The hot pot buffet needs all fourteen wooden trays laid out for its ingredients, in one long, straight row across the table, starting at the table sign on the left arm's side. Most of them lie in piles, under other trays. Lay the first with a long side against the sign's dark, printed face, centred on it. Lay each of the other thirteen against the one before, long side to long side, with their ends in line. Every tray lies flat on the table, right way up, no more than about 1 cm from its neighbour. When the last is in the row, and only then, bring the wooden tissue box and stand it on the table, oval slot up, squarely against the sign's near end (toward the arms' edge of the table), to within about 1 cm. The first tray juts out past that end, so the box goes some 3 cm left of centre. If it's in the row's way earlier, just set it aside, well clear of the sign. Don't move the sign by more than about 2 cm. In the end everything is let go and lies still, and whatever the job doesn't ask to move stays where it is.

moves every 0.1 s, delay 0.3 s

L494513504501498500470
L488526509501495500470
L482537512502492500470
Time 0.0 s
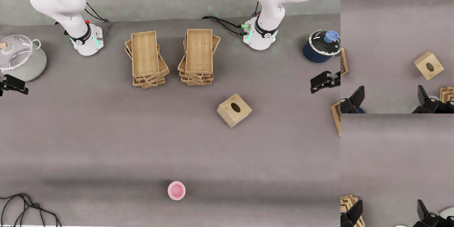C569 R355649324504599510400504500089e351595434 L607652317501600507400501507089e613594430

L477542516501491500486
L475542519501491501500
L481529517500493501500
L482527519500492502500
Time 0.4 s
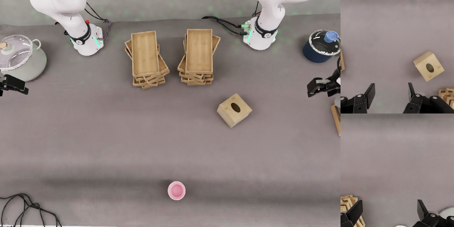C569 R355649324504599510400504500089e351595434 L605659319501599510400501502059e613594430

L481526520500491502500
L478531521500489502500
L480524519500491502500
L479526519500491502500
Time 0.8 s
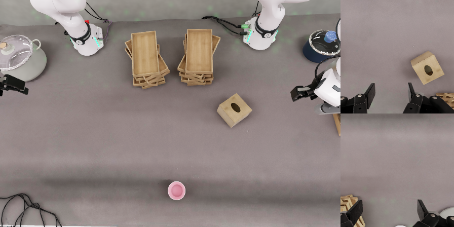C569 R355649324504599510400504500089e351595434 L600672322501599513400502494059e612594431

L479528519500490503500
L477532520500489503500
L481525518500491503500
L480526519500491502500
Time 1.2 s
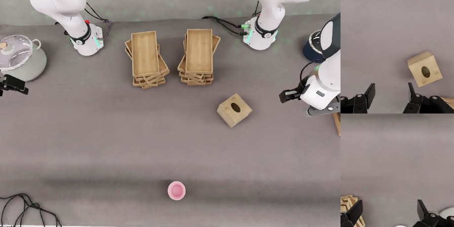C569 R355649324504599510400504500089e351595434 L594683326500599515401502484059e612594432

L479527518500490502500
L476532519500488503500
L480525516500490503500
L480527516501490503500
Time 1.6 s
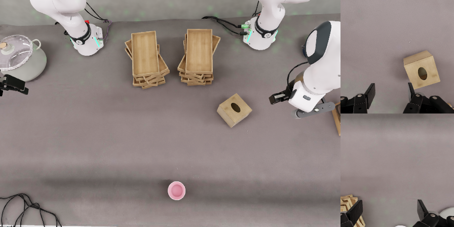C569 R355649324504599510400504500089e351595434 L590693330498599517403502475059e611594432

L480529515501490503500
L477534515501489503500
L480529512501491502500
L479531512501491502500
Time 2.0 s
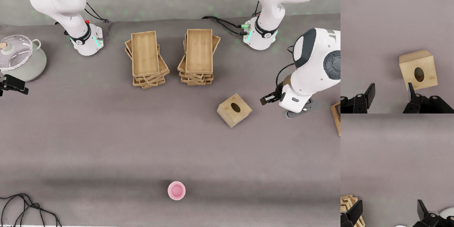C569 R355649324504599510400504500089e351595434 L585702334495598518406502467059e610594432

L477534512501490503500
L476536512501490503500
L477536512501491503500
L479532511501492502500
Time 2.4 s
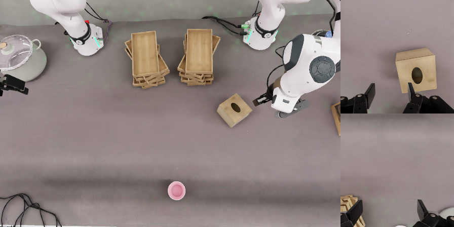C569 R355649324504599510400504500089e351595434 L580712338493598519410501457059e609594431

L481526509501493502500
L484520507500494502500
L486516505500494502500
L487512504500495502500
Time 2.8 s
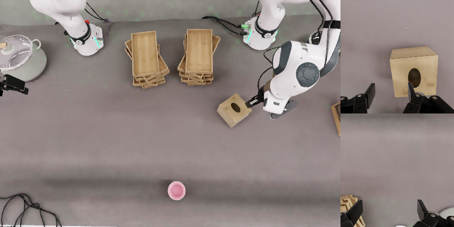C569 R355649324504599510400504500089e351595434 L575723342490597520413502451059e608595428

L488510504500496502500
L488509503500497502500
L489509503500497502500
L489510503499497502500
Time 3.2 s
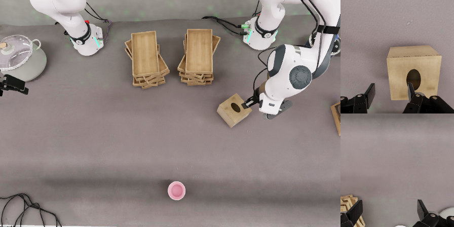C569 R355649324504599510400504500089e351595434 L574727344489597521415502448059e608596426

L489509503499496502500
L490507502499497502500
L491504502500498502500
L492502501
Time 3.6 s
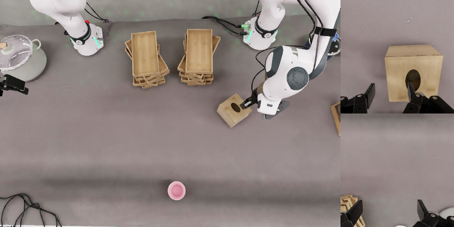C569 R355649324504599510400504500089e351595434 L572730344488597520416501446059e607596425

L492501500
L493500500
L493500500
L494500500
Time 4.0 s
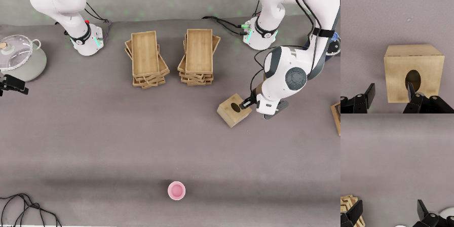C569 R355649324504599510400504500089e351595434 L572731345488597521416501446059e607597425

L496501500
L498501500
hold
hold
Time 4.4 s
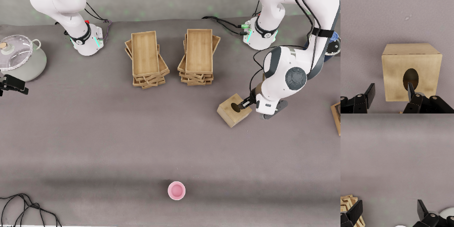C569 R355649324504599510400504500089e351595434 L570731345487597520417500445059e607597425

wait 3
L499509502
L497518504
L495526505
L494531506
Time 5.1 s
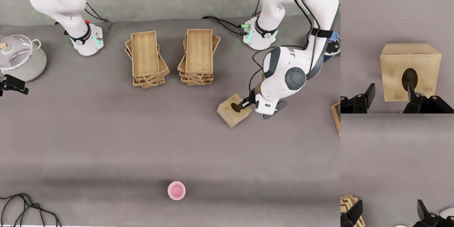C569 R355649324504599510400504500089e351595434 L570731345486597520417500445059e607597424

L494532506
L494531506
L495525505
L496520504
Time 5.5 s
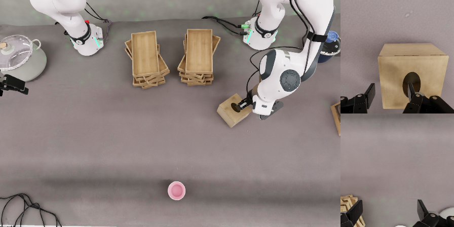C569 R355649324504599510400504500089e351595434 L569738346486597520417500444059e606598421

L497511502
L498505501
hold
hold
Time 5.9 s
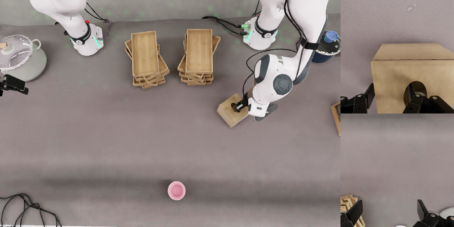C569 R355649324504599510400504500089e351595434 L568747348487597520417500444059e604601417

hold
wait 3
L500497500500500500460
L500496500500500500460
L501496499500500500460
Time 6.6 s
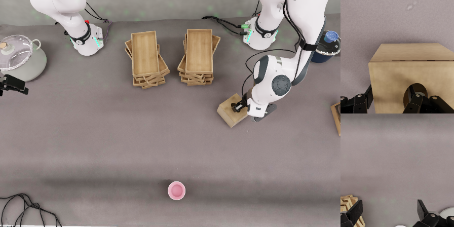C569 R355649324504599510400504500089e351595434 L567747348486597520417500444059e604601416

L501495499500500500460
L501495500500500500460
L501494500500500500460
L501491500500500500460
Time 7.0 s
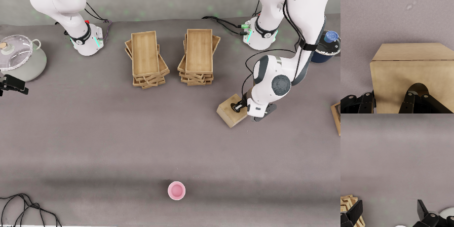C569 R355649324504599510400504500089e351595434 L567747348486597520417500444041e604601416

L501488500
L501477500
L501465500
L501450500
L501438501
L502448501
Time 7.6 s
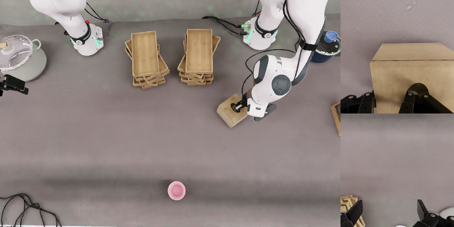C569 R355649324504599510400504500089e351595434 L567746348486597520417500444041e604601417

L504463502
L505479503
L506489504
L506493504
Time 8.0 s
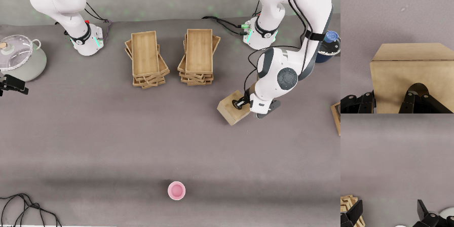C569 R355649324504599510400504500089e351595434 L566734347486597520416499445041e606597423

L506493504
L505493502
L505493501
L504494500
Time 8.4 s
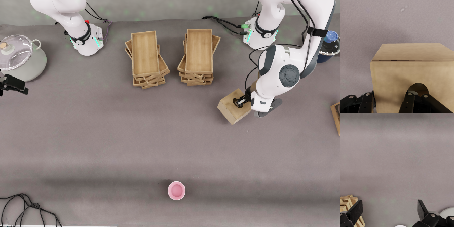C569 R355649324504599510400504500089e351595434 L566732348486597520417499445041e606596426

L503495499
L503498500
L502500500
L502502500
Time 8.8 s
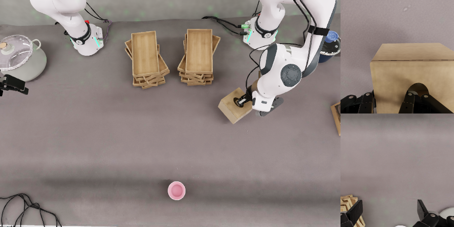C569 R355649324504599510400504500089e351595434 L567730348486597521417500444041e606596427

L502503500
L502503500
L502502500
L501502500
hold
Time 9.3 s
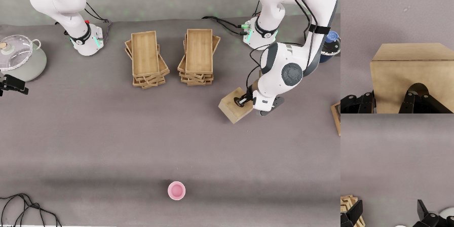C569 R355649324504599510400504500089e351595434 L567730348486597520417500444041e606596427

hold
hold
hold
L512501506499501500490
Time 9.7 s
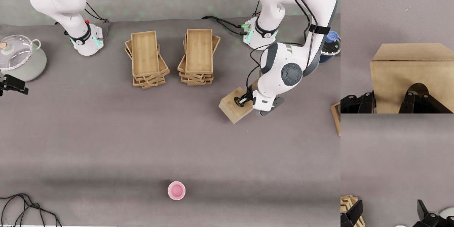C569 R355649324504599510400504500089e351595434 L568730348486597521417500444041e607596427

L525501514499503500490
L536500521499504500490
L543498525499505501490
L545495526498506501490
L533494520497505501490
L531494521497506501490
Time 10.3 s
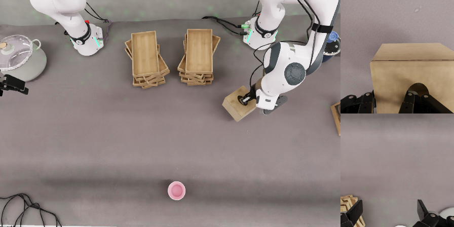C569 R355649324504599510400504500089e351595434 L576732353488597522416502445041e608595430

L531495522497506501490
L536496524498507502490
L530496518498506502490
L532496519497506502490
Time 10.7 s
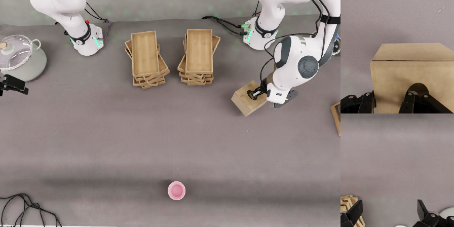C569 R355649324504599510400504500089e351595434 L587731359489597523414502448041e611593436

L533496520497506501490
L537496523497507501490
L529495518497506501490
L530495519497506502490
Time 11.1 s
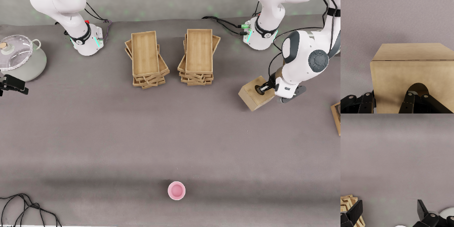C569 R355649324504599510400504500089e351595434 L596731364489597524413502451041e613591441

L532495520497507502490
L537495523498507502490
L530495518498506501490
L531495519498506501490
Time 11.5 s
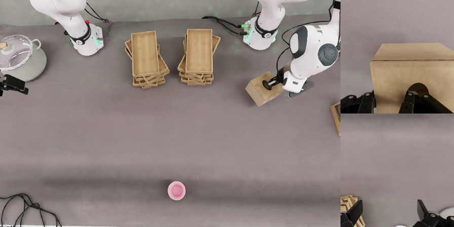C569 R355649324504599510400504500089e351595434 L607731371491597524410502456041e615590447

L532494521498507501490
L536495524498507502490
L528494520498506502490
L529494521498506502490
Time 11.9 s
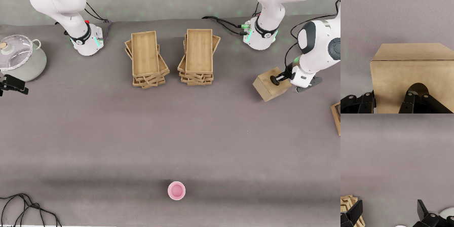C569 R355649324504599510400504500089e351595434 L618732376492597524409503460041e616590452

L531494521498506502490
L533494522498506502490
L537495524498506502490
L538495526498506502490
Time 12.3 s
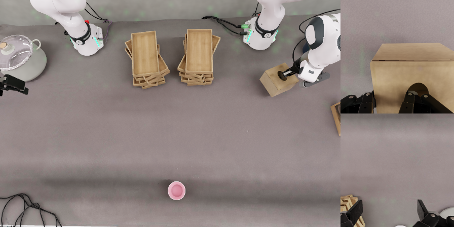C569 R355649324504599510400504500089e351595434 L627732382493597524407503463041e618590456

L528495520498505502490
L526496519498505502490
L526497518498504502490
L525502517498504502490
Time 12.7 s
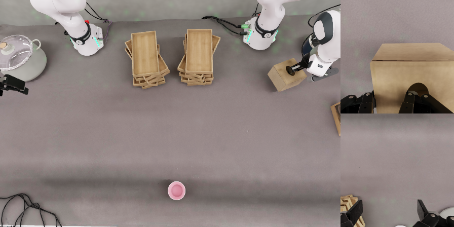C569 R355649324504599510400504500089e351595434 L639732388494597525406503466041e618590460

L523506515498503502490
L515513509498503501490
L508518503498503501490
L503521499498503501490
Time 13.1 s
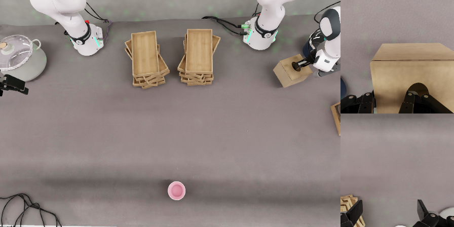C569 R355649324504599510400504500089e351595434 L647733394494597525405502468041e619590462

L502523498499503501490
L503519497
L504518497
L504516496
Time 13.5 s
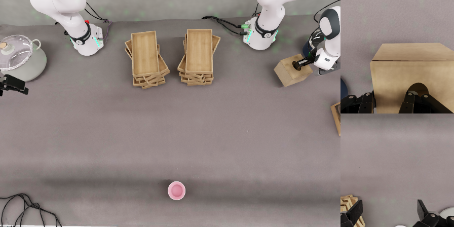C569 R355649324504599510400504500089e351595434 L649736396494597523405501468041e620590461

L504514496
L504513496
L503513496
L503512496
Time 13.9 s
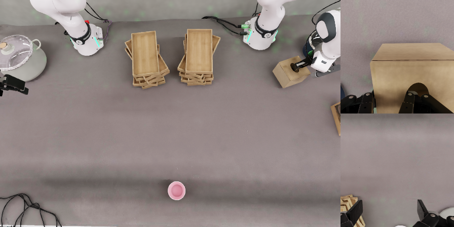C569 R355649324504599510400504500089e351595434 L649741396494597524405502469041e621590456

L503512496
L502513496
L502511496
L502508496
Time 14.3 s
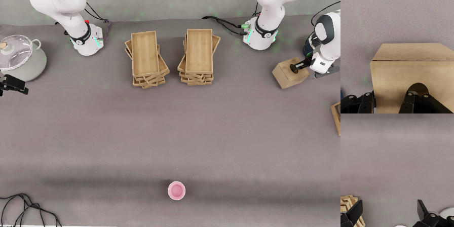C569 R355649324504599510400504500089e351595434 L649743396494597524405502469041e621590454

L501506496
L501505496
L501504495
L501504495
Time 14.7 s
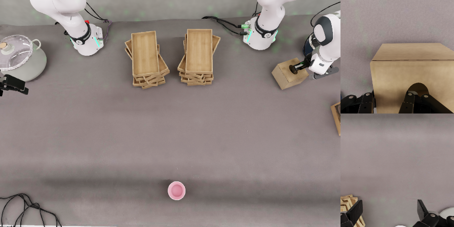C569 R355649324504599510400504500089e351595434 L649745397494597524405502469041e622590451

L501504496
L500503497
L499502496
L499501496
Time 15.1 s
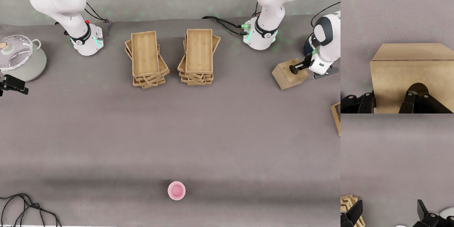C569 R355649324504599510400504500089e351595434 L650745396494597523405502470041e622590451

L499500497
hold
hold
hold
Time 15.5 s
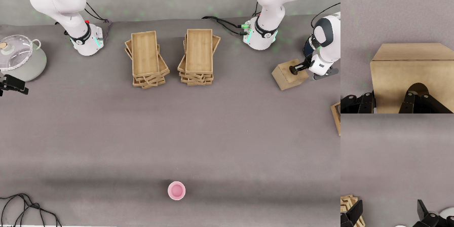C569 R355649324504599510400504500089e351595434 L650746396493597523404501471041e623591449

hold
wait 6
L500499501500500500518
L500498501500500500518
L500489499500500500518
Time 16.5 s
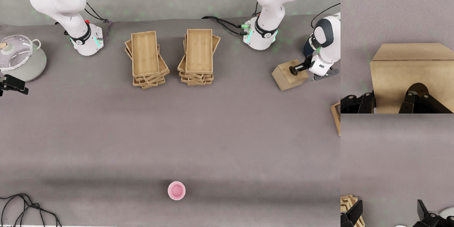C569 R355649324504599510400504500089e351595434 L650746395493597523404500470041e623591449

L501480497500500500514
L500461492
L499445487499501500500
L484436480497502499500
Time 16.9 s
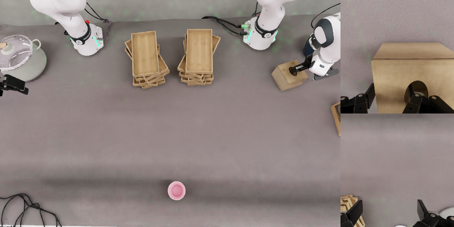C569 R355649324504599510400504500089e351595434 L650746395493597524404500470058e622591450

L469433474496504499500
L457448476496504498500
L452464480497503498500
L453478484499501497500
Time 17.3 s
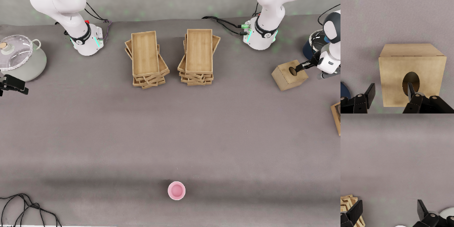C569 R355649324504599510400504500089e351595434 L648730389492597523404499473059e620590460

L465488490
L466493490500500497480
L464494489500500498480
L459494487499500498481
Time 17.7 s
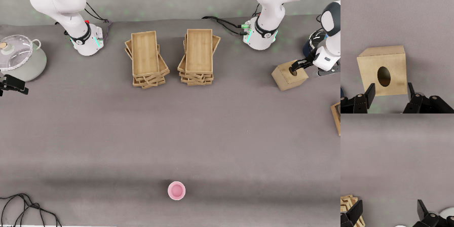C569 R355649324504599510400504500089e351595434 L636721383493598519403498477059e617591469

L466494489500499497495
L465495488499500497500
L463496486499500497500
L459497484499500497500
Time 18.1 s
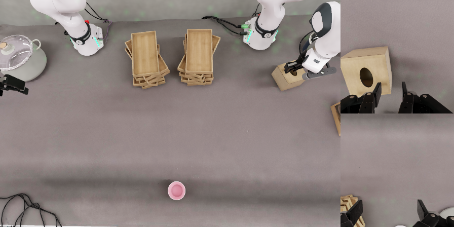C569 R355649324504599510400504500089e351595434 L625720380494598519402498480039e617591468

L466498486499499497500
L465500486499500497500
L462502486499500497500
L457503485499500497500
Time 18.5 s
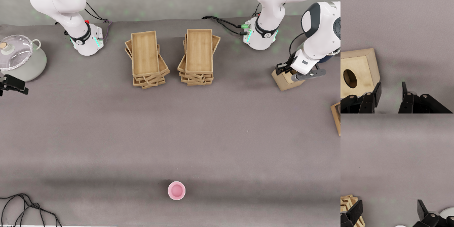C569 R355649324504599510400504500089e351595434 L613718377495598517402498482039e616591468

L464504487499499497500
L462504490499500497500
L459504492
L454504494499500498500
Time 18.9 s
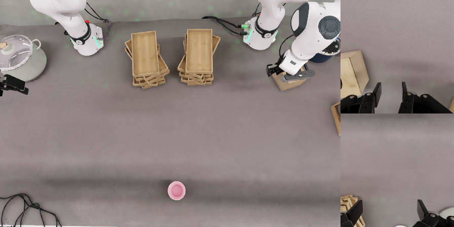C569 R355649324504599510400504500089e351595434 L600717374496599515401498485039e616591467

L462504495
L461504498499500498500
L459504500498500498500
L454504502498500498500
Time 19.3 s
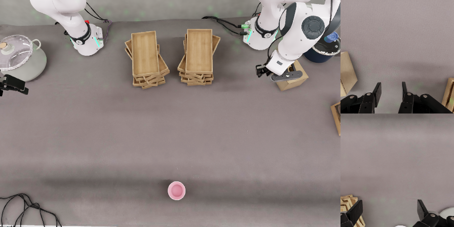C569 R355649324504599510400504500089e351595434 L590716374497599514401498488039e615591466

L462504502
L461504505499500498500
L460504507499500498500
L455504509498500498500
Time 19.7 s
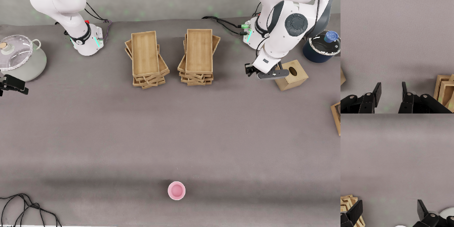C569 R355649324504599510400504500089e351595434 L579716375497599512400498490039e614591466

L462504508
L461504510498500498500
L460504512498500499500
L455503515498500499500
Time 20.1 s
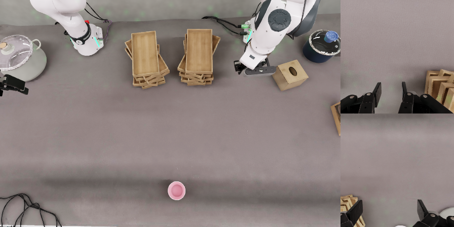C569 R355649324504599510400504500089e351595434 L566715379498599510400499494039e613591466

L463504512
L462504514499500499500
L461504516499500499500
L457504519498500499500
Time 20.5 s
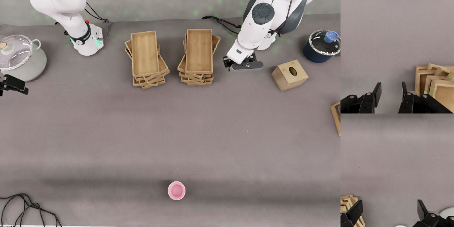C569 R355649324504599510400504500089e351595434 L555715384499600508400499497039e612591467

L463504516
L462504518499500499500
L461504519499500499500
L457504522499500499500
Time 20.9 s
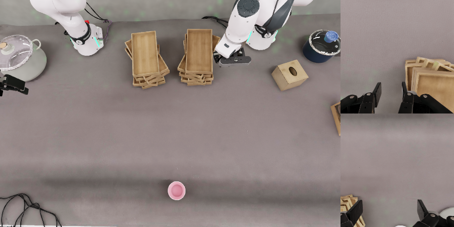C569 R355649324504599510400504500089e351595434 L546714389499600507400499499039e612591467

L464505518
L463505521499500500500
L462504522
L458504526498500500500
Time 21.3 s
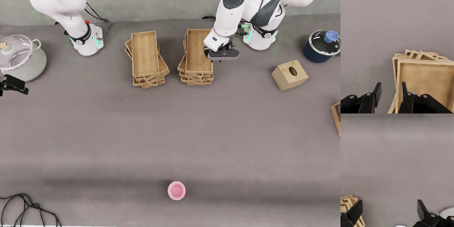C569 R355649324504599510400504500089e351595434 L535713396500600505400500502039e610591468

L464504521
L463504523
L463504524499500499500
L461504526
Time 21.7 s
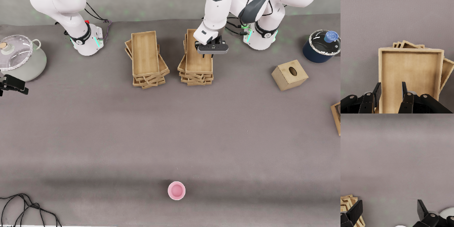C569 R355649324504599510400504500089e351595434 L526713403499600503400499505039e609591467

L470505519
L472505517499500499500
L475505514
L476505513
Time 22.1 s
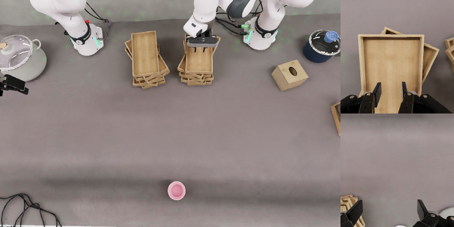C569 R355649324504599510400504500089e351595434 L518712410499600502400499506039e607591466

L478505512497499499500
L480505509497500498500
L483505507497500498500
L485505505497499498500
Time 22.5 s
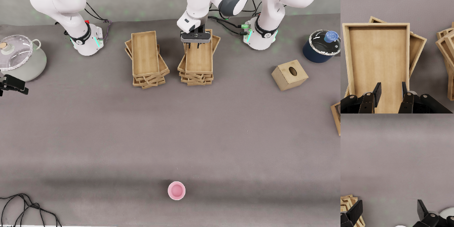C569 R355649324504599510400504500089e351595434 L511712416498600503400498507039e605591465

L487505504497499498500
L488506504497499498500
L488506504
L487505504
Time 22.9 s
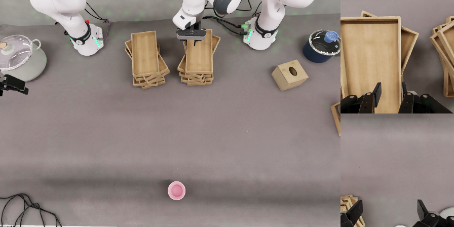C569 R355649324504599510400504500089e351595434 L508712419499600502400498508039e604591464

L489505502
L491505500
L493505498
L495506498
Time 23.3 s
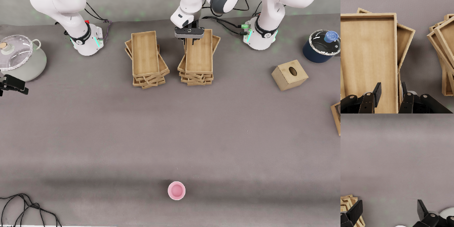C569 R355649324504599510400504500089e351595434 L505712421499600502400499508039e604591463

L495505499
L496504499
L498502499
hold
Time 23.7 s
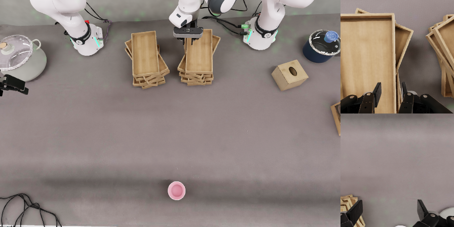C569 R355649324504599510400504500089e351595434 L504713421500600500400500508039e602591461

hold
L502498499
L502498499
L502498499
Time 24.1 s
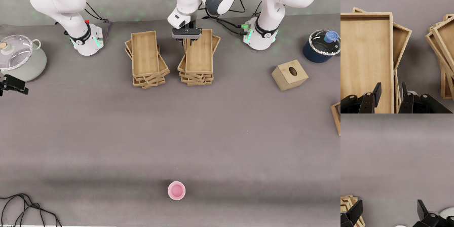C569 R355649324504599510400504500089e351595434 L503714421500600500400500507039e601591460

L502498499
L502498499
L502498499
L502498499
L502509500
L502519500
L502528501
L501536503
L500536503
L499532503503500501500
L498523502503500501500
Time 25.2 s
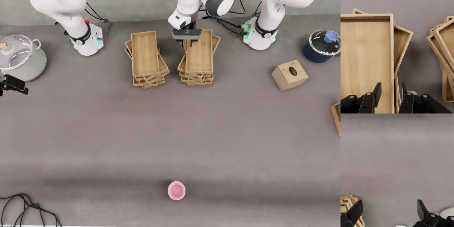C569 R355649324504599510400504500089e351595434 L504716420500600498400500507039e601591459

L499515501
L500509501
L500506501
L500506501
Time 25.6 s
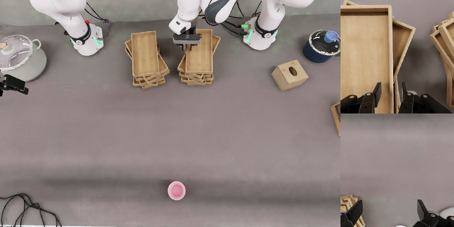C569 R355649324504599510400504500089e351595434 L504724421499600499400499507039e598592454

L500506501
L500506501
L500505500
L500504500501500500462
L500503500501500500462
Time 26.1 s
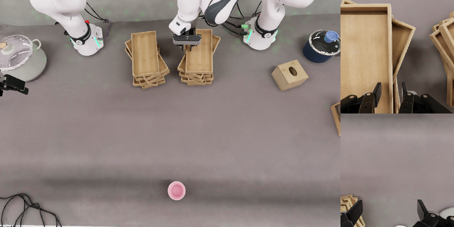C569 R355649324504599510400504500089e351595434 L504724421499600499400499507039e597592453

L500501500501500500463
L500499500500500500479
L499493500500500500493
L500487500500501500495
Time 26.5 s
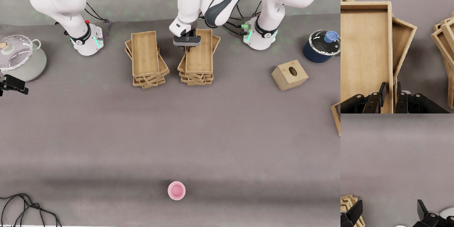C569 R355649324504599510400504500089e351595434 L504726421499600500400499507007e597592452

L500475500500501500495
L500463500500501500495
L501465501
L503470501
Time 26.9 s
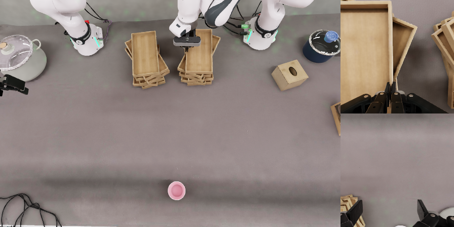C569 R355649324504599510400504500089e351595434 L503726421499600500400499507006e597592453

L505478502
L506483504
L505486505
L504487503
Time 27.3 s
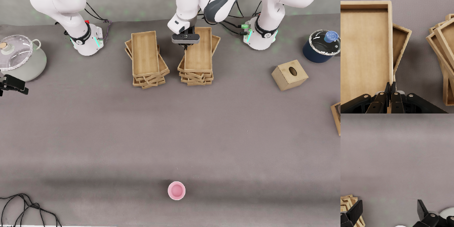C569 R355649324504599510400504500089e351595434 L502721420499600499400499507006e598592455

L503490502
L502494501
L501498501
L501502501
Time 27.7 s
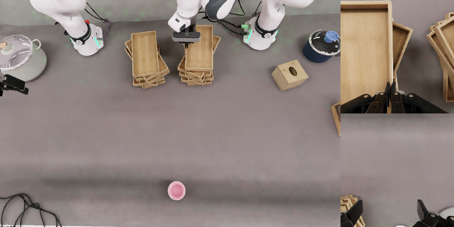C569 R355649324504599510400504500089e351595434 L503717421499600500400499508006e600591458

L501504501
L501504500
L500503500
L498502500
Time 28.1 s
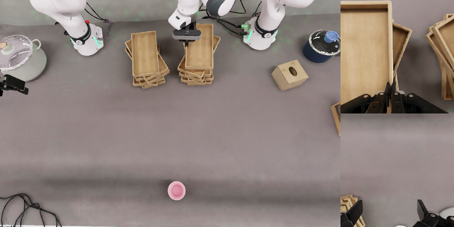C569 R355649324504599510400504500089e351595434 L504716421499600500400499508006e601591459

L497502500
L497502500
L497502500
L497502500
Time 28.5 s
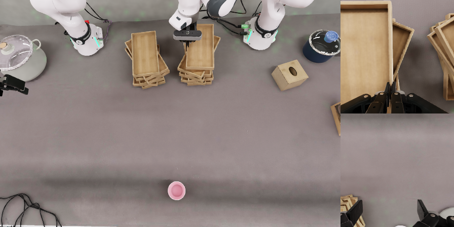C569 R355649324504599510400504500089e351595434 L504716421500600500400500508006e601591459

L509502491
L520502481
L520502482
L527500476
L532498474
L539496470497499500495
L533495475497498500495
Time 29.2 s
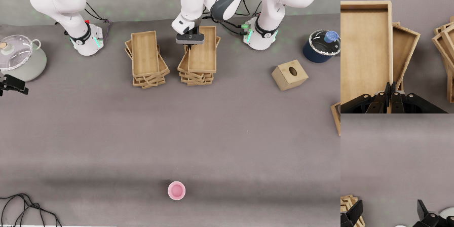C569 R355649324504599510400504500089e351595434 L508718417500600502400499508006e602591459

L535494474496498500495
L536495473497499500495
L540496469497499500495
L534496475
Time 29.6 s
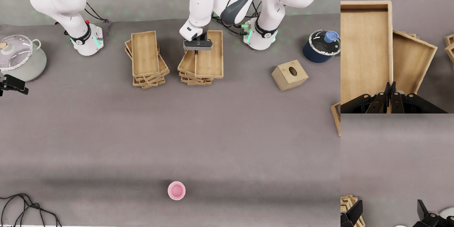C569 R355649324504599510400504500089e351595434 L516719410500600503400500507006e604591460

L535496474
L536496474
L539496470
L533496476
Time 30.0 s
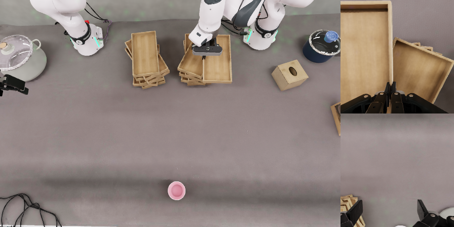C569 R355649324504599510400504500089e351595434 L525719402500600502400500507006e607591462

L534497475
L536497474
L540497471497499500495
L534497476497499499495
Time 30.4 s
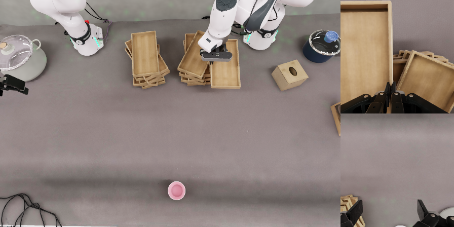C569 R355649324504599510400504500089e351595434 L535719394499600502400499507006e608590463

L537497476497499499495
L539496475497500498495
L544496471497500498495
L537496476496500498495
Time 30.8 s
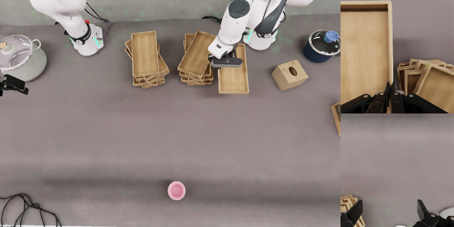C569 R355649324504599510400504500089e351595434 L544719386498600503400498505006e609590463

L540497475496500497495
L542497475496501497495
L547497472496501496495
L540497477496501496495
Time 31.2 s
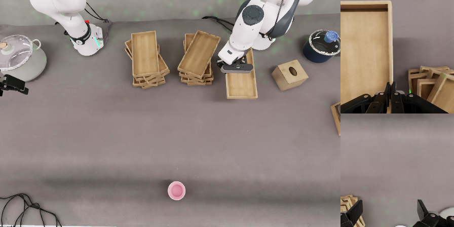C569 R355649324504599510400504500089e351595434 L551719380497600503400496504006e610590462

L541497477497501496495
L542498476497501496495
L547499473497501496495
L540499478497501496495
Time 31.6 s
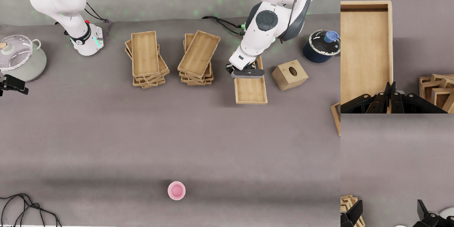C569 R355649324504599510400504500089e351595434 L562719373496600503400496504006e611590461

L541500477498500496495
L542501477498501496495
L546501473498501496495
L538502477499501497495
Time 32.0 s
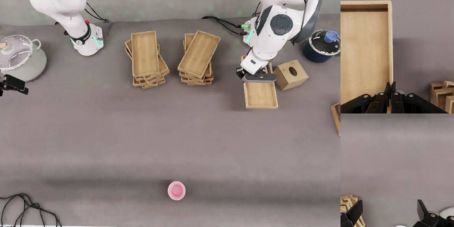C569 R355649324504599510400504500089e351595434 L573719367497600501400497504006e612590460

L539503476499501497495
L540503474499501496495
L545504471499501496495
L538503474500501496495
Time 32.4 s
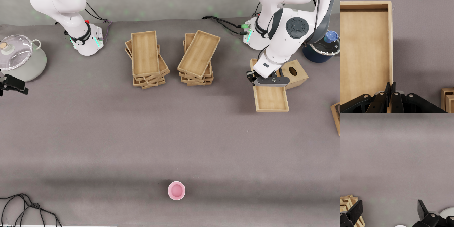C569 R355649324504599510400504500089e351595434 L582719362496600500400496503006e613590459

L540504474500501496495
L542504474500501496495
L547504472500501496495
L539504476500501496495
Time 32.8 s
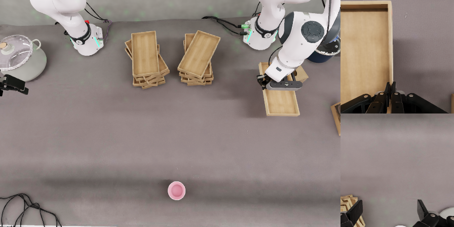C569 R355649324504599510400504500089e351595434 L592719357496600500400496503006e614590457

L541504476501501495495
L543504475501501495495
L548504474501501496495
L541504478501501496495
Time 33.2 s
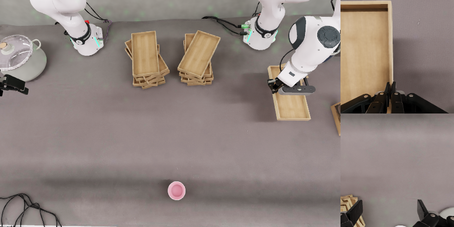C569 R355649324504599510400504500089e351595434 L603719352496600499400496503006e615590453

L544504478501501496495
L545504478501501495495
L549504476501501495495
L541503480501501496495
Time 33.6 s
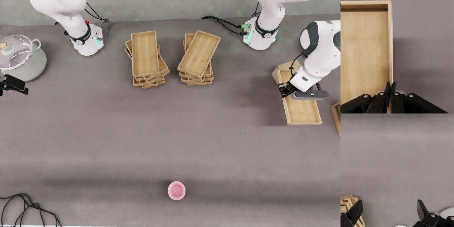C569 R355649324504599510400504500089e351595434 L613719346496600499400496502006e616590448

L543505479501501496495
L545507479502501496495
L549509477502501496495
L541508480502501496495
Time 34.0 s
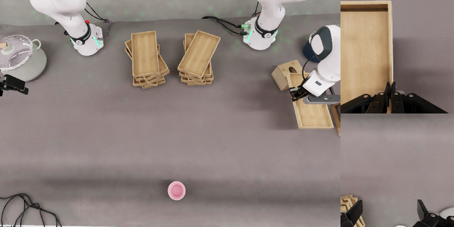C569 R355649324504599510400504500089e351595434 L625720341496600498400496502006e617591443

L540515480502501496495
L540521480502501497495
L543526479502501497495
L535523482
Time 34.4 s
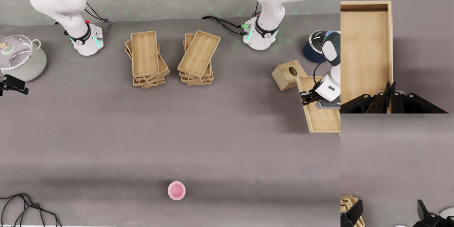C569 R355649324504599510400504500089e351595434 L635721337497600498400497502006e619592437

L529530483
L524537484
L522543485
L518549487
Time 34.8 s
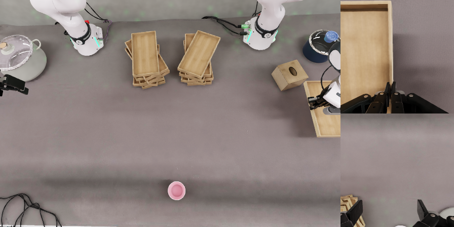C569 R355649324504599510400504500089e351595434 L645727333499600499400499502006e620595429

L515550489500499500495
L510540491
L506534492
L504528493
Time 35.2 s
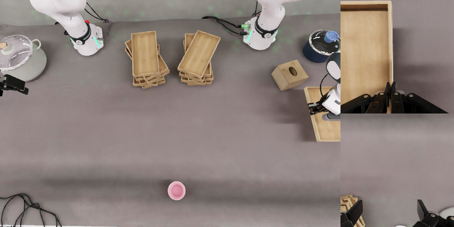C569 R355649324504599510400504500089e351595434 L650738331500600500400500502006e622599420

L502522493
L504520493
L505518494
L506516494
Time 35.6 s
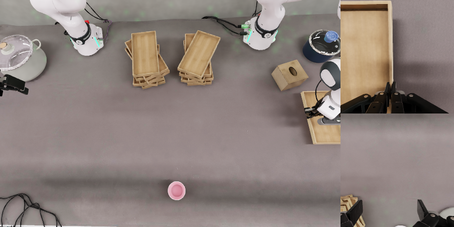C569 R355649324504599510400504500089e351595434 L651749330500600500400500502006e623603412

L506515494
L507513494
L506512494
L506511494
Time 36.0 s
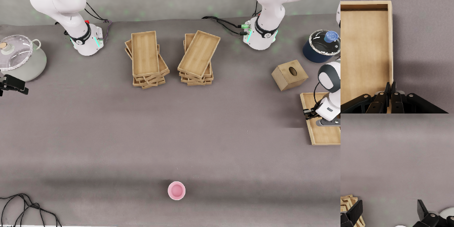C569 R355649324504599510400504500089e351595434 L653752330501600500400501502006e623605410

L506511494
L504510494
L502509494
L500507494
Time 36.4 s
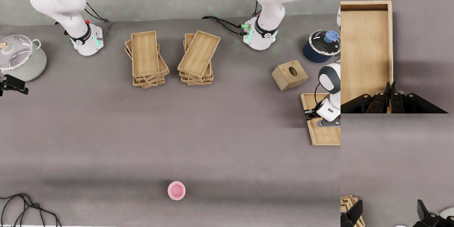C569 R355649324504599510400504500089e351595434 L655754330501600500400501502006e624606408

L499506494
L499506495
L500505496
L501504497
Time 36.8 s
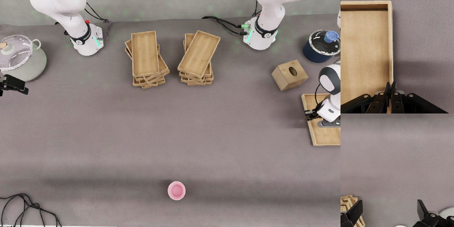C569 R355649324504599510400504500089e351595434 L655755329500600500400500502006e625607407

L501502499
hold
hold
hold
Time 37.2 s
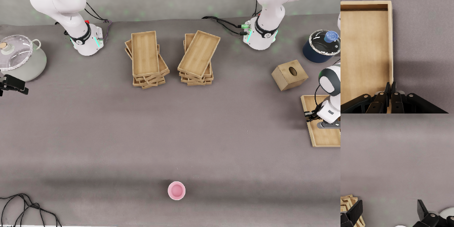C569 R355649324504599510400504500089e351595434 L656756328500600500400500502006e626608406

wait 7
L500498501500500500533
L500498501500500500533
L500489501500500500533
L499480501500500500521
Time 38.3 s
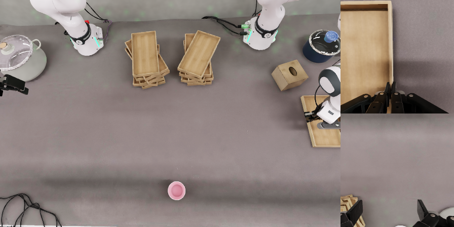C569 R355649324504599510400504500089e351595434 L656756328500600500400500502006e626608406

L496461504501501500509
L493445508502502500500
L480435516502504500500
L470431524502505499500
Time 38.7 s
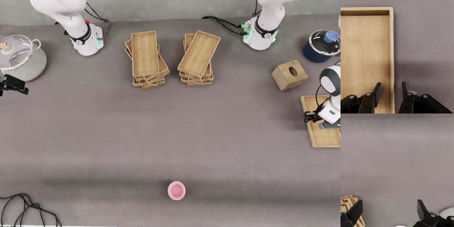C569 R355649324504599510400504500089e351595434 L656754327500600498400500502039e626607408

L462446532503505498500
L459463537503503497500
L459477537503502497500
L471489531503501497500
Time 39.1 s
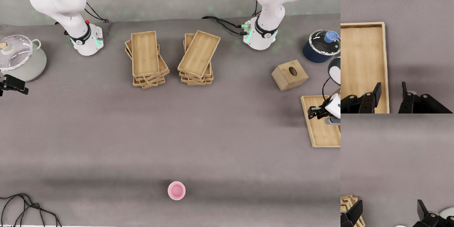C569 R355649324504599510400504500089e351595434 L650736327497600497400497506039e623600419

L471495529503501497500
L470497529503501496500
L464498530503502496500
L470497526502501496500
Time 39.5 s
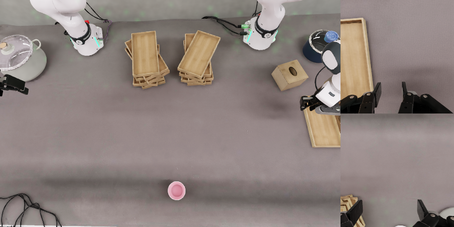C569 R355649324504599510400504500089e351595434 L637727334497600497400497509039e619594431

L469496526502501497500
L469495526501502496500
L465495527501502496500
L472496524501501496500
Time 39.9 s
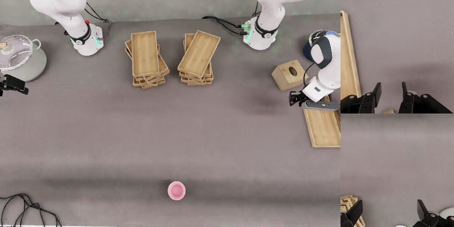C569 R355649324504599510400504500089e351595434 L625727340496600499401497512039e617592437

L471496525501501496500
L470496526500502496500
L466496528500502496500
L473496524500501496500
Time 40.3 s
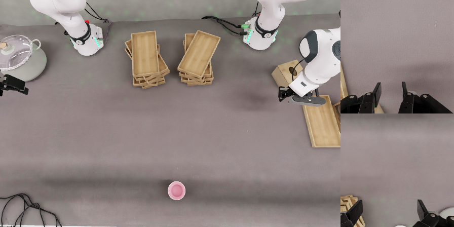C569 R355649324504599510400504500089e351595434 L613726345496600500401496515039e615591442

L472495525500501496500
L471495526500501497500
L467495528500502497500
L473496525
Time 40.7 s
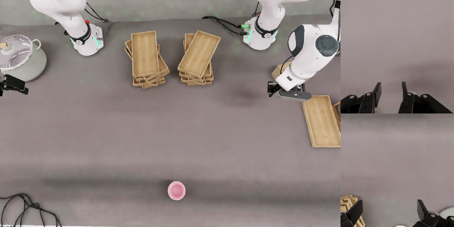C569 R355649324504599510400504500089e351595434 L604726351497600500402497518039e614590447

L471495526500501498500
L469495528
L465495531500501498500
L471495527
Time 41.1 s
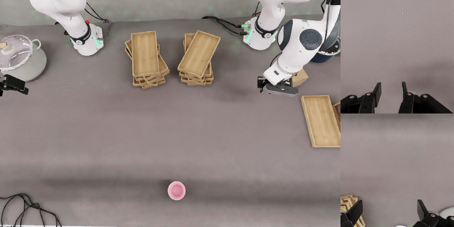C569 R355649324504599510400504500089e351595434 L594725356498600500402498522039e613590452

L470495529
L469494530501500499500
L465494533501500499500
L472495528
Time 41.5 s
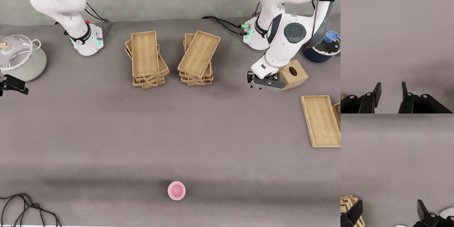C569 R355649324504599510400504500089e351595434 L583724363499600499403499526039e612590457

L472495529500500499500
L471495530500500499500
L467495533501501499500
L473495529
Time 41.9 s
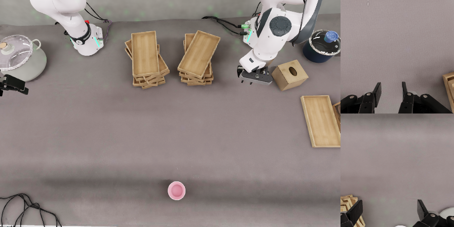C569 R355649324504599510400504500089e351595434 L573724370499600499404499528039e612590460

L473494530501500498500
L472494530500500498500
L468494533500500499500
L475495528
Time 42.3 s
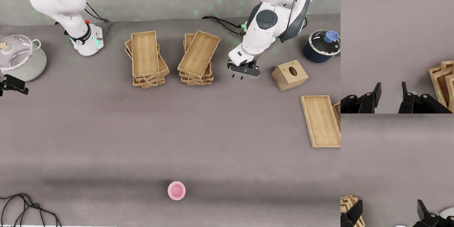C569 R355649324504599510400504500089e351595434 L562723378498600500405498532039e612590464

L475495529500500499500
L474495530
L470494533500500498500
L475494528
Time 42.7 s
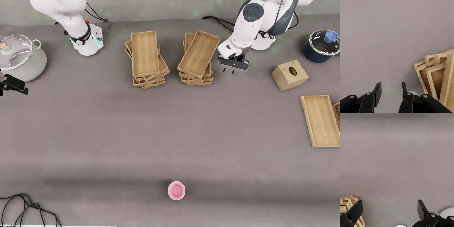C569 R355649324504599510400504500089e351595434 L553722384498600500406498534039e611591466

L473493528500500498500
L471492529501500499500
L467492531501500499500
L472493526
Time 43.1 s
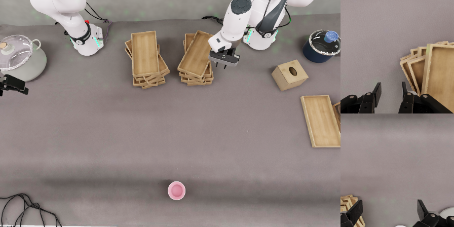C569 R355649324504599510400504500089e351595434 L545722393498600499407499537039e611591467

L471494527501500498500
L469495529
L465496532502500498500
L469498527
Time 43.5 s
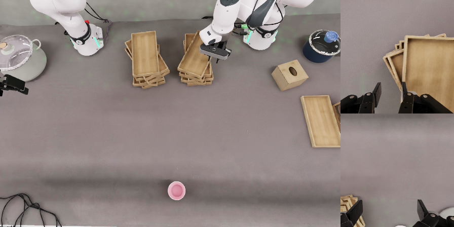C569 R355649324504599510400504500089e351595434 L535721401498600499408499540039e611591469

L467499528502500499500
L465501529503500499500
L462502532503500498500
L470502525504499498500
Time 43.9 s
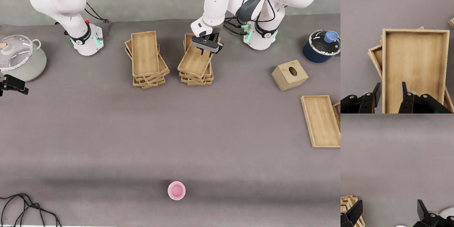C569 R355649324504599510400504500089e351595434 L527719408498600497409499542039e611591470

L472503523504499498500
L476502519503499498500
L477502519502499498500
L479502518502499497500
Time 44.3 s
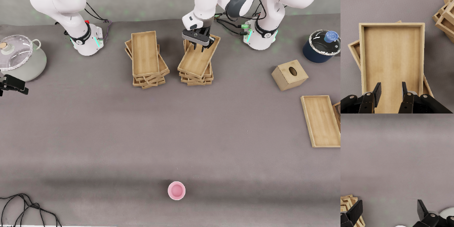C569 R355649324504599510400504500089e351595434 L517718417497600498410498544039e608591468

L482502515502499497500
L485503512501499497500
L487503509501499497500
L489503507501499497500
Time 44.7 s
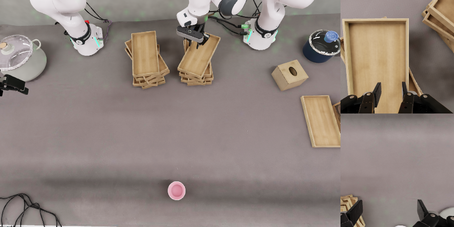C569 R355649324504599510400504500089e351595434 L512718421497600499410497544039e607591467

L490503506500499496500
L490503506500499496500
L490503506500499496500
L492503505500499497500
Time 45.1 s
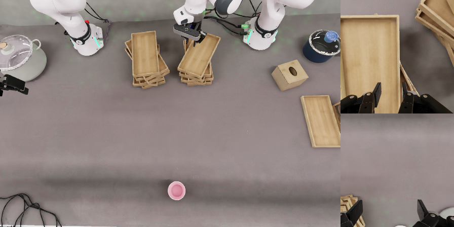C569 R355649324504599510400504500089e351595434 L509718424496600500411496545039e605591465

L495503502500499497500
L497503500500499497500
L498503500499498497500
L498503500499498497500
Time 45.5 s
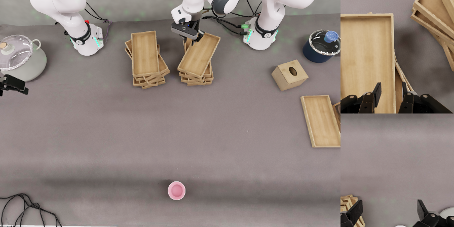C569 R355649324504599510400504500089e351595434 L507717426496600501411496545039e604591464

L498503500499499497500
L498502500500499497500
L498502500
L498501499
hold
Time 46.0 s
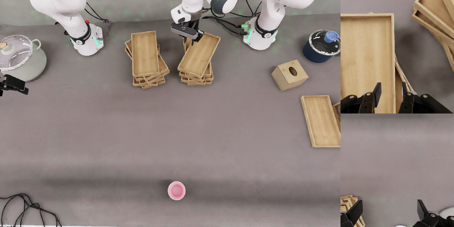C569 R355649324504599510400504500089e351595434 L507718426498600500410498545039e604591464

hold
L502499498
L502499498
L502499498
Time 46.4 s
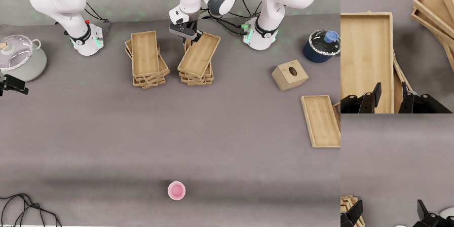C569 R355649324504599510400504500089e351595434 L506718426499600501410499544039e602591461

L502499499
L502499499
L502499500
L502499500
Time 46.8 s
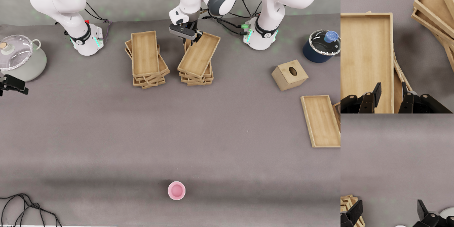C569 R355649324504599510400504500089e351595434 L506719426499600501410499544039e602591461

L502509500
L502519500
L501529500
L498537501
L496536503
L495532504
L494521504
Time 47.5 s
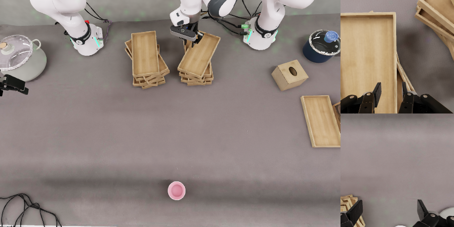C569 R355649324504599510400504500089e351595434 L508723425501600498410501544039e601591459

L494512502
L495506501
L495503500
L495503500
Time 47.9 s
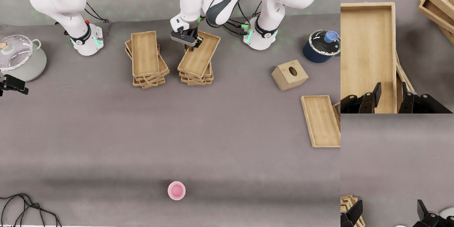C569 R355649324504599510400504500089e351595434 L508730426501600500410501544039e597592454

L497503500
L498504501
L500504501
L500503501500500500462
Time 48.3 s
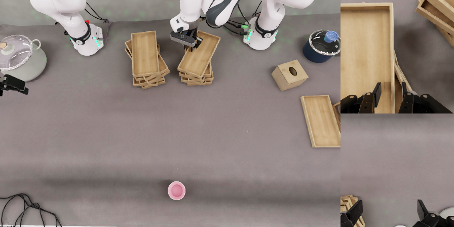C569 R355649324504599510400504500089e351595434 L507730426500600500410500544039e597592453

L501502500500500500462
L500500500500500500463
L500499500500500500478
L500495500500500500493
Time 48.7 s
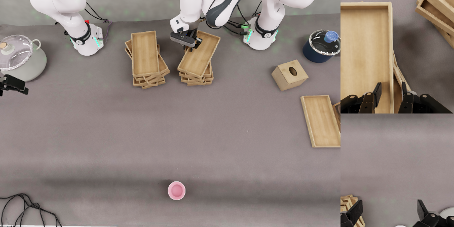C569 R355649324504599510400504500089e351595434 L506731426499600500410499544023e596592452

L500492500500500500495
L500485500500500500495
L500479500500500500495
L500469500
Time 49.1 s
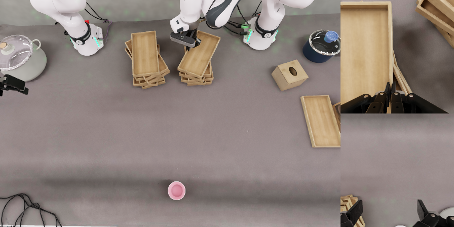C569 R355649324504599510400504500089e351595434 L506731426499600500410499544006e596592452

L501459500
L503462500
L504469501
L504478502
L504484504
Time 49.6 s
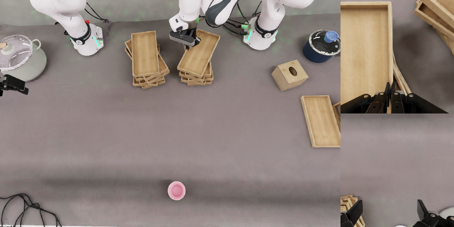C569 R355649324504599510400504500089e351595434 L505727426500600500410499543006e597592454

L504487506
L504487506
L503487504
L502489502
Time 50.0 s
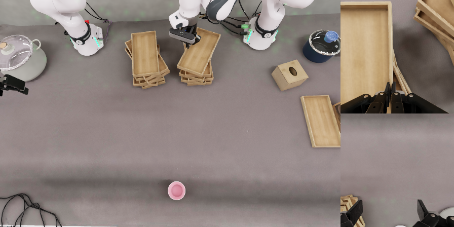C569 R355649324504599510400504500089e351595434 L506724425500600499410500543006e600591458

L501493500
L501498500
hold
L501504500
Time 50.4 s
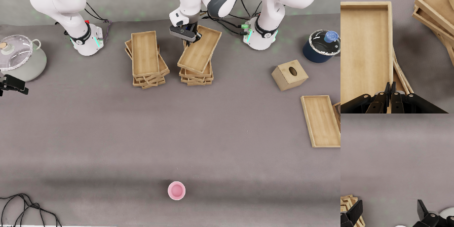C569 R355649324504599510400504500089e351595434 L506721426499600500410499544006e601591460

L501505500
L500504500
L499503501
L498502501
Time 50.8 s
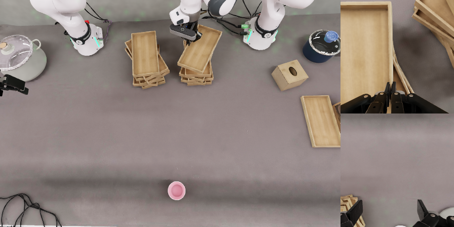C569 R355649324504599510400504500089e351595434 L507720426499600500410500544006e602591461

L497502500
L497502500
L497502500
L507502489
L516502477500498500495
L517502477
L522500471
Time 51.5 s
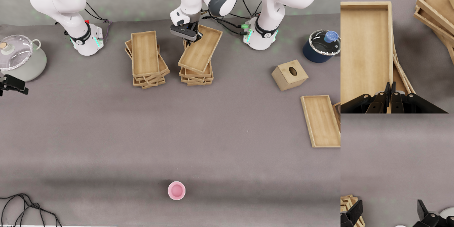C569 R355649324504599510400504500089e351595434 L507720426500600500410500544006e602591461

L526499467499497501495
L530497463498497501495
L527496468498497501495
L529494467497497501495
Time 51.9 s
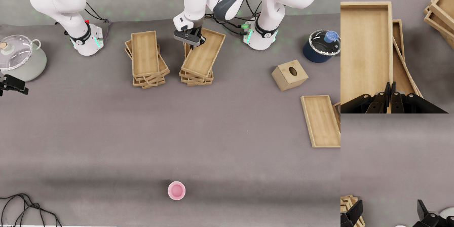C569 R355649324504599510400504500089e351595434 L512722419500600502409499542006e603591460

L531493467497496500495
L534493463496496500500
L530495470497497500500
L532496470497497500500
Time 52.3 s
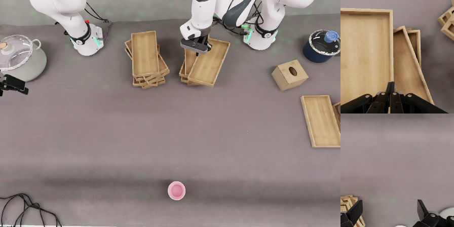C569 R355649324504599510400504500089e351595434 L519722408500600503408498540001e604591459

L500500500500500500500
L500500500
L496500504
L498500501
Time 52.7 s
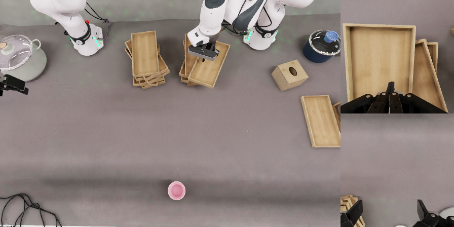C569 R355649324504599510400504500089e351595434 L526721400499600503407498537000e605591459

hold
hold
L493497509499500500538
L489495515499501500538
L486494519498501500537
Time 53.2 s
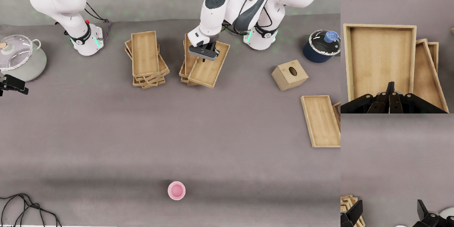C569 R355649324504599510400504500089e351595434 L525721401499600503407498538000e605591460

L489493517498500500525
L491493515498499499513
L494492512
L495492511
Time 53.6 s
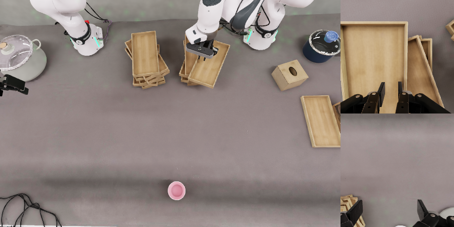C569 R355649324504599510400504500089e351595434 L522721405499600502409498541037e605591460

L497492510
L498492510498498499500
L499492510
L499492511
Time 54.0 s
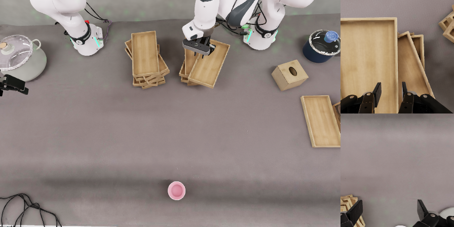C569 R355649324504599510400504500089e351595434 L519720408498600502409498542039e605591461

L500492509498498499500
L502493506498498499500
L503493504498497499500
L504494503499497498500
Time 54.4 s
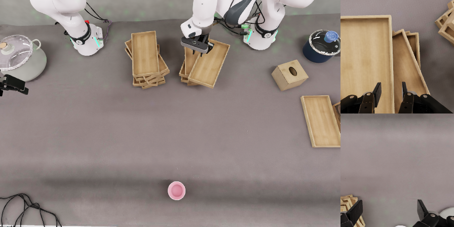C569 R355649324504599510400504500089e351595434 L517720410498600501409498542039e605591461

L504494503499497498500
L504494503499497498500
L504495502
L503496501
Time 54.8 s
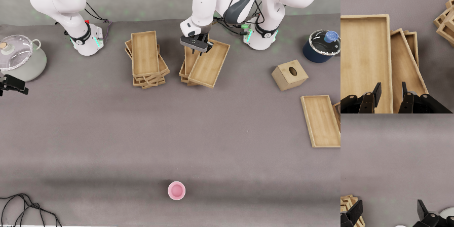C569 R355649324504599510400504500089e351595434 L517720411498600501410498543039e605591462

L503498500
L502500499
L502501499
L502502499
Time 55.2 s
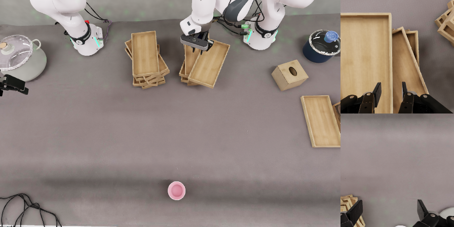C569 R355649324504599510400504500089e351595434 L518718412499600500408499540039e606591464

L502502499
L501502499
L501502499
L501502499
L500501498
L500501498
L499501498
L499501498
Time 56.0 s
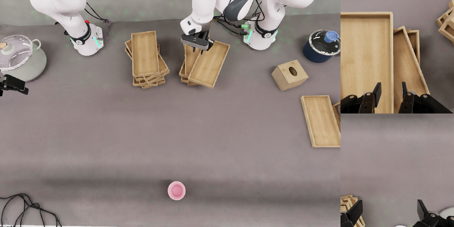C569 R355649324504599510400504500089e351595434 L518718412500600500408500540039e606591464

L500511498
L500521498
L499531498
L497537498
L495536499
L493531500
L493522500
L493513500
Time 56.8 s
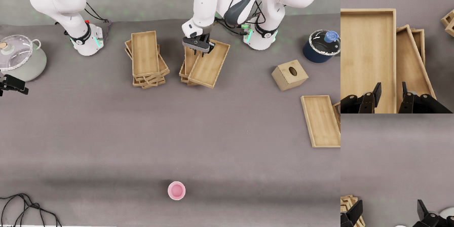C569 R355649324504599510400504500089e351595434 L520724411500600499408501540039e604591462

L493508500
L493504499
L493504499
L493504499
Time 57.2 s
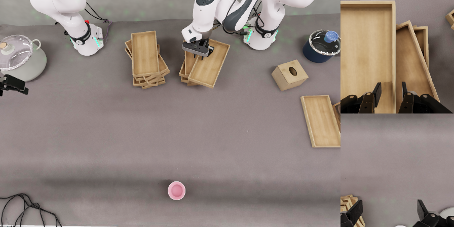C569 R355649324504599510400504500089e351595434 L520730411500600500408500540039e601591456

L494504500
L495504500
L496503500501500501462
L497502499501500501462
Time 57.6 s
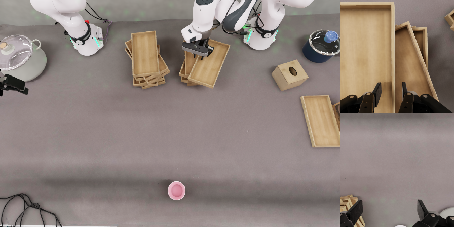C569 R355649324504599510400504500089e351595434 L519730411500600499408500540039e601591456

L499500499500500500462
L500499500500500500478
L501495500500500500493
L501491500500500500495
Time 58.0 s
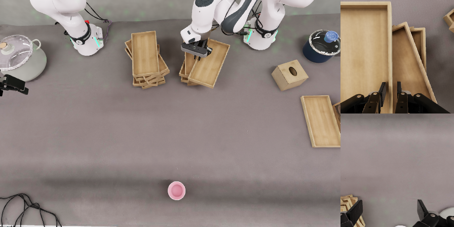C569 R355649324504599510400504500089e351595434 L518731411499600500408499540015e600591454

L501485500500500500495
L501479501500500500495
L503470501
L505461502
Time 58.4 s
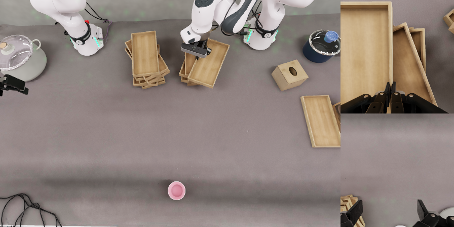C569 R355649324504599510400504500089e351595434 L518731411499600500408499540006e600591454

L506465502
L507471503
L508480505
L508486506
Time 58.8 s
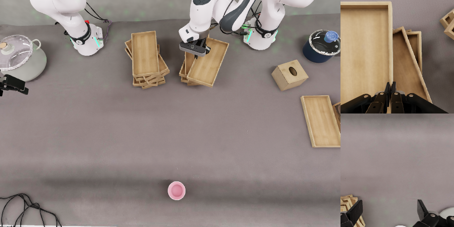C569 R355649324504599510400504500089e351595434 L516726410500600500408500540006e601591456

L507489507
L507489507
L506489505
L505490503
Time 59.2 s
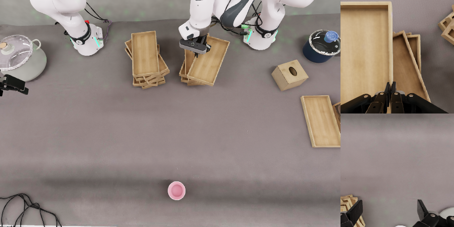C569 R355649324504599510400504500089e351595434 L516723410500600499408500539006e602591459

L504493501
L503497500
hold
L500502500
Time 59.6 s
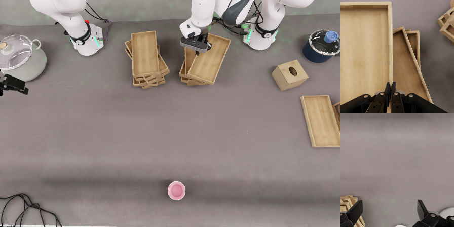C569 R355649324504599510400504500089e351595434 L517721411499600501408499540006e604591461

L498503500
L498502500
L497502499
L497502499
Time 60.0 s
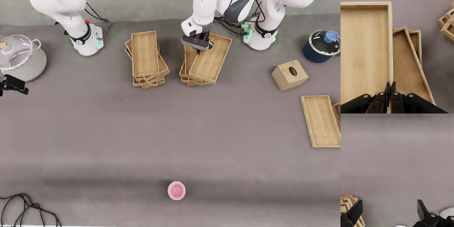C569 R355649324504599510400504500089e351595434 L519720411499600500408500540006e606591463

L497502500
L497502500
L497502500
L509502490
L520502481500499500495
L531502473500497500495
L538502468500496500495
L542500467499496500495
L533497476498497500495
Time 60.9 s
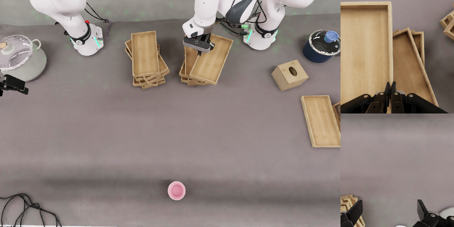C569 R355649324504599510400504500089e351595434 L522721408499600501408499540006e606591463

L533495477497497500495
L534494477496497500495
L539494473496496500495
L534494477496497500495
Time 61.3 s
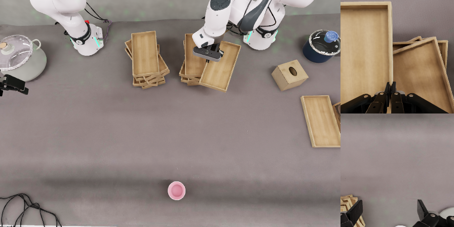C569 R355649324504599510400504500089e351595434 L532722399500600503407499537006e607590461

L536494475496497500495
L537494474496497500495
L541495471496496500495
L534495476496497499495
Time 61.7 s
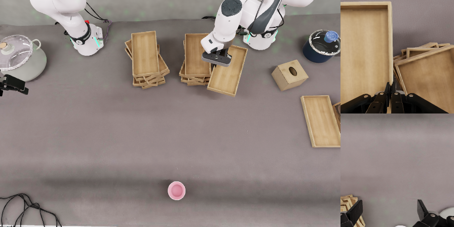C569 R355649324504599510400504500089e351595434 L540722392499600503406498533006e609590462

L536495475496497499495
L537495474496497498495
L542495470496497498495
L536496475495498497495
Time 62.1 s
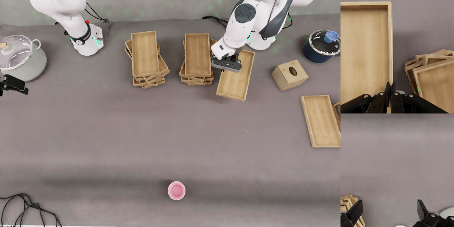C569 R355649324504599510400504500089e351595434 L549722384498600504404497529006e610590462

L538496474495498497495
L539497473496498497495
L543497469496498497495
L536498474496498497495
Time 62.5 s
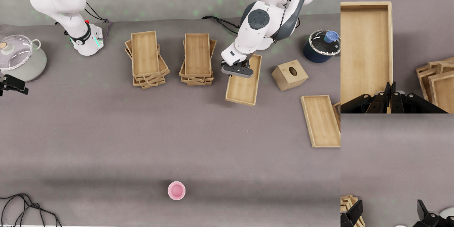C569 R355649324504599510400504500089e351595434 L557721378497600503403496526006e610590461

L536498473496498497495
L535499471497498496495
L539499467497498496495
L532500471498498497495
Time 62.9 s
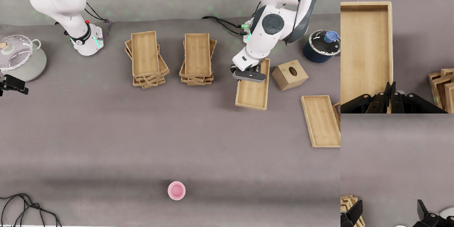C569 R355649324504599510400504500089e351595434 L567721371497600502403496522006e611590460

L532501469498498497495
L534502467499498497495
L538503463499498496495
L531503468499498496495
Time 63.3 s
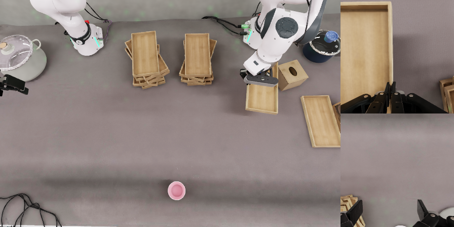C569 R355649324504599510400504500089e351595434 L577720364497600501402496518006e612590458

L532503468499498496495
L533503467499498497495
L538502464499498497495
L532502469499499497495
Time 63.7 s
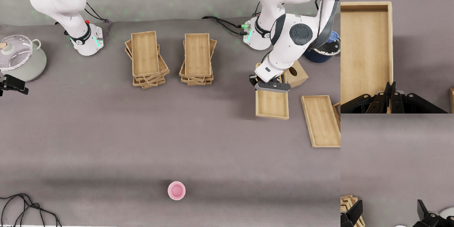C569 R355649324504599510400504500089e351595434 L585720357497600500401497515006e612590454

L534504468499498496495
L535506467500498496495
L539507464500498496495
L532506470500499496495
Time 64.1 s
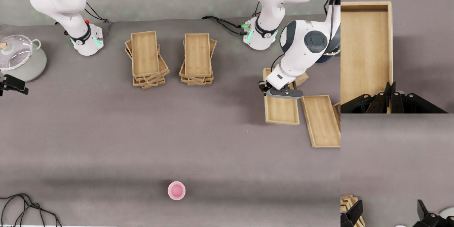C569 R355649324504599510400504500089e351595434 L594720349496600500401496512006e613590448

L532513470500499496495
L532519471500499496495
L534524468499498496495
L528520473499499496495
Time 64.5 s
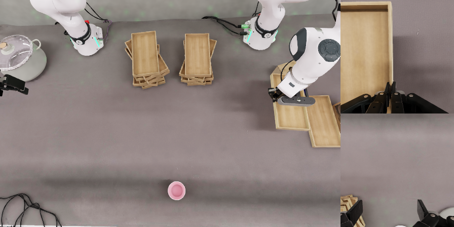C569 R355649324504599510400504500089e351595434 L602721342496600500400496508006e613591441

L525528476500499496495
L521534479500499497495
L520540480499499497495
L517547483499499497495
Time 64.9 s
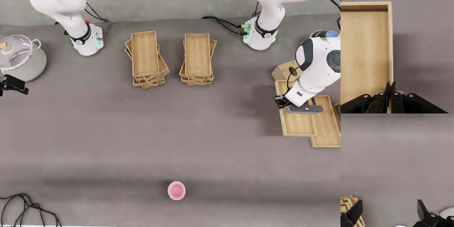C569 R355649324504599510400504500089e351595434 L611728335497600500400497504006e614594432

L513548486500499497495
L509538489500499497495
L506532490
L504526490
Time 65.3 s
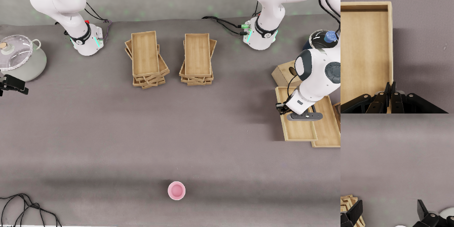C569 R355649324504599510400504500089e351595434 L615738332498600500400498502006e615597423

L504520492
L505517493
L507515494
L508514494
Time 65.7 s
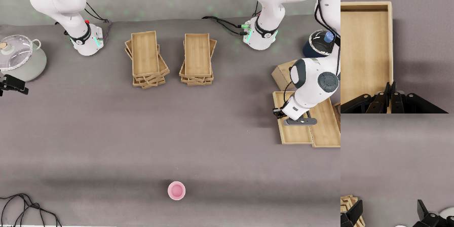C569 R355649324504599510400504500089e351595434 L616749331498600501400498501006e615601414

L509512494
L510510494
L510509494
L510508494
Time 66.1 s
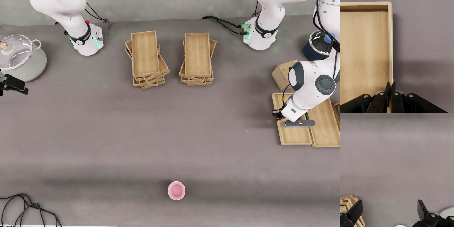C569 R355649324504599510400504500089e351595434 L616752330498600501400498501006e615603412

L510508495
L508507495
L506505495
L504503495
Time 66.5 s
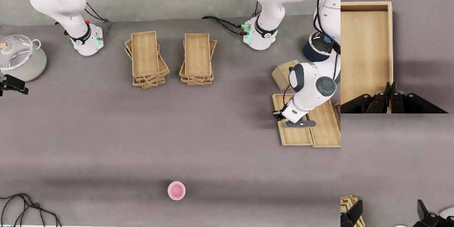C569 R355649324504599510400504500089e351595434 L618755330498600501400498500006e616604410

L503502495
L503502495
L503502496
L502502498
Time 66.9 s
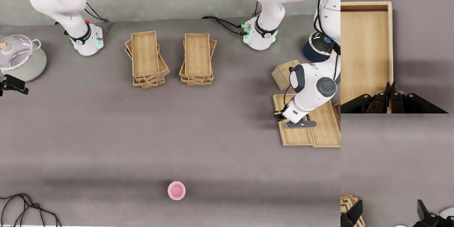C569 R355649324504599510400504500089e351595434 L620755330499600501400499500006e616605409

L500502499
L498501499
L497500500
L497499500
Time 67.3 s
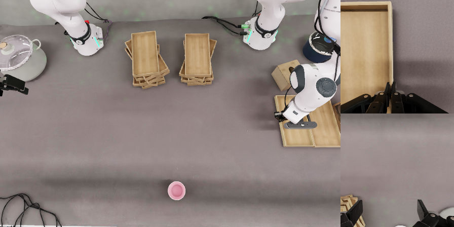C569 R355649324504599510400504500089e351595434 L621756329500600500400500502006e616605409

L498499500
hold
hold
hold
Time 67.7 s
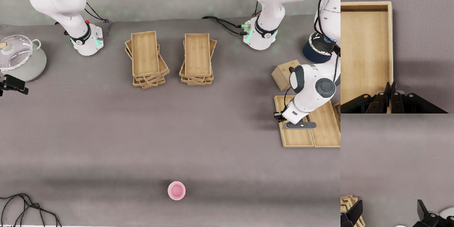C569 R355649324504599510400504500089e351595434 L620756329500600500400500502006e616605408

hold
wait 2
L500499501500500500533
L500499501500500500533
L500490501500500500533
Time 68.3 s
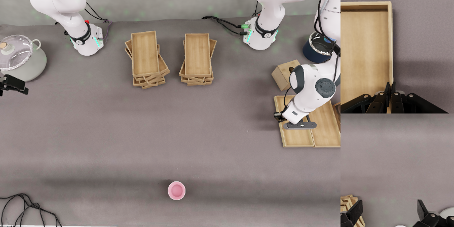C569 R355649324504599510400504500089e351595434 L620756329500600500400500501006e616605408

L500481501500500500521
L498462504500500500509
L495446509
L484434520
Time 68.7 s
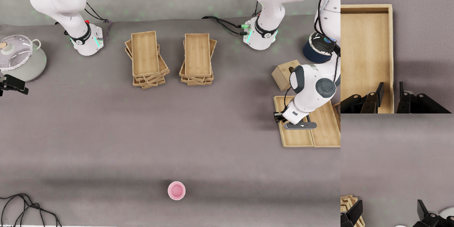C569 R355649324504599510400504500089e351595434 L620756328500600499400500501034e616605409

L474428529
L465442538
L461458544
L460473547
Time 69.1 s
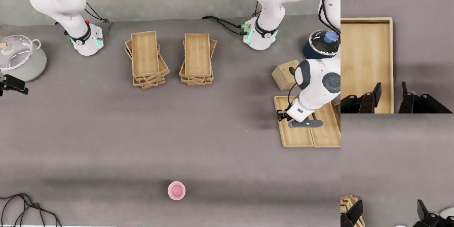C569 R355649324504599510400504500089e351595434 L618740327500600498400500501039e616599419

L471486539
L471493538
L470496537
L465496539
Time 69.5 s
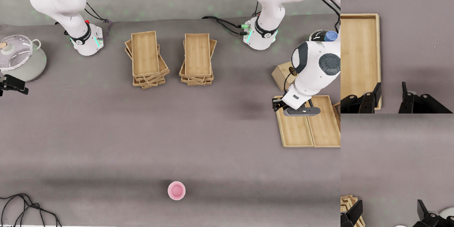C569 R355649324504599510400504500089e351595434 L608729335500600498400500501039e614594432

L470495533
L469494534
L468494536
L464494539
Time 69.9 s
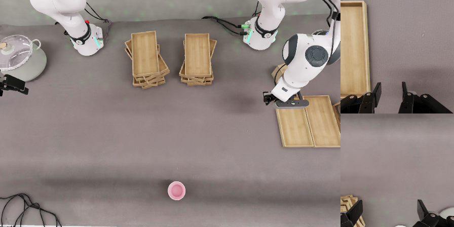C569 R355649324504599510400504500089e351595434 L599729343500600499400500501039e612592438

L470495534
L469494535
L468494536
L463495539
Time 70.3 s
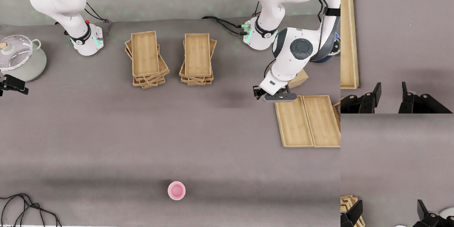C569 R355649324504599510400504500089e351595434 L590728350501600499400501502039e611591443

L469495534
L467495535501500503500
L466494536501500503500
L462495539502499503500
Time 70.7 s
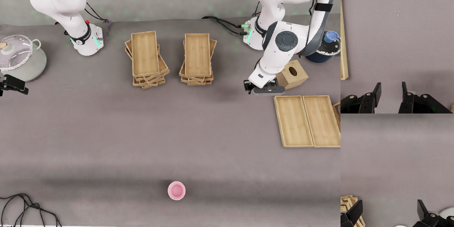C569 R355649324504599510400504500089e351595434 L579728358503600499400503502039e610590448

L469495535502499503500
L469495536502499503500
L468494537502499503500
L464494540502499503500
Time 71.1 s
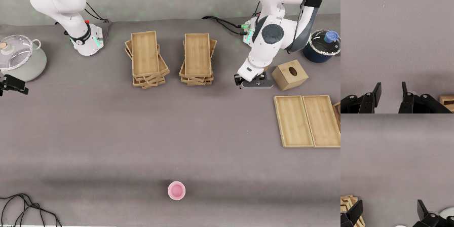C569 R355649324504599510400504500089e351595434 L571727365502600498400502503039e609590452

L471494535502499503500
L470494536502499502500
L469494537502498502500
L465494541502498502500
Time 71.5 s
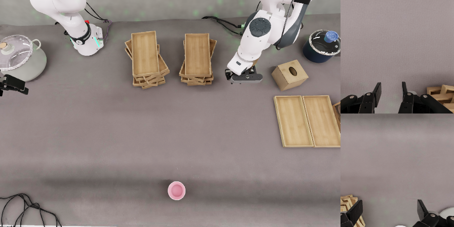C569 R355649324504599510400504500089e351595434 L560727373502600498400502504039e608590455

L472495535502499502500
L472495536502499502500
L471494536502499502500
L466494539503499502500
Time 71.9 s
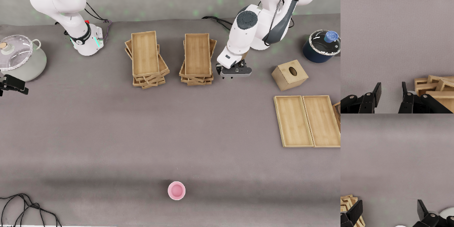C569 R355649324504599510400504500089e351595434 L552727379502600498400502503039e607590457

L472494533503499502500
L470493533503499502500
L468493534503499502500
L463493537503499502500
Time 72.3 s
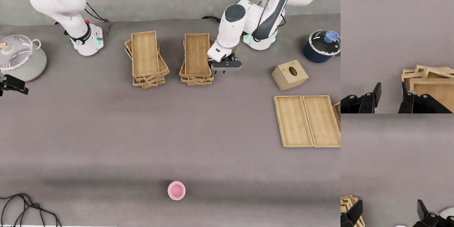C569 R355649324504599510400504500089e351595434 L543727387502600497400502504039e606590459

L469494532503499502500
L468495533504499502500
L466497534505499502500
L462498537505499501500
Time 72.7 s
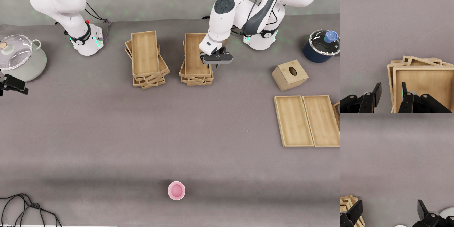C569 R355649324504599510400504500089e351595434 L533725396501600496400501504039e606591461

L467499533505499501500
L465501534506499501500
L464502534506499501500
L462503535506499500500
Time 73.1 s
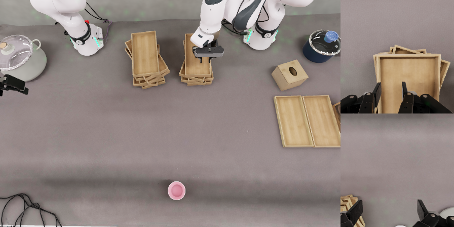C569 R355649324504599510400504500089e351595434 L525724402500600495400500504039e605591462

L463503534506500500500
L467503531505500499500
L473503525505500499500
L479503521504500499500
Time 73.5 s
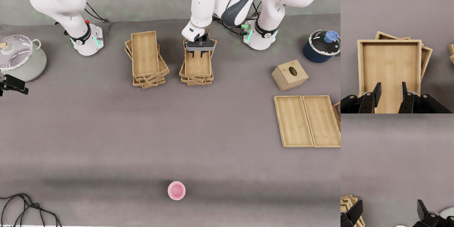C569 R355649324504599510400504500089e351595434 L515723410499600496400499503039e603591460

L483503517504500498500
L486503516504501498500
L488503515504501498500
L489503514503501499500
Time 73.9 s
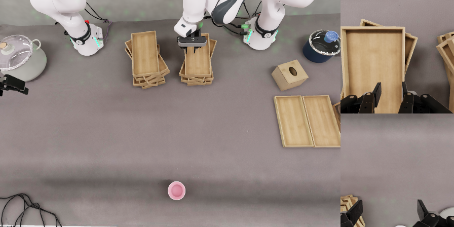C569 R355649324504599510400504500089e351595434 L508723416498600497400498502039e600591457

L490503514503500498500
L490503514503500498500
L490503514503501498500
L492503512503501499500
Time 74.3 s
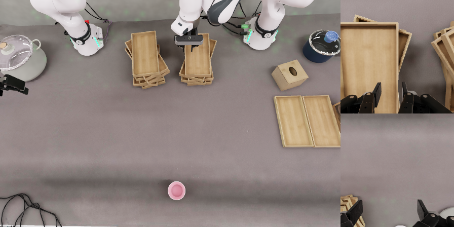C569 R355649324504599510400504500089e351595434 L505723418498600497400498503039e599592455

L495503510503501499500
L497503508503500498500
L498503507503500498500
L498503508503500498500
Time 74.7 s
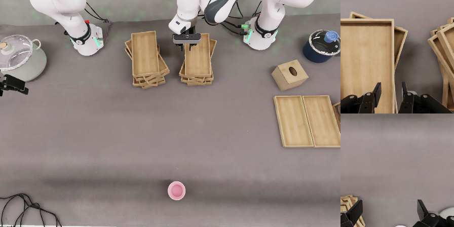C569 R355649324504599510400504500089e351595434 L502723420498600497400498503039e598592454

L498504508503501498500
L498503507503501499500
L498502504
hold
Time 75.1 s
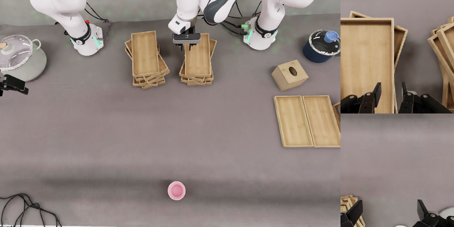C569 R355649324504599510400504500089e351595434 L502723421499600498400499503039e597592454

hold
hold
hold
hold
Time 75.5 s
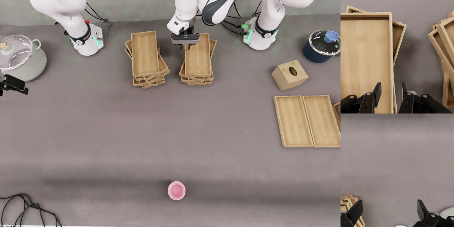C569 R355649324504599510400504500089e351595434 L502724422500600500400500503039e597592452

hold
hold
hold
hold
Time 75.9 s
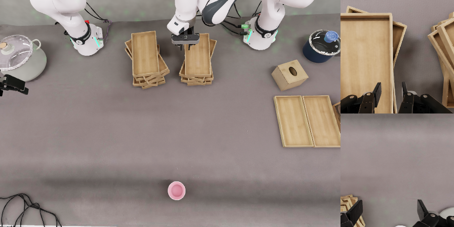C569 R355649324504599510400504500089e351595434 L502724422500600500400500503039e596592451

L501510500
L502520500
L502530500
L500537499
L499535500
L497531500
L497521501
L497512500
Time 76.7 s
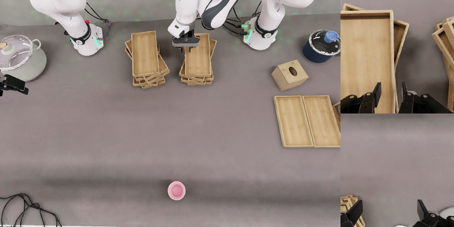C569 R355649324504599510400504500089e351595434 L503731422501600500400501504039e594593447

L496506500
L496502500
L496501499498499502500
L496501499498499502500
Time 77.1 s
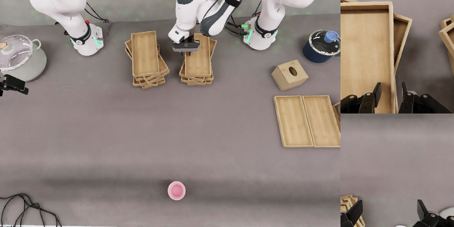C569 R355649324504599510400504500089e351595434 L503736422501600502400501504039e591595442

L498502499
L500502500
L501503501500499500462
L501503502500500500462
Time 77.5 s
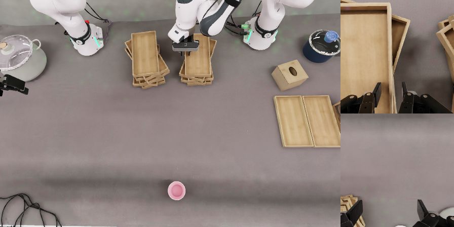C569 R355649324504599510400504500089e351595434 L502735422500600500400500504039e591595442

L501502501500500500463
L500501501500500500478
L500495501500500500493
L500489501500500500495
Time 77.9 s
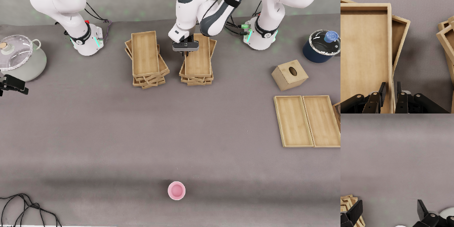C569 R355649324504599510400504500089e351595434 L502736422499600500400499503015e591595442

L500477500500500500495
L500465501500500500495
L500466500
L503469500
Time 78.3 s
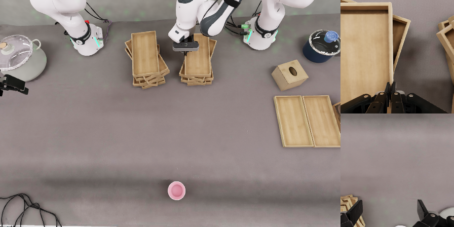C569 R355649324504599510400504500089e351595434 L502736422499600500400499503006e591595443

L504477501
L505483502
L505486502
L505487502
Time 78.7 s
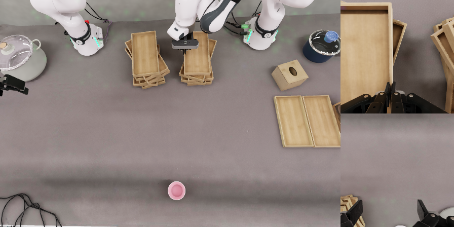C569 R355649324504599510400504500089e351595434 L501731421498600499400498502006e593594446

L504488501
L503490500
L502493499
L501498499
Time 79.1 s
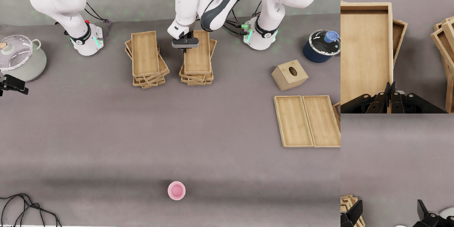C569 R355649324504599510400504500089e351595434 L502729422499600500400499503006e594593448

L501502499
L501504500
L501504500
L500504501
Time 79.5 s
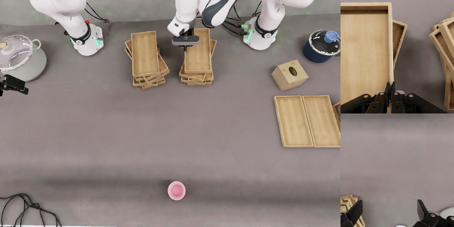C569 R355649324504599510400504500089e351595434 L502726422499600499400499503006e596592451

L499503501
L498502502
L497502501
L497502501
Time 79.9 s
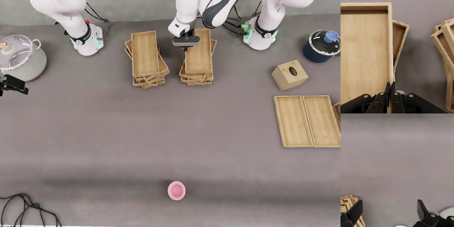C569 R355649324504599510400504500089e351595434 L503727422500600499400500503006e596592450

L497502501
L507502490
L516502479
L526502468
L533500460
L536498457
L528495468497499500495
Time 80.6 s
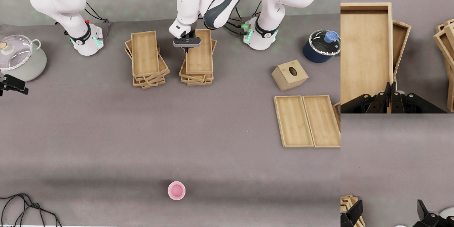C569 R355649324504599510400504500089e351595434 L504728420500600501400500504006e596592450

L528493470496499500495
L529492470496499500495
L534492466497500501495
L529492472497500501495
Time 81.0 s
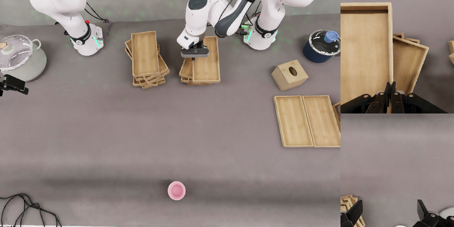C569 R355649324504599510400504500089e351595434 L513729408500600503400500503006e598592449

L531493470497499500495
L531493469497499500495
L534493465497499500495
L528494472497500500495
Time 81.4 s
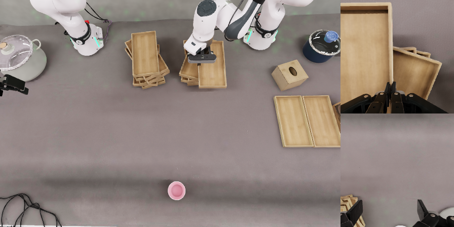C569 R355649324504599510400504500089e351595434 L521729399500600503400500503006e599592450

L529494471497500500495
L530494470497500500495
L534494466497500500495
L529494472497500500495
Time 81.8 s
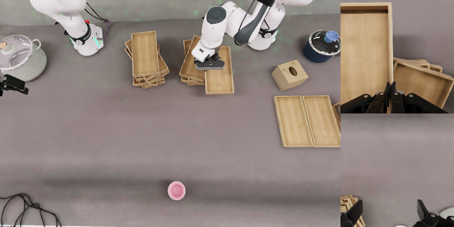C569 R355649324504599510400504500089e351595434 L527729391500600502400500503006e601591449

L530494471497500500495
L531494470497500499495
L534494466497500499495
L528495472497500499495
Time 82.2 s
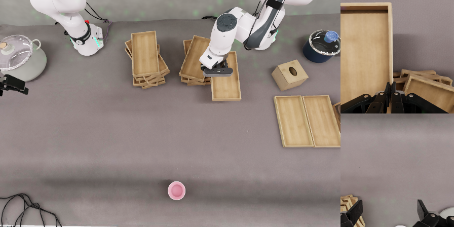C569 R355649324504599510400504500089e351595434 L536729381499600502400499502006e602591447

L529495470497500499495
L530495467497501498495
L533496463497501498495
L527496468497501498495
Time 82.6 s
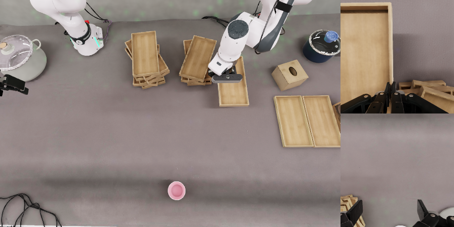C569 R355649324504599510400504500089e351595434 L543729374498600502400498501006e603591446

L528497466498501498495
L528499464498501498495
L531500459498502497495
L525502466499502497495
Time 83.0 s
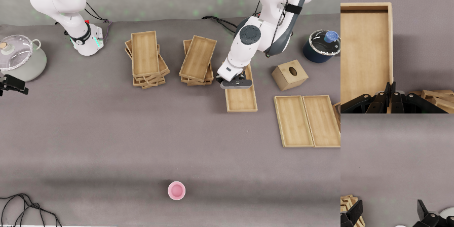C569 R355649324504599510400504500089e351595434 L552728365497600501400497500006e605591445

L526504465499501497495
L527505463500501497495
L531504459500501497495
L526503466500502497495
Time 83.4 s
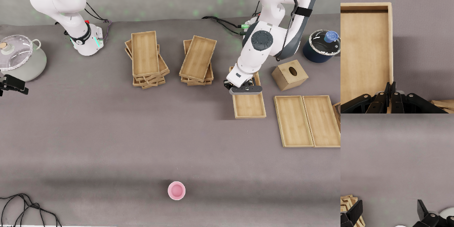C569 R355649324504599510400504500089e351595434 L558727357497600499400497500006e606592442

L528507465500502497495
L529510465500502497495
L532512461500501497495
L526511467500501497495
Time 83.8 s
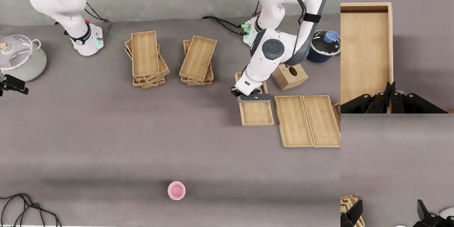C569 R355649324504599510400504500089e351595434 L566728347497600499400497500006e607593436

L525519468500501497495
L524526468500502497495
L525532467499502497495
L522541470499502497495
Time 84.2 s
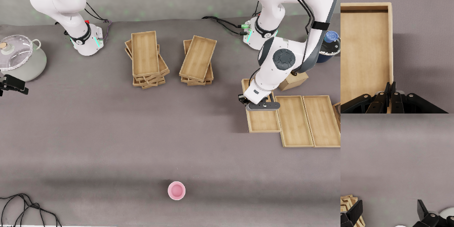C569 R355649324504599510400504500089e351595434 L574730339497600500400497500006e608595429

L518545475500501497495
L512537482500501497495
L508533486500502497495
L506528489499502497495
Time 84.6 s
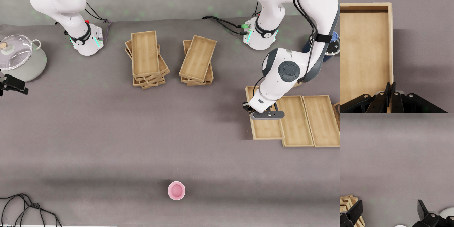C569 R355649324504599510400504500089e351595434 L579738334497600499400497500006e608598422

L506522490498502496495
L508519492498501496495
L510517492499501496495
L510514493499500497495
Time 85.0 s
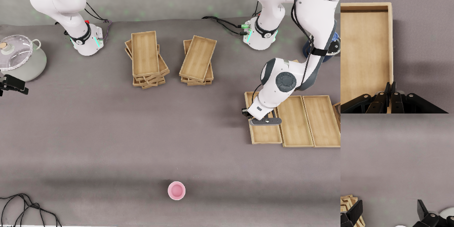C569 R355649324504599510400504500089e351595434 L580748332496600500400496500006e608602413

L510512493499500497495
L511511493499501497495
L512510493499501497495
L512510493499501497495
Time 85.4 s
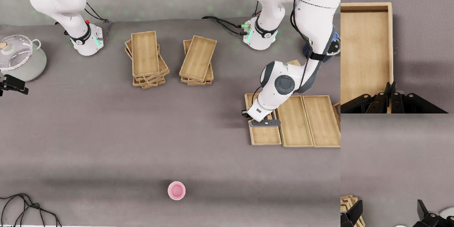C569 R355649324504599510400504500089e351595434 L581752331497600500400497500006e608604411

L513510493498502497495
L511508493498502497495
L510507494499502497495
L508505495499502497495
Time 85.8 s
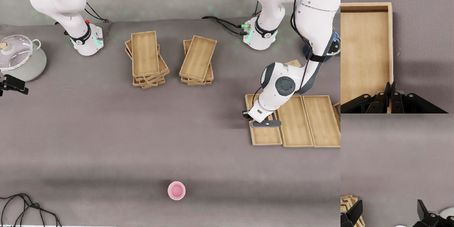C569 R355649324504599510400504500089e351595434 L583754331497600500400497499006e609605409

L507504495499502497495
L507504495499502497495
L507504495499502497495
L506504495499501497495
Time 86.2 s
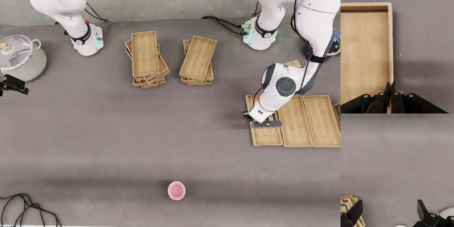C569 R355649324504599510400504500089e351595434 L583755331497600500400497499006e609605409

L503503496
L500502498
L498501499
L497500500
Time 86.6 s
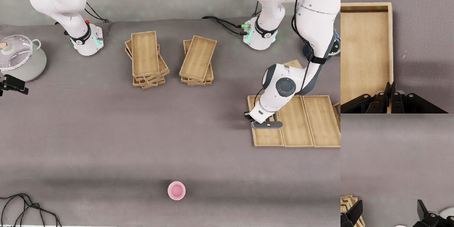C569 R355649324504599510400504500089e351595434 L585755330499600499400499502006e609606408

L498499501
hold
hold
L502499501
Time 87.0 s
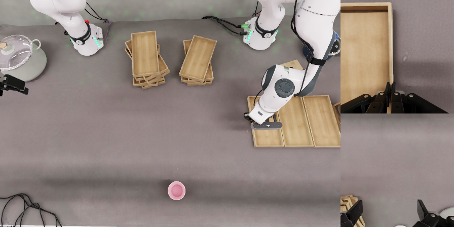C569 R355649324504599510400504500089e351595434 L585756329500600499400500501006e609606407

L502499501
hold
hold
hold
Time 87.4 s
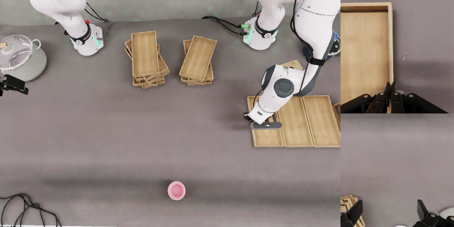C569 R355649324504599510400504500089e351595434 L585756329500600499400500500006e608606407

L500498501500501500533
L500498501500501500533
L500490501500501500533
L500481501500500500521
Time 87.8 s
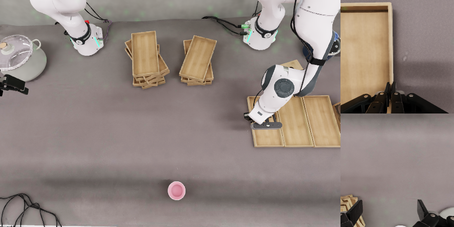C569 R355649324504599510400504500089e351595434 L585756329500600499400500500006e608606407

L497464505500501500509
L495450510501502500500
L484442525502504500500
L473440540502505501500
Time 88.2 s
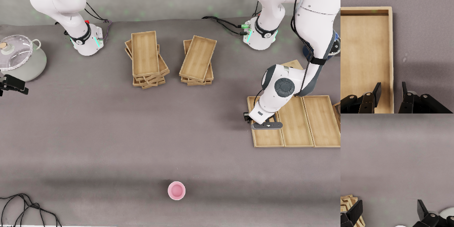C569 R355649324504599510400504500089e351595434 L585753328500600498400500501039e608605410

L467454550502505502500
L466469555503504502500
L468481556503504502500
L478491542503502502500
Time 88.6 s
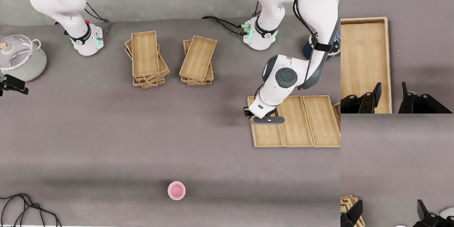C569 R355649324504599510400504500089e351595434 L581739331501600497400502504039e608599419

L478495540503501502500
L475497540503500502500
L470497544503501502500
L475496537502500502500
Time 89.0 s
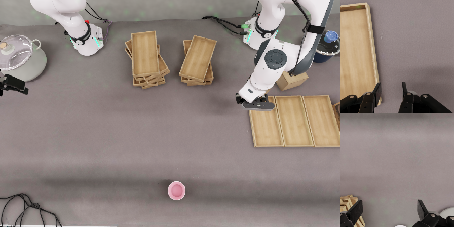C569 R355649324504599510400504500089e351595434 L571733344501600497401502510039e607594431

L475494538502501502500
L475494539
L471494543501501502500
L477495536
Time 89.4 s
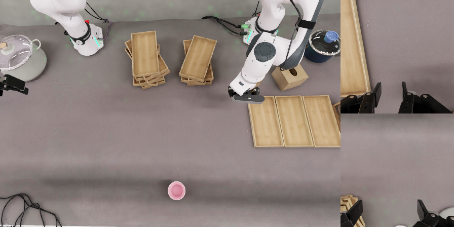C569 R355649324504599510400504500089e351595434 L564733352501600498401502513039e605593435

L476494537501501502500
L476494538501501502500
L472495542501502502500
L478495535
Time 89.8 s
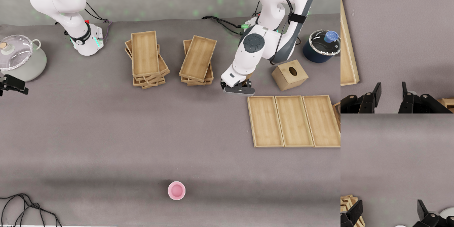C569 R355649324504599510400504500089e351595434 L557733361501600498401502516039e604592439

L477495536501501502500
L477495537501501502500
L473495541501501502500
L479495534
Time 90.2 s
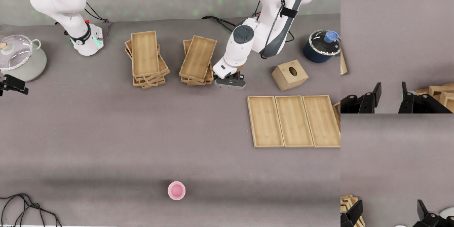C569 R355649324504599510400504500089e351595434 L548732371501600498402501519039e603592444

L478495536501501502500
L478495537501501501500
L474495541501501501500
L480496534
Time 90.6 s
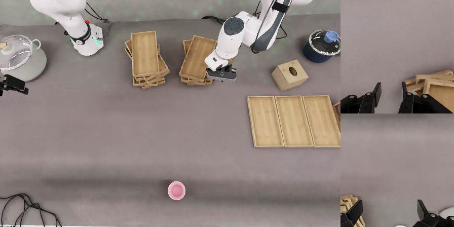C569 R355649324504599510400504500089e351595434 L541732379501600498403501522039e603591447

L479495535502501501500
L479495537502501501500
L476495541502501501500
L481495534
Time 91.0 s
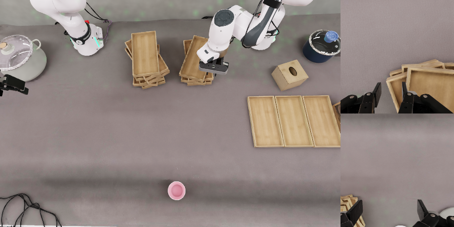C569 R355649324504599510400504500089e351595434 L534731387500600498403501525039e602591450

L480494535502501501500
L478494536
L474493540502501501500
L479493533
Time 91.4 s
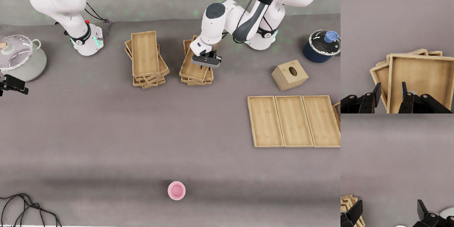C569 R355649324504599510400504500089e351595434 L527731396500600498404501528039e601591452

L476493534502501500500
L475494535503501500500
L474495536503501500500
L474496535503501499500
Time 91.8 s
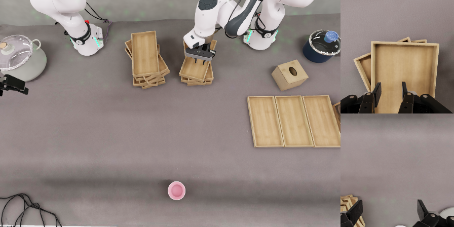C569 R355649324504599510400504500089e351595434 L519730406499600497405500531039e600591454

L477498532504501499500
L480499528504501499500
L483501523504501499500
L485503520504500499500
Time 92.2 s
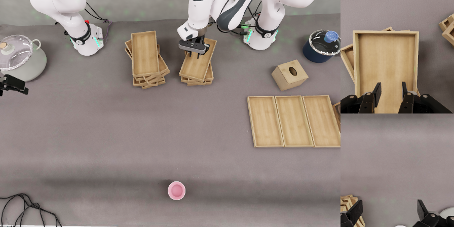C569 R355649324504599510400504500089e351595434 L512728415498600497405500533039e600591455

L487504517504500498500
L489504516504500498500
L489504514504500498500
L490504514503500498500
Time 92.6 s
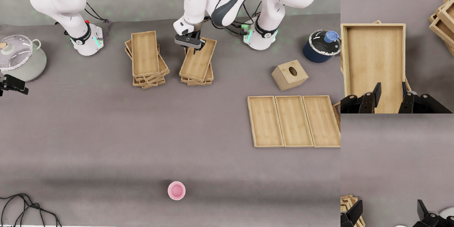C569 R355649324504599510400504500089e351595434 L509728420498600497406499533039e599591455

L490504514503501498500
L491503514503501498500
L493503512503500498500
L495503509503500498500
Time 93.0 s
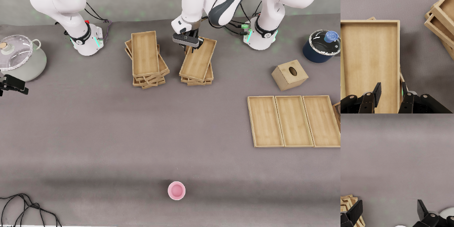C569 R355649324504599510400504500089e351595434 L507728422498600497406499534039e598592455

L496503507503500498500
L496503507503500498500
L497503507503500498500
L497503507503500498500
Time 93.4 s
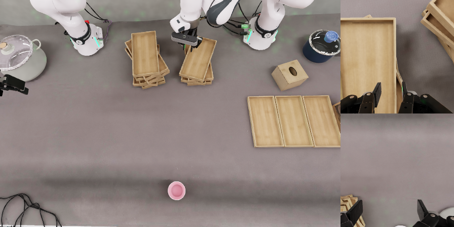C569 R355649324504599510400504500089e351595434 L506728423498600497406499534039e598592454

L496503506503500498500
L497503503
L498502501
hold
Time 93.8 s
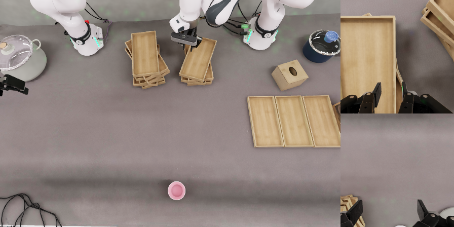C569 R355649324504599510400504500089e351595434 L505728425499600499406500534039e597592453

L501500498
L502499497
L502498497
L502498498
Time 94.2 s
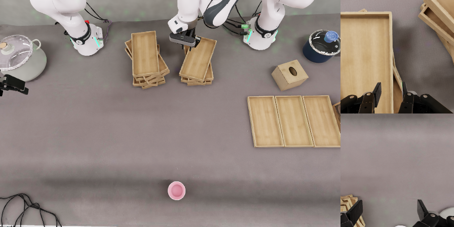C569 R355649324504599510400504500089e351595434 L504729426500600501406500534039e596592451

L501498499
L501498500
L501498500
L501499500
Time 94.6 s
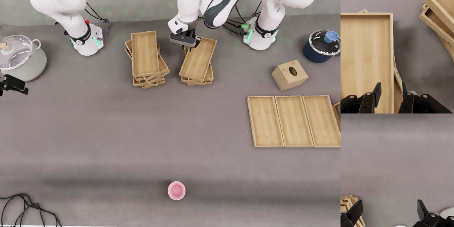C569 R355649324504599510400504500089e351595434 L504729425500600501406500534039e596592451

L502499499
L502499499
L502499499
L502509499
L502519499
L501529500
L499537503
L496538505503500502500
L495535506504500502500
L495526505504499502500
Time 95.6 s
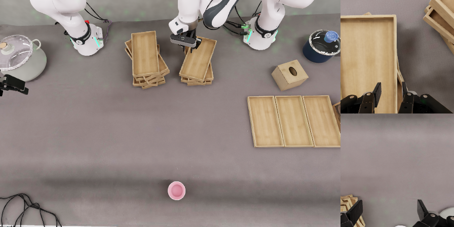C569 R355649324504599510400504500089e351595434 L506731424502600497406502534039e595593450

L495517504503499502500
L494511503502499502500
L494507502502499503500
L494507502502500503500
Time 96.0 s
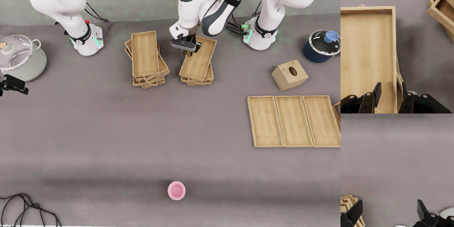C569 R355649324504599510400504500089e351595434 L506739424502600498406502535039e591594443

L495507502
L497507503
L499507503
L500505504501500500462
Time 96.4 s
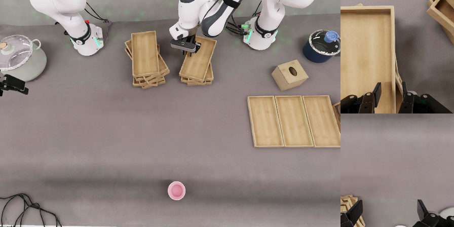C569 R355649324504599510400504500089e351595434 L505739424500600498406501534039e591595442

L500503503500501500462
L500500501500501500463
L500498500499500500478
L500492498499500500493
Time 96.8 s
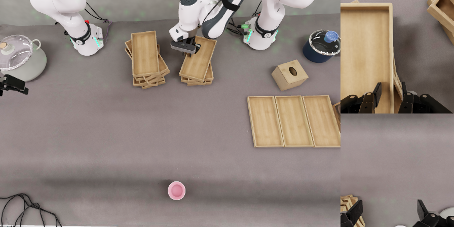C569 R355649324504599510400504500089e351595434 L505742425499600501406499534023e590595440

L500486498499500500495
L500474498499500500495
L500463498499500500495
L502464498
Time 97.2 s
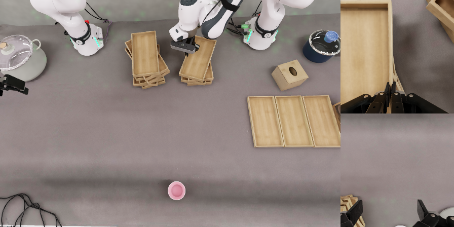C569 R355649324504599510400504500089e351595434 L505742425499600501406499534006e590595441

L504470499
L506478500
L506485502
L507489502
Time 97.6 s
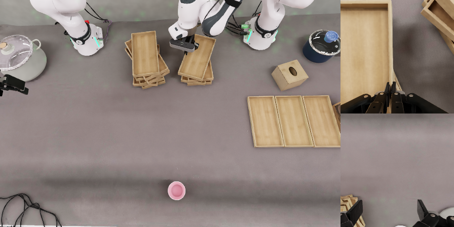C569 R355649324504599510400504500089e351595434 L503736425498600501406498534006e591594444

L507490502
L506491501
L504492499
L503495498
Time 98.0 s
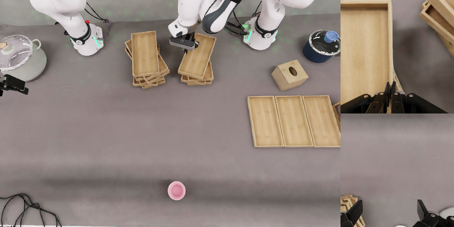C569 R355649324504599510400504500089e351595434 L504735425499600500406499534006e593593446

L502498498
hold
L500502500
L499502501
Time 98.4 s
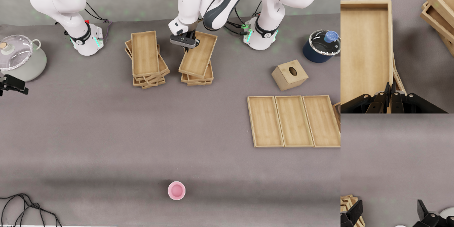C569 R355649324504599510400504500089e351595434 L505732425499600500406500534006e595593449

L498502501
L498501501
L498501501
L498501501
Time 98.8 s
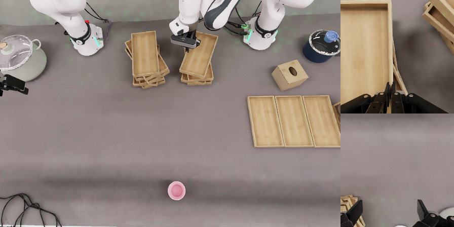C569 R355649324504599510400504500089e351595434 L505732425500600499406500534006e595593450

L498501501
L498501501
L504502488501499500495
L510502474
L515502461501497500495
L520502453500496500495
L522502452500495500495
L516502466500497500495
L515502468500497500495
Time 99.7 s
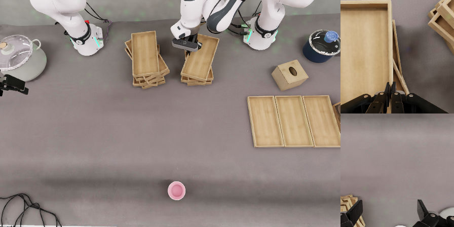C569 R355649324504599510400504500089e351595434 L508732416500600500405500532006e595593448

L515502467500496500495
L518502461500496500495
L514502468500497500495
L514502465500497500495
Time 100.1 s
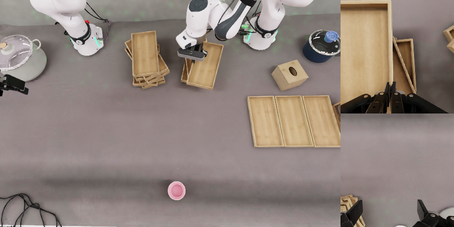C569 R355649324504599510400504500089e351595434 L513732406500600500404500529006e596593446

L514502463500496500495
L515502457500496500495
L511503464
L511504462500497500495
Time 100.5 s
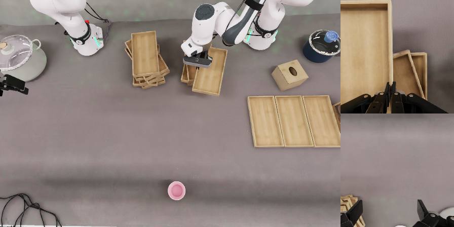C569 R355649324504599510400504500089e351595434 L519732395500600500403500525006e597593444

L512506461500497499495
L514506455500497499495
L511507463
L513508460500498498495
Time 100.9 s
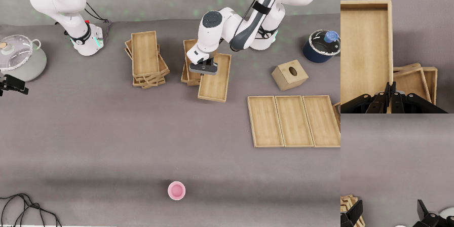C569 R355649324504599510400504500089e351595434 L523731386499600500402499521006e598593442

L514508458500497498495
L517508453500497498495
L514507461500498498495
L515508459501498497495
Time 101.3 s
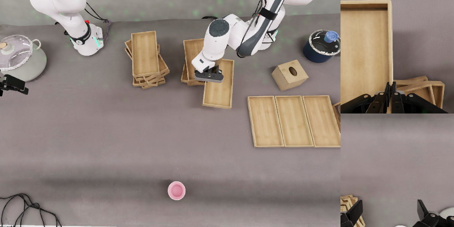C569 R355649324504599510400504500089e351595434 L527731376498600500401498516006e599593438

L516508458501498497495
L518508453501497497495
L515508460500498497495
L517510459500498497495
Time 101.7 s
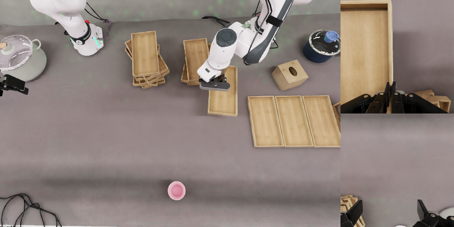C569 R355649324504599510400504500089e351595434 L531731365497600500401497512006e599595433

L518512457500498497495
L520512453500498496495
L517512461501499496495
L517517460501498496495
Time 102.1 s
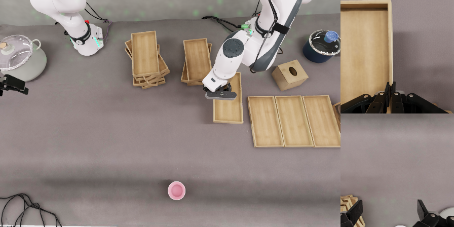C569 R355649324504599510400504500089e351595434 L536732353496600500400496508006e600597427

L517523459501498497495
L519527456500498496495
L519537458500498496495
L516543463500498497495
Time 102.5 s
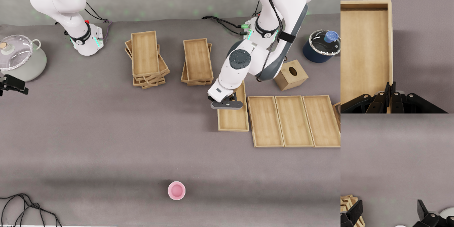C569 R355649324504599510400504500089e351595434 L540733344497600500400497505006e600599422

L510539472500498497495
L506539480
L503536486499500497495
L503530489498500497495
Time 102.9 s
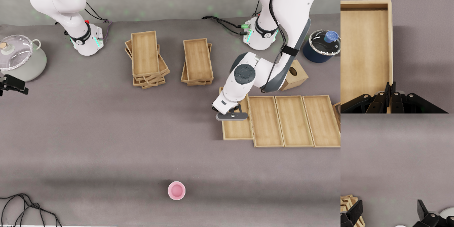C569 R355649324504599510400504500089e351595434 L544740335497600501400497501006e600603414

L505527490498500497495
L507524491498499497495
L508522491498499496495
L509520491497500496495
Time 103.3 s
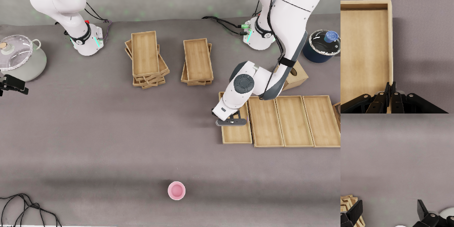C569 R355649324504599510400504500089e351595434 L545748333497600502400497501006e599608407

L510519492497500496495
L510518493498499497495
L510517494498499497495
L511517495498500497495
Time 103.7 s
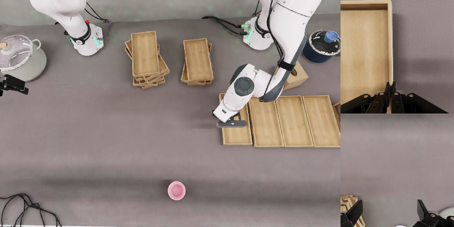C569 R355649324504599510400504500089e351595434 L547752332497600502400497501006e599610405

L509515495498500497495
L508514496498500497495
L507512496498500497495
L507511496498500497495
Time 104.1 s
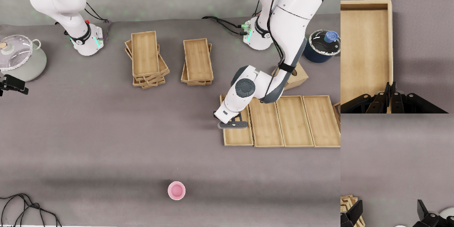C569 R355649324504599510400504500089e351595434 L548753331497600502400497500006e599610404

L506511496498500497495
L506511496498500497495
L505510497498500497495
L502508499
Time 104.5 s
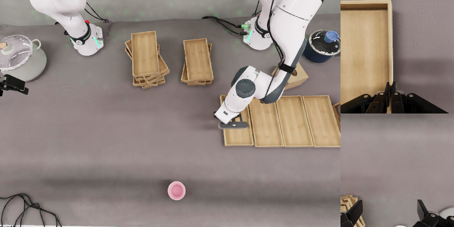C569 R355649324504599510400504500089e351595434 L548754331497600502400497501006e599611404

L500504500
hold
L499498499
L500497498
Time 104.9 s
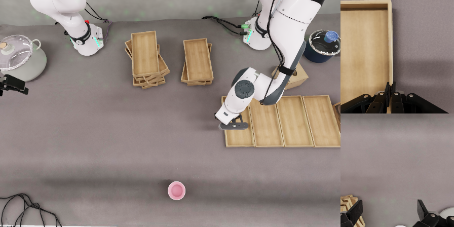C569 R355649324504599510400504500089e351595434 L550757331499600500400499501006e599612403

L501497498
L501497498
L501498500
hold
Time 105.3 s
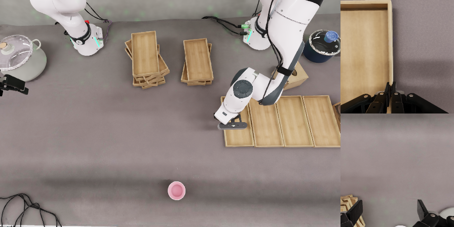C569 R355649324504599510400504500089e351595434 L549757331500600500400500501006e598612403

L501499501
L501499501
L501499501
L501498501501500500533
L501498501501500500533
L501489501501500500533
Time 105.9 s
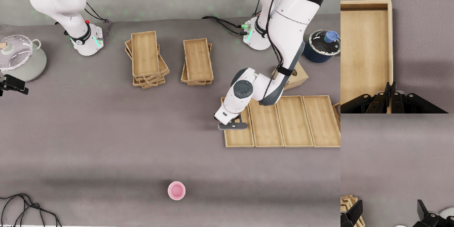C569 R355649324504599510400504500089e351595434 L549757330500600500400500500006e598612403

L501481502501500500520
L496466512501500500509
L491455522
L484458536
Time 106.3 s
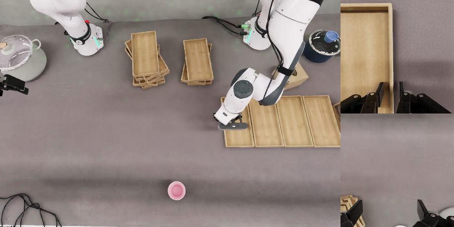C569 R355649324504599510400504500089e351595434 L549756330500600499400500500034e598611404

L480466547502498502500
L479477554502497502500
L485488546502497502500
L485493546503497502500
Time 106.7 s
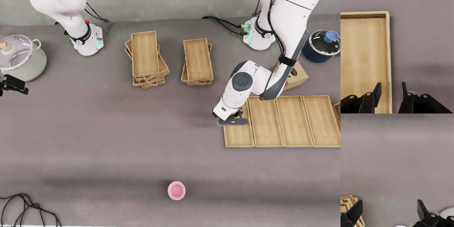C569 R355649324504599510400504500089e351595434 L547744332501600498400501502039e599606410

L483496546503497502500
L480496549502497502500
L482497542502497502500
L481496543501497503500
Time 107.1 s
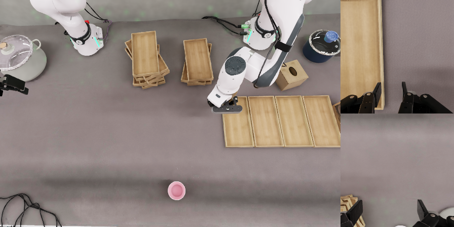C569 R355649324504599510400504500089e351595434 L541740345502600498400502501039e598601419

L480495544501497503500
L479495548501497503500
L483496540501498503500
L482496541501498503500
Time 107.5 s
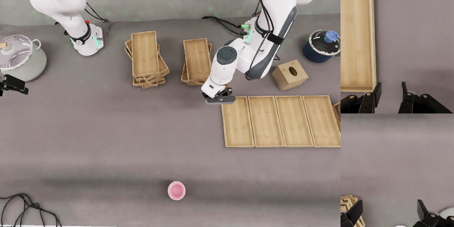C569 R355649324504599510400504500089e351595434 L535739356503600499400503499039e597599424

L481496542501497504500
L478496546501497504500
L483497539501497503500
L482496540501497503500
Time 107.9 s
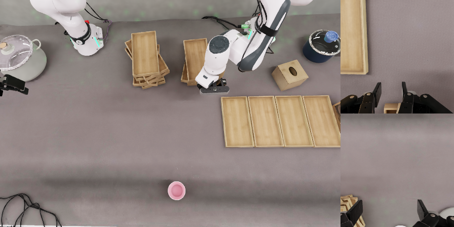C569 R355649324504599510400504500089e351595434 L530738367503600499400503499039e596597428

L481496542501497503500
L479496546501497503500
L483496539501497503500
L483496540501497503500
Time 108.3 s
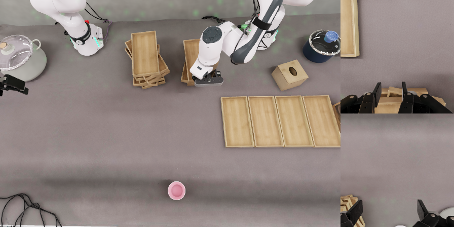C569 R355649324504599510400504500089e351595434 L525737376502600499400502498039e595596432

L482495541501497503500
L480495545501497503500
L484496538501497503500
L484496539501497503500
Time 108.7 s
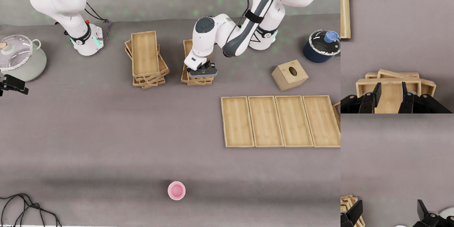C569 R355649324504599510400504500089e351595434 L519736387502600499400502497039e594595436

L483496541501497502500
L481496543501497502500
L481496544501498502500
L484496539501498502500
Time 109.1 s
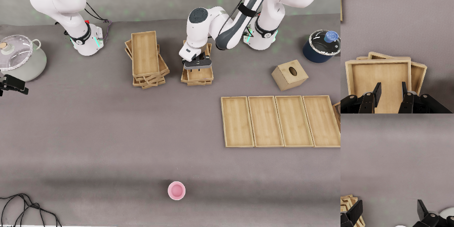C569 R355649324504599510400504500089e351595434 L513736399502600499400502496039e593594440

L488496533501498502500
L491496526501498502500
L494496521501498501500
L495497518
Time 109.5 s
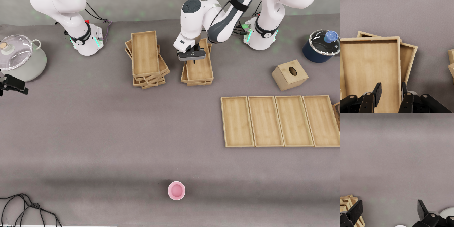C569 R355649324504599510400504500089e351595434 L507735410501600499400501495039e592594442

L496497516
L496497515
L496497515
L495497515
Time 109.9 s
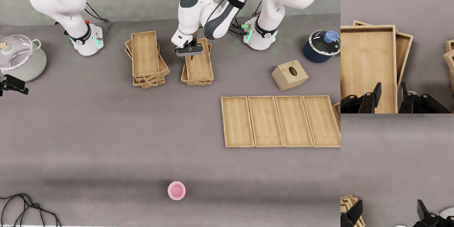C569 R355649324504599510400504500089e351595434 L505735414501600499400501494039e592594443

L495497514
L496497511
L498497508
L498497506
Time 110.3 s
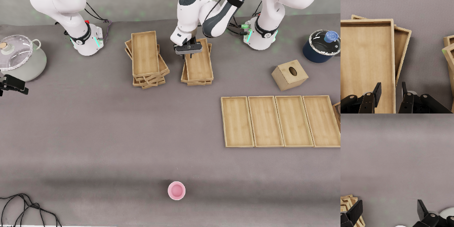C569 R355649324504599510400504500089e351595434 L504735417501600499400500494039e592594443

L499497506
L499497505
L499497505
L500498503
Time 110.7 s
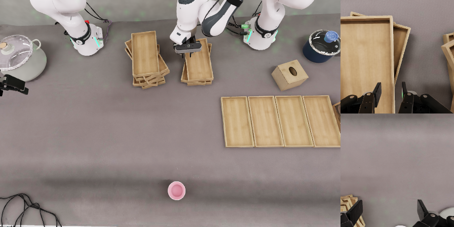C569 R355649324504599510400504500089e351595434 L503734418500600499400500494039e592594444

hold
hold
hold
hold
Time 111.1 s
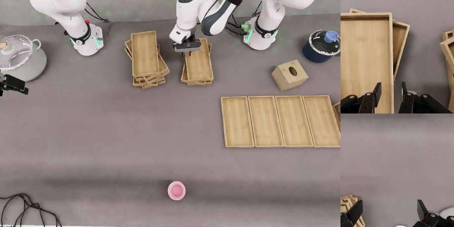C569 R355649324504599510400504500089e351595434 L503734420500600499400500493039e592594444

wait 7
L501511500
L501521500
L501531499
L498538498
L495538498
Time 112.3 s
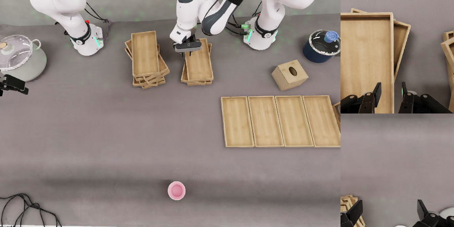C569 R355649324504599510400504500089e351595434 L504734420501600500400501493039e592594444

L493536498
L492527499
L491518499
L490512499
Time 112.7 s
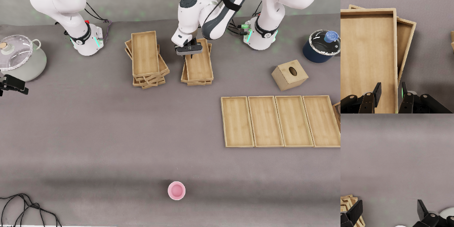C569 R355649324504599510400504500089e351595434 L505742419501600500400501494039e589596440

L490508499
L490507498
L490508498
L492508499
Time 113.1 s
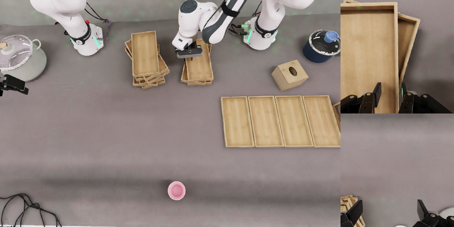C569 R355649324504599510400504500089e351595434 L506744420501600501400501494039e587597437

L494507500
L496506500501500501462
L498503499501500501462
L500500499500500500463
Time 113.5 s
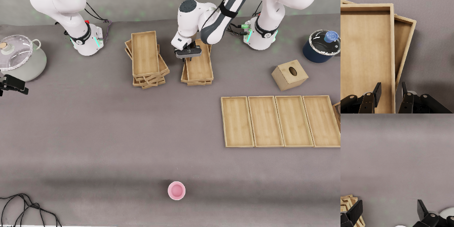C569 R355649324504599510400504500089e351595434 L504746419500600499400500493039e586598436

L501498499499500500478
L501491499499500500493
L501485499499500500495
L502472500499500500495
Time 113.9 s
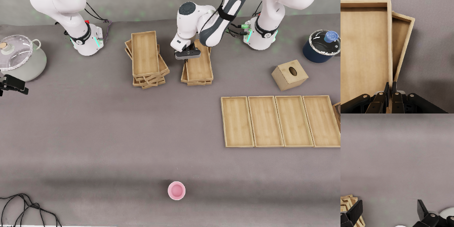C569 R355649324504599510400504500089e351595434 L503747420500600501400500493007e585599434

L503460500500500500495
L506463501
L509469500
L511479501
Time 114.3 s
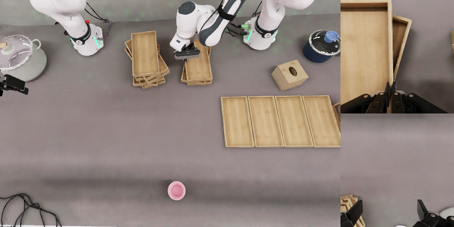C569 R355649324504599510400504500089e351595434 L501745419499600501400499493006e585598435

L511487503
L512491504
L512492504
L510492503
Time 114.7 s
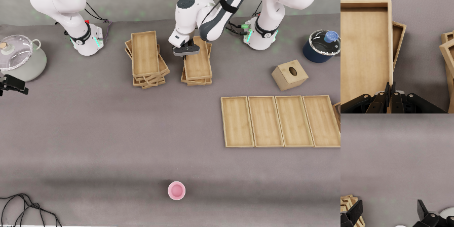C569 R355649324504599510400504500089e351595434 L500739418498600499400498493006e588596439

L508492501
L505494501
L502496501
hold
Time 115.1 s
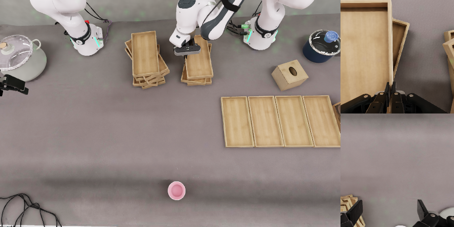C569 R355649324504599510400504500089e351595434 L503738419500600501400500493006e590595441

hold
L498502500
L498503500
L498503500
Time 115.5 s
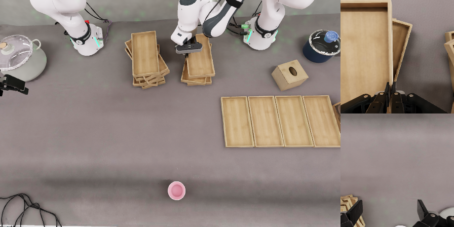C569 R355649324504599510400504500089e351595434 L504736419500600500400499493006e591594443

L498503500
L498503500
L498503500
L498503500
L499503485
L501503470
L500502470
L499502463500501500495
L498502460
L498502455
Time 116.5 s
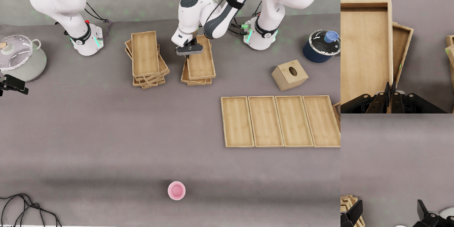C569 R355649324504599510400504500089e351595434 L505736416500600500400500493006e591595442

L498502462
L499503459499502499495
L499503457499503499495
L500503451499503498495
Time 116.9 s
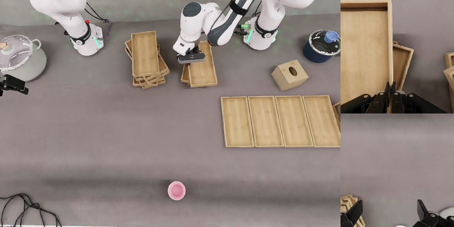C569 R355649324504599510400504500089e351595434 L506736404499600501400499493006e591595438

L499503458499503498495
L499503456499503498495
L499504455498503499495
L500504450498503499495
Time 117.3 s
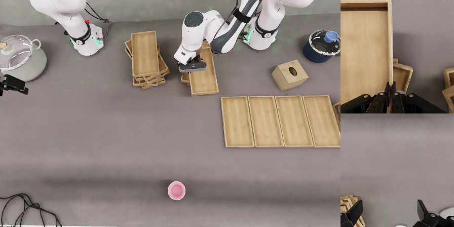C569 R355649324504599510400504500089e351595434 L507736391498600502400498494006e591597432

L500503458498503498495
L501503456498503498495
L500503454498503498495
L501503449498503498495
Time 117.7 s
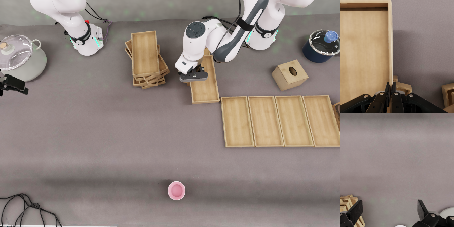C569 R355649324504599510400504500089e351595434 L507736381498600502400498495006e590599428

L501503457498503498495
L501504455498502498495
L501505453498503498495
L501504449498503498495
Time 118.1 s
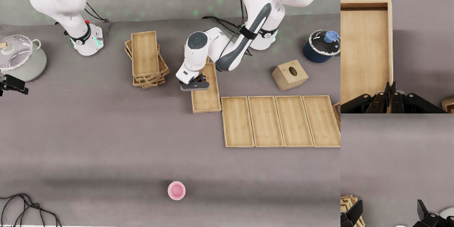C569 R355649324504599510400504500089e351595434 L508736367498600502400498496006e590602421

L501504456498503498495
L501507454498502498495
L501509453498502497495
L502511449498503497495
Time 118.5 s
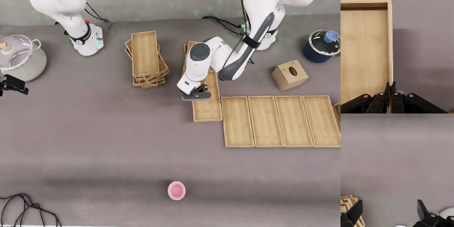C569 R355649324504599510400504500089e351595434 L509737355497600502400497498006e589605416

L501510457498502497495
L501517457498502498495
L501524458498502498495
L501524463498502497495
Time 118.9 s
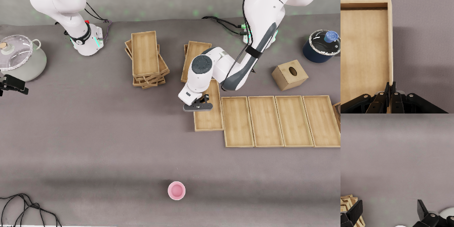C569 R355649324504599510400504500089e351595434 L510738344497600502400497498006e588610410

L500528471498502497495
L499529479498502497495
L498525485498502497495
L500522488497502498495
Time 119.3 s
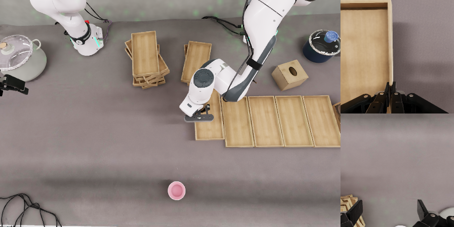C569 R355649324504599510400504500089e351595434 L511744335497600503400497499006e587616404

L501519489496502498495
L502516489496502498495
L504513490496502498495
L504511490496502498495
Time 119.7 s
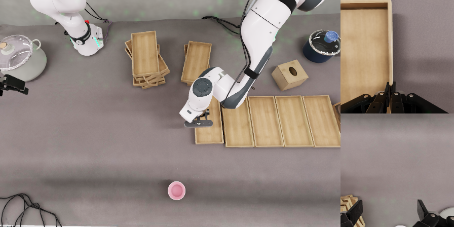C569 R355649324504599510400504500089e351595434 L511751334498600504400498499006e585620400

L505510490495502498495
L504508491495502499495
L505508492496502499495
L506508494496502499495
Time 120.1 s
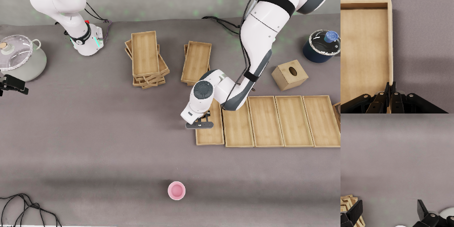C569 R355649324504599510400504500089e351595434 L513754333498600504400498499006e585622399

L505507495496502498495
L504506495496502498495
L503505495496502499495
L502504495496502499495
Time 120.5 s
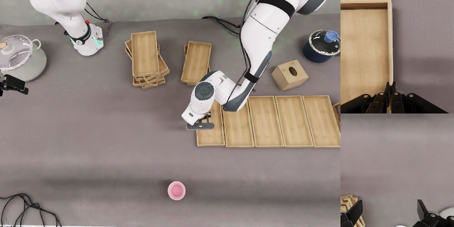C569 R355649324504599510400504500089e351595434 L513755332498600504400498499006e585622398

L502504495496502499495
L503504495496502499495
L502503496497501499495
L501502498
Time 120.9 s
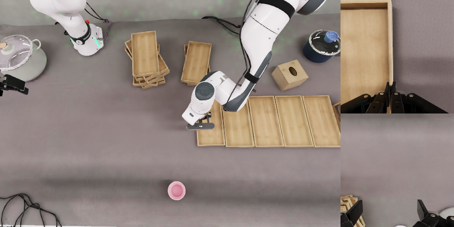C569 R355649324504599510400504500089e351595434 L514756332498600503400498500006e585622398

hold
hold
hold
hold
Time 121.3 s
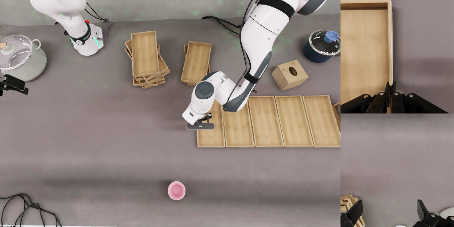C569 R355649324504599510400504500089e351595434 L515757331499600501400499502006e585622398

hold
hold
L499500501500500500533
L499499501500500500533
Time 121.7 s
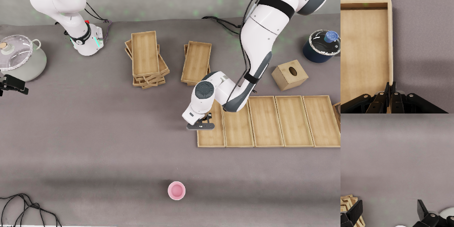C569 R355649324504599510400504500089e351595434 L515757331499600501400499501006e585622398

L500490500500500500533
L500481500500500500521
L499468514500501499509
L497458529
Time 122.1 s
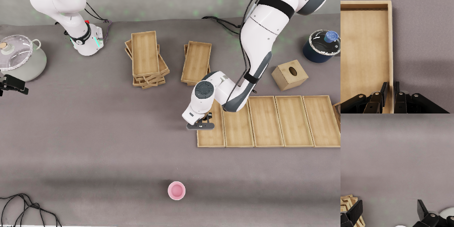C569 R355649324504599510400504500089e351595434 L514757331499600500400499501030e585622399

L498461545501502499500
L500469556502503499500
L503477560502503499500
L505485549503502499500
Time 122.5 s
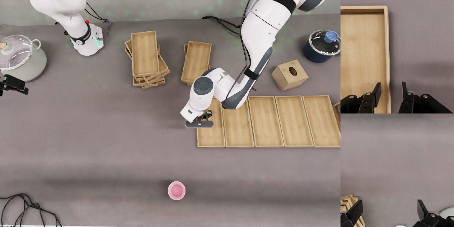C569 R355649324504599510400504500089e351595434 L512750333498600499400498502039e586619401

L504490548
L501492548502501501500
L499493552
L499493545502501501500
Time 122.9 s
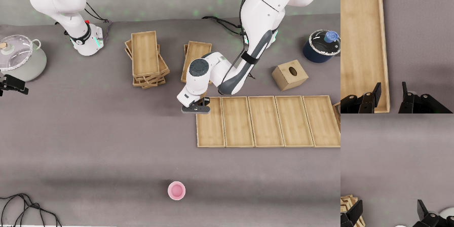C569 R355649324504599510400504500089e351595434 L511744348501600499400501506039e587611409

L500491547
L499490548502501501500
L498490552502502501500
L500491544
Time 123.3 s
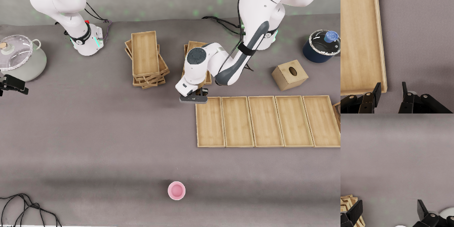C569 R355649324504599510400504500089e351595434 L509744359501600499400501508039e587607414

L500490545
L500490546502501501500
L499491551
L500491543501501501500
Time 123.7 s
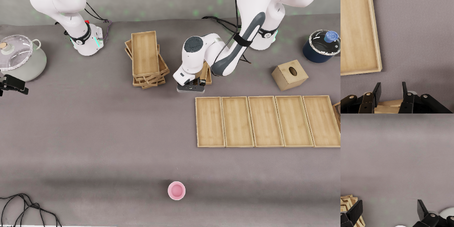C569 R355649324504599510400504500089e351595434 L508743371501600499401501512039e587604419

L501491544
L501490546501501501500
L500490550502501501500
L501491542
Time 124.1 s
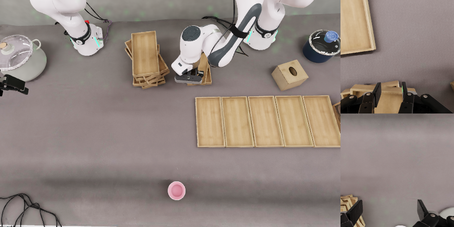C569 R355649324504599510400504500089e351595434 L506743383501600499401501514039e587602424

L501491542501501501500
L500491543
L500491548501501501500
L501491537
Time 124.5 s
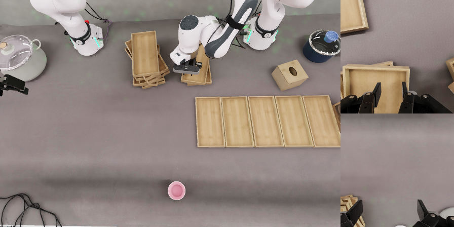C569 R355649324504599510400504500089e351595434 L504742397501600499402501517039e587599430

L502491534
L502491529
L502492529501499501500
L502492527
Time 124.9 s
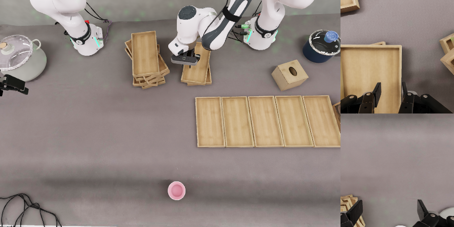C569 R355649324504599510400504500089e351595434 L503741409500600499402501520039e587598434

L502493524
L503492520501500501500
L503493517
L504493515
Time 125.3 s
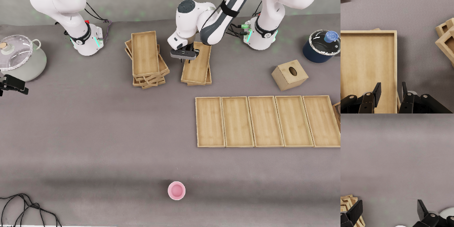C569 R355649324504599510400504500089e351595434 L502741415500600499402500520039e588597437

L504493514
L503493514
L503493515
L503493512
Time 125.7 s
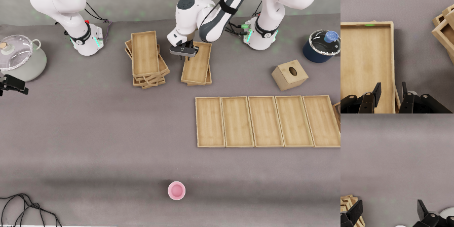C569 R355649324504599510400504500089e351595434 L502741419500600499402500522039e588597438

L504493509
L504493506
L504493505
L504493505
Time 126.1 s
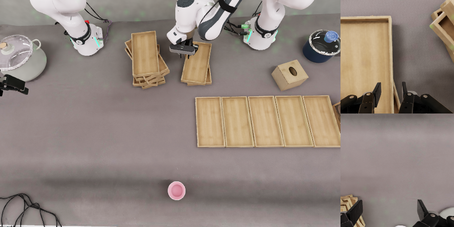C569 R355649324504599510400504500089e351595434 L502741422500600499402500522039e588596439

L504493505
L504494504
L504495502
L503497501
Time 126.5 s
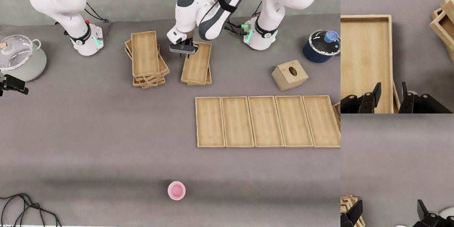C569 R355649324504599510400504500089e351595434 L502740422500600500402500521039e588596440

hold
hold
L499502500
L499502500
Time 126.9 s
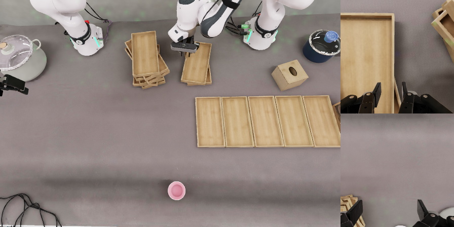C569 R355649324504599510400504500089e351595434 L503739423499600499402499520039e590595442

L499502500
L499502500
L499502500
L499502500
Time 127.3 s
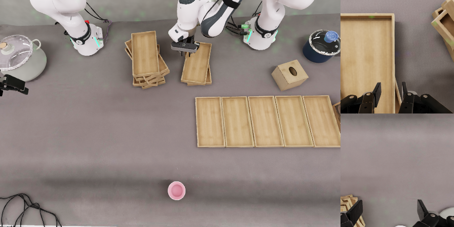C569 R355649324504599510400504500089e351595434 L503739423499600499402499520039e590595442

L499502500
L499502500
L499512500
L499523500
L498532500
L498539498
L497536498
L496531500
L494520500
L493510498
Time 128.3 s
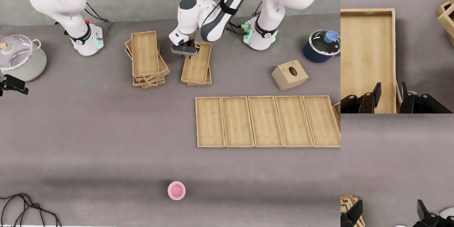C569 R355649324504599510400504500089e351595434 L504747423500600501402500521039e586597437

L492504497
L492502496497500500500
L493502496497500500500
L495502496497500500500
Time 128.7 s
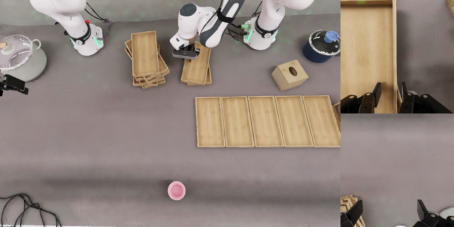C569 R355649324504599510400504500089e351595434 L505751424500600503402500521039e583600433

L496503497
L497503499
L498503500500500500462
L499502500500500500462
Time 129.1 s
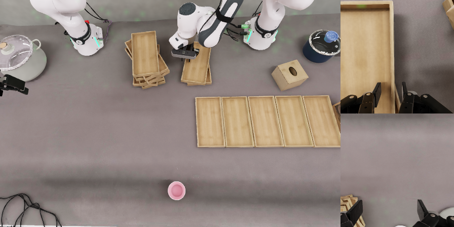C569 R355649324504599510400504500089e351595434 L503751423500600500402500521039e582600433

L500501499500500500462
L500499499500500500478
L500493500500500500493
L500487500500500500495
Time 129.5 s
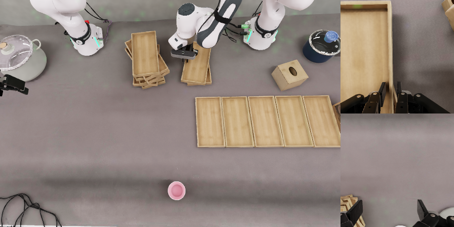C569 R355649324504599510400504500089e351595434 L503752423500600500402500521015e582601433

L501475500500500500495
L501464500500500500495
L504466501
L507471499
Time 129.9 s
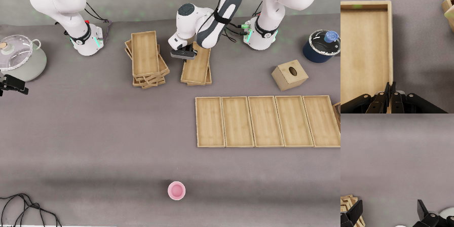C569 R355649324504599510400504500089e351595434 L502751423499600500402499521006e582600433

L510479500
L511485501
L512489502
L512490502
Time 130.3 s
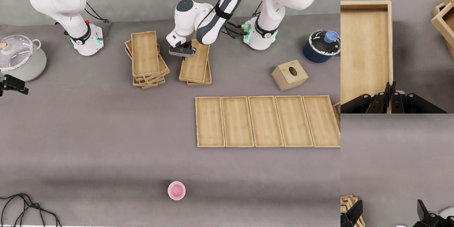C569 R355649324504599510400504500089e351595434 L500746422499600500402499520006e584599435

L510490501
L508491500
L505493500
L502496500
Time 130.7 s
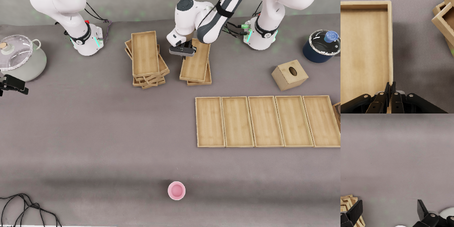C569 R355649324504599510400504500089e351595434 L501745423500600501402500521006e585598436

hold
L498502500
L497503500
L497503500
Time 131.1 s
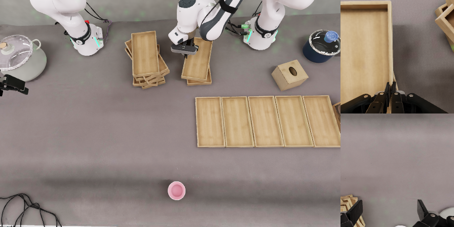C569 R355649324504599510400504500089e351595434 L503742423500600499402500521006e588596439

L497503500
L497503500
L497503500
L497503500
L497503500
L497503486
L496503471501498500495
L496502457
L496502450500497500495
L496503449
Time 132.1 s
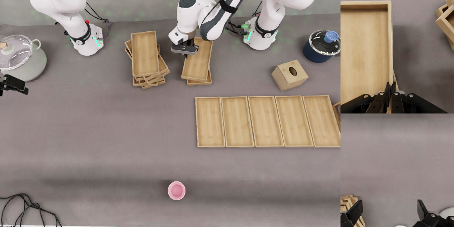C569 R355649324504599510400504500089e351595434 L503742422500600500402500521006e588596439

L496503464
L496503464500499499495
L495502462
L495502455499499499495
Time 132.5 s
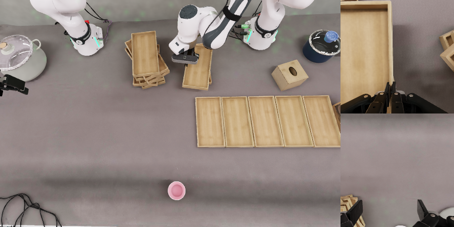C569 R355649324504599510400504500089e351595434 L503742406499600501401499517006e587598433

L496502462
L495503460498499499495
L494503458498499498495
L492502453498499498495
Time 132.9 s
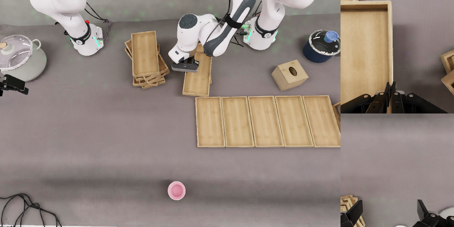C569 R355649324504599510400504500089e351595434 L502742397499600502401498515006e586600429

L493502461
L491503459498500499495
L489504457498499498495
L487503452498499498495
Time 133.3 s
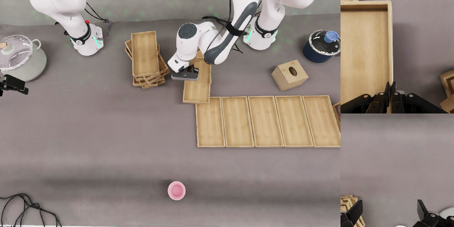C569 R355649324504599510400504500089e351595434 L500742384499600502401498511006e585603423

L489503461498500498495
L486503460497500498495
L484504458497499498495
L481503453497499498495
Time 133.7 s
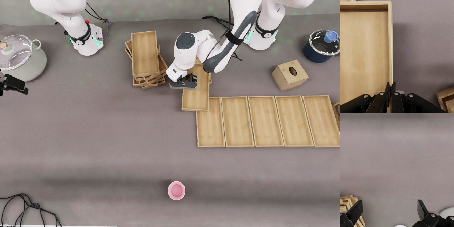C569 R355649324504599510400504500089e351595434 L498742375499600502400498509006e583606419

L484503461497499498495
L482503460497499498495
L479504459497499498495
L476503455497499498495
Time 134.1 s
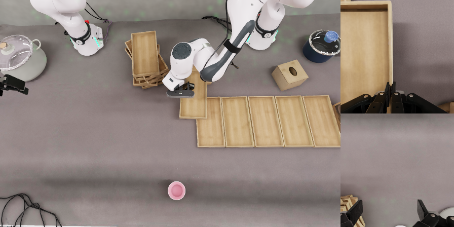C569 R355649324504599510400504500089e351595434 L493743363498600503400498506006e580612413

L480503463497500497495
L478505461497500497495
L476506459497500497495
L474506454496499497495
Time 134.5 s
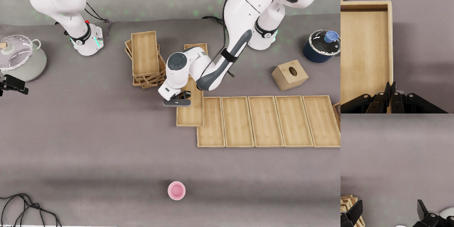C569 R355649324504599510400504500089e351595434 L488743353498600503400497503006e577618407

L472509451496499497495
L472512452496499497495
L477512461496500497495
L483519469496500497495
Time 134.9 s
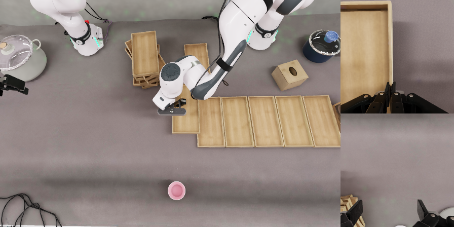C569 R355649324504599510400504500089e351595434 L482743343498600504400498501006e572627403

L488522477496500497495
L493519483496501497495
L498516487495501497495
L502513489495501497495
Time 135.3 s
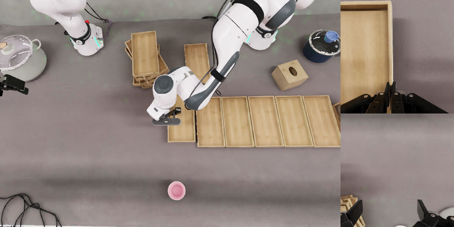C569 R355649324504599510400504500089e351595434 L477747335497600504400497500006e568636399

L504510490495501497495
L504508490495501497495
L505507490494501498495
L505506490494501498495
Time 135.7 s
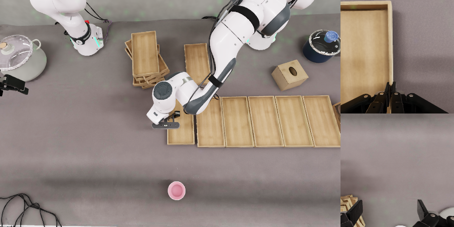C569 R355649324504599510400504500089e351595434 L477753334498600505400498500006e566641398

L506507491494502498495
L508507493495502498495
L507506494495502498495
L505504494495501498495
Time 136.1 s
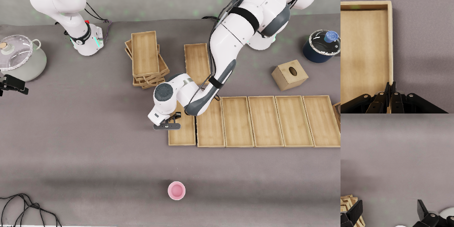C569 R355649324504599510400504500089e351595434 L478755333499600505400499499006e566642397

L505503494495501498495
L504502494495501498495
L504502494495501499495
L504502494495501499495
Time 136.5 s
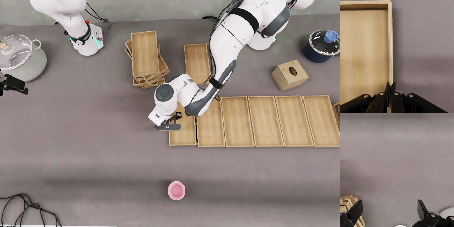C569 R355649324504599510400504500089e351595434 L478756333499600505400499500006e566642397

L503501496496500499495
L503499498
L502497499
L501497500
L501497500
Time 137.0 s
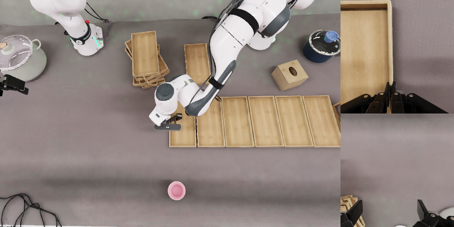C569 R355649324504599510400504500089e351595434 L479757332499600501400499502006e566642397

L501497501
L501497501
L501498501
hold
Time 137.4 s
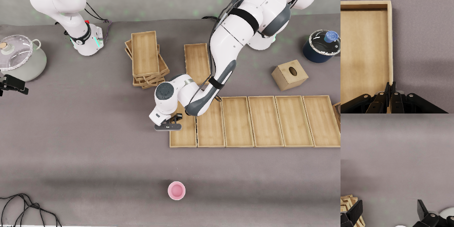C569 R355649324504599510400504500089e351595434 L479757331500600500400500501006e566642397

hold
hold
hold
hold
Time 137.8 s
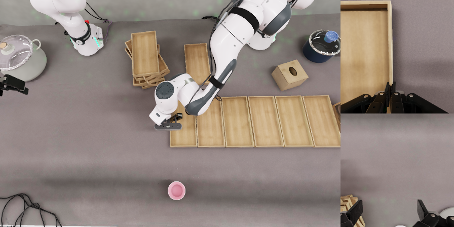C569 R355649324504599510400504500089e351595434 L479756331500600500400500500006e567641398

L499500500500500500533
L499500500500500500533
R508507510501500500460 L499491500500500500533
R516514521501500500460 L500482500500500499520
R524520531501499500460 L508475503501500499509
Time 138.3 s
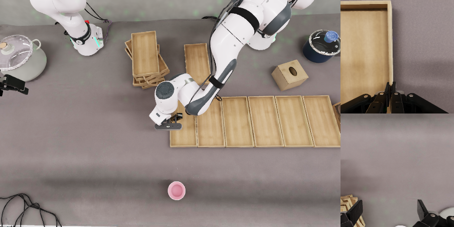C569 R355649324504599510400504500089e351595435 L479756331500600500400500500012e567641398

R529523538501500500468 L517471507
R531523542500500500485 L525470510
R523516535499501500492 L523479511
R522516535499501500500 L532484514
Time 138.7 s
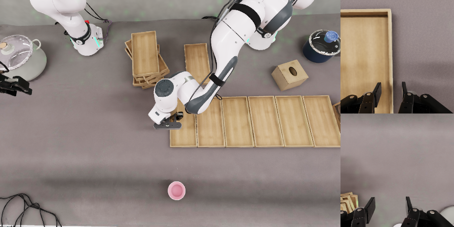C569 R359653327504599513400504498051e351594437 L479751331500600499400500501039e567638399

R523517535 L537487518503500501500
R526521537500502499500 L543488520503500501500
R523517531 L534490519503501502500
R524518532500502499500 L535490520504501503500
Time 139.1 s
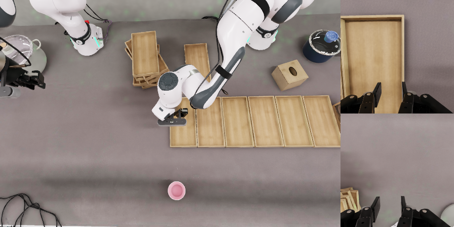C569 R366659336502599515400502496038e353592445 L486743331502600497400502500039e572629401

R525518533 L535490522504502504500
R528520537500501499500 L538490523504502504500
R523516531 L530492521504502504500
R523516533 L531491521503502504500
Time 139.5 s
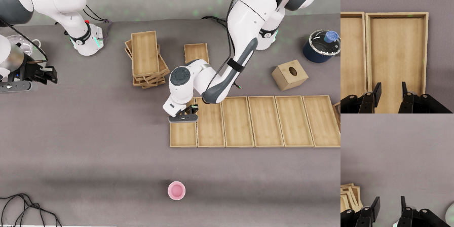C569 R373665345501599517400502496038e354591452 L500740334504600497400504499039e579619405

R524517533499502499500 L532490522503502504500
R526520537500502499500 L535489523503503504500
R522516531 L528490520503503504500
R523516532500501499500 L530489519503502504500
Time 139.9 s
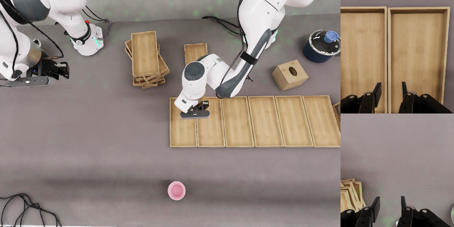C569 R380671353500598519400501495038e354591457 L512738338504600497400504499039e586612409

R524517533 L531489519503502504500
R526519535500501498500 L534489520503502504500
R521515530 L526490517502502504500
R521516531 L528489517502502504500
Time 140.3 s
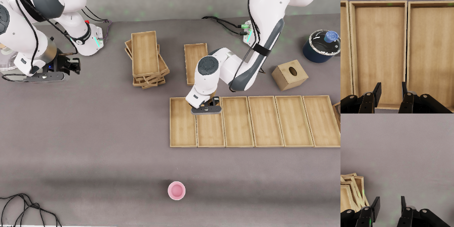C569 R386676361500598521400501494038e355591461 L522736341504600498400504499039e591606414

R523516532499502499500 L529488518502503504500
R526518536 L533488519502503504500
R521515530499502499500 L526489515501503504500
R521515531499501499500 L528488515501502504500
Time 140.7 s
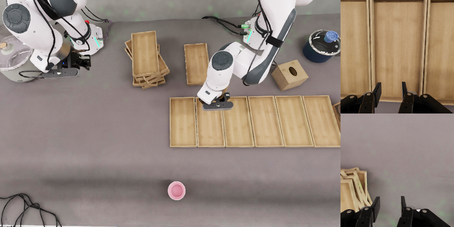C569 R392681369499597523400501493038e355591464 L533733345504600499400504499039e596601420

R522516532500501499500 L529488516501502504500
R525518535 L533487516501502504500
R521515529 L526489513500503504500
R521516530499502499500 L528488513500503504500
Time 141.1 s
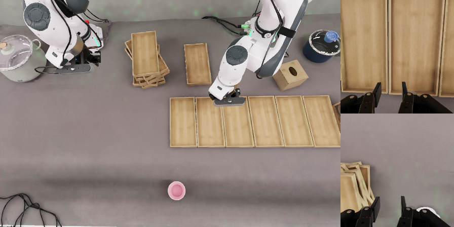C569 R400687378499597525400500492038e355591468 L546731349504600500400504499039e601596428

R521516531 L531488513500502504500
R524518534500502499500 L535487513500502504500
R519514529 L528488510500502504500
R520515529 L529487510499502504500
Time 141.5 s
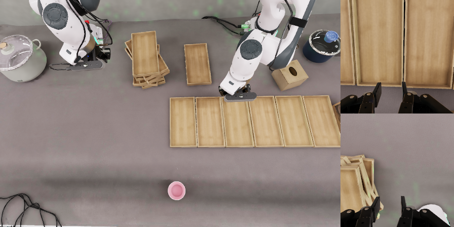C569 R406692385498596526400500491038e355591470 L555728352503600500400503499039e604594435

R521515530499502499500 L530487511499503503500
R524518534499502499500 L535486512499503503500
R519514528 L527488509499503503500
R519515529499502499500 L529487510500502503500
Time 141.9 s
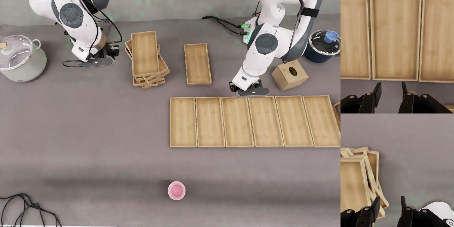C569 R413698393497596528400500491038e356592471 L567726356503600501400503499039e607591443

R521516530500502499500 L531486511500502503500
R523517531 L534486512500502503500
R523518531500501500500 L534485513500502503500
R521516527 L530486512500502503500
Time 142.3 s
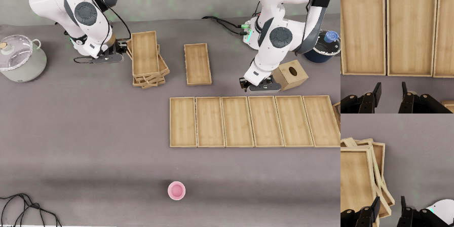C569 R419703402497596529400499490038e356592472 L578724358503600500400503499039e610590451

R518515523 L524486510501503503500
R516513517 L517488508501503503500
R514511514501503499500 L512489506501503503500
R513510512502503499500 L509491504500503503500
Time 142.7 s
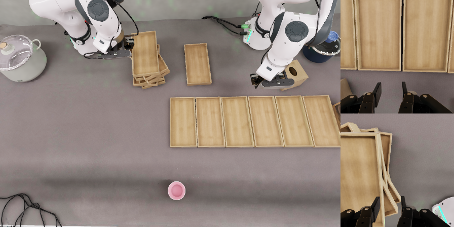C569 R425708410495596529401499489038e357592473 L590722362503600499400503499039e612590458

R512509511502502498500 L507492503500502503500
R512509510 L506492502500502503500
R511508510 L506491501501502503500
R511508510 L506491501501503503500
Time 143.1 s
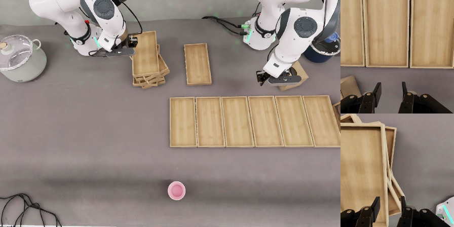C569 R428710414495596529401498489038e357592473 L595720364503600499400503499039e613590463

R511508510 L506491501500503503500
R509506508 L503492500500503503500
R507505506 L501492500500503503500
R506504504 L499493499500503502500
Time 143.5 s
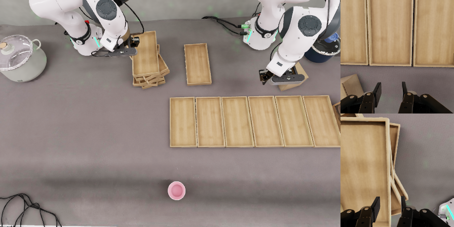C569 R430712416496595530401499489038e357592472 L598720365502600500400502499039e614590464

R506503503 L498493499500502502500
R506503503 L497493498500502502500
R504503503 L497493498500502502500
R503502502 L497494498501502502500
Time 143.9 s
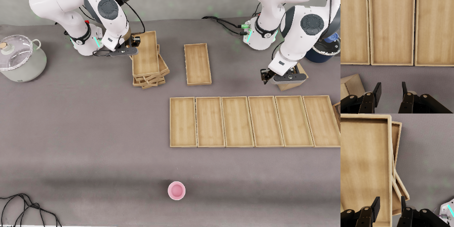C569 R430712417496595530401499489038e358592472 L599719365502600499400502500039e614590466

R501501501 L498495498
L498496498
L498498498
L498500498
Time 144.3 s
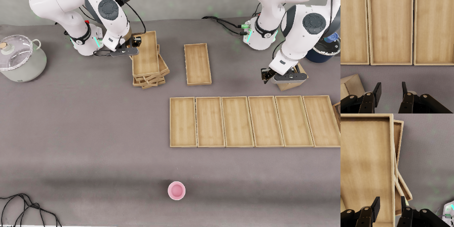C569 R431713417497595530400500490038e358592471 L599718365501600500400501501039e614591466

L499501499
hold
hold
hold
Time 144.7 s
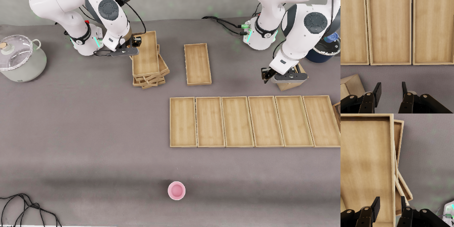C569 R432713418497595530400500491038e358592471 L598717365500600500400500502039e614591467

hold
L499502499
L499502499
L499502499
L499502499
R500510500 L499502499
R499520500 L499502499
R499528500 L499502499
R500534501
R501530502
R502525502
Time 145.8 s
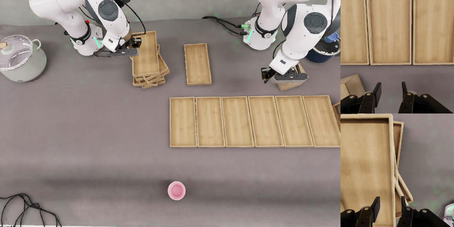C569 R431715417498595530400501491038e358592470 L598717365500600500400500501039e614591467

R502516501
R501508500
R500504500
hold
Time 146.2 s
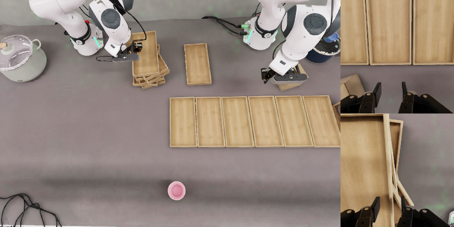C569 R431724417498595530400501492038e360591465 L598718365500600501400500501039e614591466

hold
hold
hold
hold
R499501498500500501462
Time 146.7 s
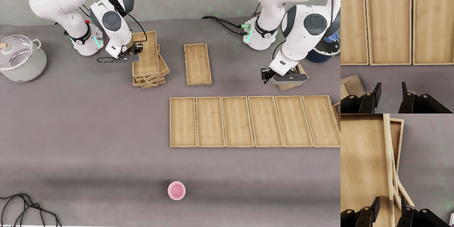C569 R432725418498595531400501492038e361591463 L598718365500600501400500501039e614591466

R498501497500500501462
R498500497500500501464
R498500497500500501482
R499495498
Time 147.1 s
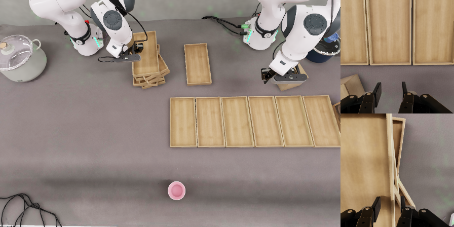C569 R432725418498595531400500491028e361591464 L598718365500600501400500502039e614591466

R499490499500499500495
R499480499500499500495
R499470499
R499455499
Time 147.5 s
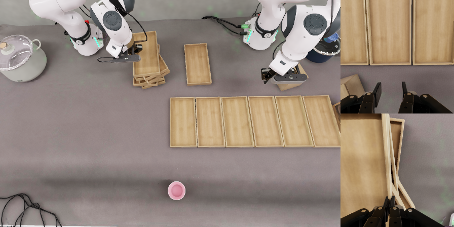C569 R432725418498595531400500492006e361591464 L598718365500600501400500502039e614591466

R498443498
R497450498
R496463499
R495477501
R495486503
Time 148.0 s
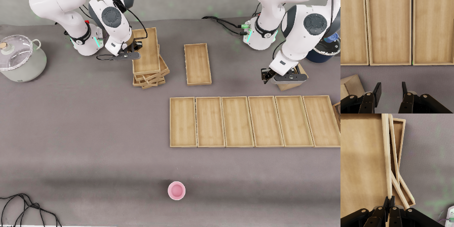C569 R433717417498595532400500491006e360591466 L598718364500600500400500502039e614591466

R495489503
R496490502
R498491501
R499493501
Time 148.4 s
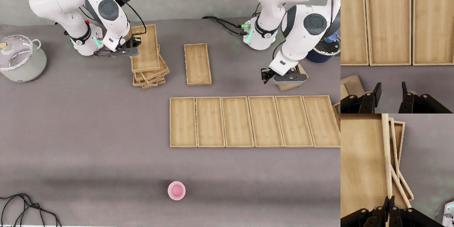C569 R432712417498595531400500491006e358592471 L598718364500600500400500502039e614591466

R501496501
R501499501
R501501502
R501502501
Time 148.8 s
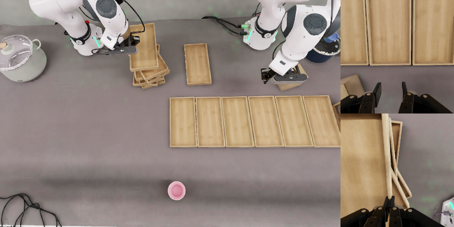C569 R431710417497595531400500491006e357592473 L598718364500600500400500501039e614591466

R501502501
R501503500
R500503500
R500503500
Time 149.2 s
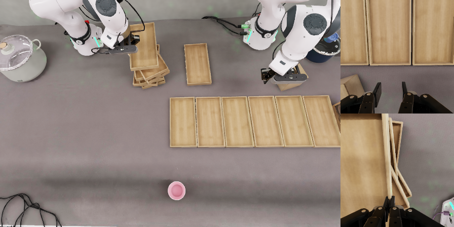C569 R431709417498595530400500491006e356592473 L598718364500600500400500501039e614591466

R500503500
R500503500
R501503501
R502503486
R504502470500501500495
R507502456
R511501446
R514501442
R514502454502501499495
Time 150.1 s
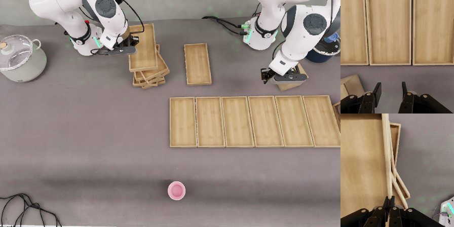C569 R430710413497596529400499491006e357592470 L598718365500600500400500501039e614591466

R515502454
R514501453501501499495
R514500448
R512499458
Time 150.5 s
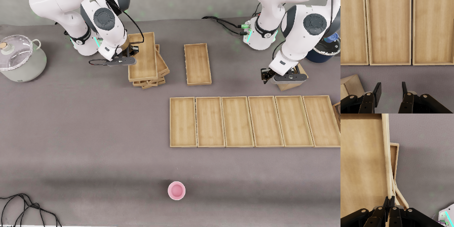C569 R431710400497595530400499493006e361591459 L598718365500600500400500501039e614591466

R512499456
R512499455501502500495
R512498450
R511498459
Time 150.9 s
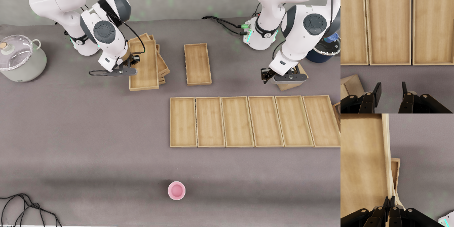C569 R432710389497595530400500493006e363592450 L598718365500600500400500501039e614591466

R511498458502503500495
R512498456502503500495
R512497451501503500495
R511496460
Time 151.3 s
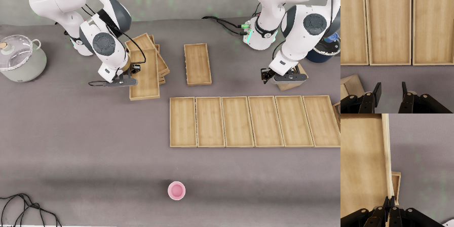C569 R434711376498595530400500494006e365595439 L598718365500600500400500501039e614591466

R511497459501503500495
R511498457501503501495
R512498452501503501495
R512498460502503501495
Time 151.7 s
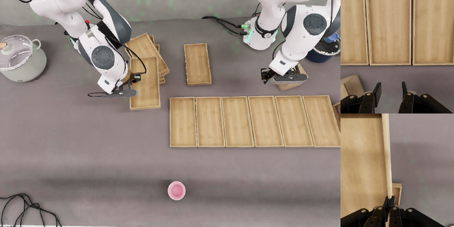C569 R435711364499595530400501494006e367598429 L598718365500600500400500501039e614591466

R513504459502504500495
R513509458502504500495
R513513454501504500495
R512510463501504500495
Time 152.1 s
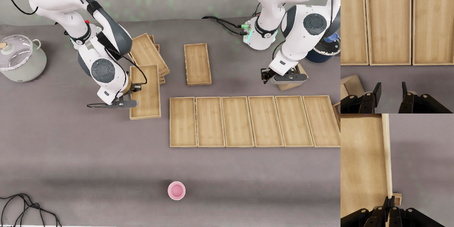C569 R436712352498595530400500495006e368603421 L598718365500600500400500501039e614591466

R512518467501504500495
R512525471501503500495
R512531471501503501495
R512525477500503500495
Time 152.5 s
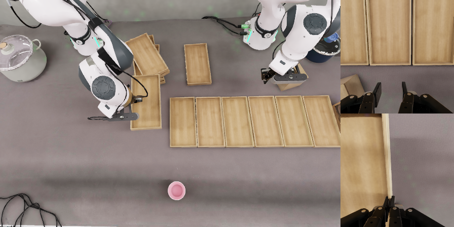C569 R436717341499595530400500497006e370609412 L598718365500600500400500501039e614591466

R513530481500504500495
R513534484499504499495
R512539486498504499495
R512529488498503499495
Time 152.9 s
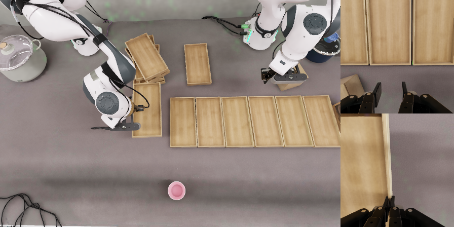C569 R436726336498595532400499497006e372616405 L598718365500600500400500501039e614591466

R511532491498503500495
R511532492498503500495
R511527492498504499495
R511527493498504499495
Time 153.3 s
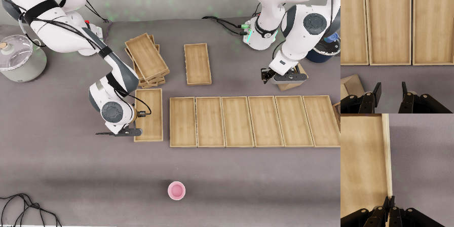C569 R437737335499595532400499498006e374620401 L598718365500600500400500501039e614591466

R510525493498504499495
R509519493498503499495
R511516493498503499495
R513513494498503499495
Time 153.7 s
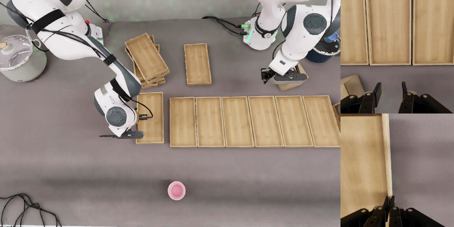C569 R437746334499595532400499499006e375624398 L598718365500600500400500501039e614591466

R515510493498503499495
R516508493498503499495
R517506492498503500495
R517506492498503500495
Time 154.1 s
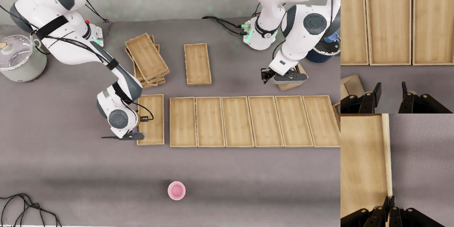C569 R438752334499595533400499499006e376627396 L598718365500600500400500501039e614591466

R517505492498503499495
R517505493498503499495
R515504493498503499495
R512502493499503499495
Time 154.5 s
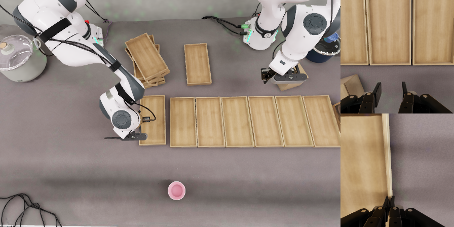C569 R439754334499595532400499499006e377629395 L598718365500600500400500501039e614591466

R511501493499503499495
R510501493499503499495
R509501494499503500495
R509500495499503500495
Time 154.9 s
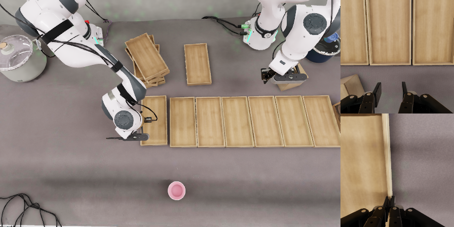C569 R441755334499595532400499498006e378630395 L598718365500600500400500501039e614591466

R508500496
R506500497
R504500499
hold
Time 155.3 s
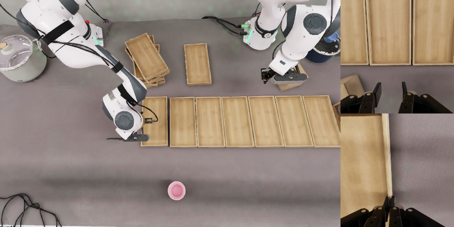C569 R442755333499595531400499500006e379631394 L598718365500600500400500501039e614591466

hold
hold
hold
hold
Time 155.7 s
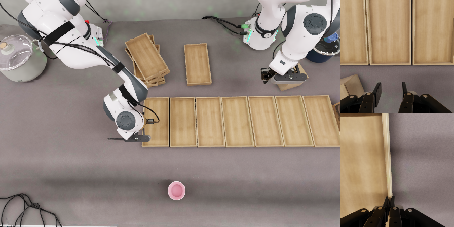C569 R444756332500595531400499501006e379632394 L598718365500600500400500501039e614591466

hold
hold
hold
hold
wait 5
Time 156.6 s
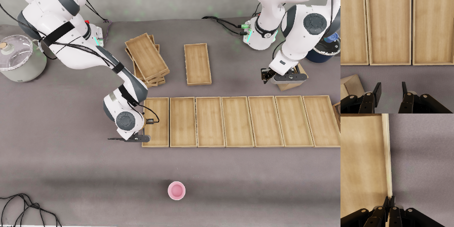C569 R443756332500595531400499501006e379632394 L598718365500600500400500501039e614591466

R499499501500500500533
R499499501500500500533
R499490501500500500533
R499481501500500500519
R509467507499500500506
R520456513497500500500
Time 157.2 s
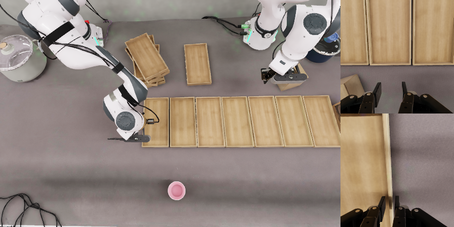C569 R444755332500595531400500501033e379632394 L598718365500600500400500501039e614591466

R531460520497500501500
R536469526496499501500
R537481530496499502500
R527491525497499502500
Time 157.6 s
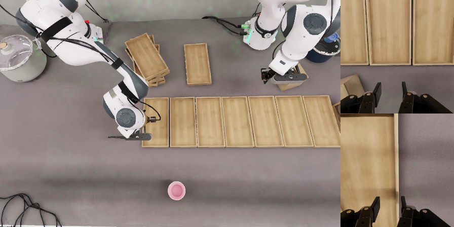C569 R448748333501595530400501501039e379629396 L598718365500600500400500501039e614591466

R526497522497500502500
R528499520496500501500
R533499520495500501500
R528499515495500500500
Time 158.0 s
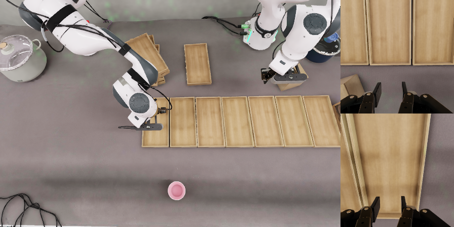C569 R460742341501596528400501500039e383626400 L598718365500600500400500501039e614591466

R531500517494500500500
R533500518494500500500
R536501521493500500500
R530501517494500500500
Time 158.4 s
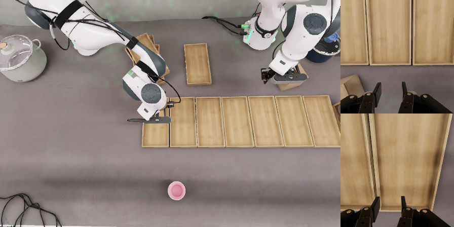C569 R469741347500597526400500500039e387626402 L598718365500600500400500501039e614591466

R529501521494500500500
R529502523494500500500
R530502527494500500500
R524502523495500500500
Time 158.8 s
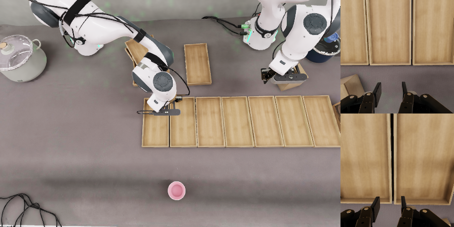C569 R479741354500598522400500499039e391626405 L598718365500600500400500501039e614591466

R522503527495500500500
R521502530494500500500
R521502534493500500500
R516501529494500500500
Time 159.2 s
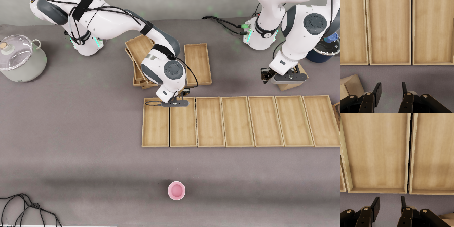C569 R489741363499598518400500499039e396626409 L598718365500600500400500501039e614591466

R512499533494500500500
R508497535494500500500
R507496539493500499500
R504496532494500500500
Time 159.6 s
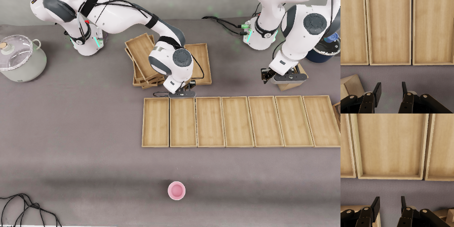C569 R496742373499599515400500498039e399625413 L598718365500600500400500501039e614591466

R501495535494500500500
R500496536494500500500
R500496540493500499500
R498497533494500499500
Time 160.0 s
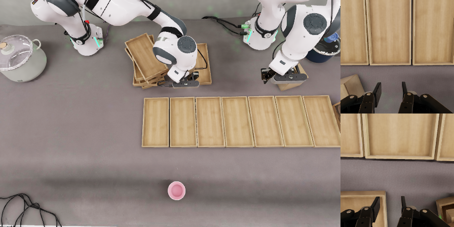C569 R500742385499599512400499498039e400622417 L598718365500600500400500501039e614591466

R497496536494500499500
R497496537494500499500
R498496539494500499500
R497496528495500499500
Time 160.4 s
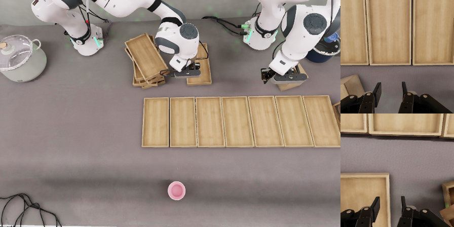C569 R502743395499600509400499497039e401620422 L598718365500600500400500501039e614591466

R497497526495500499500
R497497521495500499500
R497498520495501499500
R498498519496501499500
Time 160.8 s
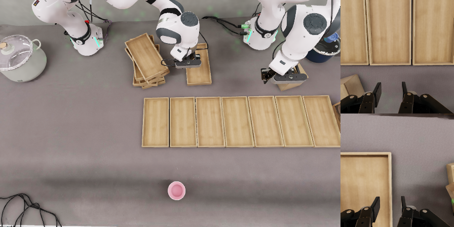C569 R503743407499600506400499496039e402617427 L598718365500600500400500501039e614591466

R497497512496501499500
R497498508496500498500
R497499505496501498500
R497500505497501498500
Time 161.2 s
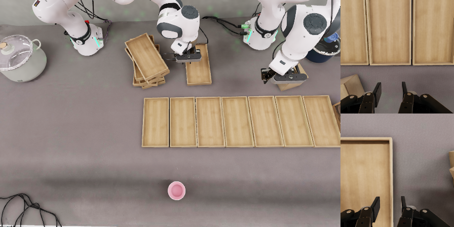C569 R503743415498600504400498496039e402616430 L598718365500600500400500501039e614591466

R497500506497501499500
R497500506497500499500
R498500506496500499500
R498500505496501498500
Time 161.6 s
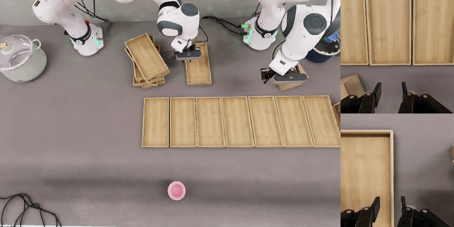C569 R503744418499600503400499496039e403616431 L598718365500600500400500501039e614591466

R498499502497501498500
R498498499497501498500
R497497497497501499500
R497497496497501499500
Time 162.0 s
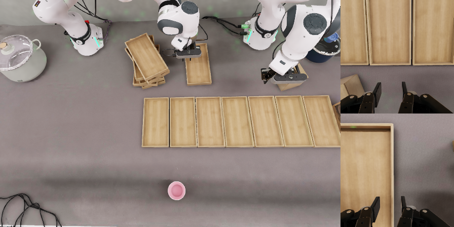C569 R504745420499600502400499496039e403616432 L598718365500600500400500501039e614591466

R497497496497501499500
R497497497
R497497498
R498497500
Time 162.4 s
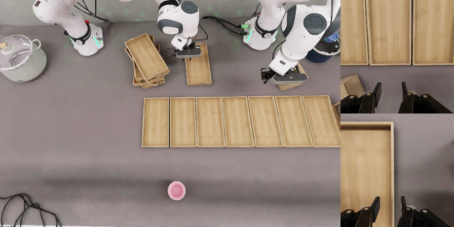C569 R504745420499600501400499496039e403615432 L598718365500600500400500501039e614591466

hold
hold
hold
R501502499
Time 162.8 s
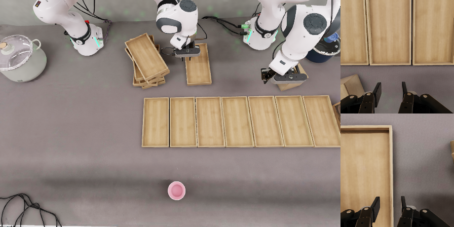C569 R503744420500600499400500497039e403614433 L598718365500600500400500501039e614591466

R501502500
R501502500
R501502500
R502502500
R502502500
R502502500
R502512499
R503522499
R503531498
R503537499
R503533500
R504527500
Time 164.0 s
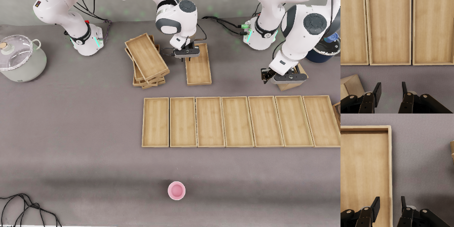C569 R502747419500600499400500496039e404615433 L598718365500600500400500501039e614591466

R505516500
R506507499
R507502498
R507500498
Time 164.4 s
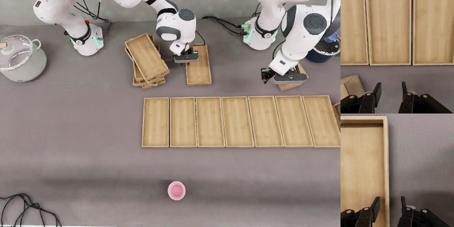C569 R502755419500600500400500496039e406619431 L598718365500600500400500501039e614591466

R506500498
R504502499
R501503500
R500503500
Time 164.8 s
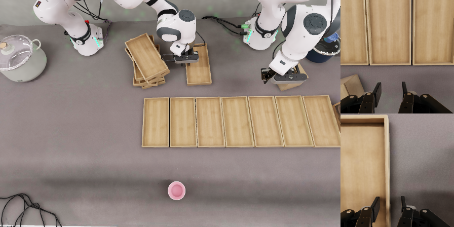C569 R503756419500600500400500496039e407620431 L598718365500600500400500501039e614591466

R499502500500500501462
R499500500500500500462
R498499500500500500464
R498498500500500500481
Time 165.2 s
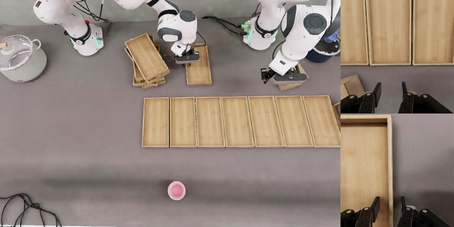C569 R504757419500600500400500497037e408621431 L598718365500600500400500501039e614591466

R498493500500500500495
R498489500500500500495
R498480500500500500495
R498472500
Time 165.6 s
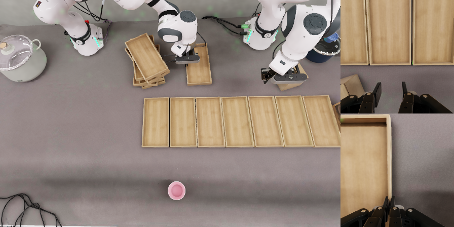C569 R504757419500600500400500497006e408621431 L598718365500600500400500501039e614591466

R498460501
R497450502
R496457504
R495468504
R494481505503500499495
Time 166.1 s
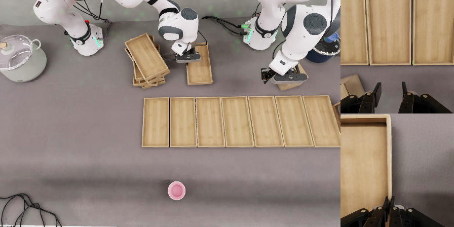C569 R504753418500600498400499496006e407619432 L598718365500600500400500501039e614591466

R493490506504501499495
R493494507504501500495
R493494507504501499495
R494494506503500499495
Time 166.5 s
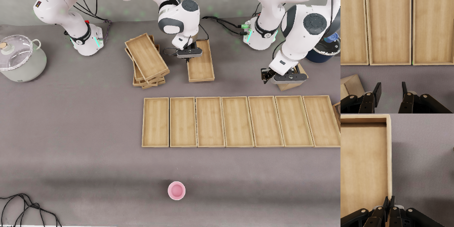C569 R505745417500600496400499496006e404616434 L598718365500600500400500501039e614591466

R494494504
R496494502
R498495500
R500498500
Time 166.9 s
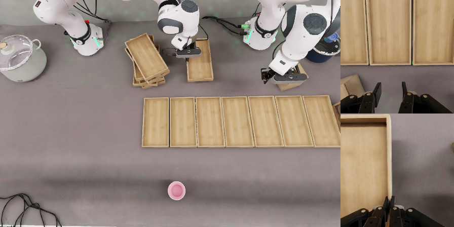C569 R504745419499600499400499498006e404615433 L598718365500600500400500501039e614591466

hold
R502502500
R503502500
R503502499
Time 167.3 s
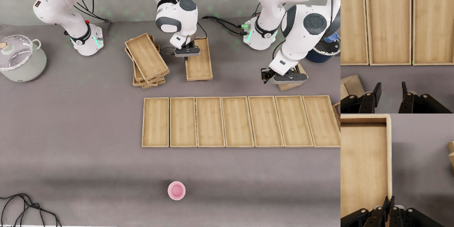C569 R503743419500600499400500497006e402614434 L598718365500600500400500501039e614591466

R503502499
R502502499
R502502499
R502502499
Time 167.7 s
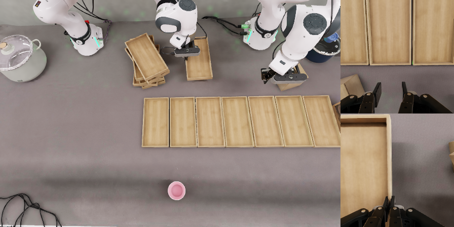C569 R503743419500600499400500496006e402614434 L598718365500600500400500501039e614591466

R502502499
R501502484
R500502469
R501502471
R503501464
R505501462
R506502458
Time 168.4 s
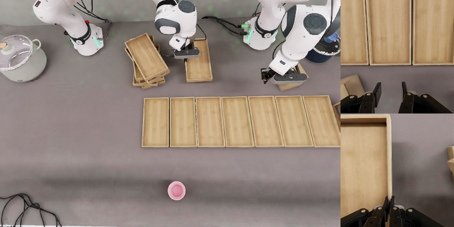C569 R502743415500600499400500496006e401614433 L598718365500600500400500501039e614591466

R507503467
R506504465
R505504463
R505503458
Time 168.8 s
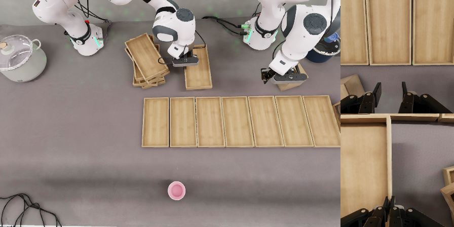C569 R501743403502600498400501496006e400614429 L598718365500600500400500501039e614591466

R504502466501501503495
R504502464501501503495
R504503462502501503495
R504503457
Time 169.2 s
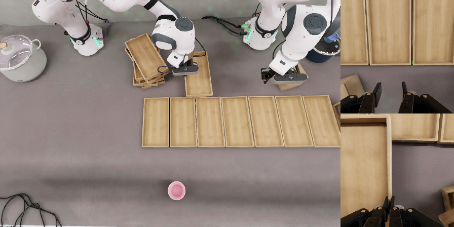C569 R500743390502600498400502497006e401617425 L598718365500600500400500501039e614591466

R504503465
R504503463
R503504462
R503503458
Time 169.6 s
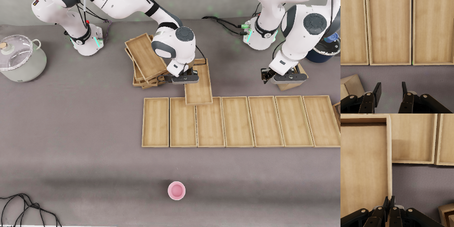C569 R500743378502600498400502497006e401620421 L598718365500600500400500501039e614591466

R503503466
R501503464
R498503462
R495503457501501502495
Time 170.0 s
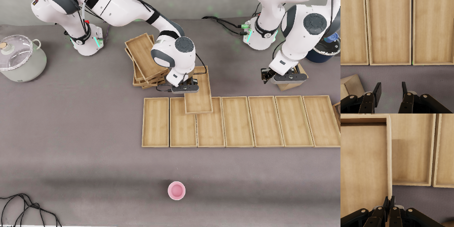C569 R499743368501600499400501497006e401624417 L598718365500600500400500501039e614591466

R497503466
R493503466
R489504466
R485503462
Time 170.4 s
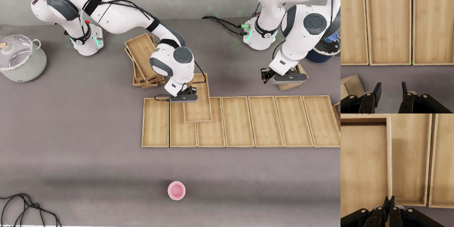C569 R497743356501600498400501498006e401627413 L598718365500600500400500501039e614591466

R488502469
R483502471
R478503472
R472503471
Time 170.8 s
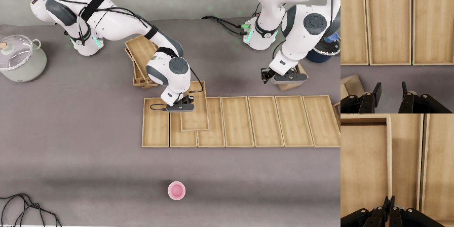C569 R492743345501600498400501498006e400630409 L598718365500600500400500501039e614591466

R477502478
R472502481501501502495
R468502485
R461502487
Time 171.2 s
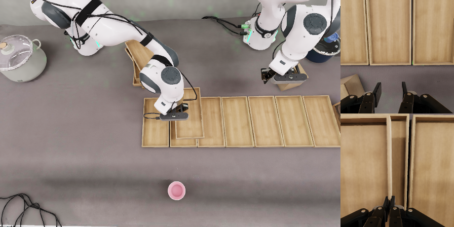C569 R485743336501600498400501498006e397630406 L598718365500600500400500501039e614591466

R467500492
R462497496
R458495500501501501495
R452494502
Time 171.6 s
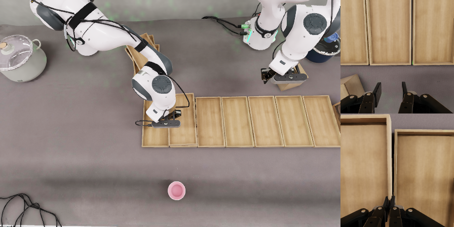C569 R475745329501600499400501499006e393630404 L598718365500600500400500501039e614591466

R460494504
R458494506
R456494509
R451495510
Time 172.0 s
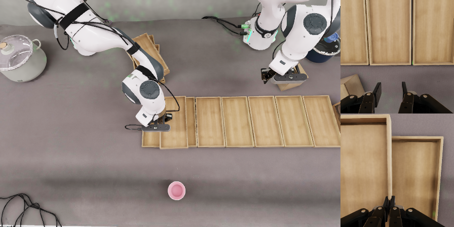C569 R465746326501600500400501499006e388627403 L598718365500600500400500501039e614591466

R459495510
R457494511
R456493511499501500495
R452494512
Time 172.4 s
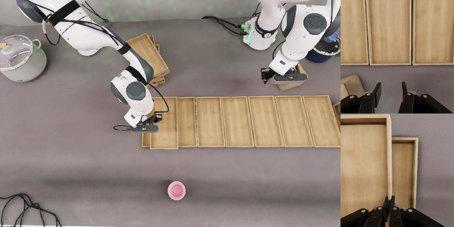C569 R452746326500600500400500500006e382621405 L598718365500600500400500501039e614591466

R461494511
R459493512
R457493511
R453494511
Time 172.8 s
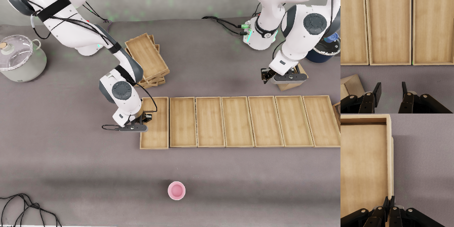C569 R441746327501600499400501500006e377616406 L598718365500600500400500501039e614591466

R461494510
R460494510
R459495511
R455496511
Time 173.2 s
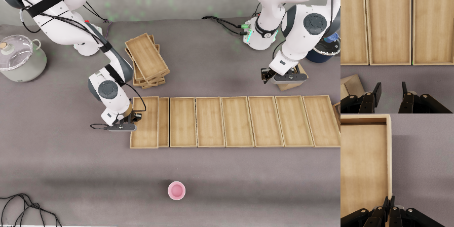C569 R429746328501600499400501500006e373612409 L598718365500600500400500501039e614591466

R465495510
R464498510
R465500509
R470500509
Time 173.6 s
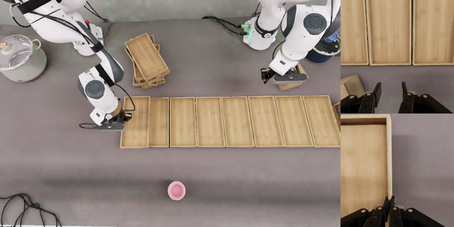C569 R417746329501600499400501501006e368609411 L598718365500600500400500501039e614591466

R476507508500501501495
R484511507
R492510506
R499512505
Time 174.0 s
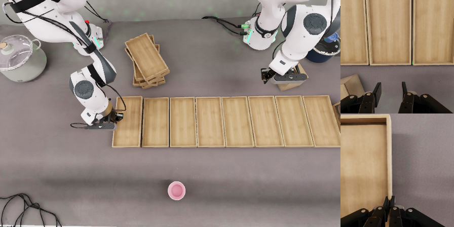C569 R406749330501600499400501501006e365607412 L598718365500600500400500501039e614591466

R503513503
R505514501
R507513500
R509512500
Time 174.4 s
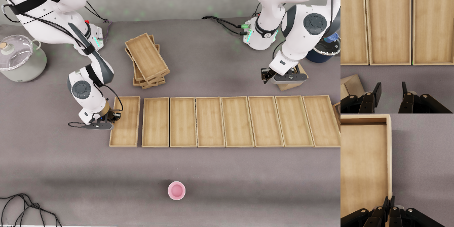C569 R404751332501600499400501502006e364607412 L598718365500600500400500501039e614591466

R510510499
R511509498
R511509497
R509507496
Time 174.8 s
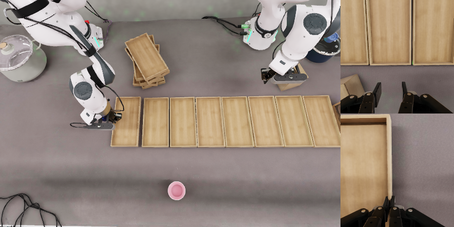C569 R405754333501600500400501501006e365609410 L598718365500600500400500501039e614591466

R507506495
R505504494
R505503493
R504503494
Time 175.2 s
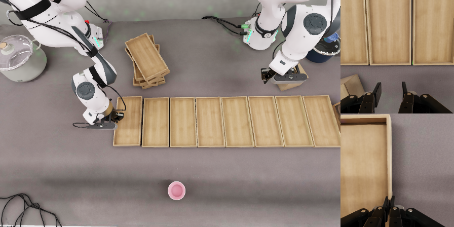C569 R407756334502600500400502500006e366609410 L598718365500600500400500501039e614591466

R502503496
R500502498
R498501500
R497499501
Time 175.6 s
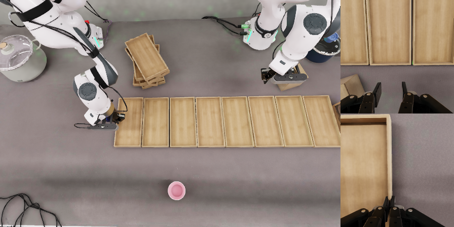C569 R408756332501600499400501501006e367610409 L598718365500600500400500501039e614591466

R497498502
R498498502
R498498502
R498498502
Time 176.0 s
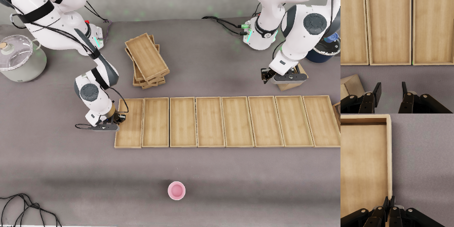C569 R409757331500600499400500502006e367611408 L598718365500600500400500501039e614591466

R499498502
R499498501
R499498501
R499498501500500500533
R499497501500500500533
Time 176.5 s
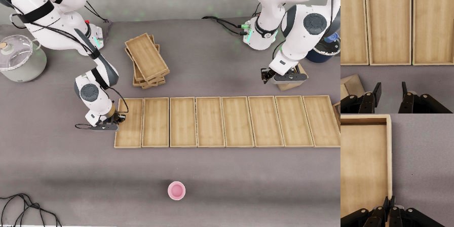C569 R408757332500600499400500502006e367611408 L598718365500600500400500501039e614591466

R499489501500500500532
R499481501500500500518
R502466510501497500505
R505455518501495499500
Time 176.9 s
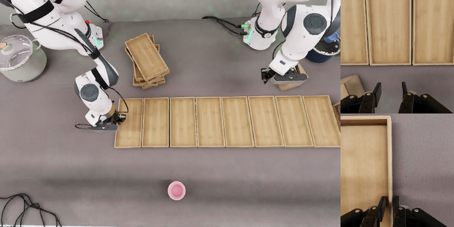C569 R408757331500600499400500502027e367611409 L598718365500600500400500501039e614591466

R511451538502492499500
R515453556503489498500
R514464565504489498500
R512475565504489498500
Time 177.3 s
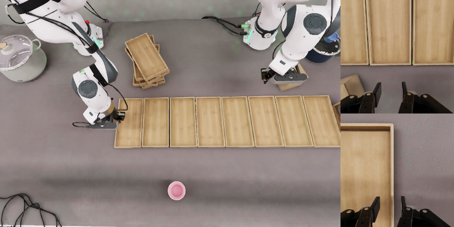C569 R410746333498600499400498499039e366606415 L598718365500600500400500501039e614591466

R510482561503490498500
R507490545503492497500
R508492544503492497500
R510491545503492497500
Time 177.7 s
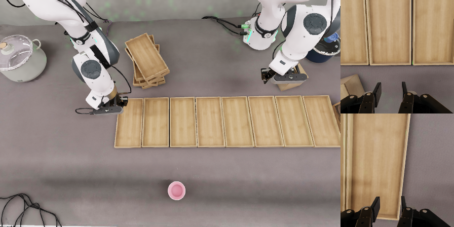C569 R415735348497600501401497489039e365599427 L598718365500600500400500501039e614591466

R513489550503491497500
R511491542503493497500
R511489544503492497500
R511488546503492497500
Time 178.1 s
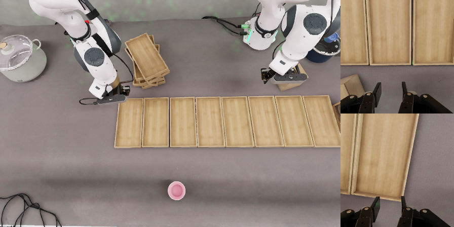C569 R417733358496600502401497483039e364596434 L598718365500600500400500501039e614591466

R513487550503491497500
R510489541502492497500
R510488542502492497500
R510487544502492497500
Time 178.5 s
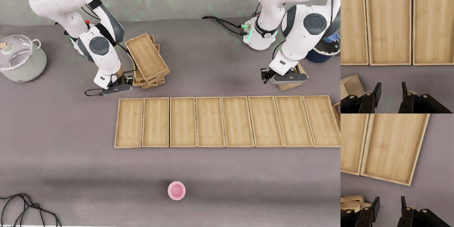C569 R421730370496600504403497476039e364593443 L598718365500600500400500501039e614591466

R512487549503491497500
R509489540502492497500
R510488541502492497500
R510488543502492497500
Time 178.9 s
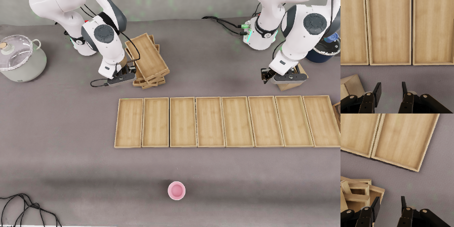C569 R424727380495600505405497470039e363592450 L598718365500600500400500501039e614591466

R511488545503492497500
R511488544503492497500
R510489540502493497500
R508491534502494497500
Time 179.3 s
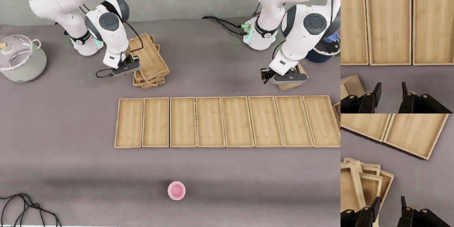C569 R428723392494600506407496463039e361591458 L598718365500600500400500501039e614591466

R506493528502495496500
R505495524502496496500
R505496521502497496500
R505496519502497496500
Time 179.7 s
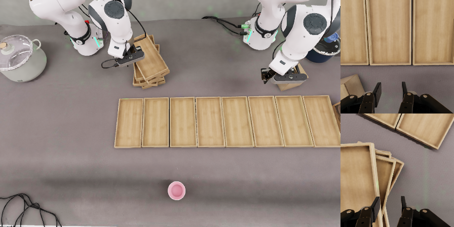C569 R431721400492600506409496459039e359591463 L598718365500600500400500501039e614591466

R505496518502497496500
R505496518502497496500
R505497518502497496500
R504497517502497496500
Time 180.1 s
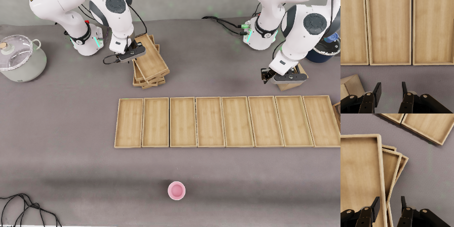C569 R432719405492600506410496457039e358591466 L598718365500600500400500501039e614591466

R503498514502498496500
R502498511502498497500
R502499510502499497500
R502499509502499496500
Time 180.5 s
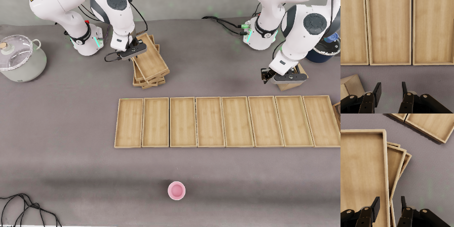C569 R433719407492599506411496456039e357591468 L598718365500600500400500501039e614591466

R503499508502499496500
R503499508502499496500
R502499507502499497500
R501499504
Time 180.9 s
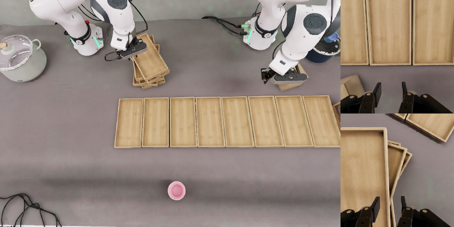C569 R433719408492599507411496455039e357591468 L598718365500600500400500501039e614591466

R501500502
hold
hold
hold
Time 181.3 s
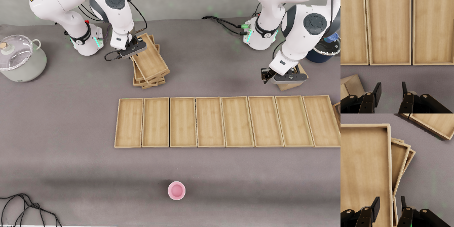C569 R433718410495599509411499455039e356591470 L598718365500600500400500501039e614591466

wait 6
R501511500
R500521501
R500531502
R500537502
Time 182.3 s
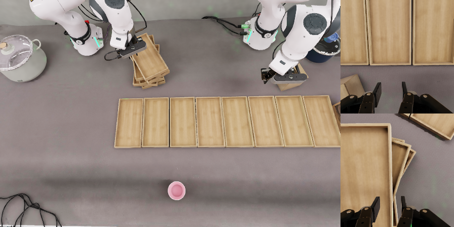C569 R433718410495600508411499455039e356591470 L598718365500600500400500501039e614591466

R501534502
R502529500
R502520498
R502512497
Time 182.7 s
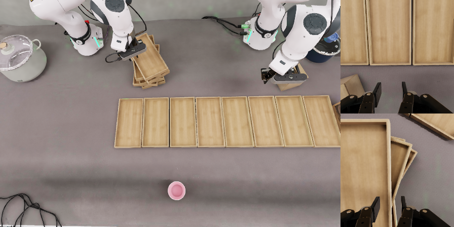C569 R433725410496600507411500454039e358591468 L598718365500600500400500501039e614591466

R501507496
R501504496
R501503496
R501503496
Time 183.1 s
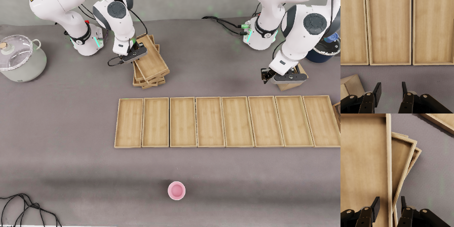C569 R433730411496600509411501454039e360591463 L598718365500600500400500501039e614591466

R501503495
R501503496
R502503496500500501462
R503502498500500500462
R503500499500500500464
R501499499500500500481
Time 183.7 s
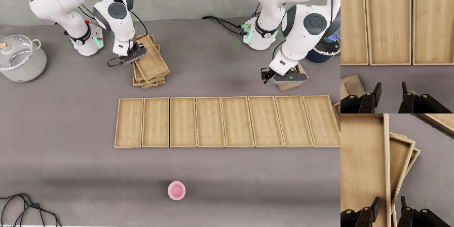C569 R433731411495600508411500454036e361591462 L598718365500600500400500501039e614591466

R500495500500500500495
R499491500500500500495
R499485500500500500495
R498478500
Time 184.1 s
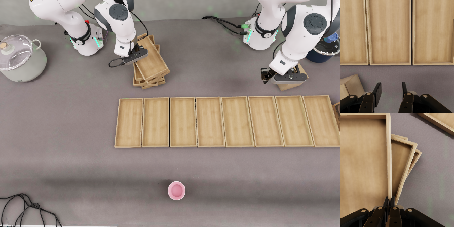C569 R433731410496600509411500454006e362591461 L598718365500600500400500501039e614591466

R497469501
R496461501
R494465501
R493472502
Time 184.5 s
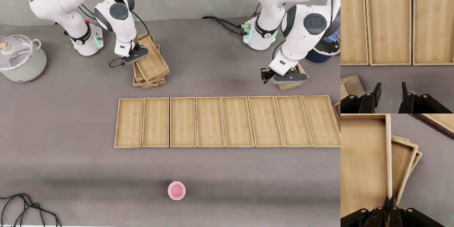C569 R435729410495599509411500454006e361591462 L598718365500600500400500501039e614591466

R493480504
R493486506
R493489506
R495490506
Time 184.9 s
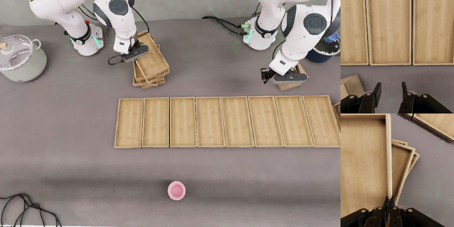C569 R435724409495599509411499454006e360591465 L598718365500600500400500501039e614591466

R497491505
R498494505
R498498504
R498501503
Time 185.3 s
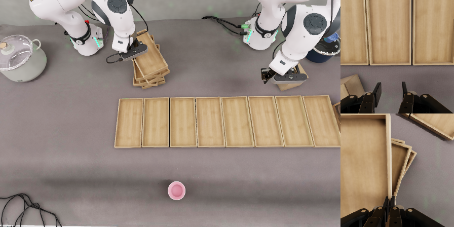C569 R434721409494599509411499455006e358591467 L598718365500600500400500501039e614591466

R499502501
R501502499
R502502498
R503501498
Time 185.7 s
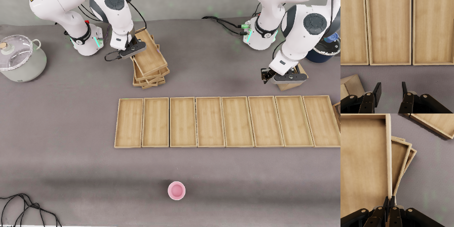C569 R433720410495600508411500454006e356591470 L598718365500600500400500501039e614591466

R503502499
R503502499
R503502499
R503502499
R503502499
R491503490500502500495
R479504481500503500495
R479504482
R471504477499504501495
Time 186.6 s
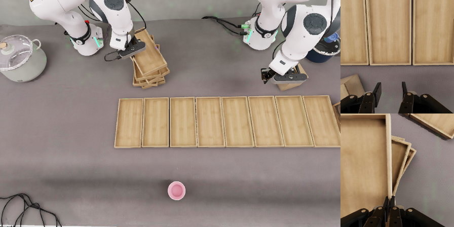C569 R432720410496600508411500454006e356591470 L598718365500600500400500501039e614591466

R466504474499504501495
R460504470498505501495
R464502474498503501495
R462501473497504502495
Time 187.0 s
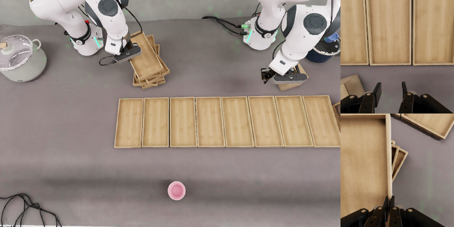C569 R427721405497599510409501458006e356591469 L598718365500600500400500501039e614591466

R460500473497504502495
R455500469496504503495
R460500474496503503495
R459500472496503503495
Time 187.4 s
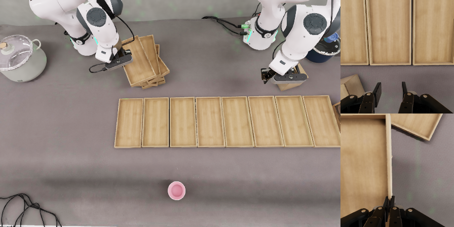C569 R419723399499599512407503463006e355591468 L598718365500600500400500501039e614591466

R459500471497504504495
R456500467497504504495
R463500473497503504495
R464502470498504503495
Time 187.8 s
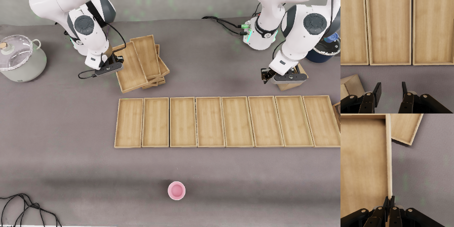C569 R410724391500599512405503468006e355591467 L598718365500600500400500501039e614591466

R465503467498504504495
R463505462498504504495
R470505467499503504495
R473506464500504503495
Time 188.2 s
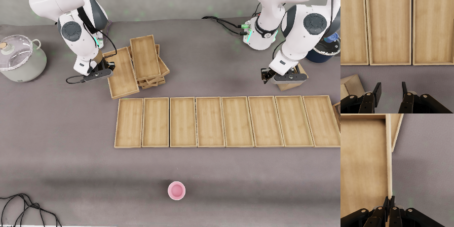C569 R400723383500599510404503473006e355591465 L598718365500600500400500501039e614591466

R474506459501504503495
R471506454501504504495
R475506460501503504495
R476507459501503504495
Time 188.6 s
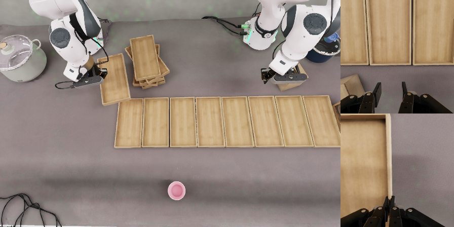C569 R391724374501600509402502479006e355591461 L598718365500600500400500501039e614591466

R477508457501504503495
R475507452501504503495
R478506459500503503495
R477509458501503504495
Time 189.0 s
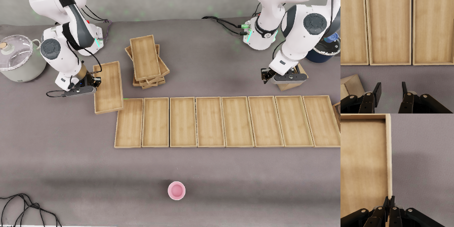C569 R385725364501600509401502485006e355591452 L598718365500600500400500501039e614591466

R477512457501503504495
R476514453501504504495
R480513461501503504495
R480520462501504504495
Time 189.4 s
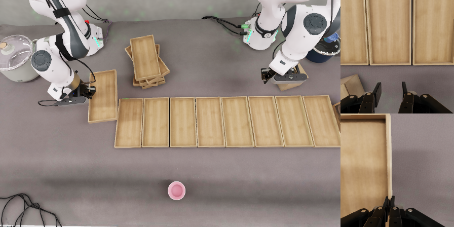C569 R380726354502600509401503489006e355592444 L598718365500600500400500501039e614591466

R481527463501504504495
R480532461501505504495
R483527469501504504495
R485533473501504504495
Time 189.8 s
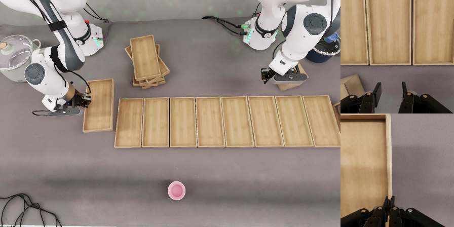C569 R376729344502600510400503494006e355595434 L598718365500600500400500501039e614591466

R488538478500504504495
R490534483500504504495
R491534487500504504495
R493531490501503504495
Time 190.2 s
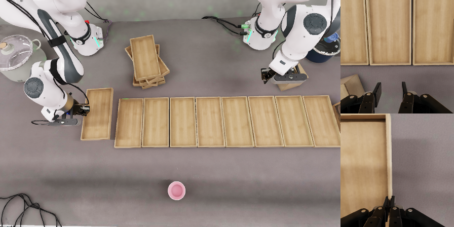C569 R372737337502599510400503497006e355599424 L598718365500600500400500501039e614591466

R494525492500502504495
R496522493500502504495
R498519494500502504495
R499516495500501503495
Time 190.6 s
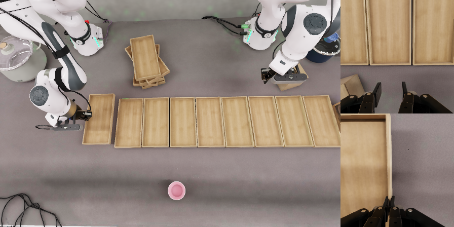C569 R371747335502599510400502500006e355603417 L598718365500600500400500501039e614591466

R501513495500501503495
R504512495500501503495
R506511495500501503495
R507510496500501503495
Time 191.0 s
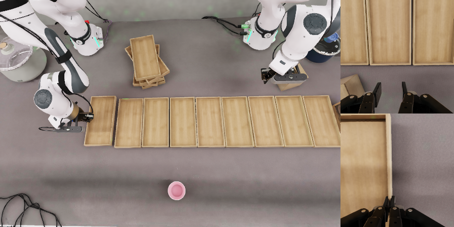C569 R371752334502599510400502501006e356605413 L598718365500600500400500501039e614591466

R508510496500501504495
R506509496500501504495
R504507496500501503495
R501506496500501503495
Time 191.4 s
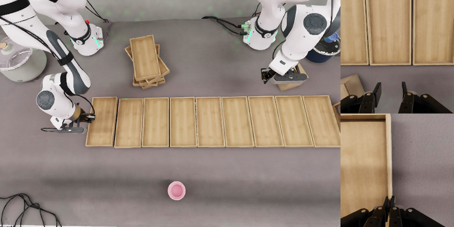C569 R372754334502599510400502501006e356606412 L598718365500600500400500501039e614591466

R499504496500501503495
R499504496500501503495
R499504497500501503495
R500504497
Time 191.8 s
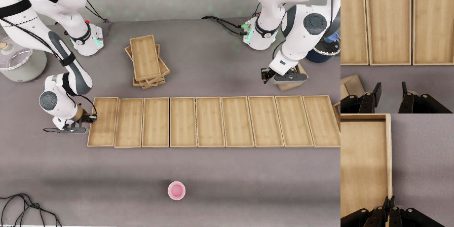C569 R374755334502599510400502501006e357607411 L598718365500600500400500501039e614591466

R501503499
R500502499
hold
hold
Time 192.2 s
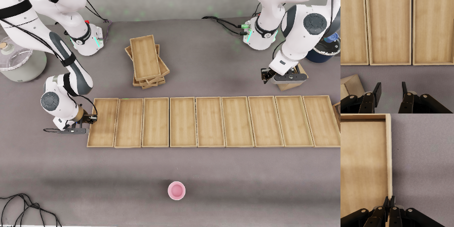C569 R373755333500600510400500501006e357607410 L598718365500600500400500501039e614591466

R498499501
R499499501
R499499501
R500499502
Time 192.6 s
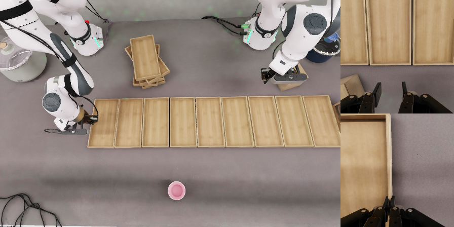C569 R374756333499600510400499502006e357608410 L598718365500600500400500501039e614591466

R500499502
R500499502
R500499502
R500499502500500500533
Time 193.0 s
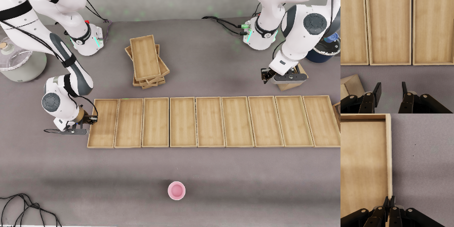C569 R374756333500600510400499502006e357608410 L598718365500600500400500501039e614591466

R499498502500500500533
R499489502500500500533
R499480502500500500518
R507467513501499500506
R514457525502498500500
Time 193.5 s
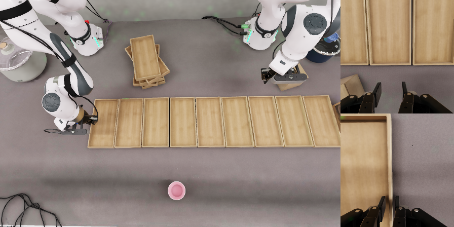C569 R374756332500600510400499502027e357608410 L598718365500600500400500501039e614591466

R521460537
R524466546501498500500
R525475552501498500500
R519484544
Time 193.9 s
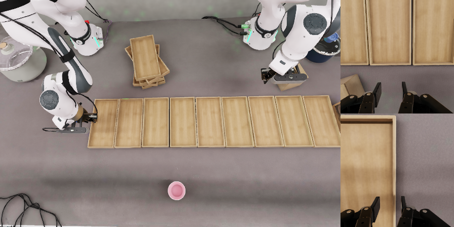C569 R376749334499599511400499500039e357605414 L598718365500600500400500501039e614591466

R519487544501499499500
R520488545502499499500
R524488548
R522488541
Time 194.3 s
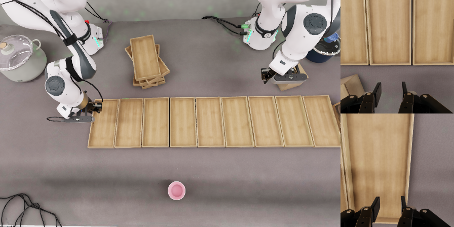C569 R383742344498599511400498497039e358599424 L598718365500600500400500501039e614591466

R523487542501500498500
R524486545502499497500
R526486549502499497500
R522487541
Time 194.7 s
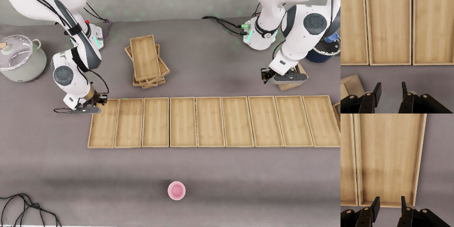C569 R389740354496599512400497495039e359596431 L598718365500600500400500501039e614591466

R522487542501500498500
R523486544502500498500
R526486548502499498500
R521488541
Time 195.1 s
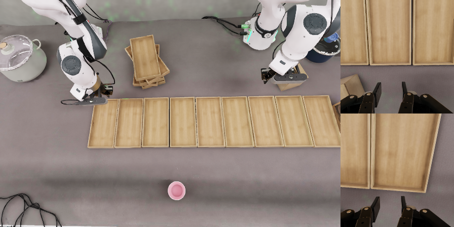C569 R396737365496599514400497492039e360594438 L598718365500600500400500501039e614591466

R522487542
R522487543501500497500
R525486547502499497500
R520487540502500497500
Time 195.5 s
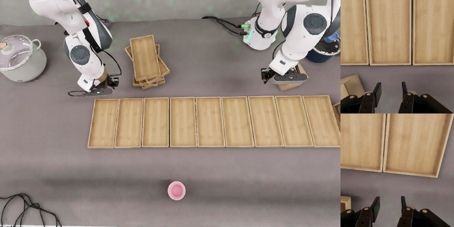C569 R402735374495599515401497489039e360593444 L598718365500600500400500501039e614591466

R521487541501500498500
R522487542501500498500
R525486547502500497500
R520488540501500497500
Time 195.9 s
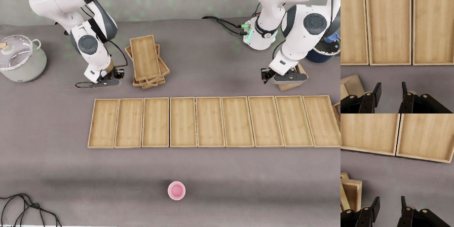C569 R409732384495599516401497487039e360592451 L598718365500600500400500501039e614591466

R520487540501500497500
R521487542501500497500
R523486545502500497500
R523486544502499497500
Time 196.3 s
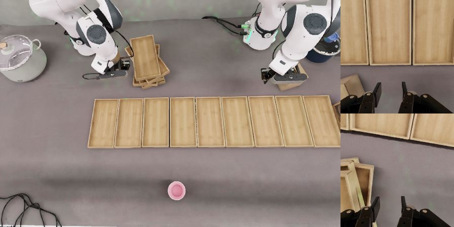C569 R415730394494598517401497485039e360591457 L598718365500600500400500501039e614591466

R520487540501500497500
R517489534501500497500
R513490529501501497500
R511492525501501497500
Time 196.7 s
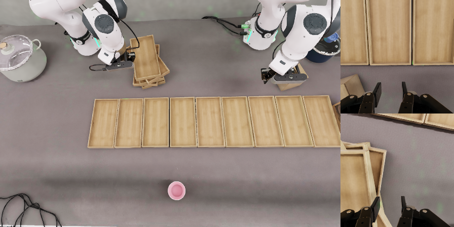C569 R423727405494598518402497482039e359591463 L598718365500600500400500501039e614591466

R509492522502501497500
R508493520502501497500
R508493519502502497500
R508493518501502496500
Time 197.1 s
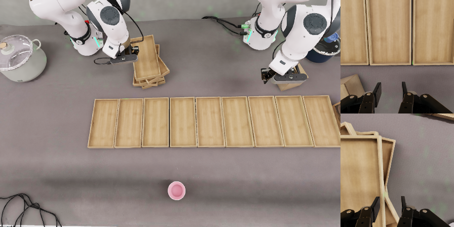C569 R426725410493598518402497481039e358591465 L598718365500600500400500501039e614591466

R509492518501502496500
R508492518501501496500
R506493516501501497500
R504494514501501497500
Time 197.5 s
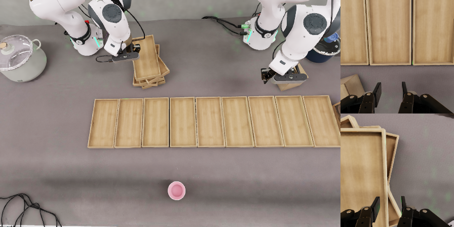C569 R428725413493598519402497481039e358591466 L598718365500600500400500501039e614591466

R503494512502502497500
R503495510502502497500
R503495510502502497500
R503495510502502496500
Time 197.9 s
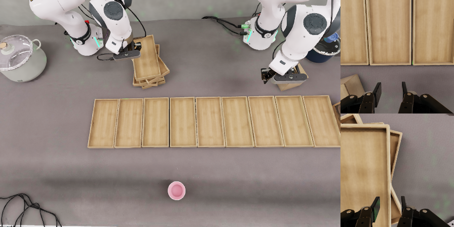C569 R429724415493598518402497481039e358591467 L598718365500600500400500501039e614591466

R502495508501501497500
R500496505
R498497502
R498499501
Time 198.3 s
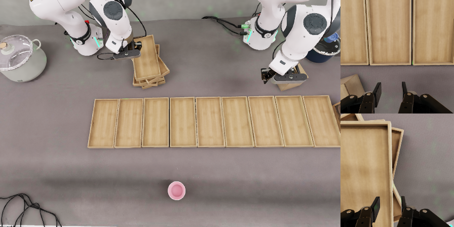C569 R430724416495598520402498482039e357591468 L598718365500600500400500501039e614591466

hold
hold
R501501499
R502501499
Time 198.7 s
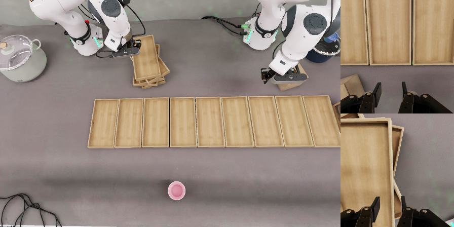C569 R429723417496598519401499483039e356591470 L598718365500600500400500501039e614591466

R502501499
R502501499
R502501499
R502501499
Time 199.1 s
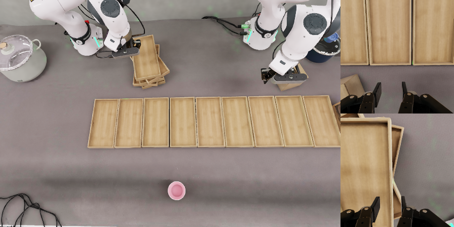C569 R429723417496598519402500482039e356591470 L598718365500600500400500501039e614591466

R502501499
R502512499
R502522500
R502531500
R502538500
R503536500
R503531499
R503521498
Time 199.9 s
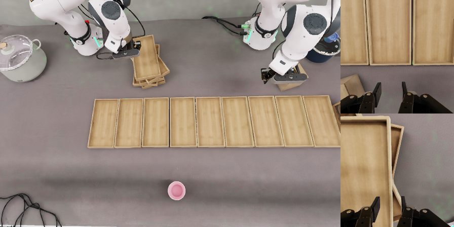C569 R429728417496598520402500482039e358591467 L598718365500600500400500501039e614591466

R502513497
R501508496
R501505496
R500504496
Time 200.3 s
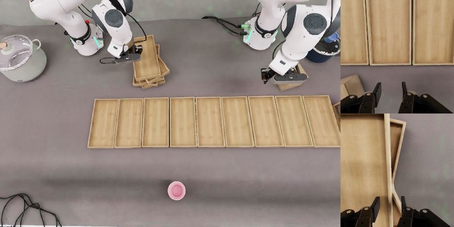C569 R429734418496598521402500483039e361591462 L598718365500600500400500501039e614591466

R499504497
R498504497
R498503498
R498502499500500501462
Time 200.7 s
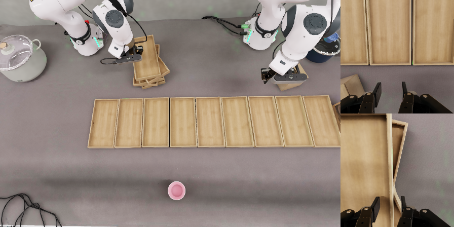C569 R430735418497598520402501482039e362591461 L598718365500600500400500501039e614591466

R499501500500501500462
R500500500500501500464
R500499500499501500481
R500493500500501500495
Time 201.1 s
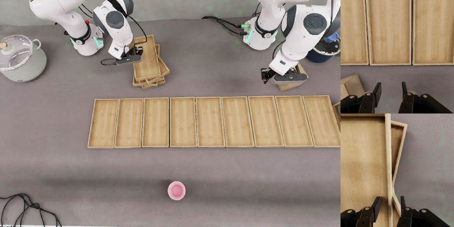C569 R429736417496598520402500482020e362591460 L598718365500600500400500501039e614591466

R500487500500501500495
R500476500500501500495
R500464500
R500464500
R501468500
R500476501
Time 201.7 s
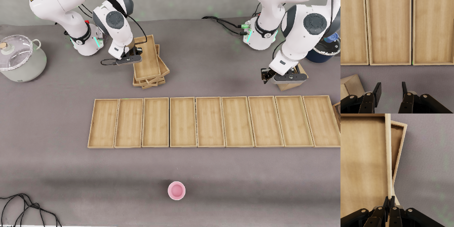C569 R429735417496598520402500482006e362591460 L598718365500600500400500501039e614591466

R500482502
R500486503
R500487504
R501487503
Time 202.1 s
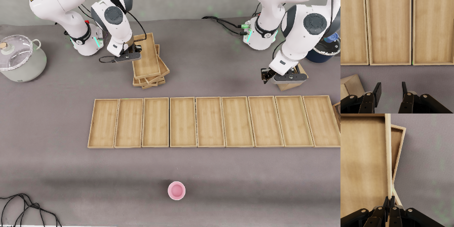C569 R429730416496598519402500481006e360591464 L598718365500600500400500501039e614591466

R502489502
R503493503
R503497504
R503500504
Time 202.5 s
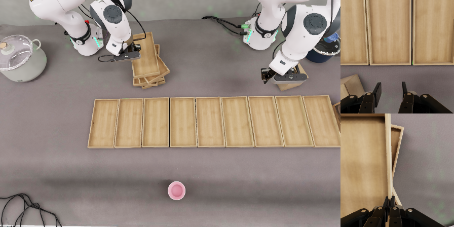C569 R429728416495598520402499482006e359591466 L598718365500600500400500501039e614591466

R502502503
R500503501
R500503500
R500503500
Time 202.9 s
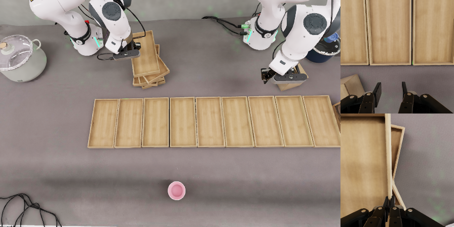C569 R429726417496598519402500482006e357591468 L598718365500600500400500501039e614591466

R500503501
R500503501
R500503501
R500503501
R500503500
R501503500
R501502500
R501502499
R501501499
R502500499
R502500498
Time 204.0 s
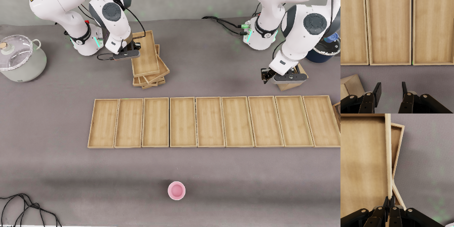C569 R429727418496598520402500483006e357591468 L598718365500600500400500501039e614591466

R502500498
R491500488
R479500478
R479500479
R470501473499500500495
R464501470
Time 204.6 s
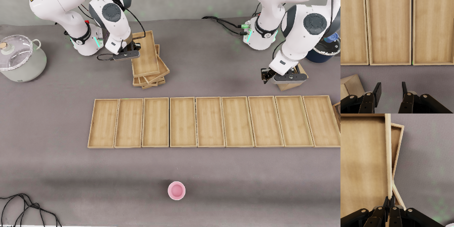C569 R428727416497598521401500484006e357591467 L598718365500600500400500501039e614591466

R458500466498499502495
R463500471497498502495
R461499470497498502495
R459498470497497502495
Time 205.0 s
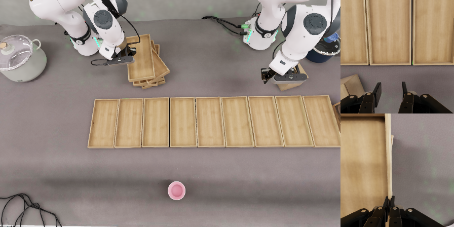C569 R423727410499598522401502487006e357591466 L598718365500600500400500501039e614591466

R455498466497497503495
R461498472498497503495
R460498472498498503495
R459498472499498503495
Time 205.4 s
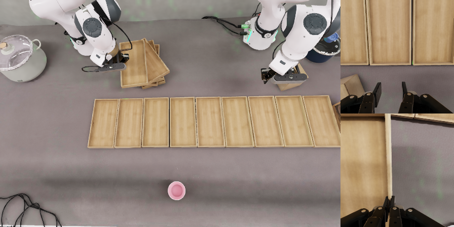C569 R414728402500598522401502489006e356591464 L598718365500600500400500501039e614591466

R455498469499498503495
R462498474499497502495
R462499473500497502495
R461499471500497503495
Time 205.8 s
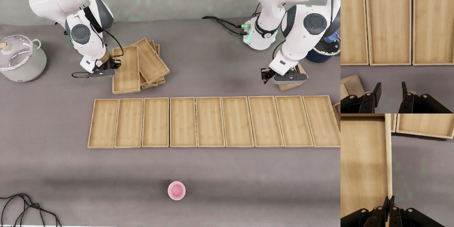C569 R405727394500598520400502490006e356591463 L598718365500600500400500501039e614591466

R459499466500498503495
R466499471500498503495
R465499469501498502495
R463500468501497503495
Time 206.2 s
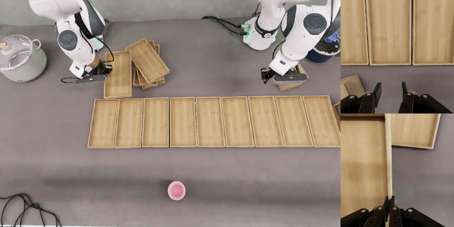C569 R395727387500598520400502492006e355591462 L598718365500600500400500501039e614591466

R459499464501497503495
R465499470501497503495
R465499470501498503495
R463499470501498503495
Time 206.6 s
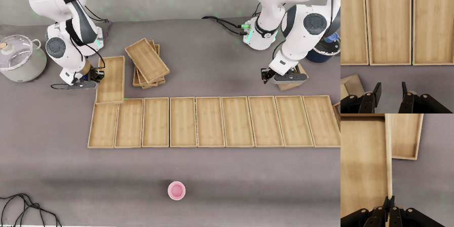C569 R386727379501598519400502494006e355591458 L598718365500600500400500501039e614591466

R459498467501498503495
R464498472502497502495
R463498471502497502495
R461499471502497503495
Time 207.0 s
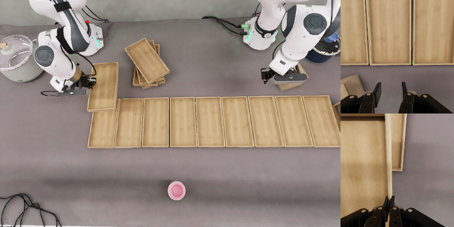C569 R378728370501598519400502496006e354591452 L598718365500600500400500501039e614591466

R458498468502498503495
R464498475503497503495
R463498474503497503495
R461498472503497503495
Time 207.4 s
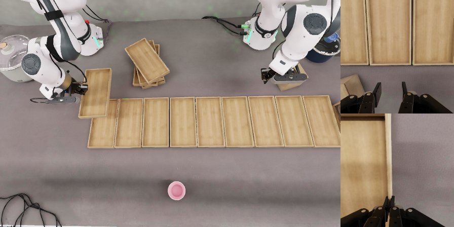C569 R368728361502598518400502498006e353592445 L598718365500600500400500501039e614591466

R458497469503498503495
R463497475503497503495
R462500474503497503495
R461502473503497503495
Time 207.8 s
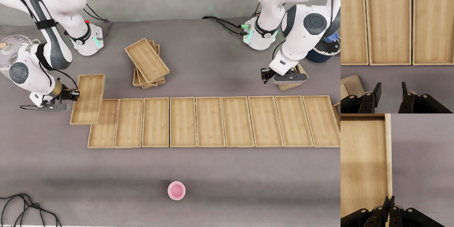C569 R359728353502598518400502499006e352593439 L598718365500600500400500501039e614591466

R458504470503497503495
R464503476503497502495
R465510477503497502495
R466517478503497502495
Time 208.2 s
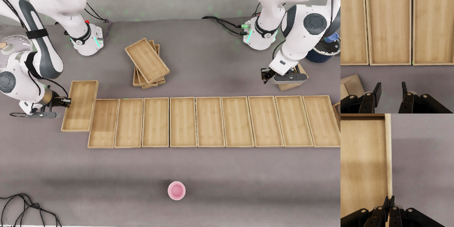C569 R351729346502598518400502501006e351595433 L598718365500600500400500501039e614591466

R465523476503497502495
R471518481502497502495
R475526482502497502495
R479531485501497502495
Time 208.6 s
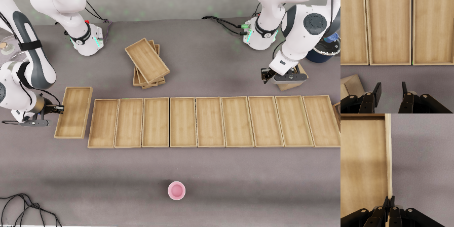C569 R342734339502598519400502502006e349599424 L598718365500600500400500501039e614591466

R483528488501497502495
R486528491500497502495
R489525494500496502495
R490519495500496501495
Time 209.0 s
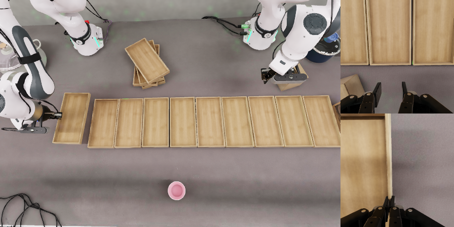C569 R337741335502598520400501504006e347603417 L598718365500600500400500501039e614591466

R493515497500496501495
R495512497500496501495
R496509497500496501495
R499507497500496501495
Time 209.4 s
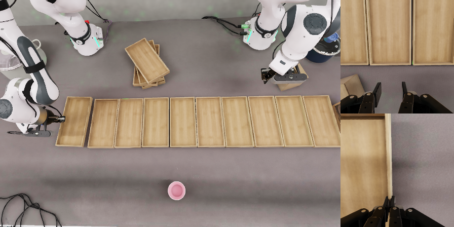C569 R336750334501598520400500504006e347607411 L598718365500600500400500501039e614591466

R501506497500496501495
R503505496500496501495
R504504496500497501495
R504504497500497501495
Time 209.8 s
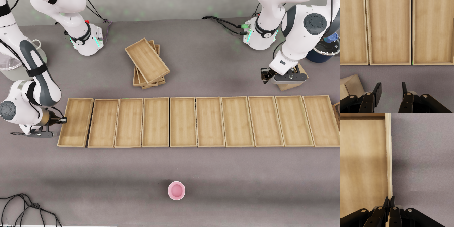C569 R337753334501598520400500504006e347608409 L598718365500600500400500501039e614591466

R502502497
R500501497
R499499497
R499499497
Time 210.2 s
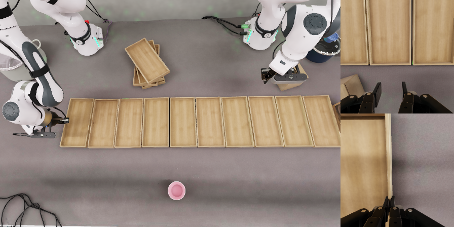C569 R338755334501598520400501503006e347609408 L598718365500600500400500501039e614591466

R499498497
R499498497
R498499497
R497499499
R497500500
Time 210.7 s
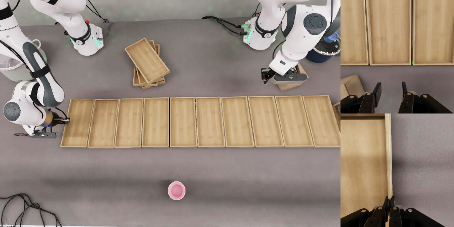C569 R339755334501598520400501502006e347609408 L598718365500600500400500501039e614591466

R497500501
R498500501
hold
hold
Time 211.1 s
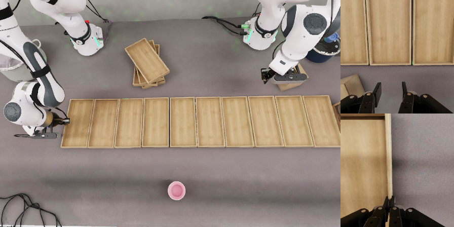C569 R339755333500598520400500500006e347609408 L598718365500600500400500501039e614591466

hold
hold
hold
hold
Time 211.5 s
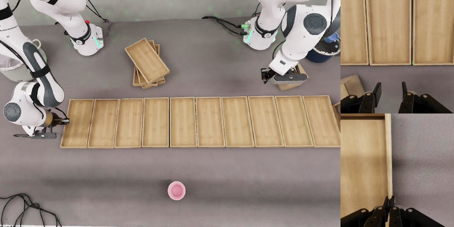C569 R338755333500598520400500501006e347609408 L598718365500600500400500501039e614591466

R500499501501500500533
R500499501501500500533
R500490500501500500533
R500483501500500500518
R510472510499498500506
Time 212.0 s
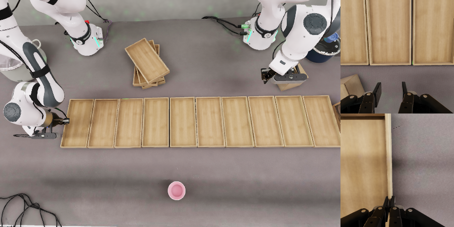C569 R338755333500598520400500501013e347609408 L598718365500600500400500501039e614591466

R521463520498496500500
R531464531498495500500
R537469540497494500500
R539476546497494500500
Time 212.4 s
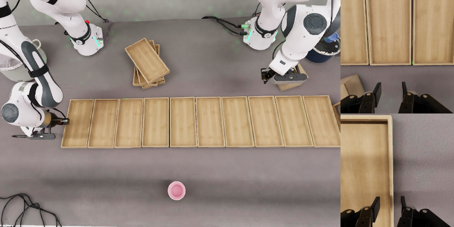C569 R339752332500598521400500500039e347608409 L598718365500600500400500501039e614591466

R528485539497495501500
R527489537496495501500
R528492536495495500500
R533493538495494500500
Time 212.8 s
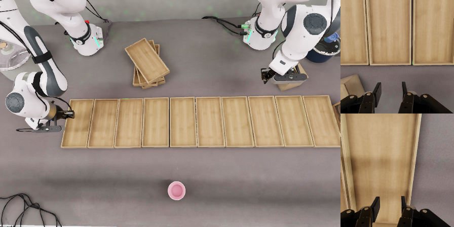C569 R351743340499598520400500494039e350602419 L598718365500600500400500501039e614591466

R527493532495496500500
R528492533495495500500
R529491534494495499500
R533491537494494499500
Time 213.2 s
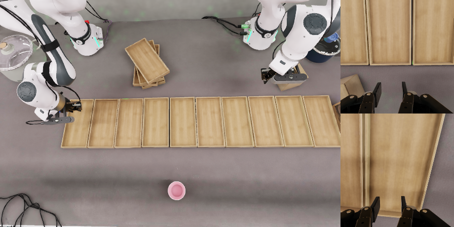C569 R358742347498598519401500489039e352598425 L598718365500600500400500501039e614591466

R526492531495495499500
R528491533495495499500
R529491533494495498500
R534491536494494498500
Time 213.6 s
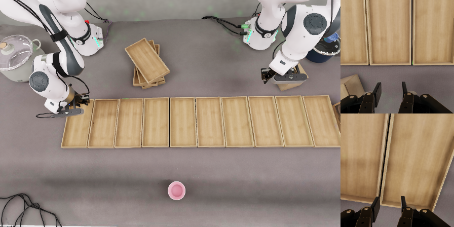C569 R368740355496598517402499482039e354596432 L598718365500600500400500501039e614591466

R527493531494496498500
R529492533494496497500
R530492534494496497500
R535491538495495496500
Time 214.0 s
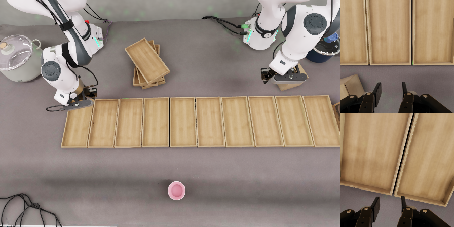C569 R376739361495599515403498477039e356594437 L598718365500600500400500501039e614591466

R529492532495497496500
R530492533495497496500
R530491534495497495500
R534491537495496495500
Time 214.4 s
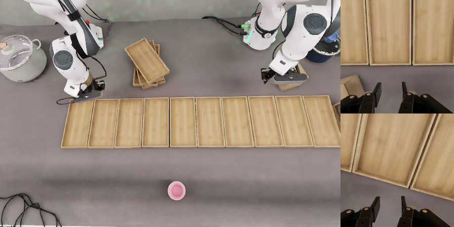C569 R386737370493599512405497470039e357592445 L598718365500600500400500501039e614591466

R527493531495497496500
R527492531495497496500
R529492533495496495500
R533492536495496495500
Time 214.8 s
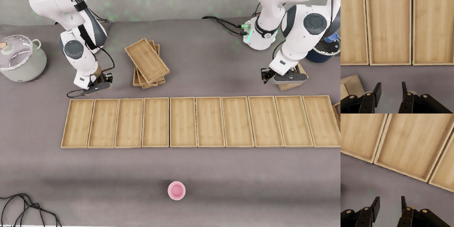C569 R396735377494599509407497464039e358591451 L598718365500600500400500501039e614591466

R525493530496497495500
R526493531496497495500
R527492531496497495500
R531492534495496495500
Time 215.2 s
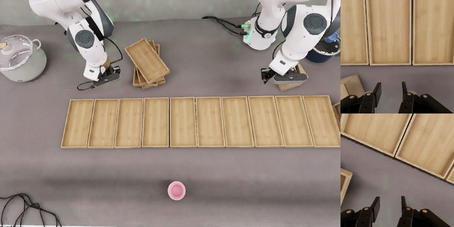C569 R404734384494600507409498460039e359591455 L598718365500600500400500501039e614591466

R524493528495498495500
R525493530496498495500
R526493530496497495500
R527493531496497495500
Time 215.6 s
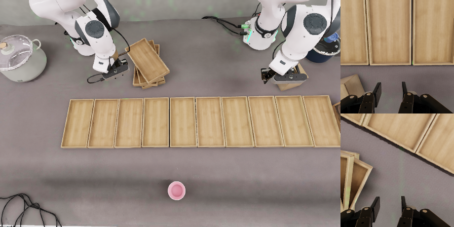C569 R413733391495600505411498455039e359591459 L598718365500600500400500501039e614591466

R527493531496497495500
R524492527497498495500
R520492522497499495500
R516493517497500495500
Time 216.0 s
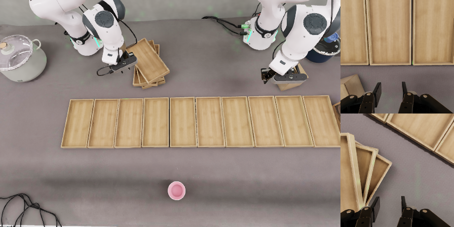C569 R422731399495600503413497450039e359591462 L598718365500600500400500501039e614591466

R514493514498500495500
R513494512498500495500
R512494511499501495500
R511494510499501495500
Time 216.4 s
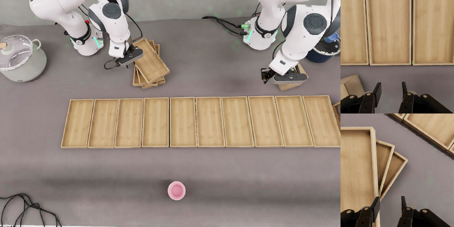C569 R428731405496600501415497447039e359591465 L598718365500600500400500501039e614591466

R511494510499501495500
R511494510499501496500
R511494510499501496500
R508495509499501496500
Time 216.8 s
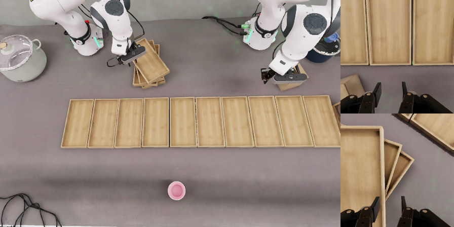C569 R430730407496600500416497446039e359591465 L598718365500600500400500501039e614591466

R505496507499501496500
R503496505499501496500
R503496504500502496500
R502496504500502496500
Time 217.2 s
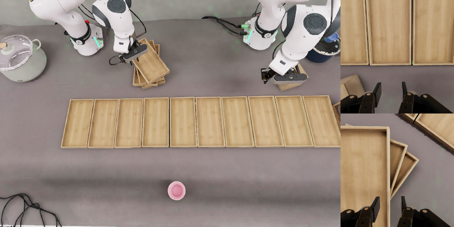C569 R433729408497600500416497446039e359591466 L598718365500600500400500501039e614591466

R502496504500502496500
R502496503499501496500
R499497502
R496499501
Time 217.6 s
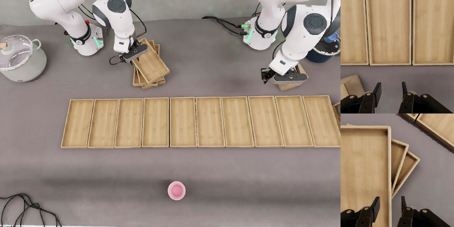C569 R433729409497600500416498446039e359591466 L598718365500600500400500501039e614591466

R494501500
R495501500
R498501500
hold
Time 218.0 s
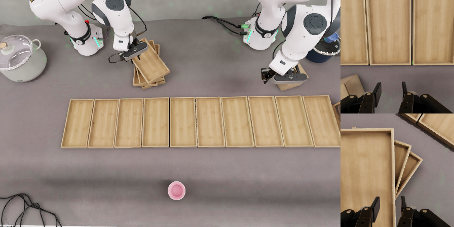C569 R434728410500600499415500448039e358591467 L598718365500600500400500501039e614591466

hold
hold
hold
hold
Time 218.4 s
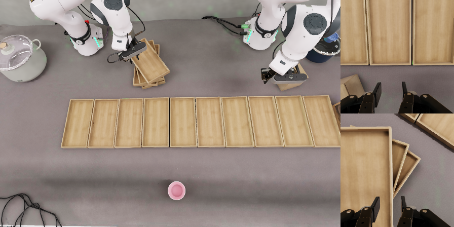C569 R433728410500600499415500447039e357591469 L598718365500600500400500501039e614591466

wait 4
R501511500
R501522500
R501532501
R500539502
R500537501
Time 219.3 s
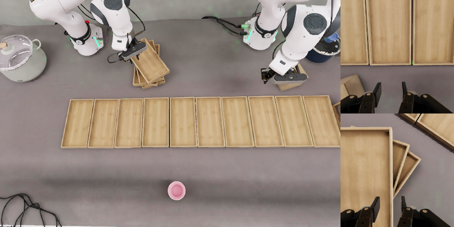C569 R433729409501600498415500447039e358591468 L598718365500600500400500501039e614591466

R499532499
R500522497500501503500
R500514497500502503500
R501508497
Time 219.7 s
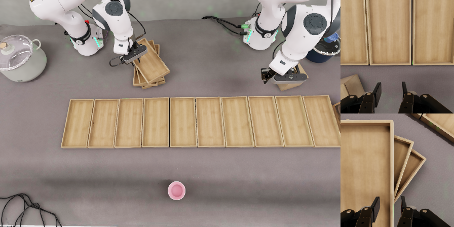C569 R433736410502600499416502446039e361591462 L598718365500600500400500501039e614591466

R502505497
R503504497
R502504496
R503504497
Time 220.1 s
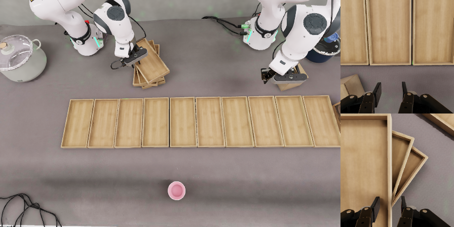C569 R433740411501600500416501446039e364592458 L598718365500600500400500501039e614591466

R502504498
R502503499500500500462
R501502500500500500462
R500501500500500500464
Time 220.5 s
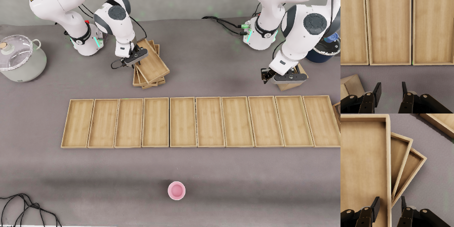C569 R433741410500600499415499447039e364592457 L598718365500600500400500501039e614591466

R500499500500500500481
R499493500500500500495
R499487500500500500495
R499475500500500500495
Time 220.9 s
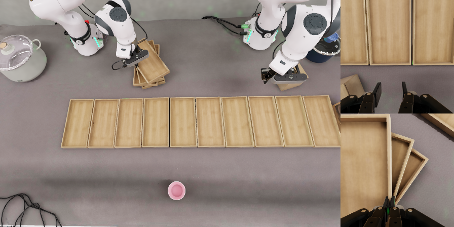C569 R434741410500600500415500447006e365592456 L598718365500600500400500501039e614591466

R499464501
R498465501
R497470502
R496478504
R495485506
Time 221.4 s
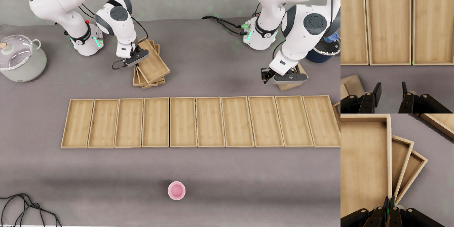C569 R434739409499600500415499448006e365592457 L598718365500600500400500501039e614591466

R495488507
R496490505
R496491503
R496494501
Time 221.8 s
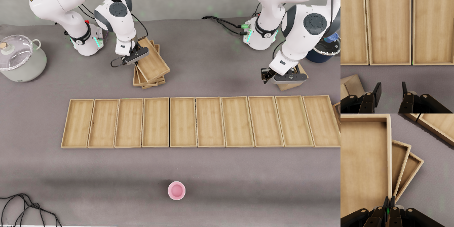C569 R434735409499600500415499448006e362591461 L598718365500600500400500501039e614591466

R496497500
R498499499
hold
R501502500
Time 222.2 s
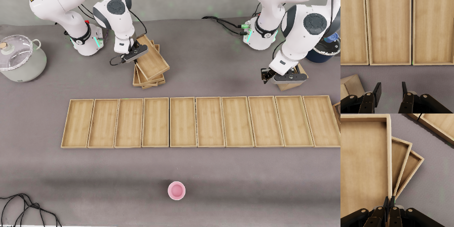C569 R434732410500600500415500447006e360591464 L598718365500600500400500501039e614591466

R502502500
R502502500
R502502500
R502502500
R502502500
R502502500
R502502500
R490503490
R479503481500502500495
R468504472500504500495
R461504467500505500495
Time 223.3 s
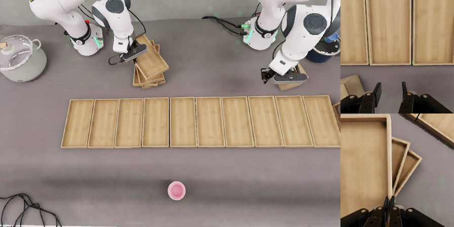C569 R433732410500600499415499447006e359591466 L598718365500600500400500501039e614591466

R459503465499505500495
R469501474498503500495
R470500474497503500495
R468500473497503500495
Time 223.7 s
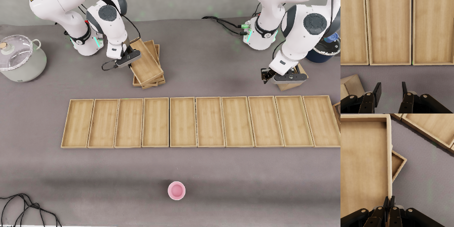C569 R425733403500600501413500450006e359591464 L598718365500600500400500501039e614591466

R463500469496504500495
R468499473496503500495
R465499472496503501495
R463499471496503501495
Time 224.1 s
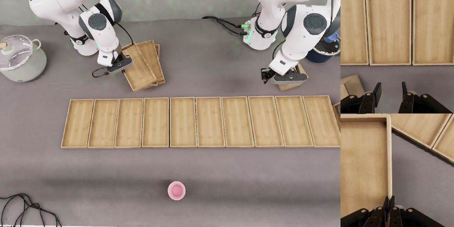C569 R415734395500600503411502454006e358591462 L598718365500600500400500501039e614591466

R459499467496503502495
R465500472496502502495
R464500472496503502495
R463502471496503502495
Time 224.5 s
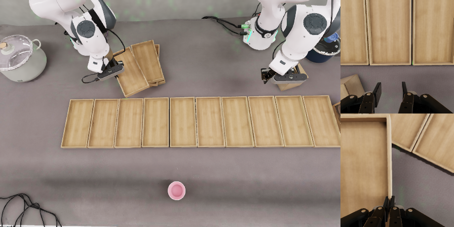C569 R406735388502600503409503459006e357591461 L598718365500600500400500501039e614591466

R459503468496503502495
R466503474497502503495
R465505474497503503495
R464506473498503503495
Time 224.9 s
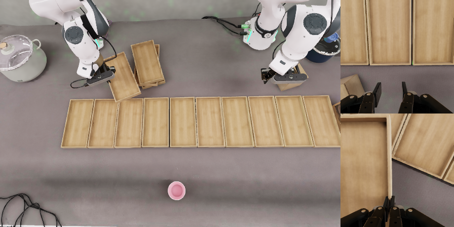C569 R398734382502600502407503463006e356591460 L598718365500600500400500501039e614591466

R461506469498503502495
R468506473498502502495
R466505470499503502495
R465505469499503503495
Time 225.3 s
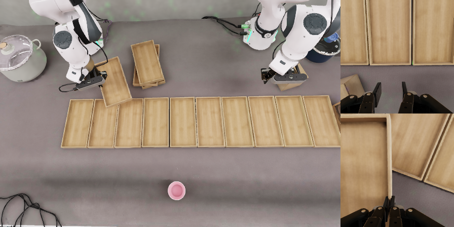C569 R386735375502600501405502468006e355591458 L598718365500600500400500501039e614591466

R460506466499503503495
R467506472499502503495
R465506472499503502495
R462506471499503502495
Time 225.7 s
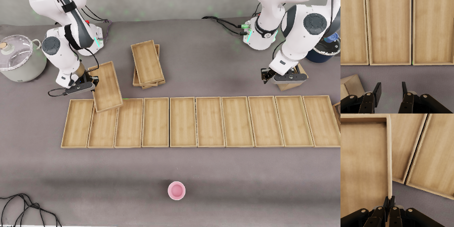C569 R376735369502600500404502472006e354591454 L598718365500600500400500501039e614591466

R457506469499503503495
R464505473499502503495
R463506474499503503495
R461507474499503503495
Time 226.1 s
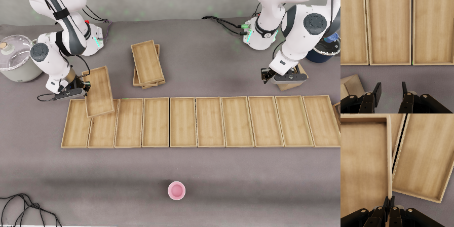C569 R366736363502600501403502477006e353591450 L598718365500600500400500501039e614591466

R456507472499503503495
R463506476499502503495
R460506476500502503495
R458506476500503503495
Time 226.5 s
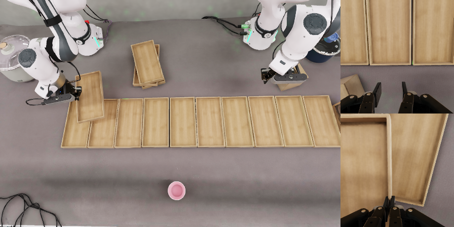C569 R358736358502600500402502481006e352592446 L598718365500600500400500501039e614591466

R453506474500503503495
R461506479500502503495
R460507480501502503495
R459507480501503503495
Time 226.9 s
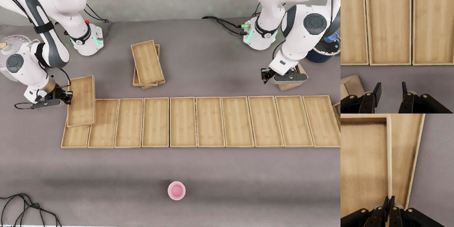C569 R347737353502600500401502486006e350593442 L598718365500600500400500501039e614591466

R454506478501503503495
R461505482501502503495
R460506482501502503495
R459507482502503503495
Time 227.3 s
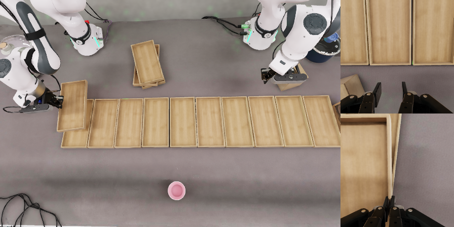C569 R334738348502600499400502491006e347594436 L598718365500600500400500501039e614591466

R454507480502503502495
R462506484502502502495
R460508483502502502495
R460510482502503501495
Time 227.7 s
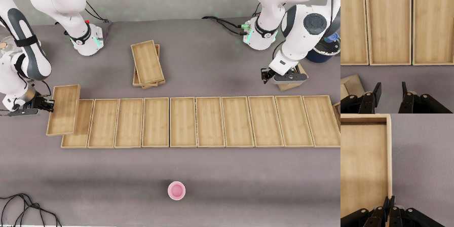C569 R325738344501600498400501494006e345596432 L598718365500600500400500501039e614591466

R456512481502503501495
R467511484502502500495
R467517484502503500495
R470521484502503500495
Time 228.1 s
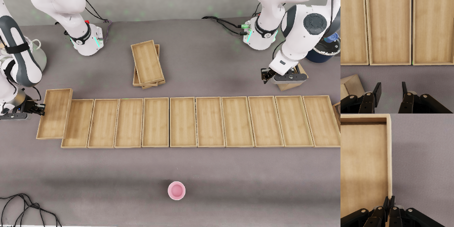C569 R311740340499600498400499498006e342598427 L598718365500600500400500501039e614591466

R475520486502503500495
R481525489
R488527491
R492524492
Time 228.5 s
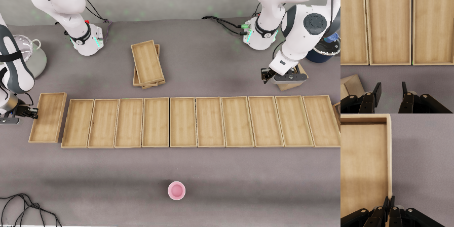C569 R304743337499600499400499501006e340601422 L598718365500600500400500501039e614591466

R497522492
R500519492
R502517493
R504514493
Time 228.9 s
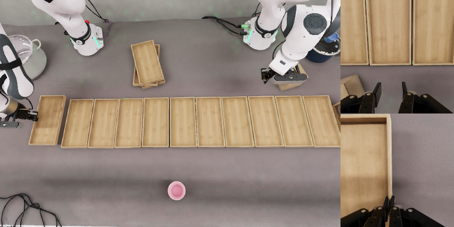C569 R300750336499600501400499502006e338605416 L598718365500600500400500501039e614591466

R505513493
R506511493
R506511493
R507511494
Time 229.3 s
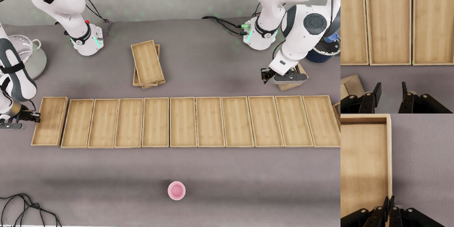C569 R301753336499600501400499502006e337606413 L598718365500600500400500501039e614591466

R505509494
R504508495
R503506495
R502506495
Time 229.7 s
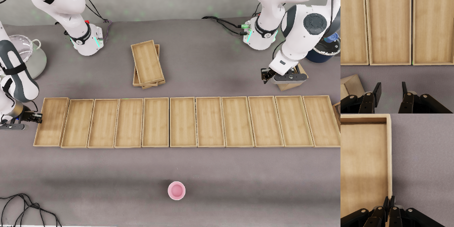C569 R303755336499600501400499501006e337607413 L598718365500600500400500501039e614591466

R502505495
R502505495
R502505496
R501504497
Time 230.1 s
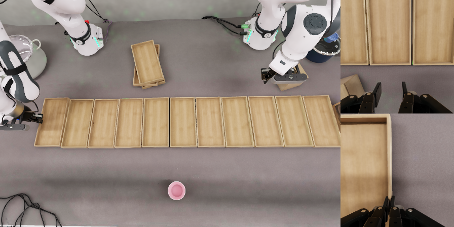C569 R303755335499600501400499501006e337607412 L598718365500600500400500501039e614591466

R500502498
hold
hold
hold
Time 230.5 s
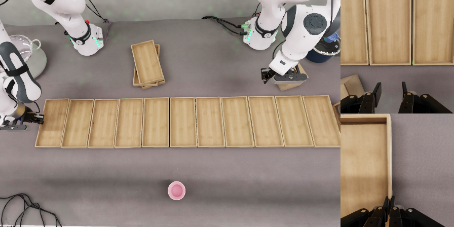C569 R304757335499600500400499501006e337608411 L598718365500600500400500501039e614591466

hold
hold
hold
hold
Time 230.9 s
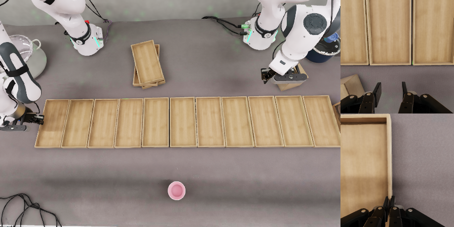C569 R303756334499600500400499502006e337608411 L598718365500600500400500501039e614591466

R500500502500500500533
R500499501500500500533
R500491501500500500533
R500482502500500500518
R513471505501499499506
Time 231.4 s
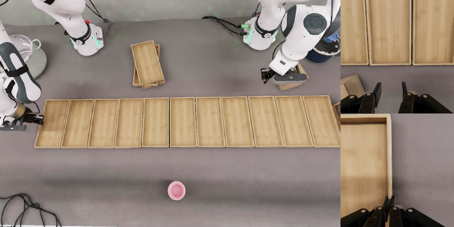C569 R303756334499600500400499502020e337608411 L598718365500600500400500501039e614591466

R527461511
R540462516501498500500
R549468520501497501500
R553477526501496501500
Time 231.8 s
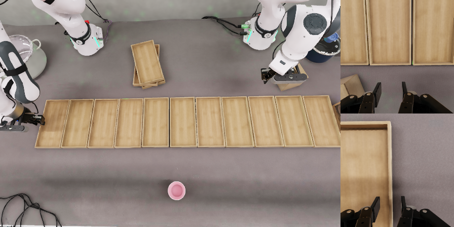C569 R305752332500600499400500502039e338606414 L598718365500600500400500501039e614591466

R540486526502497501500
R537490527502497501500
R536492526502497502500
R541493526501496502500
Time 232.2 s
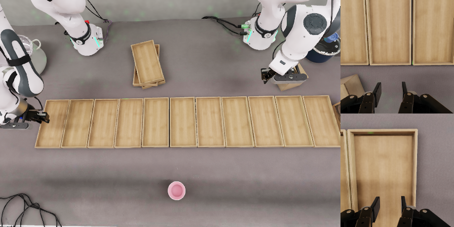C569 R319745333501600499400501501039e342602420 L598718365500600500400500501039e614591466

R534493523501497502500
R536492522500496502500
R537491522500496502500
R542491523499496502500
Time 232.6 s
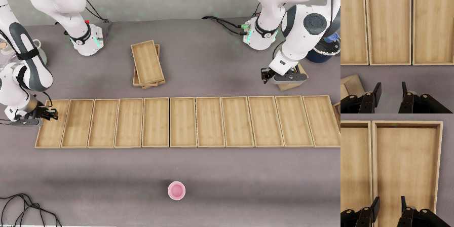C569 R330744337501600500400501499039e345599423 L598718365500600500400500501039e614591466

R533492520499497502500
R534492522499497502500
R534492523499497503500
R539493525499496503500
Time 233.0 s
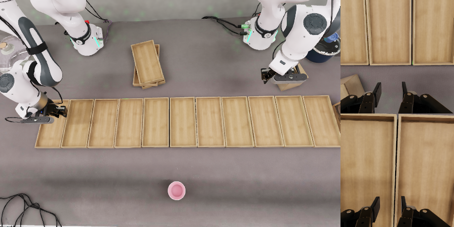C569 R340743339502600501400502497039e348598426 L598718365500600500400500501039e614591466

R530493522498496502500
R531493524498496502500
R531492527498496502500
R536492530498496502500
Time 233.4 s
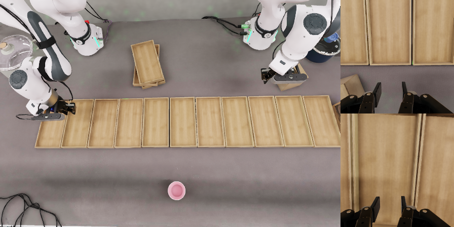C569 R352742343501600502400501495039e351597429 L598718365500600500400500501039e614591466

R528492526498497502500
R529492528498497502500
R529492531498497502500
R533492534498496502500
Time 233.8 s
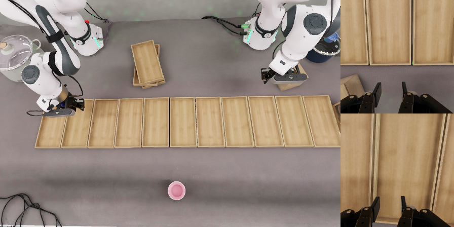C569 R364742348501600502400502493039e353595433 L598718365500600500400500501039e614591466

R525493529498496502500
R525493531497496502500
R526493532497497502500
R530493536497497502500
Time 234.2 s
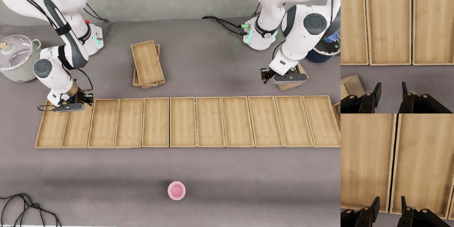C569 R374741354501600502400501490039e355594437 L598718365500600500400500501039e614591466

R523493531498497501500
R523492532497496501500
R523492534497497501500
R528492538498497501500
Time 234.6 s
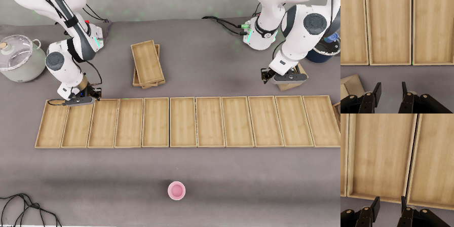C569 R384740361500600502401501488039e357593441 L598718365500600500400500501039e614591466

R522493533498498500500
R523492535498498500500
R523492537498498499500
R527492541498498499500
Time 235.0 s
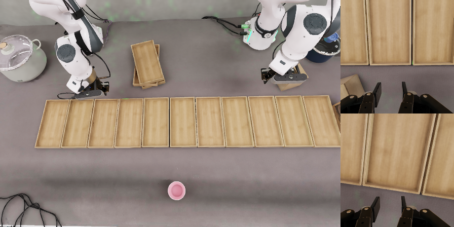C569 R391739367499600502401500486039e358592445 L598718365500600500400500501039e614591466

R520493534
R520493536498498500500
R520493537
R524493542498498500500
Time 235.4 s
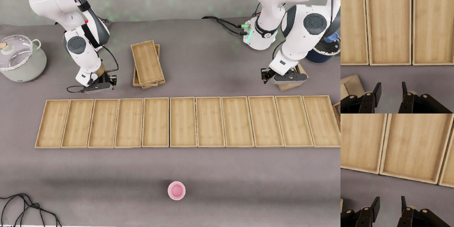C569 R401738376500600501401500483039e359592450 L598718365500600500400500501039e614591466

R518493535
R517492537498498500500
R517492538
R520492542499498499500
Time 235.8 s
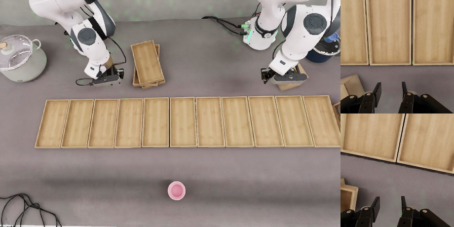C569 R408738383499600501402500481039e360591454 L598718365500600500400500501039e614591466

R514493535
R514492536
R514492538499498500500
R515492539
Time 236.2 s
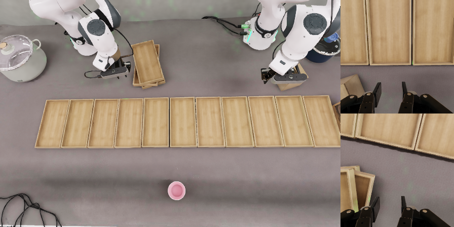C569 R418737394500600501402500479039e360591458 L598718365500600500400500501039e614591466

R514493539
R511493535
R507493530499499501500
R503494525
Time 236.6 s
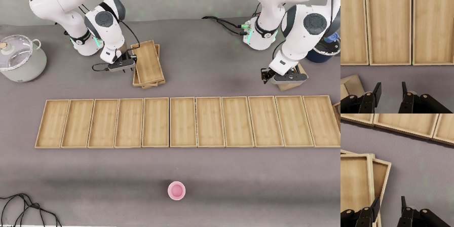C569 R425736403501600501403501477039e360591461 L598718365500600500400500501039e614591466

R501494521
R499494518
R498494516
R498493515
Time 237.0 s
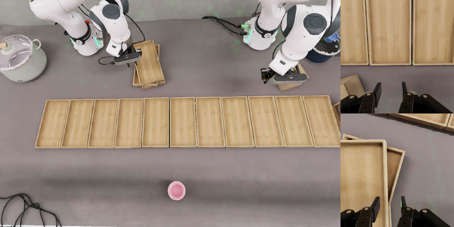C569 R430736409500600500403501476039e360591463 L598718365500600500400500501039e614591466

R498493514
R499493514
R499493513499499500500
R497493511
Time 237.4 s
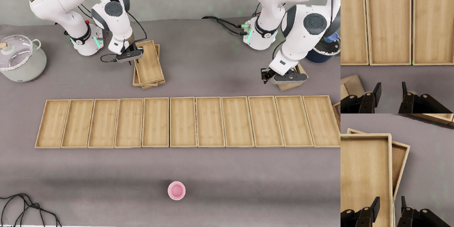C569 R431736412500600500403500476039e360591464 L598718365500600500400500501039e614591466

R496493509
R495493507
R494494506
R494494506
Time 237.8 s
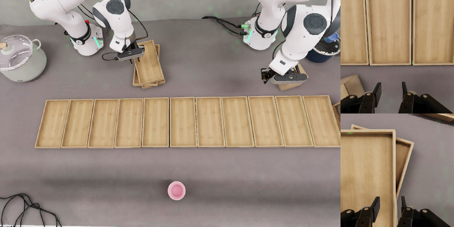C569 R433735414501600500403501475039e360591465 L598718365500600500400500501039e614591466

R494494506
R494494505
R494496503
R494498501
R495500500
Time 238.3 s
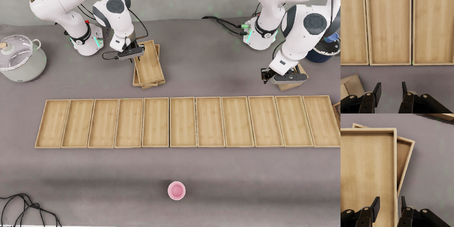C569 R433734415500600500403500475039e359591466 L598718365500600500400500501039e614591466

R498502499
R500502499
R502502500
R503502500
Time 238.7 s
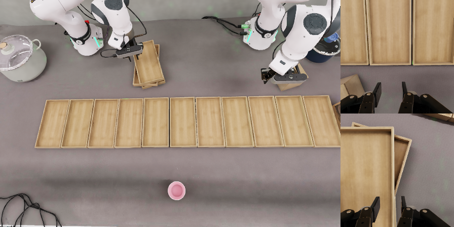C569 R431733415500600499403500475039e357591469 L598718365500600500400500501039e614591466

R503502500
R503502500
R503502500
R503502500
R503502500
R503502500
R503512500
R503523500
R503531500
R501538499
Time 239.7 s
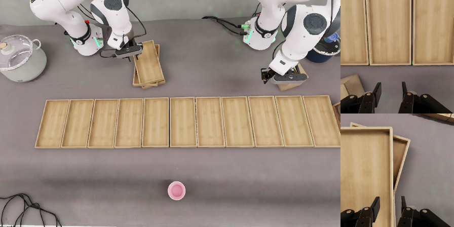C569 R431733415500600499403500476039e357591468 L598718365500600500400500501039e614591466

R498535498
R498530497
R498519496
R499510496
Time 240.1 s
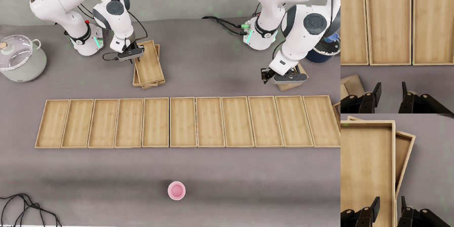C569 R432740416501600500403501475039e362591462 L598718365500600500400500501039e614591466

R500503495
R501499495497500500500
R501499494497500500500
R500499494497500500500
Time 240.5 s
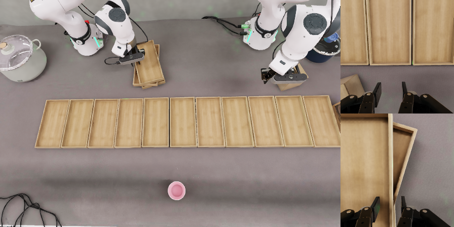C569 R431747417500600502403501475039e366592455 L598718365500600500400500501039e614591466

R500499495
R499499496
R499500498499500501462
R499500499499500501462
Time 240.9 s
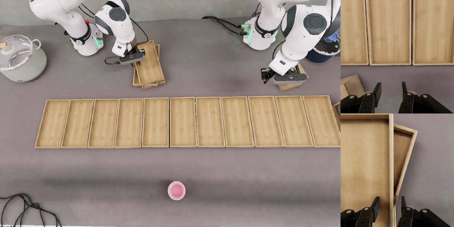C569 R431747416500600500403500475039e366592455 L598718365500600500400500501039e614591466

R500500500500501500464
R500500501500500500481
R500494501500500500495
R500488501500500500495
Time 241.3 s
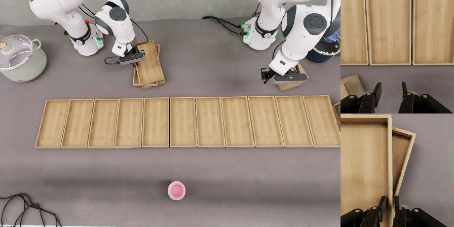C569 R431747415500600499403500475006e366592455 L598718365500600500400500501039e614591466

R500476501500500500495
R500465501
R500466501
R501471501
R499480503
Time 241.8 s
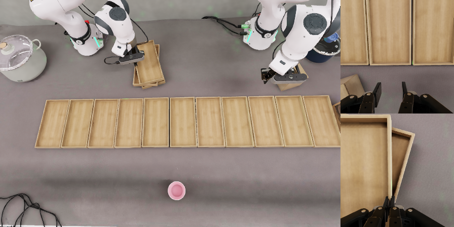C569 R431745415499600500403499477006e365592457 L598718365500600500400500501039e614591466

R499487504
R498492505
R498493505
R498493504
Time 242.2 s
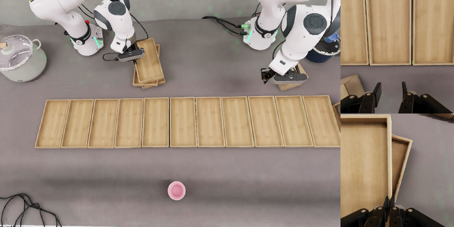C569 R432740414499600498403499477006e362591462 L598718365500600500400500501039e614591466

R498494502
R498495501
R498498501
R497500500
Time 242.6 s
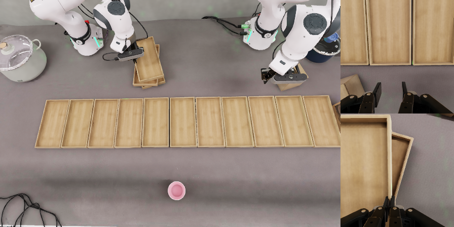C569 R432738415500600499403500476006e361591463 L598718365500600500400500501039e614591466

R498502500
R499502500
hold
R501501499
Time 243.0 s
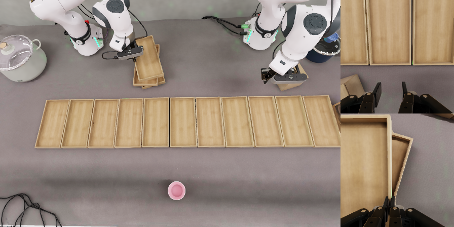C569 R431737415500600499403500475006e360591465 L598718365500600500400500501039e614591466

R502501499
R502501499
R502501499
R502501499
R492502488
R483502476501501500495
R483502476
R478503470
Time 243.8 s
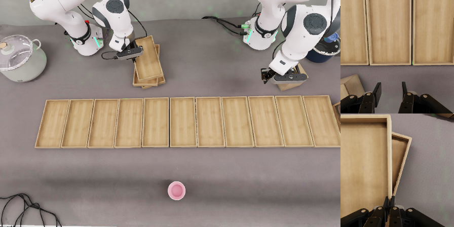C569 R431737415500600499403499475006e360591465 L598718365500600500400500501039e614591466

R475503468500502500495
R471504464
R475504470
R474504468
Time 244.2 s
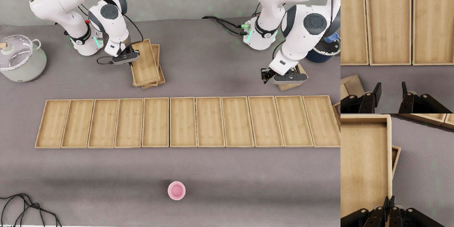C569 R426737408500600500403500476006e359591464 L598718365500600500400500501039e614591466

R474505466498501501495
R471505462
R475506467
R474507466
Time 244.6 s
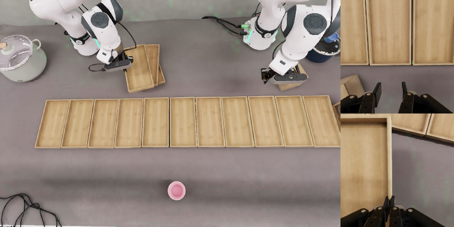C569 R418737398502600501402502479006e359591462 L598718365500600500400500501039e614591466

R474508464499500502495
R472509460
R479509465
R479509463501500502495
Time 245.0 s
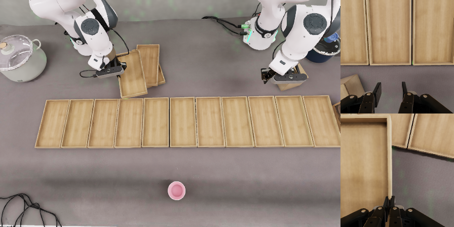C569 R410737390502600499402501480006e358591460 L598718365500600500400500501039e614591466

R479509460
R475509456501500502495
R479510463
R476510463501501502495
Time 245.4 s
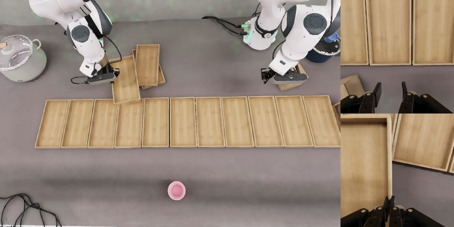C569 R402737382501600499402501482006e358591457 L598718365500600500400500501039e614591466

R474511463
R470510459
R475510465
R472510465501500502495
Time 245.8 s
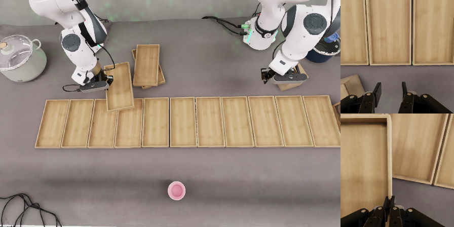C569 R395737372502600499401501484006e357591451 L598718365500600500400500501039e614591466

R470511466501501503495
R465511464501501503495
R470510469501500503495
R468511470502500503495
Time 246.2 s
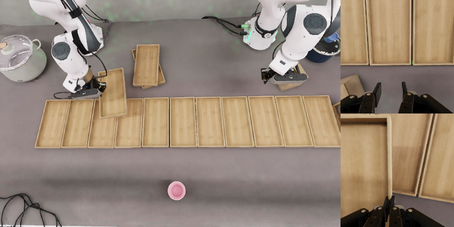C569 R386737362502600498401502485006e357592446 L598718365500600500400500501039e614591466

R465511470502500503495
R461511468502500503495
R466510474502500503495
R463511475503500503495
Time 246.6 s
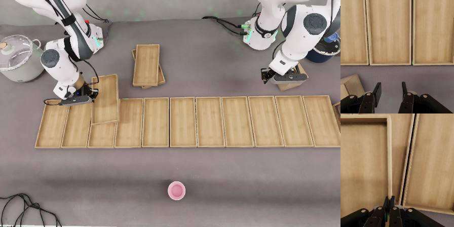C569 R378738355502600498401502487006e355593442 L598718365500600500400500501039e614591466

R461511476503500503495
R456511475503500503495
R463511479503500503495
R461511480503500503495
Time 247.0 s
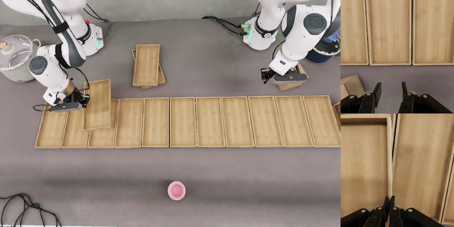C569 R368738349502600497401502489006e354594437 L598718365500600500400500501039e614591466

R459511481503500503495
R454511481503500503495
R461511484503500503495
R458512485503500502495
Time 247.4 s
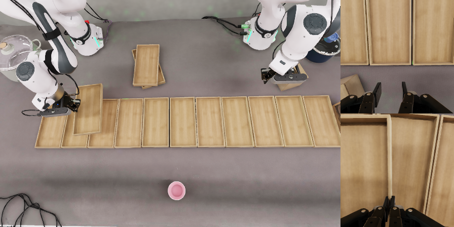C569 R357738343502600497400501491006e352595434 L598718365500600500400500501039e614591466

R457512486503500502495
R452512486503501502495
R460512489503501502495
R459512490504501502495
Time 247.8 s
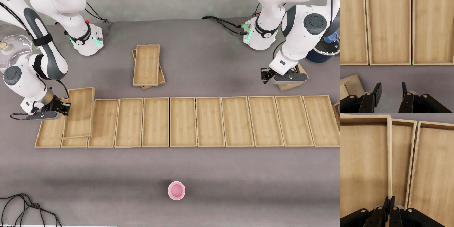C569 R344739339501600497400501492006e349596431 L598718365500600500400500501039e614591466

R458512492504501501495
R453512492504501501495
R460512493503501501495
R459512494503501501495
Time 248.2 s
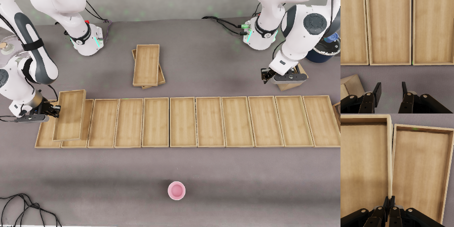C569 R332739337500600497400500494006e346597428 L598718365500600500400500501039e614591466

R459513495503501500495
R454512496503501500495
R462512496503501500495
R460512496503502500495
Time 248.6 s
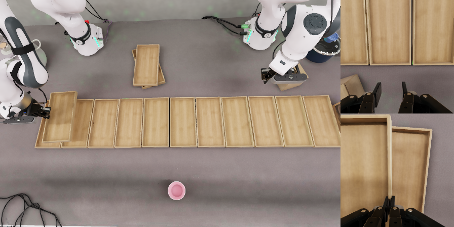C569 R321739336499600497400499495006e344598426 L598718365500600500400500501039e614591466

R459513496504502499495
R455513496504502499495
R461513496503501499495
R459514496503502499495
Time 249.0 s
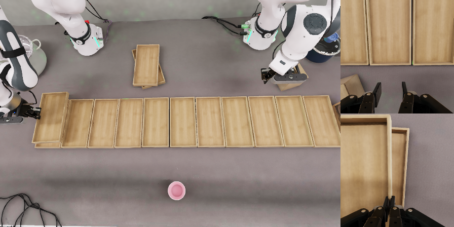C569 R309739336499600497400498496006e341599425 L598718365500600500400500501039e614591466

R458514497503502499495
R454514497503502499495
R462514497503501499495
R460515497503501499495
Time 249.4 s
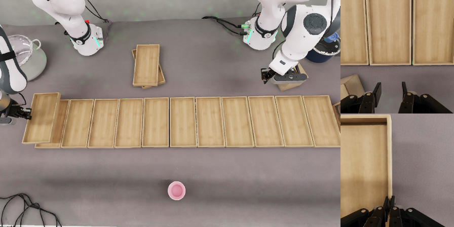C569 R297739336499600497400499498006e337601422 L598718365500600500400500501039e614591466

R458516497503501499495
R453517497503502499495
R462517497503502499495
R460520497503501499495
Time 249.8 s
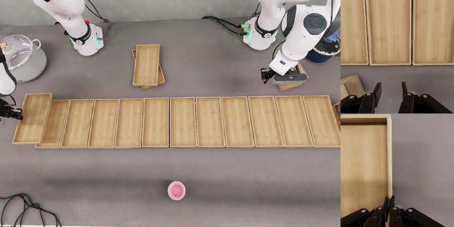C569 R285740336498600497400498499006e334603420 L598718365500600500400500501039e614591466

R461523497503501499495
R466522497503501499495
R472529497504501498495
R480533497503501498495
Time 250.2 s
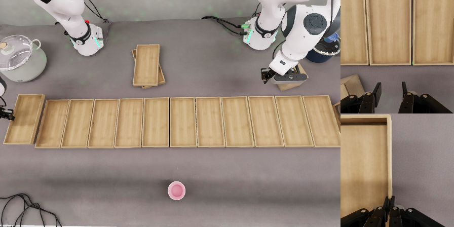C569 R273741336498600497400498500006e330606417 L598718365500600500400500501039e614591466

R487532497503501498495
R494532498503500499495
R498530497
R500527497
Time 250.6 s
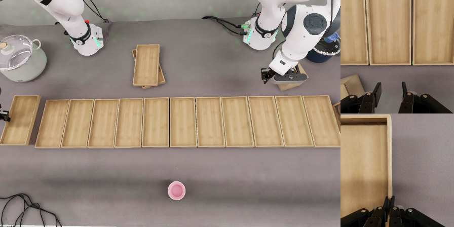C569 R265745336498600498400499501006e326610414 L598718365500600500400500501039e614591466

R502524496
R503522496
R504521496
R505521497
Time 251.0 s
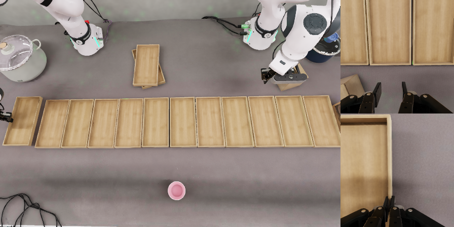C569 R266749336499600500400499501006e325612412 L598718365500600500400500501039e614591466

R506521498
R504520498
R503518499
R502517500
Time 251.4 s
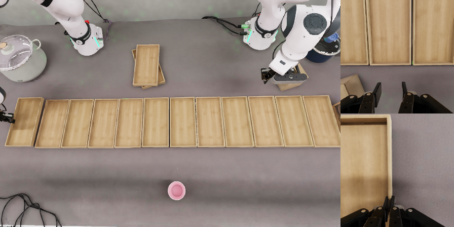C569 R267751335499600500400499500006e324613411 L598718365500600500400500501039e614591466

R502516500
R501515500
R501515500
R501514500
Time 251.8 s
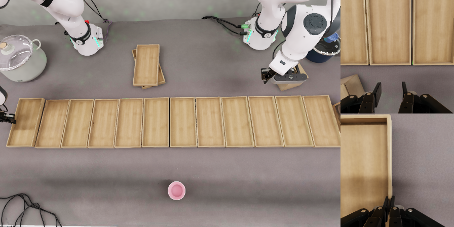C569 R268752335499600500400499500006e324613410 L598718365500600500400500501039e614591466

R501511500
R500505499
hold
R499497498
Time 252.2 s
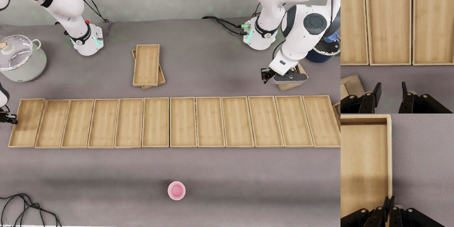C569 R268755335499600500400499500006e324614409 L598718365500600500400500501039e614591466

R499497499
R499497499
R499498500
hold
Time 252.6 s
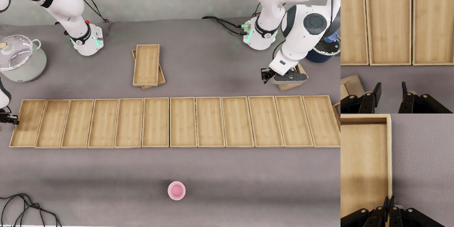C569 R268757335499600500400499501006e324615408 L598718365500600500400500501039e614591466

hold
hold
hold
hold
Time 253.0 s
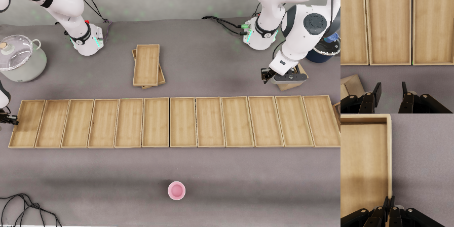C569 R268756335499600500400499501006e324615408 L598718365500600500400500501039e614591466

R501499502500500499533
R501499502500500499533
R500490502500500499533
R501481502500500499518
R516471502500500500506
R530463503
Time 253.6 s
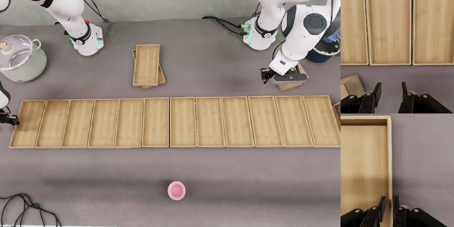C569 R268756335499600500400499501033e324615409 L598718365500600500400500501039e614591466

R544468505
R553477509
R556486514
R542493516
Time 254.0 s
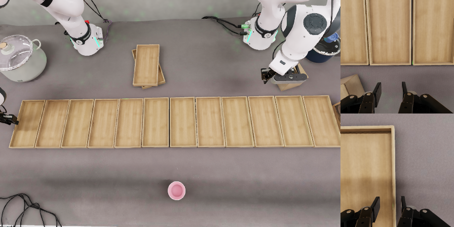C569 R272748332500600499400500502039e326611412 L598718365500600500400500501039e614591466

R539497515
R539498514
R544498512
R535498510499499503500
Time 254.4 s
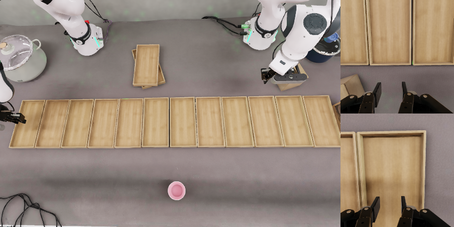C569 R286744332502600500400502502039e332607415 L598718365500600500400500501039e614591466

R537497510499499503500
R539497510499499503500
R543497510498499503500
R535498509498499503500
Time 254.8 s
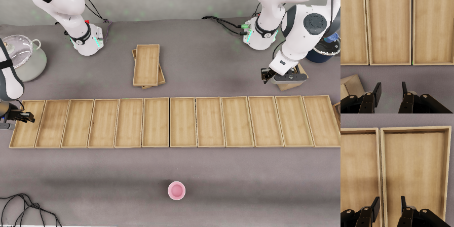C569 R297744334502600501400502503039e336604417 L598718365500600500400500501039e614591466

R536498509498499503500
R538497510498499503500
R543497510498499503500
R534497509498499503500
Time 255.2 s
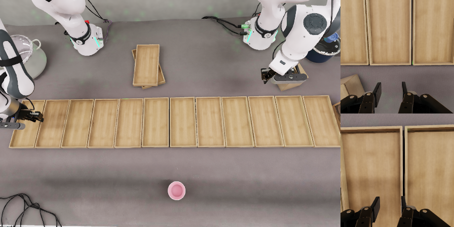C569 R309744334502600502400502503039e339602419 L598718365500600500400500501039e614591466

R535497511498499503500
R536497513498499503500
R541497514498499503500
R533497513497498503500
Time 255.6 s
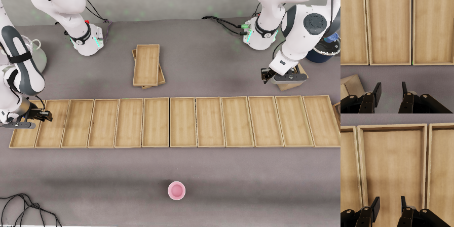C569 R321743334502600502400502503039e343601421 L598718365500600500400500501039e614591466

R535497515497498503500
R536497518497499503500
R540497521497499503500
R532497518497499502500
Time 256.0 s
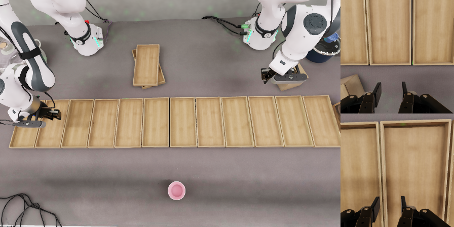C569 R334743336502600502400502503039e346599423 L598718365500600500400500501039e614591466

R533496520497499502500
R533496523497499502500
R537496525497499502500
R529496522497499502500
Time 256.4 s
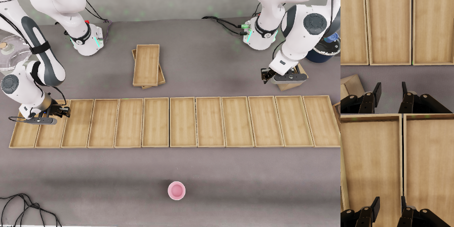C569 R345743340502600502400502503039e349598426 L598718365500600500400500501039e614591466

R530496524497499502500
R531496526497499502500
R535496529496499502500
R528497524496498502500
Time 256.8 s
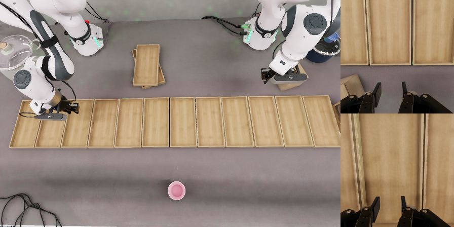C569 R355743344502600503400502504039e351597429 L598718365500600500400500501039e614591466

R528496527496498502500
R529496529496499502500
R532496532496499502500
R525496527496499502500
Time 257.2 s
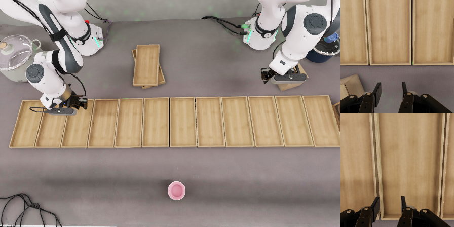C569 R366742350501600503400501503039e354595433 L598718365500600500400500501039e614591466

R525496529496499502500
R526496530496499501500
R530496534496499501500
R523496528496499501500
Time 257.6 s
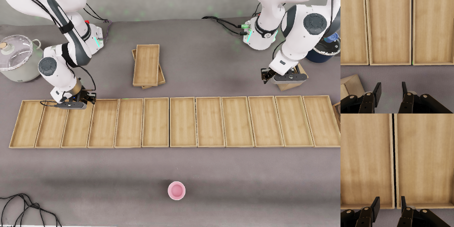C569 R375742357501600503400501504039e355594437 L598718365500600500400500501039e614591466

R524495530496499501500
R525495532496499500500
R529496536496499500500
R523496530496499499500
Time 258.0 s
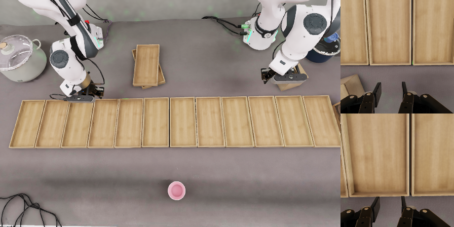C569 R384742364500600503400500503039e357593441 L598718365500600500400500501039e614591466

R524496532496500499500
R525495534496501499500
R529495538496501498500
R523495531496501498500
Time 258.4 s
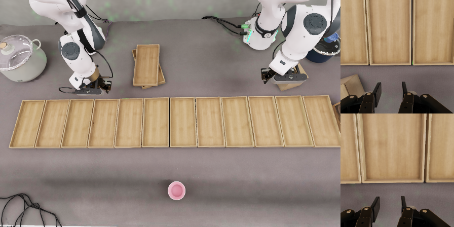C569 R393741373498600503400498502039e359592446 L598718365500600500400500501039e614591466

R522495532496500498500
R522495534496501498500
R526496538497501498500
R520496531496500499500
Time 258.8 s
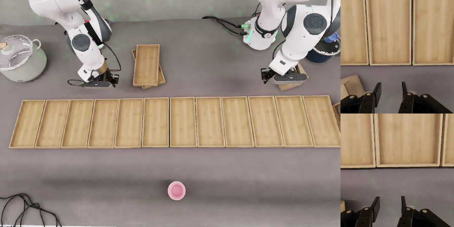C569 R401741381498600503400498502039e360592451 L598718365500600500400500501039e614591466

R520496532496500499500
R520496534496501498500
R523496538497501498500
R517496531497500498500
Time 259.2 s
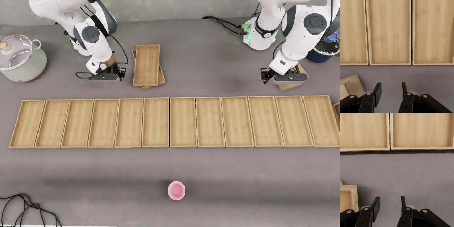C569 R409741390498600502400498502039e360591454 L598718365500600500400500501039e614591466

R518495532496500498500
R518495533496501498500
R519495535497501498500
R518496534497501499500
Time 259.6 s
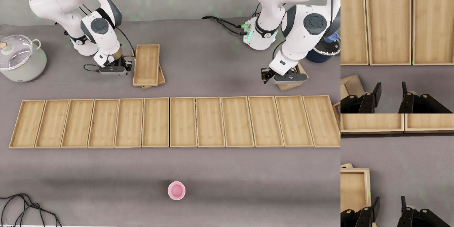C569 R417740400499600502400498502039e361591458 L598718365500600500400500501039e614591466

R515496530497500499500
R511496526497501499500
R508496521497501498500
R505496517497501498500
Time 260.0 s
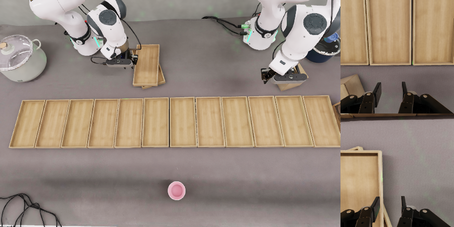C569 R424740408499600502400499503039e361591461 L598718365500600500400500501039e614591466

R503496513497500498500
R502496511497500498500
R502496510497501499500
R502496510497501499500
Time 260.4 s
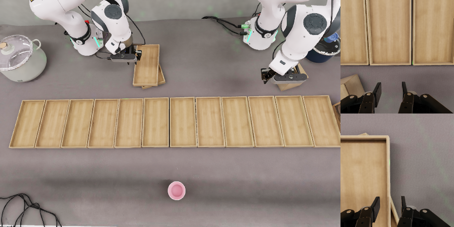C569 R428740415499600502400499503039e361591463 L598718365500600500400500501039e614591466

R503495510497501498500
R503495509
R501495507
R500495504
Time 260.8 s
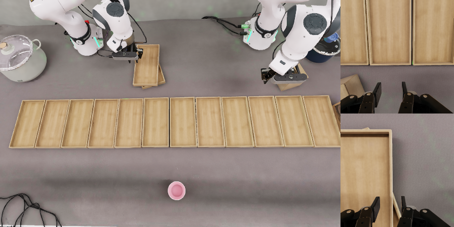C569 R429740417498600501400498503039e362591463 L598718365500600500400500501039e614591466

R499495503
R498496502
R498496502
R498496502
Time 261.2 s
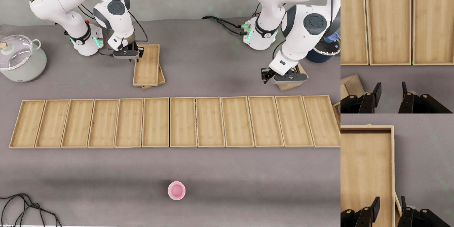C569 R430740418499600501400498503039e361591464 L598718365500600500400500501039e614591466

R498496502
R497497500
R497499499
R498500499
hold
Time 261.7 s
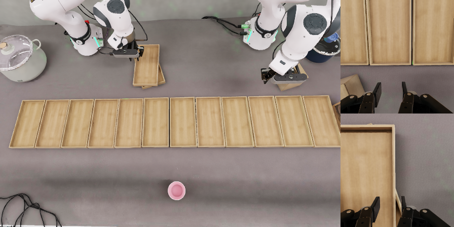C569 R430739419500600500400500503039e360591466 L598718365500600500400500501039e614591466

hold
R502501500
R502501500
R502501500
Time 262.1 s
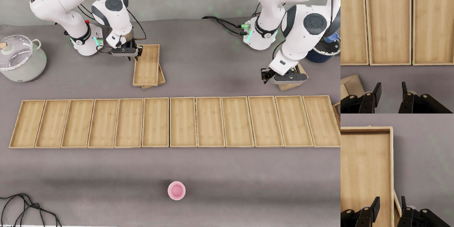C569 R429739419500600498400500504039e359591468 L598718365500600500400500501039e614591466

R502501500
R502501501
R502501501
R502512501
R502522501
R501532501
R499540501
R498538500502499502500
R500533501503499502500
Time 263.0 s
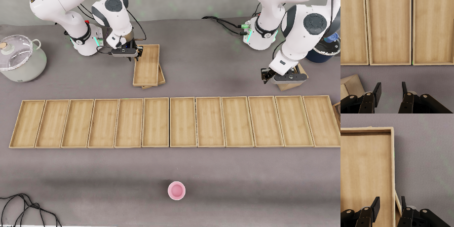C569 R430741419502600498400502504039e361592464 L598718365500600500400500501039e614591466

R501522501503499501500
R504513500
R505506498
R505502497
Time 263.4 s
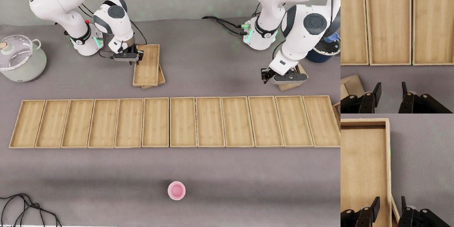C569 R428749419500600498400500504039e366592456 L598718365500600500400500501039e614591466

R505502497
R504502498
R503502498
R502503500
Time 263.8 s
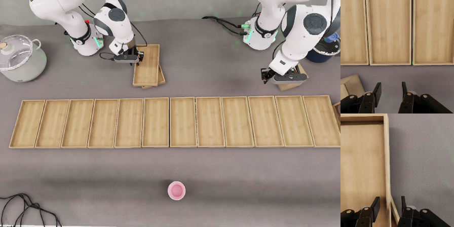C569 R429751419500600499400500504039e368593452 L598718365500600500400500501039e614591466

R501503500501500500462
R501502501501500500462
R501501501500500500464
R500500500500500500481
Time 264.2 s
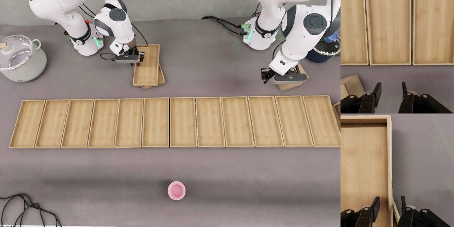C569 R429751419500600499400500503038e368593451 L598718365500600500400500501039e614591466

R500493500499500500495
R499488500500500500495
R499476500500500500495
R499464499
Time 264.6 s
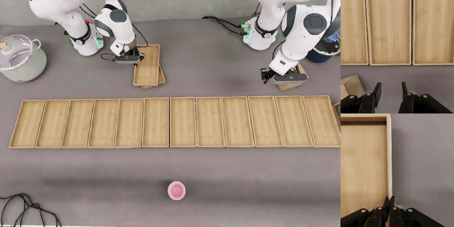C569 R430752419500600500400500503006e369593450 L598718365500600500400500501039e614591466

R497466499
R497470499496498500495
R496478500496498500495
R495485501498498500495
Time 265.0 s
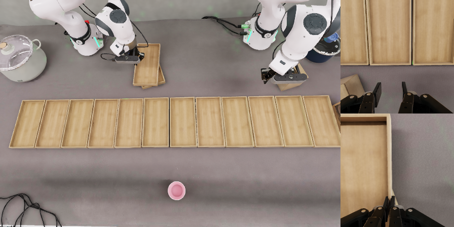C569 R430749419500600503400500505006e368593452 L598718365500600500400500501039e614591466

R493489502
R493490503
R495489501
R496489498
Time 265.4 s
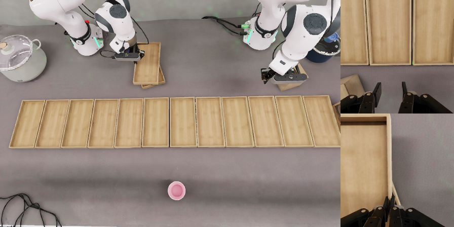C569 R431745419499600501400499504006e365592459 L598718365500600500400500501039e614591466

R497491496497500499495
R498494496
R499497498
hold
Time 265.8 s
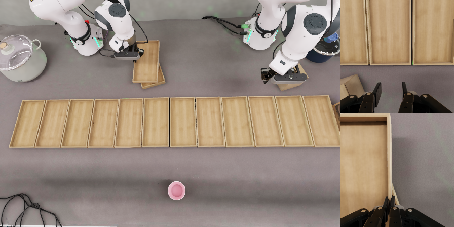C569 R430743420499600500400499503006e364592461 L598718365500600500400500501039e614591466

R501502500
R502503500
R502503500
R502503501
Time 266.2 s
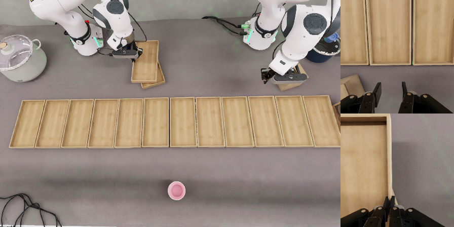C569 R429742419500600498400500503006e362591464 L598718365500600500400500501039e614591466

R502503501
R502503501
R502503501
R502503501
R494503488
R485502476
R486502475
R480502469
R477502466
R473502462
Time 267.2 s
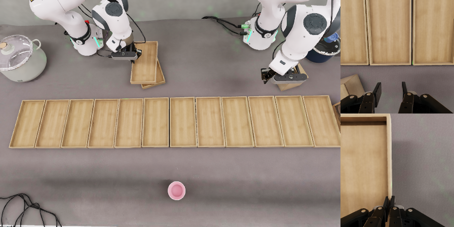C569 R427742415500600500400500503006e362591463 L598718365500600500400500501039e614591466

R477502469
R476502467
R475502465
R473501460
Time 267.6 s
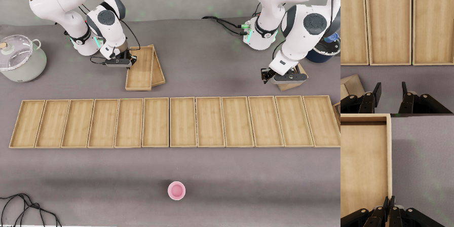C569 R421742407501600501400501504006e362591461 L598718365500600500400500501039e614591466

R478501466
R479501464
R480501461
R478501456
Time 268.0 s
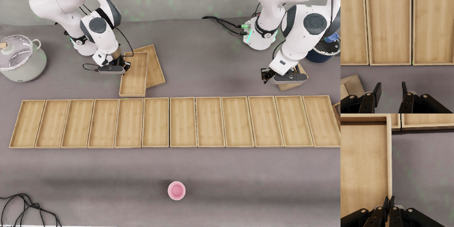C569 R412743397500600501400500505006e361591458 L598718365500600500400500501039e614591466

R482502463
R481502462
R480502461
R477502456
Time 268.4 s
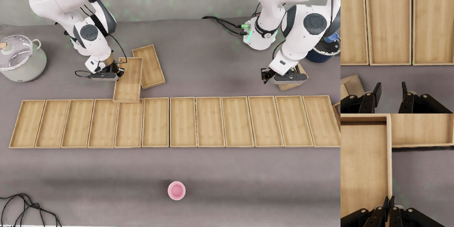C569 R405742387500600500400500505006e360591454 L598718365500600500400500501039e614591466

R481501463
R480502462
R479502461
R476502457
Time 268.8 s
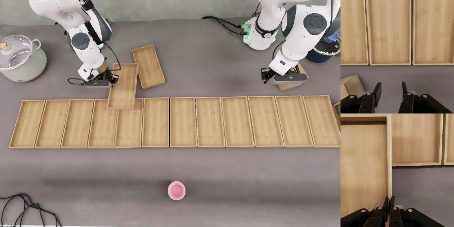C569 R399743379501600500400501505006e360592449 L598718365500600500400500501039e614591466

R479501464
R477502463
R475502463
R472501459501498502495
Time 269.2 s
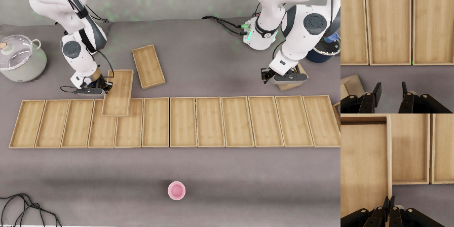C569 R393743369501600499400501505006e359593444 L598718365500600500400500501039e614591466

R476501466
R474501466
R472501466
R468501463
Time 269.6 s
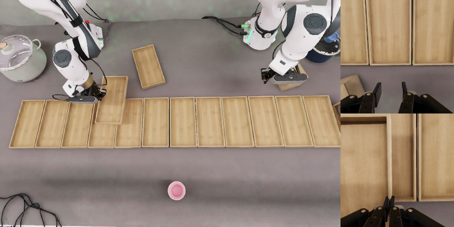C569 R385743360502600499400502505006e357594438 L598718365500600500400500501039e614591466

R473500469
R470501469
R468501469500498502495
R464501467500498502495
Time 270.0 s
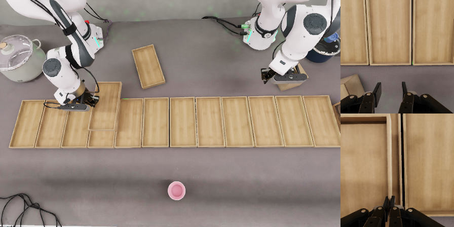C569 R376743350502600500400502504006e355595432 L598718365500600500400500501039e614591466

R470501473500498502495
R467501473
R465501474501498502495
R461500472501498502495
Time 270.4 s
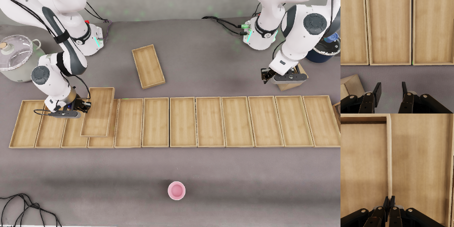C569 R368743343502600499400502504006e354597429 L598718365500600500400500501039e614591466

R467500476
R465500477
R463501478
R459500477
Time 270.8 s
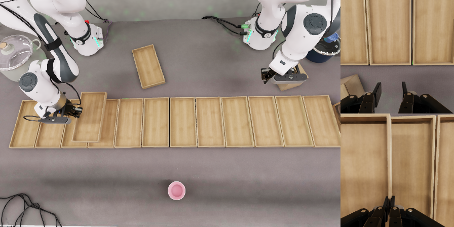C569 R358743337502600499400502503006e351598425 L598718365500600500400500501039e614591466

R466500481
R464500482
R462501484
R457500483
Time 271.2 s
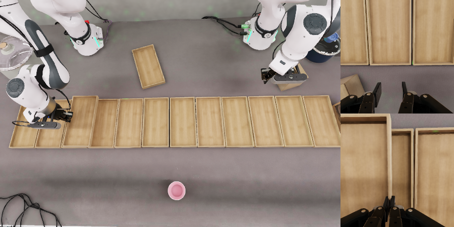C569 R347743332501600499400501503006e348600422 L598718365500600500400500501039e614591466

R464500486
R463500487
R461501488
R457500489
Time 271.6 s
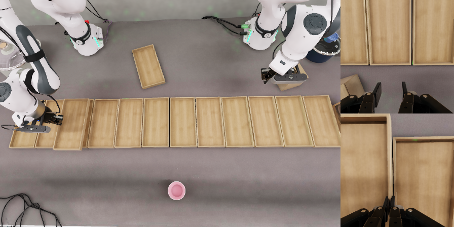C569 R334743328501600499400501503006e345602419 L598718365500600500400500501039e614591466

R465500490
R463500492
R462500493
R458500493
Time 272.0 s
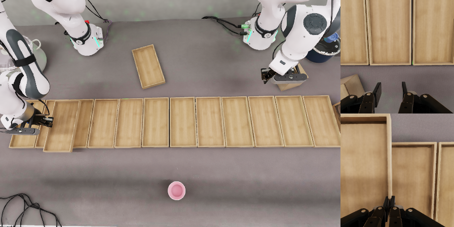C569 R323744326500600499400500502006e342603417 L598718365500600500400500501039e614591466

R466500494
R464500495
R463500496
R458500497
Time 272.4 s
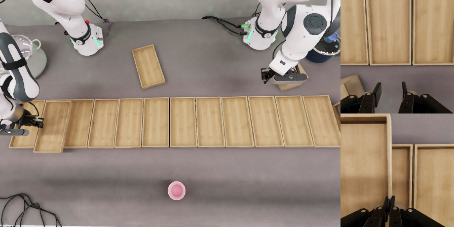C569 R311744325499600500400499502006e338605416 L598718365500600500400500501039e614591466

R466500497
R464500499
R463501500
R458500501
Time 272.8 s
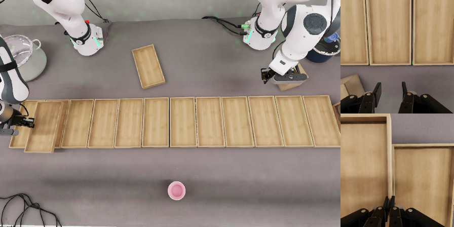C569 R299744326499600500400499502006e335606415 L598718365500600500400500501039e614591466

R466500499
R464500499
R463501500
R458501500
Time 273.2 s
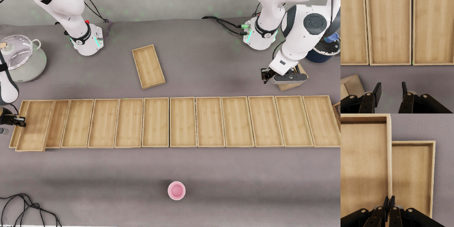C569 R286744328499600500400499502006e330608414 L598718365500600500400500501039e614591466

R466501500
R463501500
R462501500
R457500500
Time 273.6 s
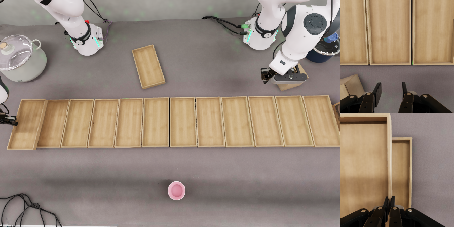C569 R274744330499600500400499502006e326610414 L598718365500600500400500501039e614591466

R465500499
R463501499
R461501500
R456501500
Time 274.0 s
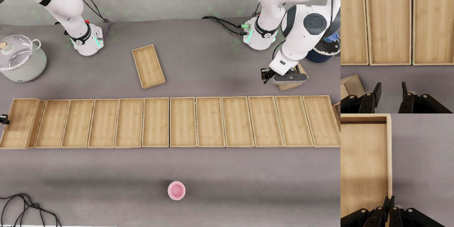C569 R265744332499600500400499502006e323612413 L598718365500600500400500501039e614591466

R464501499
R462502499
R460504499
R455504500
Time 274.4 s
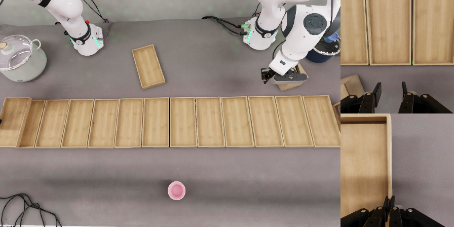C569 R251744334499600500400499502006e317615412 L598718365500600500400500501039e614591466

R465504499
R464507499
R465509499
R470509498
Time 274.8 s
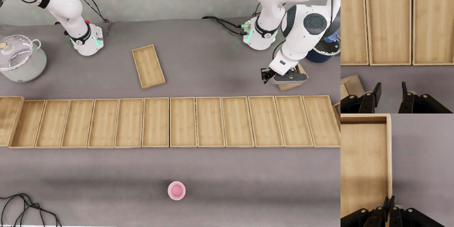C569 R240744336499600500400499502006e313619411 L598718365500600500400500501039e614591466

R476515497
R483519496
R490518495500500499495
R496517494
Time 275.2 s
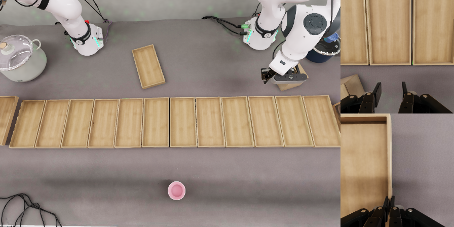C569 R232747337499600500400499502006e308623410 L598718365500600500400500501039e614591466

R499514494
R501511493
R502509492
R504508492
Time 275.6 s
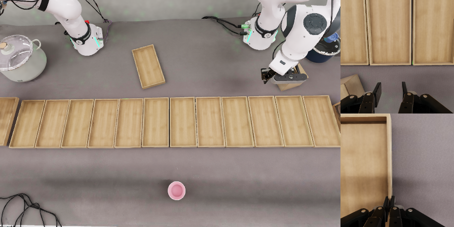C569 R230753338500600502400500501006e306627409 L598718365500600500400500501039e614591466

R505507492
R506507493
R507507494
R506505495
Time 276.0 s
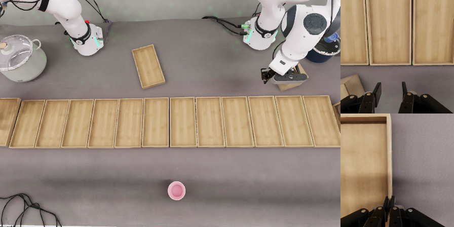C569 R231755338500600502400500501006e306629408 L598718365500600500400500501039e614591466

R504504496
R503502497
R502501497
R502501497
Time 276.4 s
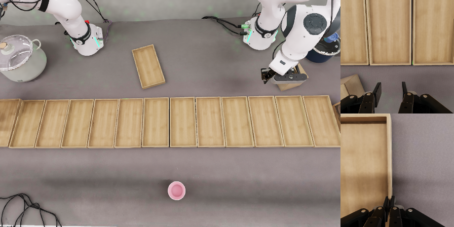C569 R232756337500600502400500500006e306629408 L598718365500600500400500501039e614591466

R502501497
R503501498
R503501499
R502500500
hold
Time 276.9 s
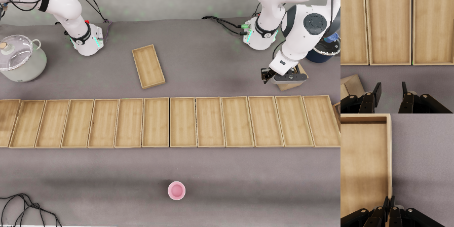C569 R232757336500600501400500500006e306629408 L598718365500600500400500501039e614591466

hold
hold
hold
hold
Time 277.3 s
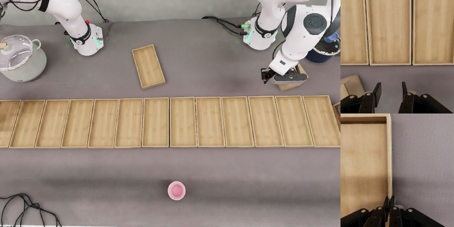C569 R232757336500600500400500501006e306629407 L598718365500600500400500501039e614591466

hold
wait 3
R500498501500500500533
R500498501500500500533
R500488501500500500533
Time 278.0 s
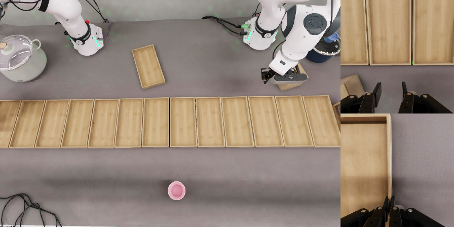C569 R233757336500600500400500502006e306629408 L598718365500600500400500501039e614591466

R501481501500499500518
R516472500501499499505
R532467499
R546473498502498499500
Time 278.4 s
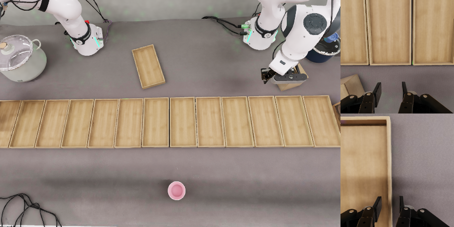C569 R232755335499600499400499502036e306628408 L598718365500600500400500501039e614591466

R553481498502497499500
R555490499503497500500
R540497502503498501500
R536501501502498502500
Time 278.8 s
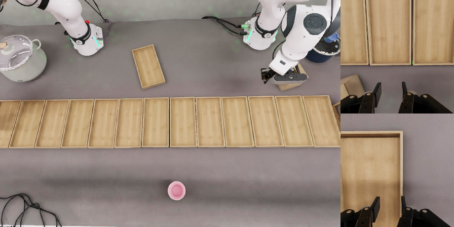C569 R239746332500600497400500501039e310622410 L598718365500600500400500501039e614591466

R534503500502498502500
R538503498502498502500
R530502498502498503500
R532501497501498503500
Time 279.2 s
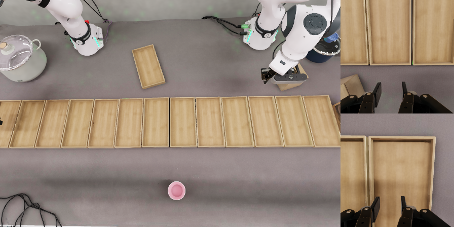C569 R256744331502600498400502500039e318615412 L598718365500600500400500501039e614591466

R534500497501497503500
R539500497501497503500
R530500498501498503500
R532500497501498503500
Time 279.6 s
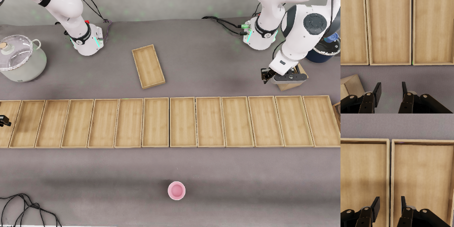C569 R268744329503600498400503498039e322613413 L598718365500600500400500501039e614591466

R533500497501497503500
R537500495501497503500
R529500496501497503500
R531500496501497503500
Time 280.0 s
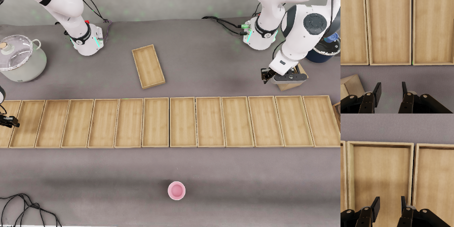C569 R278744327503600498400503497039e326610413 L598718365500600500400500501039e614591466

R533500496501498503500
R537500495501498503500
R529500495501498503500
R531500496501497503500
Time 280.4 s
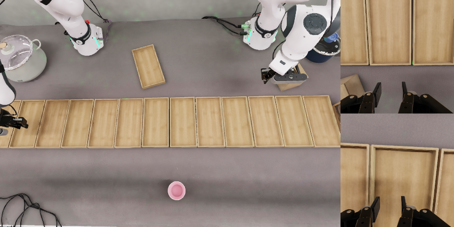C569 R290744325503600498400503495039e330608414 L598718365500600500400500501039e614591466

R532500498500497503500
R537500499500497503500
R529499500500498503500
R531499502500497503500
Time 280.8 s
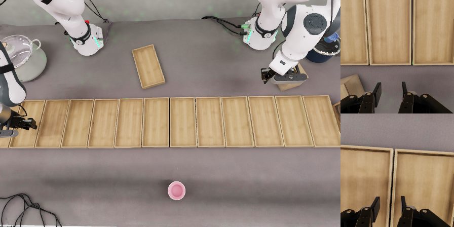C569 R304745323503600498400503494039e334607414 L598718365500600500400500501039e614591466

R532498503500497503500
R537499505500497503500
R529499504500498503500
R531499506500498503500
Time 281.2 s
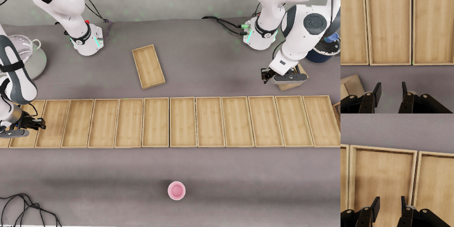C569 R315745324503600498400503492039e338605415 L598718365500600500400500501039e614591466

R532499508500497503500
R536499510499497503500
R529498508499497503500
R530498511499497503500
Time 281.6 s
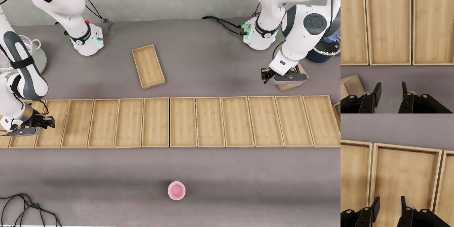C569 R326745325503600498400503491039e341604416 L598718365500600500400500501039e614591466

R531497513499498503500
R535497515499498503500
R528497512499498503500
R529497514499497502500
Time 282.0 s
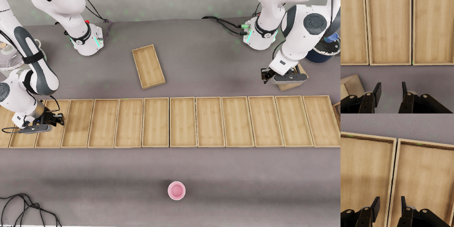C569 R339745329502600498401502489039e345602419 L598718365500600500400500501039e614591466

R530497516499497502500
R533497518499497502500
R527497514499498502500
R528497516499497502500
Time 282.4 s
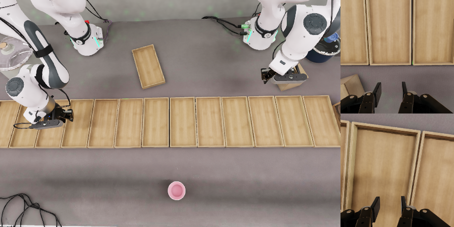C569 R349745334502600498401502487039e348600422 L598718365500600500400500501039e614591466

R529496518499497502500
R532496521498497502500
R526496516498498502500
R527496518498498502500
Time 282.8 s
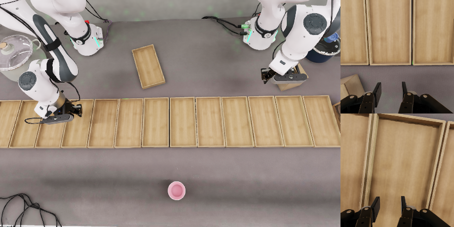C569 R358745339502600498401502486039e351598425 L598718365500600500400500501039e614591466

R528495520498497502500
R531496523498497502500
R525495518498497502500
R526495519498497502500
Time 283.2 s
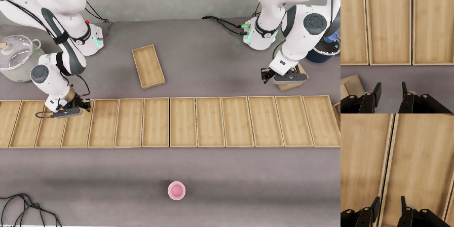C569 R369745347502600498401502484039e353596430 L598718365500600500400500501039e614591466

R527494520498497502500
R531495524498497502500
R526495518498498502500
R526494520498498501500
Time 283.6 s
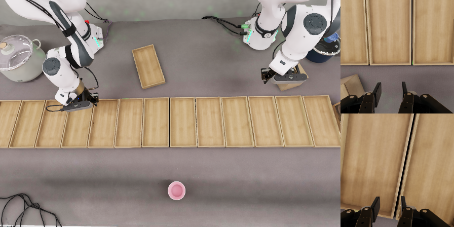C569 R378746355502600498402501482039e356595434 L598718365500600500400500501039e614591466

R527494522498497501500
R531494525497497501500
R526494520497498501500
R527494522497498500500
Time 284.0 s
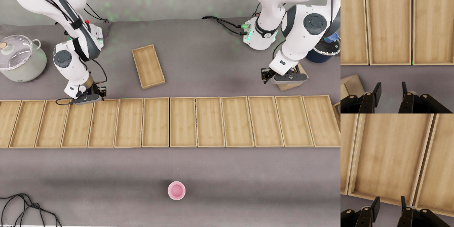C569 R387746363501600498402501480039e358594438 L598718365500600500400500501039e614591466

R528493523498498500500
R532493526498498500500
R528493520
R529493523
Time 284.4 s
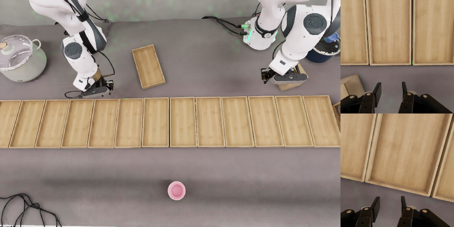C569 R394746371501600497402500479039e359593442 L598718365500600500400500501039e614591466

R530493525498499499500
R534493529
R529493523498499499500
R530492524498498499500
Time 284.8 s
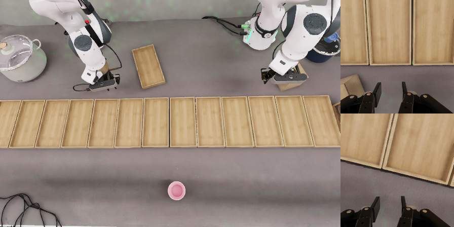C569 R402746380500600497403499477039e361592446 L598718365500600500400500501039e614591466

R530492526498498498500
R534492530498499498500
R529492524
R530492526
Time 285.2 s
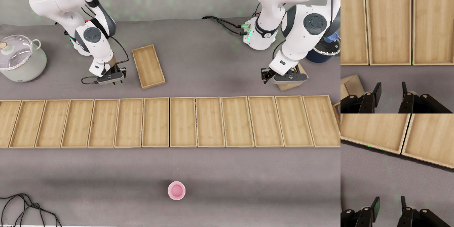C569 R408746388499600496403499475039e362592450 L598718365500600500400500501039e614591466

R531492528498499498500
R534492531
R533493531498498498500
R531492527
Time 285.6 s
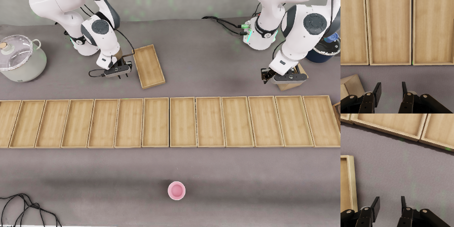C569 R415746398500600496403499474039e363592453 L598718365500600500400500501039e614591466

R527492522
R523492516
R521492513
R519493510
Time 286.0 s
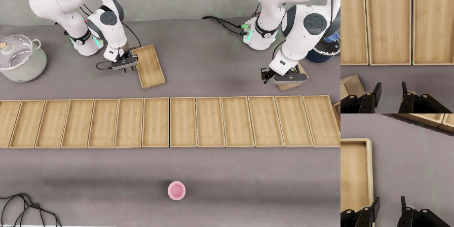C569 R423746408500600495404498473039e364592457 L598718365500600500400500501039e614591466

R518492509
R518492508
R518492508
R519492508
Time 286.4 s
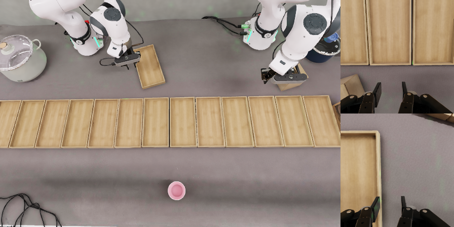C569 R426746412500600495404498473039e365592458 L598718365500600500400500501039e614591466

R519492508
R517492506
R516492503
R515492501
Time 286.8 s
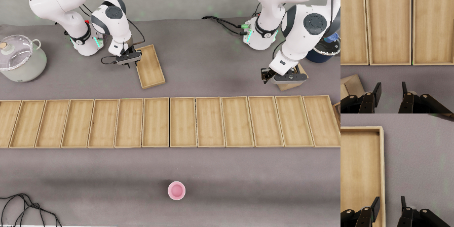C569 R427746414500600495404498473039e365592458 L598718365500600500400500501039e614591466

R515492500
R515492500
R515492500
R514492500
R511494500
R505496500
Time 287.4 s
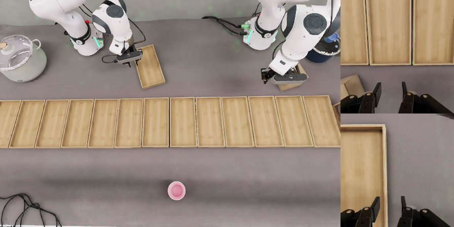C569 R428746415500600494404499473039e365592459 L598718365500600500400500501039e614591466

hold
hold
R497501499
R497501500
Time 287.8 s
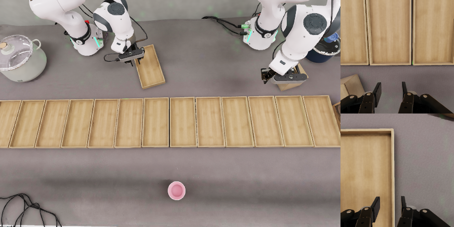C569 R432744415502600494404500473039e365592460 L598718365500600500400500501039e614591466

hold
hold
hold
hold
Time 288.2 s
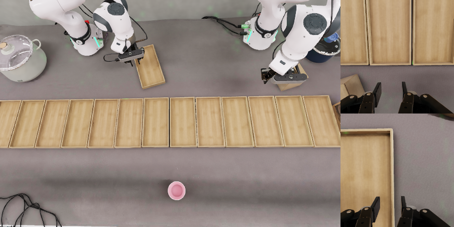C569 R431744415502600494404500473039e365592460 L598718365500600500400500501039e614591466

hold
R501506499
R501513499
R501517499
R501522500
R503524501
R505525503503500498500
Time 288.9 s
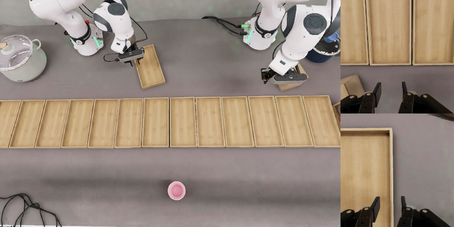C569 R431744415501600493404499473039e365592459 L598718365500600500400500501039e614591466

R507523505503500497500
R508521505503500497500
R509519505503500497500
R509518504503500497500
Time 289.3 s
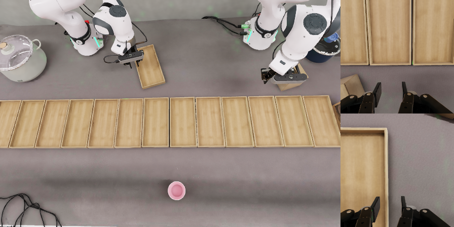C569 R429748414499600491404496472039e367592454 L598718365500600500400500501039e614591466

R510518504504500496500
R510518505504501496500
R510519506504501496500
R509519507504500497500
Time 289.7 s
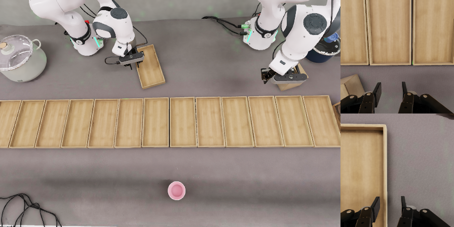C569 R429751414498600491404496472039e368593449 L598718365500600500400500501039e614591466

R510516509504500497500
R511514511504500496500
R511511511504500496500
R510510511503500496500
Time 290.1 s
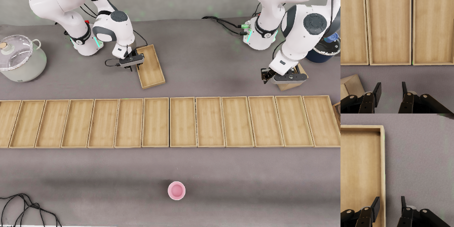C569 R428754412498600491404496473039e369594444 L598718365500600500400500501039e614591466

R509509510503500497500
R509509510503499497500
R507508509503499497500
R505507506503500498500
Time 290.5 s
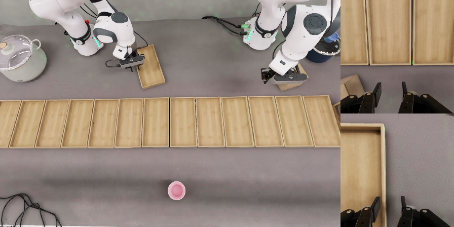C569 R429754413499600492404496473039e370595442 L598718365500600500400500501039e614591466

R503504503502500499462
R501502500500500500462
R500499498499500500464
R499498497499500500481
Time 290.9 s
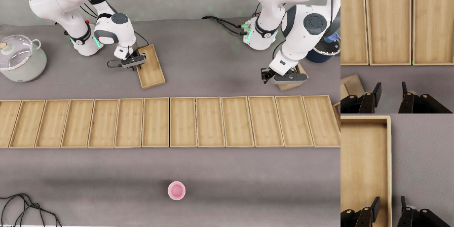C569 R431757415501600495404500472036e371596439 L598718365500600500400500501039e614591466

R499494498499500500495
R499490499499500500495
R499486499499500500495
R498483498
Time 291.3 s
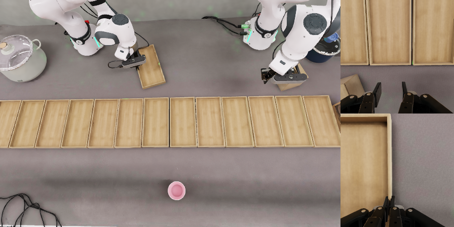C569 R431757415501600495404500472006e372596438 L598718365500600500400500501039e614591466

R495479496
R491477494497498501495
R488475494496498502495
R485473494495498503495
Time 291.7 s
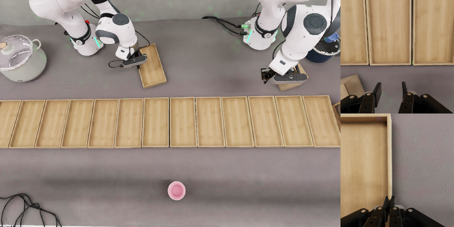C569 R434756416503600498403502474006e371596439 L598718365500600500400500501039e614591466

R483469495495498503495
R483465496495498503495
R485470498495498502495
R487477499495498502495
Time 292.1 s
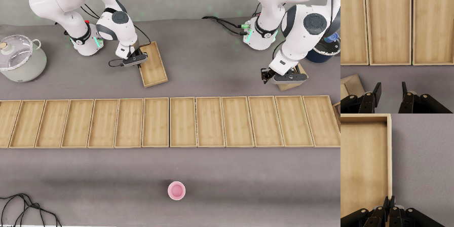C569 R435751415503600498403503474006e370594447 L598718365500600500400500501039e614591466

R486485500496498502495
R486490501498499502495
R487493501
R489493501
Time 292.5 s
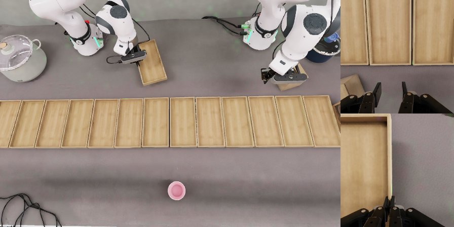C569 R434746415503600496404501473006e367592455 L598718365500600500400500501039e614591466

R491492500
R494491498
R497492497
R499495497
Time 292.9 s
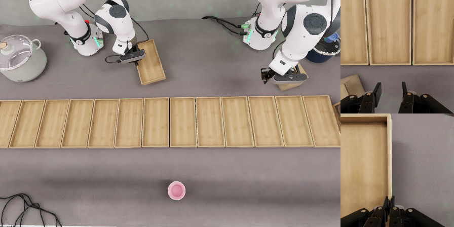C569 R432745416501600497404500473006e366592458 L598718365500600500400500501039e614591466

R500498498
hold
R502503501
R502503501
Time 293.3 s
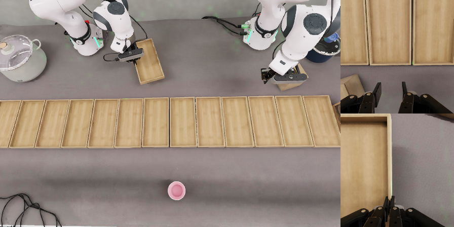C569 R431743415501600494404499472006e364592462 L598718365500600500400500501039e614591466

R502503501
R502503501
R502503501
R502503501
R502503501
R502503501
R502503501
R503502500
R503501499
R504499498
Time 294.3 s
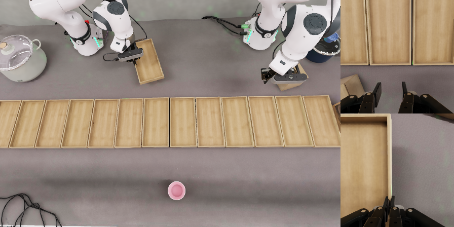C569 R430743415501600494404499473006e364592462 L598718365500600500400500501039e614591466

R504499498
R503499498
R502499498
hold
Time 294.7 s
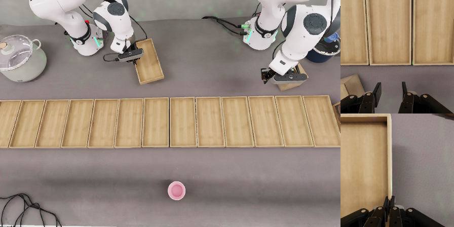C569 R431744415501600495404499473006e365592461 L598718365500600500400500501039e614591466

hold
hold
hold
hold
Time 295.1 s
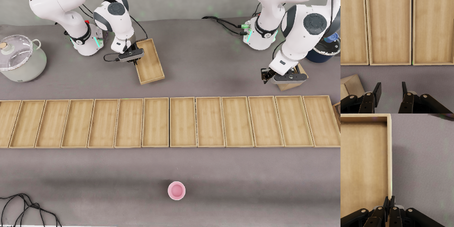C569 R431743415501600495404500473006e364592461 L598718365500600500400500501039e614591466

hold
R489500489
R479500478
R479500478
R472501474
R468501474499502500495
R464501471
R469501477
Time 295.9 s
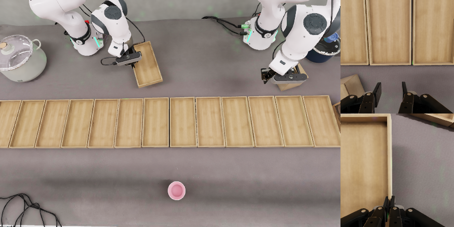C569 R428743409501600495404500472006e364592459 L598718365500600500400500501039e614591466

R469500476
R468499475499502500495
R465499471
R470499477
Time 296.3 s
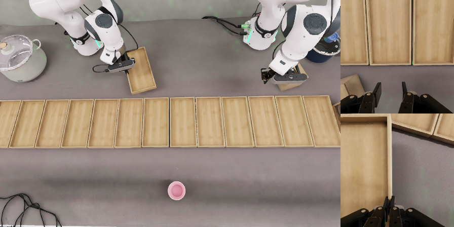C569 R419744400501600496404500473006e363591457 L598718365500600500400500501039e614591466

R469500476
R469500475
R466500471498501501495
R472501476
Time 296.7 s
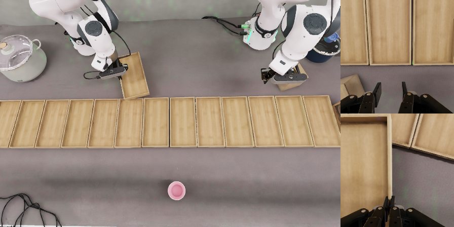C569 R410743391502600496403501475006e362591455 L598718365500600500400500501039e614591466

R472501475
R473501473
R471501468500500501495
R476501472
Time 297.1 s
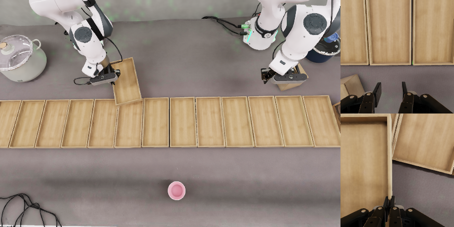C569 R401743383501600495403500477006e360591453 L598718365500600500400500501039e614591466

R476501471
R475501471500500501495
R471501468500501501495
R476501474
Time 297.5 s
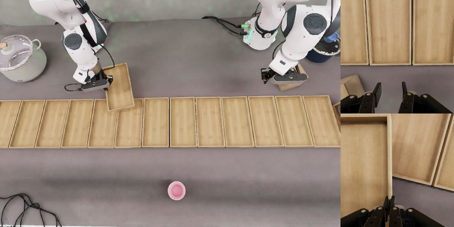C569 R391743374502600494402500478006e359592448 L598718365500600500400500501039e614591466

R474501473
R474501472
R470500469501500501495
R475500475
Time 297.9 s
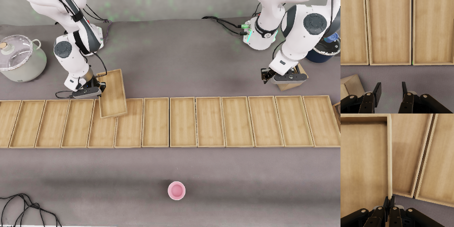C569 R383744365502600494402500480006e357593443 L598718365500600500400500501039e614591466

R473500476
R472500476502500502495
R469500473
R474499478502500502495
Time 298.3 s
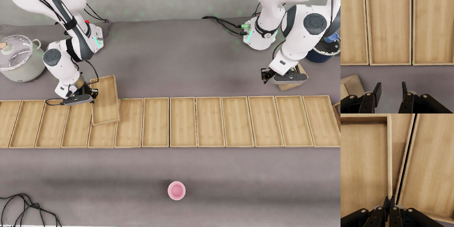C569 R374744356502600493402501481006e355594438 L598718365500600500400500501039e614591466

R472500478
R470500478502501502495
R466499476
R472499481
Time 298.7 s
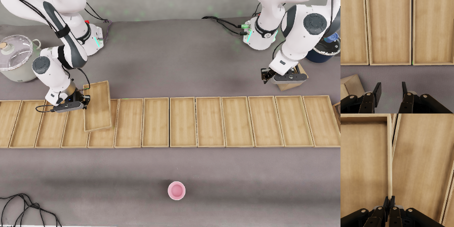C569 R366744349502600493402501482006e353595434 L598718365500600500400500501039e614591466

R471499481
R469499482503500501495
R465498480
R472498484
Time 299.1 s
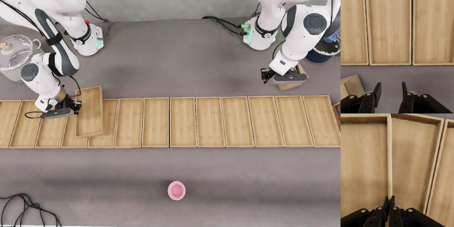C569 R356744341501600492401500484006e351597429 L598718365500600500400500501039e614591466

R470498483502501501495
R470499484
R466498483502501500495
R473498486
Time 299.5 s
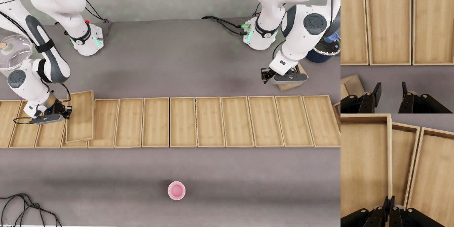C569 R345744336501600493401500485006e348598425 L598718365500600500400500501039e614591466

R471498487
R470498487502501499495
R466498486502502499495
R474497489502502499495
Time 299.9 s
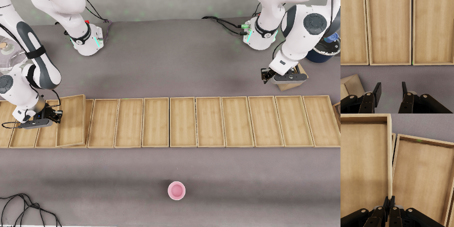C569 R332744330500600493401499486006e344601421 L598718365500600500400500501039e614591466

R472497489502502498495
R471497490502502498495
R467497489502502498495
R474497491502501498495
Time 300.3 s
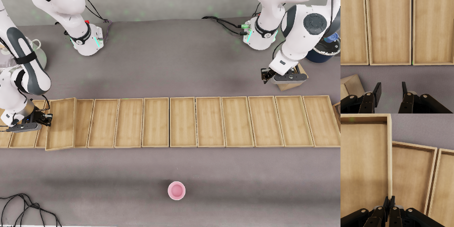C569 R320745327499600493401498487006e340603419 L598718365500600500400500501039e614591466

R473497492502501498495
R472498492502502498495
R467497492502502498495
R474497493502502498495
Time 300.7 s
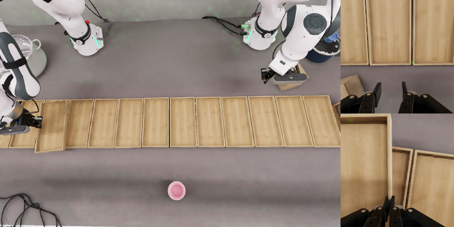C569 R308745324498600493401498489006e337605416 L598718365500600500400500501039e614591466

R472497494501501497495
R471497495501501497495
R467496496501502497495
R474496496502502498495
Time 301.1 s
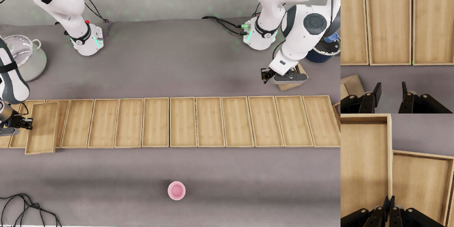C569 R297745323498600494401497490006e333607414 L598718365500600500400500501039e614591466

R473496497502502498495
R472496497501501497495
R467496498501501497495
R474496498501501497495
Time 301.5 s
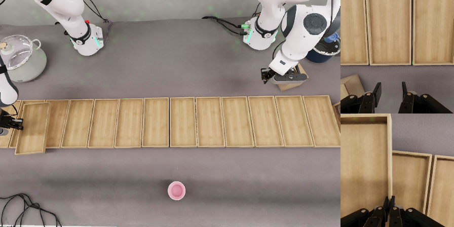C569 R285745323498600494400497492006e329609413 L598718365500600500400500501039e614591466

R472496499501502497495
R471496499501502497495
R468496500501502497495
R475496499501501497495
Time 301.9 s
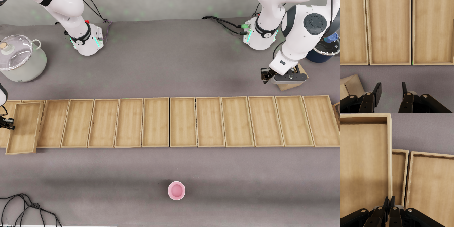C569 R273745325498600494400497493006e325612412 L598718365500600500400500501039e614591466

R473496499501501497495
R472496500501501497495
R467496500500502497495
R475496499500502497495
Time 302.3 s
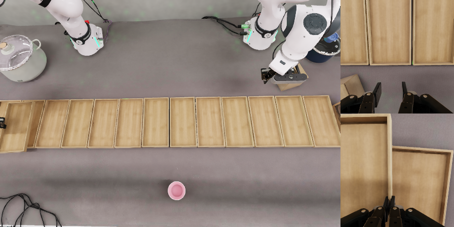C569 R259745327498600495400497494006e320615411 L598718365500600500400500501039e614591466

R473496499500502497495
R471496499501501497495
R467495499501501497495
R474495497500501497495
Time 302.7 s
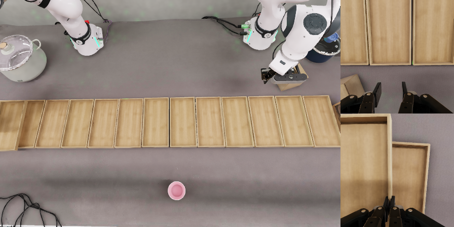C569 R249745329497600495400497496006e315618411 L598718365500600500400500501039e614591466

R472496497500501497495
R470496497500501497495
R466496498500502497495
R473495496500501497495
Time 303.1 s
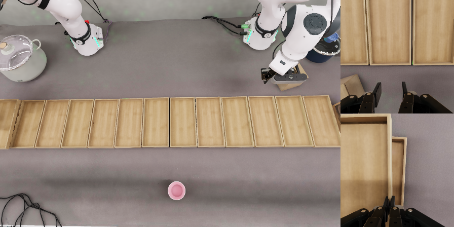C569 R237745331497600495400497497006e311621411 L598718365500600500400500501039e614591466

R471496496500501497495
R470496496500501497495
R465495496499501497495
R472495495499501497495
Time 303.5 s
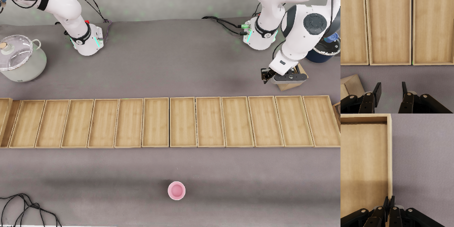C569 R224746334497600496400497498006e305627410 L598718365500600500400500501039e614591466

R470496495499501497495
R469497495500501497495
R465498494500501497495
R473498492
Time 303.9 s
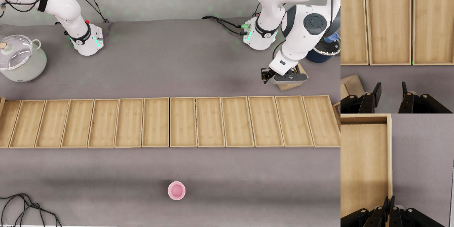C569 R214746337497600496400497499006e300632410 L598718365500600500400500501039e614591466

R471501492
R471503492499501498495
R476502491
R482509489
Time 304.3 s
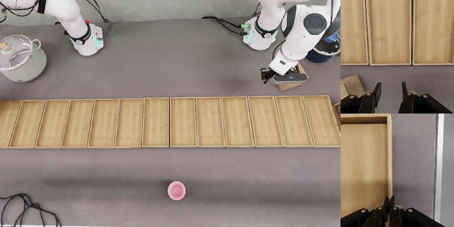C569 R201747339498600497400498501006e294642411 L598718365500600500400500501039e614591466

R490513488
R497512487
R505510486
R510506487
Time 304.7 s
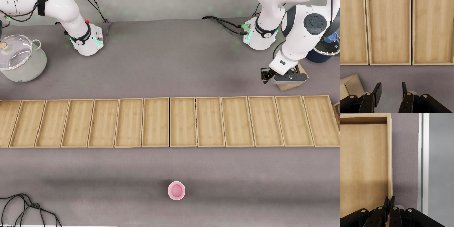C569 R193750341498600497400498502006e290651411 L598718365500600500400500501039e614591466

R512502488
R513499487
R514498487
R516500487
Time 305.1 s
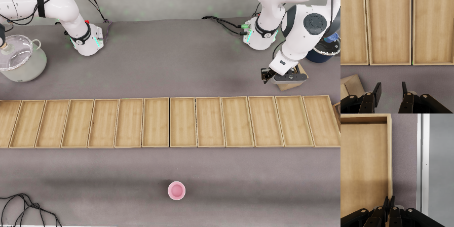C569 R192756341498600497400498502006e288658410 L598718365500600500400500501039e614591466

R518502488
R519502489
R518500490
R517498491
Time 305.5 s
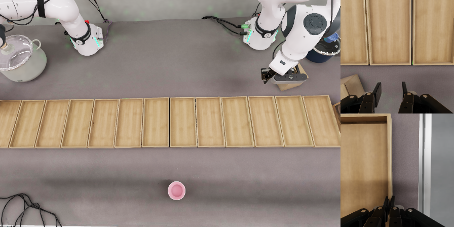C569 R193757340498600497400499501006e288658410 L598718365500600500400500501039e614591466

R516496491
R516495492
R516495492
R516495492
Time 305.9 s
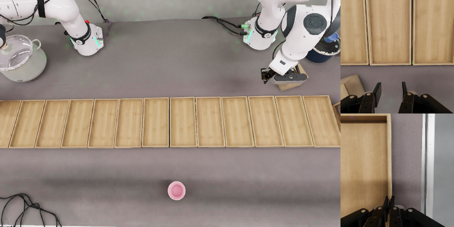C569 R193758339498600496400498501006e288658410 L598718365500600500400500501039e614591466

R515495493
R511496497
R506496501
R501497504
R498499504
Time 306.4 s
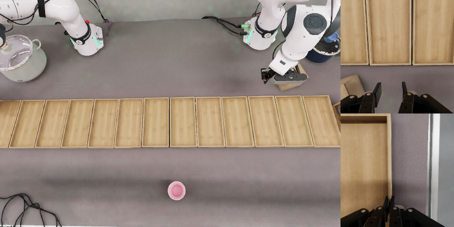C569 R196758337499600495400499500006e289656409 L598718365500600500400500501039e614591466

R497500502
R498501500
R498502499
R499502499
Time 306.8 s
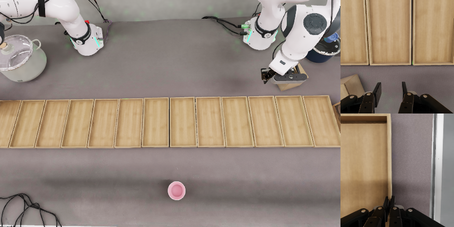C569 R198757337500600496400500501006e290654409 L598718365500600500400500501039e614591466

R499502499
R499502499
R499502499
R499502499
R499502499
R499502499
R498501499
R498501499500500500533
R498500499500500500533
R498492499499500500533 L514503501501499500520
R498484499500500500518 L528505502502497500520
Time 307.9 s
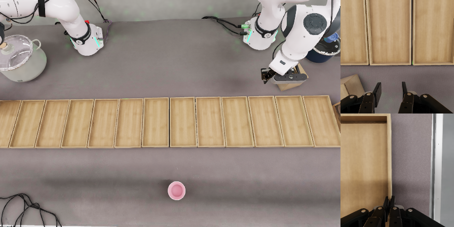C569 R198757338500600496400500501006e290654409 L598718365500600500400500501039e614591466

R501474501500500500505 L542508504504495500519
R504466504 L551512506505494500507
R508460507 L555514507506493499500
R514457512 L554517511507493499500
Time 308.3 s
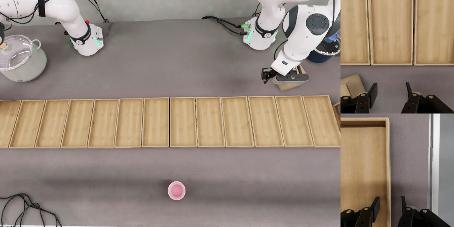C569 R196755337499600495400499501039e290653409 L602718364499600501400499499059e614590466

R518457517502500497500 L552518514507493499500
R522458521502500497500 L551518516508493499500
R521470520503500497500 L537514512506495498500
R522473521503500497500 L536514516506495498500
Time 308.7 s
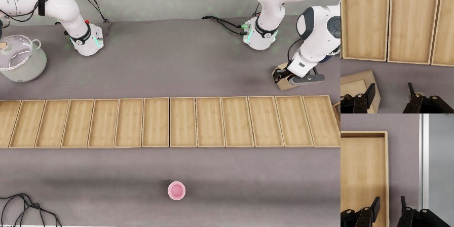C569 R195745336497600493400497502039e291649410 L615720366497600505400498492059e615590464

R522476521503499497500 L536513521507495498500
R523475521503499498500 L542515526508494499500
R520480518503499498500 L534513521506496499500
R521479518503499498500 L534514525506495499500
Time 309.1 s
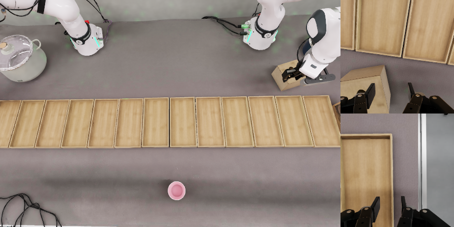C569 R198735338498600493400498502039e294640412 L626723370497599510401498485059e616590462

R521479518503499498500 L533514529506495499500
R521480518503499498500 L533514531506495499500
R519485516503498499500 L532514532506496500500
R516490514503498499500 L529512530505496500500
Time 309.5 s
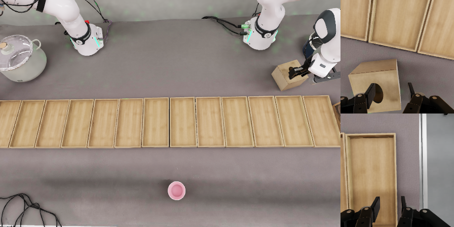C569 R200728341498600492400499503039e296633414 L636726376495599515402498479059e617590461

R514495513504498499500 L524511526505497499500
R512498511504498499500 L520510522504498499500
R511499510504498499500 L517509519504499499500
R511499510503498499500 L515508518504499499500
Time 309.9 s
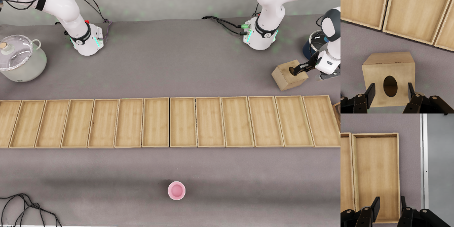C569 R202725342499600492400499503039e298629416 L644728384493598518404498473059e618590462

R509498509503498500500 L514507517504499499500
R507497508 L513507516503499498500
R503497506 L513508515503500498500
R501498504 L512508515503500499500
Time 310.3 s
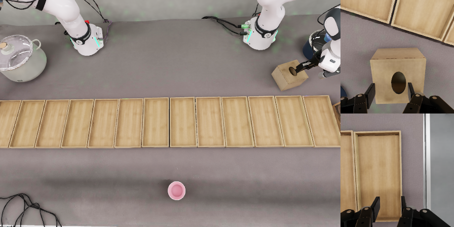C569 R204725343500600494400500503039e298628416 L646729387492598520404498471059e618590462

R498500502 L511507514
R498502500 L510506512
R497502499 L509506510
R497502498 L507505509
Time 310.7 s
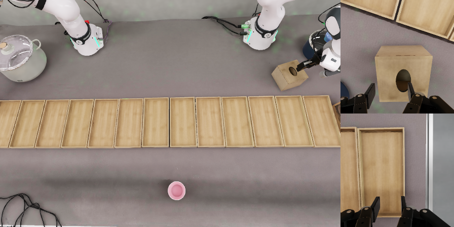C569 R205724345500600495400500502039e300626416 L648730389491597521405498470059e618590462

R497502498 L507505508
R497502498 L507505508
R497502498 L507505508
R497502498 L505505507
R497502498 L504504505
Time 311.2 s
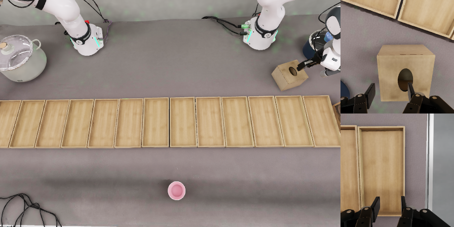C569 R205724345500600496400500501039e300626416 L649730390491597521405498470059e618590462

R497502498 L502503502
R497502498
R497501498
R497501498 L500500498
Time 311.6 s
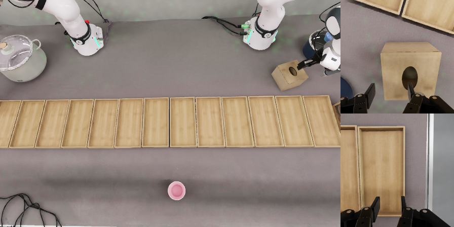C569 R205724345500600496400500501039e300626416 L651731392492597523404499471059e618590462

R497500497 L500499498
R497500497 L500499498
R498499498 L500499498
R498500498 L500499498
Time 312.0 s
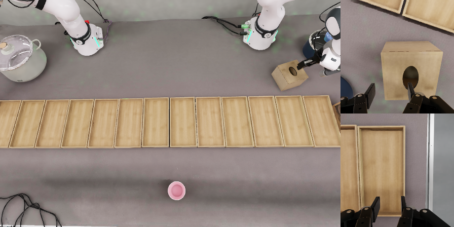C569 R205725345500600496400500501039e300626416 L651731392492597523404499471059e618590461

R499500499 L500499498
hold
hold
hold
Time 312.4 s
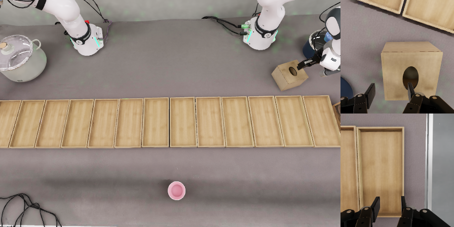C569 R205724345499600495400499501039e300627416 L651731392492597523404499471059e618590461

hold
L499506501
L499513502
L498520504
L497526507
L497528509
L497528509
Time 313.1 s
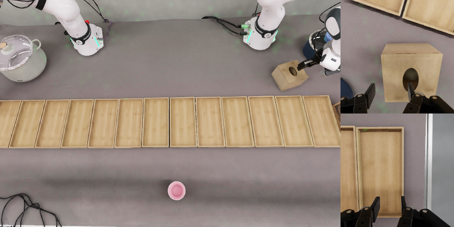C569 R205725345499600495400499501039e300627416 L651732391493597522404499471059e618590460

L498526509
L498525508
L498524508
L498523508
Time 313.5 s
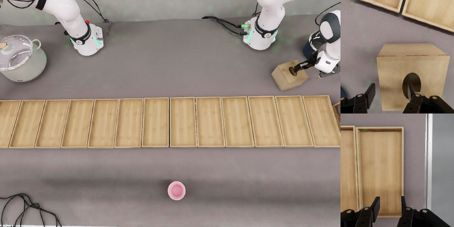C569 R205725345499600495400499501039e300627416 L650740393493597522404500471059e620590455

L499517507
L499511505
L499506504
L499503503
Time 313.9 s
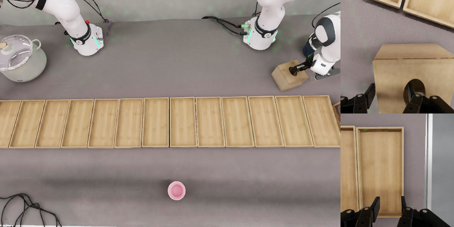C569 R205725345499600495400499501039e300627416 L650745394493597522404500471059e622590450

L499502502
L499502502
L499502502
L499502502
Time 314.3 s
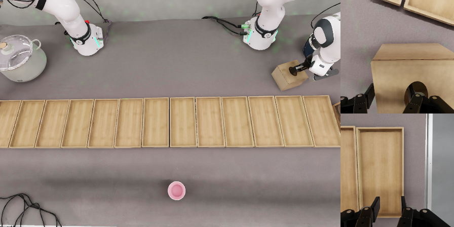C569 R205725345499600495400499501039e300627416 L650746395493597523404500471059e622591448

L498501502500500500460
L498500501500500500460
L498498500500500500460
L499497499500500500460
L499496500500500500460
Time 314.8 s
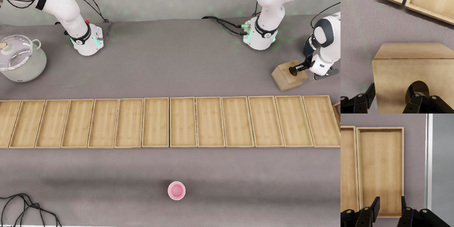C569 R205725345499600495400499501039e300627416 L650747395493597523404500470042e622591448

L499496500500500500460
L499494500500500500460
L499491500
L499482500
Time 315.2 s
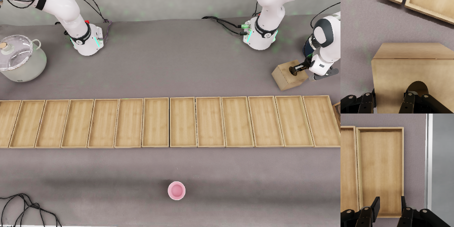C569 R205725345499600495400499501039e300627416 L650747395493597523404500470041e622591448

L499473500
L499457500
L499442498
L500433497
L499430498
L498446499
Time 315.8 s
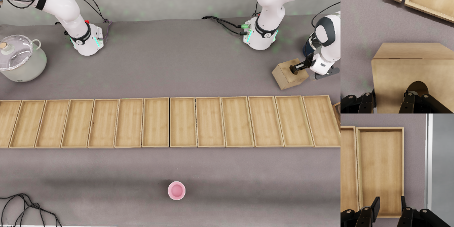C569 R205725345499600495400499501039e300627416 L650743396492597524405500470041e621590452

L498463501
L498478502
L499487503
L499490504
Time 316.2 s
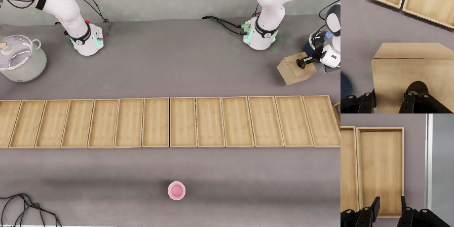C569 R205725345499600495400499501039e300627416 L650727395491597522405498470041e617591466

L499490503
L499490502
L500490501
L502492500
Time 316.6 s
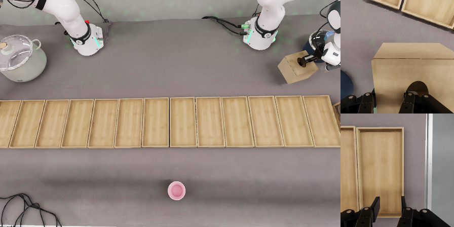C569 R205725345499600495400499501039e300627416 L650726395491597523404498471041e616591469

L502495500
L502498500
hold
L500502501
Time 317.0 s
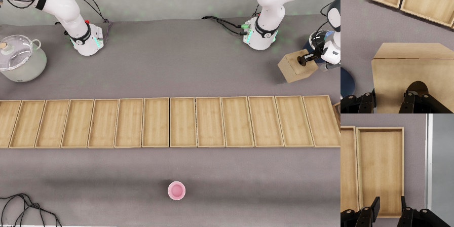C569 R205725345499600495400499501039e300627416 L649724395493597523404500471041e615591471

L500503500
L500503500
L500503500
L500503500
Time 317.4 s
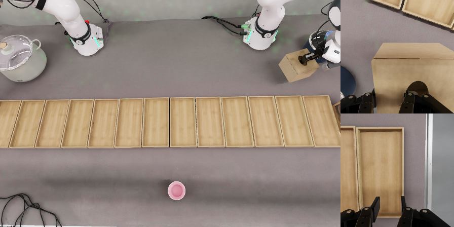C569 R205725345499600495400499501039e300627416 L649724396493597523404500470041e615591472

L500503500
L500502500
L500502499
L501502499
L501502499
L515502501500494500490
L528501502500487500490
L542501503500481500490
L551500502500477500490
L541501500500482500490
L540501499500481500490
L540502497500479500490
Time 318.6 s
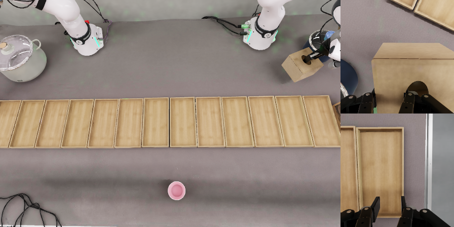C569 R205725345499600495400499501039e300627416 L657724398490597521410500456041e615591470

L543501495500476501490
L546501493499474501490
L546501489499473502490
L544501485498472502490
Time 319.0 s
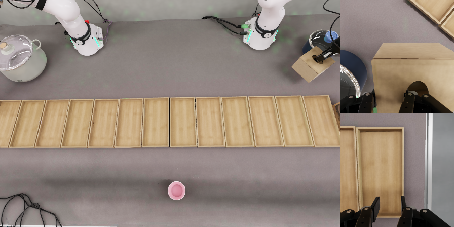C569 R205725345499600495400499501039e300627416 L667724399487597520419501441041e618591465

L543502480498472502490
L542502477498472502490
L542502473498472502490
L542502471498471502490
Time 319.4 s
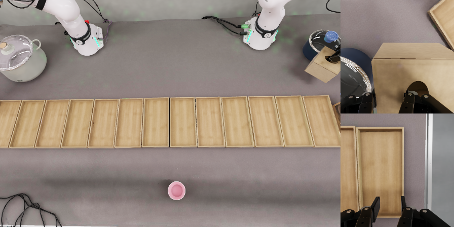C569 R205725345499600495400499501039e300627416 L682723398483597515441502420041e623591457

L543502468498471502490
L543502466499472502490
L543506465499473502490
L543509465499473502490
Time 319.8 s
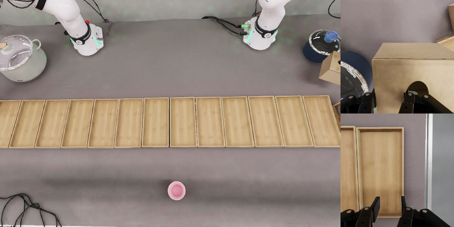C569 R205725345499600495400499501039e300627416 L691724393479597510462501408041e628592449

L532508473499481502490
L526515478499485502490
L522520481498488502490
L516525484497491502490
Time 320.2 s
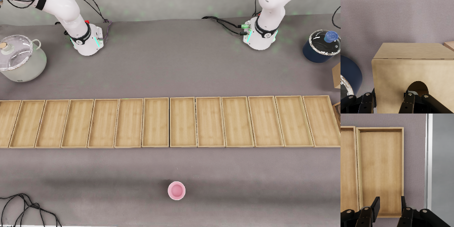C569 R205725345499600495400499501039e300627416 L704726383478597504490502401041e635595437

L512528487497494501490
L507527487497496500490
L502523484497498500490
L499518482496499500490
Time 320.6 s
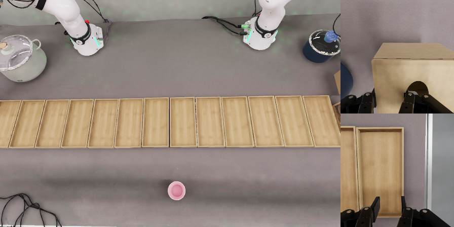C569 R205725345499600495400499501039e300627416 L708733380476597503498503400041e640599429

L498514481496499500490
L500508484496499500490
L501506485496499500490
L501505485496499500490
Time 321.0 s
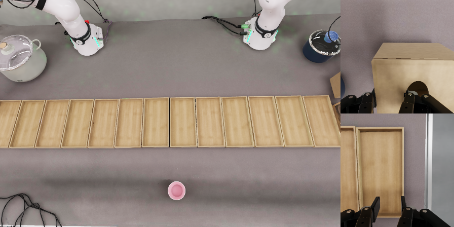C569 R205725345499600495400499501039e300627416 L707740378476597504499504400041e642601425

L502504486496499500490
L501505486496499500490
L501506486496499500490
L502505486496499500490
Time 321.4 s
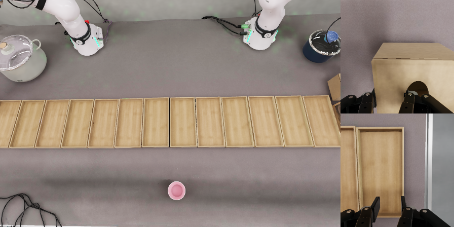C569 R205725345499600495400499501039e300627416 L705743377476597504499503400041e643602423

L502505486496499500490
L502506486496499500490
L502504487496499500490
L503502488496500500490
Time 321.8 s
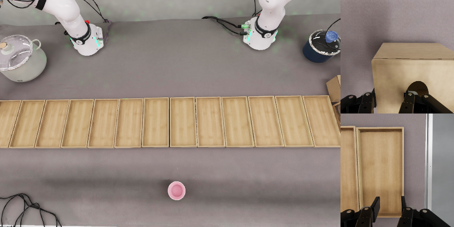C569 R205725345499600495400499501039e300627416 L704744375476597503499503400041e643603422

L504500489496500499490
L504499490496500499490
L504499490496500499490
L503499491496499500490
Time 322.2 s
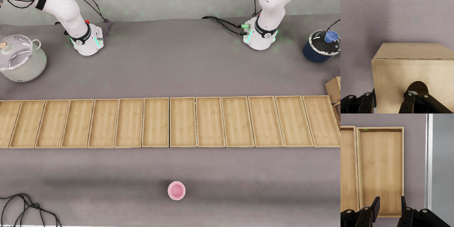C569 R205725345499600495400499501039e300627416 L704746375476597503500503400041e643604421

L503499493
L503499497
L504500500
L503500501
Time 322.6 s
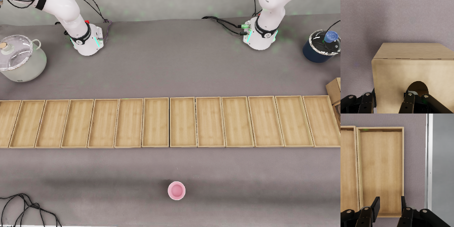C569 R205725345499600495400499501039e300627416 L704745372476597500500500400041e643604421

hold
hold
hold
hold
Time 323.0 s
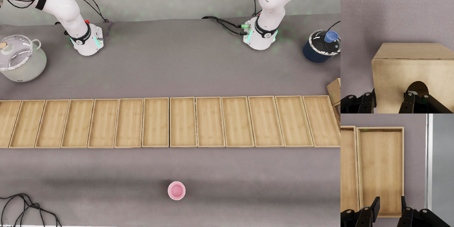C569 R205725345499600495400499501039e300627416 L705745372476597500500500400041e643604420

L499499500500500500518
L499499500500500500518
L501492500500500500518
L503485500500500500513
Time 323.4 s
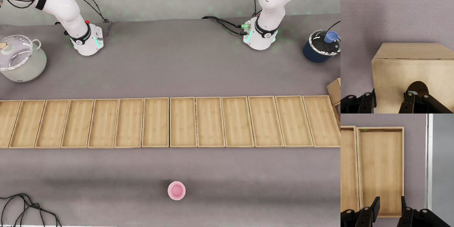C569 R205725345499600495400499501039e300627416 L705745372476597500500500400041e643604420

L505472502
L504461504
L499448514
L494439525
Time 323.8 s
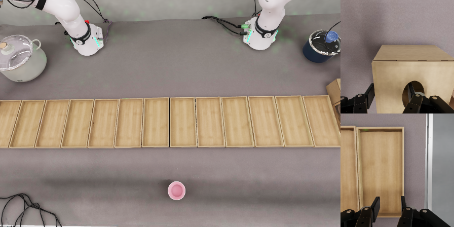C569 R205725345499600495400499501039e300627416 L707744371477597499500499400059e643604421

L485442537
L478448544503500500500
L477466537503499500500
L478482528503499500500
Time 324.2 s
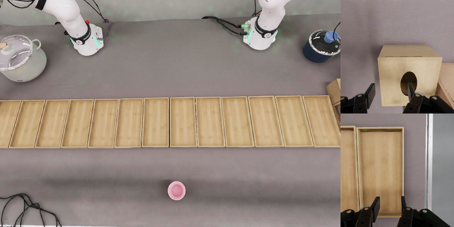C569 R205725345499600495400499501039e300627416 L709732372476597497499497400059e641600426

L483493519504499500500
L487499514505500499500
L491501512505500499500
L493500511505500499500
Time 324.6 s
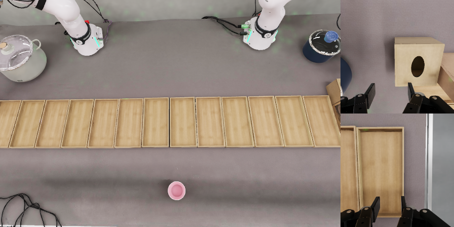C569 R205725345499600495400499501039e300627416 L707721379475597496500496400059e636595436

L494498509503499499500
L496496507
L496496504
L498496502
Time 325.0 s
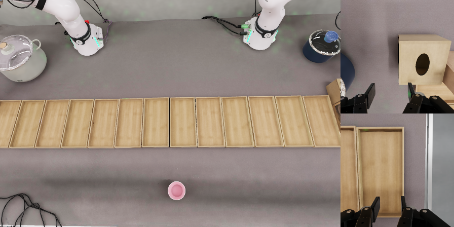C569 R205725345499600495400499501039e300627416 L705722381475597499500499400059e635595437

L499498500
hold
L501502500
L502502500
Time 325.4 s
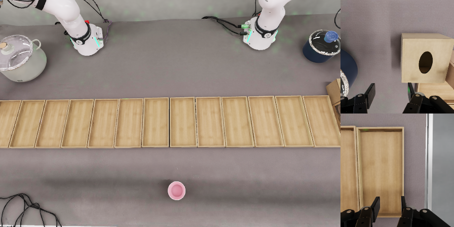C569 R205725345499600495400499501039e300627416 L704721382476597500500500400059e634594439

L502502501
L503502501
L503502500
L502502500
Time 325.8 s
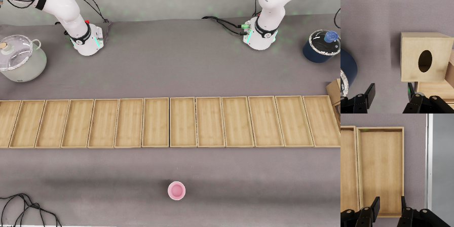C569 R205725345499600495400499501039e300627416 L703720382476597499500499400059e634594440

L502502499
L502502499
L502502499
L502502499
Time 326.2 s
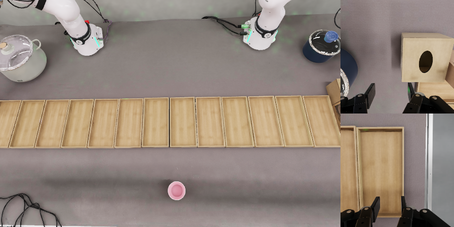C569 R205725345499600495400499501039e300627416 L704720383476597499501499400059e634594440

L502502499
L502502499
L502502499
L502501499
L502500499
L502500498
L502499498
L501500499
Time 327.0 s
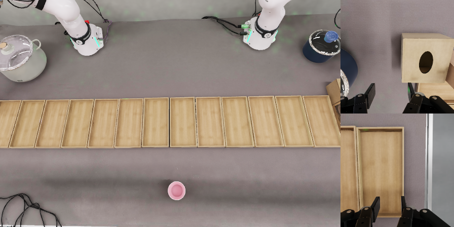C569 R205725345499600495400499501039e300627416 L704721382476597500501500400059e634594439

done
